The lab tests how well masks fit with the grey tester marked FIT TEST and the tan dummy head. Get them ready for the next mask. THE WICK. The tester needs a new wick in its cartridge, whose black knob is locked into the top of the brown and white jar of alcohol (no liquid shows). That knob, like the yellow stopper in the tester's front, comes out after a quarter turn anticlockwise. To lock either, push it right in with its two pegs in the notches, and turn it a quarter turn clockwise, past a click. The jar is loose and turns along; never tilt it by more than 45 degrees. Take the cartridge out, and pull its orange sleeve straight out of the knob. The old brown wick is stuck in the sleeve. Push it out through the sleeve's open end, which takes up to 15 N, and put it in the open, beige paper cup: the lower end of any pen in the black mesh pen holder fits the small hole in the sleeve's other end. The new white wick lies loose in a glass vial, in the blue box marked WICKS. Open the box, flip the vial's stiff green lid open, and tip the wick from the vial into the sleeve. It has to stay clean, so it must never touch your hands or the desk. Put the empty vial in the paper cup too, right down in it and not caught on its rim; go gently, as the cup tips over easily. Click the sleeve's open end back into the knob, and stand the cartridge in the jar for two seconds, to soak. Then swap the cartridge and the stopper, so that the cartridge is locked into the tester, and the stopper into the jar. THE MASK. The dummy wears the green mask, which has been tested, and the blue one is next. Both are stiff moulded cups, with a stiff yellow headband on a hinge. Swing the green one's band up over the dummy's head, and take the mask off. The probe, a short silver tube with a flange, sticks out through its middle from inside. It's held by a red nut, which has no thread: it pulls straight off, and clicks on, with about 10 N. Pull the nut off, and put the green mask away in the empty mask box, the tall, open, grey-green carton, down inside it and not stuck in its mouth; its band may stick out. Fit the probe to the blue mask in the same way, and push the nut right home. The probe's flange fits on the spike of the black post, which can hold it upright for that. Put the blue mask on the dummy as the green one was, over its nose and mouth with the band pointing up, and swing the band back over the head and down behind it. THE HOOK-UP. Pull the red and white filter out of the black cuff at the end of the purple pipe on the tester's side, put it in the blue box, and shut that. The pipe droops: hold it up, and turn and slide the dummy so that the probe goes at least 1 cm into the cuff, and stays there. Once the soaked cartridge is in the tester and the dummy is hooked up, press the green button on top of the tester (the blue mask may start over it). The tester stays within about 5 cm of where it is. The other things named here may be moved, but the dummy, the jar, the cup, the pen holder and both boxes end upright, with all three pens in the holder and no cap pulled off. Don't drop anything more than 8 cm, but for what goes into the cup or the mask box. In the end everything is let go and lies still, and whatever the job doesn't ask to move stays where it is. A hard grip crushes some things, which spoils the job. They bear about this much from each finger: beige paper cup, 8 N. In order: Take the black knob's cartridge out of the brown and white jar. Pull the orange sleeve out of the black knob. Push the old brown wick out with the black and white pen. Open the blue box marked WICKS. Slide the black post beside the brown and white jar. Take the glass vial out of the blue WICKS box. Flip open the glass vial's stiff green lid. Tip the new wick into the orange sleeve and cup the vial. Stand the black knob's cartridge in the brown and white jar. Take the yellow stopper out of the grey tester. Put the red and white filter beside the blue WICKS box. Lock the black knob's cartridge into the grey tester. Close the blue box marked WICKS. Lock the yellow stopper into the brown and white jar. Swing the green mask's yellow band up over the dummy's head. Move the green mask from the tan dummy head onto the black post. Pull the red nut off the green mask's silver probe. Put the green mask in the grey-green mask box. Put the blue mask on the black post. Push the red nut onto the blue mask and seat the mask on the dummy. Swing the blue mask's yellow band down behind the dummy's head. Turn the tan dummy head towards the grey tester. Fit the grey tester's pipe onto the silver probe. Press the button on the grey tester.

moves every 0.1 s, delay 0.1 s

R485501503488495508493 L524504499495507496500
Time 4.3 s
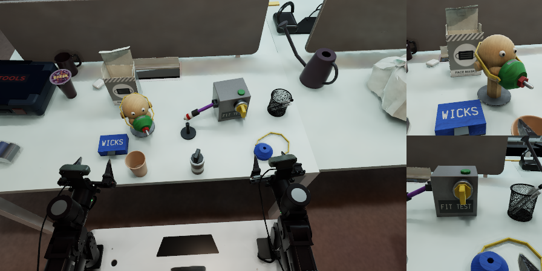C557 R555680351484508598599499516088 L415678347507502600600501493088

R471503506477490515493 L548508497489515493500
R463502507470490518490 L558507496487516493495
R461504506467492517493 L556505496488513495495
R460505505465495514489 L555504498491507497495
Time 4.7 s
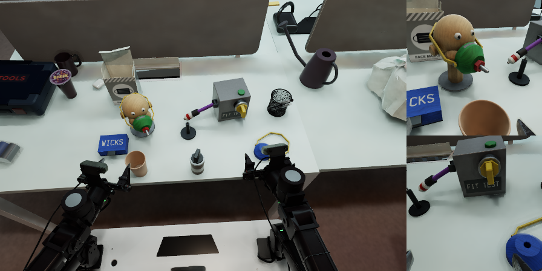C557 R544681352469534589595520525077 L434683346527517595596493474085

R460506505463498512492 L554503499493504498500
R459507505462501507488 L553504500497499498500
R459507504461503504492 L553506500499496498500
R459507502461507499488 L552509500501493499500
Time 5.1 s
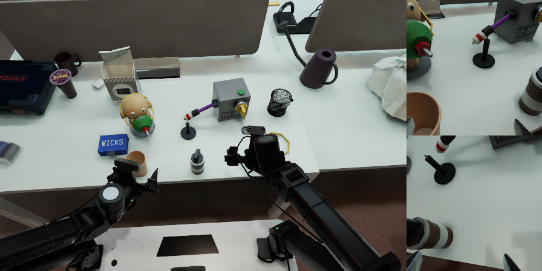C557 R527682355461568562591539514062 L457689345534530589594493467082

R459506501461509495492 L551511501502492499500
R459507500463512489487 L551514500502491500500
R461507500465513485491 L551516500502490500500
R462506499467515480487 L550518499502490501500
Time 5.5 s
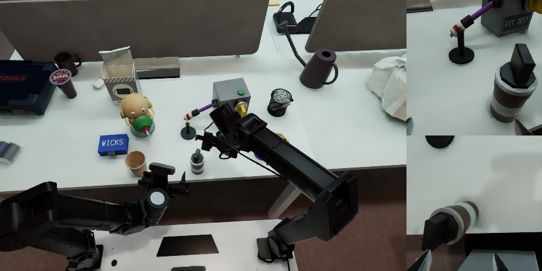C557 R511683357471590531594534491048 L476695345527531591596497473082

R464504498469516477491 L548520498502491502500
R483503492481511483495 L527512499501494501500
R503502489491506491500 L505504500501496500500
R509495494497503496500 L496498502501497500500
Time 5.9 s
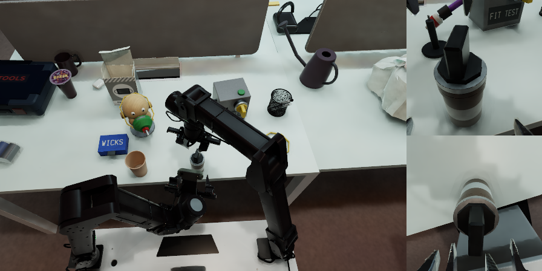C557 R495686357497600500595503469036 L495703345519530593598500480082

R506497498 L497498502
R505499498 L498498501
R504500498 L498498501
R504500498 L498498501
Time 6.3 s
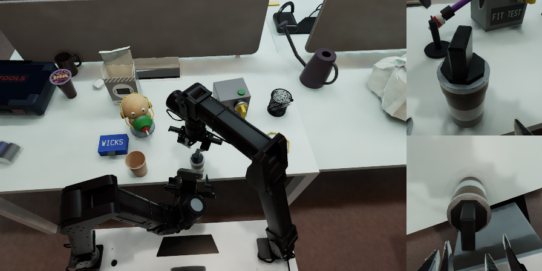C557 R496685357498600499595501468035 L494703345518530594598501481082

R504499498 L498498501
R504499498 L498498501
R504499497 L498498502
R504500497 L498498502
R504500498 L498498501
R504500498 L498498501
R504499498 L498498501
R504500498 L498498501
R504500497 L498498501
R504500497
R504500498
R504499498
R504499498
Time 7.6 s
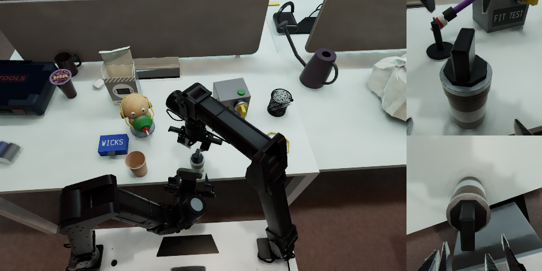C557 R496685357499600499595501467036 L494703345517530594598501482082

R504499498
R504499498
R504499498
R504499498
R504499498
R503499498
R502500499
hold
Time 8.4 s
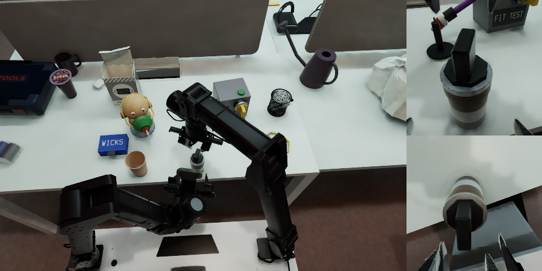C557 R497685357500600498595500467035 L494703345517530594598501482082

hold
R500512501500499500500 L502511507506498498493
R500524503500497500500 L504522514512497497493
R499527504 L505521520512497498495
R498522503 L507508523509499497500
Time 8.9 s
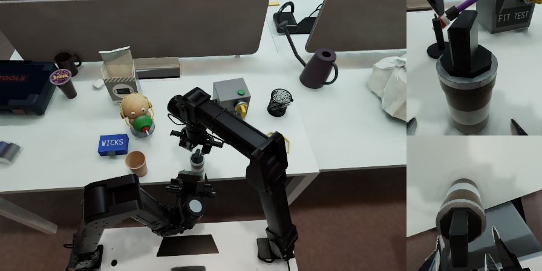C557 R497691357501600497595498468035 L494709349514522596599501485075

R497513502 L508501525505500497500
R498506502 L509502524
R498501502 L508503516
L506503507
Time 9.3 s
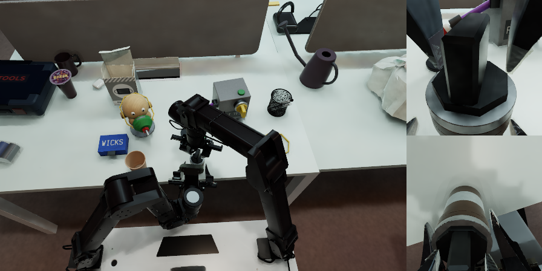C557 R497697357501600498595499469035 L495710358511516598599499489074

L505503501500503501464
L504502500500502501464
L503502500500502500478
L502502500500501501489
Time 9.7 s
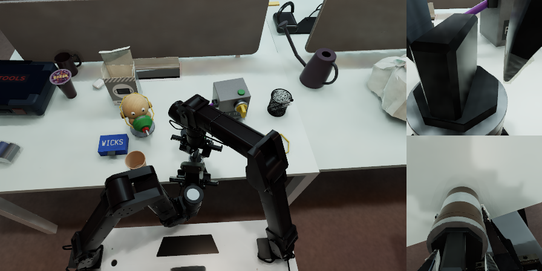C557 R497697357500600498595499469035 L496711360512516598599499487050

L502502499500502501489
L502502499500502501489
L502502499
L502502499
L502502499
L502502500
R500500499500500500470 L502506500
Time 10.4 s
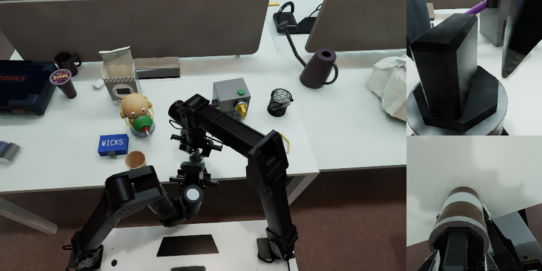C557 R497696357500600498595499469035 L496711360513516598599499487050

R500500499500500500470 L502511499
R500500500500500500484 L502510499
R503501498500500499492 L501510499
R503501498500500499493 L501510498498502502490
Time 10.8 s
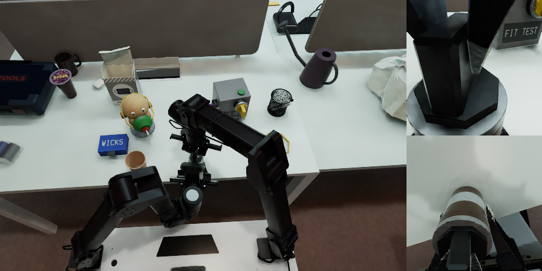C557 R496696358499600499595501469014 L496711360512513598599498488050

R502501498499500499493 L502510498498502502490
R502501498499496498490 L502510498498507503490
R503501498499492498490 L502510498498513503490
R502502499499486499490 L503510498498522503490
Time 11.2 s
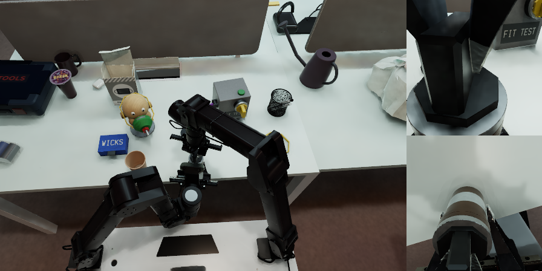C557 R496696358498600499596501472014 L496711360516513598599498485050

R502502499500482499490 L504510498498527504490
R503502499500479498490 L504510498498530504490
R502501498499477498490 L503510497499531504490
R503501498499476498490 L503510497499532504490
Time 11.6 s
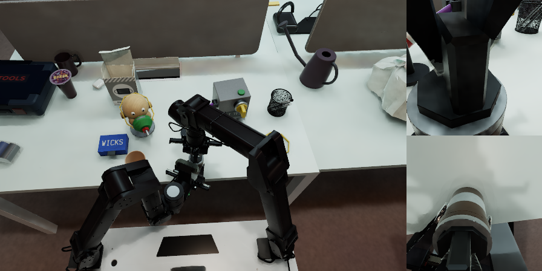C557 R496696358499600500600501490014 L497711360542512590591498458050

R502501497499476499490 L503510495499532504490
R501501497499478499490 L502511495498529504490
R501501497499479499490 L501511495498527504490
R502501497499484499490 L500511495497521504490
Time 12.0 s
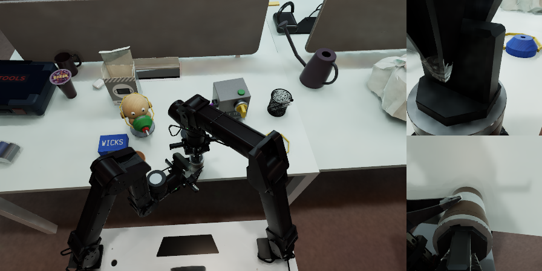C557 R496696358499600500598501522014 L498711360577511563564500423050

R501501497498488499490 L499511496497515504490
R501501497498493499490 L499511496497508504490
R501502497498497499490 L499511496497503504490
R502489496 L498506496497501504490
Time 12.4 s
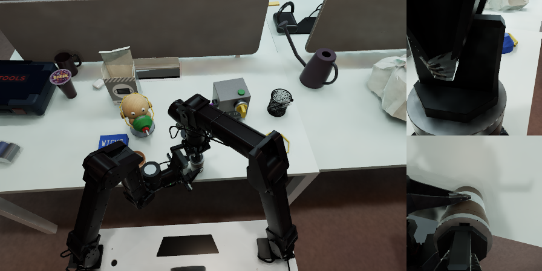C557 R496696358499600500594501535014 L499711360586512550550500414050

R502476496 L498502497497501504490
R502466496 L499504497497501503528
R502463495499500500490 L498514496496501505528
R503466492501499502490 L498513496496501504520
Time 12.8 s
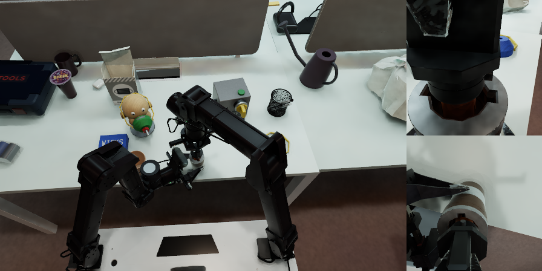C557 R496686359499600501594501535014 L498709359586513550550500414066

R505470490502499503490 L500501499
R501472494509500509490 L487491492
R497475498515502515490 L474482485
R491480505519503519490 L476465488504504500491
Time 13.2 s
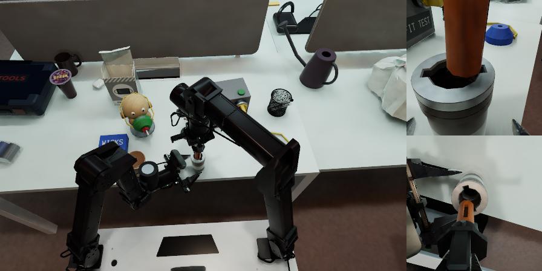C557 R498674357492599509593505536014 L494710357585517550551499414077

R486483510521503520490 L484456494506508500491
R484484512522503521490 L489452501509511501485
R484483513522503521490 L490455504509514503489
R488487511514502514490 L488457509513517504485
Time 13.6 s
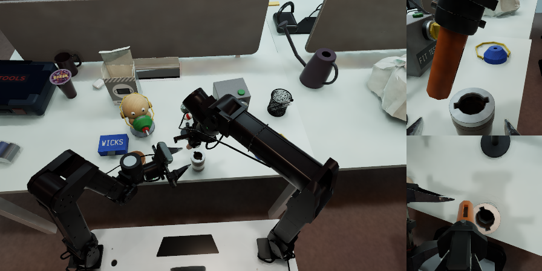C557 R495668358468589533591519536014 L487691357589512545544508411062

R492493508507501507490 L485460511516520504490
R496499504 L484464511518522503487
R497500502 L484465510519523501491
R497499502 L486491508519522499493
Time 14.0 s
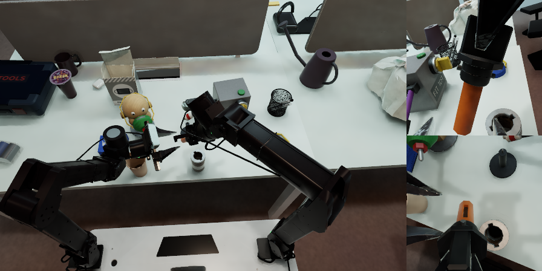C557 R493666359461583540590524537014 L481677363595509530526526407047

R497499502 L487519507517522498500
R497499503 L493520501510515498500
R497499502 L497502497507507498500
R497499502 L501494496504503499500
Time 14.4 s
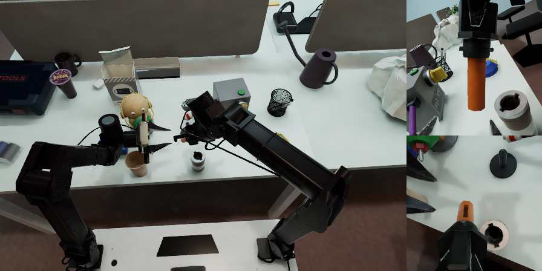C557 R493666359461583540590524537014 L476679367600504508506544410040

R497499503 L501497497
R497500503 L501497497
R497500502 L501497498
R497499502 L501497498
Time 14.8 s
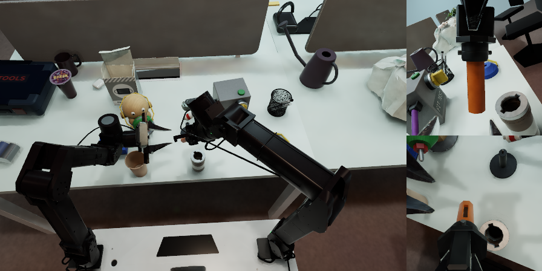C557 R493666359461583540590524537014 L476678367600504508505546411040

R498499502 L501497498
R498500502 L501498497
R497500502 L501498497
R497500502 L501498498
R497500503 L500498498
R497500503 L501498498
R497499503 L500498498
R497499502 L500498498
R497500502 L500498498
R497500503 L500498498
R497500503 L500498498
R497499502
R498500502
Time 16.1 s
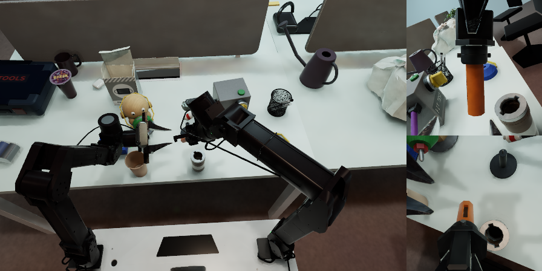C557 R493666359461583540590524537014 L476677367600503507504546411040

R497500503
R497500503
R497499503
R497500502
R497499502
R497499503 L511502498499501499500
R497500503 L523505495498501498500
R497500502 L527506497497500497495
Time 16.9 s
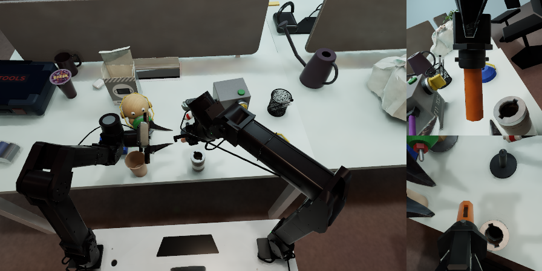C557 R493666359461583540590524537014 L477677366600503505503546411040

R497499503 L523505500497498498495
R497499503 L520502502498497499500
R497499503 L519501503
R497499503 L513501503
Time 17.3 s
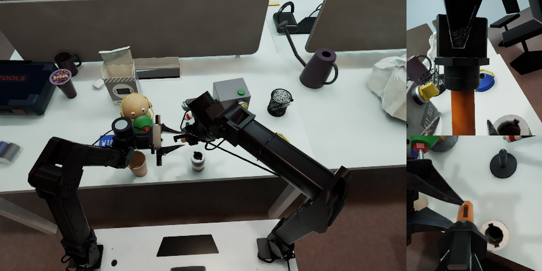C557 R493666359461583540590524537014 L488678365600500504503544410036

R497499503 L508502504
R498500502 L503502504
L502503503
L501503502498499500473
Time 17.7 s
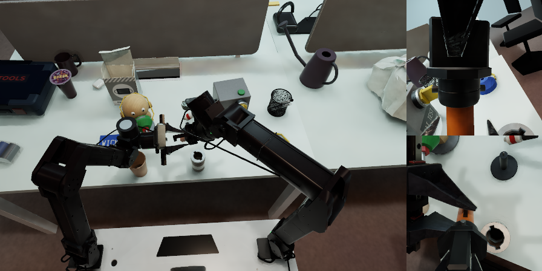C557 R493666360461582541590524537014 L490678365600500505504544411036

L501503502498499500473
L500502502499499500485
L500502502499499500489
L500503502499499500490
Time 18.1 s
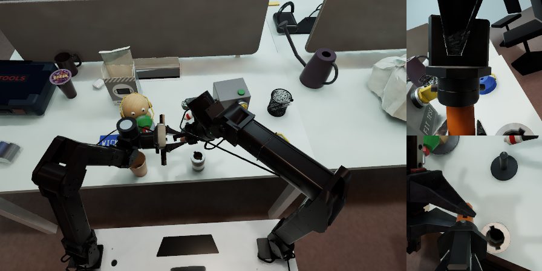C557 R493666360461582541590525537014 L490678365600500505504544410020

L501503502499499500490
L501502501
L500502501
L500502502
L501502502
R502494497 L499505503
R505487494 L498508505
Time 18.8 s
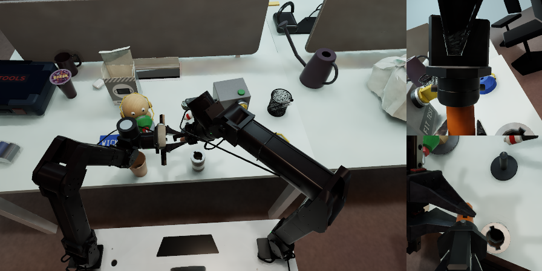C557 R493666360461582541590525537014 L490678365600500505504544410020

R508482492 L497511506
R509478491 L495515508497498501490
R515484502497505498490 L493517508494497502490
R520498512492508494490 L493511505493497501490
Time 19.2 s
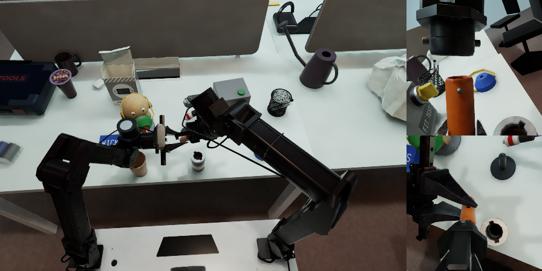C557 R495659358460582541590525536014 L489681367600500504504544410020

R527518527486513490490 L490507501483495503490
R529528537483515489490 L486504499475494504490
R524538537481515489490 L483499498467491505490
R517544532481512490490 L482498497463490505490
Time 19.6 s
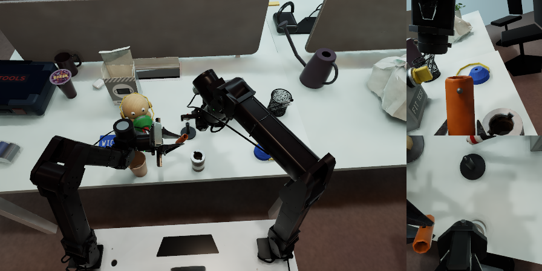C557 R503665372477591534597519516014 L485683366600504509507523403020

R503551520482507491490 L482499496461489505490
R494555512483504492490 L481501496460488505490
R487556505485501493490 L481502496460487504490
R484556502486500494490 L481502495460487504490
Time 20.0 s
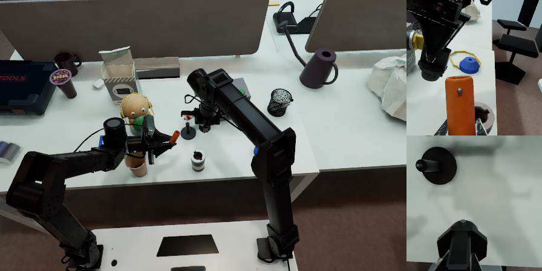C557 R503686382491598516600508504014 L478680364597514517520478405020

R483553501487500494490 L481502495460486504490
R484550500487500495490 L480501495460486504490
R491540497491500496490 L480500495461485503490
R498531494494500498490 L480500495462485503490
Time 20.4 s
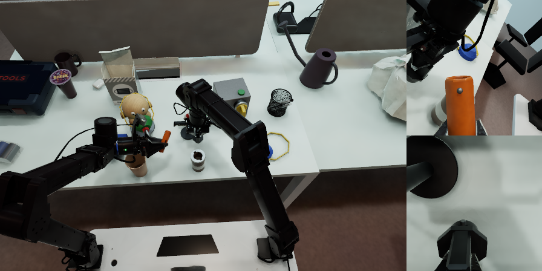C557 R497707384499600502600501503014 L471679361593527524535438430020

R500519496 L481500494462484502490
R500514497 L481500494462483502490
R501508496 L481500494462483502490
R501505496 L480500494463482503490
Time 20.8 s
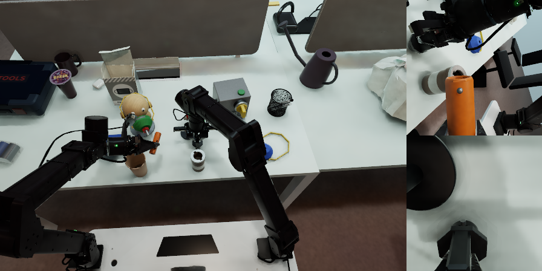C557 R496713384499600500600501503014 L465678359589537526545417467020

R501504496498499499520 L480500493463481503490
R501504496498500499520 L480500492463481502490
R502504495498500499515 L480500492463480502490
R502502494 L480500492464480502490
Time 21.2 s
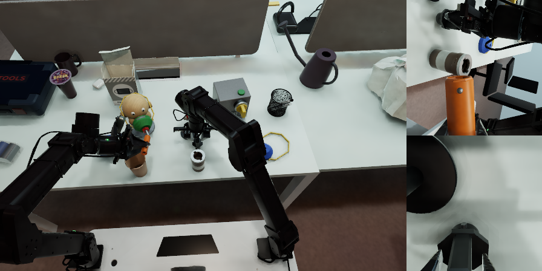C557 R496714384499600501600501503032 L457676356582551526546415524020

R504483495 L480500492464480503490
R505464496499500500500 L480500491464479503490
R526462501502506506500 L480501490464478503490
R547468504505512511500 L480501490464478503490
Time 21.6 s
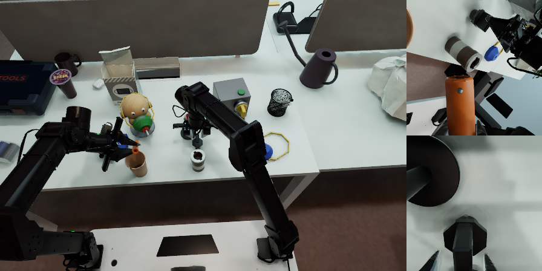C557 R497708384497600502600503502033 L450674353575562522535435567020

R561473514511517515495 L480501491464478503490
R561476518515517516495 L480501490464477504490
R558477518517516516495 L487502492476485503490
R557477518518515515500 L495503494488493501490
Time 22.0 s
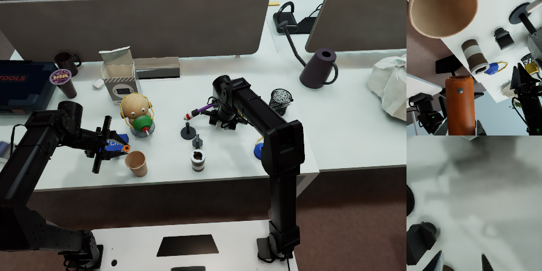C557 R521698390482597518596522481028 L443672350569571514515467593020

R559478518517514512500 L499503497495498500490
R559479518515513511500 L499503499
R560483517511513510500 L499503499
R560486516506512509500 L499503499
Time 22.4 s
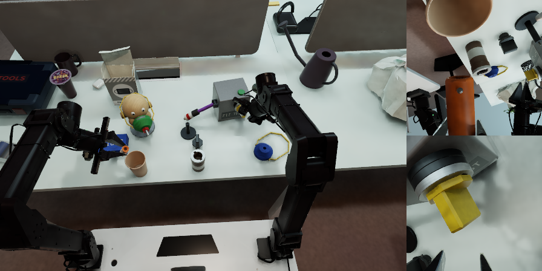C557 R545691399473587542585542467027 L442673349569572512512472595020

R561490515501512509495 L499503499
R560494514498511510495 L499502499
R560498511495510511500
R560498511495510512500
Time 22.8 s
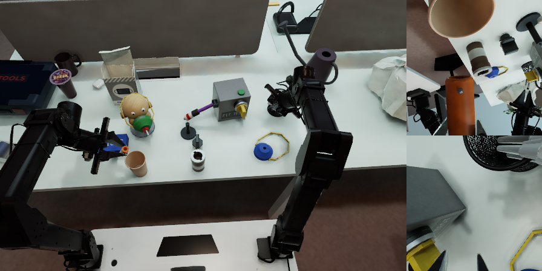C557 R571687407473582550572552453022 L442673349569572512511474596020

R559497511496509512500
R558497510497508513500
R531499503498504509500
R505501496498500506500
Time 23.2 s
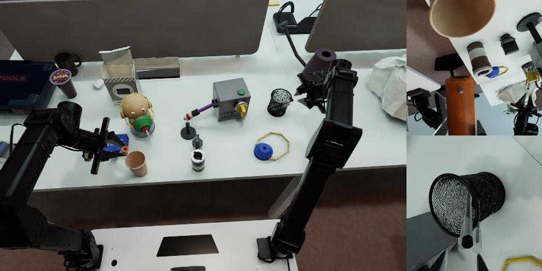C557 R594685415471580552559558443022 L442673349569572511511474596020

R490498498499497503500
R491498499499497502500
R495500498
R496501497
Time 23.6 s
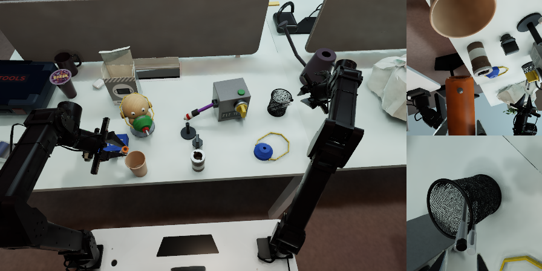C557 R596685415469580552556559442022 L442673349569572511511474596020

R495501497
R495501497
R496501497
R496500498
R496500498
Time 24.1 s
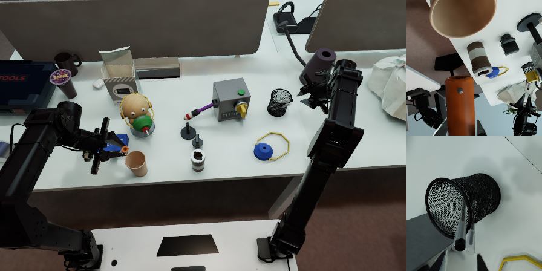C557 R596686414469580551556559442022 L442673349569572511511475596020

R496500498
R496500498
R496500497
R496500497
R496501498
R495501498
R495500497
R496500497
R496500498
R496500498
R496500497
R496501497
R495501497
R495501497
R496500498
R496499498
R496499498
R496500498
R496500498
R490507501500502503495 L506505500
R484513504500505505495 L512509500501501499490
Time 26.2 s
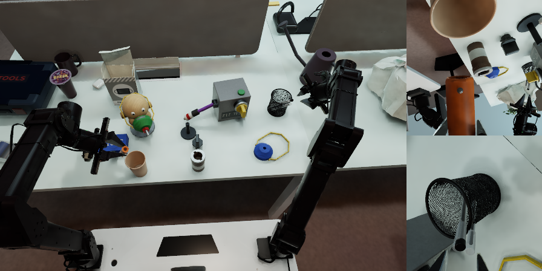C557 R596686414469580551556559441021 L442673349568572511511475596020

R485511507501504504500 L516510500
R491506509 L516509501
R495503506 L516509502502500498490
R496504502 L516510502
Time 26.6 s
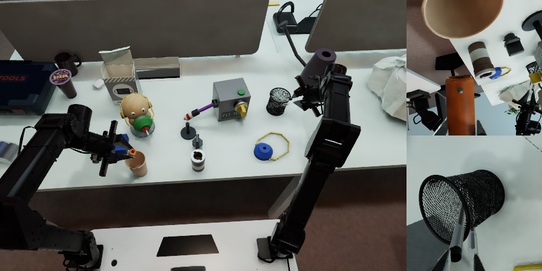C557 R592691417469579553551561440018 L448678349569571510512475596020

R496504500 L516509502502501498490
R496504499 L516508502
R497504498498499501482 L510505502
R497504498498499501482 L504502502
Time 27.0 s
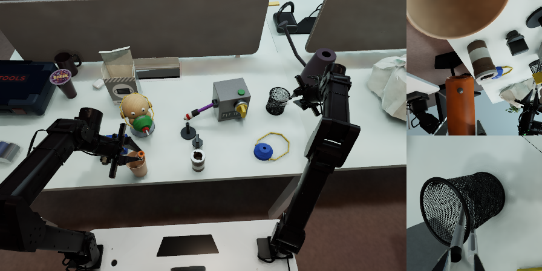C557 R592691418469578554551562440018 L453681349570570510512473596020

R497504497498499501494
R497503497
R497503497
R497504497
R497504497
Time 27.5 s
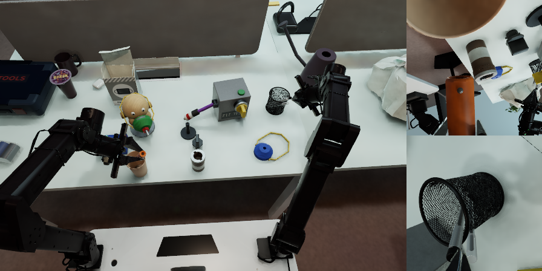C557 R592691418469578554551562440000 L454681350571570511512473595020

R497503497
R501487488497499500500
R505471480495499499500
R508461474496499499500
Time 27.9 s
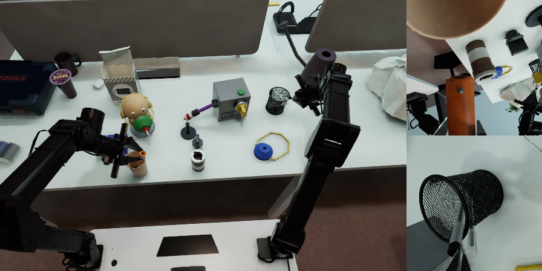C557 R592689416469579552552560439000 L454681350571570511512473595020

R509458470497499500500
R508459469
R506460469
R501457472502498501500
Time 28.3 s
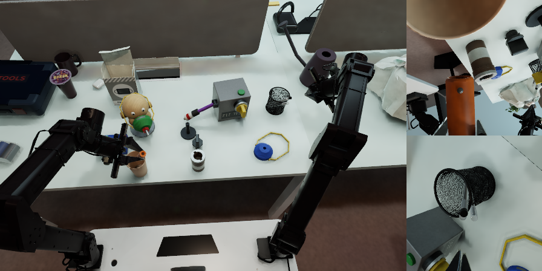C557 R598675409471581551552558438000 L454681350571570511512473595019

R496456475506498500500
R479463475510494495500
R464472473512491490500
R449482473515486484500
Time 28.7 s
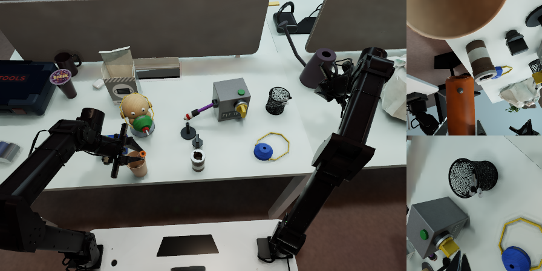C557 R596659398473578557556561444000 L454681350571570511512473595019

R442488472517484479500
R440492471518482479500
R441491472518481479500
R441492472518480481500
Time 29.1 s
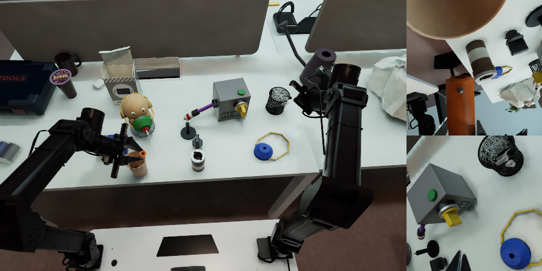C557 R573655384477570568579554471000 L454681350571570511512473595019

R440493471519480482500
R439493470519478484500
R439492470518477485500
R439493470514476487500
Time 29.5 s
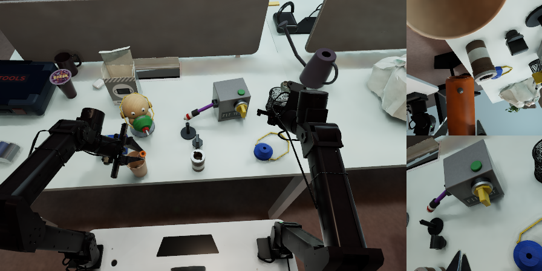C557 R549652371469557576592539508000 L454681350571570511512473595019

R439494469511475488500
R438497468507473488500
R438498467504472488500
R439499465503472487500
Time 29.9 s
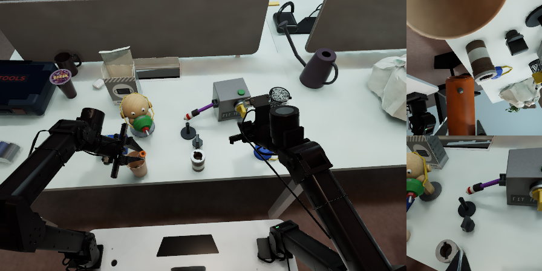C557 R525650358450552569586523545000 L454681350571570511512473595019

R439497465504472487500
R439498465505473487500
R439498466506473487500
R440498466508475488500
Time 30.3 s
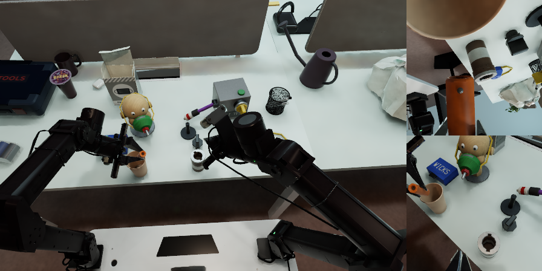C557 R503648345436556553568509573000 L454681350571570511512473595019

R440498466509476489500
R465499479506486493500
R489500493503495496500
hold
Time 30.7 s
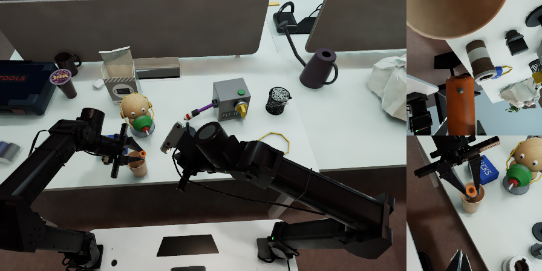C557 R482647332429559538544495590000 L454681350571570511512473595019

hold
hold
hold
hold
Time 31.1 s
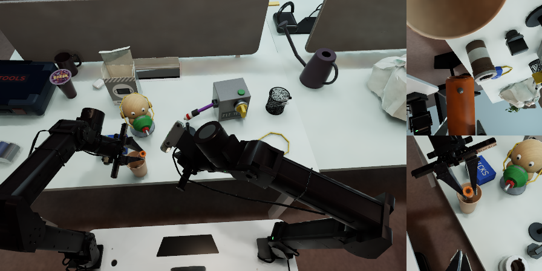C557 R482647332430560539544493590000 L454681350571570511512473595019

hold
hold
R523508517495510501514
R546516533491520502506
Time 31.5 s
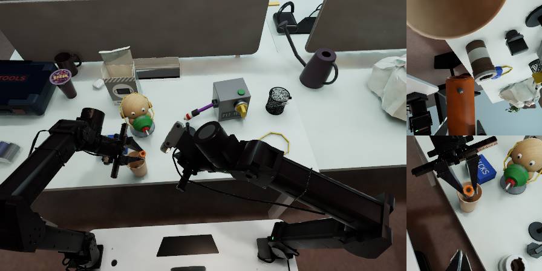C557 R483647333430560539545494589002 L454681350571570511512473595019

R558521540488526503500
R557522538487526505500
R556522538487527506505
R556522538488527507506
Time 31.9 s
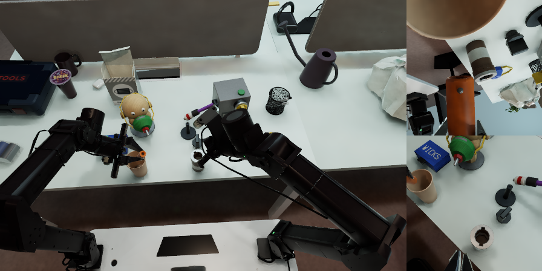C557 R502654348443564551569504572002 L454681350571570511512473595019

R556522538489527508505
R555521539490527509500
R555520540491527510500
R555520540492526511500
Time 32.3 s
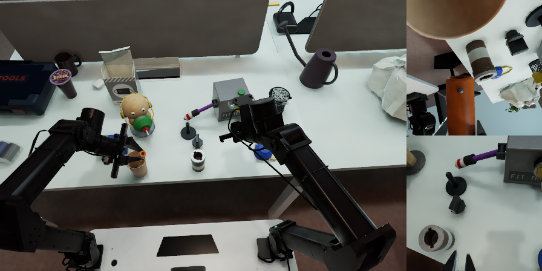C557 R524662364460569560590518539006 L454681350571570511512473595019

R554520540493524511505
R554518540493523512505
R554516541495521512505
R554516541496520513500
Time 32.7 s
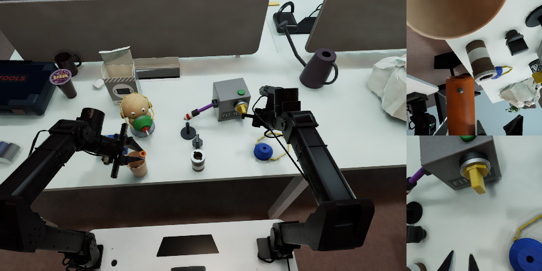C557 R547671380474573563595531503010 L454681350571570511512473595019

R554517541496518513500
R555516541497518513500
R555516541497516513500
R554516541498515514500
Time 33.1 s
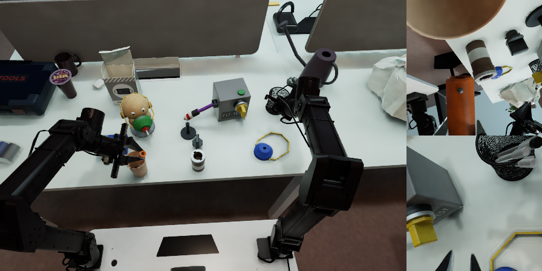C557 R571680400481575564585544473013 L454681350571570511512473595019

R554517540498514514506
R553517539497513514506
R531510522498508510500
R507504505499503505500
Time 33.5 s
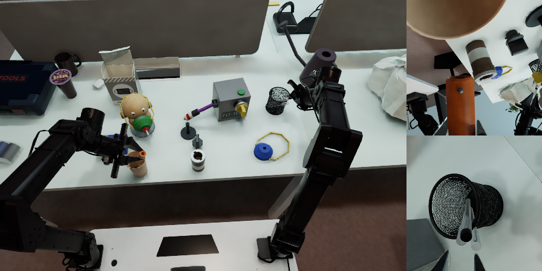C557 R592687416483575564571554456018 L454681350571570511512473595019

R495497500
R496496501
R498496500
R498496500
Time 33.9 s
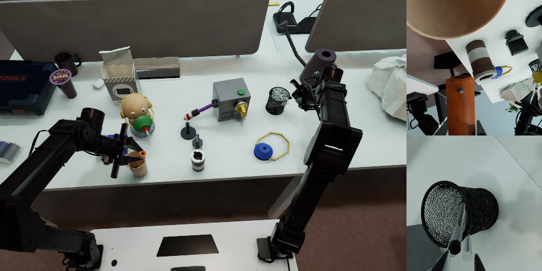C557 R593688417482575564569555454018 L454681350571570511512473595019

R498496499
R498496499
R498496500
R499496499
R499496499
R498496500
R498496500
R498497499
R498497499
R498497499
R498497499
R498497499
R498497499
R498497499
R499498499
hold
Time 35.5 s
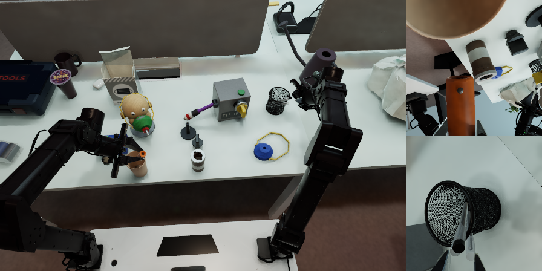C557 R593688417481575564569556455019 L454681350571570511512473595019

hold
hold
R498502502500502501500
R497504504501503501500
R498505506502504500500
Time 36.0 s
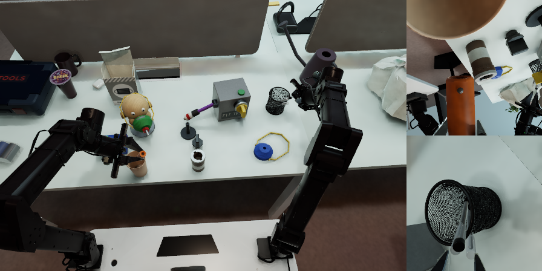C557 R592688417481574564568557454019 L454681350571570511512473595019

R499505508502504499500
R500505509501503499500
R501507510
R502509508
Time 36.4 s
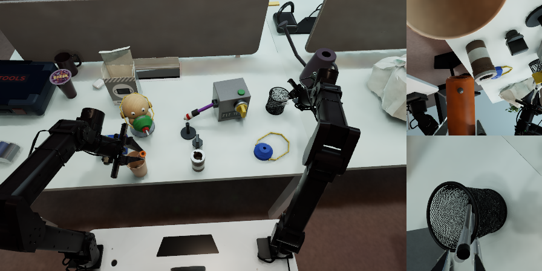C557 R591689419482573566566558453019 L454681350571570511512473595019

R502508507
R503504505
R503502504
R503502503501501499481
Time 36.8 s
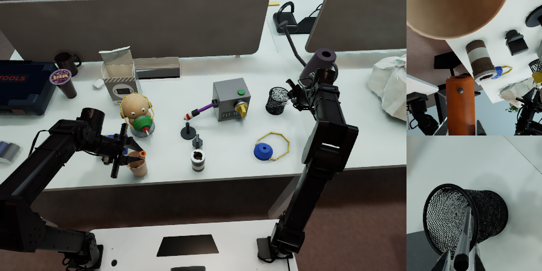C557 R590692420482574565566558452019 L454681350571570511512473595019

R503502503501501499481
R503502502500500499490
R503502502500500499490
R502502502500500499490
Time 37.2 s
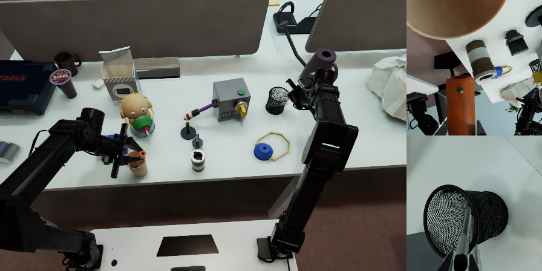C557 R590691420482573566566559453011 L454681350571570511512473595019

R501503502
R502503502
R502503502
R502502502
R502502502
R502503502
R502503502
R502502502
R502503501
R502503501
R502503502
R502502502
R503502502
R502502502
R502502502
R502502502
R502502502
R502502502
R502502501
R502501501
R502501501
R502501501
R501501500
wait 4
R505485491498501499490
R510469483497501498490
R513457475497500498490
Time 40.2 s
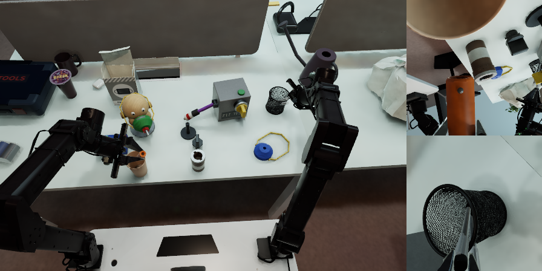C557 R591690420483574565566557452010 L454681350571570511512473595019

R514454473
R511458472
R508460472
R504456478
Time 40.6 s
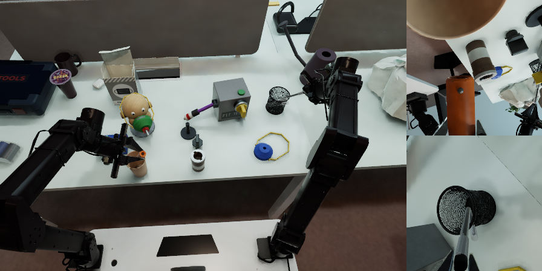C557 R598673411486575564567555450010 L454681350571570511512473595019

R501453484
R482462482500496499490
R465476477500492496490
R448487469502488492490
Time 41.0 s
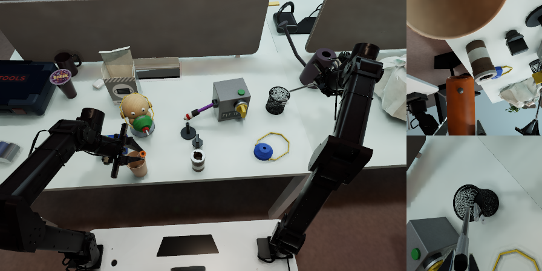C557 R597657405486575565570554453010 L454681350571570511512473595019

R440490465506485488490
R438492465508483486490
R439492467509482486490
R440493467510481487490
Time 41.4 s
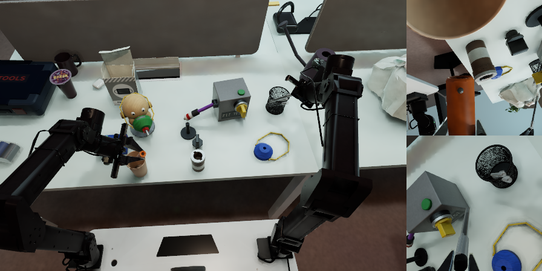C557 R574654390483573566585545472010 L454681350571570511512473595019

R439494466510480488490
R439494466510478488490
R439494466511476489490
R439495466512475490490
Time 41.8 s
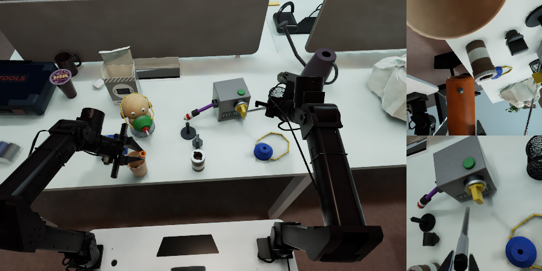C557 R550652375473567569594534504011 L454681350571570511512473595019

R438495465512474491490
R438495465513473492490
R438495465513472493490
R438495466514472495490
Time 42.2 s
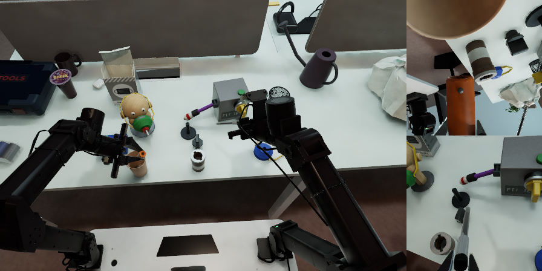C557 R525650359454559566588520543011 L454681350571570511512473595019

R437494466515472496490
R437493465515473498490
R437493465515474499490
R437493465515476501490
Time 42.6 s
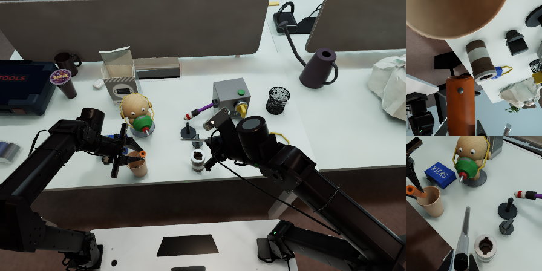C557 R501649343433551554565506576011 L454681350571570511512473595019

R437493466515477502490
R462494480510487502490
R486495495505496502490
R499496502
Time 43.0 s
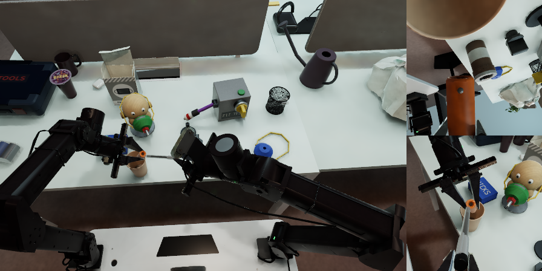C557 R482647331420543542544495590011 L454681350571570511512473595019

R500498501
hold
hold
R493499503499501498490
R487499505499501496490
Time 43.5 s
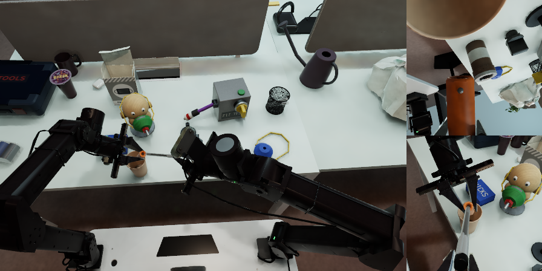C557 R482647332420542543544494589011 L454681350571570511512473595019

R487501505499501496490
R490503504499502496490
R493505504
R495507503
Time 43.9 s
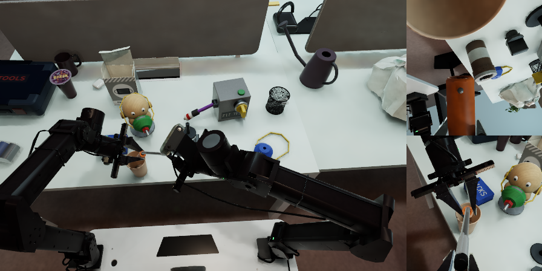C557 R477648334423546544545492589011 L454681350571570511512473595019

R500506501
R503507499499500499490
R506507497 L502499499
R507507496498500498490 L502499499
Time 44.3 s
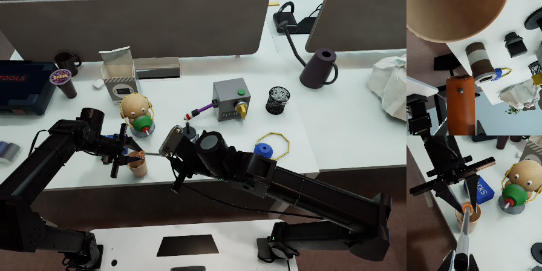C557 R477649334423546544545492589011 L453682350570571512512473595019

R500501500495501493490
R492496504492501488490
R490494506491502486490
R490493505491502486490
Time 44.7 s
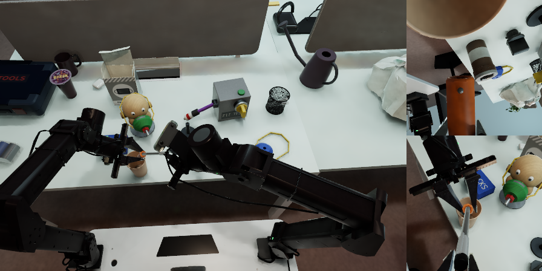C557 R475647335427555541545493589010 L454681350571570511513473595019

R489493505492502486490
R489493505492502487490
R488493505493502488490
R488493505493502488490
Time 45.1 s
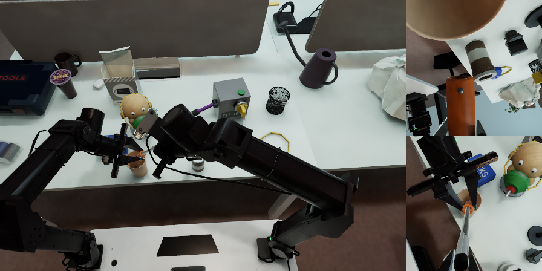C557 R470643337438570537545493589010 L454681350571570511512472595019

R493496503495501492490
R499499500498501497490
hold
hold
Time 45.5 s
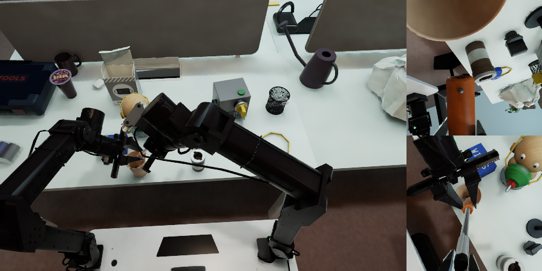C557 R467641338445576534545493589010 L454682350570570511512472595019

hold
hold
hold
hold
R501506500499500499490 L503495499501501497490
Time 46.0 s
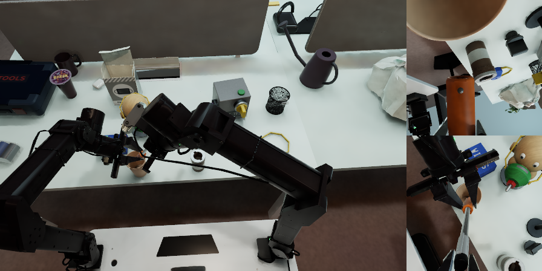C557 R467641338445576535546493589010 L454682350570570511512473595019

R500511501499500497490 L506492498501502495490
R497517503 L506492498501502495490
R495522505 L506491499501502495490
R494524507 L506492499501502495490
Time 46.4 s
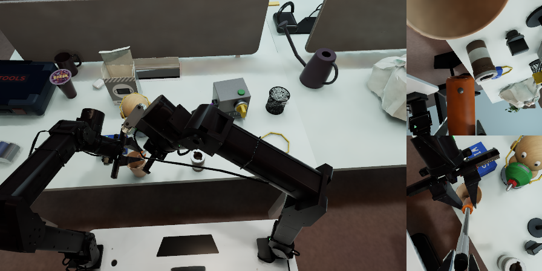C557 R466643338445576535546493589010 L454681349571570511512473595019

R494523507 L505492499501501496490
R494522506 L505493500501501496490
R494523507 L504494500501501497490
R492521508499499499490 L501498501501500499490
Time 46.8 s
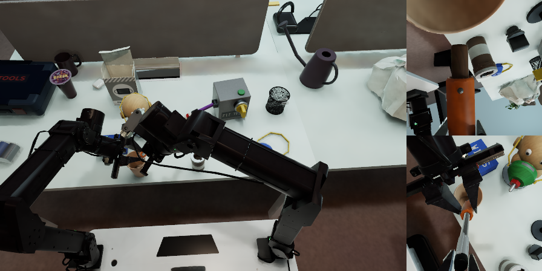C557 R464649340446576535546492588010 L454681349572569511512472595019

R490520509500499500490 L498502502500499501490
R492515507 L497503503
R495507505 L496504503
R497503503 L497504503
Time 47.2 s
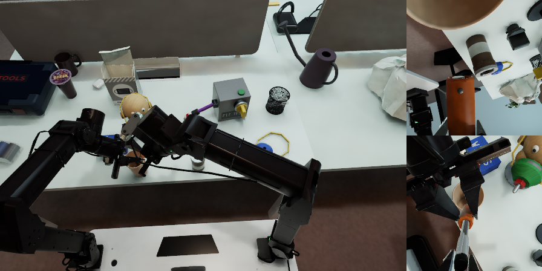C557 R461655342446577534546493589010 L455680349573568510512472595019

R498503503 L497504503
R499502503 L497504502
R499502502 L497504502
R498502502 L497504502
R499502502 L498503503
R499502503 L498503503
R499502503 L498503502
R499501502 L498502502
R499501502 L498502502
R499501502 L498503502
R499501502 L498503502
R499501502 L498502502
R499501502 L498502502
R499501502 L498502502
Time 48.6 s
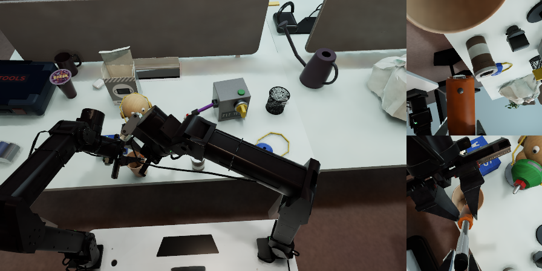C557 R461656342446577534546493589010 L455681349572568511512472595019

L498502502
L498502502
L498502502
L499501501
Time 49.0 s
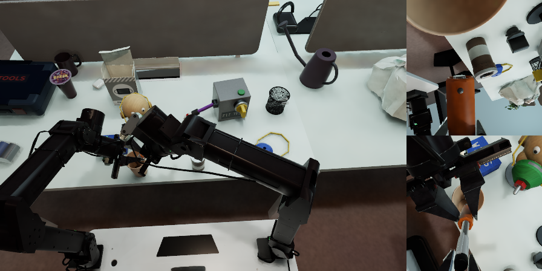C557 R461656343446577534545493589010 L454681349572569511512473595019

hold
hold
R503491497
R507483494
R511476492
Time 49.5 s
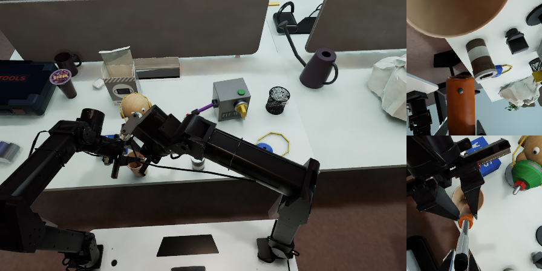C557 R461655342446577534545493589010 L454681350571569511512472595019

R512473490
R515466487
R517461486
R522463482502500504490
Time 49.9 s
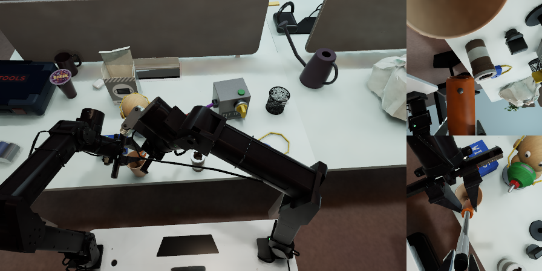C557 R465646340446577534545492589010 L454681350571569511512472595019

R526468480504500506490
R536481492504503506490
R543494506503506504490
R552507524502510501490 L518498511506511507490
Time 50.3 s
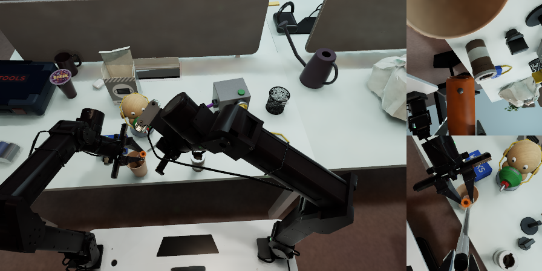C557 R477634336441571539548492588010 L454681350571569511512472595019

R556513534501513500490 L536496521513522513490
R557515537501514499490 L546496527518528515490
R556515537501514499490 L544498527518528516490
R556515536501515499490 L544499528518527517490
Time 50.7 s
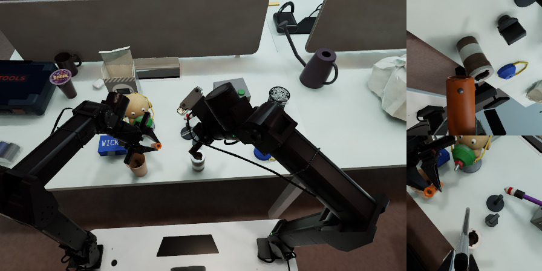C557 R500639351451571551564489576010 L468679359562578504541463583019

R557515537500515499490 L544499528519526517490
R557515537501515499490 L544505526519526517490
R556515537501514499490 L543510525520526518490
R555514537501514499490 L539522521520527519490
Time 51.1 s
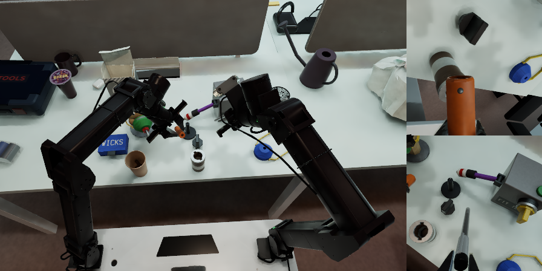C557 R524646367467572561580487559010 L486679371545589506574459553019

R554514538501513500490 L535531518521527519490
R555516538501511500490 L530540514520525519490
R555516538502510499490 L529545512520524518490
R555515539502508499490 L529546513521524517490
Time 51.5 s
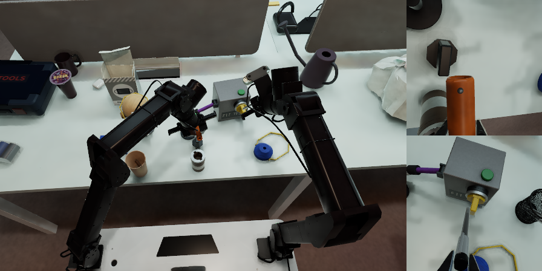C557 R544651381479572567589486543010 L499690376528595513593470520019

R555515539502507499490 L530545514521524517490
R555513540502506499490 L527541514519521516490
R554511540503504499490 L524538513517518515490
R554511540503503499490 L514531511512511509490
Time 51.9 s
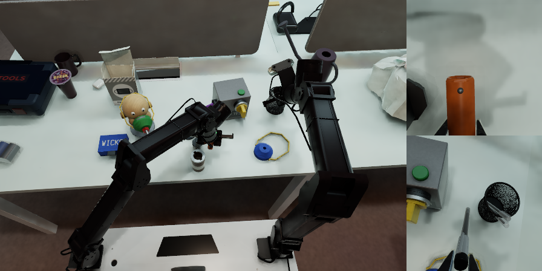C557 R570660400491571570594483529010 L511711380511595529598494483019

R554512540503502499490 L506525508507505504490
R531506524 L502516508505501501490
R507500508 L500512507504500500490
R493493502502497501490 L500506506
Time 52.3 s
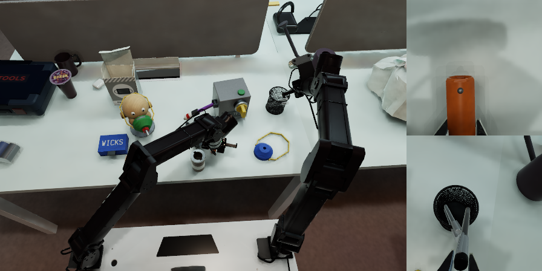C557 R588665412496570571595481524010 L514721381508594534597501476019

R494494501 L500501505
R495495501 L499501503501500501517
R495495501 L499501503501500501517
R495495500 L498501502501500501512
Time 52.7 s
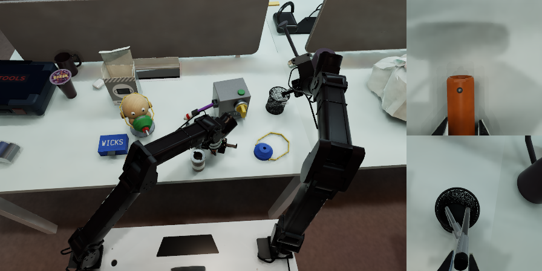C557 R587665412496570571595481525010 L514721382508593535597500476028

R495495500 L498501502
R495495500 L498501502
R495495500 L498502502
R495495500 L499501502
R495495500 L499501502
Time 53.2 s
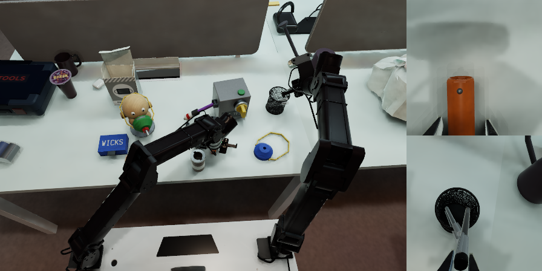C557 R587665412495570571595481525010 L514721382508593535597501476035

R496496500 L498501502
R498497500 L495484495
L493467489
L481450489500504496492
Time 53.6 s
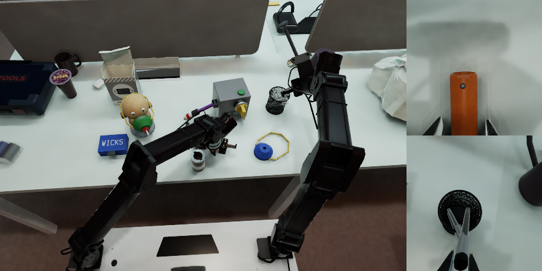C557 R586664412494569572595481526010 L513719380507594534597501476035

L471442492500508491492
L458446497500510487488
L451451500501511485492
L445468498503512485490
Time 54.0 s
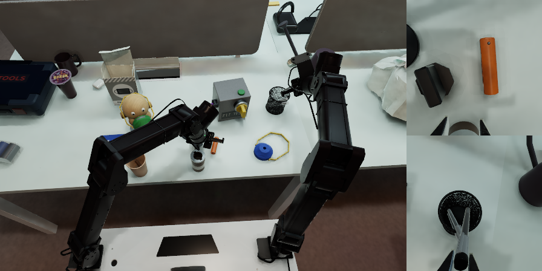C557 R586664412494569572595481526010 L499700375520593531594490468023

L441481497506511484494
L439492496509509485494
L439494497511508485500
L439494498515506486495
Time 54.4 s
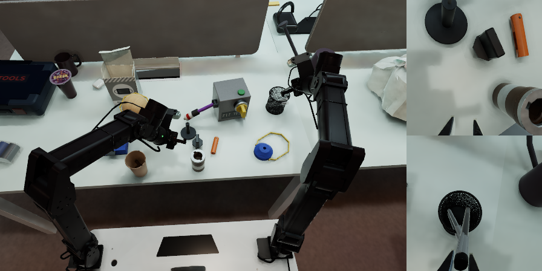C557 R586664412494569572595481526010 L473695371539586532588476459014

L439494498517504487500
L438494499520501489500
L437494499522500491500
L437496498524498495500
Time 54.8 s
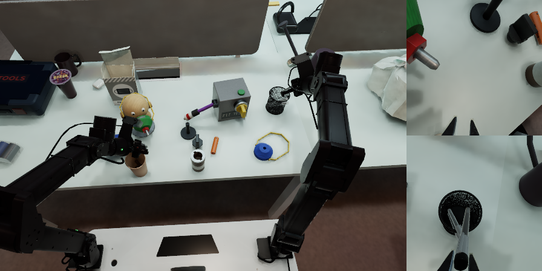C557 R586664412494569572595481526010 L447695367550572547584472454010

L437499498526497498500
L441513498526497502495
L445525499525497504495
L452536500523497506494
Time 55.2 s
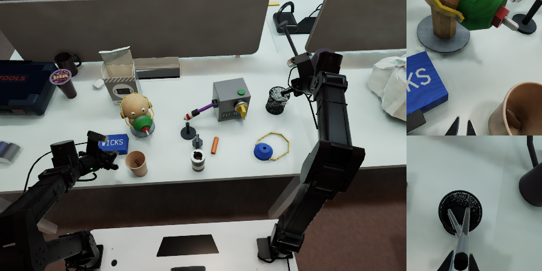C557 R586664412494569572595481526010 L422700363546556569588483456003

L457541502523498507500
L475520504517500506500
L491497506512502504500
L501490505508503502500
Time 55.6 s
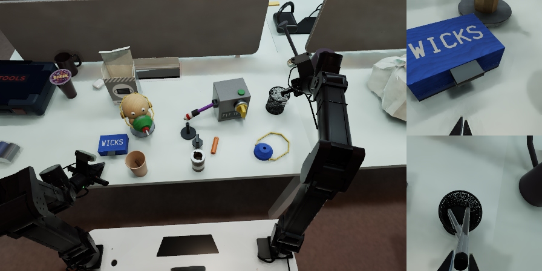C557 R586664412494569572595481526010 L408714362539546580591496459000

L502496501503502501500
L501498500
L502498500
L502498500
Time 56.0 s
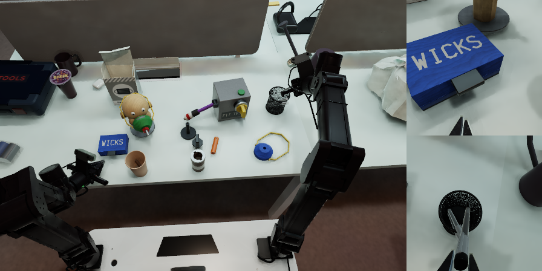C557 R586664412494569572595481526010 L408713363539544581590498457000

L501498500
L501498500
L501498500
L501498500
L501498500
L501498500
L501498500
L501498501
L501498501
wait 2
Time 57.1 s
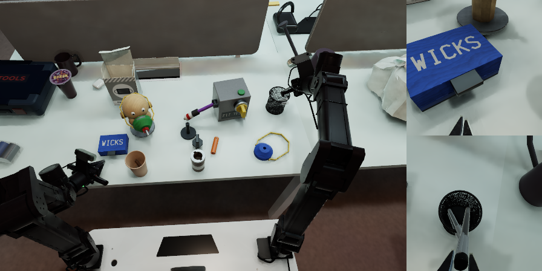C557 R586664412494569572595481526010 L408713363539543581590499457000

hold
hold
hold
hold
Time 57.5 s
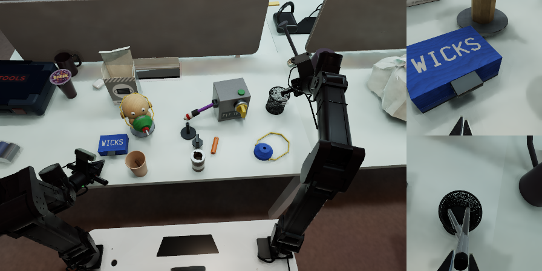C557 R586664412494569572595481526010 L408713363540543581590499456000

hold
R499507506495500500490 L504504506
R498514512491500500490 L507507512
R499527515488500500490 L506508517
R502534513487501500490 L505508518
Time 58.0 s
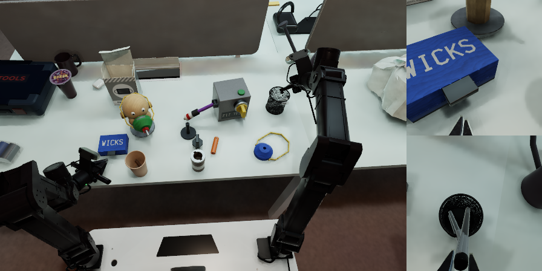C557 R585665416493572569594483528010 L411715366542542580589499454000

R503532513488501500490 L505508518
R503529513488501500490 L505508518
R502526511490501500490 L501499512
R502525508491500500490 L497489507
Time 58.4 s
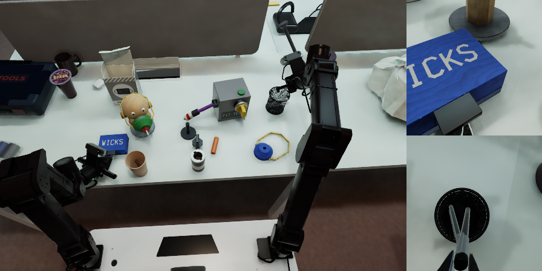C557 R585675422493581558595487530010 L413718372542543580589499454000

R502520507492500500490 L496478508
R502518506492501500490 L497473510
R501514502494501499490 L497473514
R501510498496500499490 L497476517497498499500
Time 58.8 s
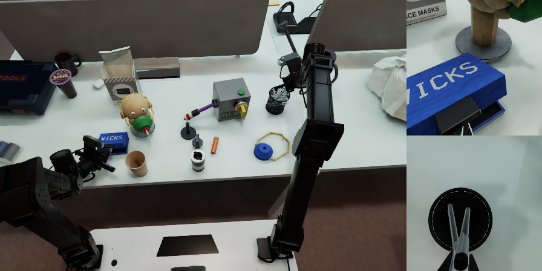C557 R585681425493585552594489531010 L413708376541541581589501455000

R501505498498500499516 L497480521497497499500
R502505499499501499516 L497481524498497500500
R502505499499501500512 L496486527
R502504499 L496489530
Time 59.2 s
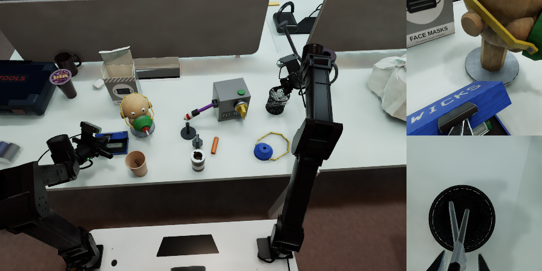C557 R585682425493586550594490531024 L412701383541542581589500455000

R501488487 L496496531
R500475475 L496499533
R490477463 L496504533
R481490456 L496507532
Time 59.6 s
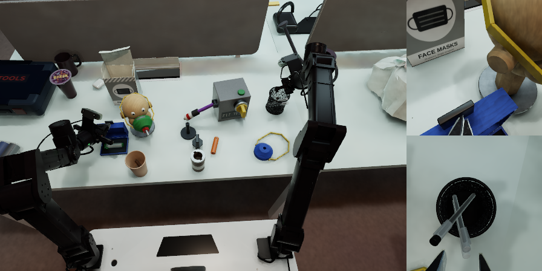C557 R585676419493586550595490531025 L411698397541542581589500455000

R459508471498500502505 L496505519
R442515488499500502505 L496502507
R432520496499500503506 L493493485
R435520495499501503500 L488485469
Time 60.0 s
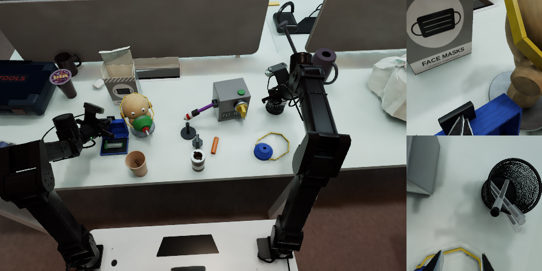C557 R567678407490587548594493534030 L411699402541543581589499455000

R438519495499500502505 L489486469492493493514
R437520495499499502500 L494493476485489486506
R437522494499497502500 L498504483478483480500
R438523493500496501500 L499510488475480478500
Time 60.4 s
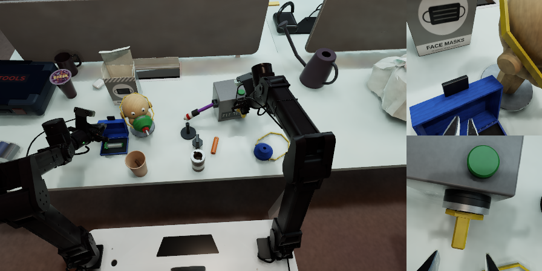C557 R544685404485588546593496537036 L408695393538546580592489462007

R438524494500496501500 L498510492475477478506
R437526494500495501500 L499508493476476479506
R437527493499495501500 L498507492477475481506
R437527493499495501500 L498508492476475481500
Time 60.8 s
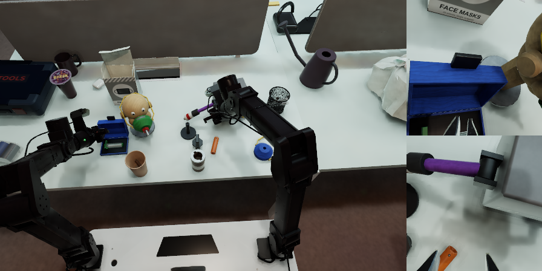C557 R515693399478587544589499547036 L408699389532560573589454499007

R437526494499495501500 L498508492477473482506
R437524495500495501500 L498509491477472483500
R463516498 L498511490477471484505
R489508500 L498510490477470485500
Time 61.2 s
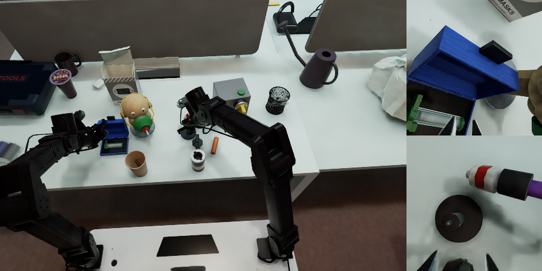C557 R492701395473587540584501554036 L409701386526571566573441535013

R504502505501503499500 L497511490477469486506
R504502504 L497511490478468488500
R503503502 L497511489478467490506
R502503501 L498511488479466491500
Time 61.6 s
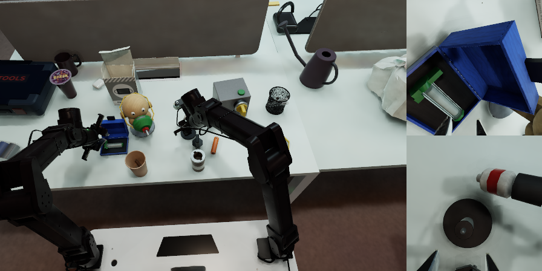C557 R489702394472587541584502554036 L409705384517584552537446575020

R502503501 L497511487480465493505
R503504501 L497511487481464494500
R503503501 L496507491487476498500
R502503501 L496504493494489500500
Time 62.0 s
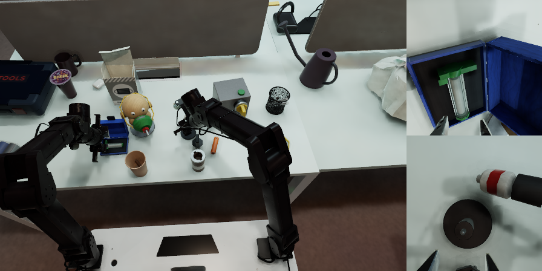C557 R489702394472587541584502554036 L410708381510592539502461592025

R503504501 L496501496498496501500
R503504501 L496501497
R503503501 L496500497
R503503501 L496500497
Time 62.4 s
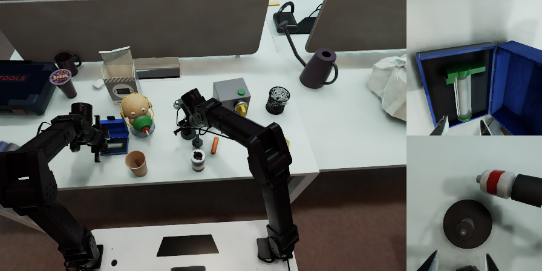C557 R489702394472587541584502554036 L410708380508593535493465593025

R503504501 L496500497
R503504501 L496500497
R502503501 L496500497
R502503501 L497500497
R503504501 L498500498
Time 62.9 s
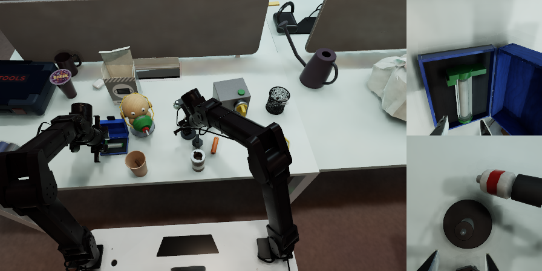C557 R489702395472587541584502554036 L409709380507593535493465594025

R503504501
R503503501
R503503501
R503504501
R503504501
R503503501
R503504501
R503503501
R503503501
R503504501
R503504501
R503503501
R503504501
R503504501
R499514508 L508508503498497507500
R496524515500502497500 L517517507496495514500
R495529515499502497500 L517521509496495513500
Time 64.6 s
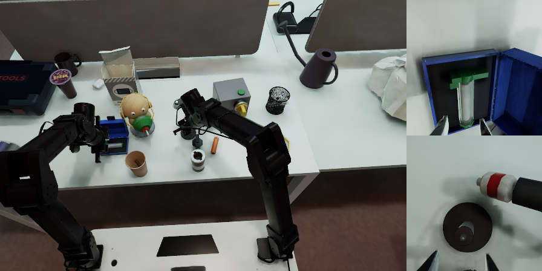C557 R488704396472587541584502554036 L411710380500594533493467594025

R497526512500502498500 L508520508498495510500
R498516509 L499517508500496506500
R500510507 L498516508501498503500
R501505504 L499512507
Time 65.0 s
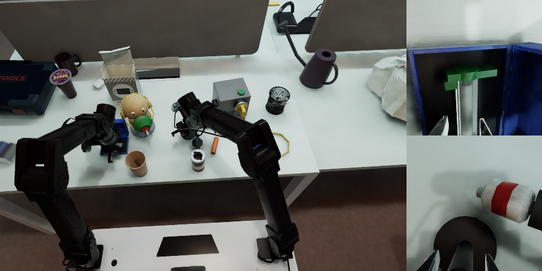C557 R486712399473588540584501554036 L414717382489595529492470595025

R503505503 L500509504
R503505502500502498471 L500505502
R503505502500502498471 L500503501
R503505501500501498484 L500503500
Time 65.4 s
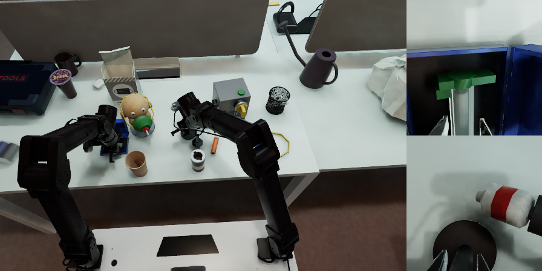C557 R485712400473587541585501553019 L414719384488595530492469595025

R503505500499501499492 L500503500
R503505500499501499492 L500503500
R503505500499501498492 L500503500
R503505500 L500503500499500500482
R503505500 L500503500499500500482
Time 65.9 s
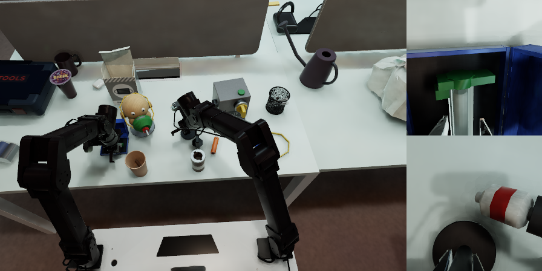C557 R486712400473587541585501553016 L414719384488595530492469595022

R503505500 L500501500500500500491
R503505500 L500502500500500500491
R502505500 L500502500499500500491
R502505500
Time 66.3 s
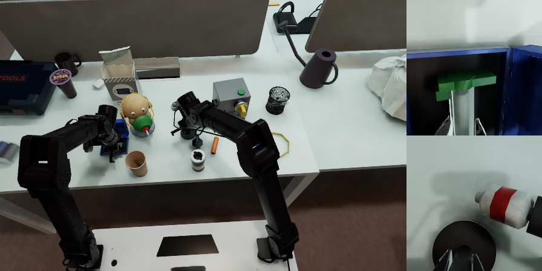C557 R485712400474587541585501553016 L414720384488595530492469595018

R502504499
R501491497 L500490497
R500479495 L500479495
R486480481 L500465491
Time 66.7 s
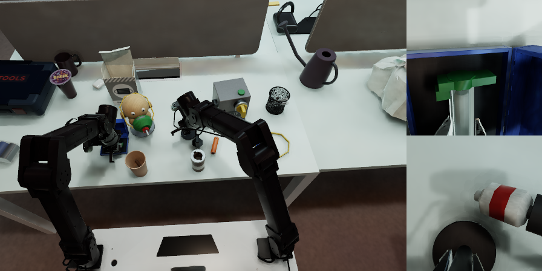C557 R486712400474588541585500553016 L414719383488595529492470595018

R471482469501501501490 L501455489
R463488458501503502490 L505455485503507499490
R466493454500505502490 L508457484504514498490
R481493453502512502490 L513470489506523496490
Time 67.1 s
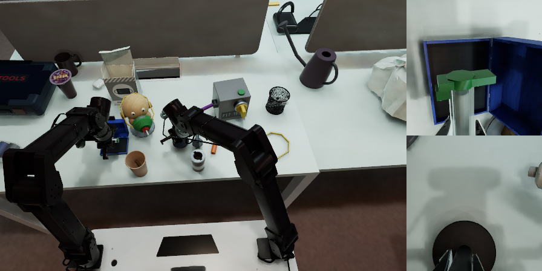C557 R476709385477590538585500552016 L414703379489594532495467594018

R491492452503518502490 L516482493508528496490
R499491452505523503490 L518489497510531497490
R504492452505525503490 L518487501513531498490
R505501470505519503490 L517486502515530499490
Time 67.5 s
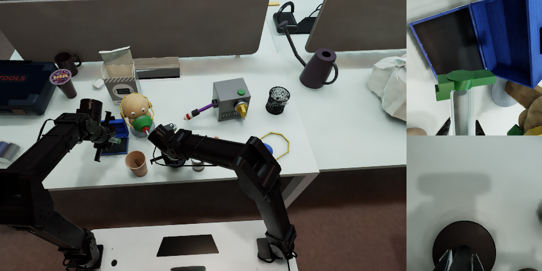C557 R474709364486589543594498534016 L419696376505591541524459588018

R504509488504512502490 L517486502516530500490
R503510502503506502490 L517486502518530501490
R501506506504503501490 L518485502519529501490
R501504505503502501490 L517484502520528502490
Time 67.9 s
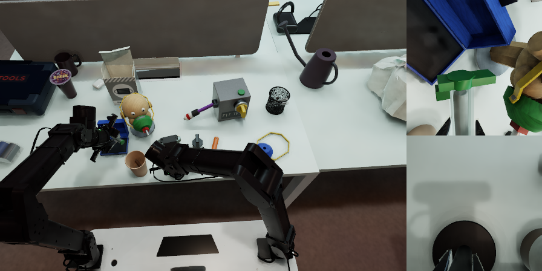C557 R475712358490588546597500522016 L425693375521583552552446566018

R502503502 L517484502521528503490
R503503501500501499524 L517484502522527504490
R503503501500501499524 L517484502523527504490
R503503501500500499517 L516483501524526505490
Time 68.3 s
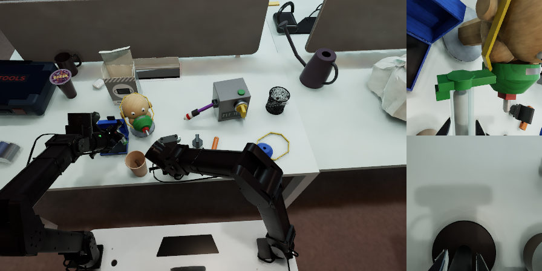C557 R475712359489587548598501521029 L430690375535572560571438533018

R503502500 L516483501524525506490
R504486492 L516482501525525506490
R504469484499500500500 L516483500526524506490
R502454487490501506488 L516483500527524506490
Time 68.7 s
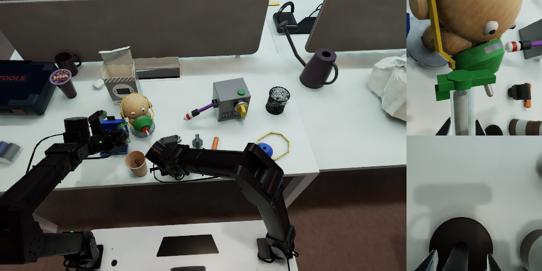C557 R476710357490588547598500522039 L434687375548560564580440495018

R501449496482501512488 L516482500527523507490
R502453501475501517482 L516481499528522507490
R501457500472500519488 L516482498528522507490
R498465500472500521488 L516482498529521508490
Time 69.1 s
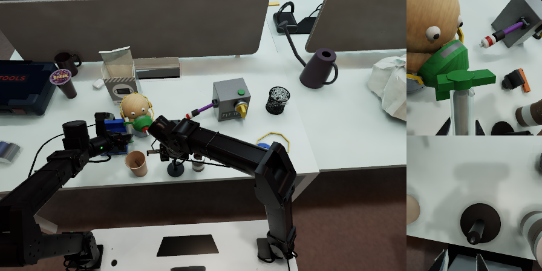C557 R475693357477592531597518518022 L438684374558548566580453463018

R496473499472499523493 L515483498530521508490
R495481499473498524495 L515484498529520508490
R493482501475498526500 L515484497529520507490
R492482502477497528500 L514484496530519507490
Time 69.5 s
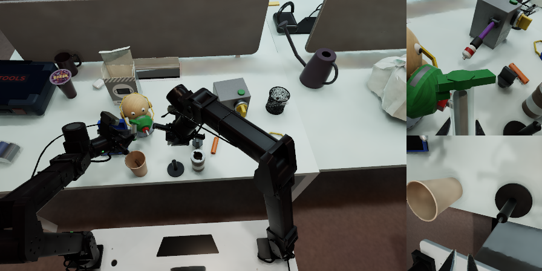C557 R473680360448586497586552501008 L444680374570533563570481432018

R492481503478496530500 L514485495530519508490
R491480505480495532500 L514484495531518508490
R491478506482495533500 L514485495531518507490
R492477506484493534492 L514486495531517507490
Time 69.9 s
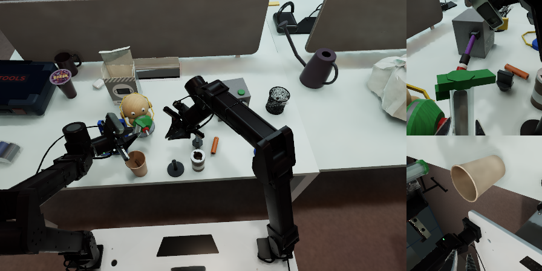C557 R471674363423558475563576483008 L448677373579522557555514418018

R493477506484492534492 L514486494531517507490
R495484502490494523500 L514486493531517506490
R497488499497497512500 L514485493532517506490
R499491497500498505500 L513485494533516505490
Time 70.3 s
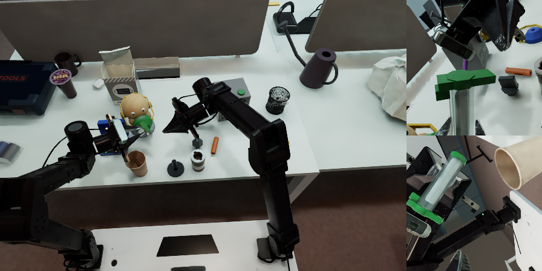C557 R469670366411527463539587471000 L451675373586514549540542418018

R500493497499499503500 L513485494533516505490
R500493496499499503500 L512486493532516505490
R500494496499499503500 L512486492532515504490
R500493496500499503500 L512488492532515504490
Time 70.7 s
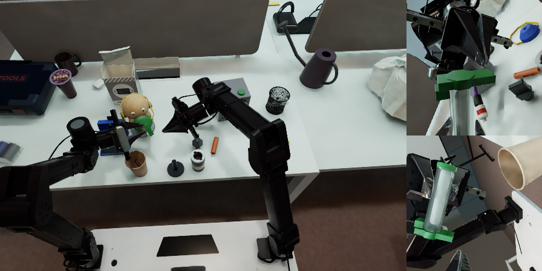C557 R468670366411526463538588471000 L456671372594505535519575437018

R500492497500499503500 L512488492532515503490
R500492497500499503500 L507491494521510502490
R500493497499499503500 L504495495511505501490
R500493497500499503500 L502497496505503500490
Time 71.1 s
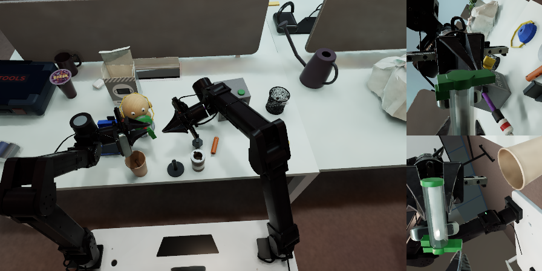C557 R468670366411526463537588471000 L459668371597501524509591459018

R500493496500499503500 L501497497503503500490
R500493496500499503500 L501497497502502500490
R500492497499498503500 L501497497
R500492497499498503500 L501498497
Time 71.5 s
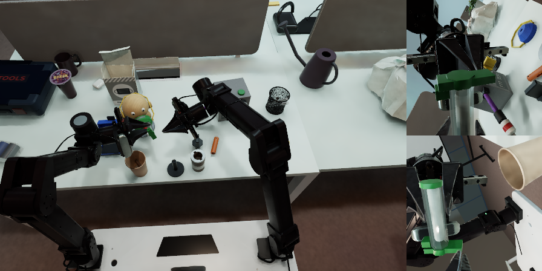C557 R468670366411526463537588472000 L459668371597501523508592461018

R500494496499499503500 L501497497
R500497497 L501497497
R500495497 L501497497
R500493497500499503500 L501497497
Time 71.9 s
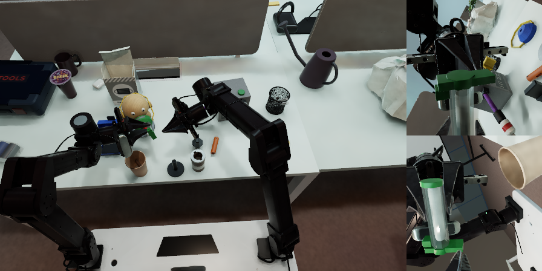C557 R468670366411525463537588471000 L459668371597501523508592461018

R500493497500499503500 L501497497
R500493497 L501498497
R500493497 L500498498
R500493496
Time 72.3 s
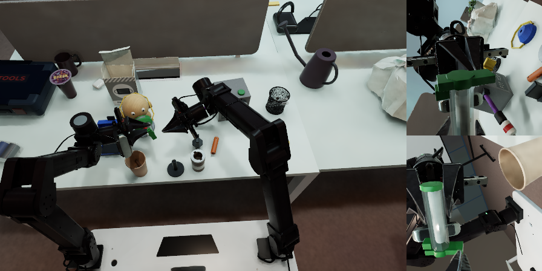C557 R468670366411525463537588471000 L460668370598501522508592461018

R500493496
R500494497
R500495498
R500496498
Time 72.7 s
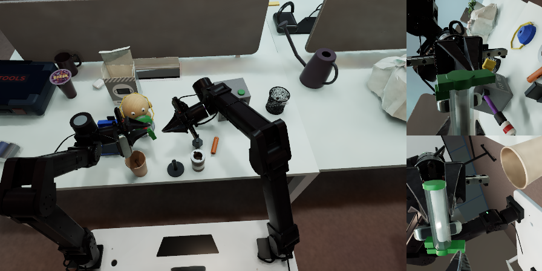C557 R468669366411525463536589471000 L460668370598501522508592461018

R500496497
R500495497
R500495498
R500495498
R500495498
R500495498
R489496494499498504500
R479498492499497506500
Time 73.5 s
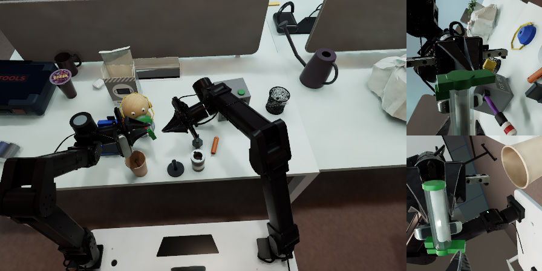C557 R468669365410524462536589471000 L460668370598501521508592462018

R477500491500497505500
R482500494500499503500
R492499498
R497498500
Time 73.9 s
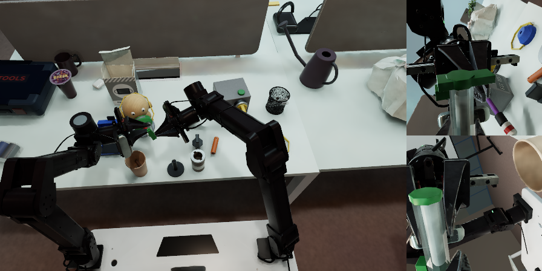C557 R461669362411519459532590471000 L460667370598501521508592462018

R502497496
R503497491
R503494489
R502494489
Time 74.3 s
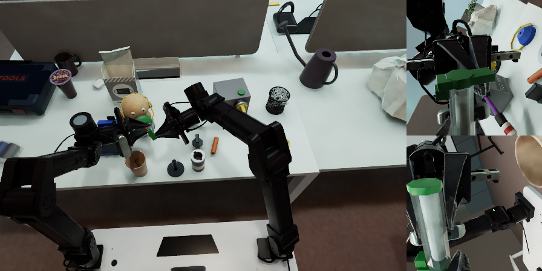C557 R461669360410519460532590470000 L460667370598501521507592462018

R501492490 L500501502
R501491491 L500501502
R500489491 L500501502
R499488492 L500501502
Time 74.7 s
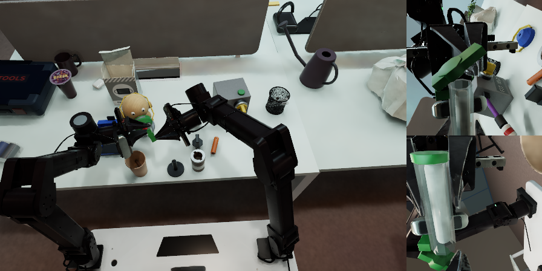C557 R463665356410519460532590471000 L460667369598501520507592462018

R498488494 L500501502
R498488496
R497487499
R496486500
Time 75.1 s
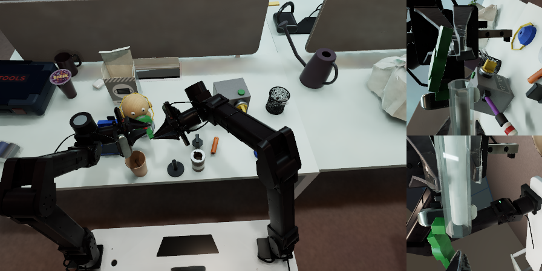C557 R462661355410518460532590471000 L460667370598501521508592462018

R495487502
R495488504
R496493504
R498501502
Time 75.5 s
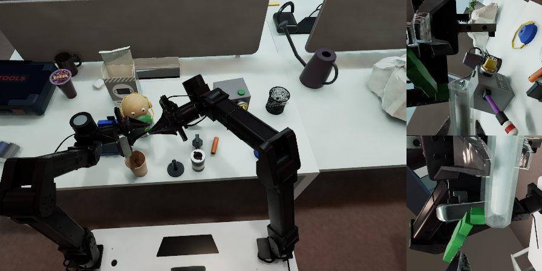C557 R461655355410518460531591472000 L460667370598501522508592462018

R517504506
R536503511500501497500
R545517515502506488514
R542533512504510478508
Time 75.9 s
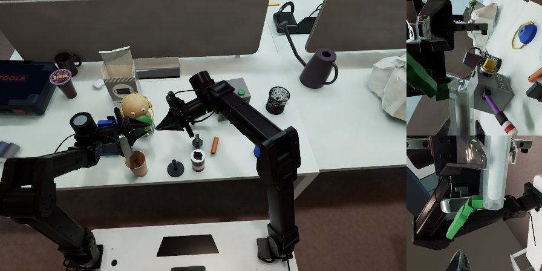C557 R469655359410521462533590471002 L460667370598501522508592462018

R537547511507512469508
R538550513508512465500
R540553515508511463509
R541555515508510462507
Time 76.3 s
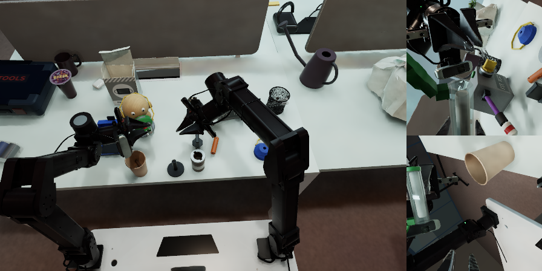C557 R483670364420555477560575473012 L460667370598501522508592462018

R542554514508508462510
R543552514508506461507
R543552514508504461510
R544555514508503461507
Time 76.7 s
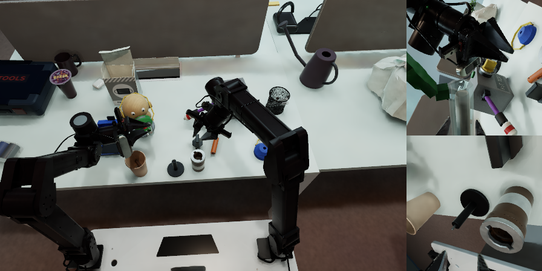C557 R496686369447584491583549474023 L460667370598501521508592462018

R545554514510502461511
R545551516511501461508
R529531512508501475500
R515513507504501488500
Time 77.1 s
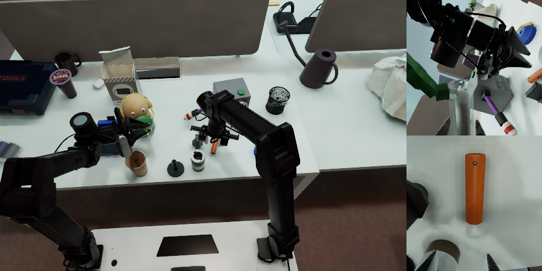C557 R512707374495600504597506478037 L460667370598501521508592462018

R506502504502501496500
R505502502501501497500
R505502502501501497500
R505502502501501497500
R505502502501501497500
R505502502501501497500
R505502502501501497500
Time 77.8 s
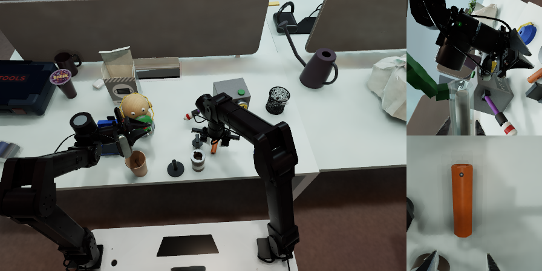C557 R513708375499600506598502478037 L460667370598501521508592462018

R503502501
R502502500
hold
hold
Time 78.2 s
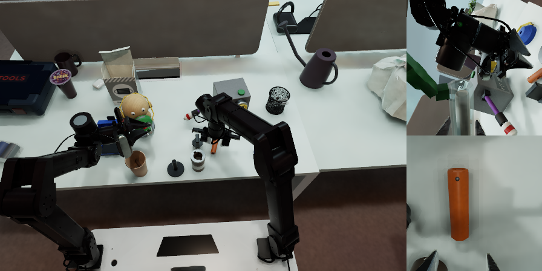C557 R514708376501600507597501477037 L460667370598501521508592462018

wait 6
R498513504
R496526509
R497531508
R499526506
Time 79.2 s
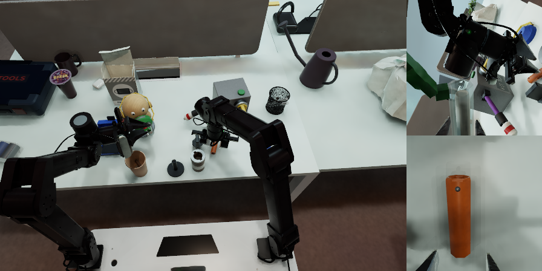C557 R514713377502600507597500477037 L460667370598501521508592462018

R500515505
R500508504
R500502502
hold
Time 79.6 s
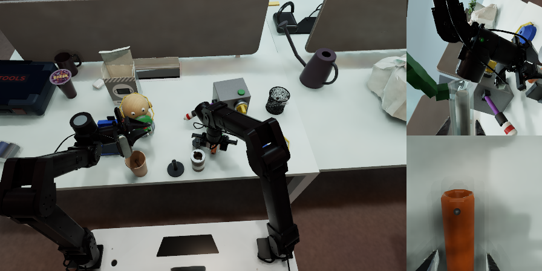C557 R513721378502600507597500477037 L460667370598501521508592462018

R500500500500500500471
R500500501500500500471
R500500501500500500484
R500500501500500500491
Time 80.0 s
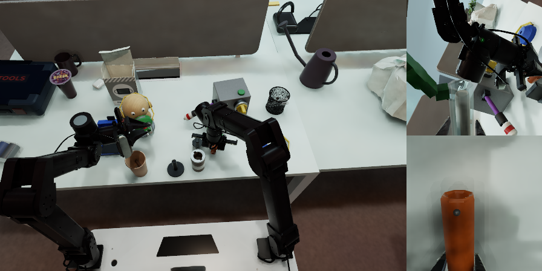C557 R513721378502600507597500477019 L460667370598501521508592462018

R500500501500500500491
R500500500500500500490
hold
hold
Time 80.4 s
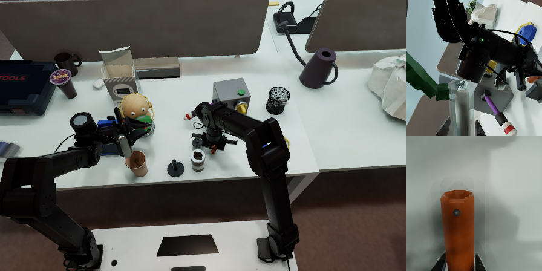C557 R513721378502600507597500477019 L460667370598501521508592462018

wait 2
R501486499500500501490
R501473498501500502490
R502467483504505511490
R502468469507510521490
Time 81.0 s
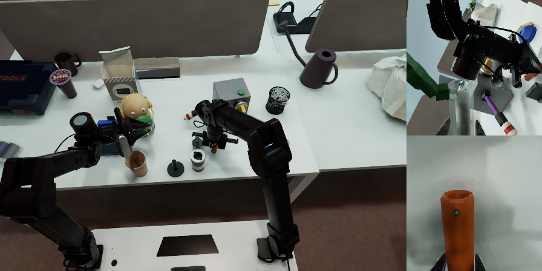C557 R514716376500600508597502476019 L460667370598501521508592462018

R501472459509512528490
R499473460511513532490
R492470466512511535490 L506499501503501500490
R485467472512508536490 L513498502506502501490
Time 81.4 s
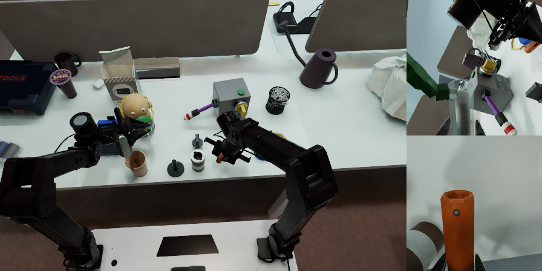C557 R517707359470594519586535463019 L460668370598501521508592462018

R477463481511504537490 L517497504509503501490
R472461486510502537490 L517498505509502501490
R466457492510497537490 L517499505508501501490
R463455495510493537490 L517497506509501501490
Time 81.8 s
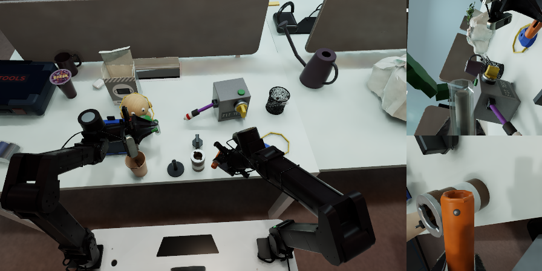C557 R510696350435569531559572463019 L466667370599500516504596471018

R461452497511487536490 L517497506509501501490
R461451496511483534490 L517498506509501501490
R461449495511479531490 L517498505508501501490
R462450492511475529490 L517498505508501501490
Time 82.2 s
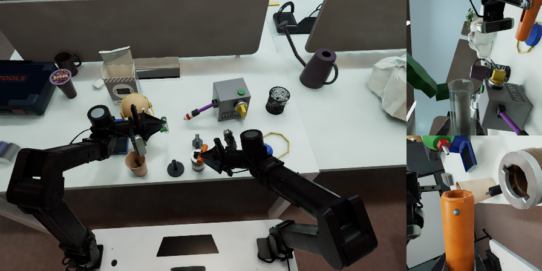C557 R497681349409533525527593475019 L473666372599500513502598481018

R464450490511471525490 L517498505508501501490
R465449489513469522490 L517498506509501501490
R479465491510479514490 L510499505506500500490
R493483493506491506490 L504500503
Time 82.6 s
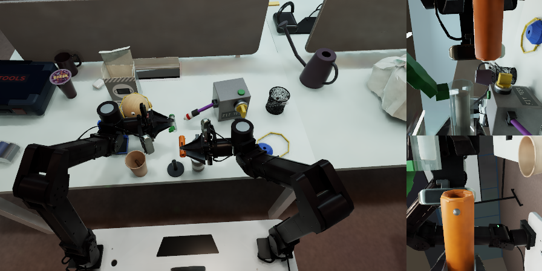C557 R483666347400503495504599488019 L479665373599501510500600491018

R500493496503497502490 L501499502
R500495498502498501490 L500499503
R500495498502498501490 L500500503
R500495498502498501490 L500500502
R500495498502498501490 L500499502
R500496498502498501490 L500499502
R500496498502498501490 L500499502
R500496498503498501490 L499500502
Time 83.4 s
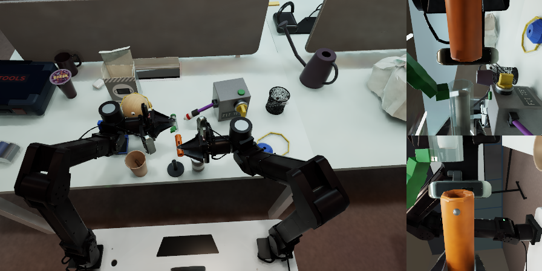C557 R482664346400501491502599490019 L480665373599501510500600492018

R500496498503499501490 L500500502
R500496498503499501490
R500496498502499501490 L500500502
R500496498502499501490
R500496498503499501490
R500496498503499501490
R500496498503499501490
R500496498503499501490
R500496498503499501490
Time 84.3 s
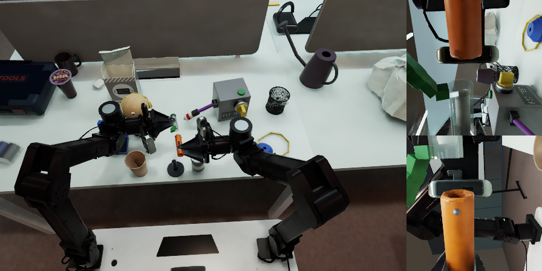C557 R482664346400501491502599490019 L480665374599500511500600493018

R500496498503499501490
R500496498
R500497499
R500498499
hold
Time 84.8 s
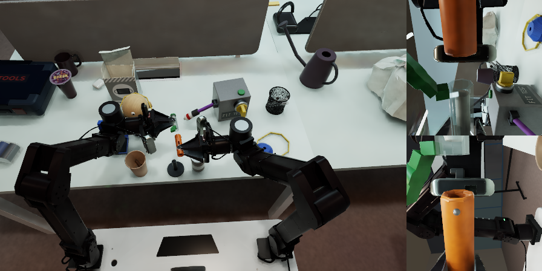C557 R482664345400500490501600491019 L480665374599500511500600493018

hold
R501499502501498501490 L501500500
R501500505 L503500500
R501501508500497500490 L502500500
R502501509
R501502508
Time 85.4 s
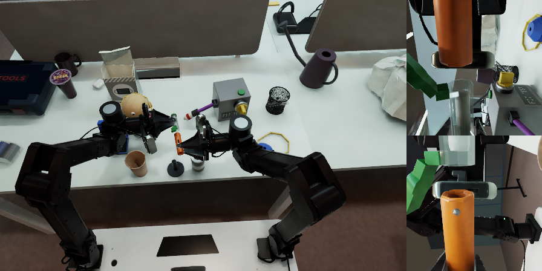C557 R482663347401499487500600493019 L481665374599500511500600493018

R500502506
R500502504500499500490 L500499500
R500502502501499500490 L500499500501500500490
R500503501504500500490 L500498500504500501490
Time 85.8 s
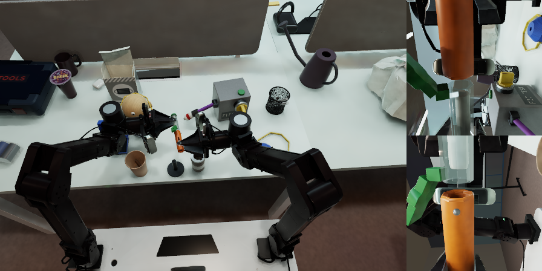C557 R482664349401500487501600492019 L481665374599500511500600493018

R501504501507500501490 L500497500507500501490
R501506502510500501490 L500496499511500501490
R501508501512500501490 L500494499514500501490
R501509501516500501490 L500493499517500501490
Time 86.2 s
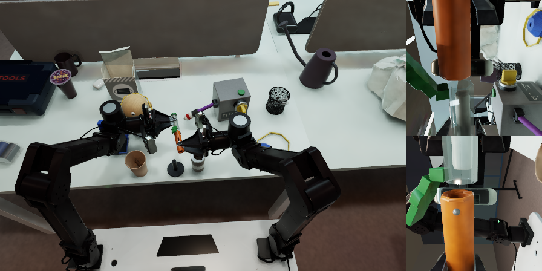C557 R482665349401499486499600502019 L481665374599501511499600501018

R501511502518500501490 L500493498519500501490
R501511503519500501490 L500492498520500501490
R500511503519500501490 L500492497520500501490
R500511503520500501490 L500492497520500501490
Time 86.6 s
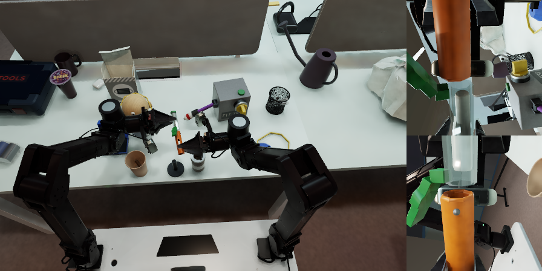C557 R482668350401500486497597524019 L481663374599500511497597523018

R501511504520500501490 L501493497520500502490
R501510505519500501490 L501493496520500502490
R501510505519500501490 L501493496521500502490
R500508505519500501490 L500493496520500501490
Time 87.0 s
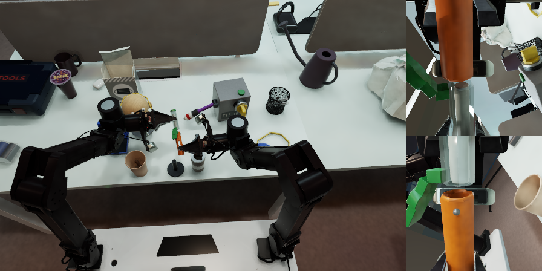C557 R482672351401501486495589546019 L481661373599501511494589546018

R500507505518500501490 L500494496518500501490
R500506506516500501490 L500495495517500501490
R500506506515500501490 L500496495516500501490
R501504505512500501490 L500497496512500501490
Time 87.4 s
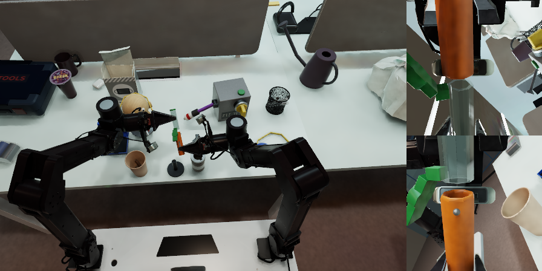C557 R482675353401502487493577564019 L481659372599500511492576564018

R501503504508500501490 L500498497508500501490
R501501502504500501490 L500499497504500501490
L500500498
hold
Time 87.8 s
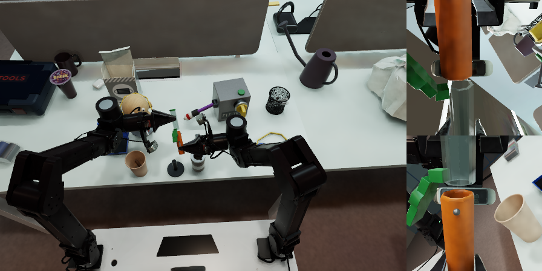C557 R482675354401502487492570571019 L481658371599501512491570570018

hold
hold
L501499498
hold
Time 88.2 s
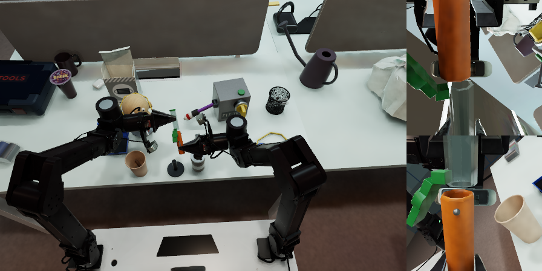C557 R482675354401502487492570571019 L481658371599501512491570571018

hold
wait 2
R502502498 L494495504
R505504496501500500490 L488490510
R510503498508503500490 L483495506489498499490
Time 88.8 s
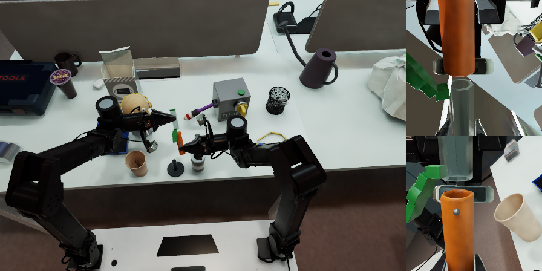C557 R482676354401502487492570571019 L481658371599501512491570571018

R514499502516507500490 L482504499478496498490
R517496507523511500490 L482513493469494497490
R519497509527513500490 L482514491466492496490
R521498511529513499490 L482515492464491494490
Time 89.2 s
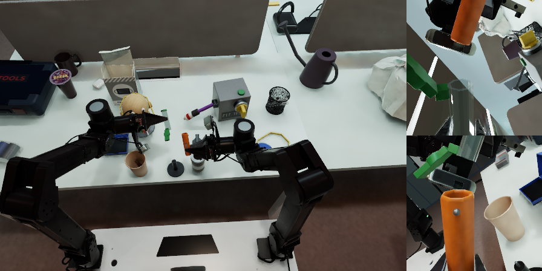C557 R488677354400503496498556583019 L473659371598502518489587548018

R521496511530513497490 L482515493464491493490
R521496511529514496490 L481516493464490492490
R521497510529514495490 L481515493464490491490
R522498510528514494490 L482515493464490490490
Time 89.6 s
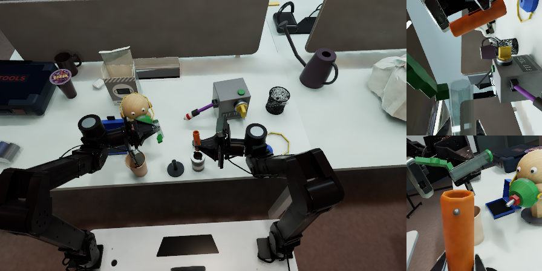C557 R496676358401503513513523596019 L466666367596503529496600504018

R522496511529513493490 L482515493465489489490
R522497511528513492490 L482516493465489488490
R522497510528514491490 L482516493466489487490
R522497510527514490490 L481515493466489486490
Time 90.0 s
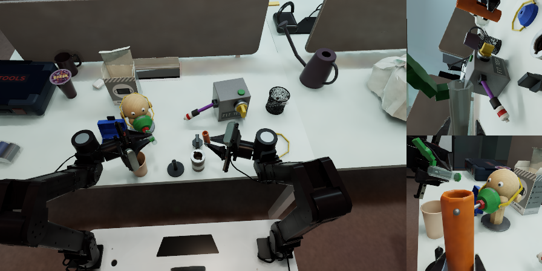C557 R503675361404503527527492596019 L460672363592504540510594466018

R523496511527514489490 L481515492467489485490
R523497511526514487490 L482515492468488483490
R523497510526514487490 L482515492468488482490
R514498507516509491490 L481514493469488481490
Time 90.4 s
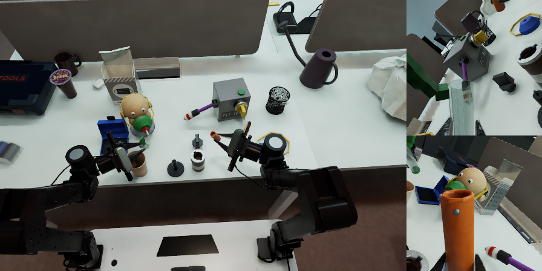C557 R512675364411502545540454579019 L453680359585506553537564433018

R506498504507504496490 L481514493470488481490
R502499502502502499490 L482515493471488480490
R501500502 L482515493471487479490
R501500502 L489508496482492486490
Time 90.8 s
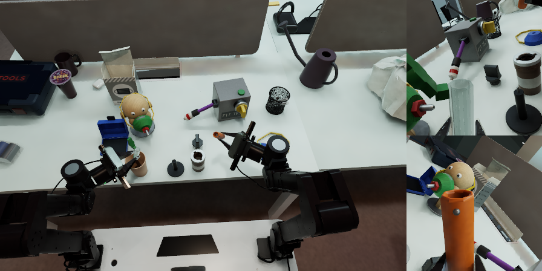C557 R515674365413501550541444572019 L447685356578507562558529424018

R501500502 L495501499493497494490
R501499502 L499498501
R501500502
R501500502
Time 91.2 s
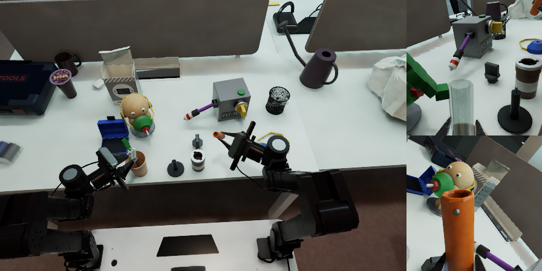C557 R515674366413501550541444572019 L444687355574508566566511425018

R501500502
R501500502
R501500502
R501500502
R501500502
hold
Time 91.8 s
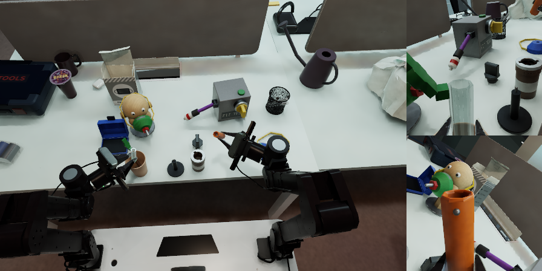C557 R515674366414501550541444572019 L444688355574508566566510425018

hold
hold
hold
L499505499
L498510500
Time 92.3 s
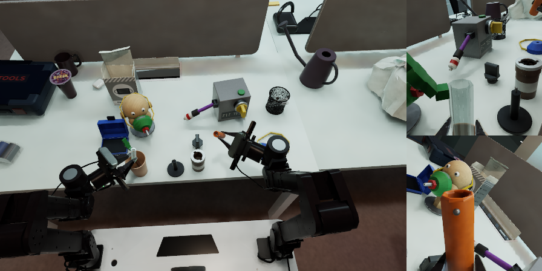C557 R515674366414501551542444571019 L444687355574508566566510425018

L499510499
L500507499
L500507499
L500507499
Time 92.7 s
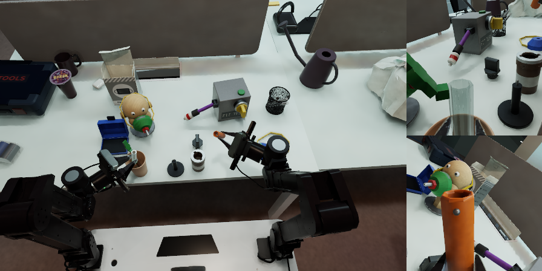C557 R515674366414501551542444572019 L443692355574508566566509425018

L500504499
hold
hold
hold
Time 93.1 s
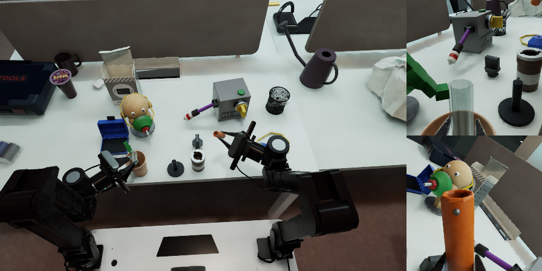C557 R515674366414501551542444572019 L443693355574507566566510425018

L500501499499500500514
L500501499500500500514
L500501499500500500511
hold
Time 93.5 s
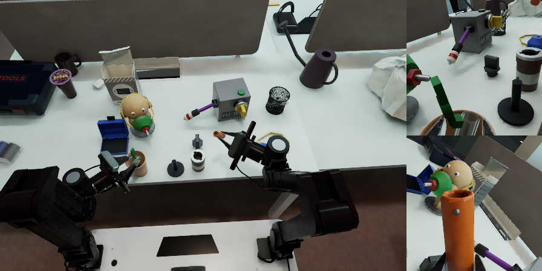C557 R515674366414501551542444572019 L443693355575507566566510425030

hold
hold
hold
hold
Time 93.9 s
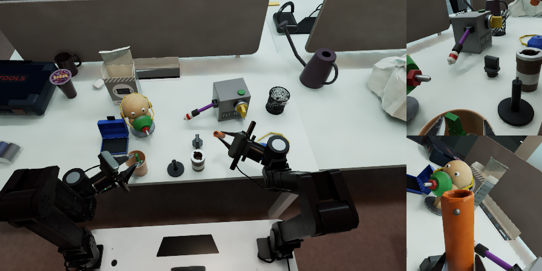C557 R515674366414501551542444572019 L443693355575507566566510425031

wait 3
L499481499
L498461498
L507469506488498496500
L517489514475497493500
L525506525465492492500
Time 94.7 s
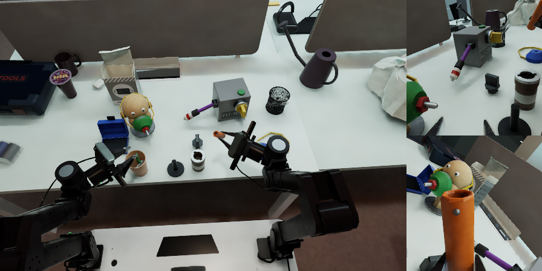C557 R515674366414501551542444572019 L445680356575507566566506425031

L529513531462489493500
L531517534462485495500
L532517534463482498500
L534517534465478502500
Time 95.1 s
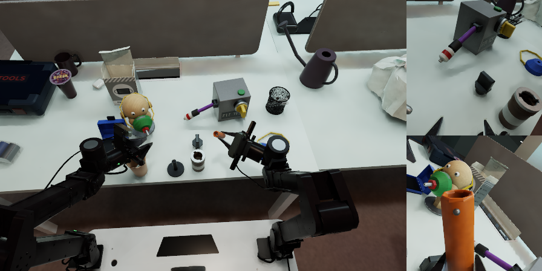C557 R515674366414501551542444572019 L458684368568531566573468440031

L535518534467476506500
L538521526469476512500
L540523519470477517500
L541527505471483523500
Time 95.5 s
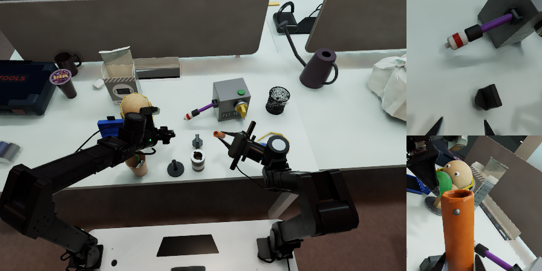C557 R515674366414501551542444572019 L474690381547562563587457477031

L540529496472487527500
L539529489476490532500
L538528485479492536500
L516518486488495526500
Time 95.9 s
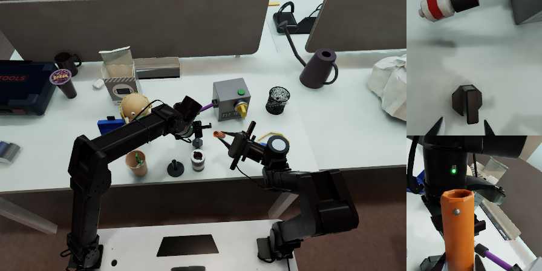C557 R515674366414501551542444572019 L495699384515590541599483500031

L492508488494497514500
L486494500500497505500
L492493505503498502500
L495495502
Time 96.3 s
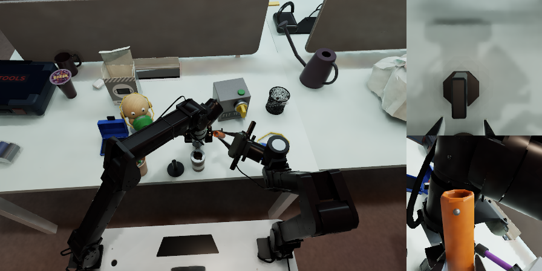C557 R515674366414501551542444572019 L497704380499595532600499504031

L498493500
L498492501
L498492501
L497492501
L497492501
L497493501
L497492501
L497492501
L498492500
L497492500
L497492501
L497492501
L497492501
L497493501
L497492501
L497492501
L498492501
L497493501
L497493500
L497493500
L497492501
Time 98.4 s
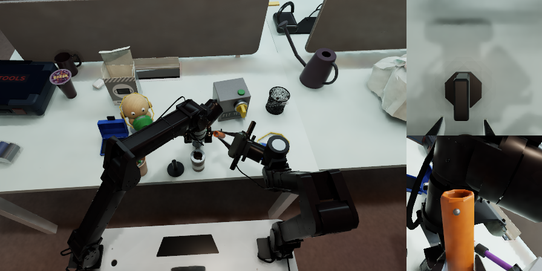C557 R515674366414501551542444572019 L497705380499595532600500504031

L497492501
L498492501
L497502506
L496513511
L496518512
L497520511
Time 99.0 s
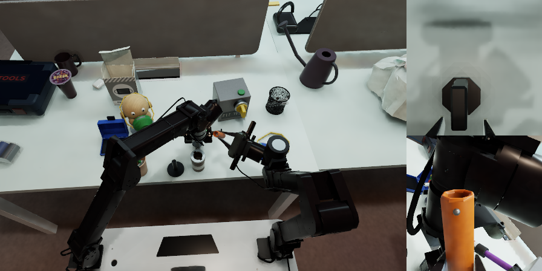C557 R515674366414501551542444572019 L497708382500594533600499504031

L498512507
L499505503
L499500501
L498498501
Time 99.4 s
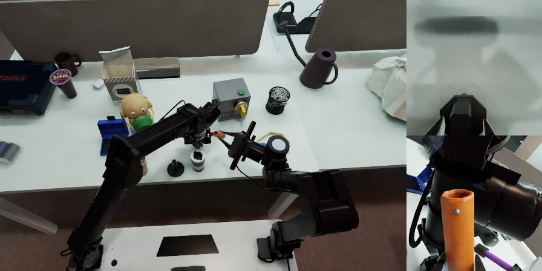C557 R515674366414501551542444572019 L496713384499594533600499505031

L498498501501502501474
L498498501501501501474
L498497500501501501486
L498496500501501501492
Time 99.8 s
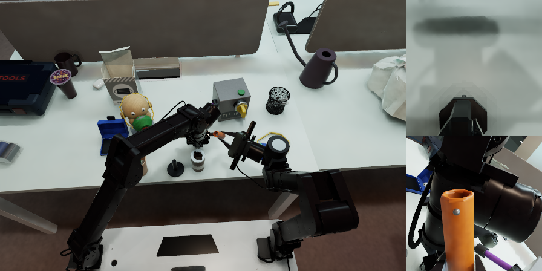C557 R515674366414501551542444572019 L496714385499594534600499504014

L498496500501501501492
L498496500501501501492
L498496500
L498496500
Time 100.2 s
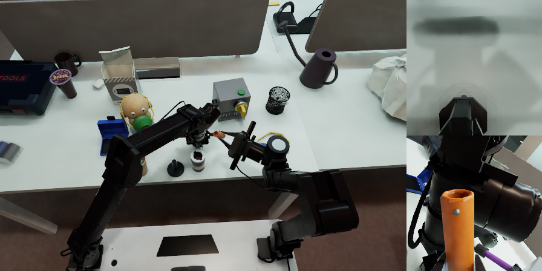C557 R515674366414501551542444572019 L496714385500594534600499504014

L498496500
L498496500
L497482500501499501490
L495468500
L484458503504492498490
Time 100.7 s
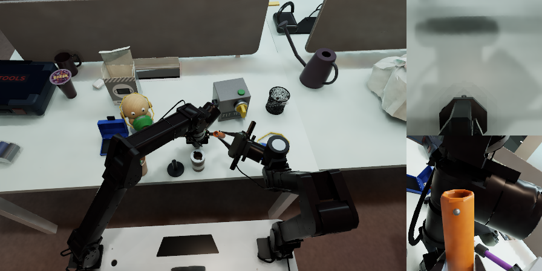C557 R515674366414501551542444572019 L496711384499594533600500503014

L471457505506485496490
L462455506508480494490
L459455506509477493490
L466453495511477490490
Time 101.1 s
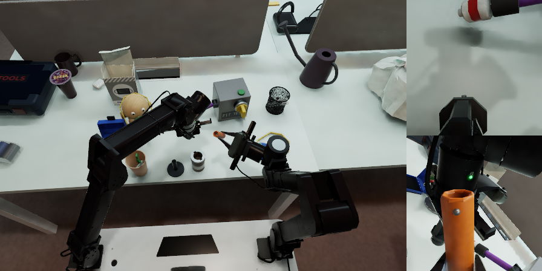C557 R515674366414501551542444572019 L486695385498592540598494520014

L473454484512478487490
R487502502 L483455472512481485490
R473503503 L489456467513483484490
R467503504 L492458464512485483490
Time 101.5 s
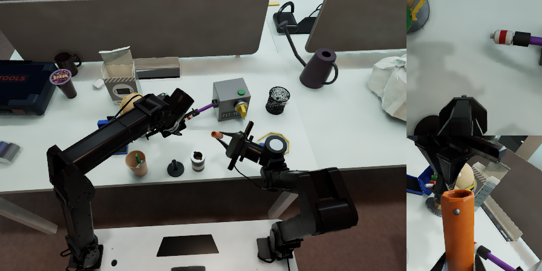C557 R513675366414502551541444572019 L476680378499586550589478540014

R468503506 L491459464511486483490
R468503506 L490458464510487482490
R467503506 L490459464509487481490
R467503506 L494475479505491488490
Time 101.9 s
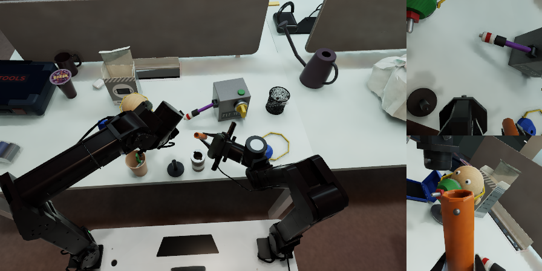C557 R498677367413503550540444573019 L473662360509576564573451548014

R468503506 L496491494502495495490
R468502506 L498502502
R468502505 L499501502
R481501504 L500498502
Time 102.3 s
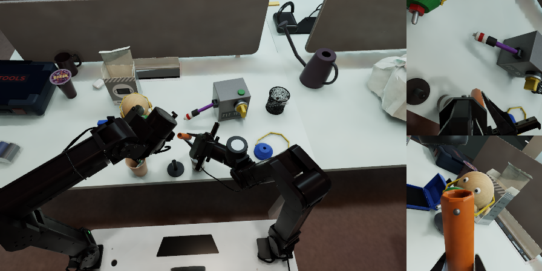C557 R485679368414503550540444572019 L473658356512574567567445550014

R494499502 L500498502
R500497501 L500498502
R501497501 L500498502
R501497501 L500498503
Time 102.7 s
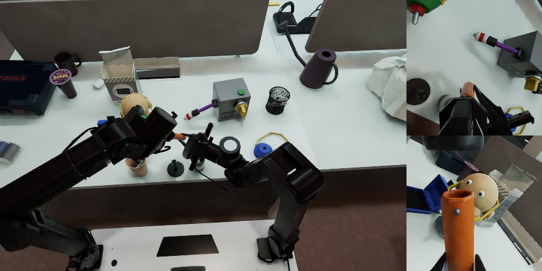C557 R481680369414503551541444572019 L473658356512574567567444550014

R500497501 L500498503
R500497501 L500498502
R501498500 L500498502
L500498502
L500498502
L500498502
L500498502
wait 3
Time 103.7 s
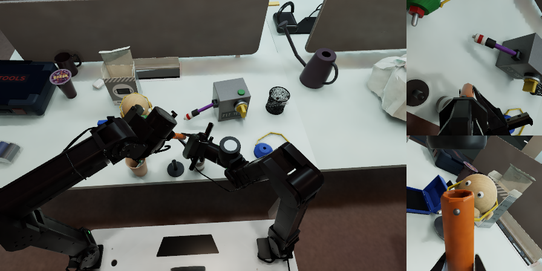C557 R481679369414503551541443572019 L472657357511573567566444550014

hold
L503504502
L504508504
L505511505
L505512504
L504508502
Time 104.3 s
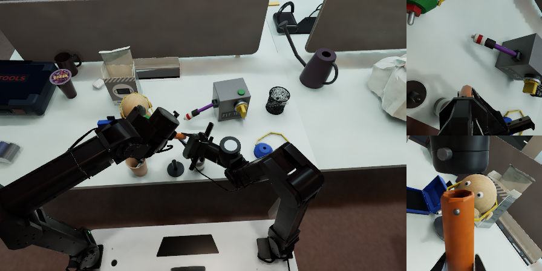C557 R482679369414502551541443572019 L474660358511573568566443550014

L502504501
hold
L500502499
L500502499
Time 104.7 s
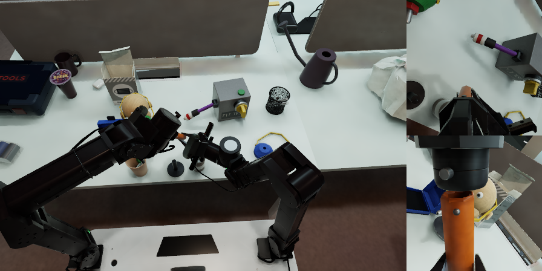C557 R482679369414502551541443571019 L475661359511573568565443550014

L500502499
L500502499
L499502499
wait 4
L501500499501500501490
L502500499502499501490
L502501500
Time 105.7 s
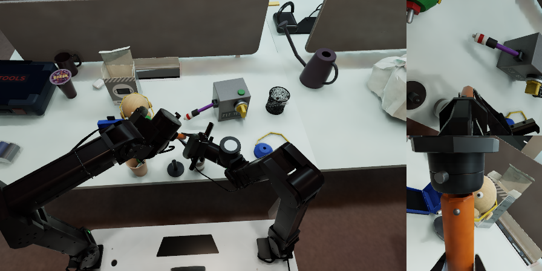C557 R482679369414502551541443571019 L474661359510573568566444550014

L502503502
L502505503
L502505503
L502505503
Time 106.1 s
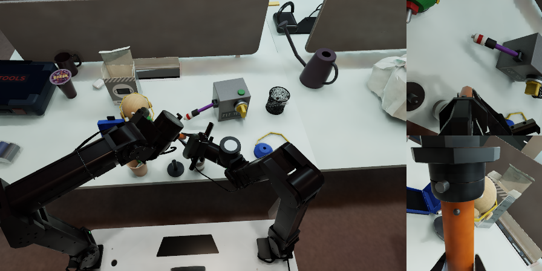C557 R482679369414502551541443571019 L475662359510572569566444550014

L503506503
L503507504
L504507504
R496492497503497502490 L504508501498501500490
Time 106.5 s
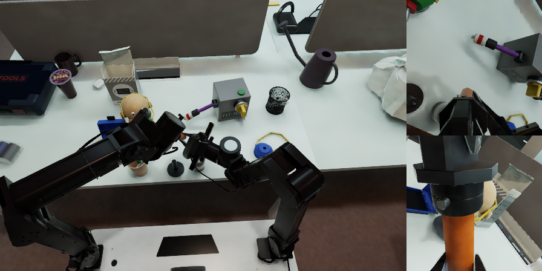C557 R482679369414503552541443571019 L476664360510572569566443550014

R493485493506495504490 L505510499497502501490
R490478489508492505490 L505513497496502501490
R488471486510491506490 L506515496495503501490
R488471486510491506490 L505515495495503501490
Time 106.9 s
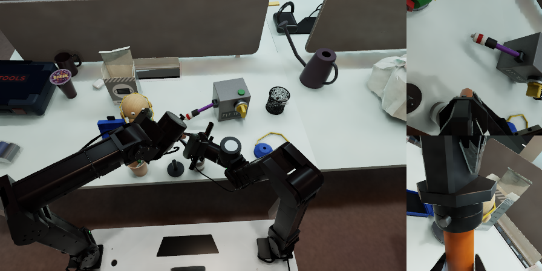C557 R482678368414501551541443571019 L477665360510572569566443550014

R487466484512489507490 L506517494494503501490
R486462482513488508490 L506518494493503501490
R485459480514487509490 L506519493493504501490
R485460480514487509490 L506519493493504501490
R485460480514487509490 L506519493493504501490
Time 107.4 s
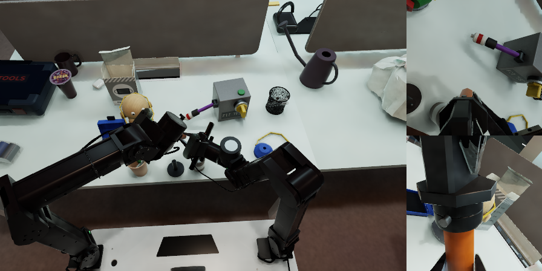C557 R482678369414501551541442571019 L477665361510572569566443550014

R485460480514487509490 L506519493493504501490
R485460480514487509490 L506519493493504501490
R486465483512489507490 L505516494493503501490
R488471486510491506490 L504513494494503501490
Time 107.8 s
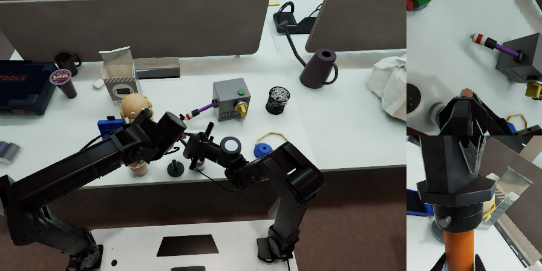C557 R482678369414501551541442571019 L477665361510571569565443550014

R488471486510491506490 L504514494494503501490
R488471485510490507490 L504514494494503501490
R488470485510490507490 L504514494495503502490
R488470485510490507490 L504514494494503502490
R488470485510490507490 L504514495494503501490
R488471485510490506490 L504514494495503501490
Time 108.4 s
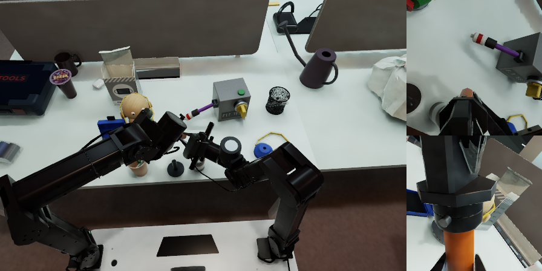C557 R482678369414501551541442570019 L477665361510572569566443550014

R488471485510490506490 L504515494495503501490
R488473485509491506490 L504515495494503502490
R488473486509491506490 L504515495494503502490
R488473486509491506490 L504515495494503502490
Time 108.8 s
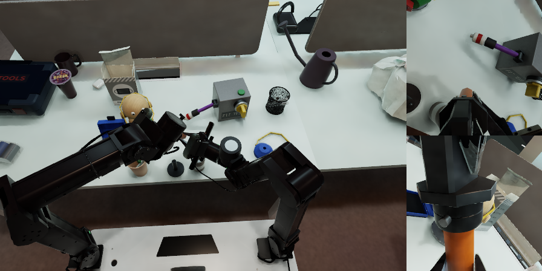C557 R482678369414500551541442570019 L477665360510572569565443550014

R489473486509491506490 L504515495495503501490
R489473486509491506490 L504515495495503501490
R491481490506494504490 L504512496496502501490
R494488494503496502490 L503510497497501501490
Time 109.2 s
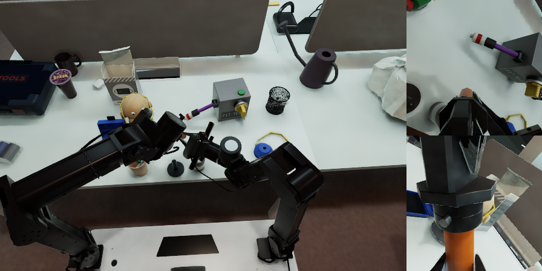C557 R482678369414500551541442570019 L477665360510571569565443550014

R496495497500498501490 L501507498498501501490
R498501500499500500490 L501504499499500501490
R500504501498501499490 L501502500
R502507503497502498490 L500501500500500501490
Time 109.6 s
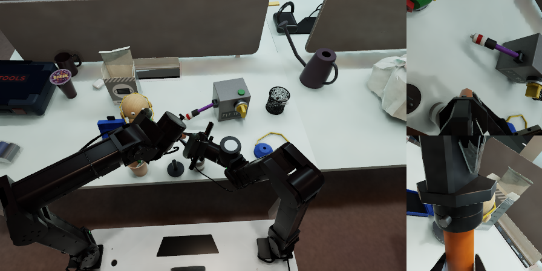C557 R481678369414501551541443571019 L477665361510571569565443550014

R502507502497502498490
R502507502497502499490
R501503501499501500490 L500503500
R499500500500500500490 L501505499499500501490
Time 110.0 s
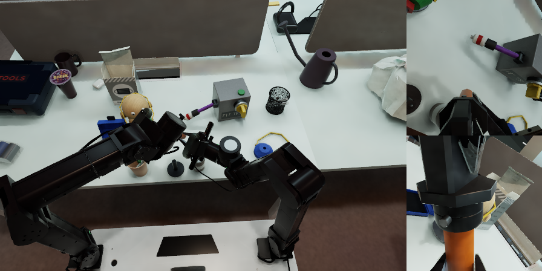C557 R481678369414501551541443571019 L477665361509571569565443550014

R499500500500499500523 L501504499
R499500499500499500523 L500504499
R501503501499500500515 L500503499
R503509503497502498500
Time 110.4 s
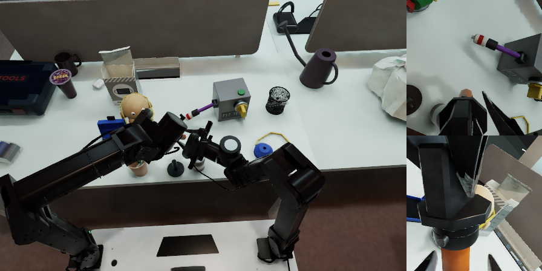C557 R480676368413498549541442571040 L477665361509572569566444550014

R503510503497503498500
R503511504496503498500
R504511504496503498500 L500502499
R504511505496503498500
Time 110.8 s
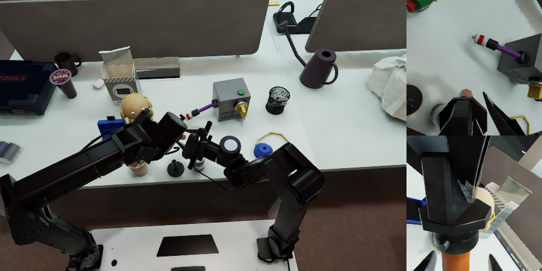C557 R480675367413498548541442571041 L477666361509572569566444550014

R504511505496503498500
R504511505496503498500
R504511505496503498500
R520511496496504498500
R535511488496504498500
R546511499493510502500
R550513514490516507500
R556517527487523511500
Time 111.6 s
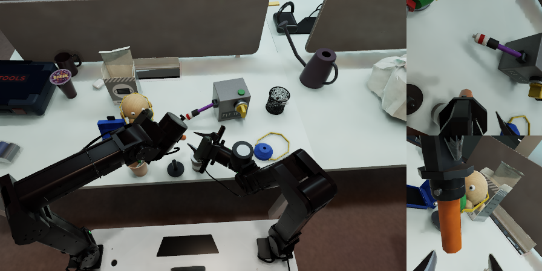C557 R493679367417501556547447570041 L477666361509572569566444550014

R559517533486526513500
R561518535486527515500
R562519535487526516500
R562519534489526517500 L511505498493502505490
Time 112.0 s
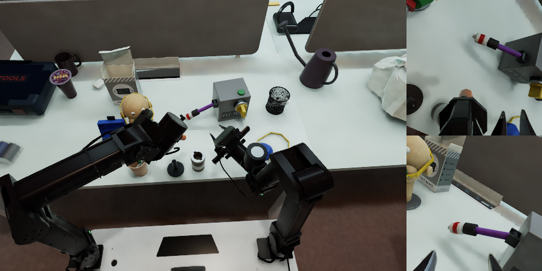C557 R515685380440501580575468558041 L477666361509572569566444550014

R562518534491526518500 L522511495486504509490
R562517534493525519500 L528515492482504512490
R562518533494525520500 L525515491481503514490
R539512519497516513500 L523515490481502515490
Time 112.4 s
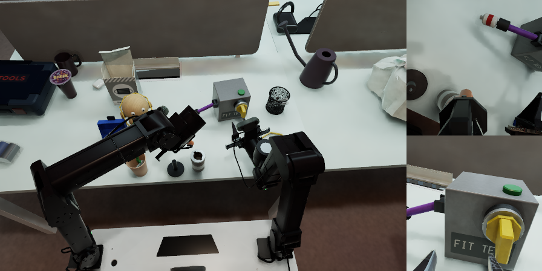C557 R538692395468502595595492532041 L486670360503583555573461555014

R515506506498507505500 L521515489481502515490
R502501500 L510510491488501510490
R502502499 L498504493495501506490
R502503499 L495497497
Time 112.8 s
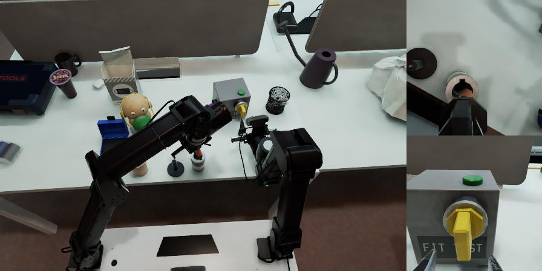C557 R544693398478501597597500522041 L495675359493592538578482559014

R502504499 L497497499
R502504499 L497497499
R502504499 L498496500
R502504499 L498496500
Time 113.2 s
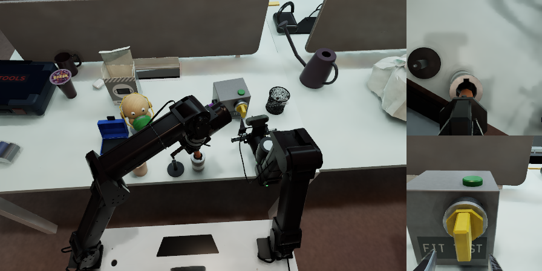C557 R544693399478501597597500522041 L494675358491592537579484559014

R502504499 L498496500
R501503499 L498496500
R501502500 L498496500
L498496500
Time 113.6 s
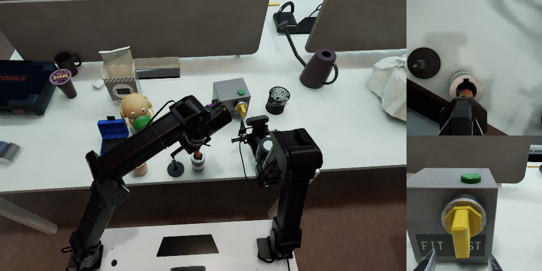C557 R545694398478502598598500522041 L494675358491592537579484559014

L498496500
L498496500
L498496500
L498496500
L498496500
L498496500
L498496500
L498497500
L499497501
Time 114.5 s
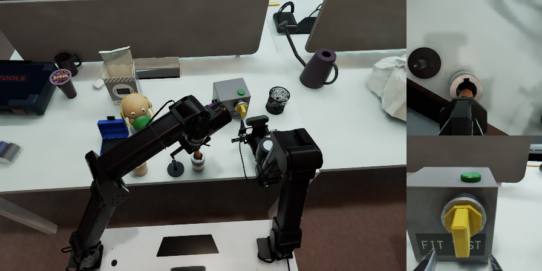C557 R545694398478503598598500522041 L494675358491592537579483559014

L499499500
hold
hold
hold
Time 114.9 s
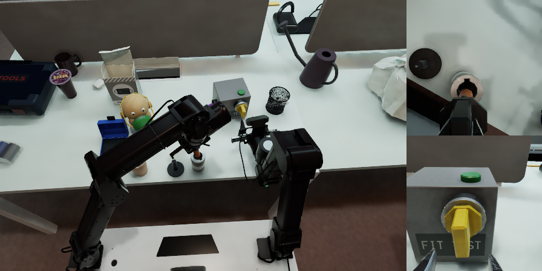C557 R545694398478503598598500522041 L493674358491592538579483559014

hold
R497502511502500500495 L500503503500500499490
R494504523504500500495 L501506504499500498490
R493505525 L501504504
R494502522 L502502501
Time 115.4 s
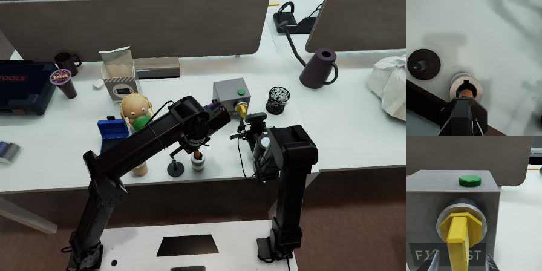C557 R543695404479500598598500521036 L493675358492592538579483559014

R496501514 L503509501497500501490
R498505507 L506517502496500503490
R498505503498500500469 L506525502494500504490
R498504501499500500469 L504528501494500505490
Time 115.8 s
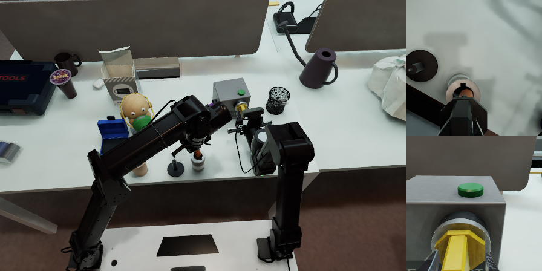C557 R542694409479498598598500521029 L494678360490593537579485560014

R499503500499499500483 L504524501495500503490
R500502500500499500492 L504522500496501503490
R499502500500499500492 L504521500496501502490
R499502500500499500492 L503521500496500502490
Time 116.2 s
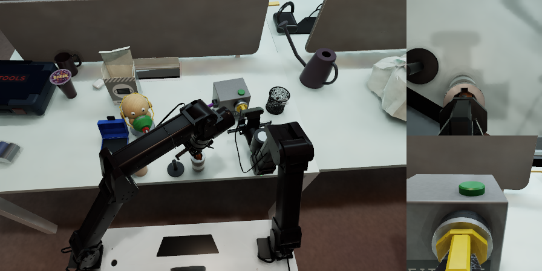C557 R542695409478499598598500522014 L495686361486593533579491561014

R499502499503500482490 L503518500496500502490
R499502499505501465490 L502515499496500502490
R499502499507501455490 L502513499496500503490
R500502500508502452490 L501512499496500503490
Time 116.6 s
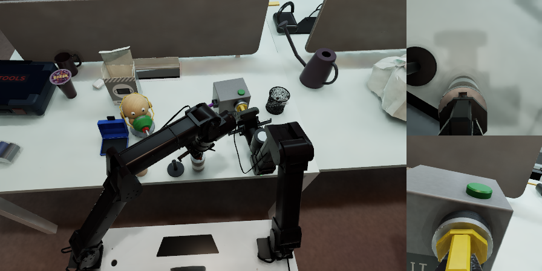C557 R542695409478499598596481521014 L496691361484594531579494561014

R500502500508502451490 L499513498496500503490
R501502500508502450490 L499513498496500502490
R501502500508502451490 L499517498496500502490
R501502500508502451490 L500520497496500502490
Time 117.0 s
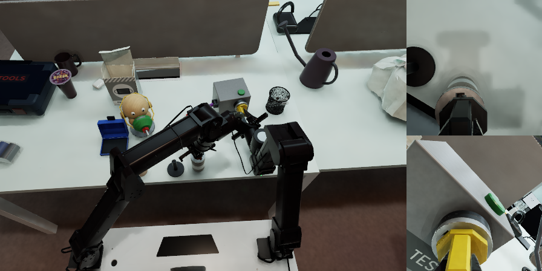C557 R541695409478500597562422514014 L497692362483594531579495561014

R501502500508502451490 L500519495494500502490
R501501500509502451490 L500519496494500502490
R501501500506502469490 L499519495494500502490
R501500500503501486490 L499519495493500502490
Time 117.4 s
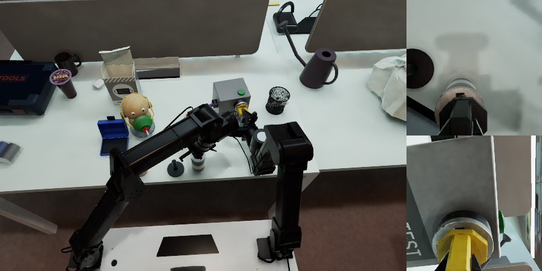C557 R541695409478501597509400503014 L497692362483593532580494560014

R502500500501501496490 L499519495493500502490
L499519495493500502490
L499519495493500502490
L499519495493500502490
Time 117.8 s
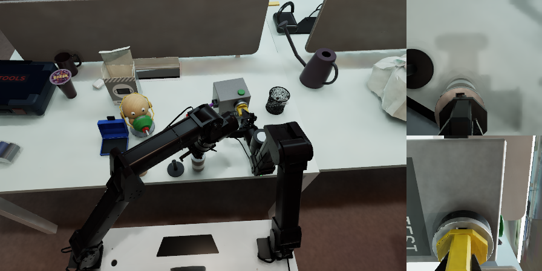C557 R541695409478500597501400501014 L497692362483593532580494560014

L499519495493500502490
L499519495494500502490
L498513495494499502490
L498507495495499501490
L498502495496499501490
L498497497
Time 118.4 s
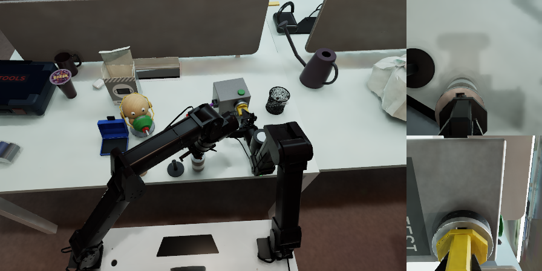C557 R541695409478500598501400501014 L497692362482593531580495560014

L498498499
L498501499
L499505498
L499505498
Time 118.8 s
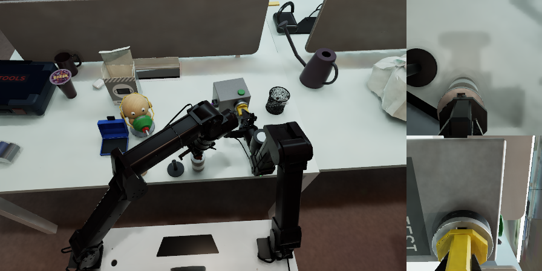C557 R541695409478500598501400500014 L496690362482594530579496561014

L500507498
L500509499
L500510499
L500509499
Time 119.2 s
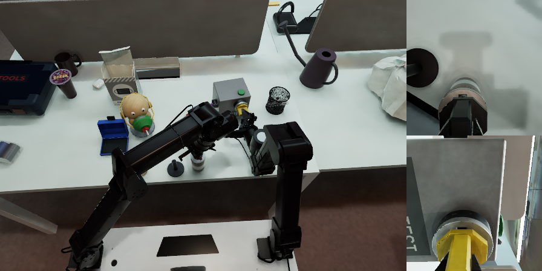C557 R541695409478500598501400500014 L496692362481594530579497561014

L501510499
L501512499497499501490
L501514497496499501490
L501517497496499501490
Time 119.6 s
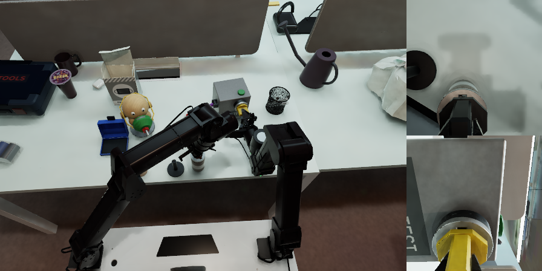C557 R541695409478500598501400500014 L496692362481593531579496561014

L501519496495499501490
L501522495494499501490
L501521495494499501490
L501521495494499501490
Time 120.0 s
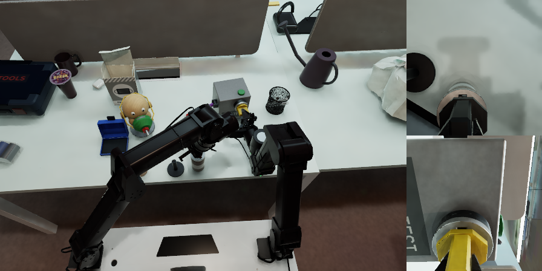C557 R541695409478500598501400500014 L496692363480592533579495561014

L502521495493499501490
L501520495493499501490
L501520495493499501490
L501521495493499500490
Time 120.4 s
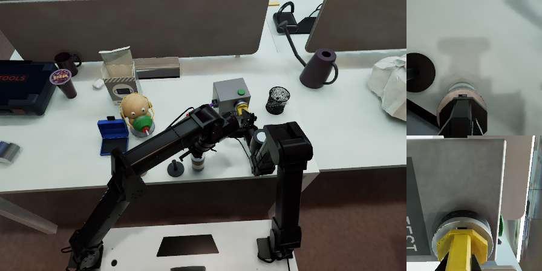C557 R541695409478500598501400500014 L496692363480592533580495560014

L501521495493499500490
L501520495493499501490
L501520495493499501490
L501520495493499501490
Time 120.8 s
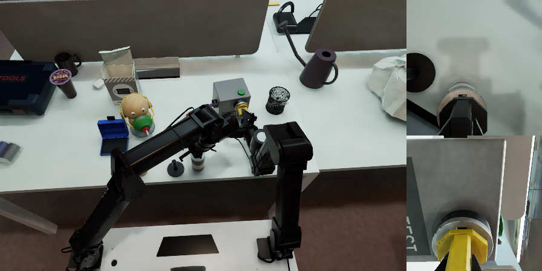C557 R541695409478500598501400500014 L496692363480592533580495560014

L501520495493499500490
L501514494494499500490
L501507493495499499490
L500501493495499498490
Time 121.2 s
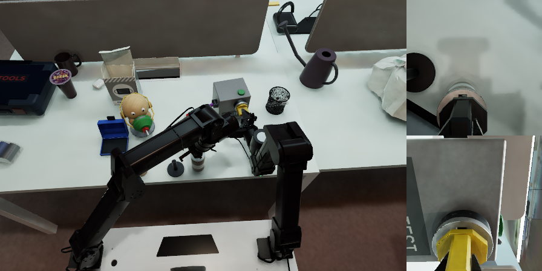C557 R541695409478500598501400500014 L496692362480592533579495560014

L499495492496499497490
L500496494497500498490
L500497498
L500501498
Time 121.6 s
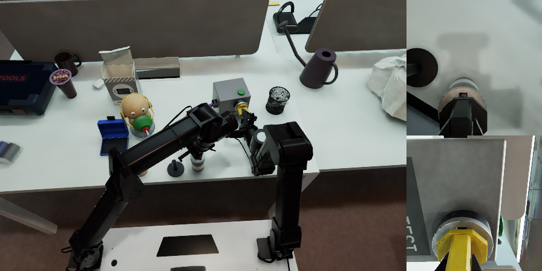C557 R541695409478500598501400500014 L496691361482593531579495561014

L500502498
L500502497
L500502497
L500502498
L500502498
L500502497
L500501498
L500502498
L500502498
L500502497
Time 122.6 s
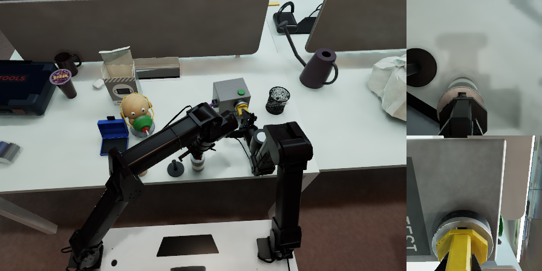C557 R541695409478500598501400500014 L496690361482593531579494561014

L499502497
L499502497
L500502498
L500501498
L500501498
L500501498
L500501498
L500501498
hold
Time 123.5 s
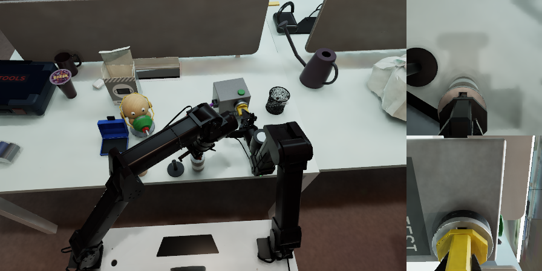C557 R541695409478500598501400500014 L496691361482593531579495561014

hold
L500501498
hold
hold
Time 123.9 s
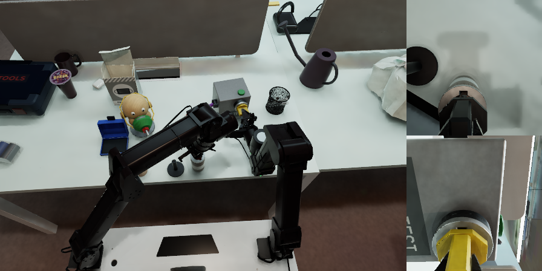C557 R541695409478500598501400500014 L496691361482594530579495561014

hold
L499502499
L499502499
L499501499
L500500500
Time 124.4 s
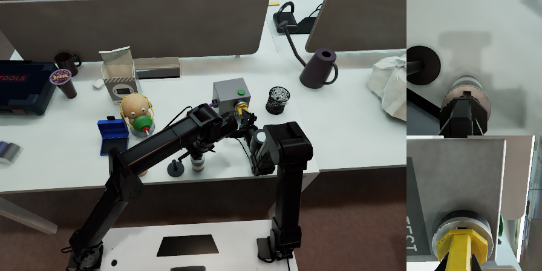C557 R541695409478500598501400500014 L496692360481594529579497561014

L501501500
L501502500
L501503500
L500503499
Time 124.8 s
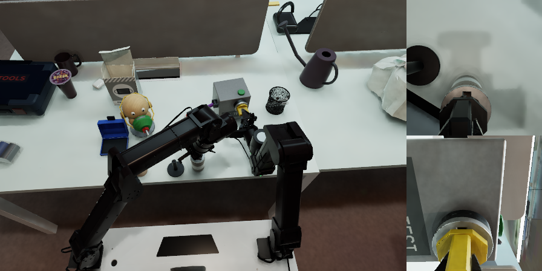C557 R541695409478500598501400500014 L496692360482594530579496561014

L500503499
L501504500
L501505500500502500490
L501506500499504501490
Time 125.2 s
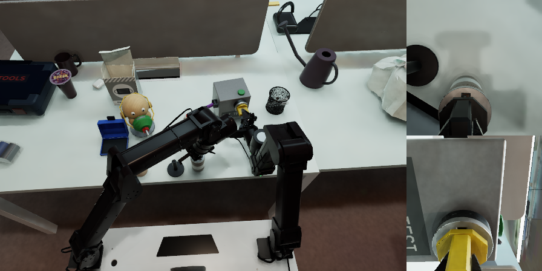C557 R541695409478500598501400500014 L496694360482594530579496561014

L501505501499504502490
L501506501499504501490
L500508501499504502490
L500509501499503502490
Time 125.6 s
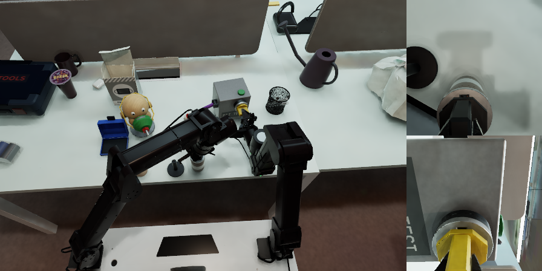C557 R541695409478500598501400500014 L496696360482594530582497558014

L500506501
L500505501
L500504501
L500504501
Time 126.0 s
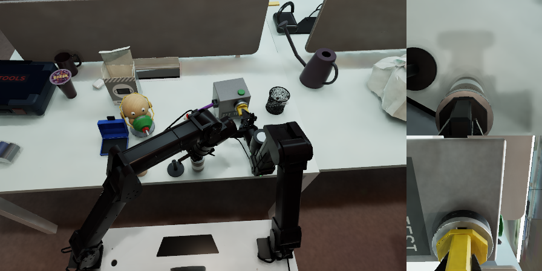C557 R541695409478500598501400500014 L496697360482594529583498556014

L500504501
L500504501
L500504501
L500504501
L500504501
L500504501
L500504501
L500504501
L500503501
L500503501
L500504501
L500504500
L500503500
L500504501
L500504501
L500504501
L500504501
L500503501
L500503501
L500503500500500500520
L500503500500500500520
L500502500500500500515
hold
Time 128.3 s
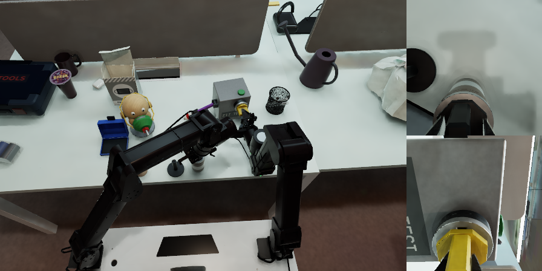C557 R541695409478500598501400500014 L496698361482594529583499556032

hold
L499498499
L499499499
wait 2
L500484497502501497500
L502470495504501494500
L502463502505510493500
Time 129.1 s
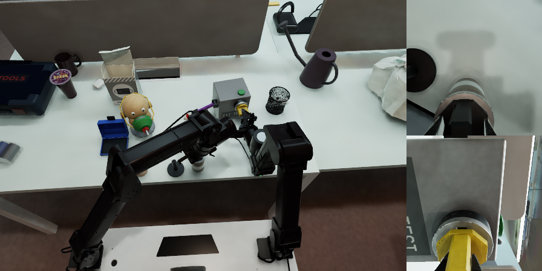C557 R541695409478500598501400500014 L496696360483594530583497556033

L501464510504519495500
L498476521502528499506
L496486528501534501506
L495496533503537502505
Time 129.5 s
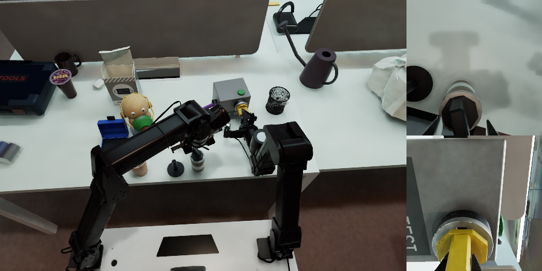C557 R541695409478500598501400500014 L496686364494593536592492538035

L496502535505539502500
L498505537508539503500
L499504538510539503500
L500502538512538503500
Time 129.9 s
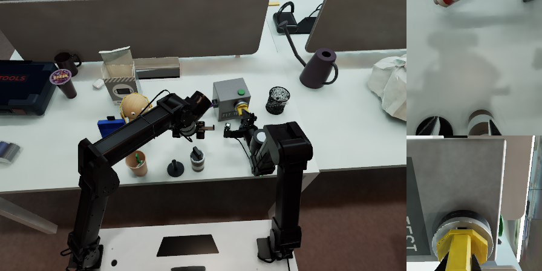C557 R541695409478500598501400500014 L490690378507592538599497488040

L500501537514537503500
L499501537516536505500
L500500536518536505500
L500503536519535506505
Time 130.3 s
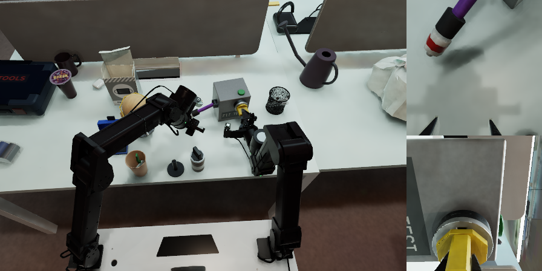C557 R541695409478500598501400500014 L487694390517589543587507451040

L501505535520534507505
L501512535522533508500
L501522533522532509500
L504513521515521505500
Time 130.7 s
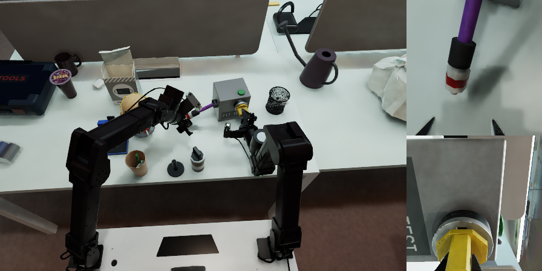C557 R541695409478500598501400500014 L483702404527581552554532422044

L507498511508510501500
L510488505505504497500
L508490503503503497500
L507492502502502497500
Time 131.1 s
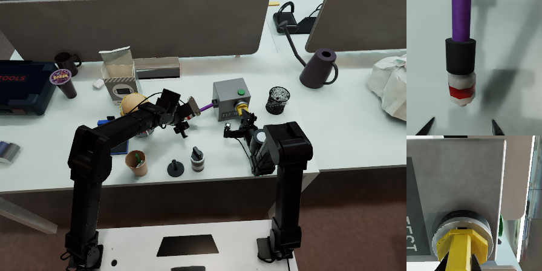C557 R541695409478500598501400500014 L483705407530578555542541419044

L506492501502502497500
L506492502502501497500
L506492502502501497500
L506492502502501497500
L506492502502501497500
L506492502502501497500
L506492502502501497500
L505493501
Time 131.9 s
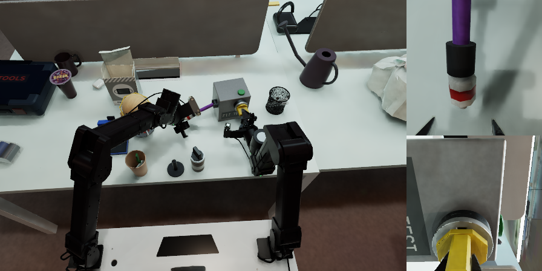C557 R541695409478500598501400500014 L483705407531577555542541419044

L503494500
L502495500
L501496501
L501496500
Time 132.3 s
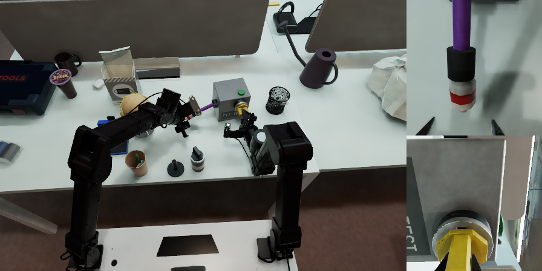C557 R541695409478500598501400500014 L484705408532577556542541419044

L501496500
L501496501
L501496501
L501496500
L501496500
L501496501
L501496501
L501496500
L506504508499500498500
L512511516498500496500
L512518516497500497500
L508521512497500499500
L504512508
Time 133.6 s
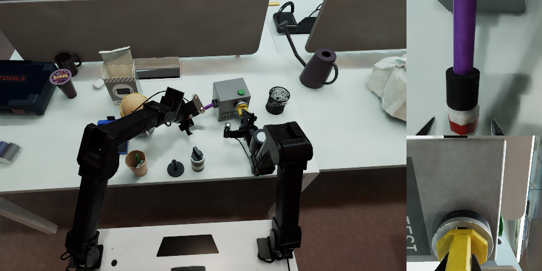C557 R541695409478500598501400500014 L488709412535576554542539418044

L502506505
L501502503
L501502501
L500502500499499499471
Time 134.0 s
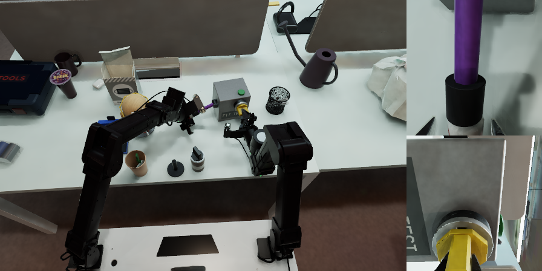C557 R541695409478500598501400500014 L489711414535576554543539418044

L500502500499499499471
L500501500500499499483
L500501500500500500487
L500502500500500500487
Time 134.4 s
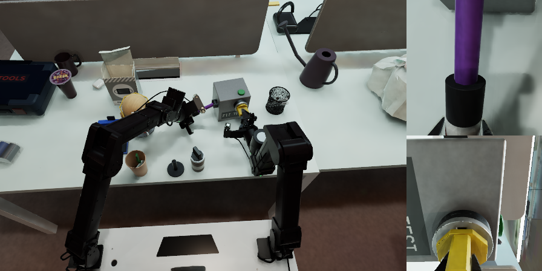C557 R541695409478500598501400500014 L489711414535576554543538418028

L500502500500500500487
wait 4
L496503500
L492505499
L489507498
L486509497
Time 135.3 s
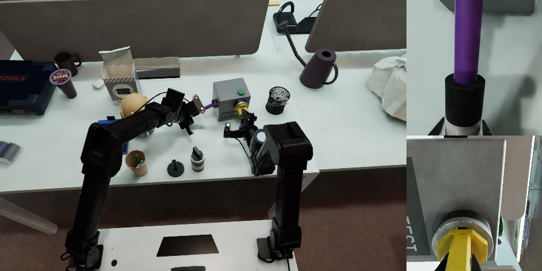C557 R541695409478500598501400500014 L489711414537575556543539419028

L482511497497499502490
L479512496497498503490
R501500492 L482509497498499502490
R503500483499500500490 L488502499
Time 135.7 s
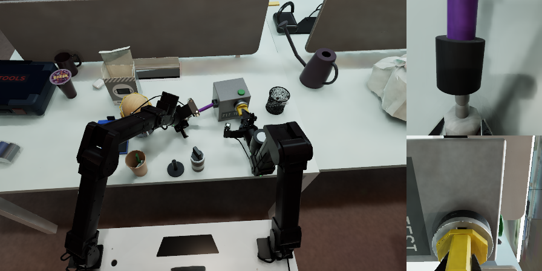C557 R541695409478500598501400500014 L484715413536577554544537418027

R504499479497500500490 L495496501
R504499479497500499490 L499495502
R498498488 L501494501
R493496496501496500490 L501495501
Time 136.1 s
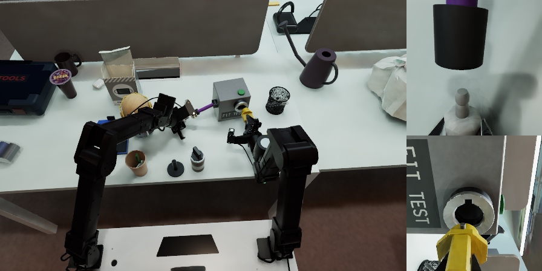C557 R545696402483504598501400504014 L480717412535577553544537418027

R492495499501496500490 L501495501
R491495499501496500490 L500495501
R491496499501496500490 L501495501
R491497499501495500490 L501495501
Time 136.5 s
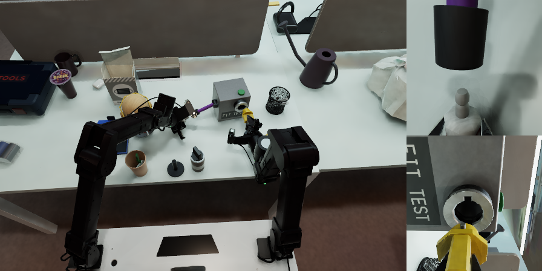C557 R545696401483504598501400505014 L480717412535577553544537418027

R491497499501495500490 L500495501
R491496499501495500490 L500495501
R491497499501495500490 L501495501
R491497499501495500490 L500495501
R490497499501495500490 L500495501
R490497499501495500490 L500495501
R491496499501495500490 L500495501
R491496499501495500490 L500495501
R491497499501495500490 L501496501
R491497499501495500490
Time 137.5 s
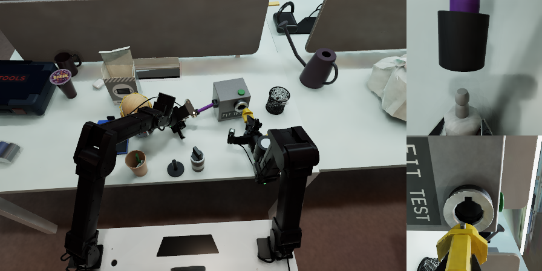C557 R545696401483505598501400505014 L481716412535577554544537418027

R490497499501495500490
R490497499501495500490
R491496499501495500490
R491496499501495500490
R491497499501495500490
R491497499501495500490
R490497499501495500490
R490497499501495500490
R491497499501495500490
R485492491495494506490 L496482497500498499490
R479487483488493511490 L491464495501497498490
R469491485479492518490 L482447487503490489490
R464504489472493522490 L474444478504483482490
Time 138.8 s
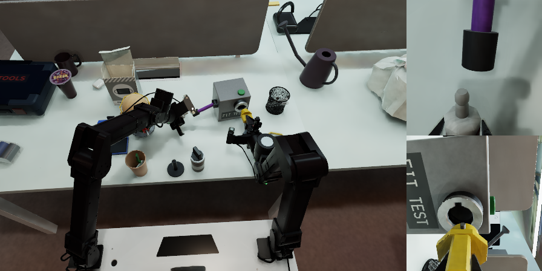C557 R542692398480512597509401514014 L479706411536574556547538420027

R462512489467495523490 L469446476502478476490
R462512488465498522490 L468445478502477473490
R462510487464501521490 L466459479497476473490
R461511485464502520490 L464473480492475473490
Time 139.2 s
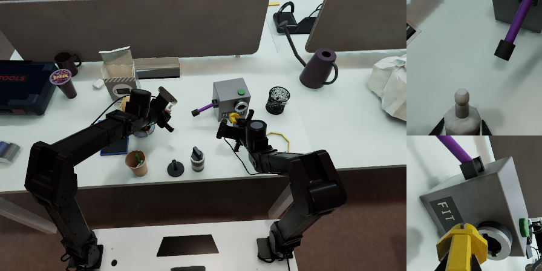C557 R531693395473542586531419550014 L467684401539561569574524437027

R461510483463505517490 L463489481487474474490
R461509483463507515490 L464497482484474475490
R461510482462510512490 L464503483483473476490
R462511480462513510490 L464507483482473477490
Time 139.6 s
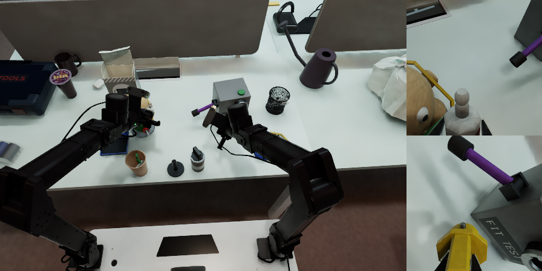C557 R518695391471571564549453574014 L453677393534558574593490465027

R462511478463515506490 L464508483483473477490
R462512477463517503490 L464508483484472477490
R463517476464519499490 L466507483485472477490
R464520475465520496490 L466508483485472477490
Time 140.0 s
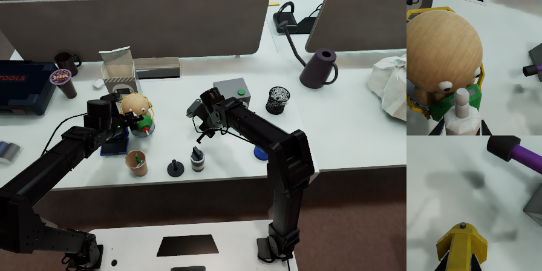C557 R505698387480592534566487574014 L439678386526562574591459502027

R466523475468521493490 L466512485485471478490
R469524475470521490490 L467516486485471479490
R481524478480513493490 L468523489483470480490
R493525480488507497490 L468529491482470481490
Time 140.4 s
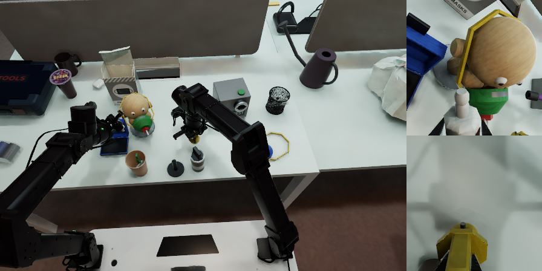C557 R493708383497600505582500557014 L427680380517567572569439540027

R497515490495503500490 L472545497478472484490
R496512495497501502490 L475558501474474486490
R496506494497500502490 L478567505472475488490
R495502493497499502490 L479568508473475489490
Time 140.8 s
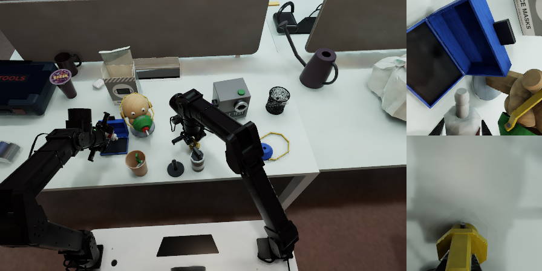C557 R493714381501600500585499553014 L417694379510580559540442571027

R495500493497499502520 L487544504483484494490
R495500493497499502520 L495518498492492498490
R495500493497499502515 L499502499498497500490
R495500493497499502500 L499504498
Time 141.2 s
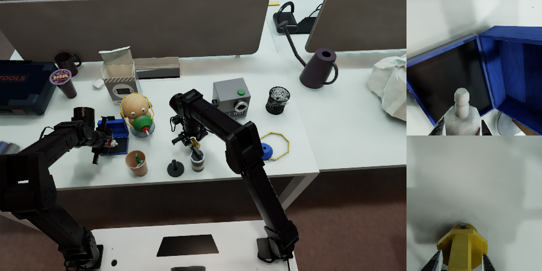C557 R493714381501600500585499553032 L412710381508590542517457589027

R495500492496499502500 L499505497
R495500492496499502500 L499505497
R495500493497499502500 L499505497
R495499494497499502500 L499505497
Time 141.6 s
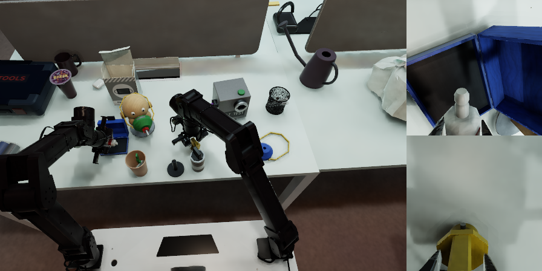C557 R493714381501600500585499553033 L412709381508590543517457589027

R495499494497499502500 L499505497
R496481493498499503500 L499505497
R497462492499500503500 L499504498
R497447489507500508500 L499503498
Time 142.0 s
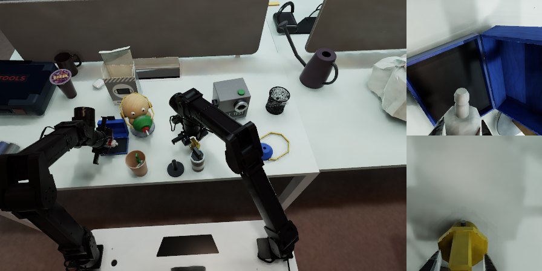C557 R493712381501600500585499553033 L412710381508590542516457589027

R498441484515500514500 L499502498
R497445477514499513500 L499502498
R497452472510498510500 L499502499
R503472456492497497500 L499502499
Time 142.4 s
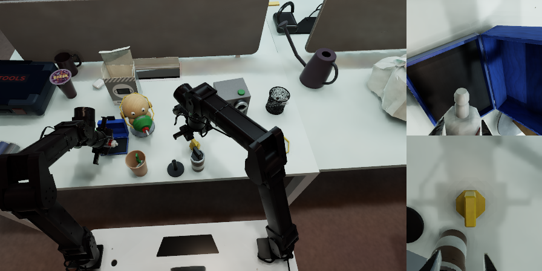C557 R495693376490598514585501552033 L412710381508591542516458589027

R507484446478497487500 L499502499
R508496458480498488500 L499502499
R506501475489500494500 L499502499
R500498491496500500500 L499502499
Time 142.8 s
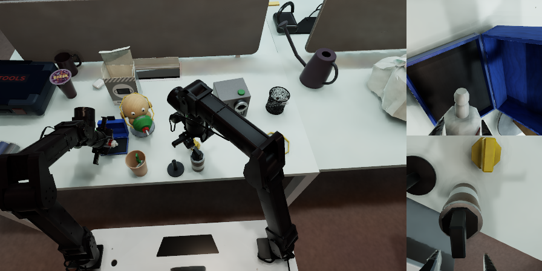C557 R497685362500600501583499555033 L412710381508591542516458589027

R498498495 L499502499
R499498495
R499499494
R498499494
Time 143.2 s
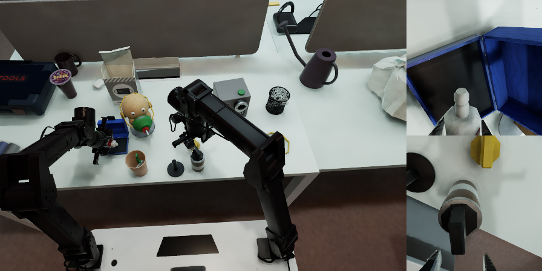C557 R497685361501600500584499555033 L412710380508591541516458589027

R498499494
R498499494
R498499494
R498499494
R498499495
R498499496
R499499498
hold
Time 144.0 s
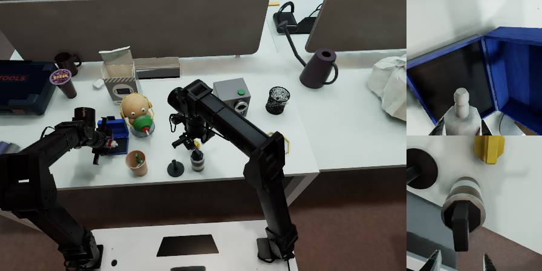C557 R497685360500600498584501555033 L412711380507591541516458589027

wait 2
R498511500501500501500 L501508503492501499490
R497524500502499501500 L501517507484502499490
R496526502 L502517504487502499490
R496522504503499501500 L502512499493502499490
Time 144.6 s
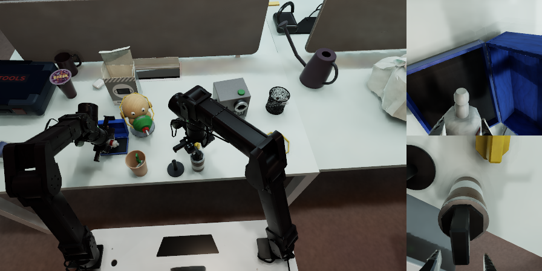C557 R497691359501600498583501555033 L412715382508595531517468593027

R497513504 L503508500497501499490
R498506504 L503507503
R499502503 L502504503
R501501502 L501500503
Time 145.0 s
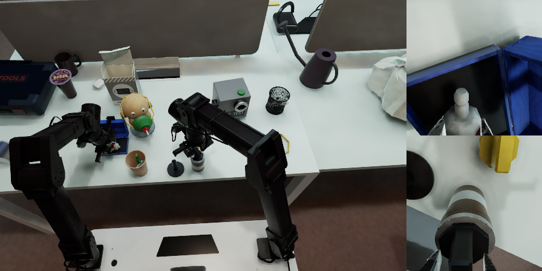C557 R496696359500600499583501556033 L412718382509596526517473595027

R501500502501500500472 L501500502501501499514
R501499502501500500472 L502500501501501499511
R501498502501500500485 L502500501500501499507
R500499502501500500493
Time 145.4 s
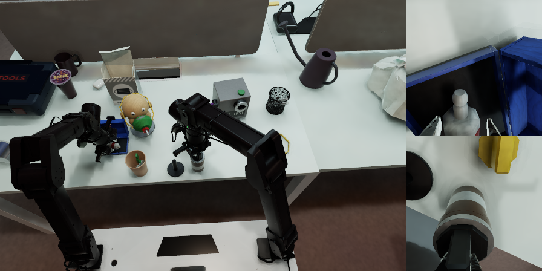C557 R497697359500600499583501556014 L412719383509596526517473595037

R500499502501500500493
R500498502501500500493 L502499500
R500498502 L502499500
hold
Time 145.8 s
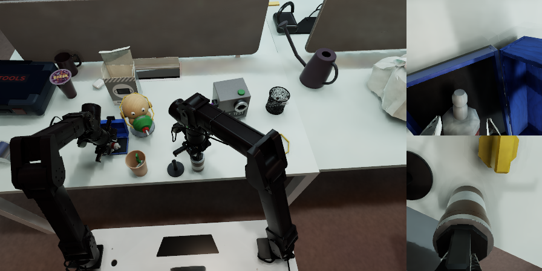C557 R497696359500600499583501556014 L412719383509596526517473595037

L499481498
L497462496
R500485501 L498451512502502499484
R500470501 L499452528502503498484
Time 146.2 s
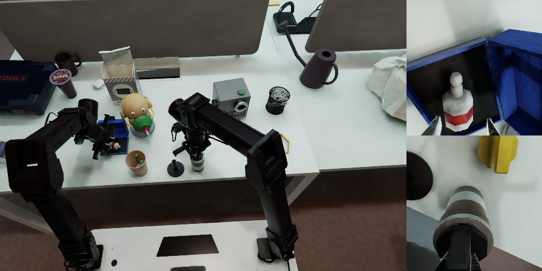C557 R497696360500600499583501556014 L412713382510596525518473595037

R501463500501500501490 L501460537501504497479
R504464496501500501490 L501466538499504497486
R505466493502500502490 L500478543499505497484
R507464491504500503490 L501488546500505497490
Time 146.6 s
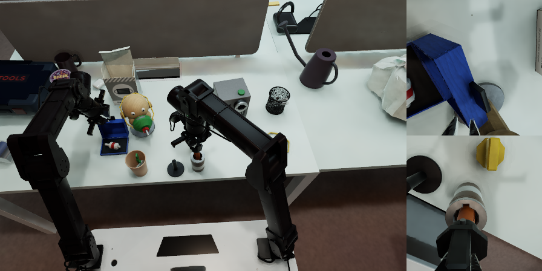C557 R496682361497600502583501556014 L411694400513594530521468592005

R518469495509496506490 L500510529499504497500
R529477500513492508490 L501525512498502498500
R541494515523486509490 L500524499
R546507527531482510490 L500520494
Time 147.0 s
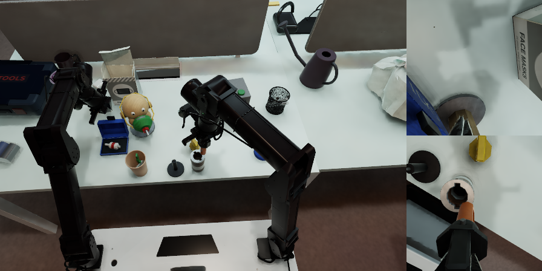C557 R503671358490599511581502559014 L410697410517595528523469592000

R545511534536481505490 L500503487
R542508536540481501490 L500488483503501500500
R541506535540482495490 L500484481
R542503534541485490490 L500485481
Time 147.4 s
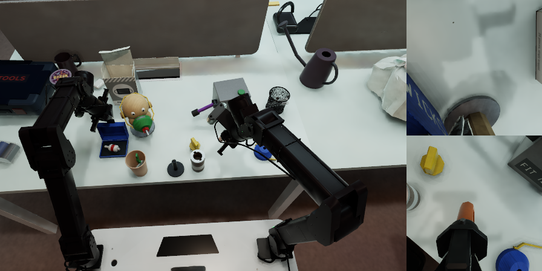C557 R525678368476585548566478572014 L411702404517595527524469592000

R541502533540488485490 L500489480
R540500531539489482490 L500492479
R533500528537490479490 L500494479
R526501525537490476490 L500496479
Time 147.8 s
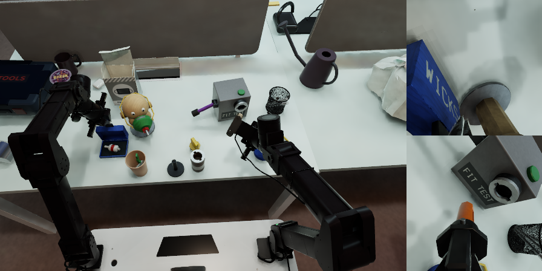C557 R542684378480560578548437561014 L411699396517595528524469592000

R513505520536489475490 L500500480
R504508516535489474490 L501503480
R496507513536490473490 L501507480
R494505512537491473490 L500510481
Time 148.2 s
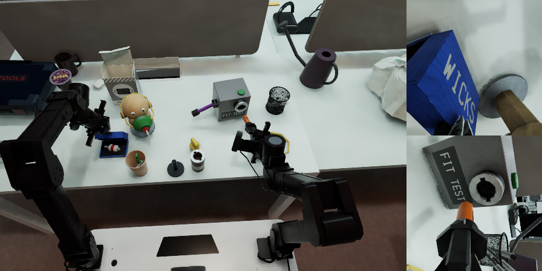C557 R547694384482533593517408536014 L412700387517595527524469592000

R496492507527494483490 L500515482
R497480503517497493490 L500519482
R499482501509499499490 L500521486
R500493499504500500490 L500521491
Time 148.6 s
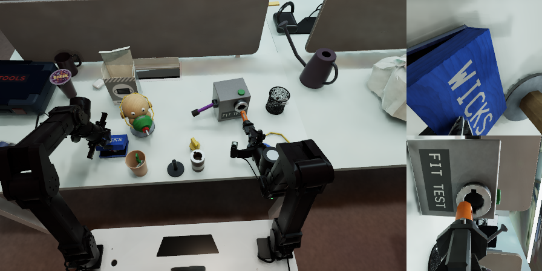C557 R546695386479511597498401511014 L413708379517595527524470592000

R500495499 L500516497
R500496499 L500513501
R500496499 L499509502
R501495499 L499507500
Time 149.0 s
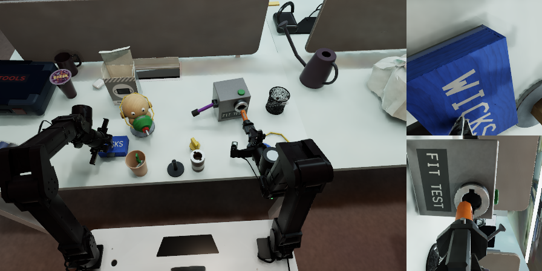C557 R546695386479510597498401510014 L413712378518594530524466591000

R501495499 L498495496
R501496499 L498483496
R501496499 L498472496
R501495499 L499465499
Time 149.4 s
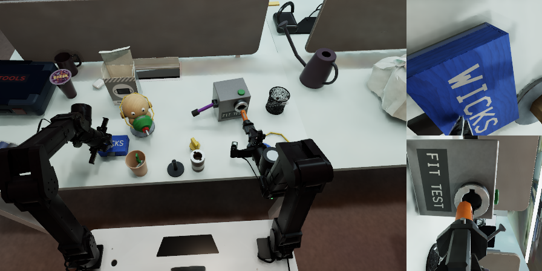C557 R546695386479510597498401510014 L413709378518594528524468592000

R500495499 L499478498
R500495499 L499493497
R501496499 L499499498
R501496499
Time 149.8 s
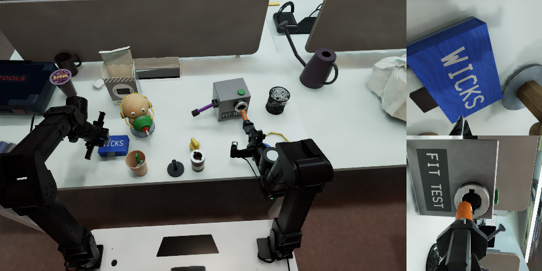C557 R546695386479510597498401510014 L413702378518594529524467591000

R501495499
R501495499
R500496499
R500496499
R501495499
R501495499
R501496499
R500496499
R500495499
R501495499
R501496499
R501496499
R501495499
R500495499
R500496499
R501496499
R501495499
R501495499
R501496499
R501496499
R500495499
R501494503504499501490
R501492508505499501490
R499492514506499501490
R497493518506499501490
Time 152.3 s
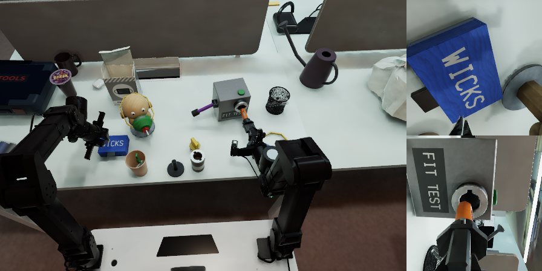C557 R546694389479508597498400508014 L413702377518594529524468591000

R496496520505499501490
R496497521505499501490
R496498520505499501490
R496497519505499502490
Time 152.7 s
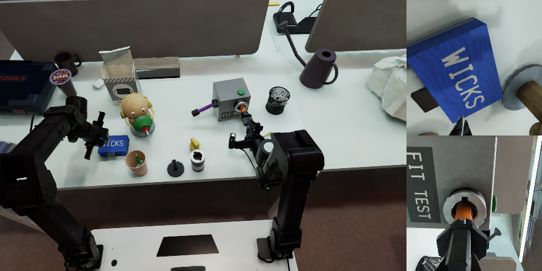C557 R544695397479505598499400504014 L413702377518594529524468591000

R496496517506500502490
R496497515506500502490
R498496508504500501490
R500495502503500501490
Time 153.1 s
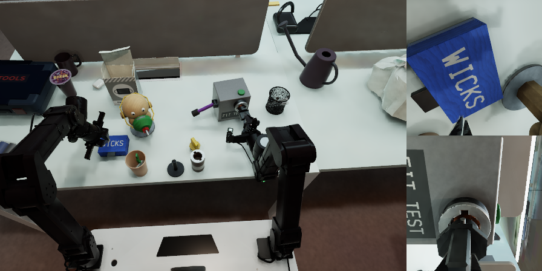C557 R543695404478501598500400501014 L413702377518594529524468591000

R501495499
R501495499
R500495499
R500495499
R501496499
R501496499
R500495499
R500495499
R501496499
R501495499
R500495499
R500496499
R501496499
R501495499
R500495499
R500496499
R500496499
R501495499
R501495499
R500496499
R500496499
R501495499
R500496499
R500496501503500502490
R500497504505500502490
R499497505504500502490
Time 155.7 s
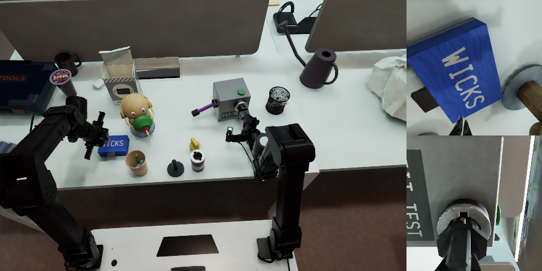C557 R543695405478500598500400500014 L413702377518594529524468591000

R499495506503500502490
R499496507
R499497507
R499497508
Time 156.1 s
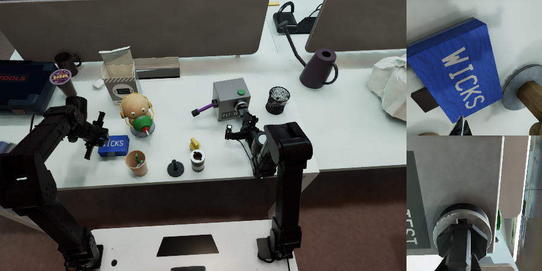C557 R542695408478498598501400498014 L413702377518594529524468591000

R498497508
R498497506
R498497503
R498497501499499516490
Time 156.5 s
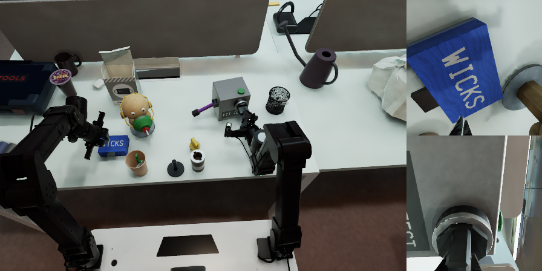C557 R542695410479498598501400498014 L413702377518594529524468591000

R498497501496498531490
R498496501495497540490
R498496501494497543490
R498496500494497544490
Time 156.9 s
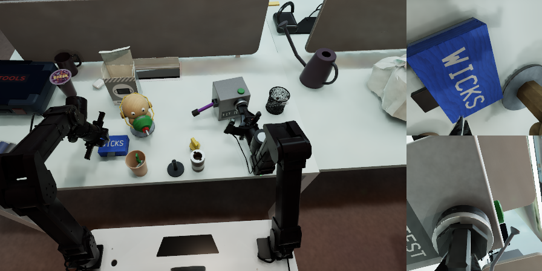C557 R542696410479498598529404504014 L413702377518594529524468591000

R498497500494497544490
R498496500494496545490
R498496500494496545490
R498496500494496545490
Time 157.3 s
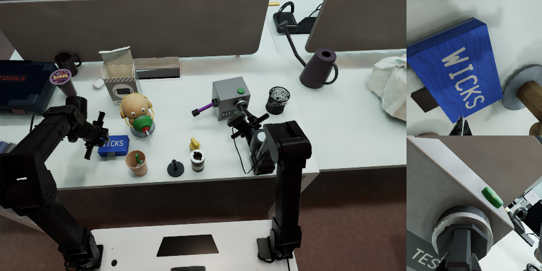C557 R542696410479498598576437515014 L413702377518594529524468591000

R498496500494497545490
R498496500494497545490
R499496500494497545490
R499496500497498529490
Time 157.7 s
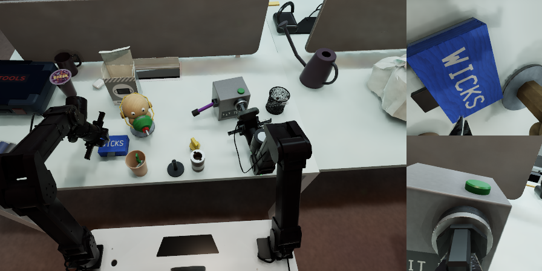C557 R542696410478497598597486521014 L413702377518594529524468591000

R499496500499499514490
R499496500501499505490
R499496500
R499496500
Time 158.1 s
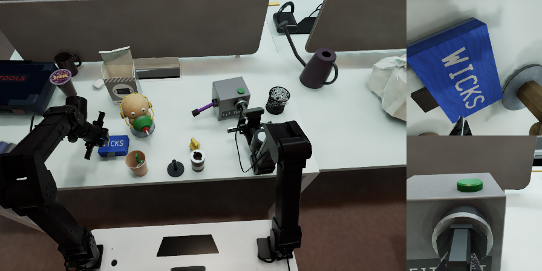C557 R542696410478497598597504522014 L413702377518594529524468591000

R499496500
R499496500
R499496500
R499496500
R499496500
R499496500
R499496500
R499496500
R499496500
R499496500
R499496500
R499497500
R499497500
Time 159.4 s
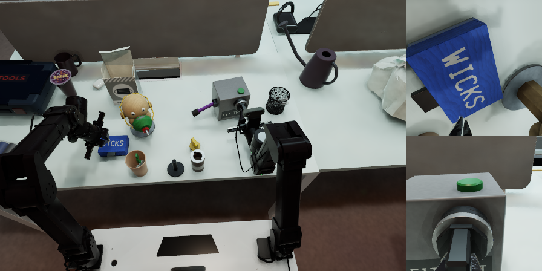C557 R542696410478497598597505522014 L413702377518594529524468591000

R499497500
R499497500
R499497500
R499497500
R499497500
R499497500
R499497500
R499497500501500498490 L520490491505511507514
R500497500502500496490 L540479482510522514511
R500498500502500496520 L553472478514529517518
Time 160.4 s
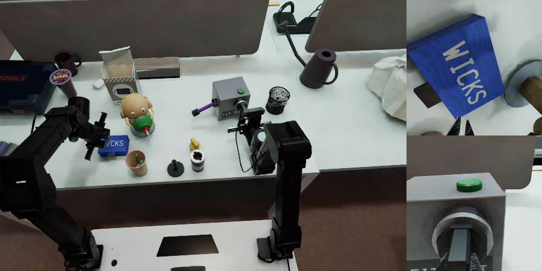C557 R542696410478497598597505522014 L414701376515594529528467590003

R499497500502500496520 L550473478515530518510
R500501499500500496514 L547474478515529518516
R503512498495502495500 L547474479516529517512
R505511481494502494500 L549473479518528515518
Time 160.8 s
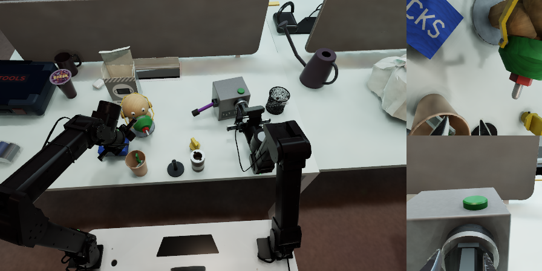C557 R541691411477490597597506524032 L436689368510590542568463564024

R506511465492501494500 L550472479520528515513
R492512470481498493500 L552478480523526514520
R476515481470495493500 L552485481525525513515
R466526485461493491500 L550503483527522513514
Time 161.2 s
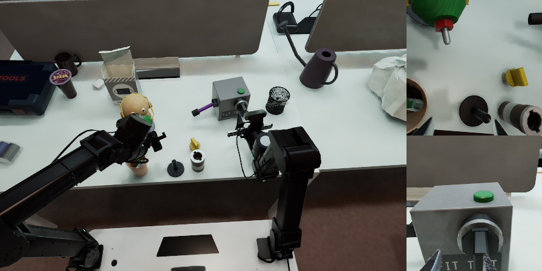C557 R538688402473500596596507527032 L460678358514578561594470518052

R468538483456493488500 L549517486530519512507
R469539480456492485500 L547533489532513511511
R469538477457492484500 L548540490534508508509
R471536474458491482500 L547542490533502506512
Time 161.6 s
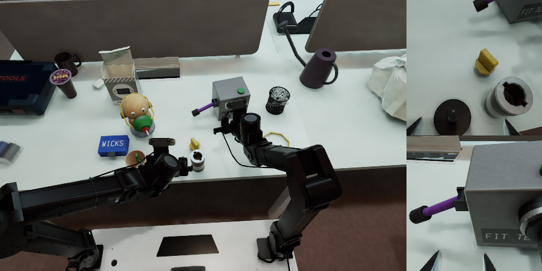C557 R522690398464542583593513534032 L479690352519557580598488485067

R472534472459491480500 L547539490531498503508
R474534470460490478500 L527518495520497499505
R475533468461489477500 L508498500510497497500
R477529467462488476500 L499490504504497497500
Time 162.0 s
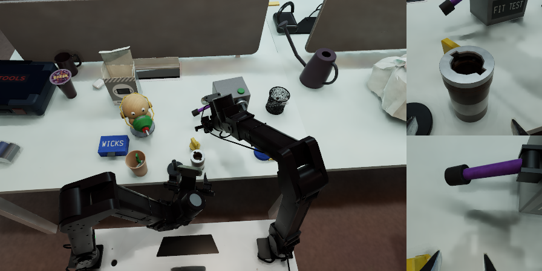C557 R506695393467578554591512539032 L493704348518532593598501480077

R479525465463488474500 L498498502
R481522463464488473500 L499500501
R482520462465487472500
R499516468475490479500
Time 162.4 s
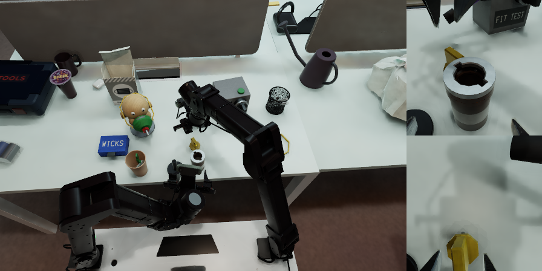C557 R492699388481596522589507546032 L493702349517530594598500482077

R516512473484493486500
R520503485492496491500
R517503490495496493500
R515505488494495493500
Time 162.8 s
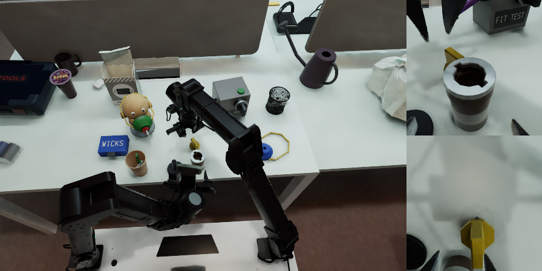C557 R488702383493600505587504549032 L493702349517530594598500482077

R514505488494495494500
R514505489494495494500
R514505489494495494500
R514505488494495494500
R514506488494495494500
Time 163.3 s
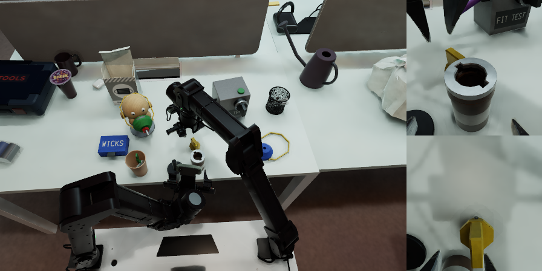C557 R488702383493600505587503549032 L493702349517530594598500483077

R514506488494495494500
R514505489495495494500
R514504489495495494500
R513503490495495494500
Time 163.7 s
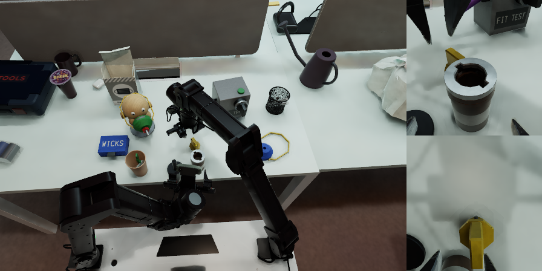C557 R489702383494600504587503549032 L493702349517530594598500483077

R513502490495495494500
R514503489495495494500
R515506488494495493500
R514505488494495494500
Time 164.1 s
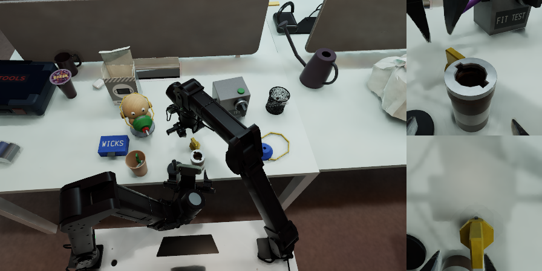C557 R488702383494600505587503549032 L493702349517530594598500483077

R514504489495495494500
R514505489495495494500
R514504489495495494500
R513502490495495494500
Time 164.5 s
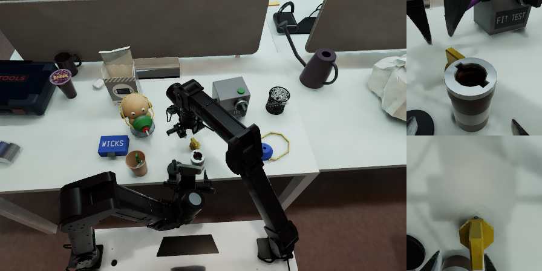C557 R489703383494600504587503549032 L493702349517530594598500483077

R513502490495495494500
R514503489495495494500
R515506488494495493500
R514505488494495494500
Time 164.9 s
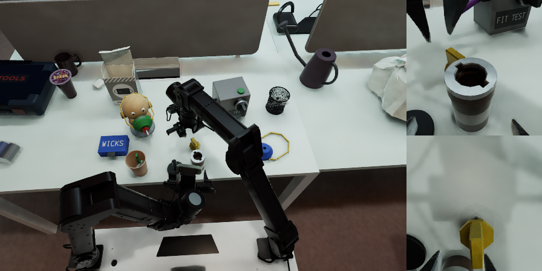C557 R488702383493600505587503549032 L493702349517530594598500483077

R514504489495495494500
R514505489494495494500
R514504489495495494500
R514504489495495494500
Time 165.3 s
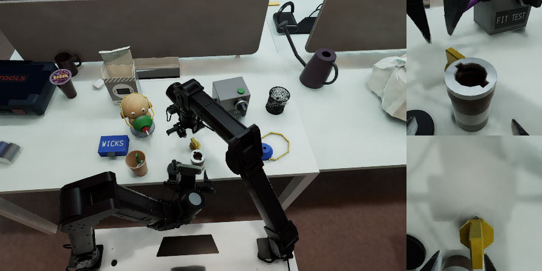C557 R489702383494600505587503549032 L493702349517530594598500483077

R516504488494494494500
R520502488493493494500
R522502487493492494500
R519502486493493494500
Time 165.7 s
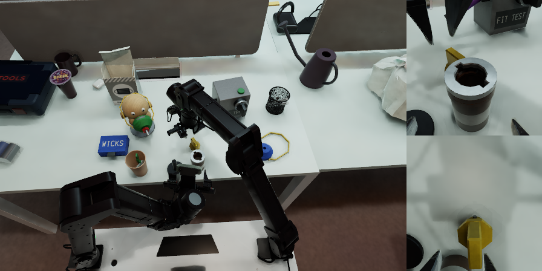C557 R490703383494600504587503550032 L493702349517530594598500483077

R515501488494494494500
R513501488494494495500
R513502488494494495500
R513504487494495495500
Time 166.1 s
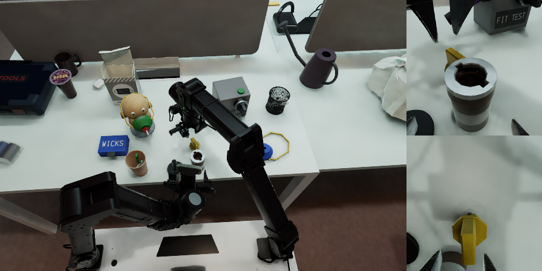C557 R491702383495600503586503551032 L493702349517530594598500483077

R513504487494495494500
R513503488494495495500
R513502488494495495500
R513502488494495495500
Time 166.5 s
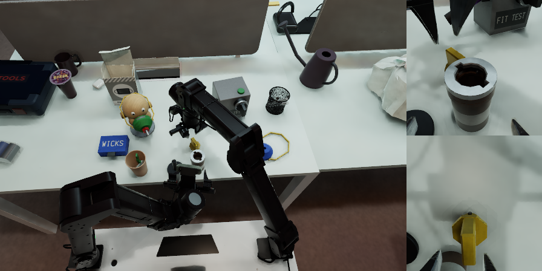C557 R491702383495600503586503551032 L493702349517530594598500483077

R513502488494495495500
R513503488494495495500
R513503488494495494500
R513503488494495494500
R513504488494495494500
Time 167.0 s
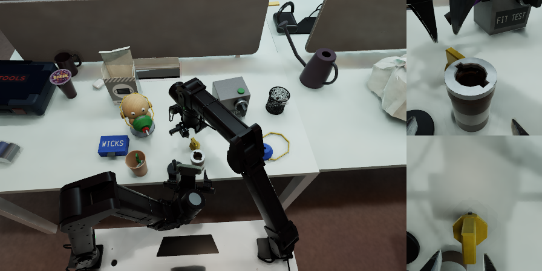C557 R491702383494600503586503551032 L493702349517530594598500483077

R513505487494495494500
R513505487494495494500
R513505487494495494500
R513504488494495494500
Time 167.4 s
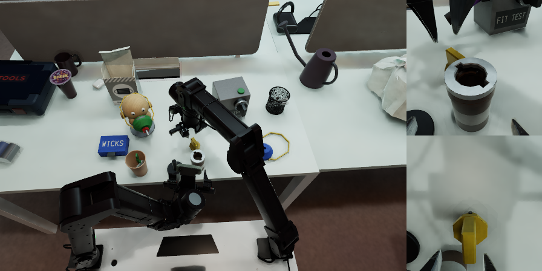C557 R491702383495600503586503551032 L493702349517530594598500483077

R513504488494495494500
R513504488494495494500
R513505488494495494500
R513505488494495494500
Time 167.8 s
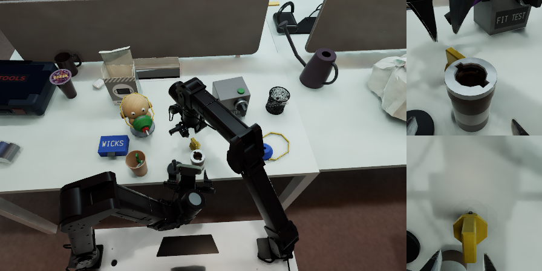C557 R491702383494600503586503551032 L493702349517530594598500483077

R513506488494495494500
R513506488494495494500
R513505488494495494500
R513505488494495494500
R518517483492493493500 L503511505509500498500
R523529478489492491500 L507523509517500496500
R521531482491492492500 L508519516517500495500
R516525488494493495500 L510504522514500493500
R513516491496494496500 L510496525508501495500
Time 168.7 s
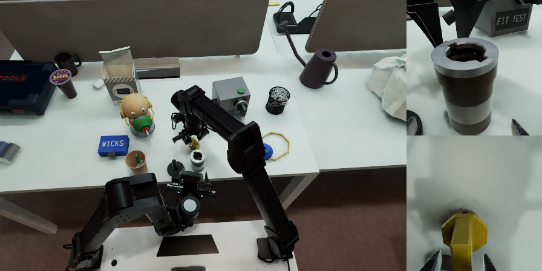C557 R494712379499600497585503553032 L495712353516514598599502484077

R512508491496495496500 L510498524503503498500
R512502490495495496500 L509498517
R513500489495495495500 L507501508
R514500488495495495500 L505502501500503501461
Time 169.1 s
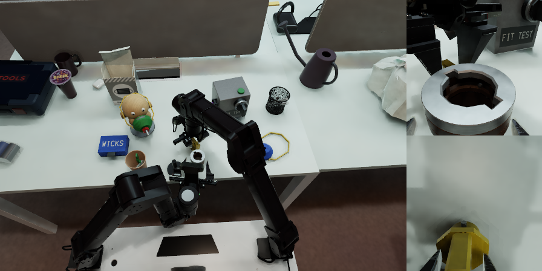C557 R494715380498600498585503553032 L496711362515508598599499485077

R514500489495495495500 L504502499500502501461
R514500489495495495500 L504501499500502501475
R513500489495495495500 L503500499500501500490
R513500489495495495500 L503500499500501500489
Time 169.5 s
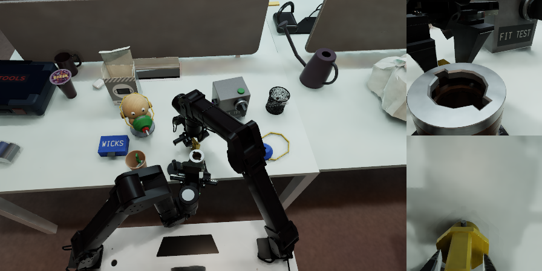C557 R494715380498600498585503553032 L496711362516509598599500484050

R513500489494495495500 L502500499500502500489
R514500489494495495500 L502500499
R514502487494495495500 L503500499
R515504486494495494500 L503500499
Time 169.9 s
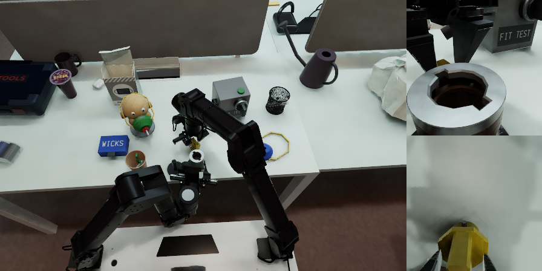C557 R493714380498600499585503553032 L496711362516508598599500484050

R514503487494495495500 L503500499
R513501489495494495500 L503505499
R513500489495495495500 L503509499
R513501488494495495500 L502509499
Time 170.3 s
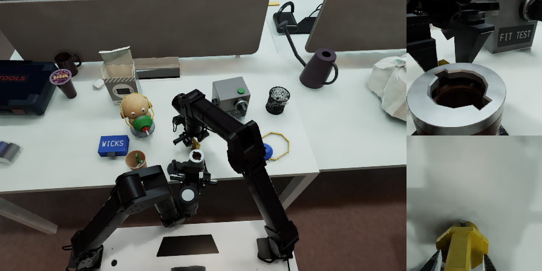C557 R494715380498600498585503553032 L496711362516507598599499484050

R513501488494495495500 L502509499498502502490
R514501488494495495500 L503509498498502503490
R514502487494495495500 L502509498498502503490
R514502487494495495500 L502509498498502503490
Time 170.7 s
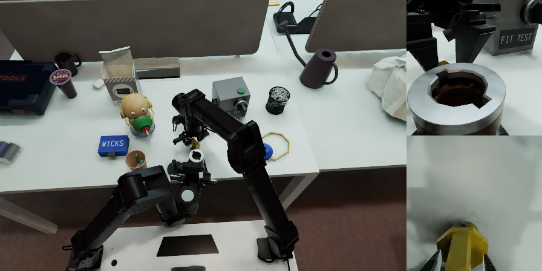C557 R493714380498600498585503553032 L496711363515506599599498485050

R514502488494495495500 L502509498498503503490
R513501488494495495500 L502509498498503503490
R513501488494495495500 L502509498498503503490
R514501488494495495500 L502509498498502503490
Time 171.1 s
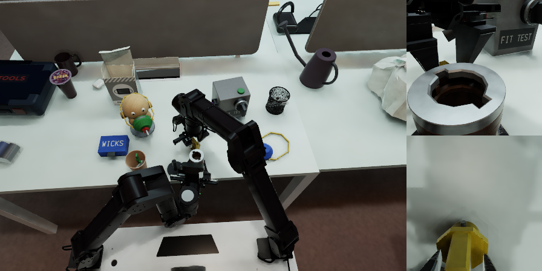C557 R494714380498600498585503553032 L496711363515506599599498485050

R514502487494495495500 L502509498498502503490
R514502487494495495500 L502509498498502503490
R514502487494495495500 L502509498498502503490
R513501488494495495500 L502509498498502503490
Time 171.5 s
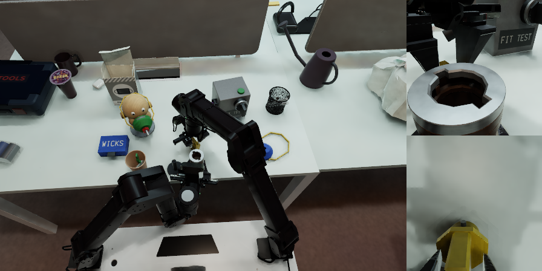C557 R494714380498600498585503553032 L496711363515506599599498485050

R513501488494495495500 L502509498498502503490
R514501488494495495500 L502509498498502503490
R514502487494494495500 L502509498498502503490
R514502487494495495500 L502508498498502503490
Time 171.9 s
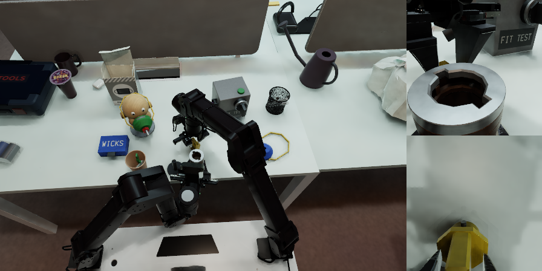C557 R493714380498600498585503553032 L496711363515506599599498485050

R514502488494495495500 L502509498498502503490
R513501488494495495500 L502509498498502503490
R513501488494495495500 L502508498498502503490
R514502488494495495500 L502508498498502503490
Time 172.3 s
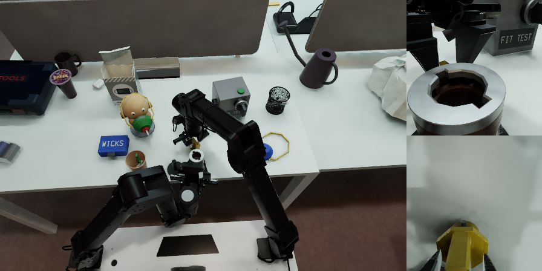C557 R494714380498600498585503553032 L496711363515506599599498485050

R514502487494495495500 L502509498498502503490
R514502487494495495500 L502509498498502503490
R514502488494495495500 L502509498498502503490
R513502488494495495500 L502508498498502503490
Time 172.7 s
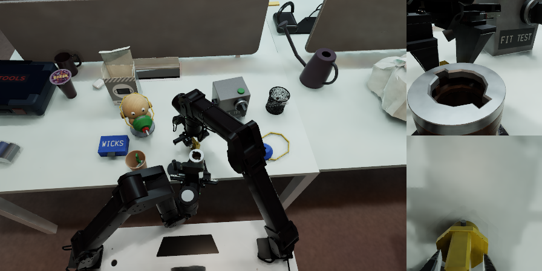C557 R494714380498600498585503553032 L496711363515506599599498485050

R513501488494495495500 L502508498498502503490
R513501488494495495473 L502509498498502503490
R514502487494495495473 L502509498498502503490
R514503487494495495486 L502509498498502503490
R514503487494495495493 L502508498498502503490
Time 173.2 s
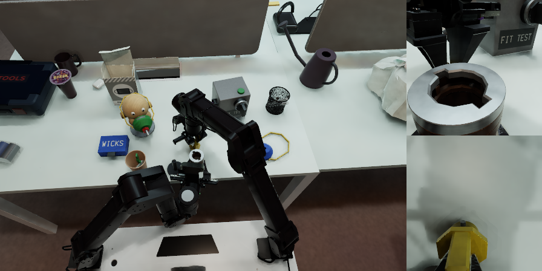C557 R493714380498600499585503553014 L496711363515506599599498485050

R514503487494495495493 L502509498498502503490
R514503487494495495493 L502509498498502503490
R514503487494495495490 L502508498498502503490
R514503487494495494490 L502509498498502503490
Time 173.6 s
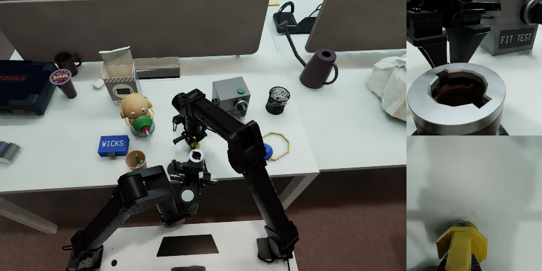C557 R493714380498600499585503553014 L496711363515506599599498485050

R514503487494495494490 L502509498498502503490
R514503487494495494490 L502509498498502503490
R514490487494494495490 L502509498498502503490
R514478487494495495490 L502509498498502503490
R510467483500495498490 L502509498498502503490
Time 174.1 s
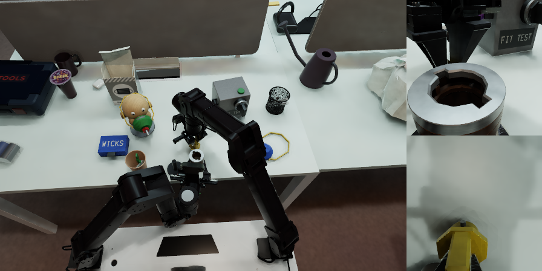C557 R493711380497600499585503553014 L496711363515506599599498485050

R507463478504495502490 L502509498498502503490
R501458477510495505490 L502508498498502503490
R498458478513495507490 L502509498498502503490
R509470466503495500490 L502509498498502503490
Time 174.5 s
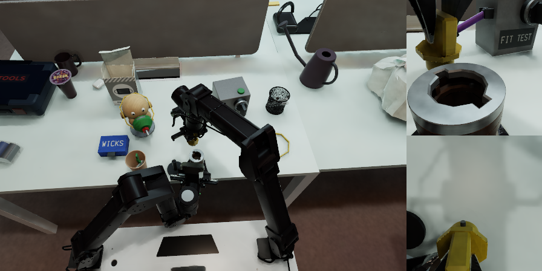C557 R491696376488599511584504554014 L496711363515506599599498485050

R520481456493495491490 L502509498498502503490
R532497448482495482490 L502509498498502503490
R538504445476494478490 L502509498498502503490
R531505463482495483490 L502508498498502503490
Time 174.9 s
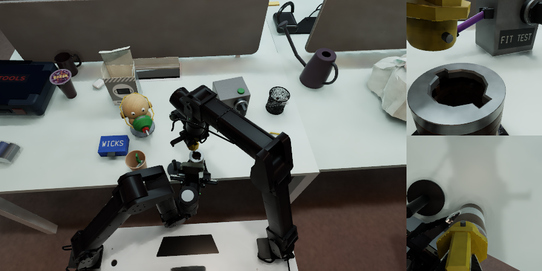C557 R494687363491599507584504555014 L496711363515506599599498485050

R522505478489495488490 L502509498498502503490
R515503488494495493490 L502509498498502503490
R514503489495495493490 L502508498498502503490
R515503489494495493490 L502509498498502503490
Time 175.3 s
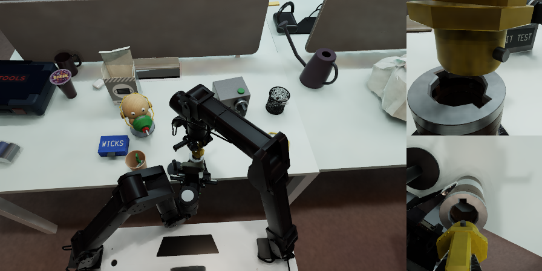C557 R497687359498600499584502555014 L496711363515506599599498485050

R515503489494495493490 L502509498498502503490
R515503489494495493490 L502508498498502503490
R515503489495495494490 L502509498498502503490
R514503490495495494490 L502509498498502503490
R514503490495495494490 L502508498498502503490
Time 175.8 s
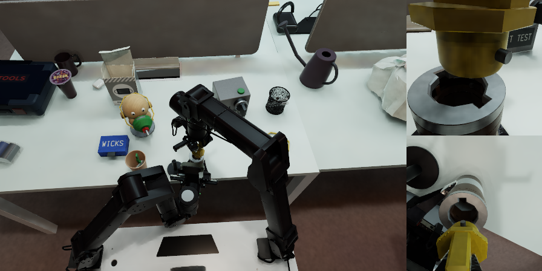C557 R498688359499600498584502555014 L496711363515506599599498485050

R514502490495495494490 L502509498498502503490
R514502490495495494490 L502509498498502503490
R514502490495495494490 L502509498498502503490
R514502490495495494490 L502509498498502503490
R514502490495495494490 L502508498498502503490
R512502492496496495490 L502509498498502503490
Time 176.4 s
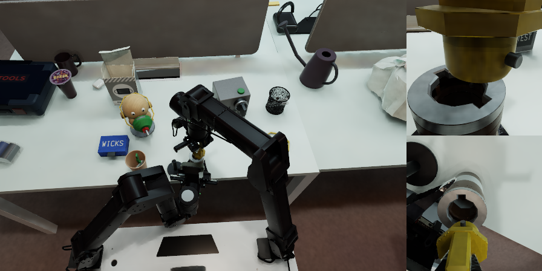C557 R499688358500600497583501556014 L496711363515506599599498485050

R508502495497498497490 L502509498498502503490
R504501497 L502508498498502503490
R503501497 L502508498498502503490
R503501497 L502509498498502503490
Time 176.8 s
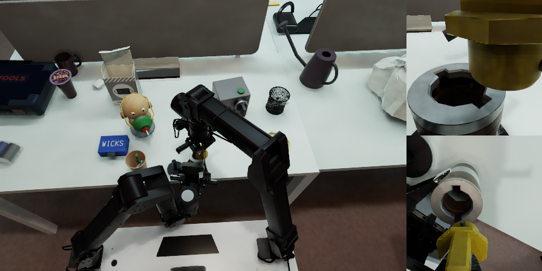C557 R500688357503600495582500557014 L496711363515506599599498485050

R503500497 L502509498498502503490
R503500497 L502509498498502503490
R503501497 L502509498498502503490
R503501498 L502508498498502503490
R503501498 L502509498498502503490
R499502500 L502509498498502503490
R496503502500500499490 L502508498498502503490
R494504504 L502509498498502503490
R493504505501500500490 L502509498498502503490
R493504505 L502508498498502503490
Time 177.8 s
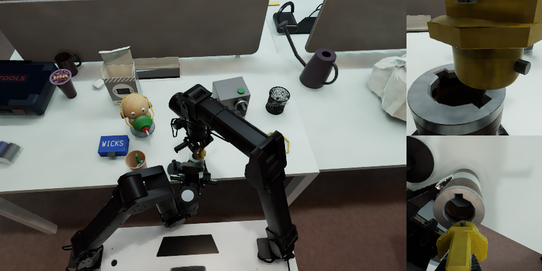C557 R498689358503600496582500557014 L496711363515506599599498485050

R492504505501501500490 L502509498498502503490
R496503502 L502509498498502503490
L502509498498502503490
L502509498498502503490
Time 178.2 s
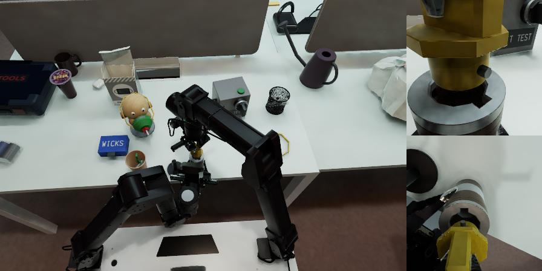C557 R496690360502600497583500556014 L496711363515506599599498485050

L502509498498502503490
L502509498498502503490
L502509498498502503490
L502508498498502503490
L502509498498502503490
L502509498498502503490
L502508498498502503490
L502509498498502503490
R499502501501501500490 L502509498498502503490
R498503502501502499490 L502508498498502503490
R498505503 L502509498498502503490
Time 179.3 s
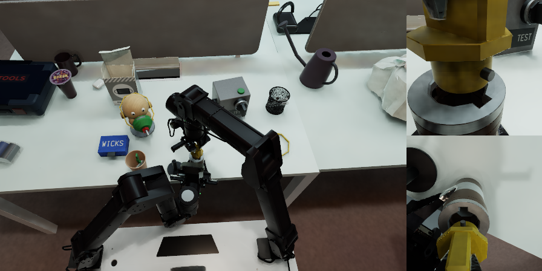C557 R496690360502600497583500556014 L496711363515506599599498485050

R498506502 L502509498498502503490
R499506502 L502508498498502503490
R499507502 L502509498498502503490
R499508501 L502509498498502503490
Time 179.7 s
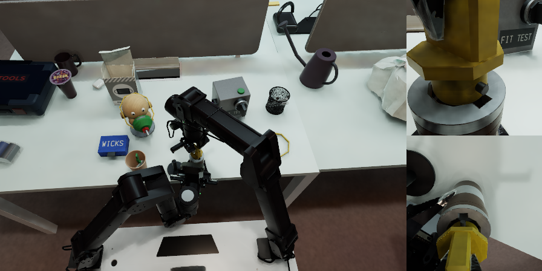C557 R496693360503600497583499555014 L496711363515506599599498485050

R500508501 L502508498498502503490
R500509501 L502508498498502503490
R500510501 L502509498498502503490
R500511501 L502509498498502503490
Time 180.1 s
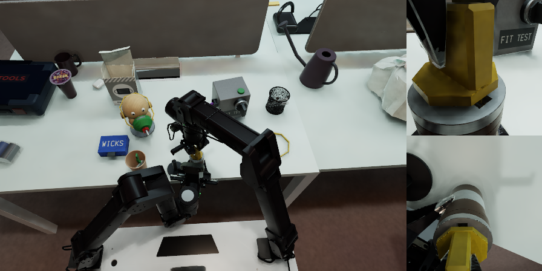C557 R496696360504600498583498555014 L496711363515506599599498485050

R500512500 L502508498498502502490
R500511501501516501490 L502508498498502502490
R500510501500532500490 L502508498498502502490
R500510501500541500490 L502509498498502503490
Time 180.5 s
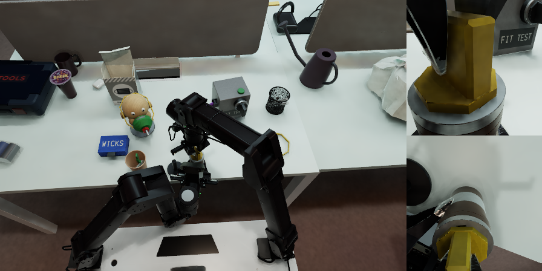C557 R496697360502600500589499546014 L496711363515506599599498485050

R500510501500543500490 L502509498498502503490
R499510501500544500490 L502508498498502503490
R499510501500544500490 L502508498498502503490
R499510501500544500490 L502509498498502503490
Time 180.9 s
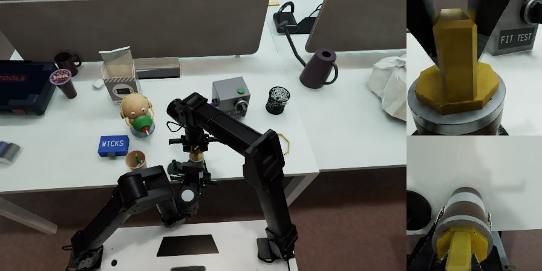C557 R496697360502600500600498496014 L496711363515506599599498485050

R499510501500544500490 L502509498498502503490
R499510501499544500490 L502508498498502503490
R499510501499544500490 L502509498498502503490
R499510500499545500490 L502509498498502503490
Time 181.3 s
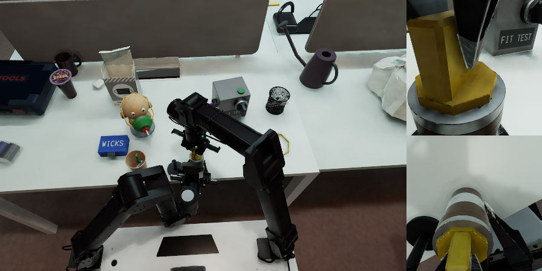C557 R496697360502600500584498446014 L496711363515506599599498485050

R499510501500545500490 L502509498498502503490
R499510501500529500490 L502509498498502503490
R499510501499513500490 L502508498498502503490
R499510500499504500490 L502509498498502503490
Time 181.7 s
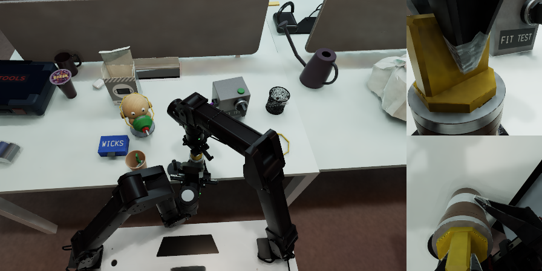C557 R496697360502600501554499416014 L496711363515506599599498485050

R499510500499503500490 L502509498498502503490
R499510501499503500490 L502508498498502503490
R499510501499503500490 L502509498498502503490
R499510501499503500490 L502509498498502503490
R499510501499503500490 L502508498498502503490
R499508500499502500490 L502504498498502503490
R499505500500500500490 L502500498498502503490
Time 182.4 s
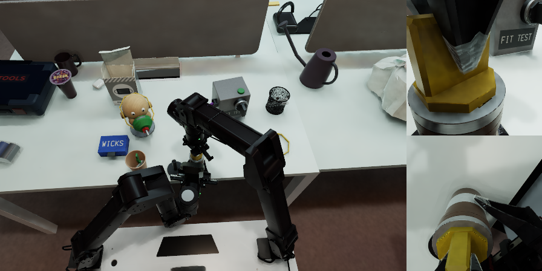C557 R496697360502600501554499416014 L496711363515506599599498485050

R499503500500499499490 L502500498498502503530
R499501500500497499490 L502501498499502502530
L502498499500501500521
R500502499 L503495500501501498505
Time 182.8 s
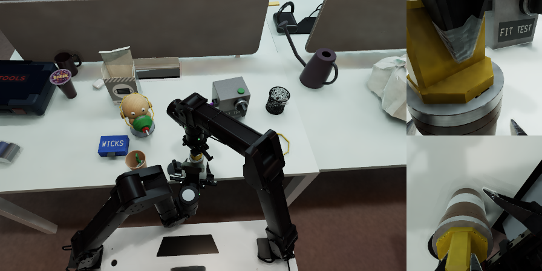C557 R496697360503600501554499416014 L496713362516510598599502484075

R500502499 L498488482
R500502499 L494481464
R500502499 L482468462500505492494
R500502499 L469461471498509487494
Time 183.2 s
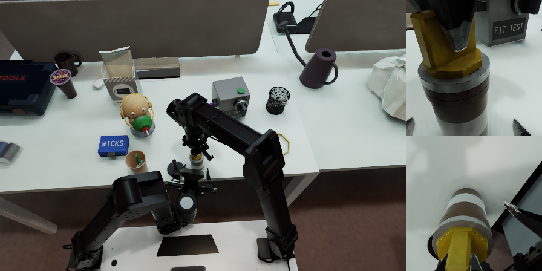C557 R496697360503600501555499417014 L495709353520510597598503480078

R502491500 L457453481496512481485
R503479500499498500490 L453450484495516478488
R521481504499487501490 L449452493494516475484
R539489507498478501490 L448457499493514474490
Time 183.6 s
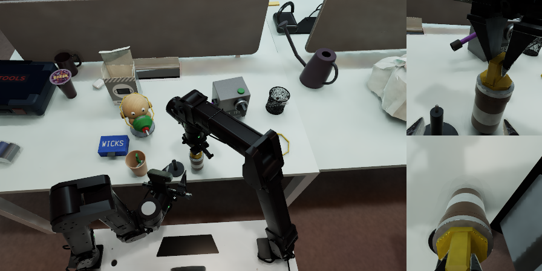C557 R497693360503600500558498419014 L476692345536508593592481466061

R553496511498471501490 L448466513492511471486
R553496512500468502490 L449475525491509470490
R540501510501473503490 L451480532491509472488
R528506508501478503490 L454479535492510473492
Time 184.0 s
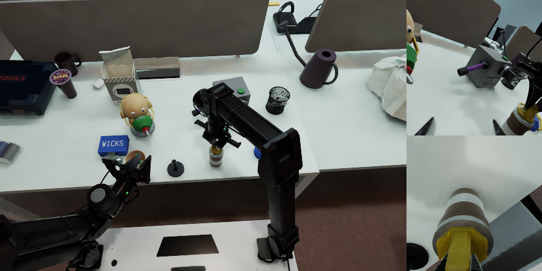C557 R516693364503600497581495441014 L452679352544499590575446463044

R512509505501487503490 L455478537492514476488
R503509504501494502490 L454472538494518478491
R497503503502498502490 L460480542494524483491
R498501502 L464491546493527488495
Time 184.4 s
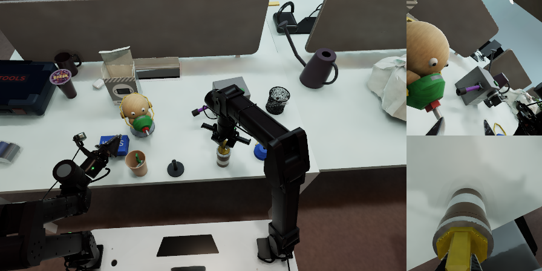C557 R521697365501600496589497454014 L430674369554495584550422463030

R499501502501500501520 L474508551493527493500
R499501502501500501520 L481519553494525496500
R499501502501500501515 L486527555494524498500
R499500502 L486528556494523500500
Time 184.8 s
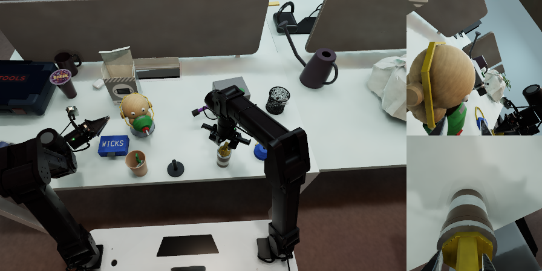C557 R521697366501600497589497454032 L418680391578495563528413460026

R498481503 L492516532496514500500
R496463504502499501500 L498505508497506500500
R479458512509490501500 L501496499
R463465520515481500500 L500495501
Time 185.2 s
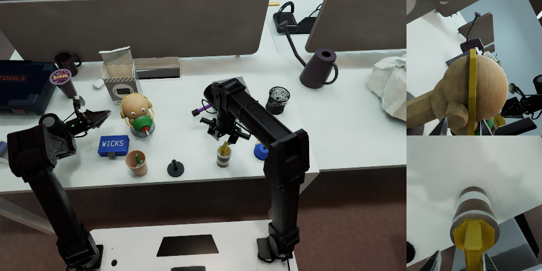C557 R519689368500600501590501456033 L415687402587498550520410462026

R450474527520476500500 L500495500503500501500
R447478530523475500500 L500494500503500501500
R445488526527475500505 L500494500503500501500
R445495521528475501505 L500495500
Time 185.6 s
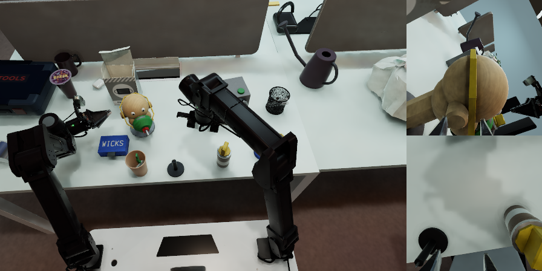C557 R499680375494597524599509487034 L415687402587498550520410462026

R444503515530476502500 L500495500
R443504512532478503500 L500495500
R439506510534480504500 L500495500
R436506510535481505500 L500495500
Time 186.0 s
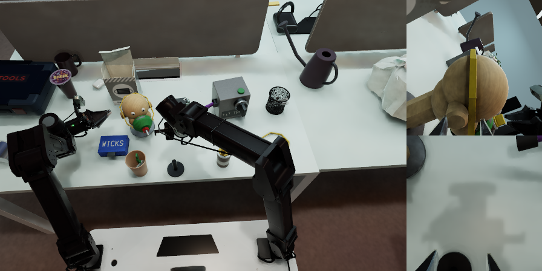C557 R478686376481584550597508523038 L415687402587498550520410461026

R433505510537484507500 L500496500
R430505509537487508500 L500496500
R456500508524493506500 L500497500
R483489508512498505500 L500497500
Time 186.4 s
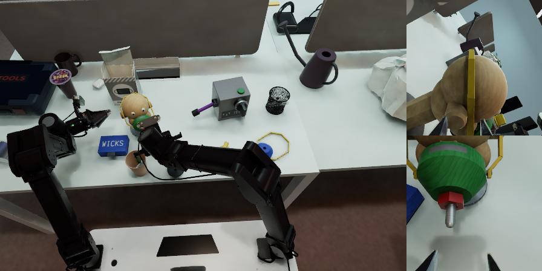C557 R454695375462559572589500546038 L415686402587498550520410460026

R499483510506502504500 L500497501
R500487507504502503500 L500497501
R499489504503501503500
R498489504503501503500
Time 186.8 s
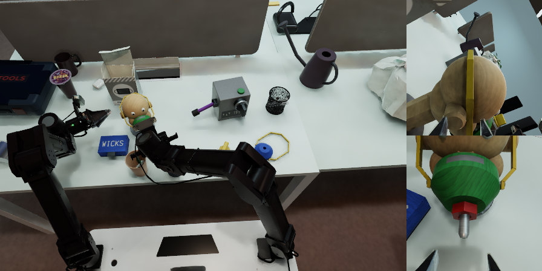C557 R453694377461554575588499547038 L415686402587498550520411460026

R499490504502501503500
R499490503502501503500
R499490503502501503500
R498490503502501503500
R499490504502501503500
R499490503502501503500
R499490503502501503500
R499490504502501503500
R499490503502501503500
R499490503502501503500
R499490504502501503500
R499490503502501502500
R499490503502501503500
R499490503502501503500
R498490504502501503500
R498490504502501503500
R499490503502501503500
R499490503502501503500
R498490503502501503500
R495491513504501504500
R491492522505501505500
R490495523505501505500
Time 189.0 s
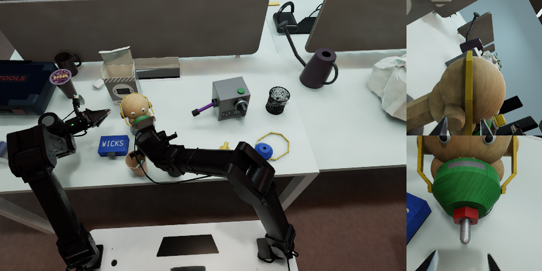C557 R451694378461552576588499547038 L415685402587498550520411460026

R492497519503500504500
R492497516502500504500
R491496515502500504500
R493496513502500503500
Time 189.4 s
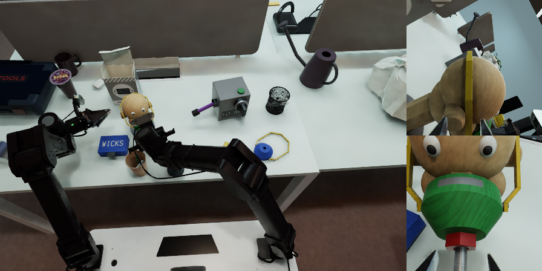C557 R449696384460551577589500546038 L415685402587498550521411460026

R495494510502500503500
R497492507502500503500
R497492505502500503500
R497492504502500503500
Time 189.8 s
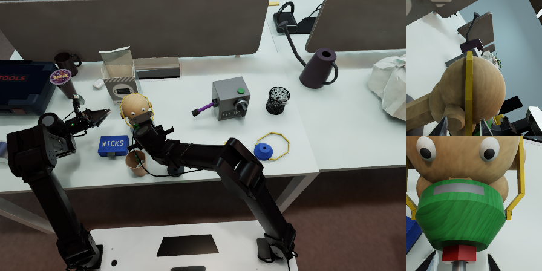C557 R448697386460550577589500546038 L415685402587498550521411460026

R497491504502500503500
R497491504502500503500
R497491504502500503500
R498491504502500503500
R498491504502500503500
R498493503502500503500
R498493503502500503500
R498492503502500503500
R498493503
R498492503
R498492503502500502500
R498492503
R498493503502500503500
R498493503502500503500
R498492503502500503500
R498493503
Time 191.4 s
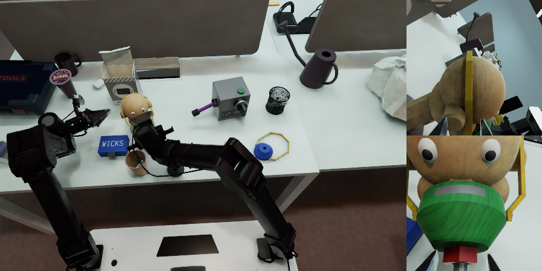C557 R448697387460550577589500546038 L415685402587498550521411460026

R498493503
R498492503
R498492503
R498493503
R498493503
R498492503
R498492504501500503500 L506499501
R497492505502500504500 L511499502502500500500
R498492505502500504500 L514498503
R498491505502500503500 L515499503502500501500
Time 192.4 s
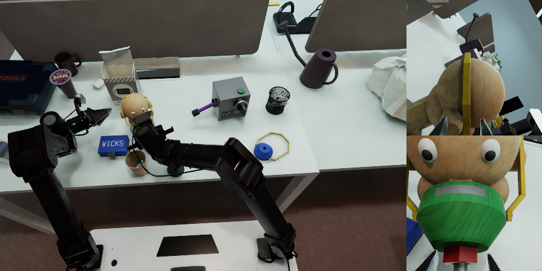C557 R448697387460550577589500547038 L417685403587497550521411459026

R498492504502500503474 L509500502
R498492504501500503474 L502500501
R498492504501500503486 L499501500
R499493503501500503490
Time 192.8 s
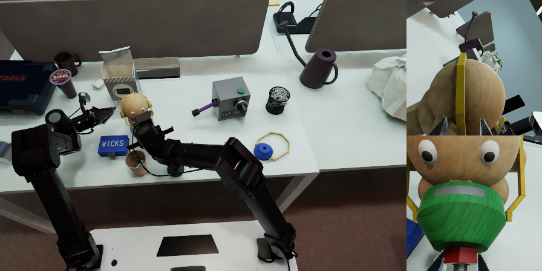C557 R447696387459550576588501547023 L421684404587497549521412457026

R499493503502500503490
R499493504502501502490
R499492504502501502490
R498493503
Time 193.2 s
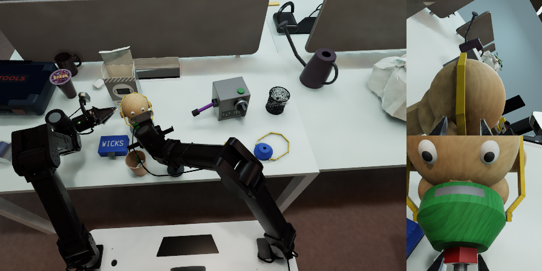C557 R447696387459550577588501547023 L421685404587497549521412458026

R499493503
R499493503
R499493503
R499493503
R499493503
R499493503
R499493503
R499494503
R500496502
R500497502
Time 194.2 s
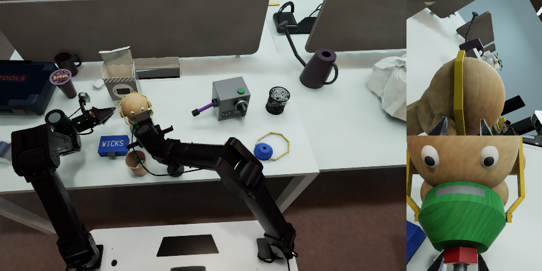C557 R447696387458549577588501547023 L421685404587497550521412458026

R500497502
R501497502
R501498501
R501498501
R501498501
R501498501
R501498501
R501498501
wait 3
L500501502
L501501505499500499500
L506501508
L511503509498499499500
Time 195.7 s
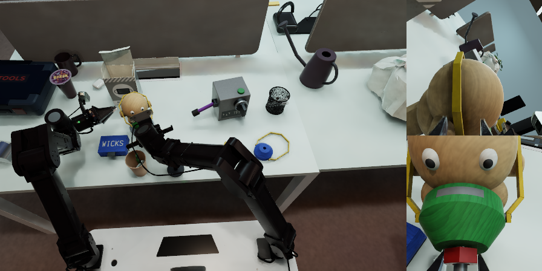C557 R447695388458548577588502547023 L421684405587497550522412457026

L511503507
L508503505
L503502503
L501502502
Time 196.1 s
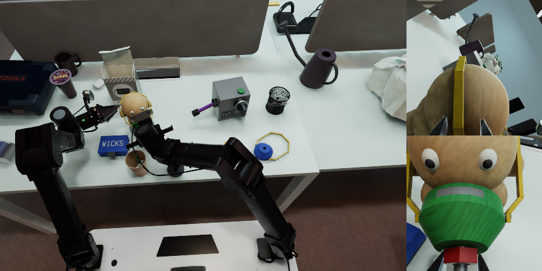C557 R447695388458548577588501547023 L424684407586497550521411459026

L501501502500500500473
L501501501500500500473
L501502501499500500487
L501502500499501500493
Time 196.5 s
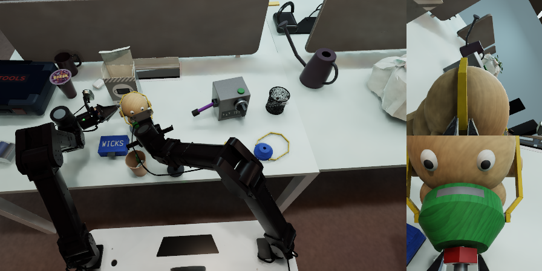C557 R447695388459548577589502546023 L424684407586497551521411459007

L501502500500501500493
L501502499500501500493
hold
L501502499
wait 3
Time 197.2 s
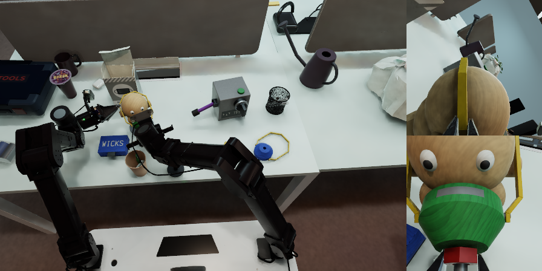C557 R447695388459548578589502546023 L424684407586497551521411459007

hold
hold
hold
L501497498504500503493
L502493496509501505493
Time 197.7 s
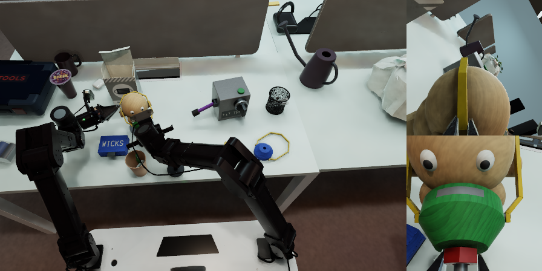C557 R447695388459548577589501546024 L424684407586497550521411459007

L503490494513501507493
L503488493515501508493
L504486490519501510493
L506484488522502512493
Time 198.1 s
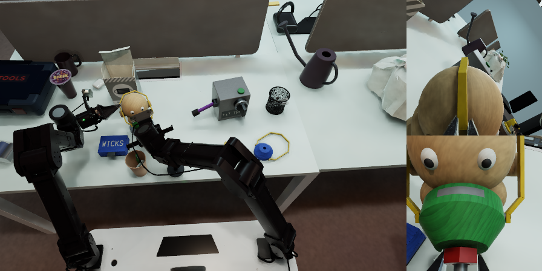C557 R447695388458548577588502547024 L425682406587498550529420447007

L507484485524502513493
L507486484524502513493
L508489483524502513493
L508490482523502513493
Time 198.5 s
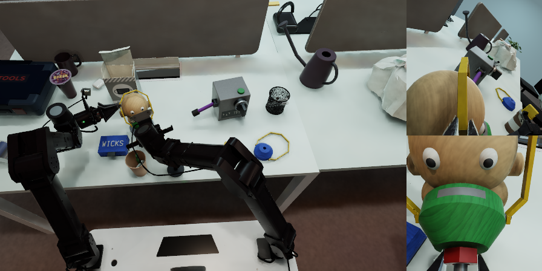C557 R447695388458548577588502547024 L427676401588499548539444427007

L508492481523502514493
L509494481523502514493
L509496480523502513493
L509497480523502513493
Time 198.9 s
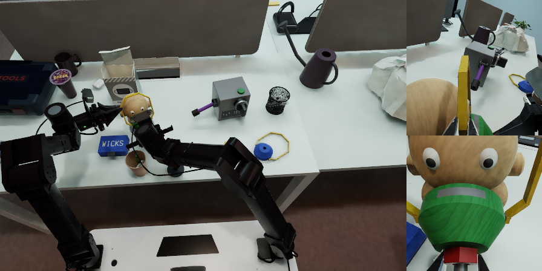C557 R447695388458548577588502547024 L431673395588501547546476414007

L505499488514501508493
L502500495505500504493
L501500498501500501517
L500500499499500500517
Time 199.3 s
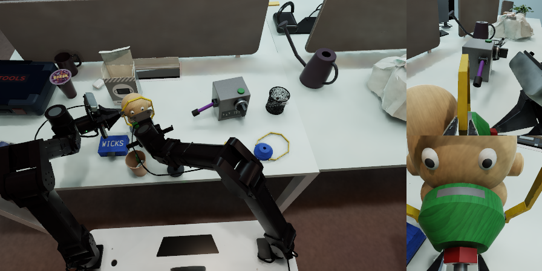C557 R447695388459548577588501547023 L433672391589503546546495411009

L500500499499500500512
hold
hold
L500498499
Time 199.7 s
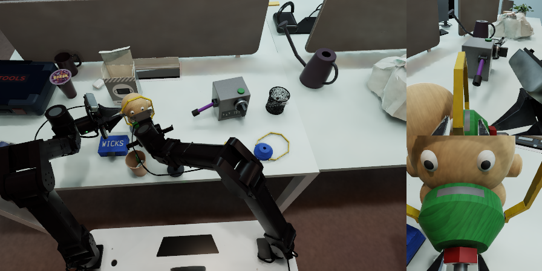C557 R447695388459548578589501546023 L433673391589503546546494411023

L500498499
L500498499
L500497499
L482497491
L464498483
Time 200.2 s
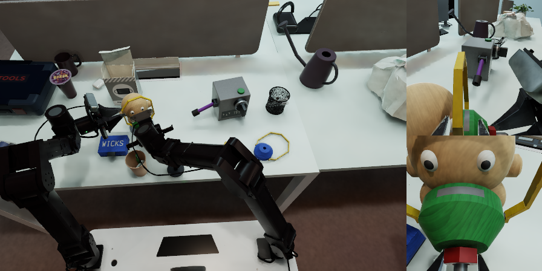C557 R447695388459548578589501546023 L432673390589504546546494411023

L471498486
L491499493
L503500497
L502499498
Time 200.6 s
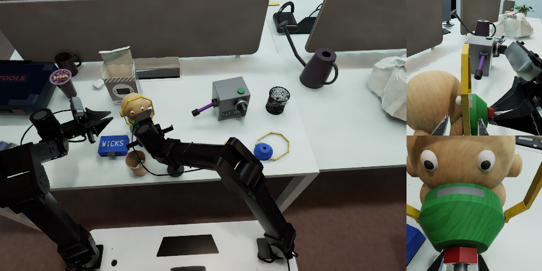C557 R447695388459548578589501546023 L423672387588503547547494412023

L501499498
hold
hold
hold
hold
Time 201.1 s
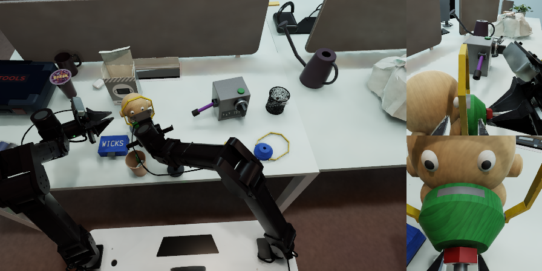C557 R447695388458548577589502546023 L424672386589503546546494412023

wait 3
R505501490
R509501480
R511500474496500502490
R513498474492501504490
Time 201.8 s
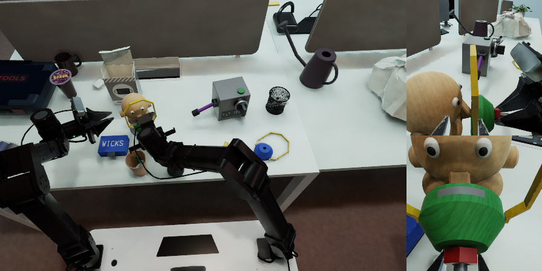C557 R450695383458548577588502547023 L424672386589503546546494411023

R515495478481503508490 L508505489498486501507
R515495481472504510490 L517510478495472503507
R515496482467507510490 L524509473496465504511
R517497482465510509490 L524511471496463503508
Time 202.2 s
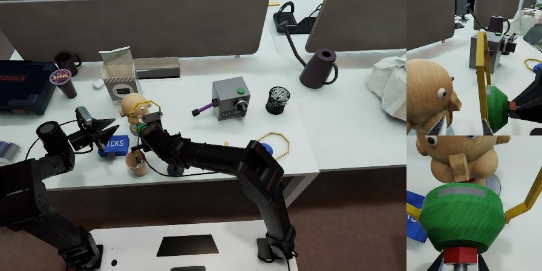C557 R454690376455561565588522541023 L430675379577508563563491423030

R518500480465512507490 L525514469495469502513
R517500479465513507490 L524515469494475502509
R517499480465515506490 L527519469490483504509
R516499480466516505490 L529522469487489506505
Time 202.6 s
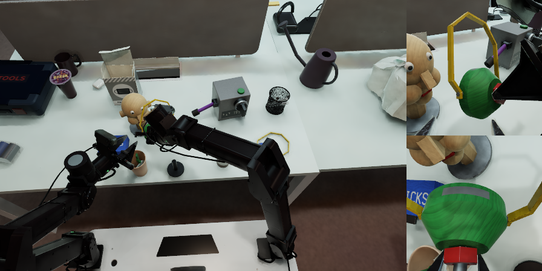C557 R460685371455579543589544513023 L444680364553516583585491447045

R516503480466517502490 L531525469484496510506
R515504479465518501490 L532528469481500514500
R516505480465519500490 L535526469483503518506
R516505479466520500490 L535525469486505521500
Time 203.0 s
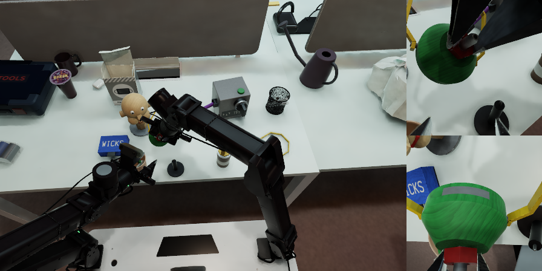C557 R464681367457588522586547480023 L457687353550536579586491449051

R516508479466520499490 L518517483493502514500
R514509479467521498490 L502507496498499506500
R514512480467521497490 L497500504500497501500
R514513480467521497490 L499499503
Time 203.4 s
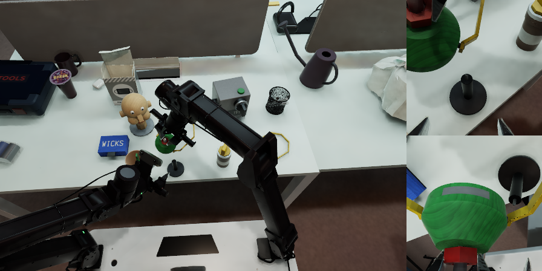C557 R470681362460591496573530439023 L467694344547554570583500444055

R512520482471519497490 L499498503
R510525484474517497490 L500498503
R505531488483510497490 L500498504
R501533492491504498490 L500498504
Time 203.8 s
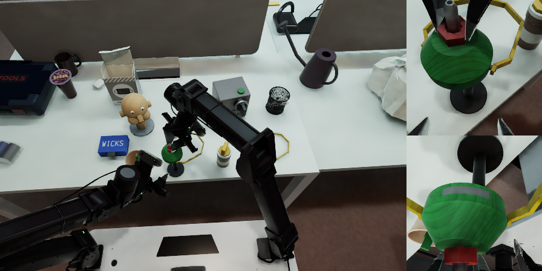C557 R474687358460589478557506418023 L466694344547554569583500444055

R499523495496501499490 L500497503
R499510495497500500490 L500497503
R500503494497500500490 L500497504
R501502493496500499490 L500497504
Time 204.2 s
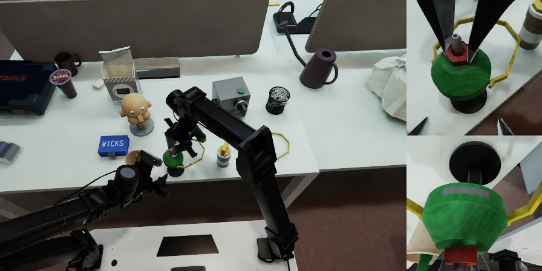C557 R474693358460588477555503417023 L466694344547555569583500444055

R501502493496500499490 L500497503
R502502493496499499490 L500498503
R502503493496499499490 L500498503
R502503493496500499490 L499498503
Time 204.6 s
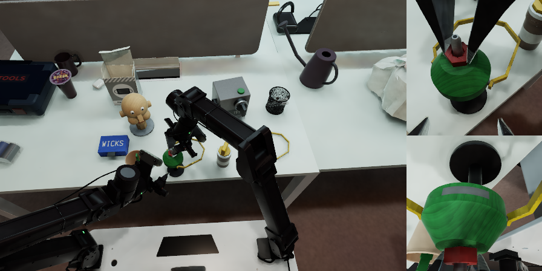C557 R474693358459588477555503416023 L466694344547554569583500444055

R502503493496500499490 L499498504
R502503493496500499490 L500498503
R501503493496499499490 L500498503
R502503493496499499490 L500498503
R502503493496499499490 L499498503
R502503493496500499490 L499498504
R502503493496500499490 L500498503
R502503493496500499490 L500498503
R502503493496499499490 L500498503
R502503493496499499490 L500498503
R502503494497500499490 L500498503
R502503496497500499490 L499498503
R501502496 L499498504
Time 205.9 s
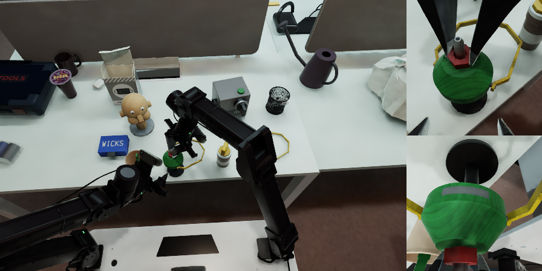C557 R474693357459588476555502416023 L466694345547554570583500444055

R501501496 L500498503
R501502496 L500498502
R501503495 L500498503
R501503495 L500498503
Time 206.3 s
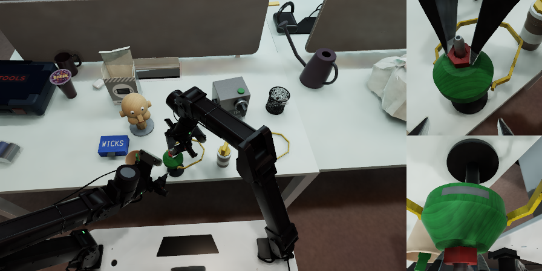C557 R474693357459588476555503416023 L466694345547554570583500444055

R501503495497499499490 L500498502
R501503495497499499490 L500498502
R502506495498500499490 L500498503
R503509494 L500498503
R502510495 L500498502
R502508496499501499490 L500497502
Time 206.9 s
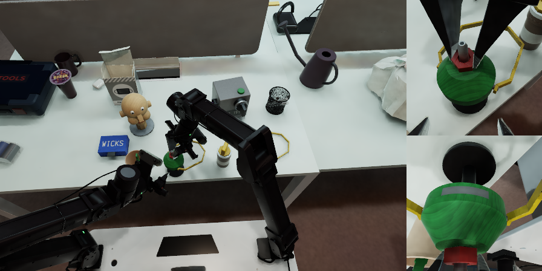C557 R474695357460588475555502416023 L466694345547555570583500444055

R502507495 L500497503
R502508495 L500498503
R502506496 L500498502
R501504497 L500498502
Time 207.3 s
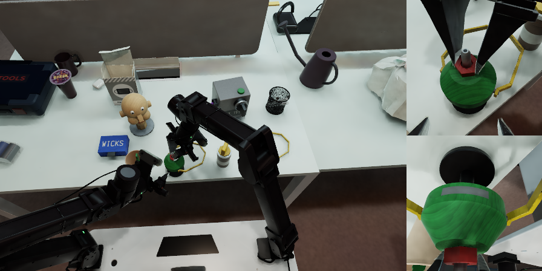C557 R475697356459588476554502416023 L466694345547554570583500444055

R501502497 L500498502
R502501497 L500498503
R502501497 L500498503
R502502497 L500498502
R502502497 L500498502
R502502497 L500498503
R502501497 L500498503
R502501497 L500498502
R502501497 L500497502
R501501497 L500498503
R501501497 L500498502
R501501498 L500498502
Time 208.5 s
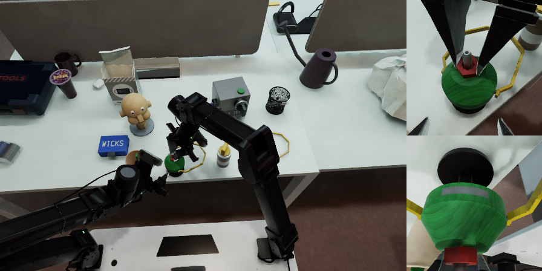C557 R475697356459588475554502416023 L466694345547555570583500444055

R501501498 L500498503
R501501498 L500498503
R501501498 L500498502
R501501498 L500497502
R501501498 L500497502
R501501498 L500498503
L500498503
L500498502
L500498502
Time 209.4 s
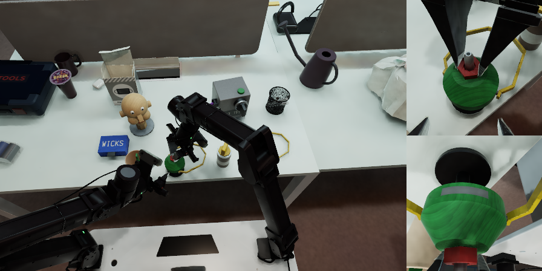C557 R475697355460588475554501416024 L466694345547555570583500444055

L500498502
L500498502
R499499503502501500490 L500498503
R498499505503501500490 L500498502
R497499505 L501498502
R498499503 L500498502
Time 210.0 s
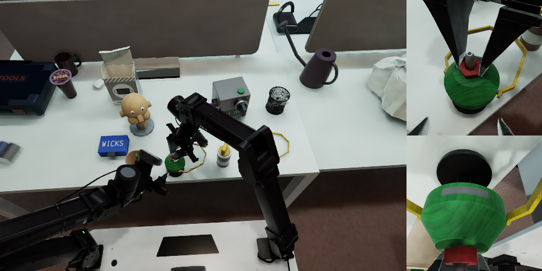C557 R475697356460589476554501416024 L466694345546554570584500445055

R498499502 L501498501
R498499502 L501498501
R498499502 L500498501
R499499502 L500498501
R499499502 L501498501
R499499502
R499499502 L500499502
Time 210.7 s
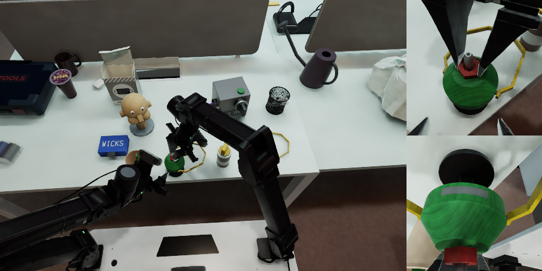C557 R475697356460589477554502416024 L466694345546554570584500445055

hold
hold
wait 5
R500503500
R500505500
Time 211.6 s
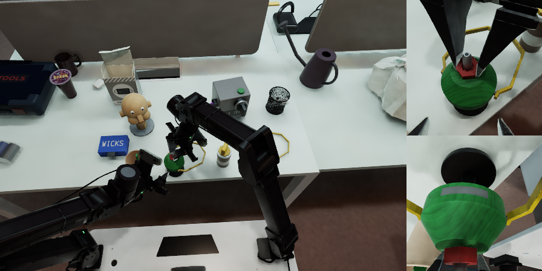C557 R475697356460589478554503416024 L466693345546554570584500445055

R500507500
R500507500499499500490
R500508500
R500511500
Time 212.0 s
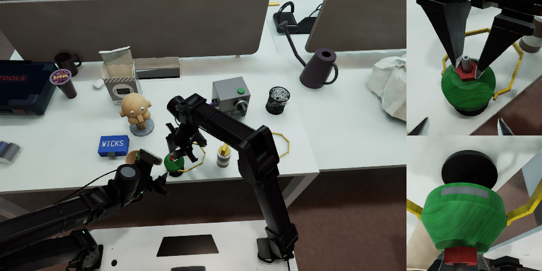C557 R474698356459589478554503416024 L466693345546554570584500445055

R501515501
R501518502
R500511502
R501509502
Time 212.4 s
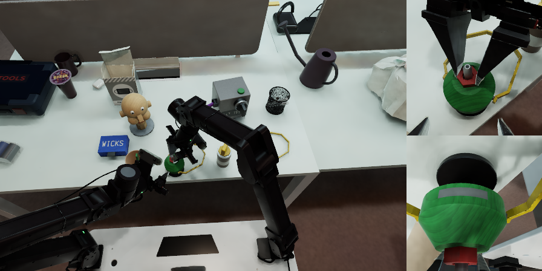C557 R474701356458587476554502416024 L466693345546554570584500445055

R502509502
R502509502
R502509502
R502509502
R502509502
R502509502
R502508502 L507502504505491498500
R503507502 L513504508509482495500
R503507502 L513504512512476493500
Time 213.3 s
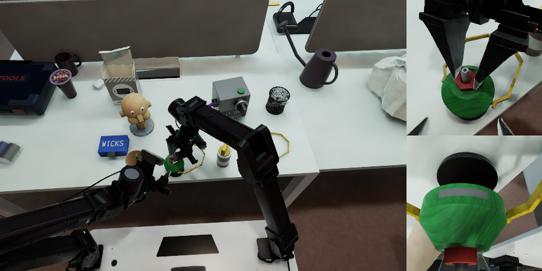C557 R474701356457587475554502416024 L469694346542551575587501450055

R503506502 L511502515513473492500
R503506503 L509501516511478493500
R503507502 L508500517509483493500
R503506502 L504502517505491495500
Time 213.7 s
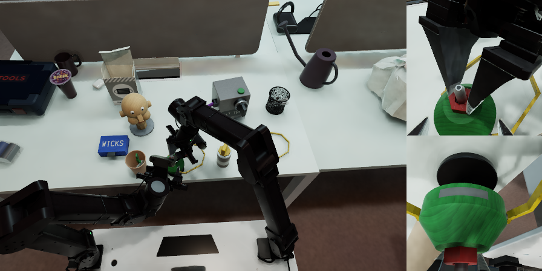C557 R474701356458587476554502416024 L474697351522538590597502475055

R502506502 L502504516502496498500
R502506502 L502506516
R502506502 L504508515
R503507501 L502504509
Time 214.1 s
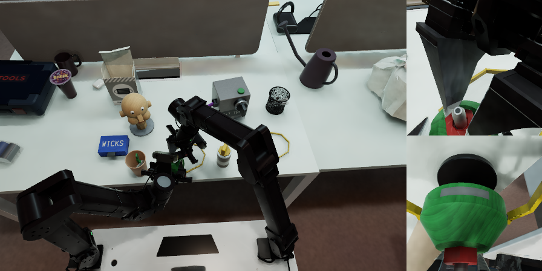C557 R474701356458588476554503416024 L475699358518534592598499481055

R503507501 L500501503
R502507501
R502507501
R503506501
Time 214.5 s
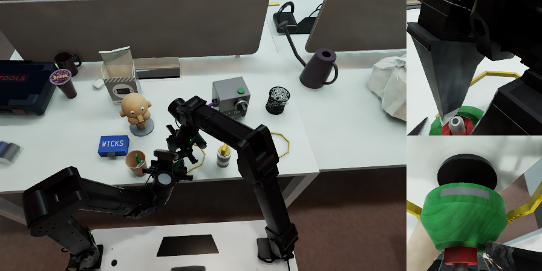C557 R474701356458588476554503416024 L476700359519534592598499480055

R503507501
R503507501
R502507501
R503507501
R503507501
R503507501
R502506501
R502506501
R502506500
R502506500
R502506500
R502506500
R502506501
R502506500
R502506500
R502506500
R502506500
R502506501
R502506501 L499508500504500500500
R502505500 L497515500509500500500
R503506500 L498518497505502502500
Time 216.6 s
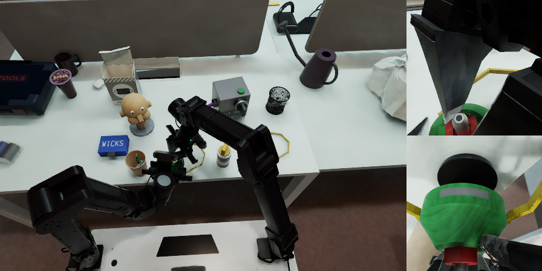C557 R474701356458588476554503416024 L475701359517533593598500482055

R503506500 L497520494498504507500
R503506500 L495526492493504511500
R503506500 L493532490491504514500
R503506500 L493531490492504513500
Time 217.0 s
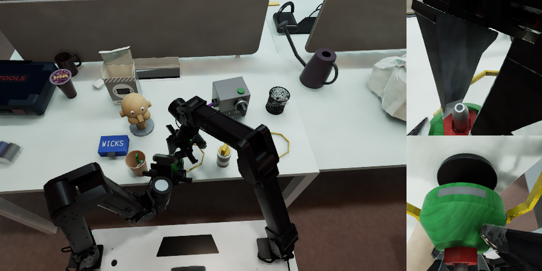C557 R474701356457587476554503416024 L475703359518526595598499481056

R503506500 L493530490492504513500
R503501500 L494529491492504512500
R503496500 L494529491492504512500
R503493499 L494529490492504512500
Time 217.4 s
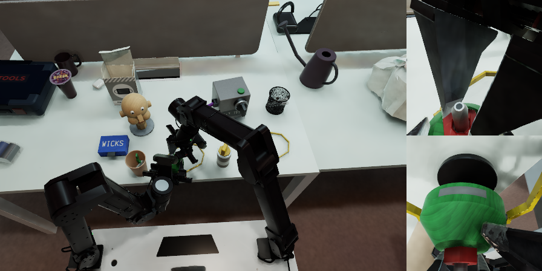C557 R474701356458588477554503416024 L475703359518526595598500481056

R503490499 L494529490492504512500
R502486499 L495526491493504511500
R502482499 L496523492493504510500
R502478499 L498515495495503506500
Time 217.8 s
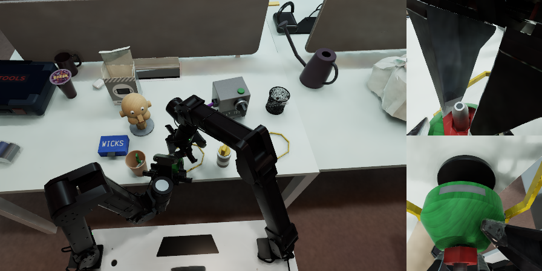C557 R474700356461589477555502416024 L475703359518526595598500481057

R502478499 L500507498498502503500
R502475499 L500504498498502502504
R501473499 L500500498499501501500
R501470498 L501496499499501500508
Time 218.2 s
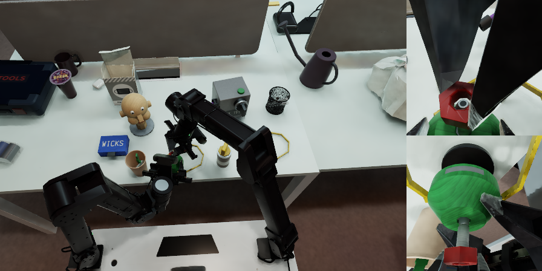C557 R474693357461589477555503416024 L474703359518527595598501481059

R501468496 L503491500500501498506
R501480495 L504487494501502498507
R501494495 L503484488501502498500
R500499496 L500483477
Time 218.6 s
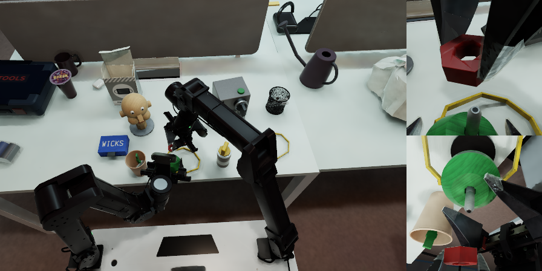C557 R475684358460589479554505416024 L473700359516526595599501483067

R499498497 L497483469
R499497497 L498491478
R499497497 L501500491
R499497497 L503504497
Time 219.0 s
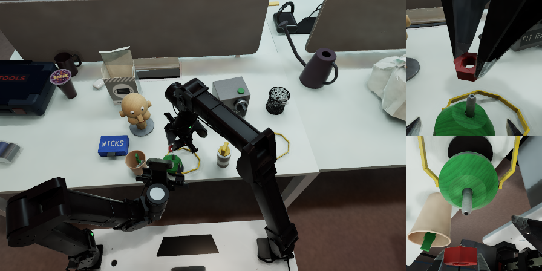C557 R475684357461589478554503416024 L472693351517524596598500483069

R499497497 L504503498
R499497497 L504502498
R499498498 L504502498
R499498499 L504502498
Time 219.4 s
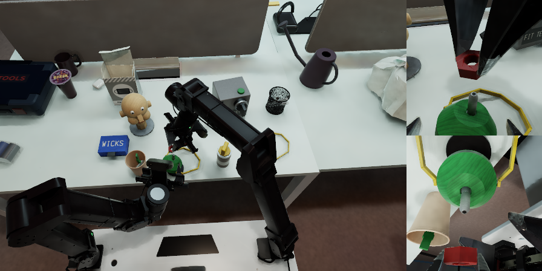C557 R475684357460589477554503416024 L472693351516525596599501483069

R499498499 L504502498
L504502498
L504502498
L504502498
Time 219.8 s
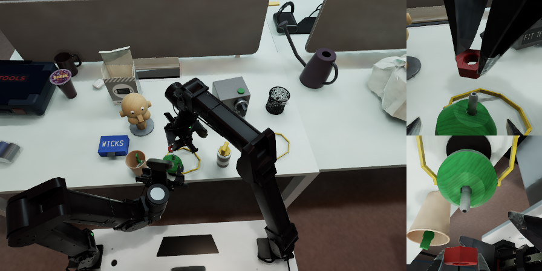C557 R475684357460589477554503416024 L472693351516525596599501483069

L503502498
L502501499
hold
hold
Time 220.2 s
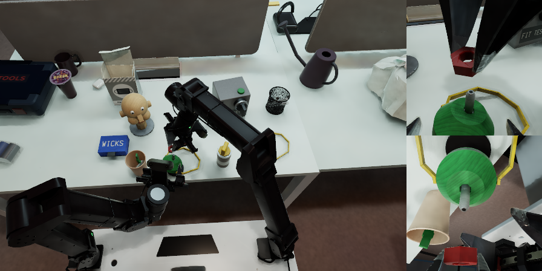C557 R475684357460589477554502416024 L473693350518525595598500482069

hold
R520498492510506509490 L510497494496511508493
R539496484519512517490 L519494489493521517493
R546493492524518520490 L525493486491527523488
R544498500522521519490 L524497486491528526491
R545513502511522512490 L522503493489526527486
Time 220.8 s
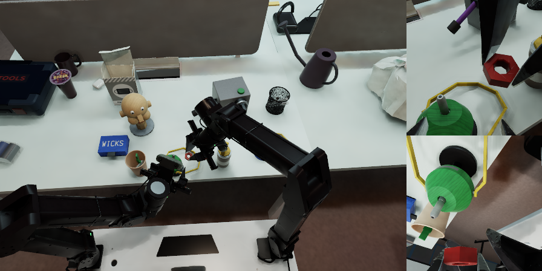C557 R491684349443582500537526411023 L480690347535539585589514457057

R546518504505523509490 L521506501487524528490
R546522504502524507490 L518514517483520529486
R548523503500525506490 L515521529479516529490
R548523504500527506490 L510526536475514527485
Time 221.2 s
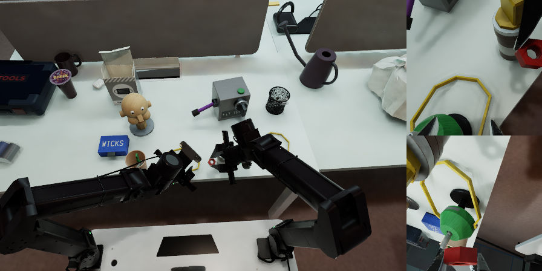C557 R510693348439576522506532405023 L489692352538567564567528431040

R549524502500528506490 L507527537472513524489
R545527509494527504490 L494527534470508522492
R542531515488526503490 L483526530469504522500
R532534523479521502490 L471525526468499522500
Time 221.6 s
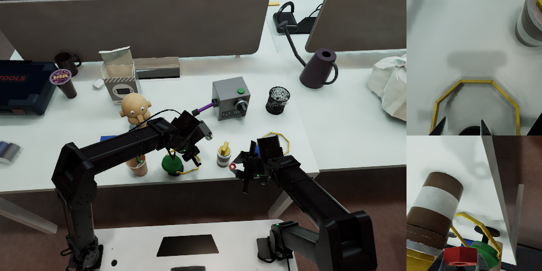C557 R529703350446575538470525408023 L491701370521593531553516417026

R524536527471517501490 L464524523468495522500
R512521518481509501490 L472515507479497515500
R505509504493504501490 L484505492489500507500
R501502498 L499495491497502501500
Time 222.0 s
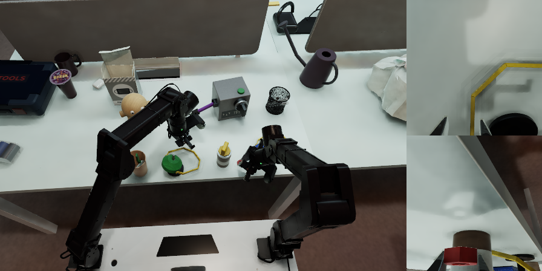C557 R536713358452584526453501411023 L480710379500600501557501418025

L503496496
L500498498
L500497498
L500497498
L500498498
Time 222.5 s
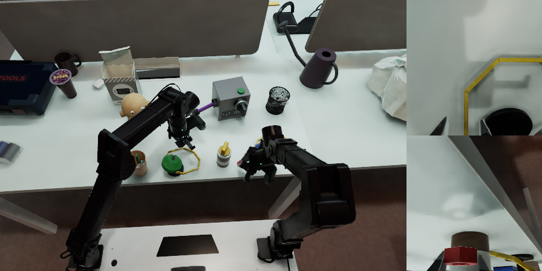C557 R536713357452584525453499412023 L480710377499600499556500417025

L500497498
L500497498
L500497498
L500497498
L500497498
L500497498
L500497498
L500498498
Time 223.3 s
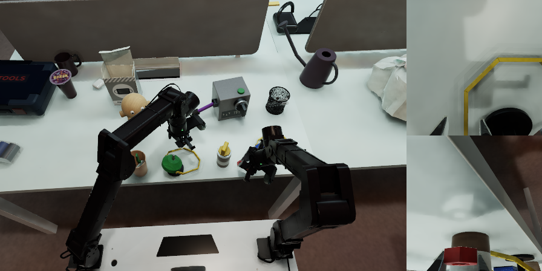C557 R536713357452584525453500412024 L480710377499600499556500417025

L500498499
hold
L500498500
L500498500
L500498499
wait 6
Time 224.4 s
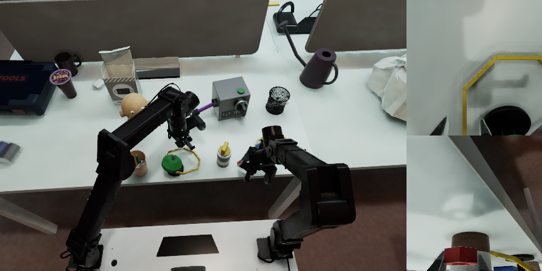C557 R536713357452584525453500412024 L480709377499600499556499417025

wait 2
R500508499 L500510501
R499515498 L500521501500501500500
R499516499 L501524502
R499512501 L501520503
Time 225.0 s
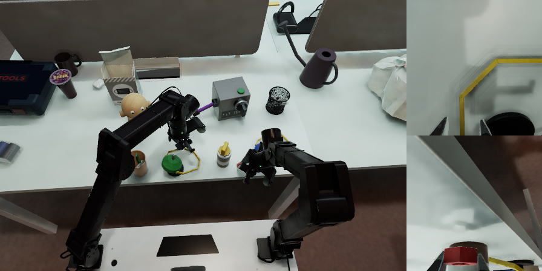C557 R536716357452584525453499412024 L480713376499600498555499416025

R500509501 L501513503
R500509501 L500509502
R500505501 L500505502
R500502501 L499503501
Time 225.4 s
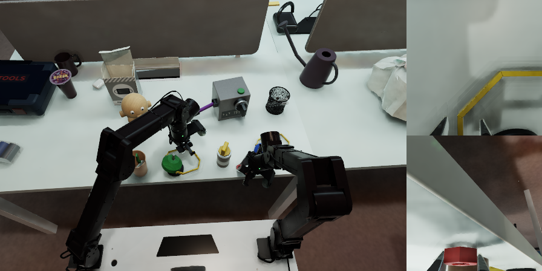C557 R536720357452584525452499412024 L480718377500600499554499416025

R500501500500500499519 L499502501499500500474
R500501500500500499519 L499503501499500500474
R500501500499500499512 L499503501500499500488
L499503501
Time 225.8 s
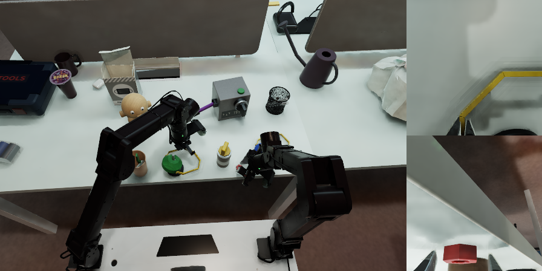C557 R536721357452584526452500412041 L480718377500600499554499416003

L499503501
L499503501
L499503501
L499503501
L499503501
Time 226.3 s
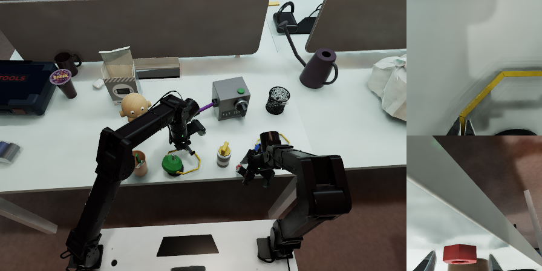C557 R536721357452584525453499412041 L480718377500600499554499416003

R509486496502497499500 L499503501
R518471492504495497500 L499503501
R518473495512487493505 L501499502503500496497
R513486498516479489505 L504495504506500491497
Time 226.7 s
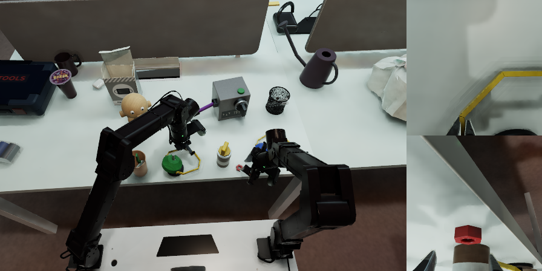C557 R539716356454585526454502411041 L480718377500600499554499416003

R511494501519475485508 L506491505507500488497
R513495503521474483505 L507488506508500487497
R513494506522474481507 L508487506508501487497
R514494507522473480505 L509485506509501487497
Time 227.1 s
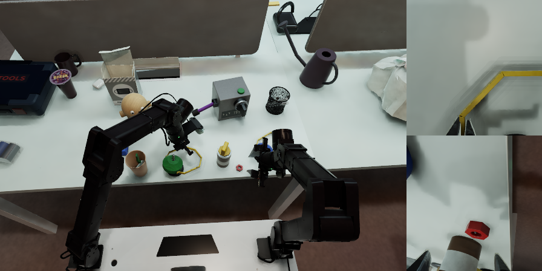C557 R544711356459584534486531406051 L482716378514599508556499417004

R514494507521473479507 L509484506509501486497
R514494507520474478505 L510483506508501486497
R514493508520474478507 L508481505505501491497
R514493508519474477505 L506479503503501496497
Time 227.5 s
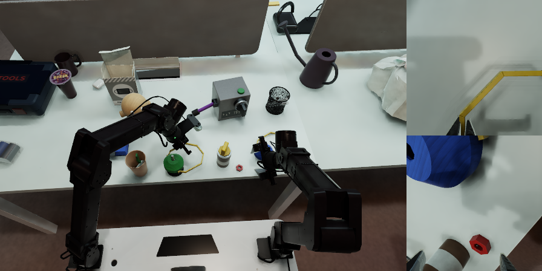C557 R548710358465584542521551417059 L483712379527595517555499417004

R514493508519474476507 L503479501
R514493508518475475505 L502478500
R514493508517475474509 L502472499
R514494508516475473507 L502465499
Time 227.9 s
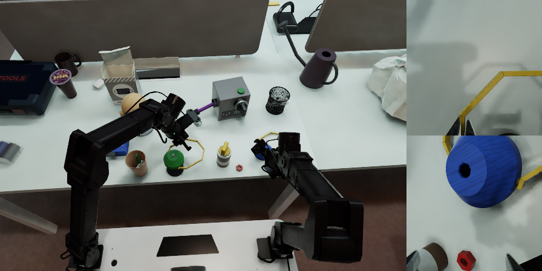C557 R554708361473581552563556446069 L484705380529594519556500417004

R515497508516476472507 L501458499
R515499509515476472500 L500455497
R515501510515476471506 L500471496
R515504510514476471505 L500488496
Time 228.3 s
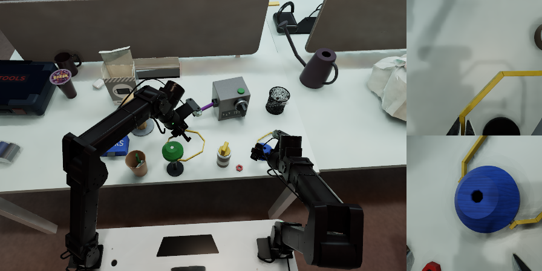C557 R558708363480579559588541475077 L485693381530593520555500417004

R515506509513477470508 L500498497
R514506510513478469506 L501498499
R509502508509486480500 L501497499
R505497506506494491500 L501497499
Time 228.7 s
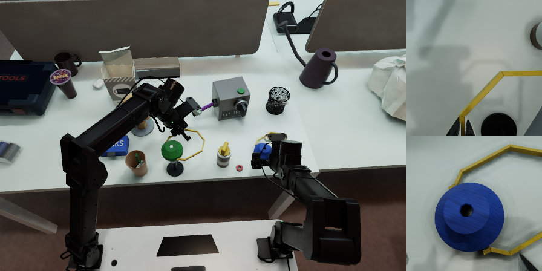C557 R563712365489574567599507509087 L484690380530594519555500417004

R503496504504498497500 L501497500
R502497503 L501497500
R501497503 L501497500
R501497503 L501498500
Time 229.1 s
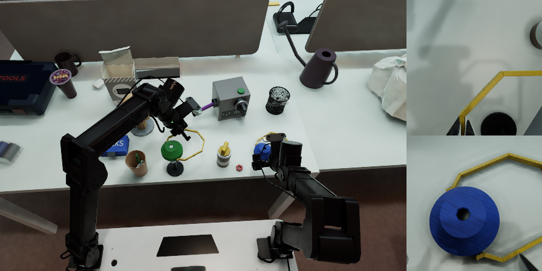C557 R564711366490572568599502512087 L484690380530594519555500417004

R501497503 L501498500
R501497503 L502497500
R500497503 L502497500
R501497503 L501498500
R501498502 L501498500
R500498501 L501498500
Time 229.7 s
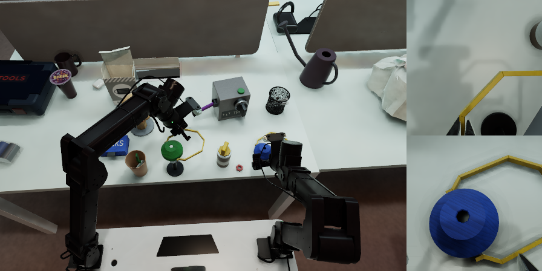C557 R564711366490572569599501513087 L484690380530594519555500417003

R500498501 L501498500
R500498501 L501498500
R500498502 L501498500
R500499501 L501498500
R500498501 L501498500
R500498501 L501498500
R501498501
R501498501
R500498502
R500498501
R500498501
R500498502
R500498501
R499506511 L490476509507495495497
R498515521502499501500 L479451518513490490497
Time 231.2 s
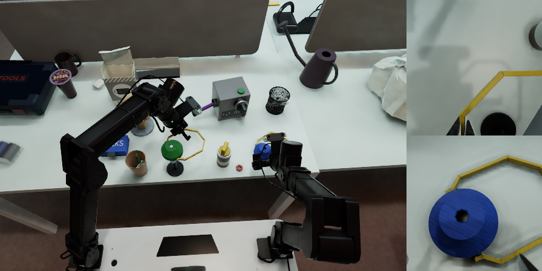C557 R564711366490572569599501512087 L484689380530593519555500416003

R498513523504499501500 L471435529519486486497
R498506521505499501500 L468436533521484486497
R498504518504499500500 L463449536521482486497
R498505517 L458455540523480486497
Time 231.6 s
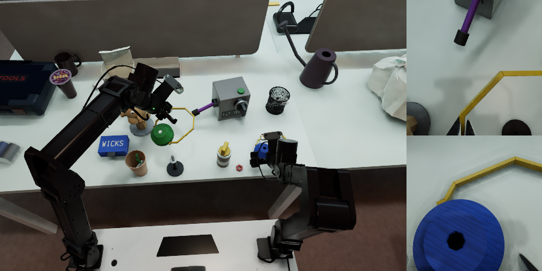C557 R563718373490572569599502513087 L473667389538580546569508428003

R498504512 L452460547525478485497
R499501509 L449462550526478485497
R500498506 L448463550528479485497
R501497504 L448462548529480486497
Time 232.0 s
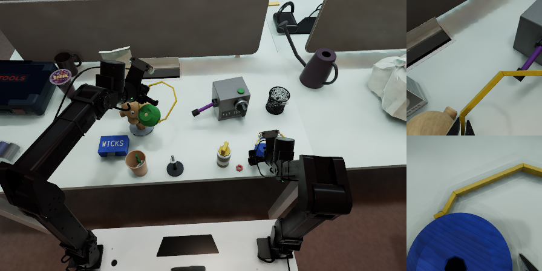C557 R563721376489571569599502514087 L454655404534556576586514451003

R500497503502501500476 L448459547530481487497
R500498502501501500476 L447458546530482487497
R500498502501500500487 L446458546531483487497
R500499501501500500490 L446463545531484488497
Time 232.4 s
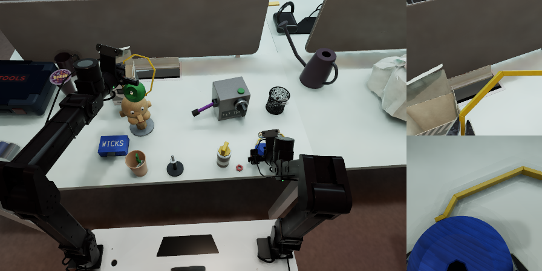C557 R563720376489571570599502514073 L434642420520521596597513477003

R500498502501500500490 L445476543532486489497
R500498502501500500490 L444485541533487489497
R500483501 L448506537532488490497
R500468501 L452521532531490491497
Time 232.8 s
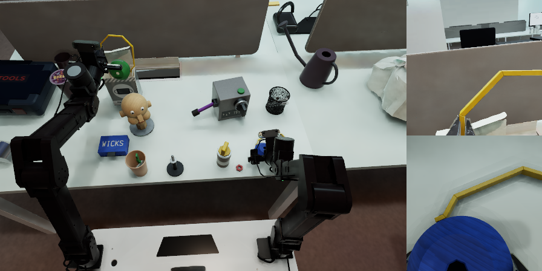C557 R563720376489571570599502514073 L415639436505489599600508496003

R495459501500500501490 L471511515521494495497
R490461498 L487494500512497497497
R474457493494502502490 L497477494509499499497
R462452491491504502490 L499485495505499499497
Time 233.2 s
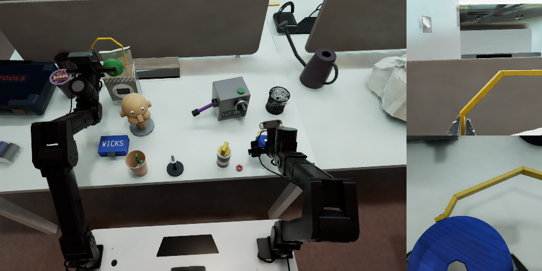C557 R559704377489571569599502514073 L402647444495466594600502506004

R453452488491506503490 L498491497503499499497
R452458485490507502490 L498492497503499499497
R445472485493507501490 L498491497503499499496
R441482486497508500490 L498491497503499499497
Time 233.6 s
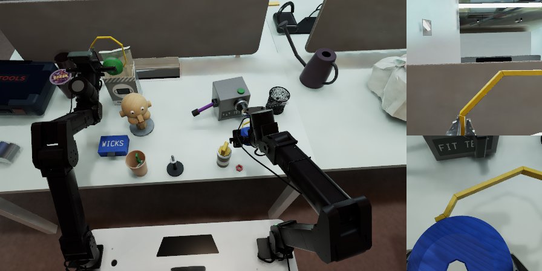C557 R539686373489577563599505511073 L403646444496465593600502505004

R438495486500508499490 L498492497503499499497
R438497489503508499490 L498492497503499499496
R437500490505508499490 L498491497503499499497
R437499491506509499490 L498491497503499499496
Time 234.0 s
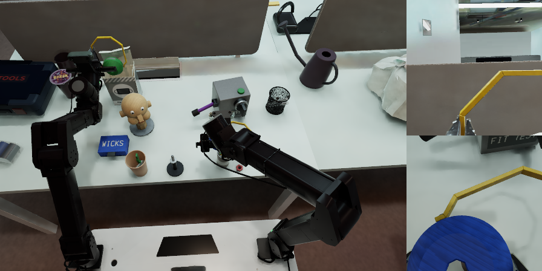C557 R513684366494578562600503507073 L403646444496465593600502505004

R437498491506508499490 L498491497503499499496
R437498491506508499490 L497492497503499499496
R444501492506507499490 L498492497503499499496
R451504493505507498490 L498492497
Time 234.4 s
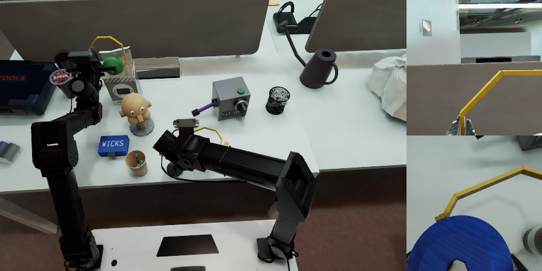C557 R489685362498575566600501502073 L403646444496464593600502505004

R473512497504506498490 L498493497
R490520499504504499490 L498493497
R500524502503503499490 L498493497
R501525505503502500490 L498493497
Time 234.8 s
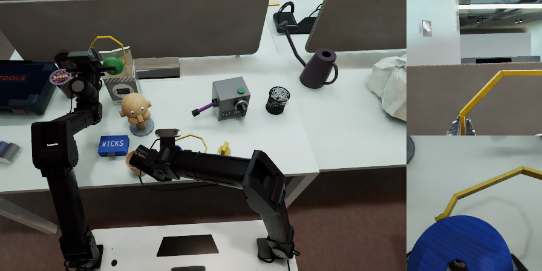C557 R476691358503573568600499497073 L403646444496464593600502505004

R501513504503501501490 L498494497
R501502504503501501490 L498496498
R501495504503501500490 L498499499
R502495503
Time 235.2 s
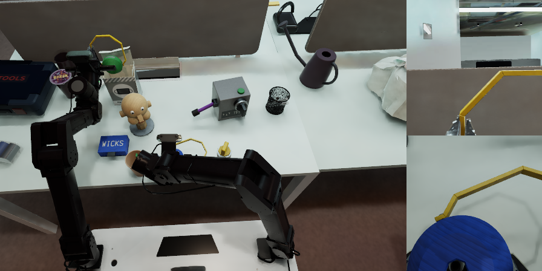C557 R475699358503573569600500496073 L403644443496462592600501505004

R502496503
R503496503
R503495503
R503495503
R503495503
R503496503
R503496503
R502496502
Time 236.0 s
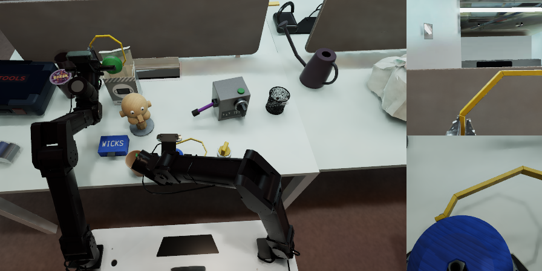C557 R476698359503572569600500496073 L402644443495462592600501506004

R502496502
R502497502
R502497502
R502497502
R502497502
R501497502
R501497501
R501498501
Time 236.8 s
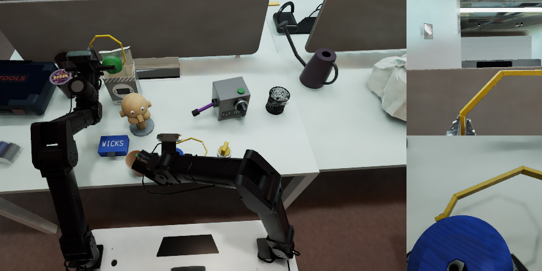C557 R476698359504571570600499495073 L402644443495462592600501506004

R501498501
R500498501
R500498500
R500498500
hold
L502504505511500500496
L503509510521499499496
L502520509514499499496
L502523505503500499497
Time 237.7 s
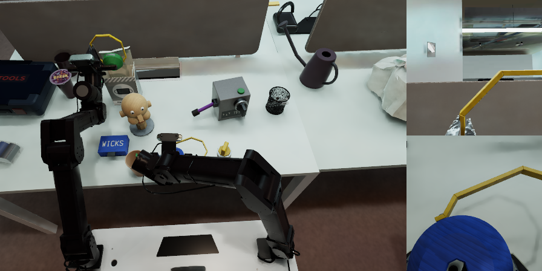C557 R476698359504571570600499495073 L403647446494449586600500507004

L500514502500500500496
L499517503498500500496
L500525506495500500496
L500528506494500500496
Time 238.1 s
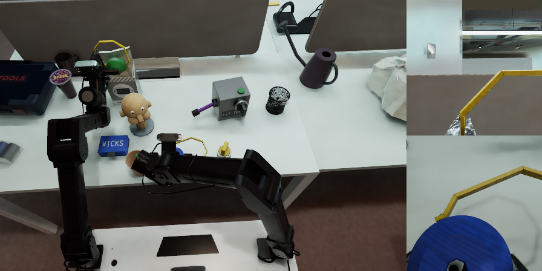C557 R476698359504571570600499495073 L403652446494448585600500507004

L500528505494500500496
L500528505494500500496
L500520504496500500496
L500513503
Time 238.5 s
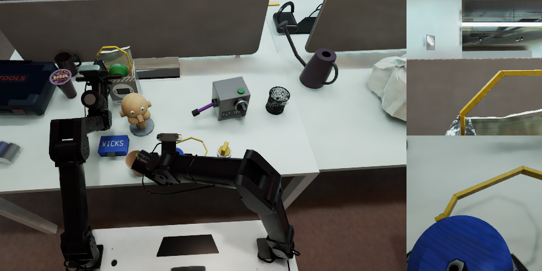C557 R476698359504571570600499495073 L403659447494452588600500507004

L500508502499500500514
L500508502499500500512
L500507502499500500509
L500506502
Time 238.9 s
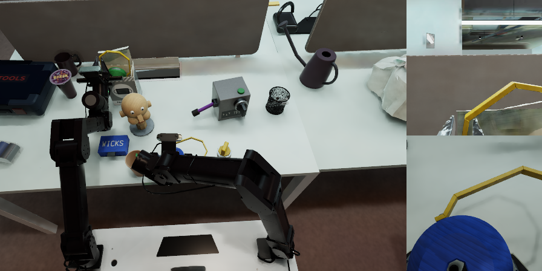C557 R476698359504571570600499495073 L403660447494453588600500507014

L499506502
L500506502
L500504501
L500503501
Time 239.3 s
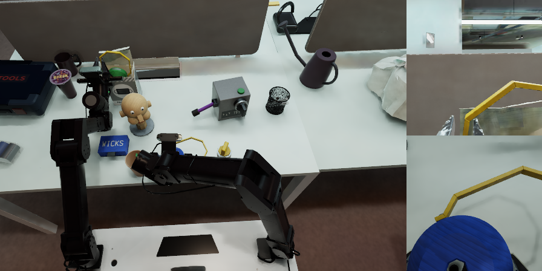C557 R476698359504571570600499495074 L403661448494453588600500506015

L500503501
L500503501
L500499488
L500496474
L500484463
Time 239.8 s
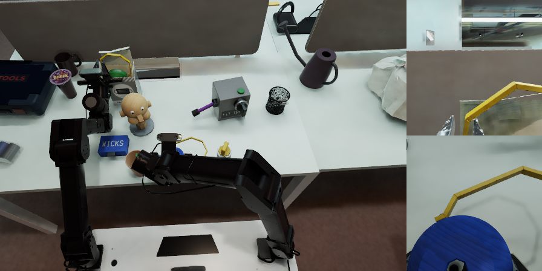C557 R476698359504571570600499495074 L403663445494455589600500506015

L501473458
L504476452500501507500
L507483447496502513500
L513494446491505522508
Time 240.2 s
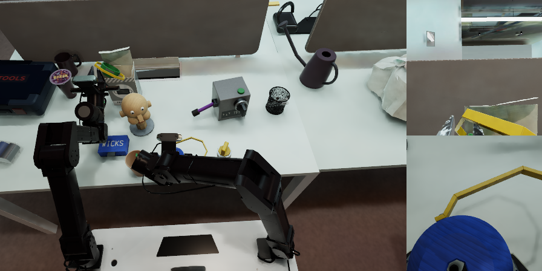C557 R476698359504571570600499495074 L404656431495456589600501506015

L516502447488507528508
L518511449481509528507
L519515449476510526500
L518516451471512521500
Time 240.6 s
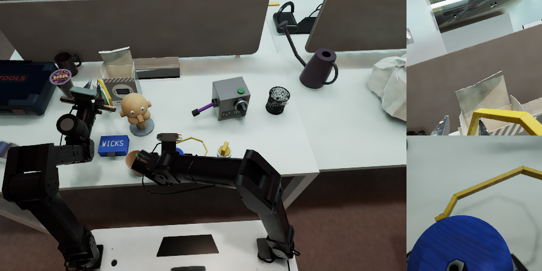C557 R476698359504571570600499495074 L411653407515475596594533494024

L517522452466513517500
L517528450462515513500
L517529448461517510500
L518527443461519505500
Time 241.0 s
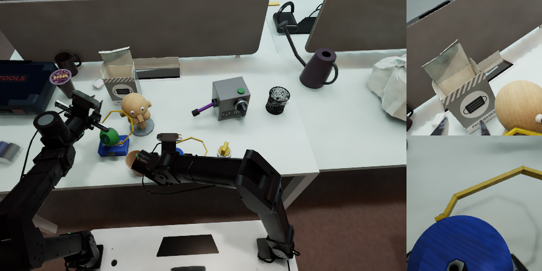C557 R476698359504571570600499495074 L417655388532516593584541464025

L519527439462520501500
L520524436464520496500
L521520434466519492500
L522516434469517487505
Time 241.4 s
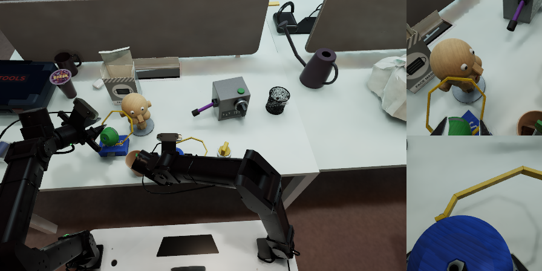C557 R476698359504571570600499495074 L424661367551552569572518433025

L522513434471516483505
L516507457481510487500
L510501480491506492500
L505498495498503496500
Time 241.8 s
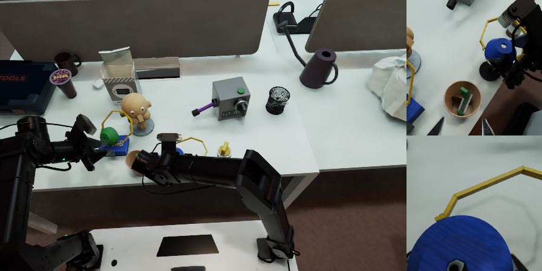C557 R476698359504571570600499495074 L430665349567560544563487423029

L504499497499502497500
L504499496499501497500
L504499496499501497500
L504499497498502497500
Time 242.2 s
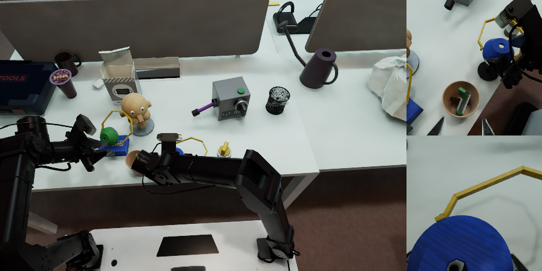C557 R476698359504571570600499495074 L430665349567559544562487423029

L504500497498502497500
L504500497498501497500
L504499497498501497500
L504500497498501497500
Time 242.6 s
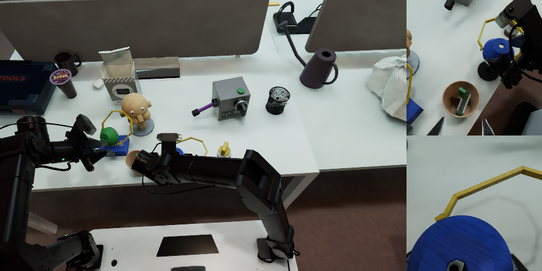C557 R476698359504571570600499495074 L430665349567559544562487423029

L504500497498501497500
L503500497498501497500
L503500497499501497500
L504500497498502497500
L504500497498502497500
L504499497498502497500
L504499496499502497500
L504499496499501497500
L504499496498501497500
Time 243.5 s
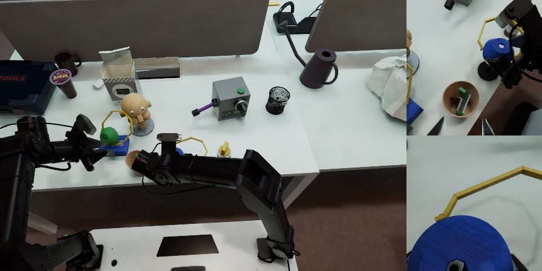C557 R476698359504571570600499495074 L430665349567560544562487423029

L504500497498501497500
L504500497498501497500
L503500497498501497500
L503500497498501497500
L504500497498502497500
R499500501 L498506516498501505500
R498501501 L493512534499501513500
R498502501500500501490 L487517545500498519500
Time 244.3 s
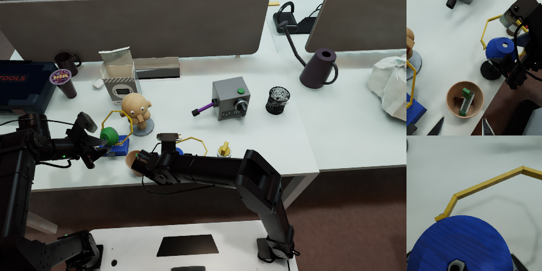C557 R476697359504571570600499495074 L429665353565563543562490422029

R498503500 L485518546501497520500
R498503500 L485518546502495520500
R499504500 L485518546502494519500
R499504500 L484517547503493519500
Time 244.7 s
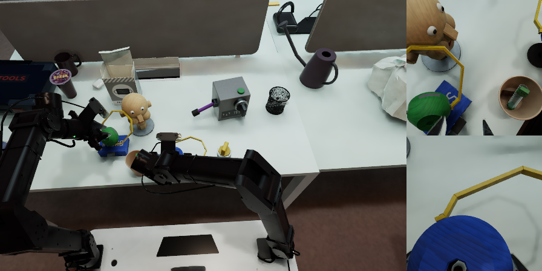C557 R475697359503571571600500495074 L424671369547576546565507424029

R499504500 L484517547504492519500
R499505500 L484517547505491518500
R499507500 L484516548506490518500
R499507500 L489510529503494511500
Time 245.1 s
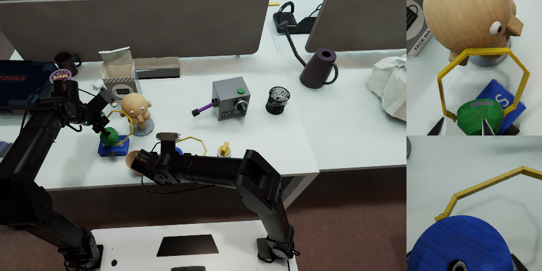C557 R475697360503571571600501495074 L416678389518582554567530432029

R500508499 L496504510501497504500
R500509499
R500510499
R500511500 L501502499
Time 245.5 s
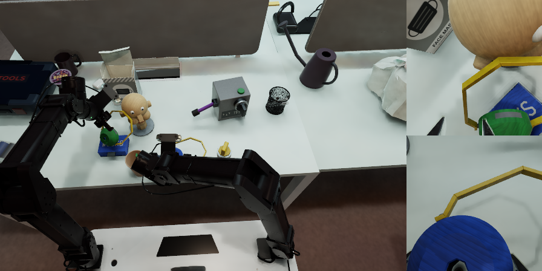C557 R475699359503571571600500495074 L414680395510582557568536436029

R499511500 L501502499
R500508500 L500502498
R500505500 L500502498
R500504500 L501502499
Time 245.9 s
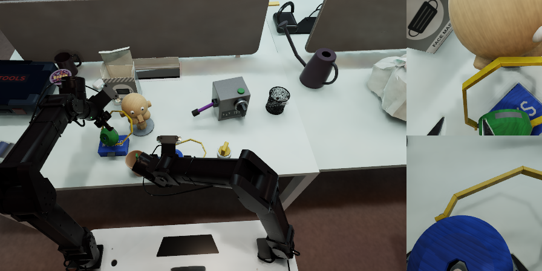C557 R475701359503571571600500495074 L414680395510582557568536436029

R500503500 L501502498
R500503500 L501502498
R500503500 L501502498
R500503500 L501502498
R500503500 L501502499
R500503500 L501502498
L501502498
L501502499
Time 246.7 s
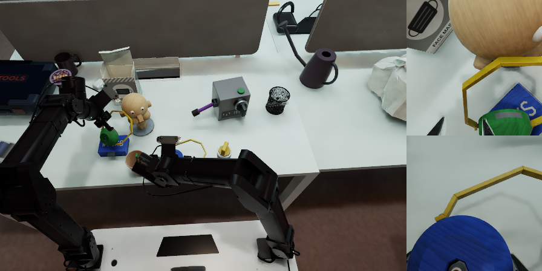C557 R475702359503571570600500495074 L414680395510582557568536436029

L501502499
L501502498
L501502498
L501502499
L501502499
L501502498
L501502498
L501502499
L501502499
L501502498
L501502498
L501502499
L501502499
L501502498
R500504500 L503510507501500499494
R500509500 L505518515502500499494
R500512500 L505521517
R500512500 L504518514
R499511500 L502512509
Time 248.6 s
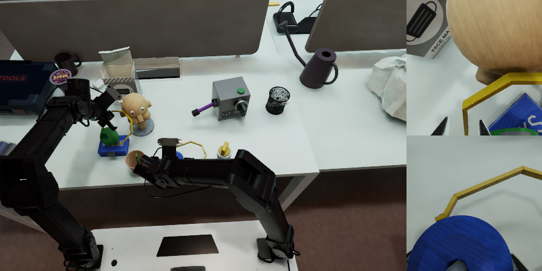C557 R475706359503571570600500495074 L415685399510581558568537437024

R499511500 L501508505
R499506501 L501504502500500500476
L501504501500500500476
L501504500499500500489
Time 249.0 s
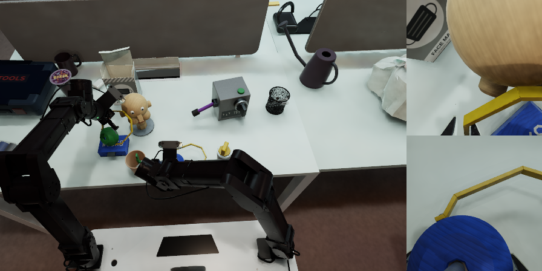C557 R475709359503571570600500495074 L415687401510580559568538437011

L500503500
L500503500
L501503500
R500499500501500500515 L501504500
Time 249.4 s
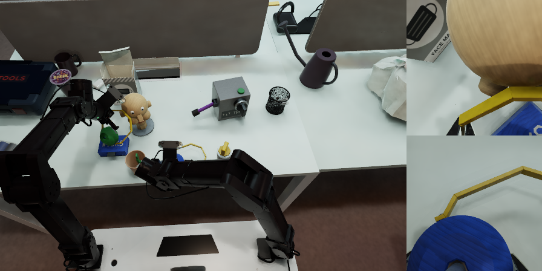C557 R475709359503571570600500495074 L415687401510580559568538437003

R500499500501500500514 L500504500
R500499500501500500510 L500503500
L501503500
L501504500
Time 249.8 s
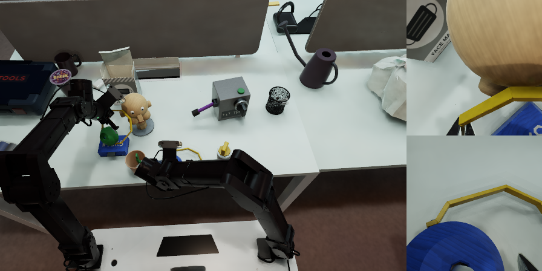C557 R475709359503571570600501495086 L415687401510580559568538437003

L500503500
L500503500
L501504500
L500504500
R500490490 L499496497
R499479480 L498488495
R505473475498503503500 L498483493
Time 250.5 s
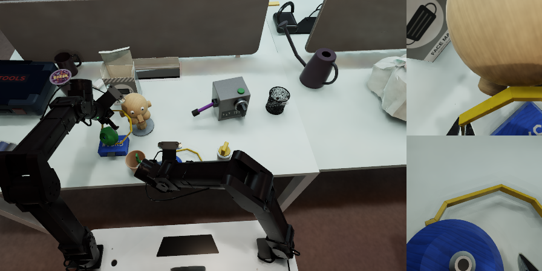C557 R475708357503571571600500496087 L415686401510580559568537437003

R511473477497505508500 L498479493
R528479483491511518490 L496470491
R540484486486514526490 L496461489
R545485490485517531487 L496454492502499498497
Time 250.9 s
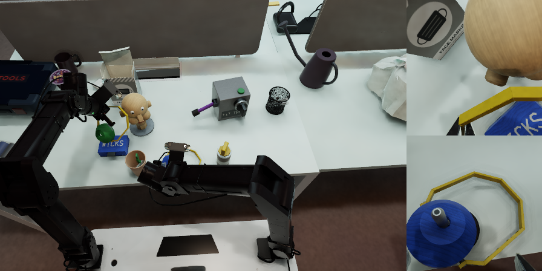C557 R482697349498575566598513487080 L414677399510580559569537438003

R543485491486518532492 L496453496503497497497
R540487490486519532488 L495457512508489492497
R539487490487520532492 L494460527513483487497
R537493492486522530488 L492469541516480484497
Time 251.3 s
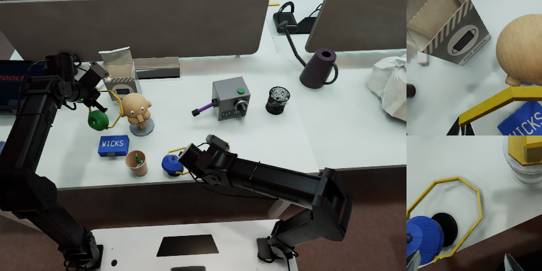C557 R502691347484582555580544459065 L412658401508574567576539448003

R536497495485524528492 L490475548518479483497
R534506497482525525493 L489477551519481482497
R532512499481525523500 L489475551520482481497
R529519501479525521495 L489473551521483479497
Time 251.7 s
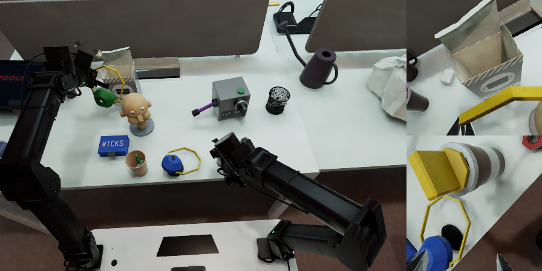C557 R517691347474584547544554428053 L408649418502555583592531477003

R526522503478525520500 L489474550521485478497
R524525504478526520500 L489486548521487478497
R522526504479526520500 L489497546522488478497
R521524506481526521495 L493500529514492485497
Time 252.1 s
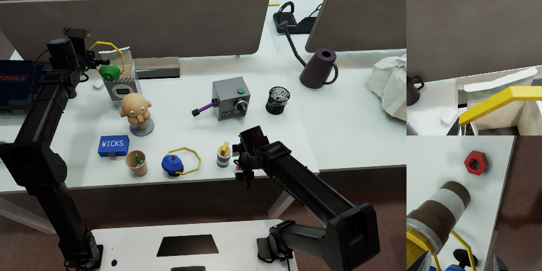C557 R530699350470589534503536407049 L404644437497532595600509500003

R520522508482527522495 L496498511507496493497
R519522508483527523494 L498492502504499498497
R519521508484527524500 L499493501
R509511505491516517500 L499495500
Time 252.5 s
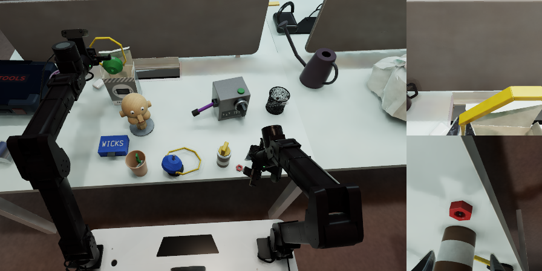C557 R540709353460588525462510408042 L402646442494524597600500506003

R498502502497506509500 L499496500
R493497501500500505500 L499496500
R495498500499500504500 L499496500
R495498499499500504500 L499496500
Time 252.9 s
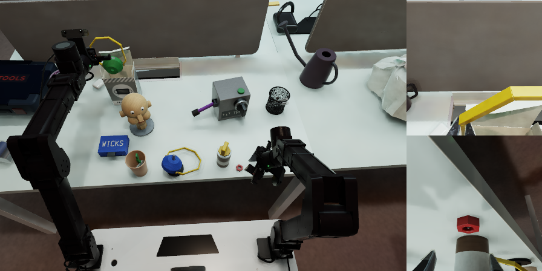C557 R542711354457586525452502412041 L402645442494524597600500506003

R495498499499500504500 L499496499
R495498499499499504500 L499497499
R495498499500499504500 L499498499
R495498499499499504500 L500497500
R495498499499500504500 L500497500
R495498499499499504500 L500497499
R495498499500499504500 L500497499
R495498499500499504500 L500497500
R495498499499500504500 L500497500
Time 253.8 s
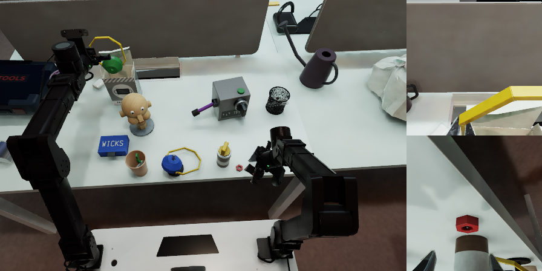C557 R542711354456586525452501412041 L402645442494523597600500506003

R495498500499500503500 L500497500
R495498499500499503500 L500497500
R496498500500500503500 L500497500
R496498500500500503500 L500497499
R496498500500499503500
R496498499499499503500
R496498499499500503500
R496498499499500503500
R496498499499500503500
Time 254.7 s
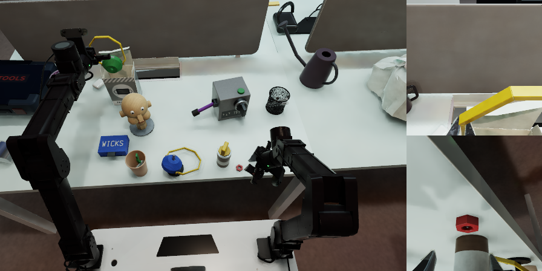C557 R542711354456586525452501412041 L402644442494523597600500506003

R496499499499499503500
R496498499499499503500
R496498499499500503500
R496498499500500503500
R496498499500500503500
R496499500500499503500
R496499500499499503500
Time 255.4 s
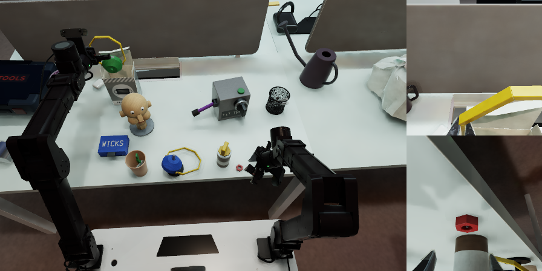C557 R542711354456586525452501412041 L402645442494523597600500506003

R496499500499500503500
R496498500499500503500
R496498499500500503500
R489510503499499504500 L500504509
R482521507499498505500 L501507517499500500497
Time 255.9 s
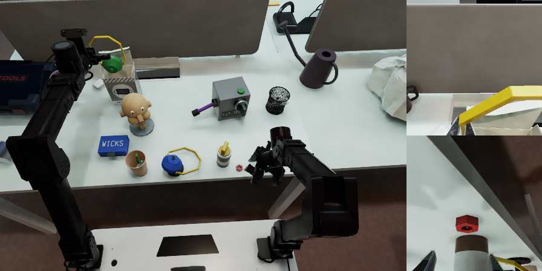C557 R542712354456586525452501412041 L402644442494523597600500506003

R482523508499499505500 L501515518
R485517508501500504500 L502524514495500500497
R489509506501500504500 L501525509495500500497
R492505503500500503500 L500523505496500500497
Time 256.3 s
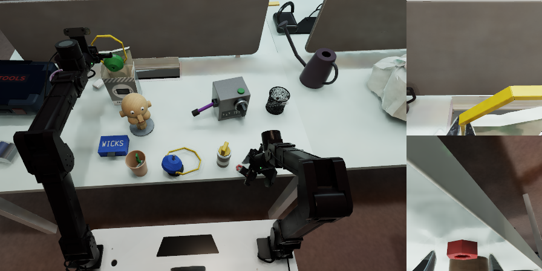C557 R537720356454586524453500412041 L402647447494523597600500506003

R495502501 L501524504497500500497
R496501499 L501526504497500500497
R496500499499500502471 L501526504496500500497
R497500498499500502471 L501524504497500500497
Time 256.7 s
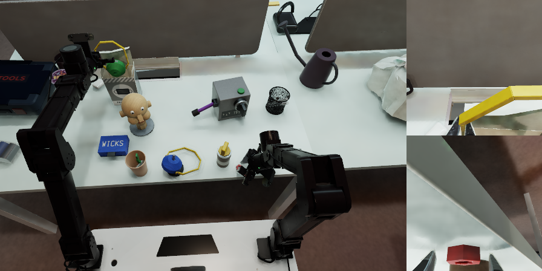C557 R536721357454585525453500412035 L402655448494527596600500506003

R497500499499500503484 L501523503497500500497
R497500499499500503490 L501523503497500500497
R496500498499500503490 L501523503497500500497
R496500498499499503490 L501523504497500500497
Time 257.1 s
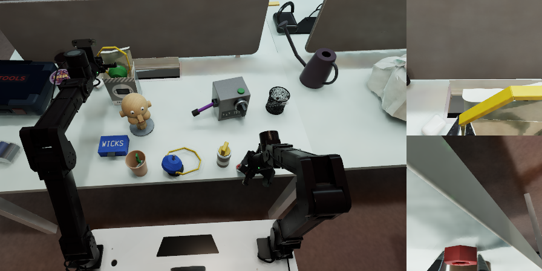C557 R536721357454585525453501412023 L402662449494530595600500506003

R497486498 L501523504497500500497
R497472498499500503490 L501523503497500500497
R490464492499495502490 L501516502
R484466485497491502490 L501510502
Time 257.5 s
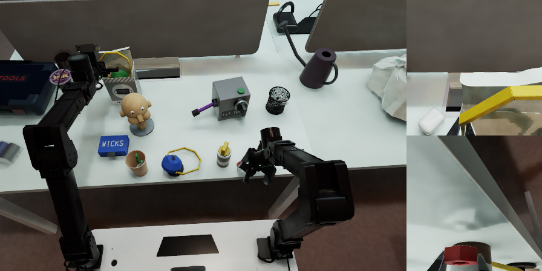C557 R536716358454585526453501412023 L402668449494532594600500506003

R474467474496484502490 L501506502499500500515
R468465467497479502490 L500506501499500500515
R462465466497474502490 L500506501499500500511
R460465469497472502490 L501506501
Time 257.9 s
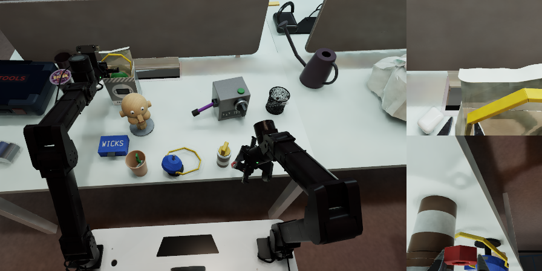C557 R529703351451586517469501405023 L402669450494533594600500506016

R455469479497471502490 L501506501
R451473487497471502490 L501505501
R448481500497474503490 L501505501
R447485508497477503490 L501504501
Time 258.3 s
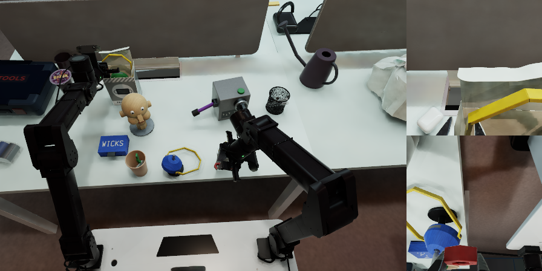C557 R511690344450586496510501400023 L402669450494533594600500506017

R448488514497480502490 L500502494
R448488514497481502490 L500501487
R449489514497483503490 L500498483
R449489513497484503490 L500492483
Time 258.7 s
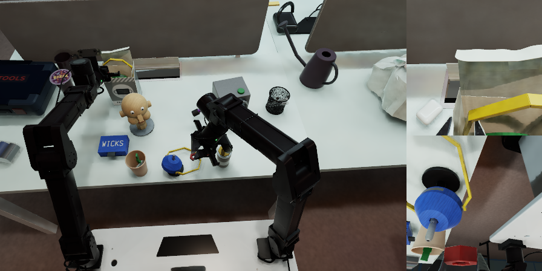C557 R491686351453586483535501406023 L403672447495535593600500506017

R457493511496487502490 L500491481
R465498508496489502490 L500490478
R483508502496493502490 L500490476
R496516498496497502490 L500490476
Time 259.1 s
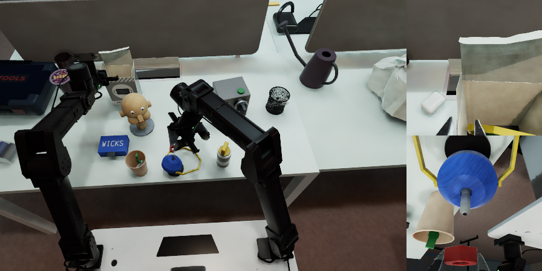C557 R475685357455586476549501413023 L403670439495534594600500506017

R500510497496499502490 L500494485
R498502498497500503490 L500496495
R497497498498500503490
R497497497498499503490
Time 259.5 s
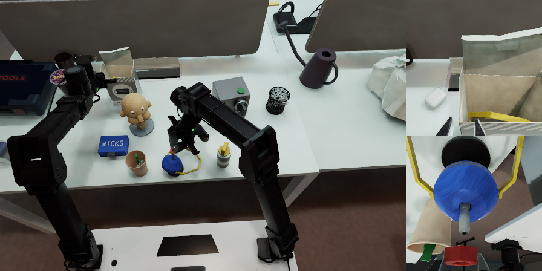C557 R476689358457586474551500414023 L403667434495533594600500506017

R497497497498499503490
R497497497497500503490
R497497497497500503490
R497497497497500503490
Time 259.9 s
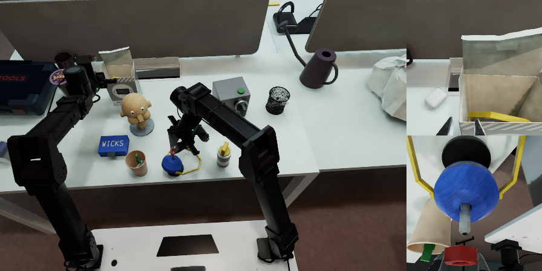C557 R476689358457586474551500414023 L403667434495533594600500506017

R497497497497500503490
R497497497497500503490
R497497496497500503490
R498498497
R499499498
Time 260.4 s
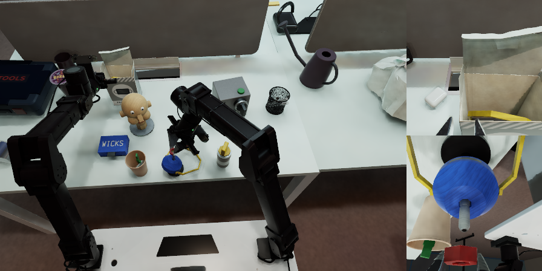C557 R475689357455585473551500414023 L403668434494534594600500506017

R499499498
R499499498
R499499498
hold
R499499498
hold
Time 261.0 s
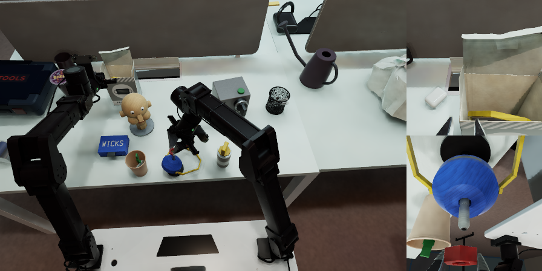C557 R475689357454585473551500414023 L403667434494534594600500506017

hold
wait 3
R501503501500500499490
R501506501501500498490
R502508501
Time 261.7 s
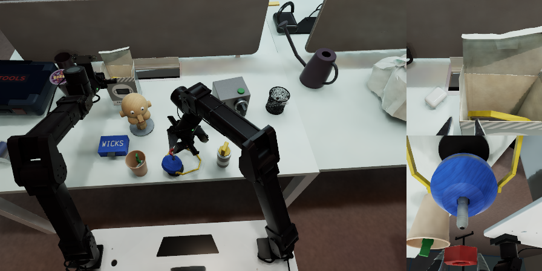C557 R475689357454584472551499414023 L403667434494534594600500506017

R502510502501500497490
R501506503
R501504503
R501502502
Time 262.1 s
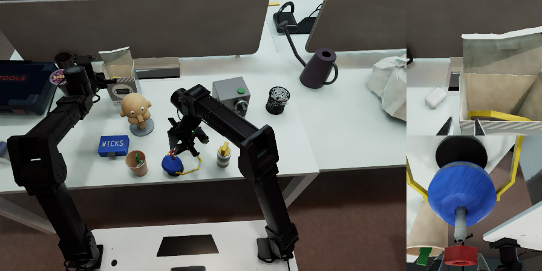C557 R475691357456585471551498414023 L403667434494534594600500506017

R501501502
R501501502
R501501502
R501501502
R501501502
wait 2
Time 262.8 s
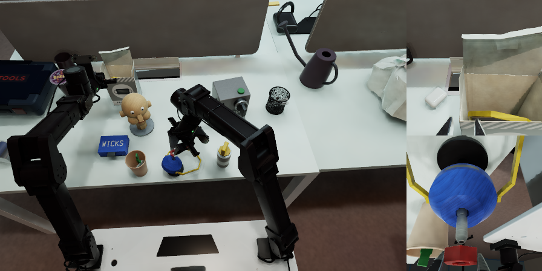C557 R476691357457586472551498414023 L403667434494534594600500506017

hold
hold
R499503500
R499505500
R499507500
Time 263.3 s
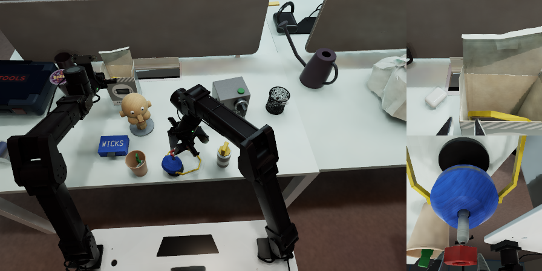C557 R475692357457586473551498414023 L403667434494534594600500506017

R499507500500499500490
R498509499
R498510499
R498511499
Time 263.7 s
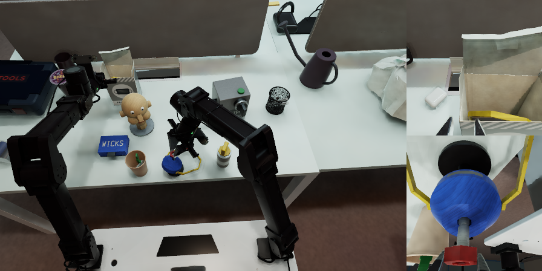C557 R475694357457586473551499414023 L403667434494534594600500506017

R498512500
R500515500
R500517502
R503521502502500496490
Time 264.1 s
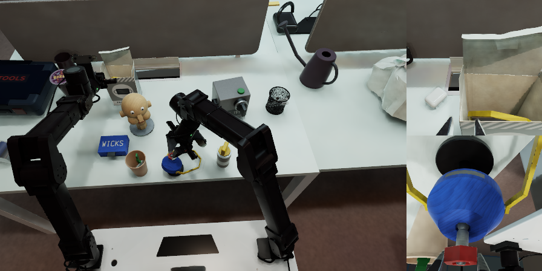C557 R473696356454584471552499415023 L403667434494534594600500506017

R505522503502501495490
R509523504502501493490
R512523504501501491490
R516524503501501489490
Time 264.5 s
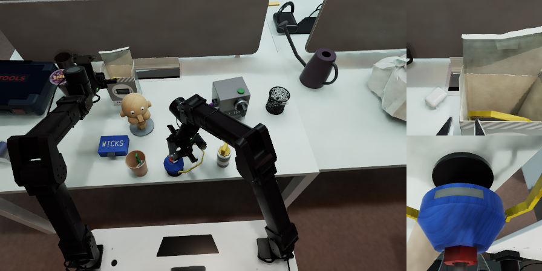C557 R474701356457586472552498415023 L403667434494534594600500506017

R520529503501501486490
R520528504501501486490
R519527504502501487490
R519527504502501487490
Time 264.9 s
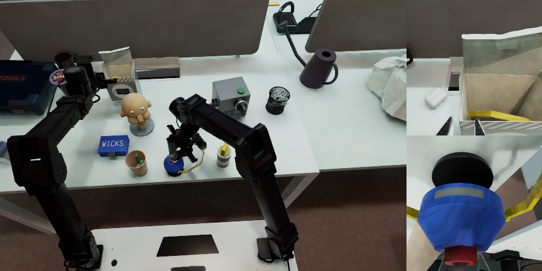C557 R474701356457586471552498415023 L403667434494534594600500506017

R519527504502501487490
R519527504502501487490
R519527504502501487490
R519527504502501487490
R519527504501501487490
R519527504501501487490
R519527503502501487490
R512517502501500492490 L507504479500514499500
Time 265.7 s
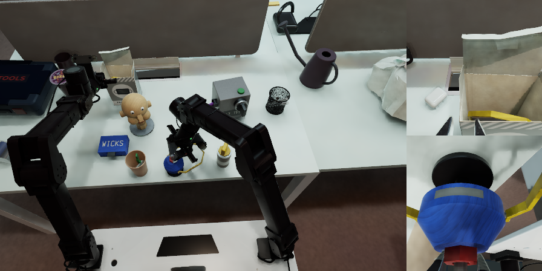C557 R474701356457585472552498415024 L403667434494534594600500506017

R504508501500500496490 L513507459501528497500
R503501500500500497490 L518505450504536496505
R502494500500500498490 L521505449507538496505
R502483500 L523506447509539496506
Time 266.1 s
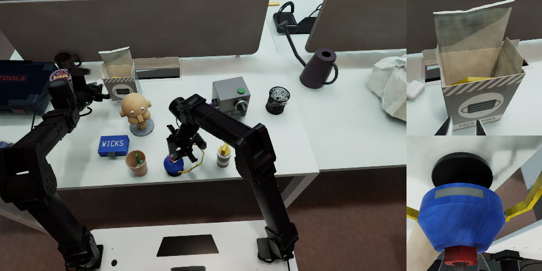C557 R474701356458586471552497415024 L407670419525532591597495475020

R501474499500500501490 L523506446510538496500
R501462498 L522505447512538495500
R501451497 L521504447513538494500
R497464500509492501490 L519505448513537494505
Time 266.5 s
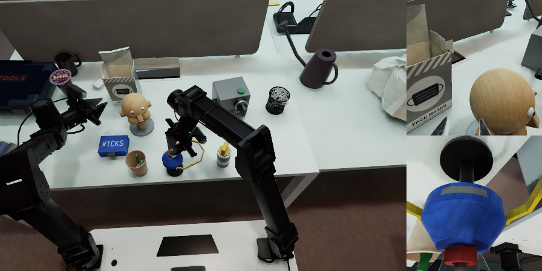C557 R474690357457586473552500415024 L415671400566518573575495434024

R495487501518484500490 L517508448513536493505
R493502506526479499490 L512506466508524495500
R491501512531478501490 L505504484504511498500
R490501515532478502490 L502503496501503500500
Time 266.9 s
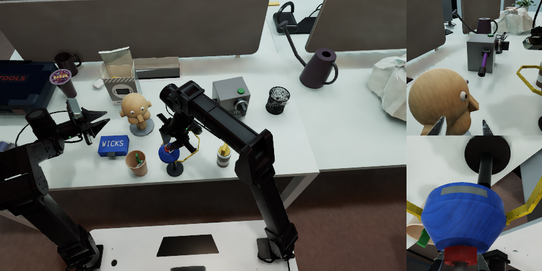C557 R471685358461591485568517429023 L421672386588504547547502412029

R488501516533478501490 L501504498
R487501517533478500490 L501504498
R487500517534478499490 L501503497
R487500518535480498490 L501503497
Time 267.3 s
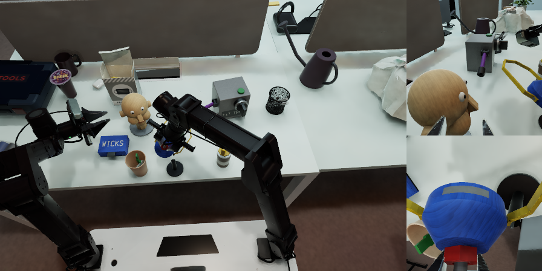C557 R468688362461592509584540462023 L421672385589504546546503411029

R486499519535481497490 L501503498
R485498520536482496490 L501503498
R485497520537483496490 L500502498
R485496520537485494490 L501502498
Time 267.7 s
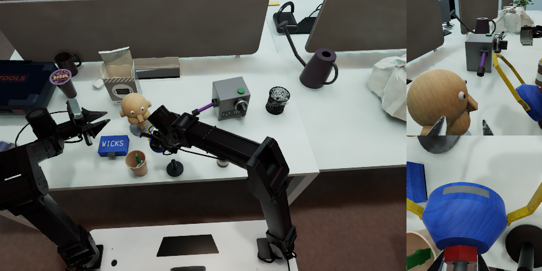C557 R464692366459586532590544497023 L421672385589504546546503411029

R484494521538487493490 L501503498
R484494522538489492490 L501503498
R484493522538491491490 L500502498
R484495523538495490490 L500503498
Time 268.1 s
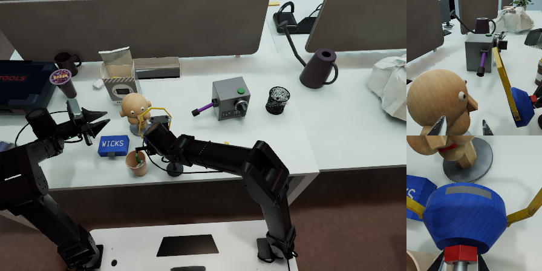C557 R458694372457567561590526535023 L421672385589504546546503411029

R484498521538497488490 L501503498
R490494515525499493490 L501502498
R497489509512501498490 L500502498
R500487506505502502490 L500503498
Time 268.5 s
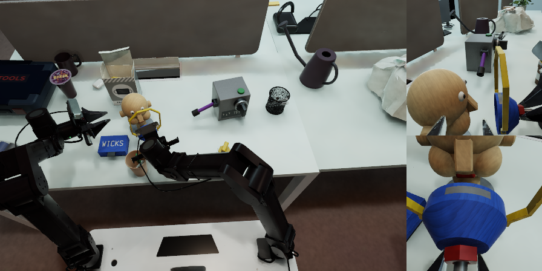C557 R452697377459547578589500546023 L421672385589504546546503411029

R500490504503501502490 L501503498
R500491504503501502490 L501502498
R500491504503501502490 L500503498
R500491503503501503490 L501503498
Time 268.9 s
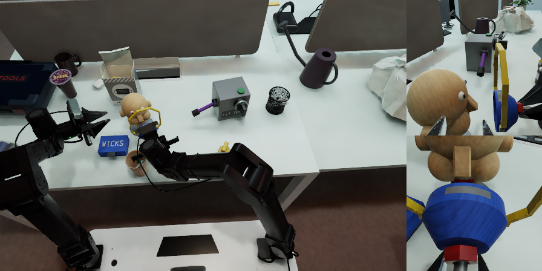C557 R453696377460546579589499546023 L421672385589504546546503411029

R500491503502501503490 L501502498
R500492503502501502490 L500502498
R500493503502501502490 L501503498
R500493503502501502490 L500503498
R500492503502501502490 L500503498
R500492503502501502490 L501502498
R500492503502501502490 L501502498
R500493503502501502490 L500503498
R500492503502501502490 L500503498
R500493503502501502490 L501502498
R500493503 L501502498
R500493503 L500503498
R500493503 L500503498
R501493503 L501502498
R500493503 L501502498
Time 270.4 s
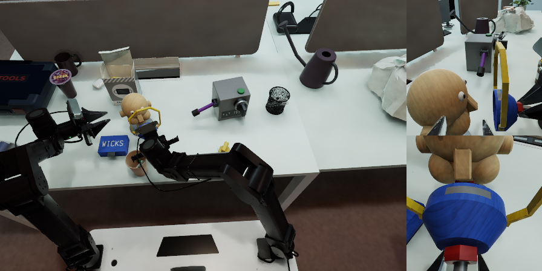C557 R452696377459545580589500546023 L421672385589504546546503411029

R500494502 L500503498
R500495502 L500503498
R500495502 L501502498
R498495505502500500490 L500502498
R496494509504499499490 L500503498
R495496511504498497490 L501503498
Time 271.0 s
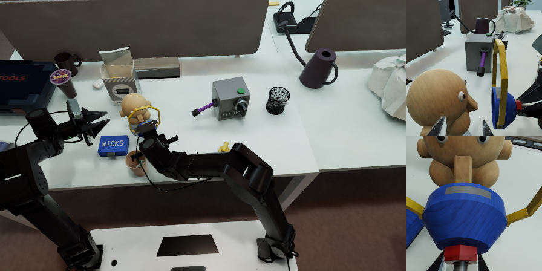C557 R452694378459543580589499546023 L421672385589504546546503411029

R495499511504498496490 L501502498
R494499511504497496490 L500503498
R494499510504497497490 L500503498
R496499507503498499490 L500502498
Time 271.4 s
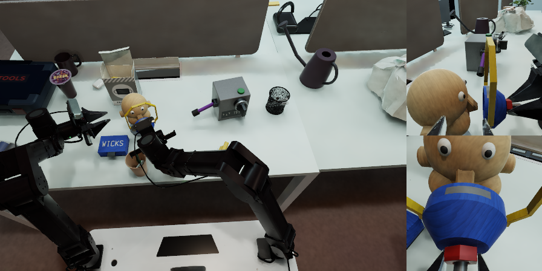C557 R450694382459542581588493547023 L421672385589504546546503411029

R497498503 L501502498
R498498501 L501503498
R498498501 L500503498
R498499501 L500502498
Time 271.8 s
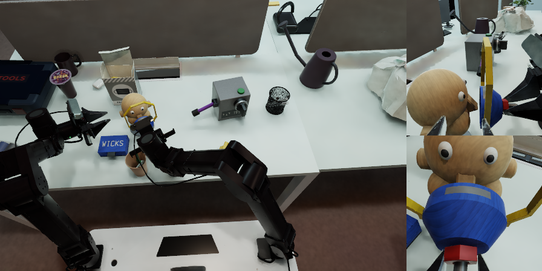C557 R450694383459541582587490548023 L421672385589504546546503411029

R498499501 L501503498
R498499501 L501503498
R498499501 L500502498
R498499500 L500502498
L501503498
L501503498
L500502498
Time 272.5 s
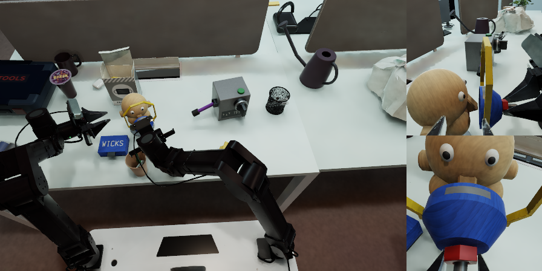C557 R449693383458540582587491549023 L421672385589504546546503411029

L500502498
L501503498
L501503498
L500502498
L500502498
L501503498
L500503498
L500502498
L500502498
L501503498
L501503498
L500502498
L500502498
R499503502499500499490 L501502498
R498505503498500498490 L501503498
R497505505 L510503499498502498500
R498504507 L519504500498502498500
R498502508 L522504502498502498500
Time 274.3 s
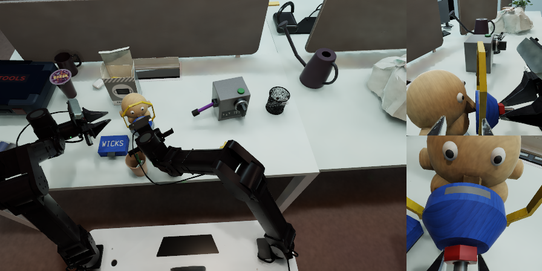C557 R448695385458541581587491549023 L423672385589504545545503411029

R498501509 L518504504497500499500
R499500506 L510504504
R501501502 L506504503
L502504502
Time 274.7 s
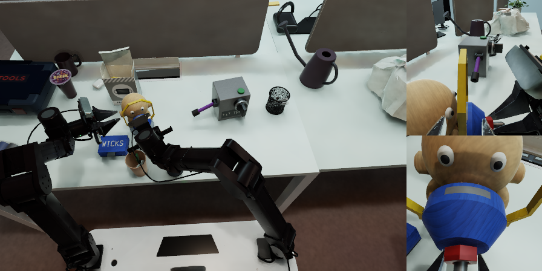C557 R447695387459541581587491549023 L429672387590503544544502410029

L501503501
L500503500
L500503501
L500503500
L500503500
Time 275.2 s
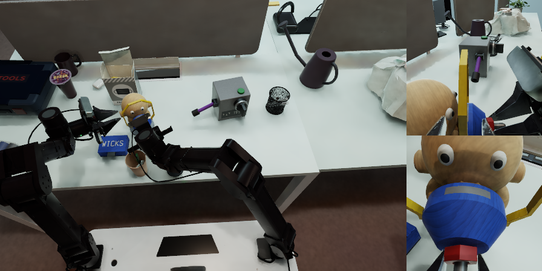C557 R447695387459542581587491549023 L429672387590504544544501410029

L500503500
L500503500
L500503500
L500503500
L500503500
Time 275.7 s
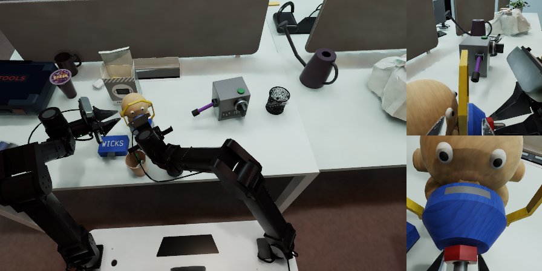C557 R447696387459542581587490549023 L429673387590504544544501410029

hold
hold
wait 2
R499499501 L507500504501500499500
L513500508501499499500
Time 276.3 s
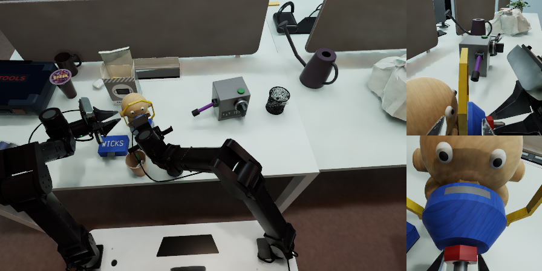C557 R447696387459542581587490549023 L429673387590504544544500410029

R499499501500501501490 L512499507
R499500500 L507499504
L502499502501499500470
L500499501501500500470
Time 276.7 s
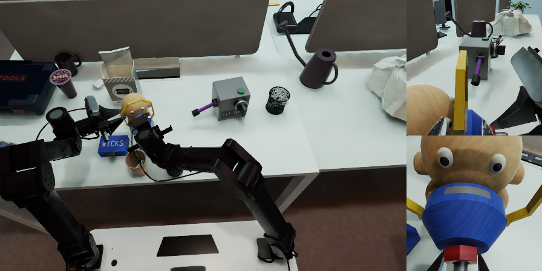C557 R447695387459542581587491549023 L434673389589503545545501411022

L500499501500500500484
L500500500500500500493
L500499500500500500493
L500499500500500500493
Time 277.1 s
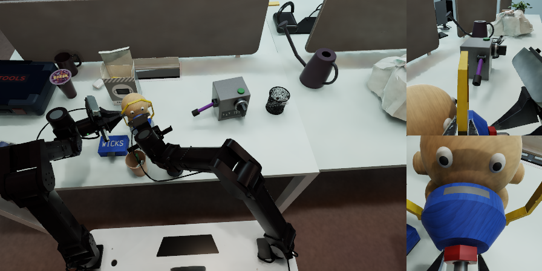C557 R447695387459542581587491548023 L434673389589503545545501411008

hold
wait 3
L497499507492501496493
L493499513484501492493
L492501516479501489493
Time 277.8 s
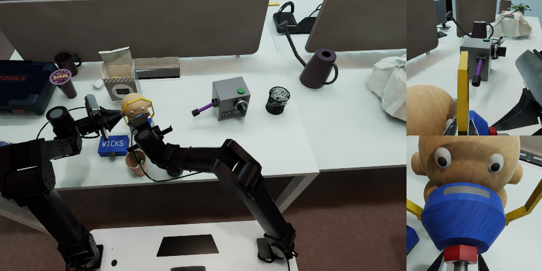C557 R447695387460541582587491548023 L433673391590502544544494411008

L491502517478500488493
L491504516478499488493
L492505516478499488493
L492506516477499488493
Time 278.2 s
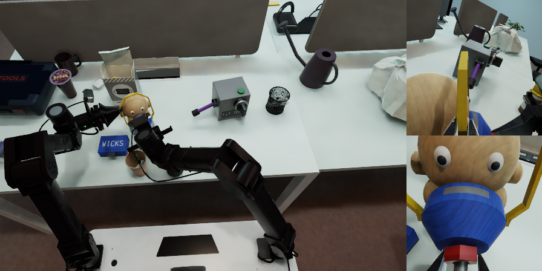C557 R447695387460542582587490548023 L430675396590500543541467415008

L492507516477499488493
L492509515477498488493
L493510515478498488493
L494511514478497488493
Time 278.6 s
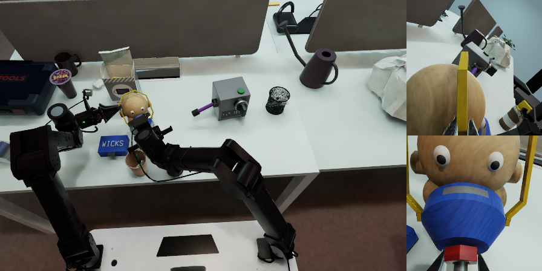C557 R447695387460542582587490547023 L427679402590498544532435432008

L494512514477497488493
L494514514477497488493
L493518514475496488493
L495517510480496491493
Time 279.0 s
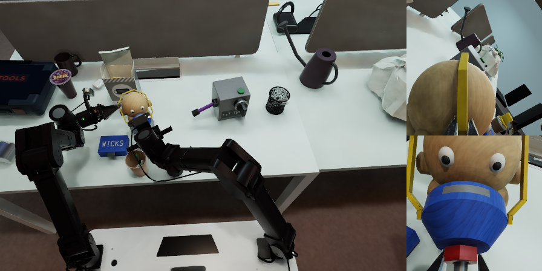C557 R447695387460541582587491548023 L425681406589496545522418448008

R501502500 L496516508486495494493
R501503499 L497515506489495496517
R501503499 L497515506490496496517
R501502500 L498513504492497498512
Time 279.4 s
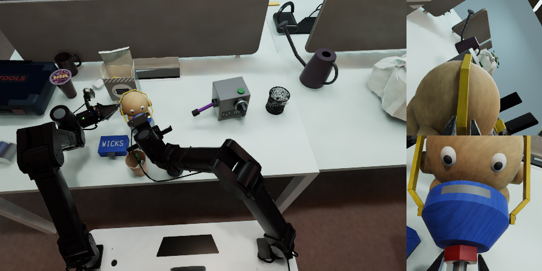C557 R446694387459541582587491548023 L425683407588496546519412456011

L500504500
L500503499
hold
hold
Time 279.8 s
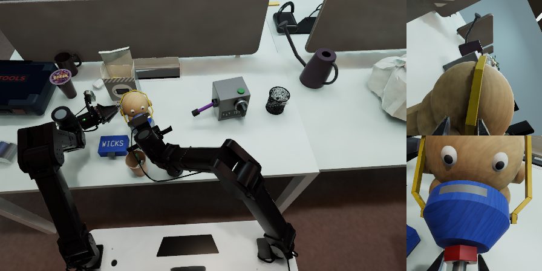C557 R447695387459541582587491548023 L424686408587497550518409464023

hold
hold
L483500490
L465501481
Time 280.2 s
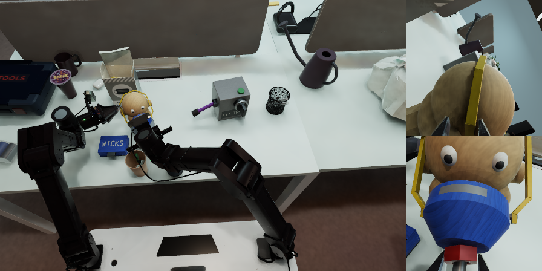C557 R447695387459541581587491548023 L423687407587498550518409464023

L471500485
L488498495
L503500499
L502501500
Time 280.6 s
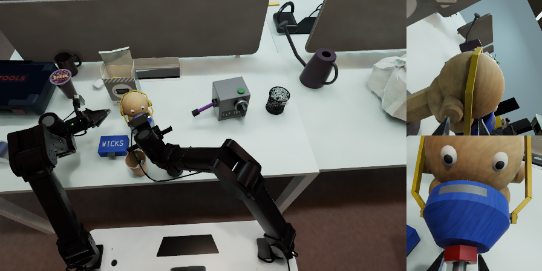C557 R447695387459541581587491548023 L415686403587498549518409463023

hold
hold
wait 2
R500500500500500500517
R500500500500500500517
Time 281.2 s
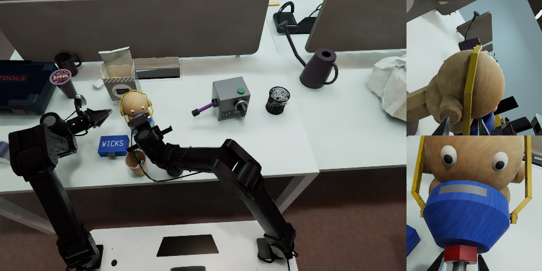C557 R447695387460541581587491548023 L416686403587497549518409463023

R500500500500500501511
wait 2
R501498501
hold
R500498501
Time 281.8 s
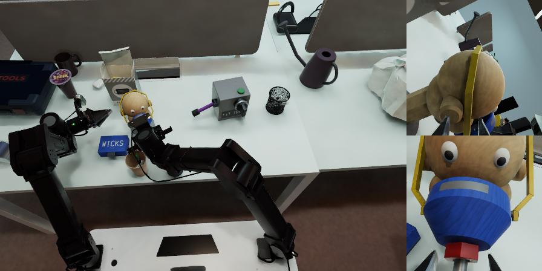C557 R447695387460542581587491548039 L416686403587497549518409463023

R500498502
R500498501
R503495494
R506492487
R508487483
R509483484
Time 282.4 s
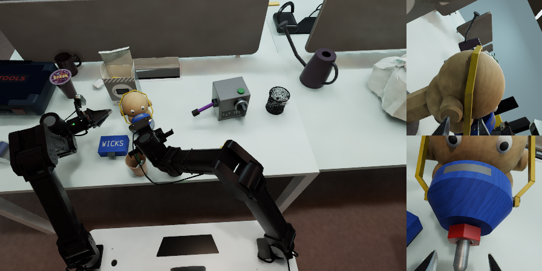C557 R448696383459543580586491549039 L416686403587497549518409463023

R510485484
R510486484
R506489491
R503492498
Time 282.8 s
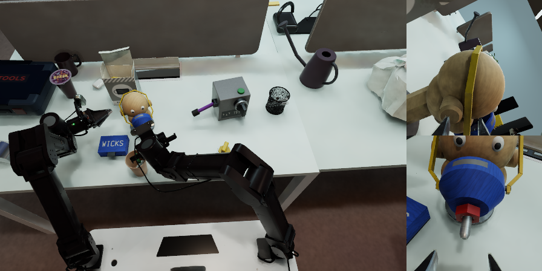C557 R451692377458543580586491549039 L416686403587497549518409463023

R503495501
R502495502
R502495502
R502495502
R502494502
R502494502
R502495502
R502495502
R502494502
R502495502
R502495502
R502494502
R502494502
R502495502
R502495502
R502494502
R502494502
R502495502
R502495502
R502494502
R502495502
R502495502
R502494502
R501479512500497500486 L500501499510497508500
R501464522498492500486 L501502498520495515500
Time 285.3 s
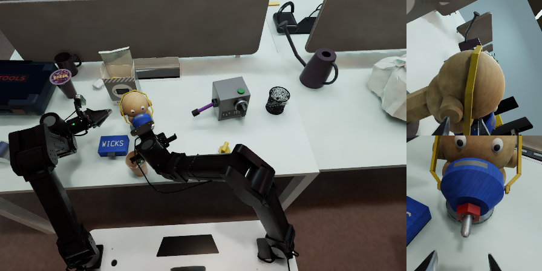C557 R451692376458543580586491550036 L416687403587498549519410462023

R500459533498489501483 L501501499526494521506
R500467536498487500489 L501502499527495524506
R499478537497486499488 L501504498525498527506
R497483537497485499493 L502505497524501528500
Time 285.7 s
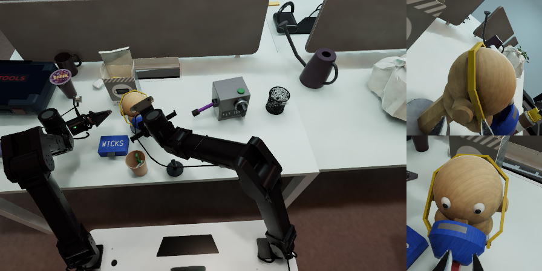C557 R451678388449543575581495558016 L415687403583504555541428444028

R497483538497485499494 L503505496522505528505
R497482538497485499500 L503504495522507528500
R497494537498484500493 L503504494521511527505
R497508537498484501500 L503503494520513527500
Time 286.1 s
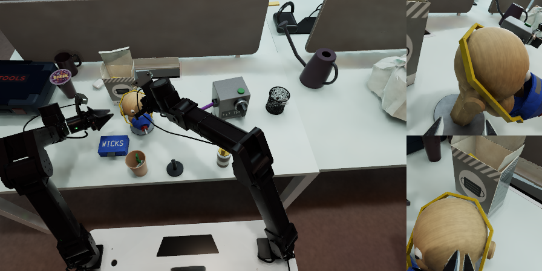C557 R448670406435545561568498573002 L415688402581522555559469425034

R498511521498489500500 L504504492519517525500
R499505504499494499500 L504507491518519523500
R496494496501497500500 L504507491510514514500
R497493498 L504504492504507505500
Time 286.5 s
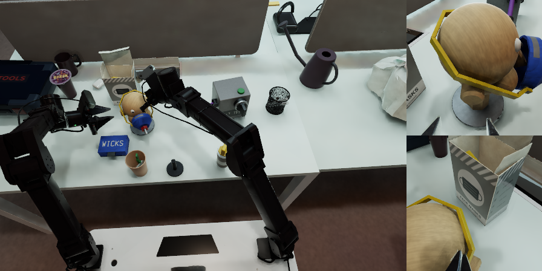C557 R448674414429547553560501580000 L416689401581536545547505412036

R499495499 L503501495
R500495500 L503499497
R500495500 L503499497
R500495500 L503499497
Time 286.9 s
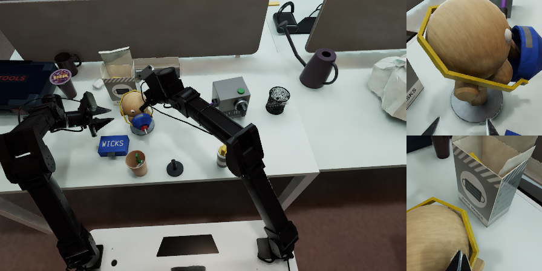C557 R447674413429547552559500580000 L416690401582538544544509410036

R500495500 L503499497
R500495500 L503499497
R500496500 L503499497
R500496500 L502499498
R501497500 L501498499
R501498500 L501498499
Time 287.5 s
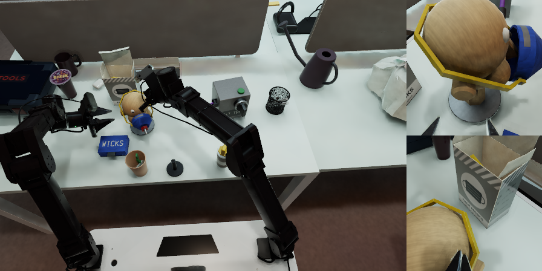C557 R447673413429547552559500581000 L416690400582538543544508410036

L501497499
L501497500
L501497500
L501497500
L501497500
L501497500
L501497500
L501497500
L501498500
L501498500
hold
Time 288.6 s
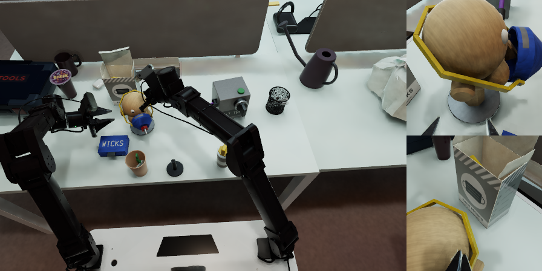C557 R447673413428546552559500581000 L416690400582538543543507410036

hold
R500504502 L510502505
R500509504 L518506511
R499513506499499501500 L520508512
R498516506 L516510510
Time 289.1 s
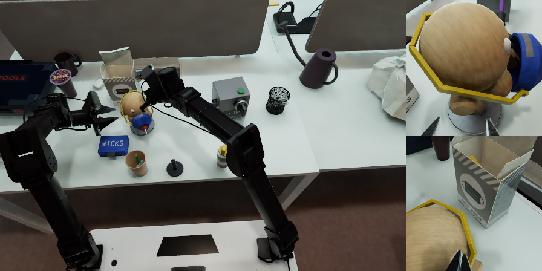C557 R447673414428546552559500581000 L421690402583536542542508410036

R498514504 L507509508
R498508502 L503508506
R498504501 L501506503
R498505501 L499505502
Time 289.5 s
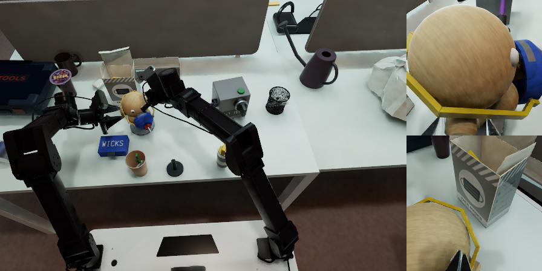C557 R447676415428546551558501581000 L425691404584536542542508410036

R498505501 L498505502499499502478
R499505501 L498505502499499502478
R499505501 L498504502499499502487
R498505501 L498504501499499501489
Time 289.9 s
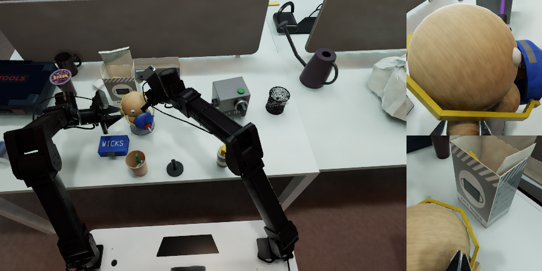C557 R447676415427546551558501581000 L425692405583536542542508410026

R499505501 L498505501499499501489
R499505501 L498504501499499501489
R499505501 L498504501
R499505501 L498504501
R499505501 L498504501
R499504501 L498504501
R499502501 L498504501
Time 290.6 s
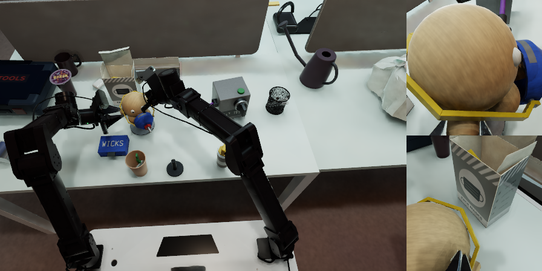C557 R447677415428546551558501581000 L425692405584536542542508409026

L498504501
L498504501
L498504501
L498504501
L498504501
L498504501
L498504501
L498504501
L498504501
L498504501
L498503501
L498503501
L499503501
L499503501
L499503501
L499503501
L499503501
L499503500
L499503500
R508501493 L499503500499499502514
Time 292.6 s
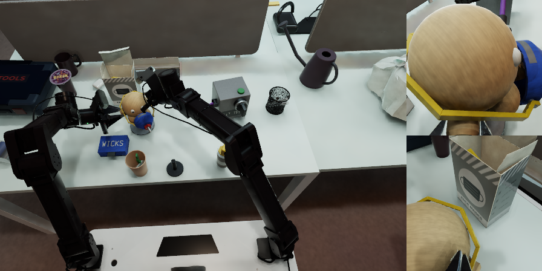C557 R447677415428546551558501581000 L425692405584535542542508409026

R516501486 L499503500499499502506
R519499482502497501500
R517495482504493504500 L505489497502503496500
R514504480505488505500 L505489497503503495500
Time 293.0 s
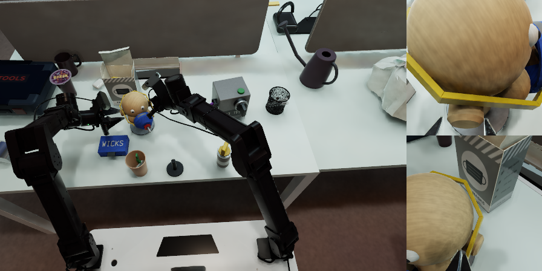C557 R453681410427547549556502583000 L423696405580542543545507411032

R511512477505484506500 L504490497503502495500
R509514476506482507500 L504491497503502496500
R508512476507482507500 L503490497503502496500
R502509485506487505500 L504488497504503496500
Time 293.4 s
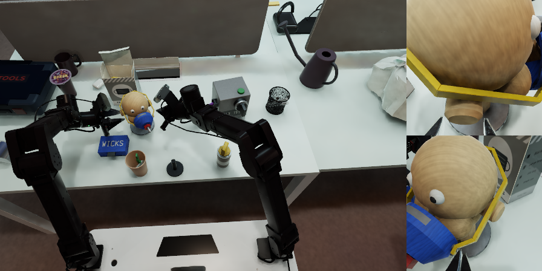C557 R458688401416541535539503592000 L423698405579542544546506411032

R497508492504492503500 L504487498504503496500
R493511497503496502500 L505486498504503496500
R493518499 L505486498504503496500
R495512499 L506485498504503495500
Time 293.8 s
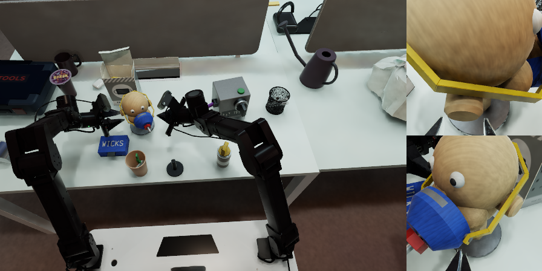C557 R458692399411535529531501595000 L423698405579542544546506412032

R497504499 L506485498504503495500
L506484497504504495483
L506484497504504496483
L506484497504504496490
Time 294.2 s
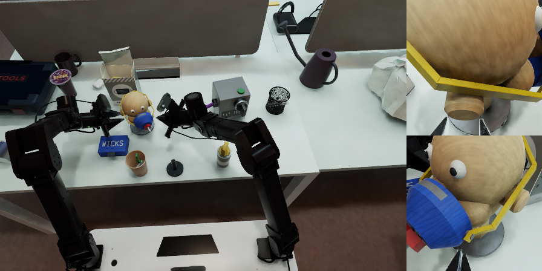C557 R457694399411535528530501595000 L423699405579542545547506412020

L505483498504504496500
L505483498504504496500
L506484497504504496500
L506485497504504495500
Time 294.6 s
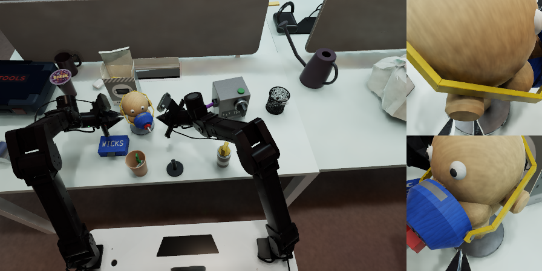C557 R457694399411535528530501595000 L423698405579542544547506412015

L506485497504504495500
L506485497504504495500
L506485497504504495500
L506485497504504496500
L506485497504504496500
L505486497503503496500
L505486498503503496500
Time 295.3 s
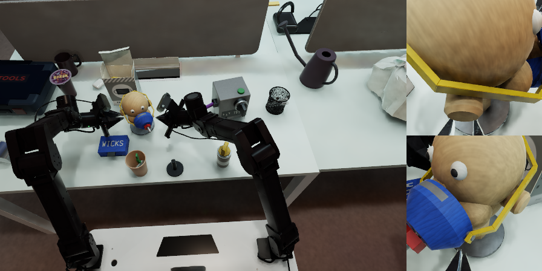C557 R457694399411535528530501595000 L423698405579542544546506412015

L505486498503503496500
L505486498503503496500
L505486497503503496500
L505486498503503496500
L505486498503503496500
L505486498503503496500
L505486498503503496500
L505487498503503496500
L504489498503503496500
L504492498502502497500
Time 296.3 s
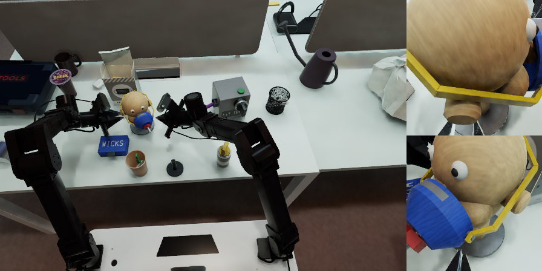C557 R457694399411535528530501595000 L423697405580541544546507411015

L504491498502502497500
L504492498502502497500
L504492499502502497500
L504492499502502497500
L504492499502502497500
L503492499502502497500
L504492499502502497500
L504492499502502497500
L503492499502502497500
L503492499502502497500
L504492499502502497521
L504492499502502497521
L502494499502502499512
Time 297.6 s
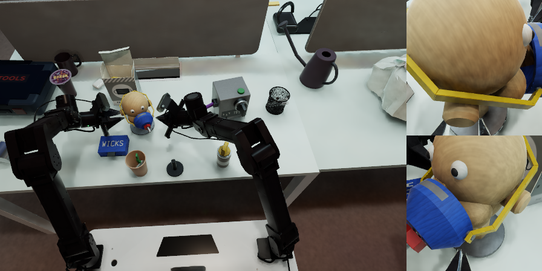C557 R457694399411535528530501595000 L424696405581539544545507411029

L501498499
hold
hold
hold
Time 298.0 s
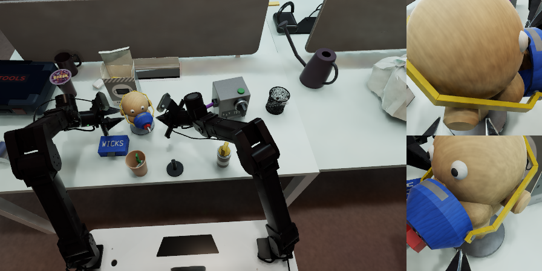C557 R457694399411535528530501595000 L424695405581538544544507411035

hold
hold
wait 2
L500498500
L500496500
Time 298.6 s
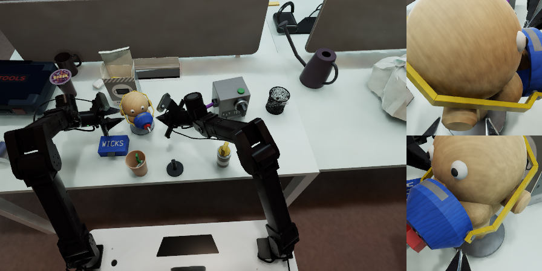C557 R457694399411535528530501595000 L424695404582538543544507410035

L500497500
hold
hold
hold
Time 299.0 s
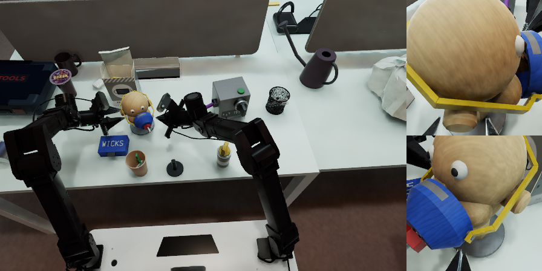C557 R457694399411535528530501595000 L424694404582538543544507410035

L500498501
L500496502500501499500
L499496502
L500498501499502499500
L499502500
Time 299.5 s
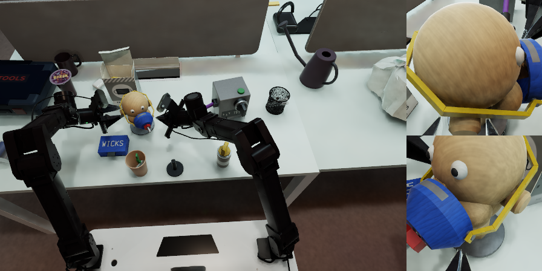C557 R457694399411535528530501595000 L424691405582537543543508410035

L499503499
L500503499
L500504500
L500504500
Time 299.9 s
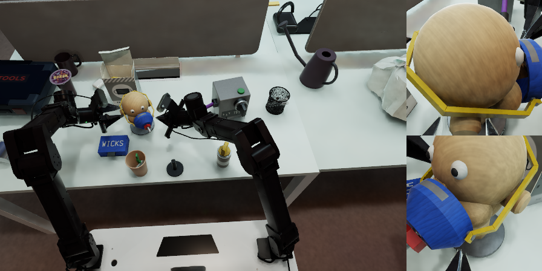C557 R457694399411535528530501595000 L424691405583538542542508410035

L499503500
R497500498 L500503500499500500479
R493500496 L500504500499500499479
R491501496 L499504500500500500488
R492501497 L499504500500500500490
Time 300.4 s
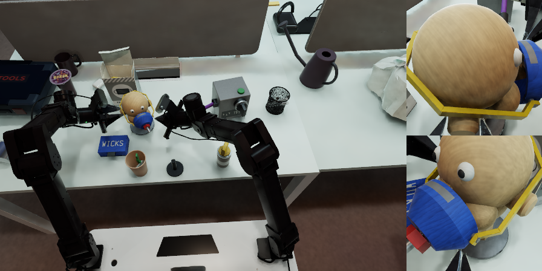C557 R456694398410535527529501596000 L424691405583537541542507410026

R495501499 L499504500500500500489
R496499500 L499504500500500500489
R496500499 L499504500
R494500498 L499503500
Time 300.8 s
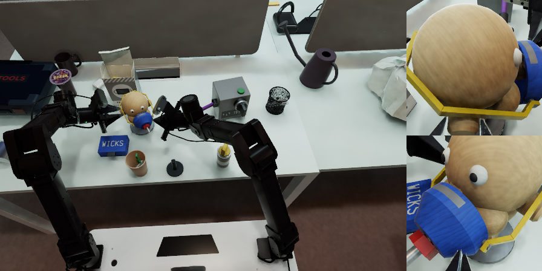C557 R453694396410535527529500596000 L424691405583537542542507410026

R493500497 L500503500
R493500497 L500503500
R495499499 L500503500
R497500500 L500503500
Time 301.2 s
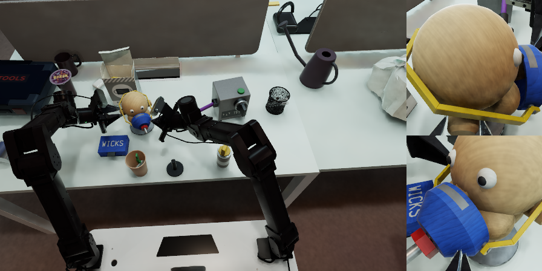C557 R451694395411535527529500596000 L424691405583537542542508410026

L500503500
L500503500
R509497500 L500503500
R520495500 L500503500
R529494503504503496514 L500503500
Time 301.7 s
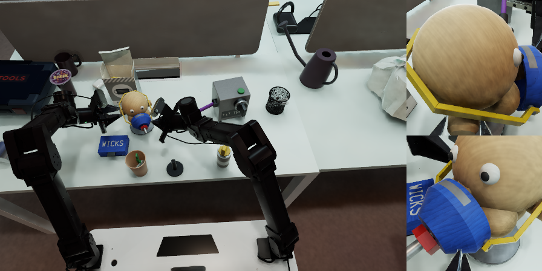C557 R452695395411536527529501596000 L424691405583537542542508409026

R532490508509504492507 L500503500
R535496512516506481506 L499503501
R537502513520506473500 L499503501
R540504515521505468509 L499503501
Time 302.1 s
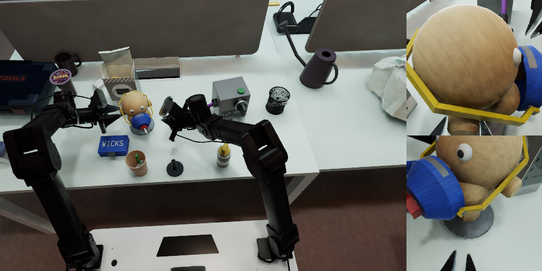C557 R464694398418544537533483593008 L424691405583536542542508409026

R541505515520504466507 L499503501
R540504515518502464510 L499503500
R540502515517500463507 L499503500
R540501514514498462509 L499503501
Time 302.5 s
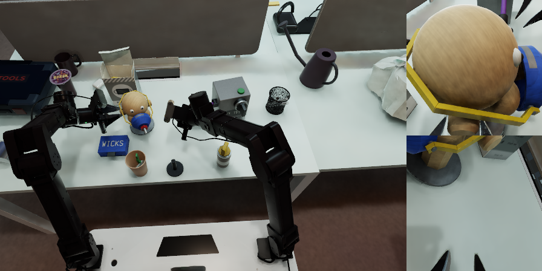C557 R477696403441561553521448583020 L424691405584536541542508409026

R540501513512496461506 L499503501
R540502512510495461509 L499503501
R540504512507494461507 L499503500
R540506511504493460510 L499503500
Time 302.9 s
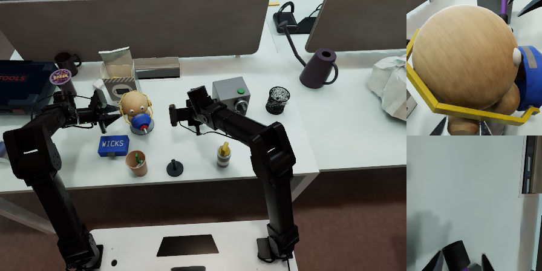C557 R490696409469572562487432572031 L424691405584536541542508409026

R539506510502493459506 L499503501
R527504505501495473500 L499503501
R514503501499498488500 L498503500
R506500500499500497500 L499503501
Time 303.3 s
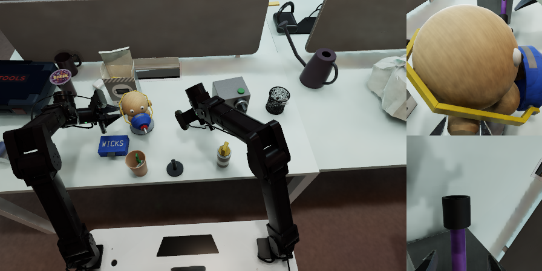C557 R500698412492576564456440566039 L424691405584536542542508409026

R505500500 L499503501
R505500500 L499503501
R505500500 L499503500
R505500500 L499503500
R505499500 L499503501
R504499500 L499503501
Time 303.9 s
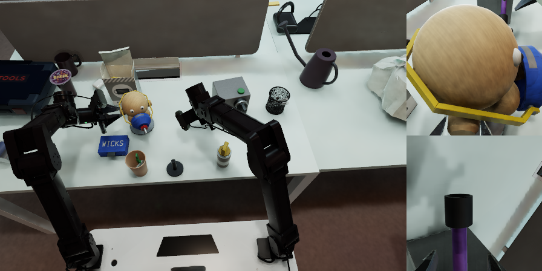C557 R500698412493577564455440567039 L424691405584536541542508409026

R502499500 L498503500
L499503501
L499503501
L498503501
L499503500
L499503500
L499503501
L499503501
L499503500
L499503500
L499503501
L498503501
L498503500
L499503500
L499503500
L498503501
R497507505 L499503501
R495516510499501500500 L499503500
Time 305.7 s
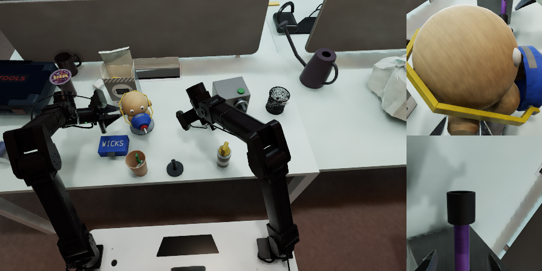C557 R501698412494577563455441567039 L424691405584536541542508409026

R496520512 L498503500
R498519510 L499503501
R498510508 L499503500
R498506507 L498503500
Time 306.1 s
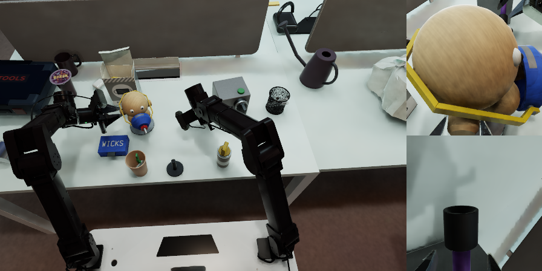C557 R500704416495578563455442568039 L424691405584536541542508409026

R498505504500500500467 L499503501
R499504502500500500467 L499503500
R499504500500500500481 L498503500
R499503500500500500492 L499503501
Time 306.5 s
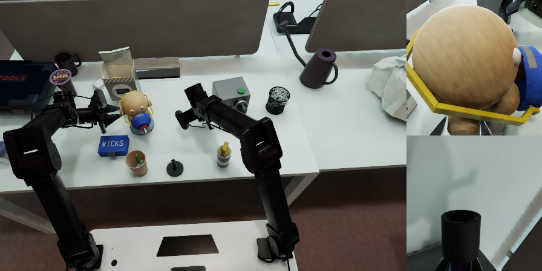C557 R499704417495578563456442568014 L424691405584536541542508409026

R499502501500500500493 L499503500
R499503500500500500493 L498503500
R499503500 L499503501
R499503500 L499503500
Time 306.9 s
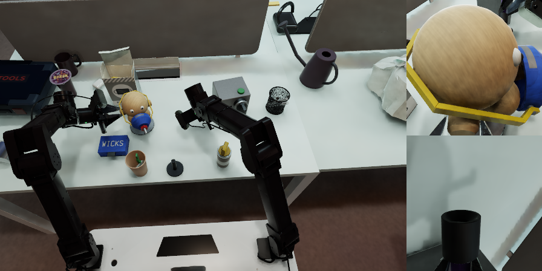C557 R499704417495578563456442568014 L424691405584536541542508409026

R499503500 L499503500
R499503500 L499503501
R498500500500500505490 L499503501
R496497500499500509490 L498503500
R494494500498499513490 L498503500
R493492499497499515490 L499503500
R493491499497499515490 L504503496499492501490
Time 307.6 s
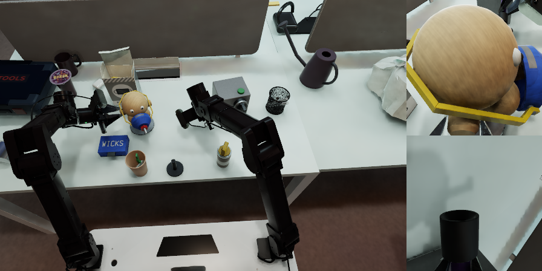C557 R499704417491578562459440569014 L424691405584536541542508409026

R493491499498499515490 L509502493499484501490
R493491499498499515490 L513502493498479501490
R494491499498499515490 L514502495499478500490
R495491499498500515490 L513501496499477500490
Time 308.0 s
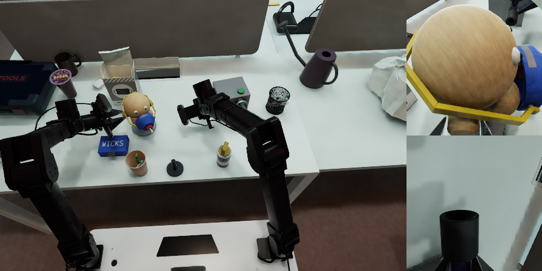C557 R498701417477578559470437572014 L428691401575535555556509418026

R495490499497500515490 L512501496498476500490
R495490500497500515490 L511501496498476499490
R495490499497500515490 L511501495498477498490
R495493499498499511490 L511501495498477498490
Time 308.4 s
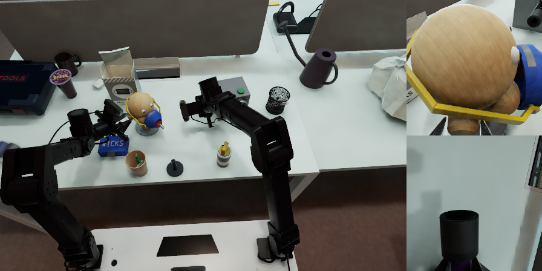C557 R497699417466575556480436574014 L433691399558535574576511436026

R496496499499500506490 L512502495498477498490
R497497499500500503490 L513501495498478498490
R498497499 L512501494498478498490
R498498499 L513501494498478497490
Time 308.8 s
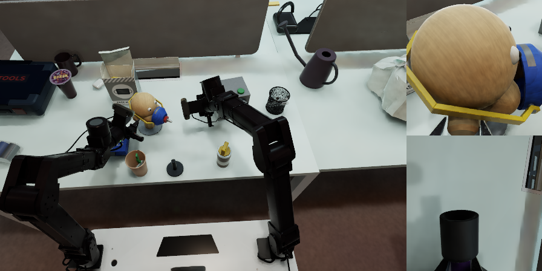C557 R497698417462574556484435575014 L439691397536535587590512458026

R498497499 L513502494498478497490
R497497499 L514502495498478497490
R498498499 L514502495498479497490
R498498499 L514502496499479497490
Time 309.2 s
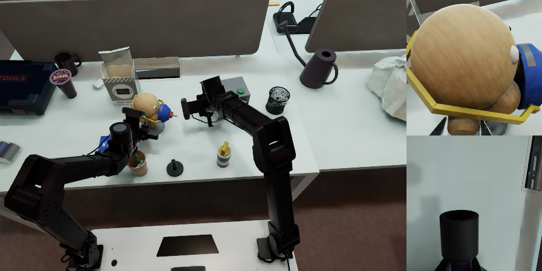C557 R497698417462574556484435574014 L445691395511535593598512484026

R497497499 L515502496499479497490
R497498499 L516502496499479497490
R498498499 L516502496499479497490
R498497499 L516502498499484497490
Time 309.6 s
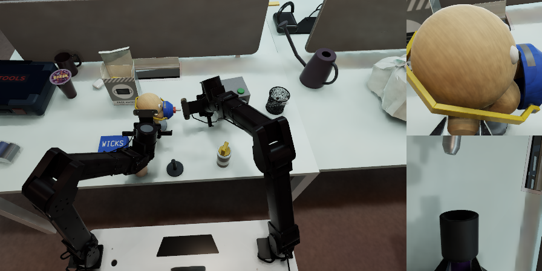C557 R497698417462574556484435574014 L451691394486535593599512510026

R498497499 L515501499499490497490
R498497499 L516501501499496497490
R498498499 L518501501
R498497499 L514501501
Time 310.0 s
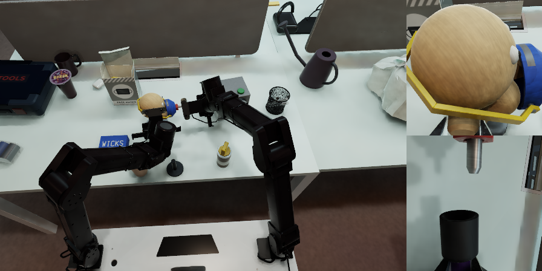C557 R497698417462574556484435574014 L456691395473535590596512524026

R498498499 L510501500499502498490
R498498499 L507501500499502498490
R498498499 L507501500499502497490
R498498499 L506501500500502497490
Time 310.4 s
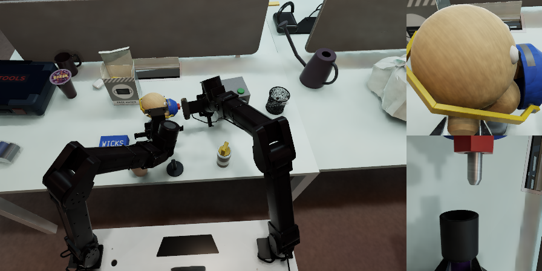C557 R497698417462574556484435575014 L457691395473535590596512525026

R498498499 L506501500500502498490
R498498499 L506501500500502498490
R498498499 L506501500500502497490
R498498499 L506501500499502497490
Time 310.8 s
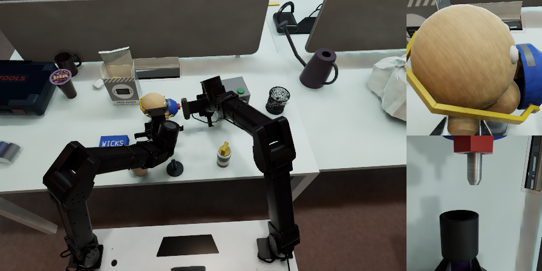C557 R497698417461573556484435575014 L457691395473535590596512525026

R498499499 L506501500499503497490
R498499499 L506501500499503498490
R498499499 L506501500499503497490
R498499499 L506501500499503497490
R498499499 L506501500499503497490
R498499499 L506501500499503497490
R498499499 L506501500499503497490
R498499499 L506501500499503498490
R498499499 L506501500499503498490
R498500499 L506502500499502498490
L506502500499502498490
L506501500500502498490
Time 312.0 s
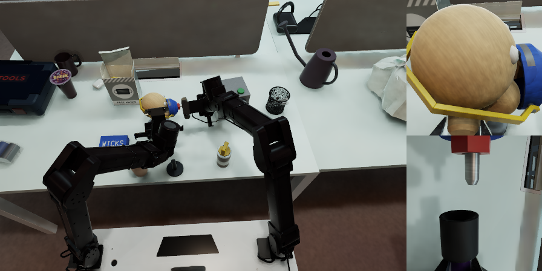C557 R497698417461573556485435575014 L457691395473535590596512525026

R498500499 L506501500500502498490
L506501500500502498490
L506501500500502498490
L506501500500502498490
L508501498500504498490
R498501499500499499490 L510501497500505498490
L512501496500506498490
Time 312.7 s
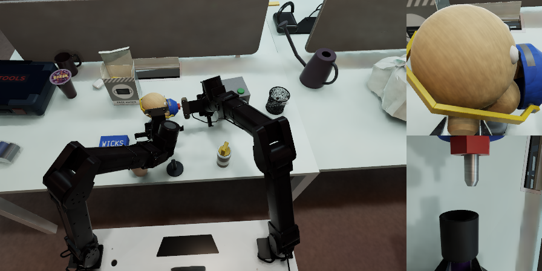C557 R497698417461573556486435575014 L458691395473535590596511524026

L513501495499507498490
L511501497499506498490
L507501498499504498490
L505501499
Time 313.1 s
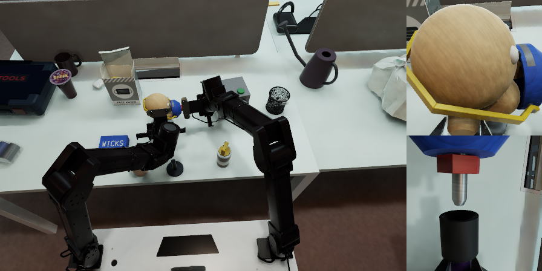C557 R497698417461573556486435575014 L460691394478535591597511520026

L504501499
L504501498
L504501499
L504501499
L504501498
L504501499
L504501499
L504501499
L504501499
L504501499
L504501499
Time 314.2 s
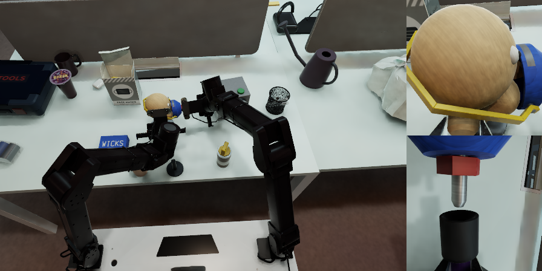C557 R497698417462573556485435575014 L460691394478535591598511519026

L503501499
L503501499
L502501499
hold
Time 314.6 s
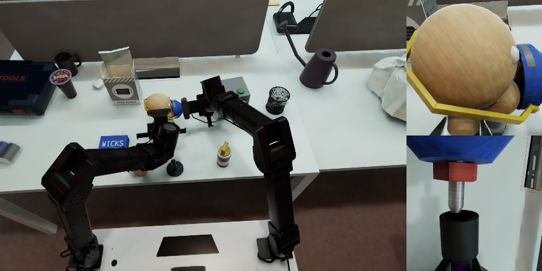C557 R497698417462573556485435575014 L461691394480535591598510518026

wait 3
L502501501
R499500500500500499490 L503501502
L505501502
L507501503
L507501503
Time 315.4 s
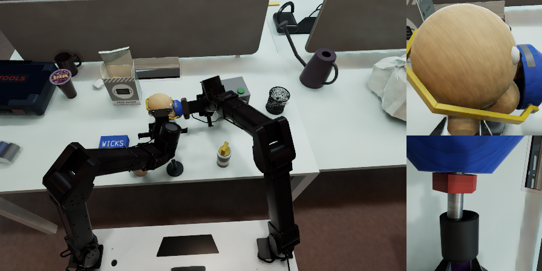C557 R497698417462574556484436575014 L463691394481536591598509517026

L507501503
L507501503
L507501502
L504501501
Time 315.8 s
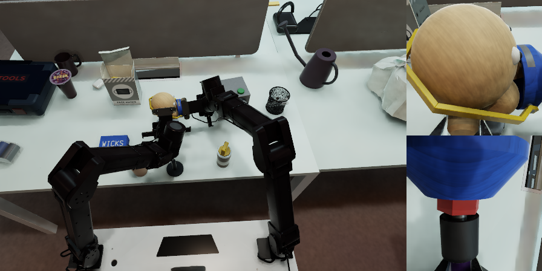C557 R497698417462574556484436575014 L466691395481536591598508517026

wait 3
R503500501500501499490 L499499501501499502490
R506500503501502499490 L498497502
R509501504501503498490 L496495502502497502490
R511501506501504497490 L495493503502497501490
R511501506501504497490 L495493503502497501514
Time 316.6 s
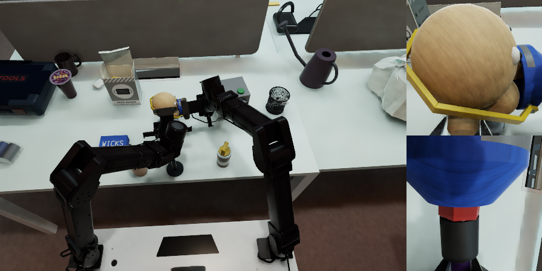C557 R497698417463574556484436575014 L467691395480536591598508518026

R511501505502504497490 L495494503502497502507
R511501505502504498490 L493493503503496502500
R511501506502504498490 L489490504504494502500
R511501506501504498490 L489489504504494502500
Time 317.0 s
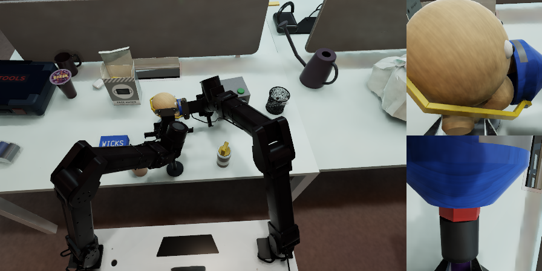C557 R497698417463574556484436575014 L468692395483537591599508515033

R511501506501504498490 L489489504504494502500
R511501505501504498490 L489490504504494502500
R511501505501504498522 L489490504504494502500
R511501506501504498522 L489489504504494502500
R513501506502504497516 L488489504504494502500
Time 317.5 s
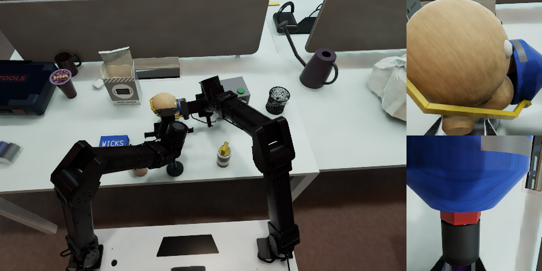C557 R497698417463574555483436575026 L468692395483537591599508515033

R514499508502504498500 L488489504504494502500
R516500509502505498500 L488489504504494502500
R521500511502507497500 L488489504504494502500
R522500511502507497500 L488489504504494502500
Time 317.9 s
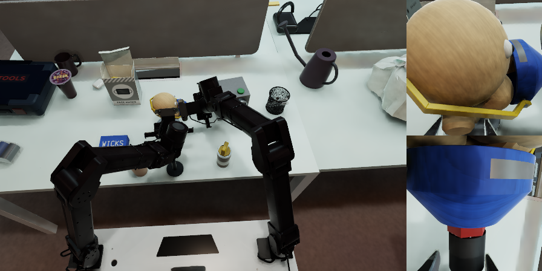C557 R495698416460574554482436575035 L468692395483537591599508515033

R521501511502507497500 L492491495503495502500
R522501511502508496500 L497493486502497502500
R522492503502506497500 L497491478
R522484495502505498500 L494489474499499502500
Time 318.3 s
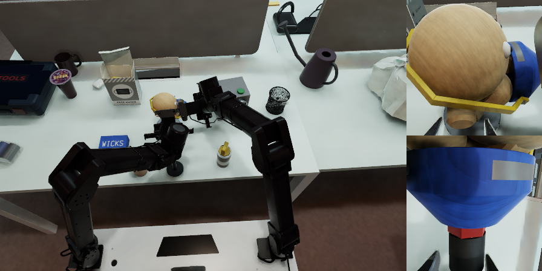C557 R494698415460574554482436575035 L469690392483536592598508516033

R527475493499511502494 L485479470500498502500
R531470497496517506494 L480472466500497502500
R540472505492528510490 L477468464500496502500
R547473512489535513492 L477469463500496503500
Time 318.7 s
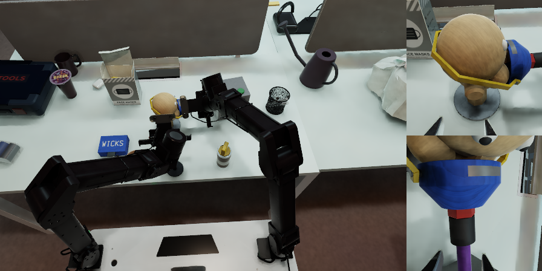C557 R497688411458574553492439579028 L467681380485536592599507514033

R554479516489540515492 L482483477500496504500
R557485516489542514495 L488497491500496504500
R558488517490542514494 L492503499500497503500
R558488517491542515500 L492501500500497503500
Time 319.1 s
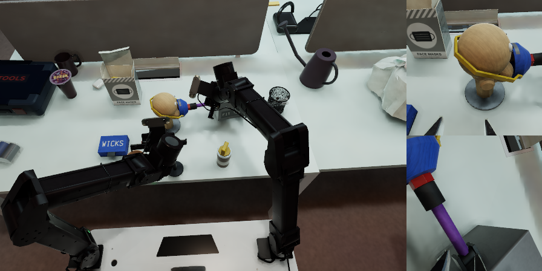C557 R508680414464575556535456582018 L464675372484536592599508514033

R557490515492542515495 L493500500501497502500
R558490515492542515500 L494500500501497502500
R558492515493542515494 L494500501501497502500
R558494515493542515500 L494499501501497502500
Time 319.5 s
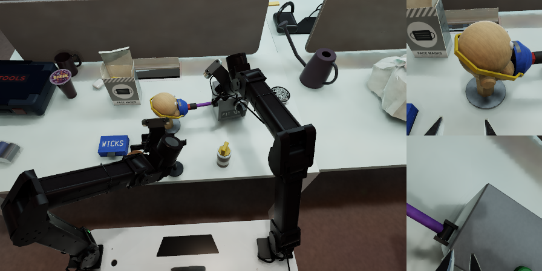C557 R521675418472576559575478563011 L464675372484537592599508514033

R558506514494543515490 L494499501501497502500
R558516513494543515492 L494499501501497502500
R545514510497530508500 L494499501501497502500
R532506507500517501500 L494499501501497502500
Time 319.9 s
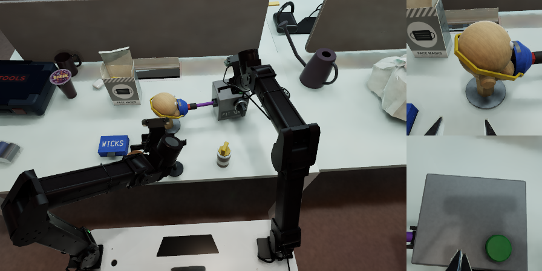C557 R533677422481578560596502527000 L464675372484537592599508514033

R524500506502510497500 L495500500
R524499506502509495500 L497500500
R524500505501508495500 L498501500
R525500505501508495500
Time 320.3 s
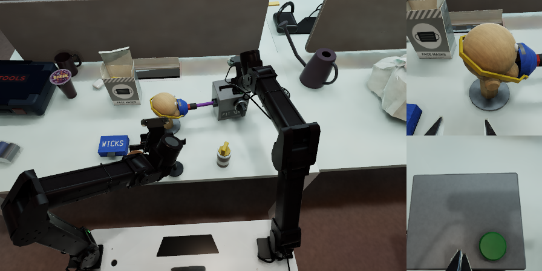C557 R534678422482578560597505522000 L463675372482536592598509516033

R525500505501508495500
R525501505501508495500
R525501505501508495500
R525501505501508495500
R525501505501508495500
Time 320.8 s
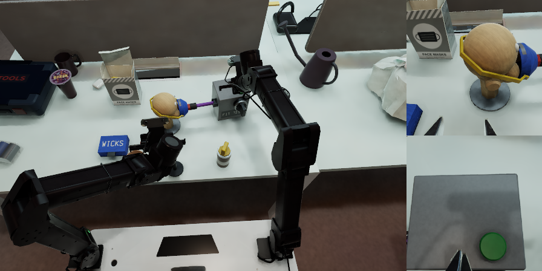C557 R534677423482578561597505522000 L462675372481536592598509517033

R525501505501508495500
R525501505501508495500
R520501504501507496500
R512500502501504498500
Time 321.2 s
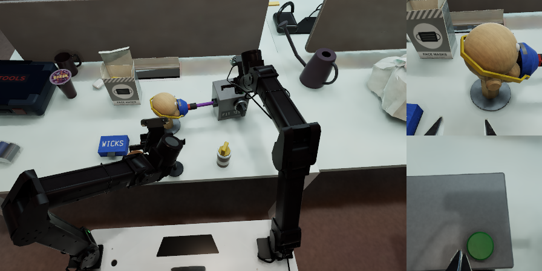C557 R537678423486578561598503519000 L462675372481536591598510517033

R505500501
R503500501
R503500501
R503499501
R503499501
R503500501
R503500501
R503499501
R503499501
R503499501
R504502501
R504505502
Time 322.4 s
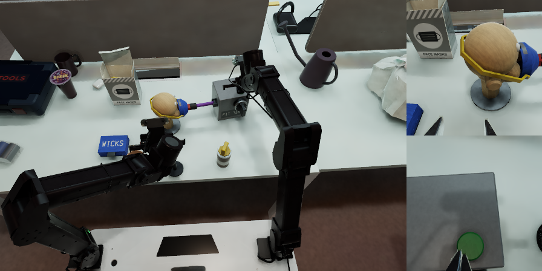C557 R539678424489578562599501517000 L462675372481536591598510517033

R504505502
R504505502
R504508502
R503507502
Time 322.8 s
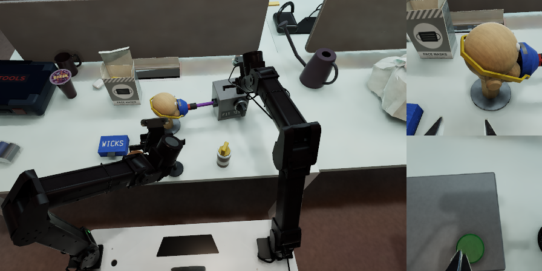C557 R539679424489577562599501517000 L462675372481536591598510517033

R504506502
R504507502
R503506502
R503507502
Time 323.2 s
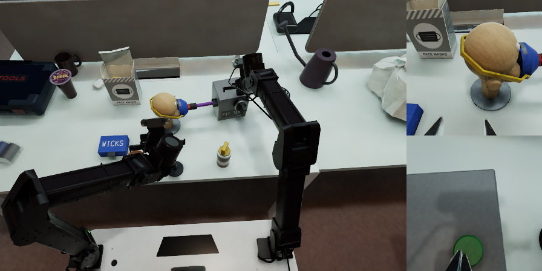C557 R539681424489577562599501516000 L462675372481536591598510517033

R503508501
R503507500
R502506501
R502507501
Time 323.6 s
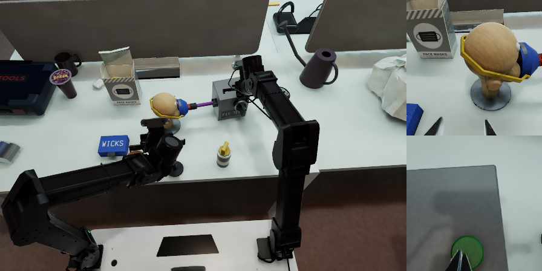C557 R540684425489578562599501516000 L462675372481536591598510517033

R503506501
R503508498499500499500
R503509496497500499500
R503511494496500499500
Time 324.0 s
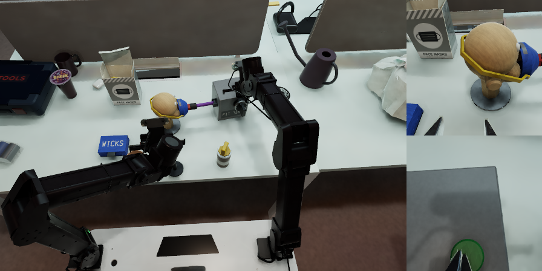C557 R539685425489577563599501516000 L462675372481536591598510517033

R503512493495500499500
R503514492494500499500
R504517491493500499500
R504519489493500499500
R504518489493500498500
R504520488492500498500
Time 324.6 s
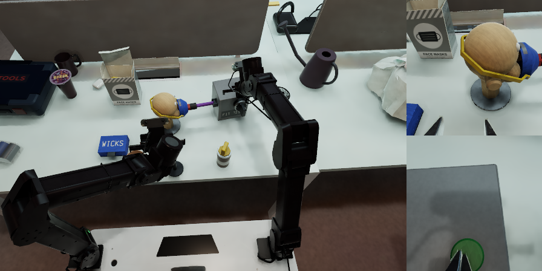C557 R539685425488577563599502516000 L462675372481536591598510517033

R504523486490501498500
R504525485489501498500
R505526484489501498500
R506528483489501498500
R506530482488501498500
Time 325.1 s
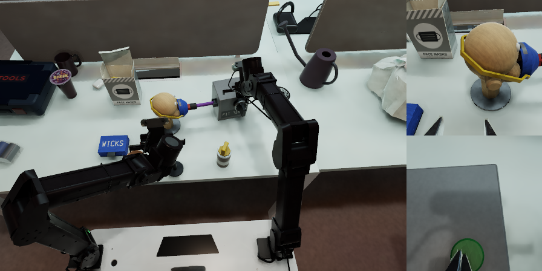C557 R539685425488577563599501516000 L462675372481536591598510517033

R500500500500500500500
hold
R501504498
R502505498
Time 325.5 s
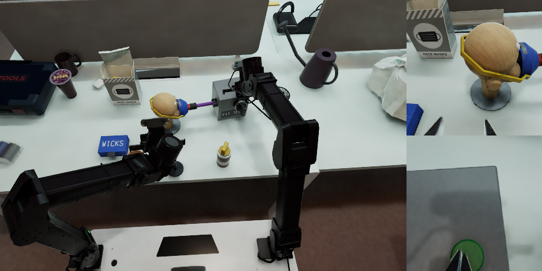C557 R539685425488577563599501516000 L462675372481536591598510517033

R502493498
R502480497
R503481485
R504486476
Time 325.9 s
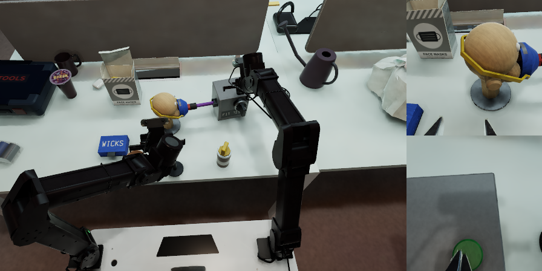C557 R540680425488577563599501516000 L462675372481536591598510517033

R504489474
R503491485
R502493487
R502495486
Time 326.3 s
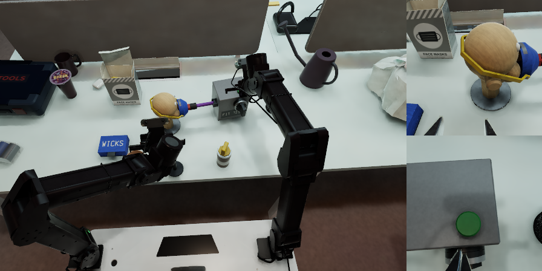C557 R541677418489578562599501516000 L462675372481536591598510517033

R502493487
R502493489
R502496490
R501496491
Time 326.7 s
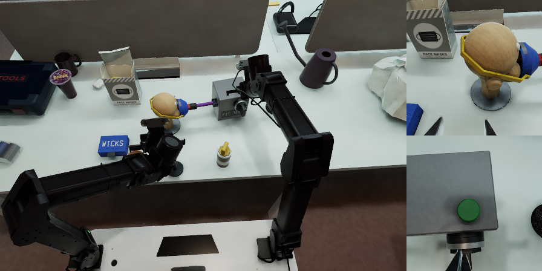C557 R542675414489578562599502516000 L462675372481536591598510517033

R501496491
R502496491
R502496492
R501498495
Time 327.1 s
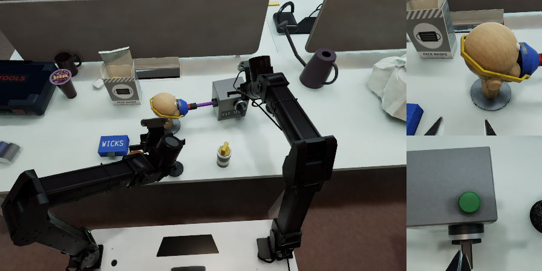C557 R542673411488578562599502516000 L462675372481536591598510517033

R501499497
R501500497
R501500497
R501500498
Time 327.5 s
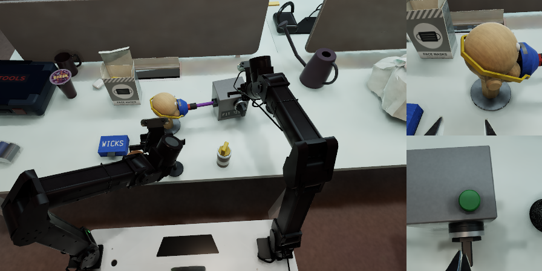C557 R542673411488578562599502516000 L462675372481536591598510517033

R501499498
R501499498
R501499498
R501499498
R501499498
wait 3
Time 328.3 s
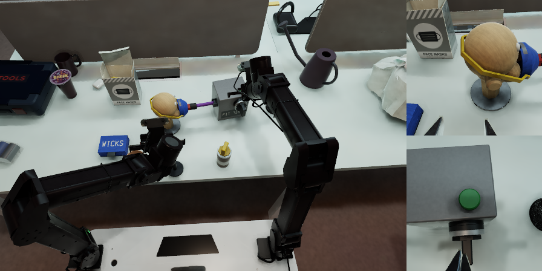C557 R542673410488578562599502516000 L462675372481536591598510517033

hold
R501500500500500500540
R501500500500500500540
R501500500500500500528
R501500500500500500509
hold
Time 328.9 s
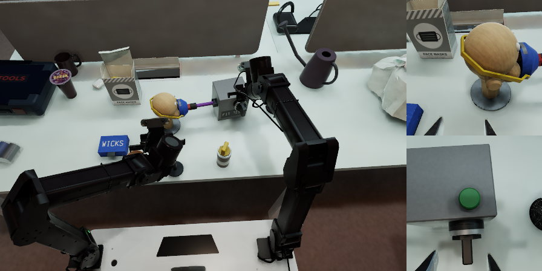C557 R542673410488578562599502516039 L462675372481536591598510517033

hold
hold
hold
hold
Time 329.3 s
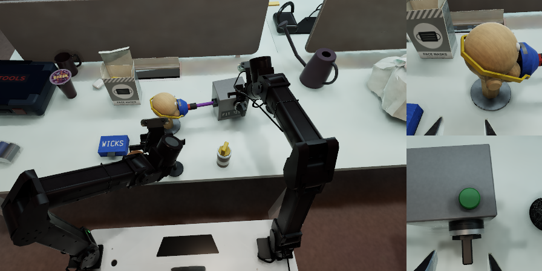C557 R542673410488578562599502516039 L462675372481536591598510517033

hold
hold
hold
hold
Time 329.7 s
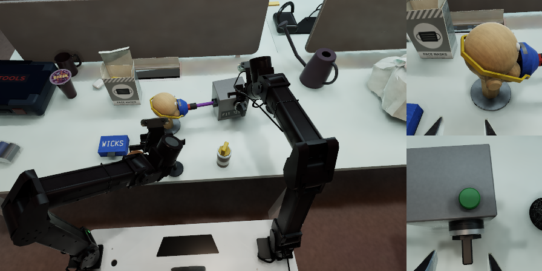C557 R542673410488578562599502516039 L462675372481536591598510517033

hold
hold
hold
hold
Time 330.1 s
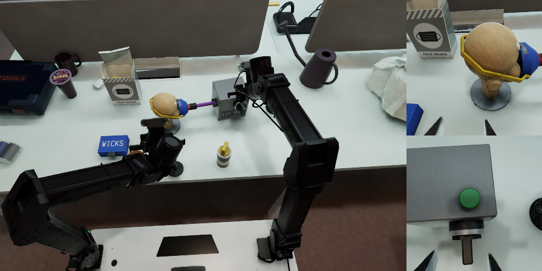C557 R542673410488578562599502516039 L462675372481536591598510517033

done
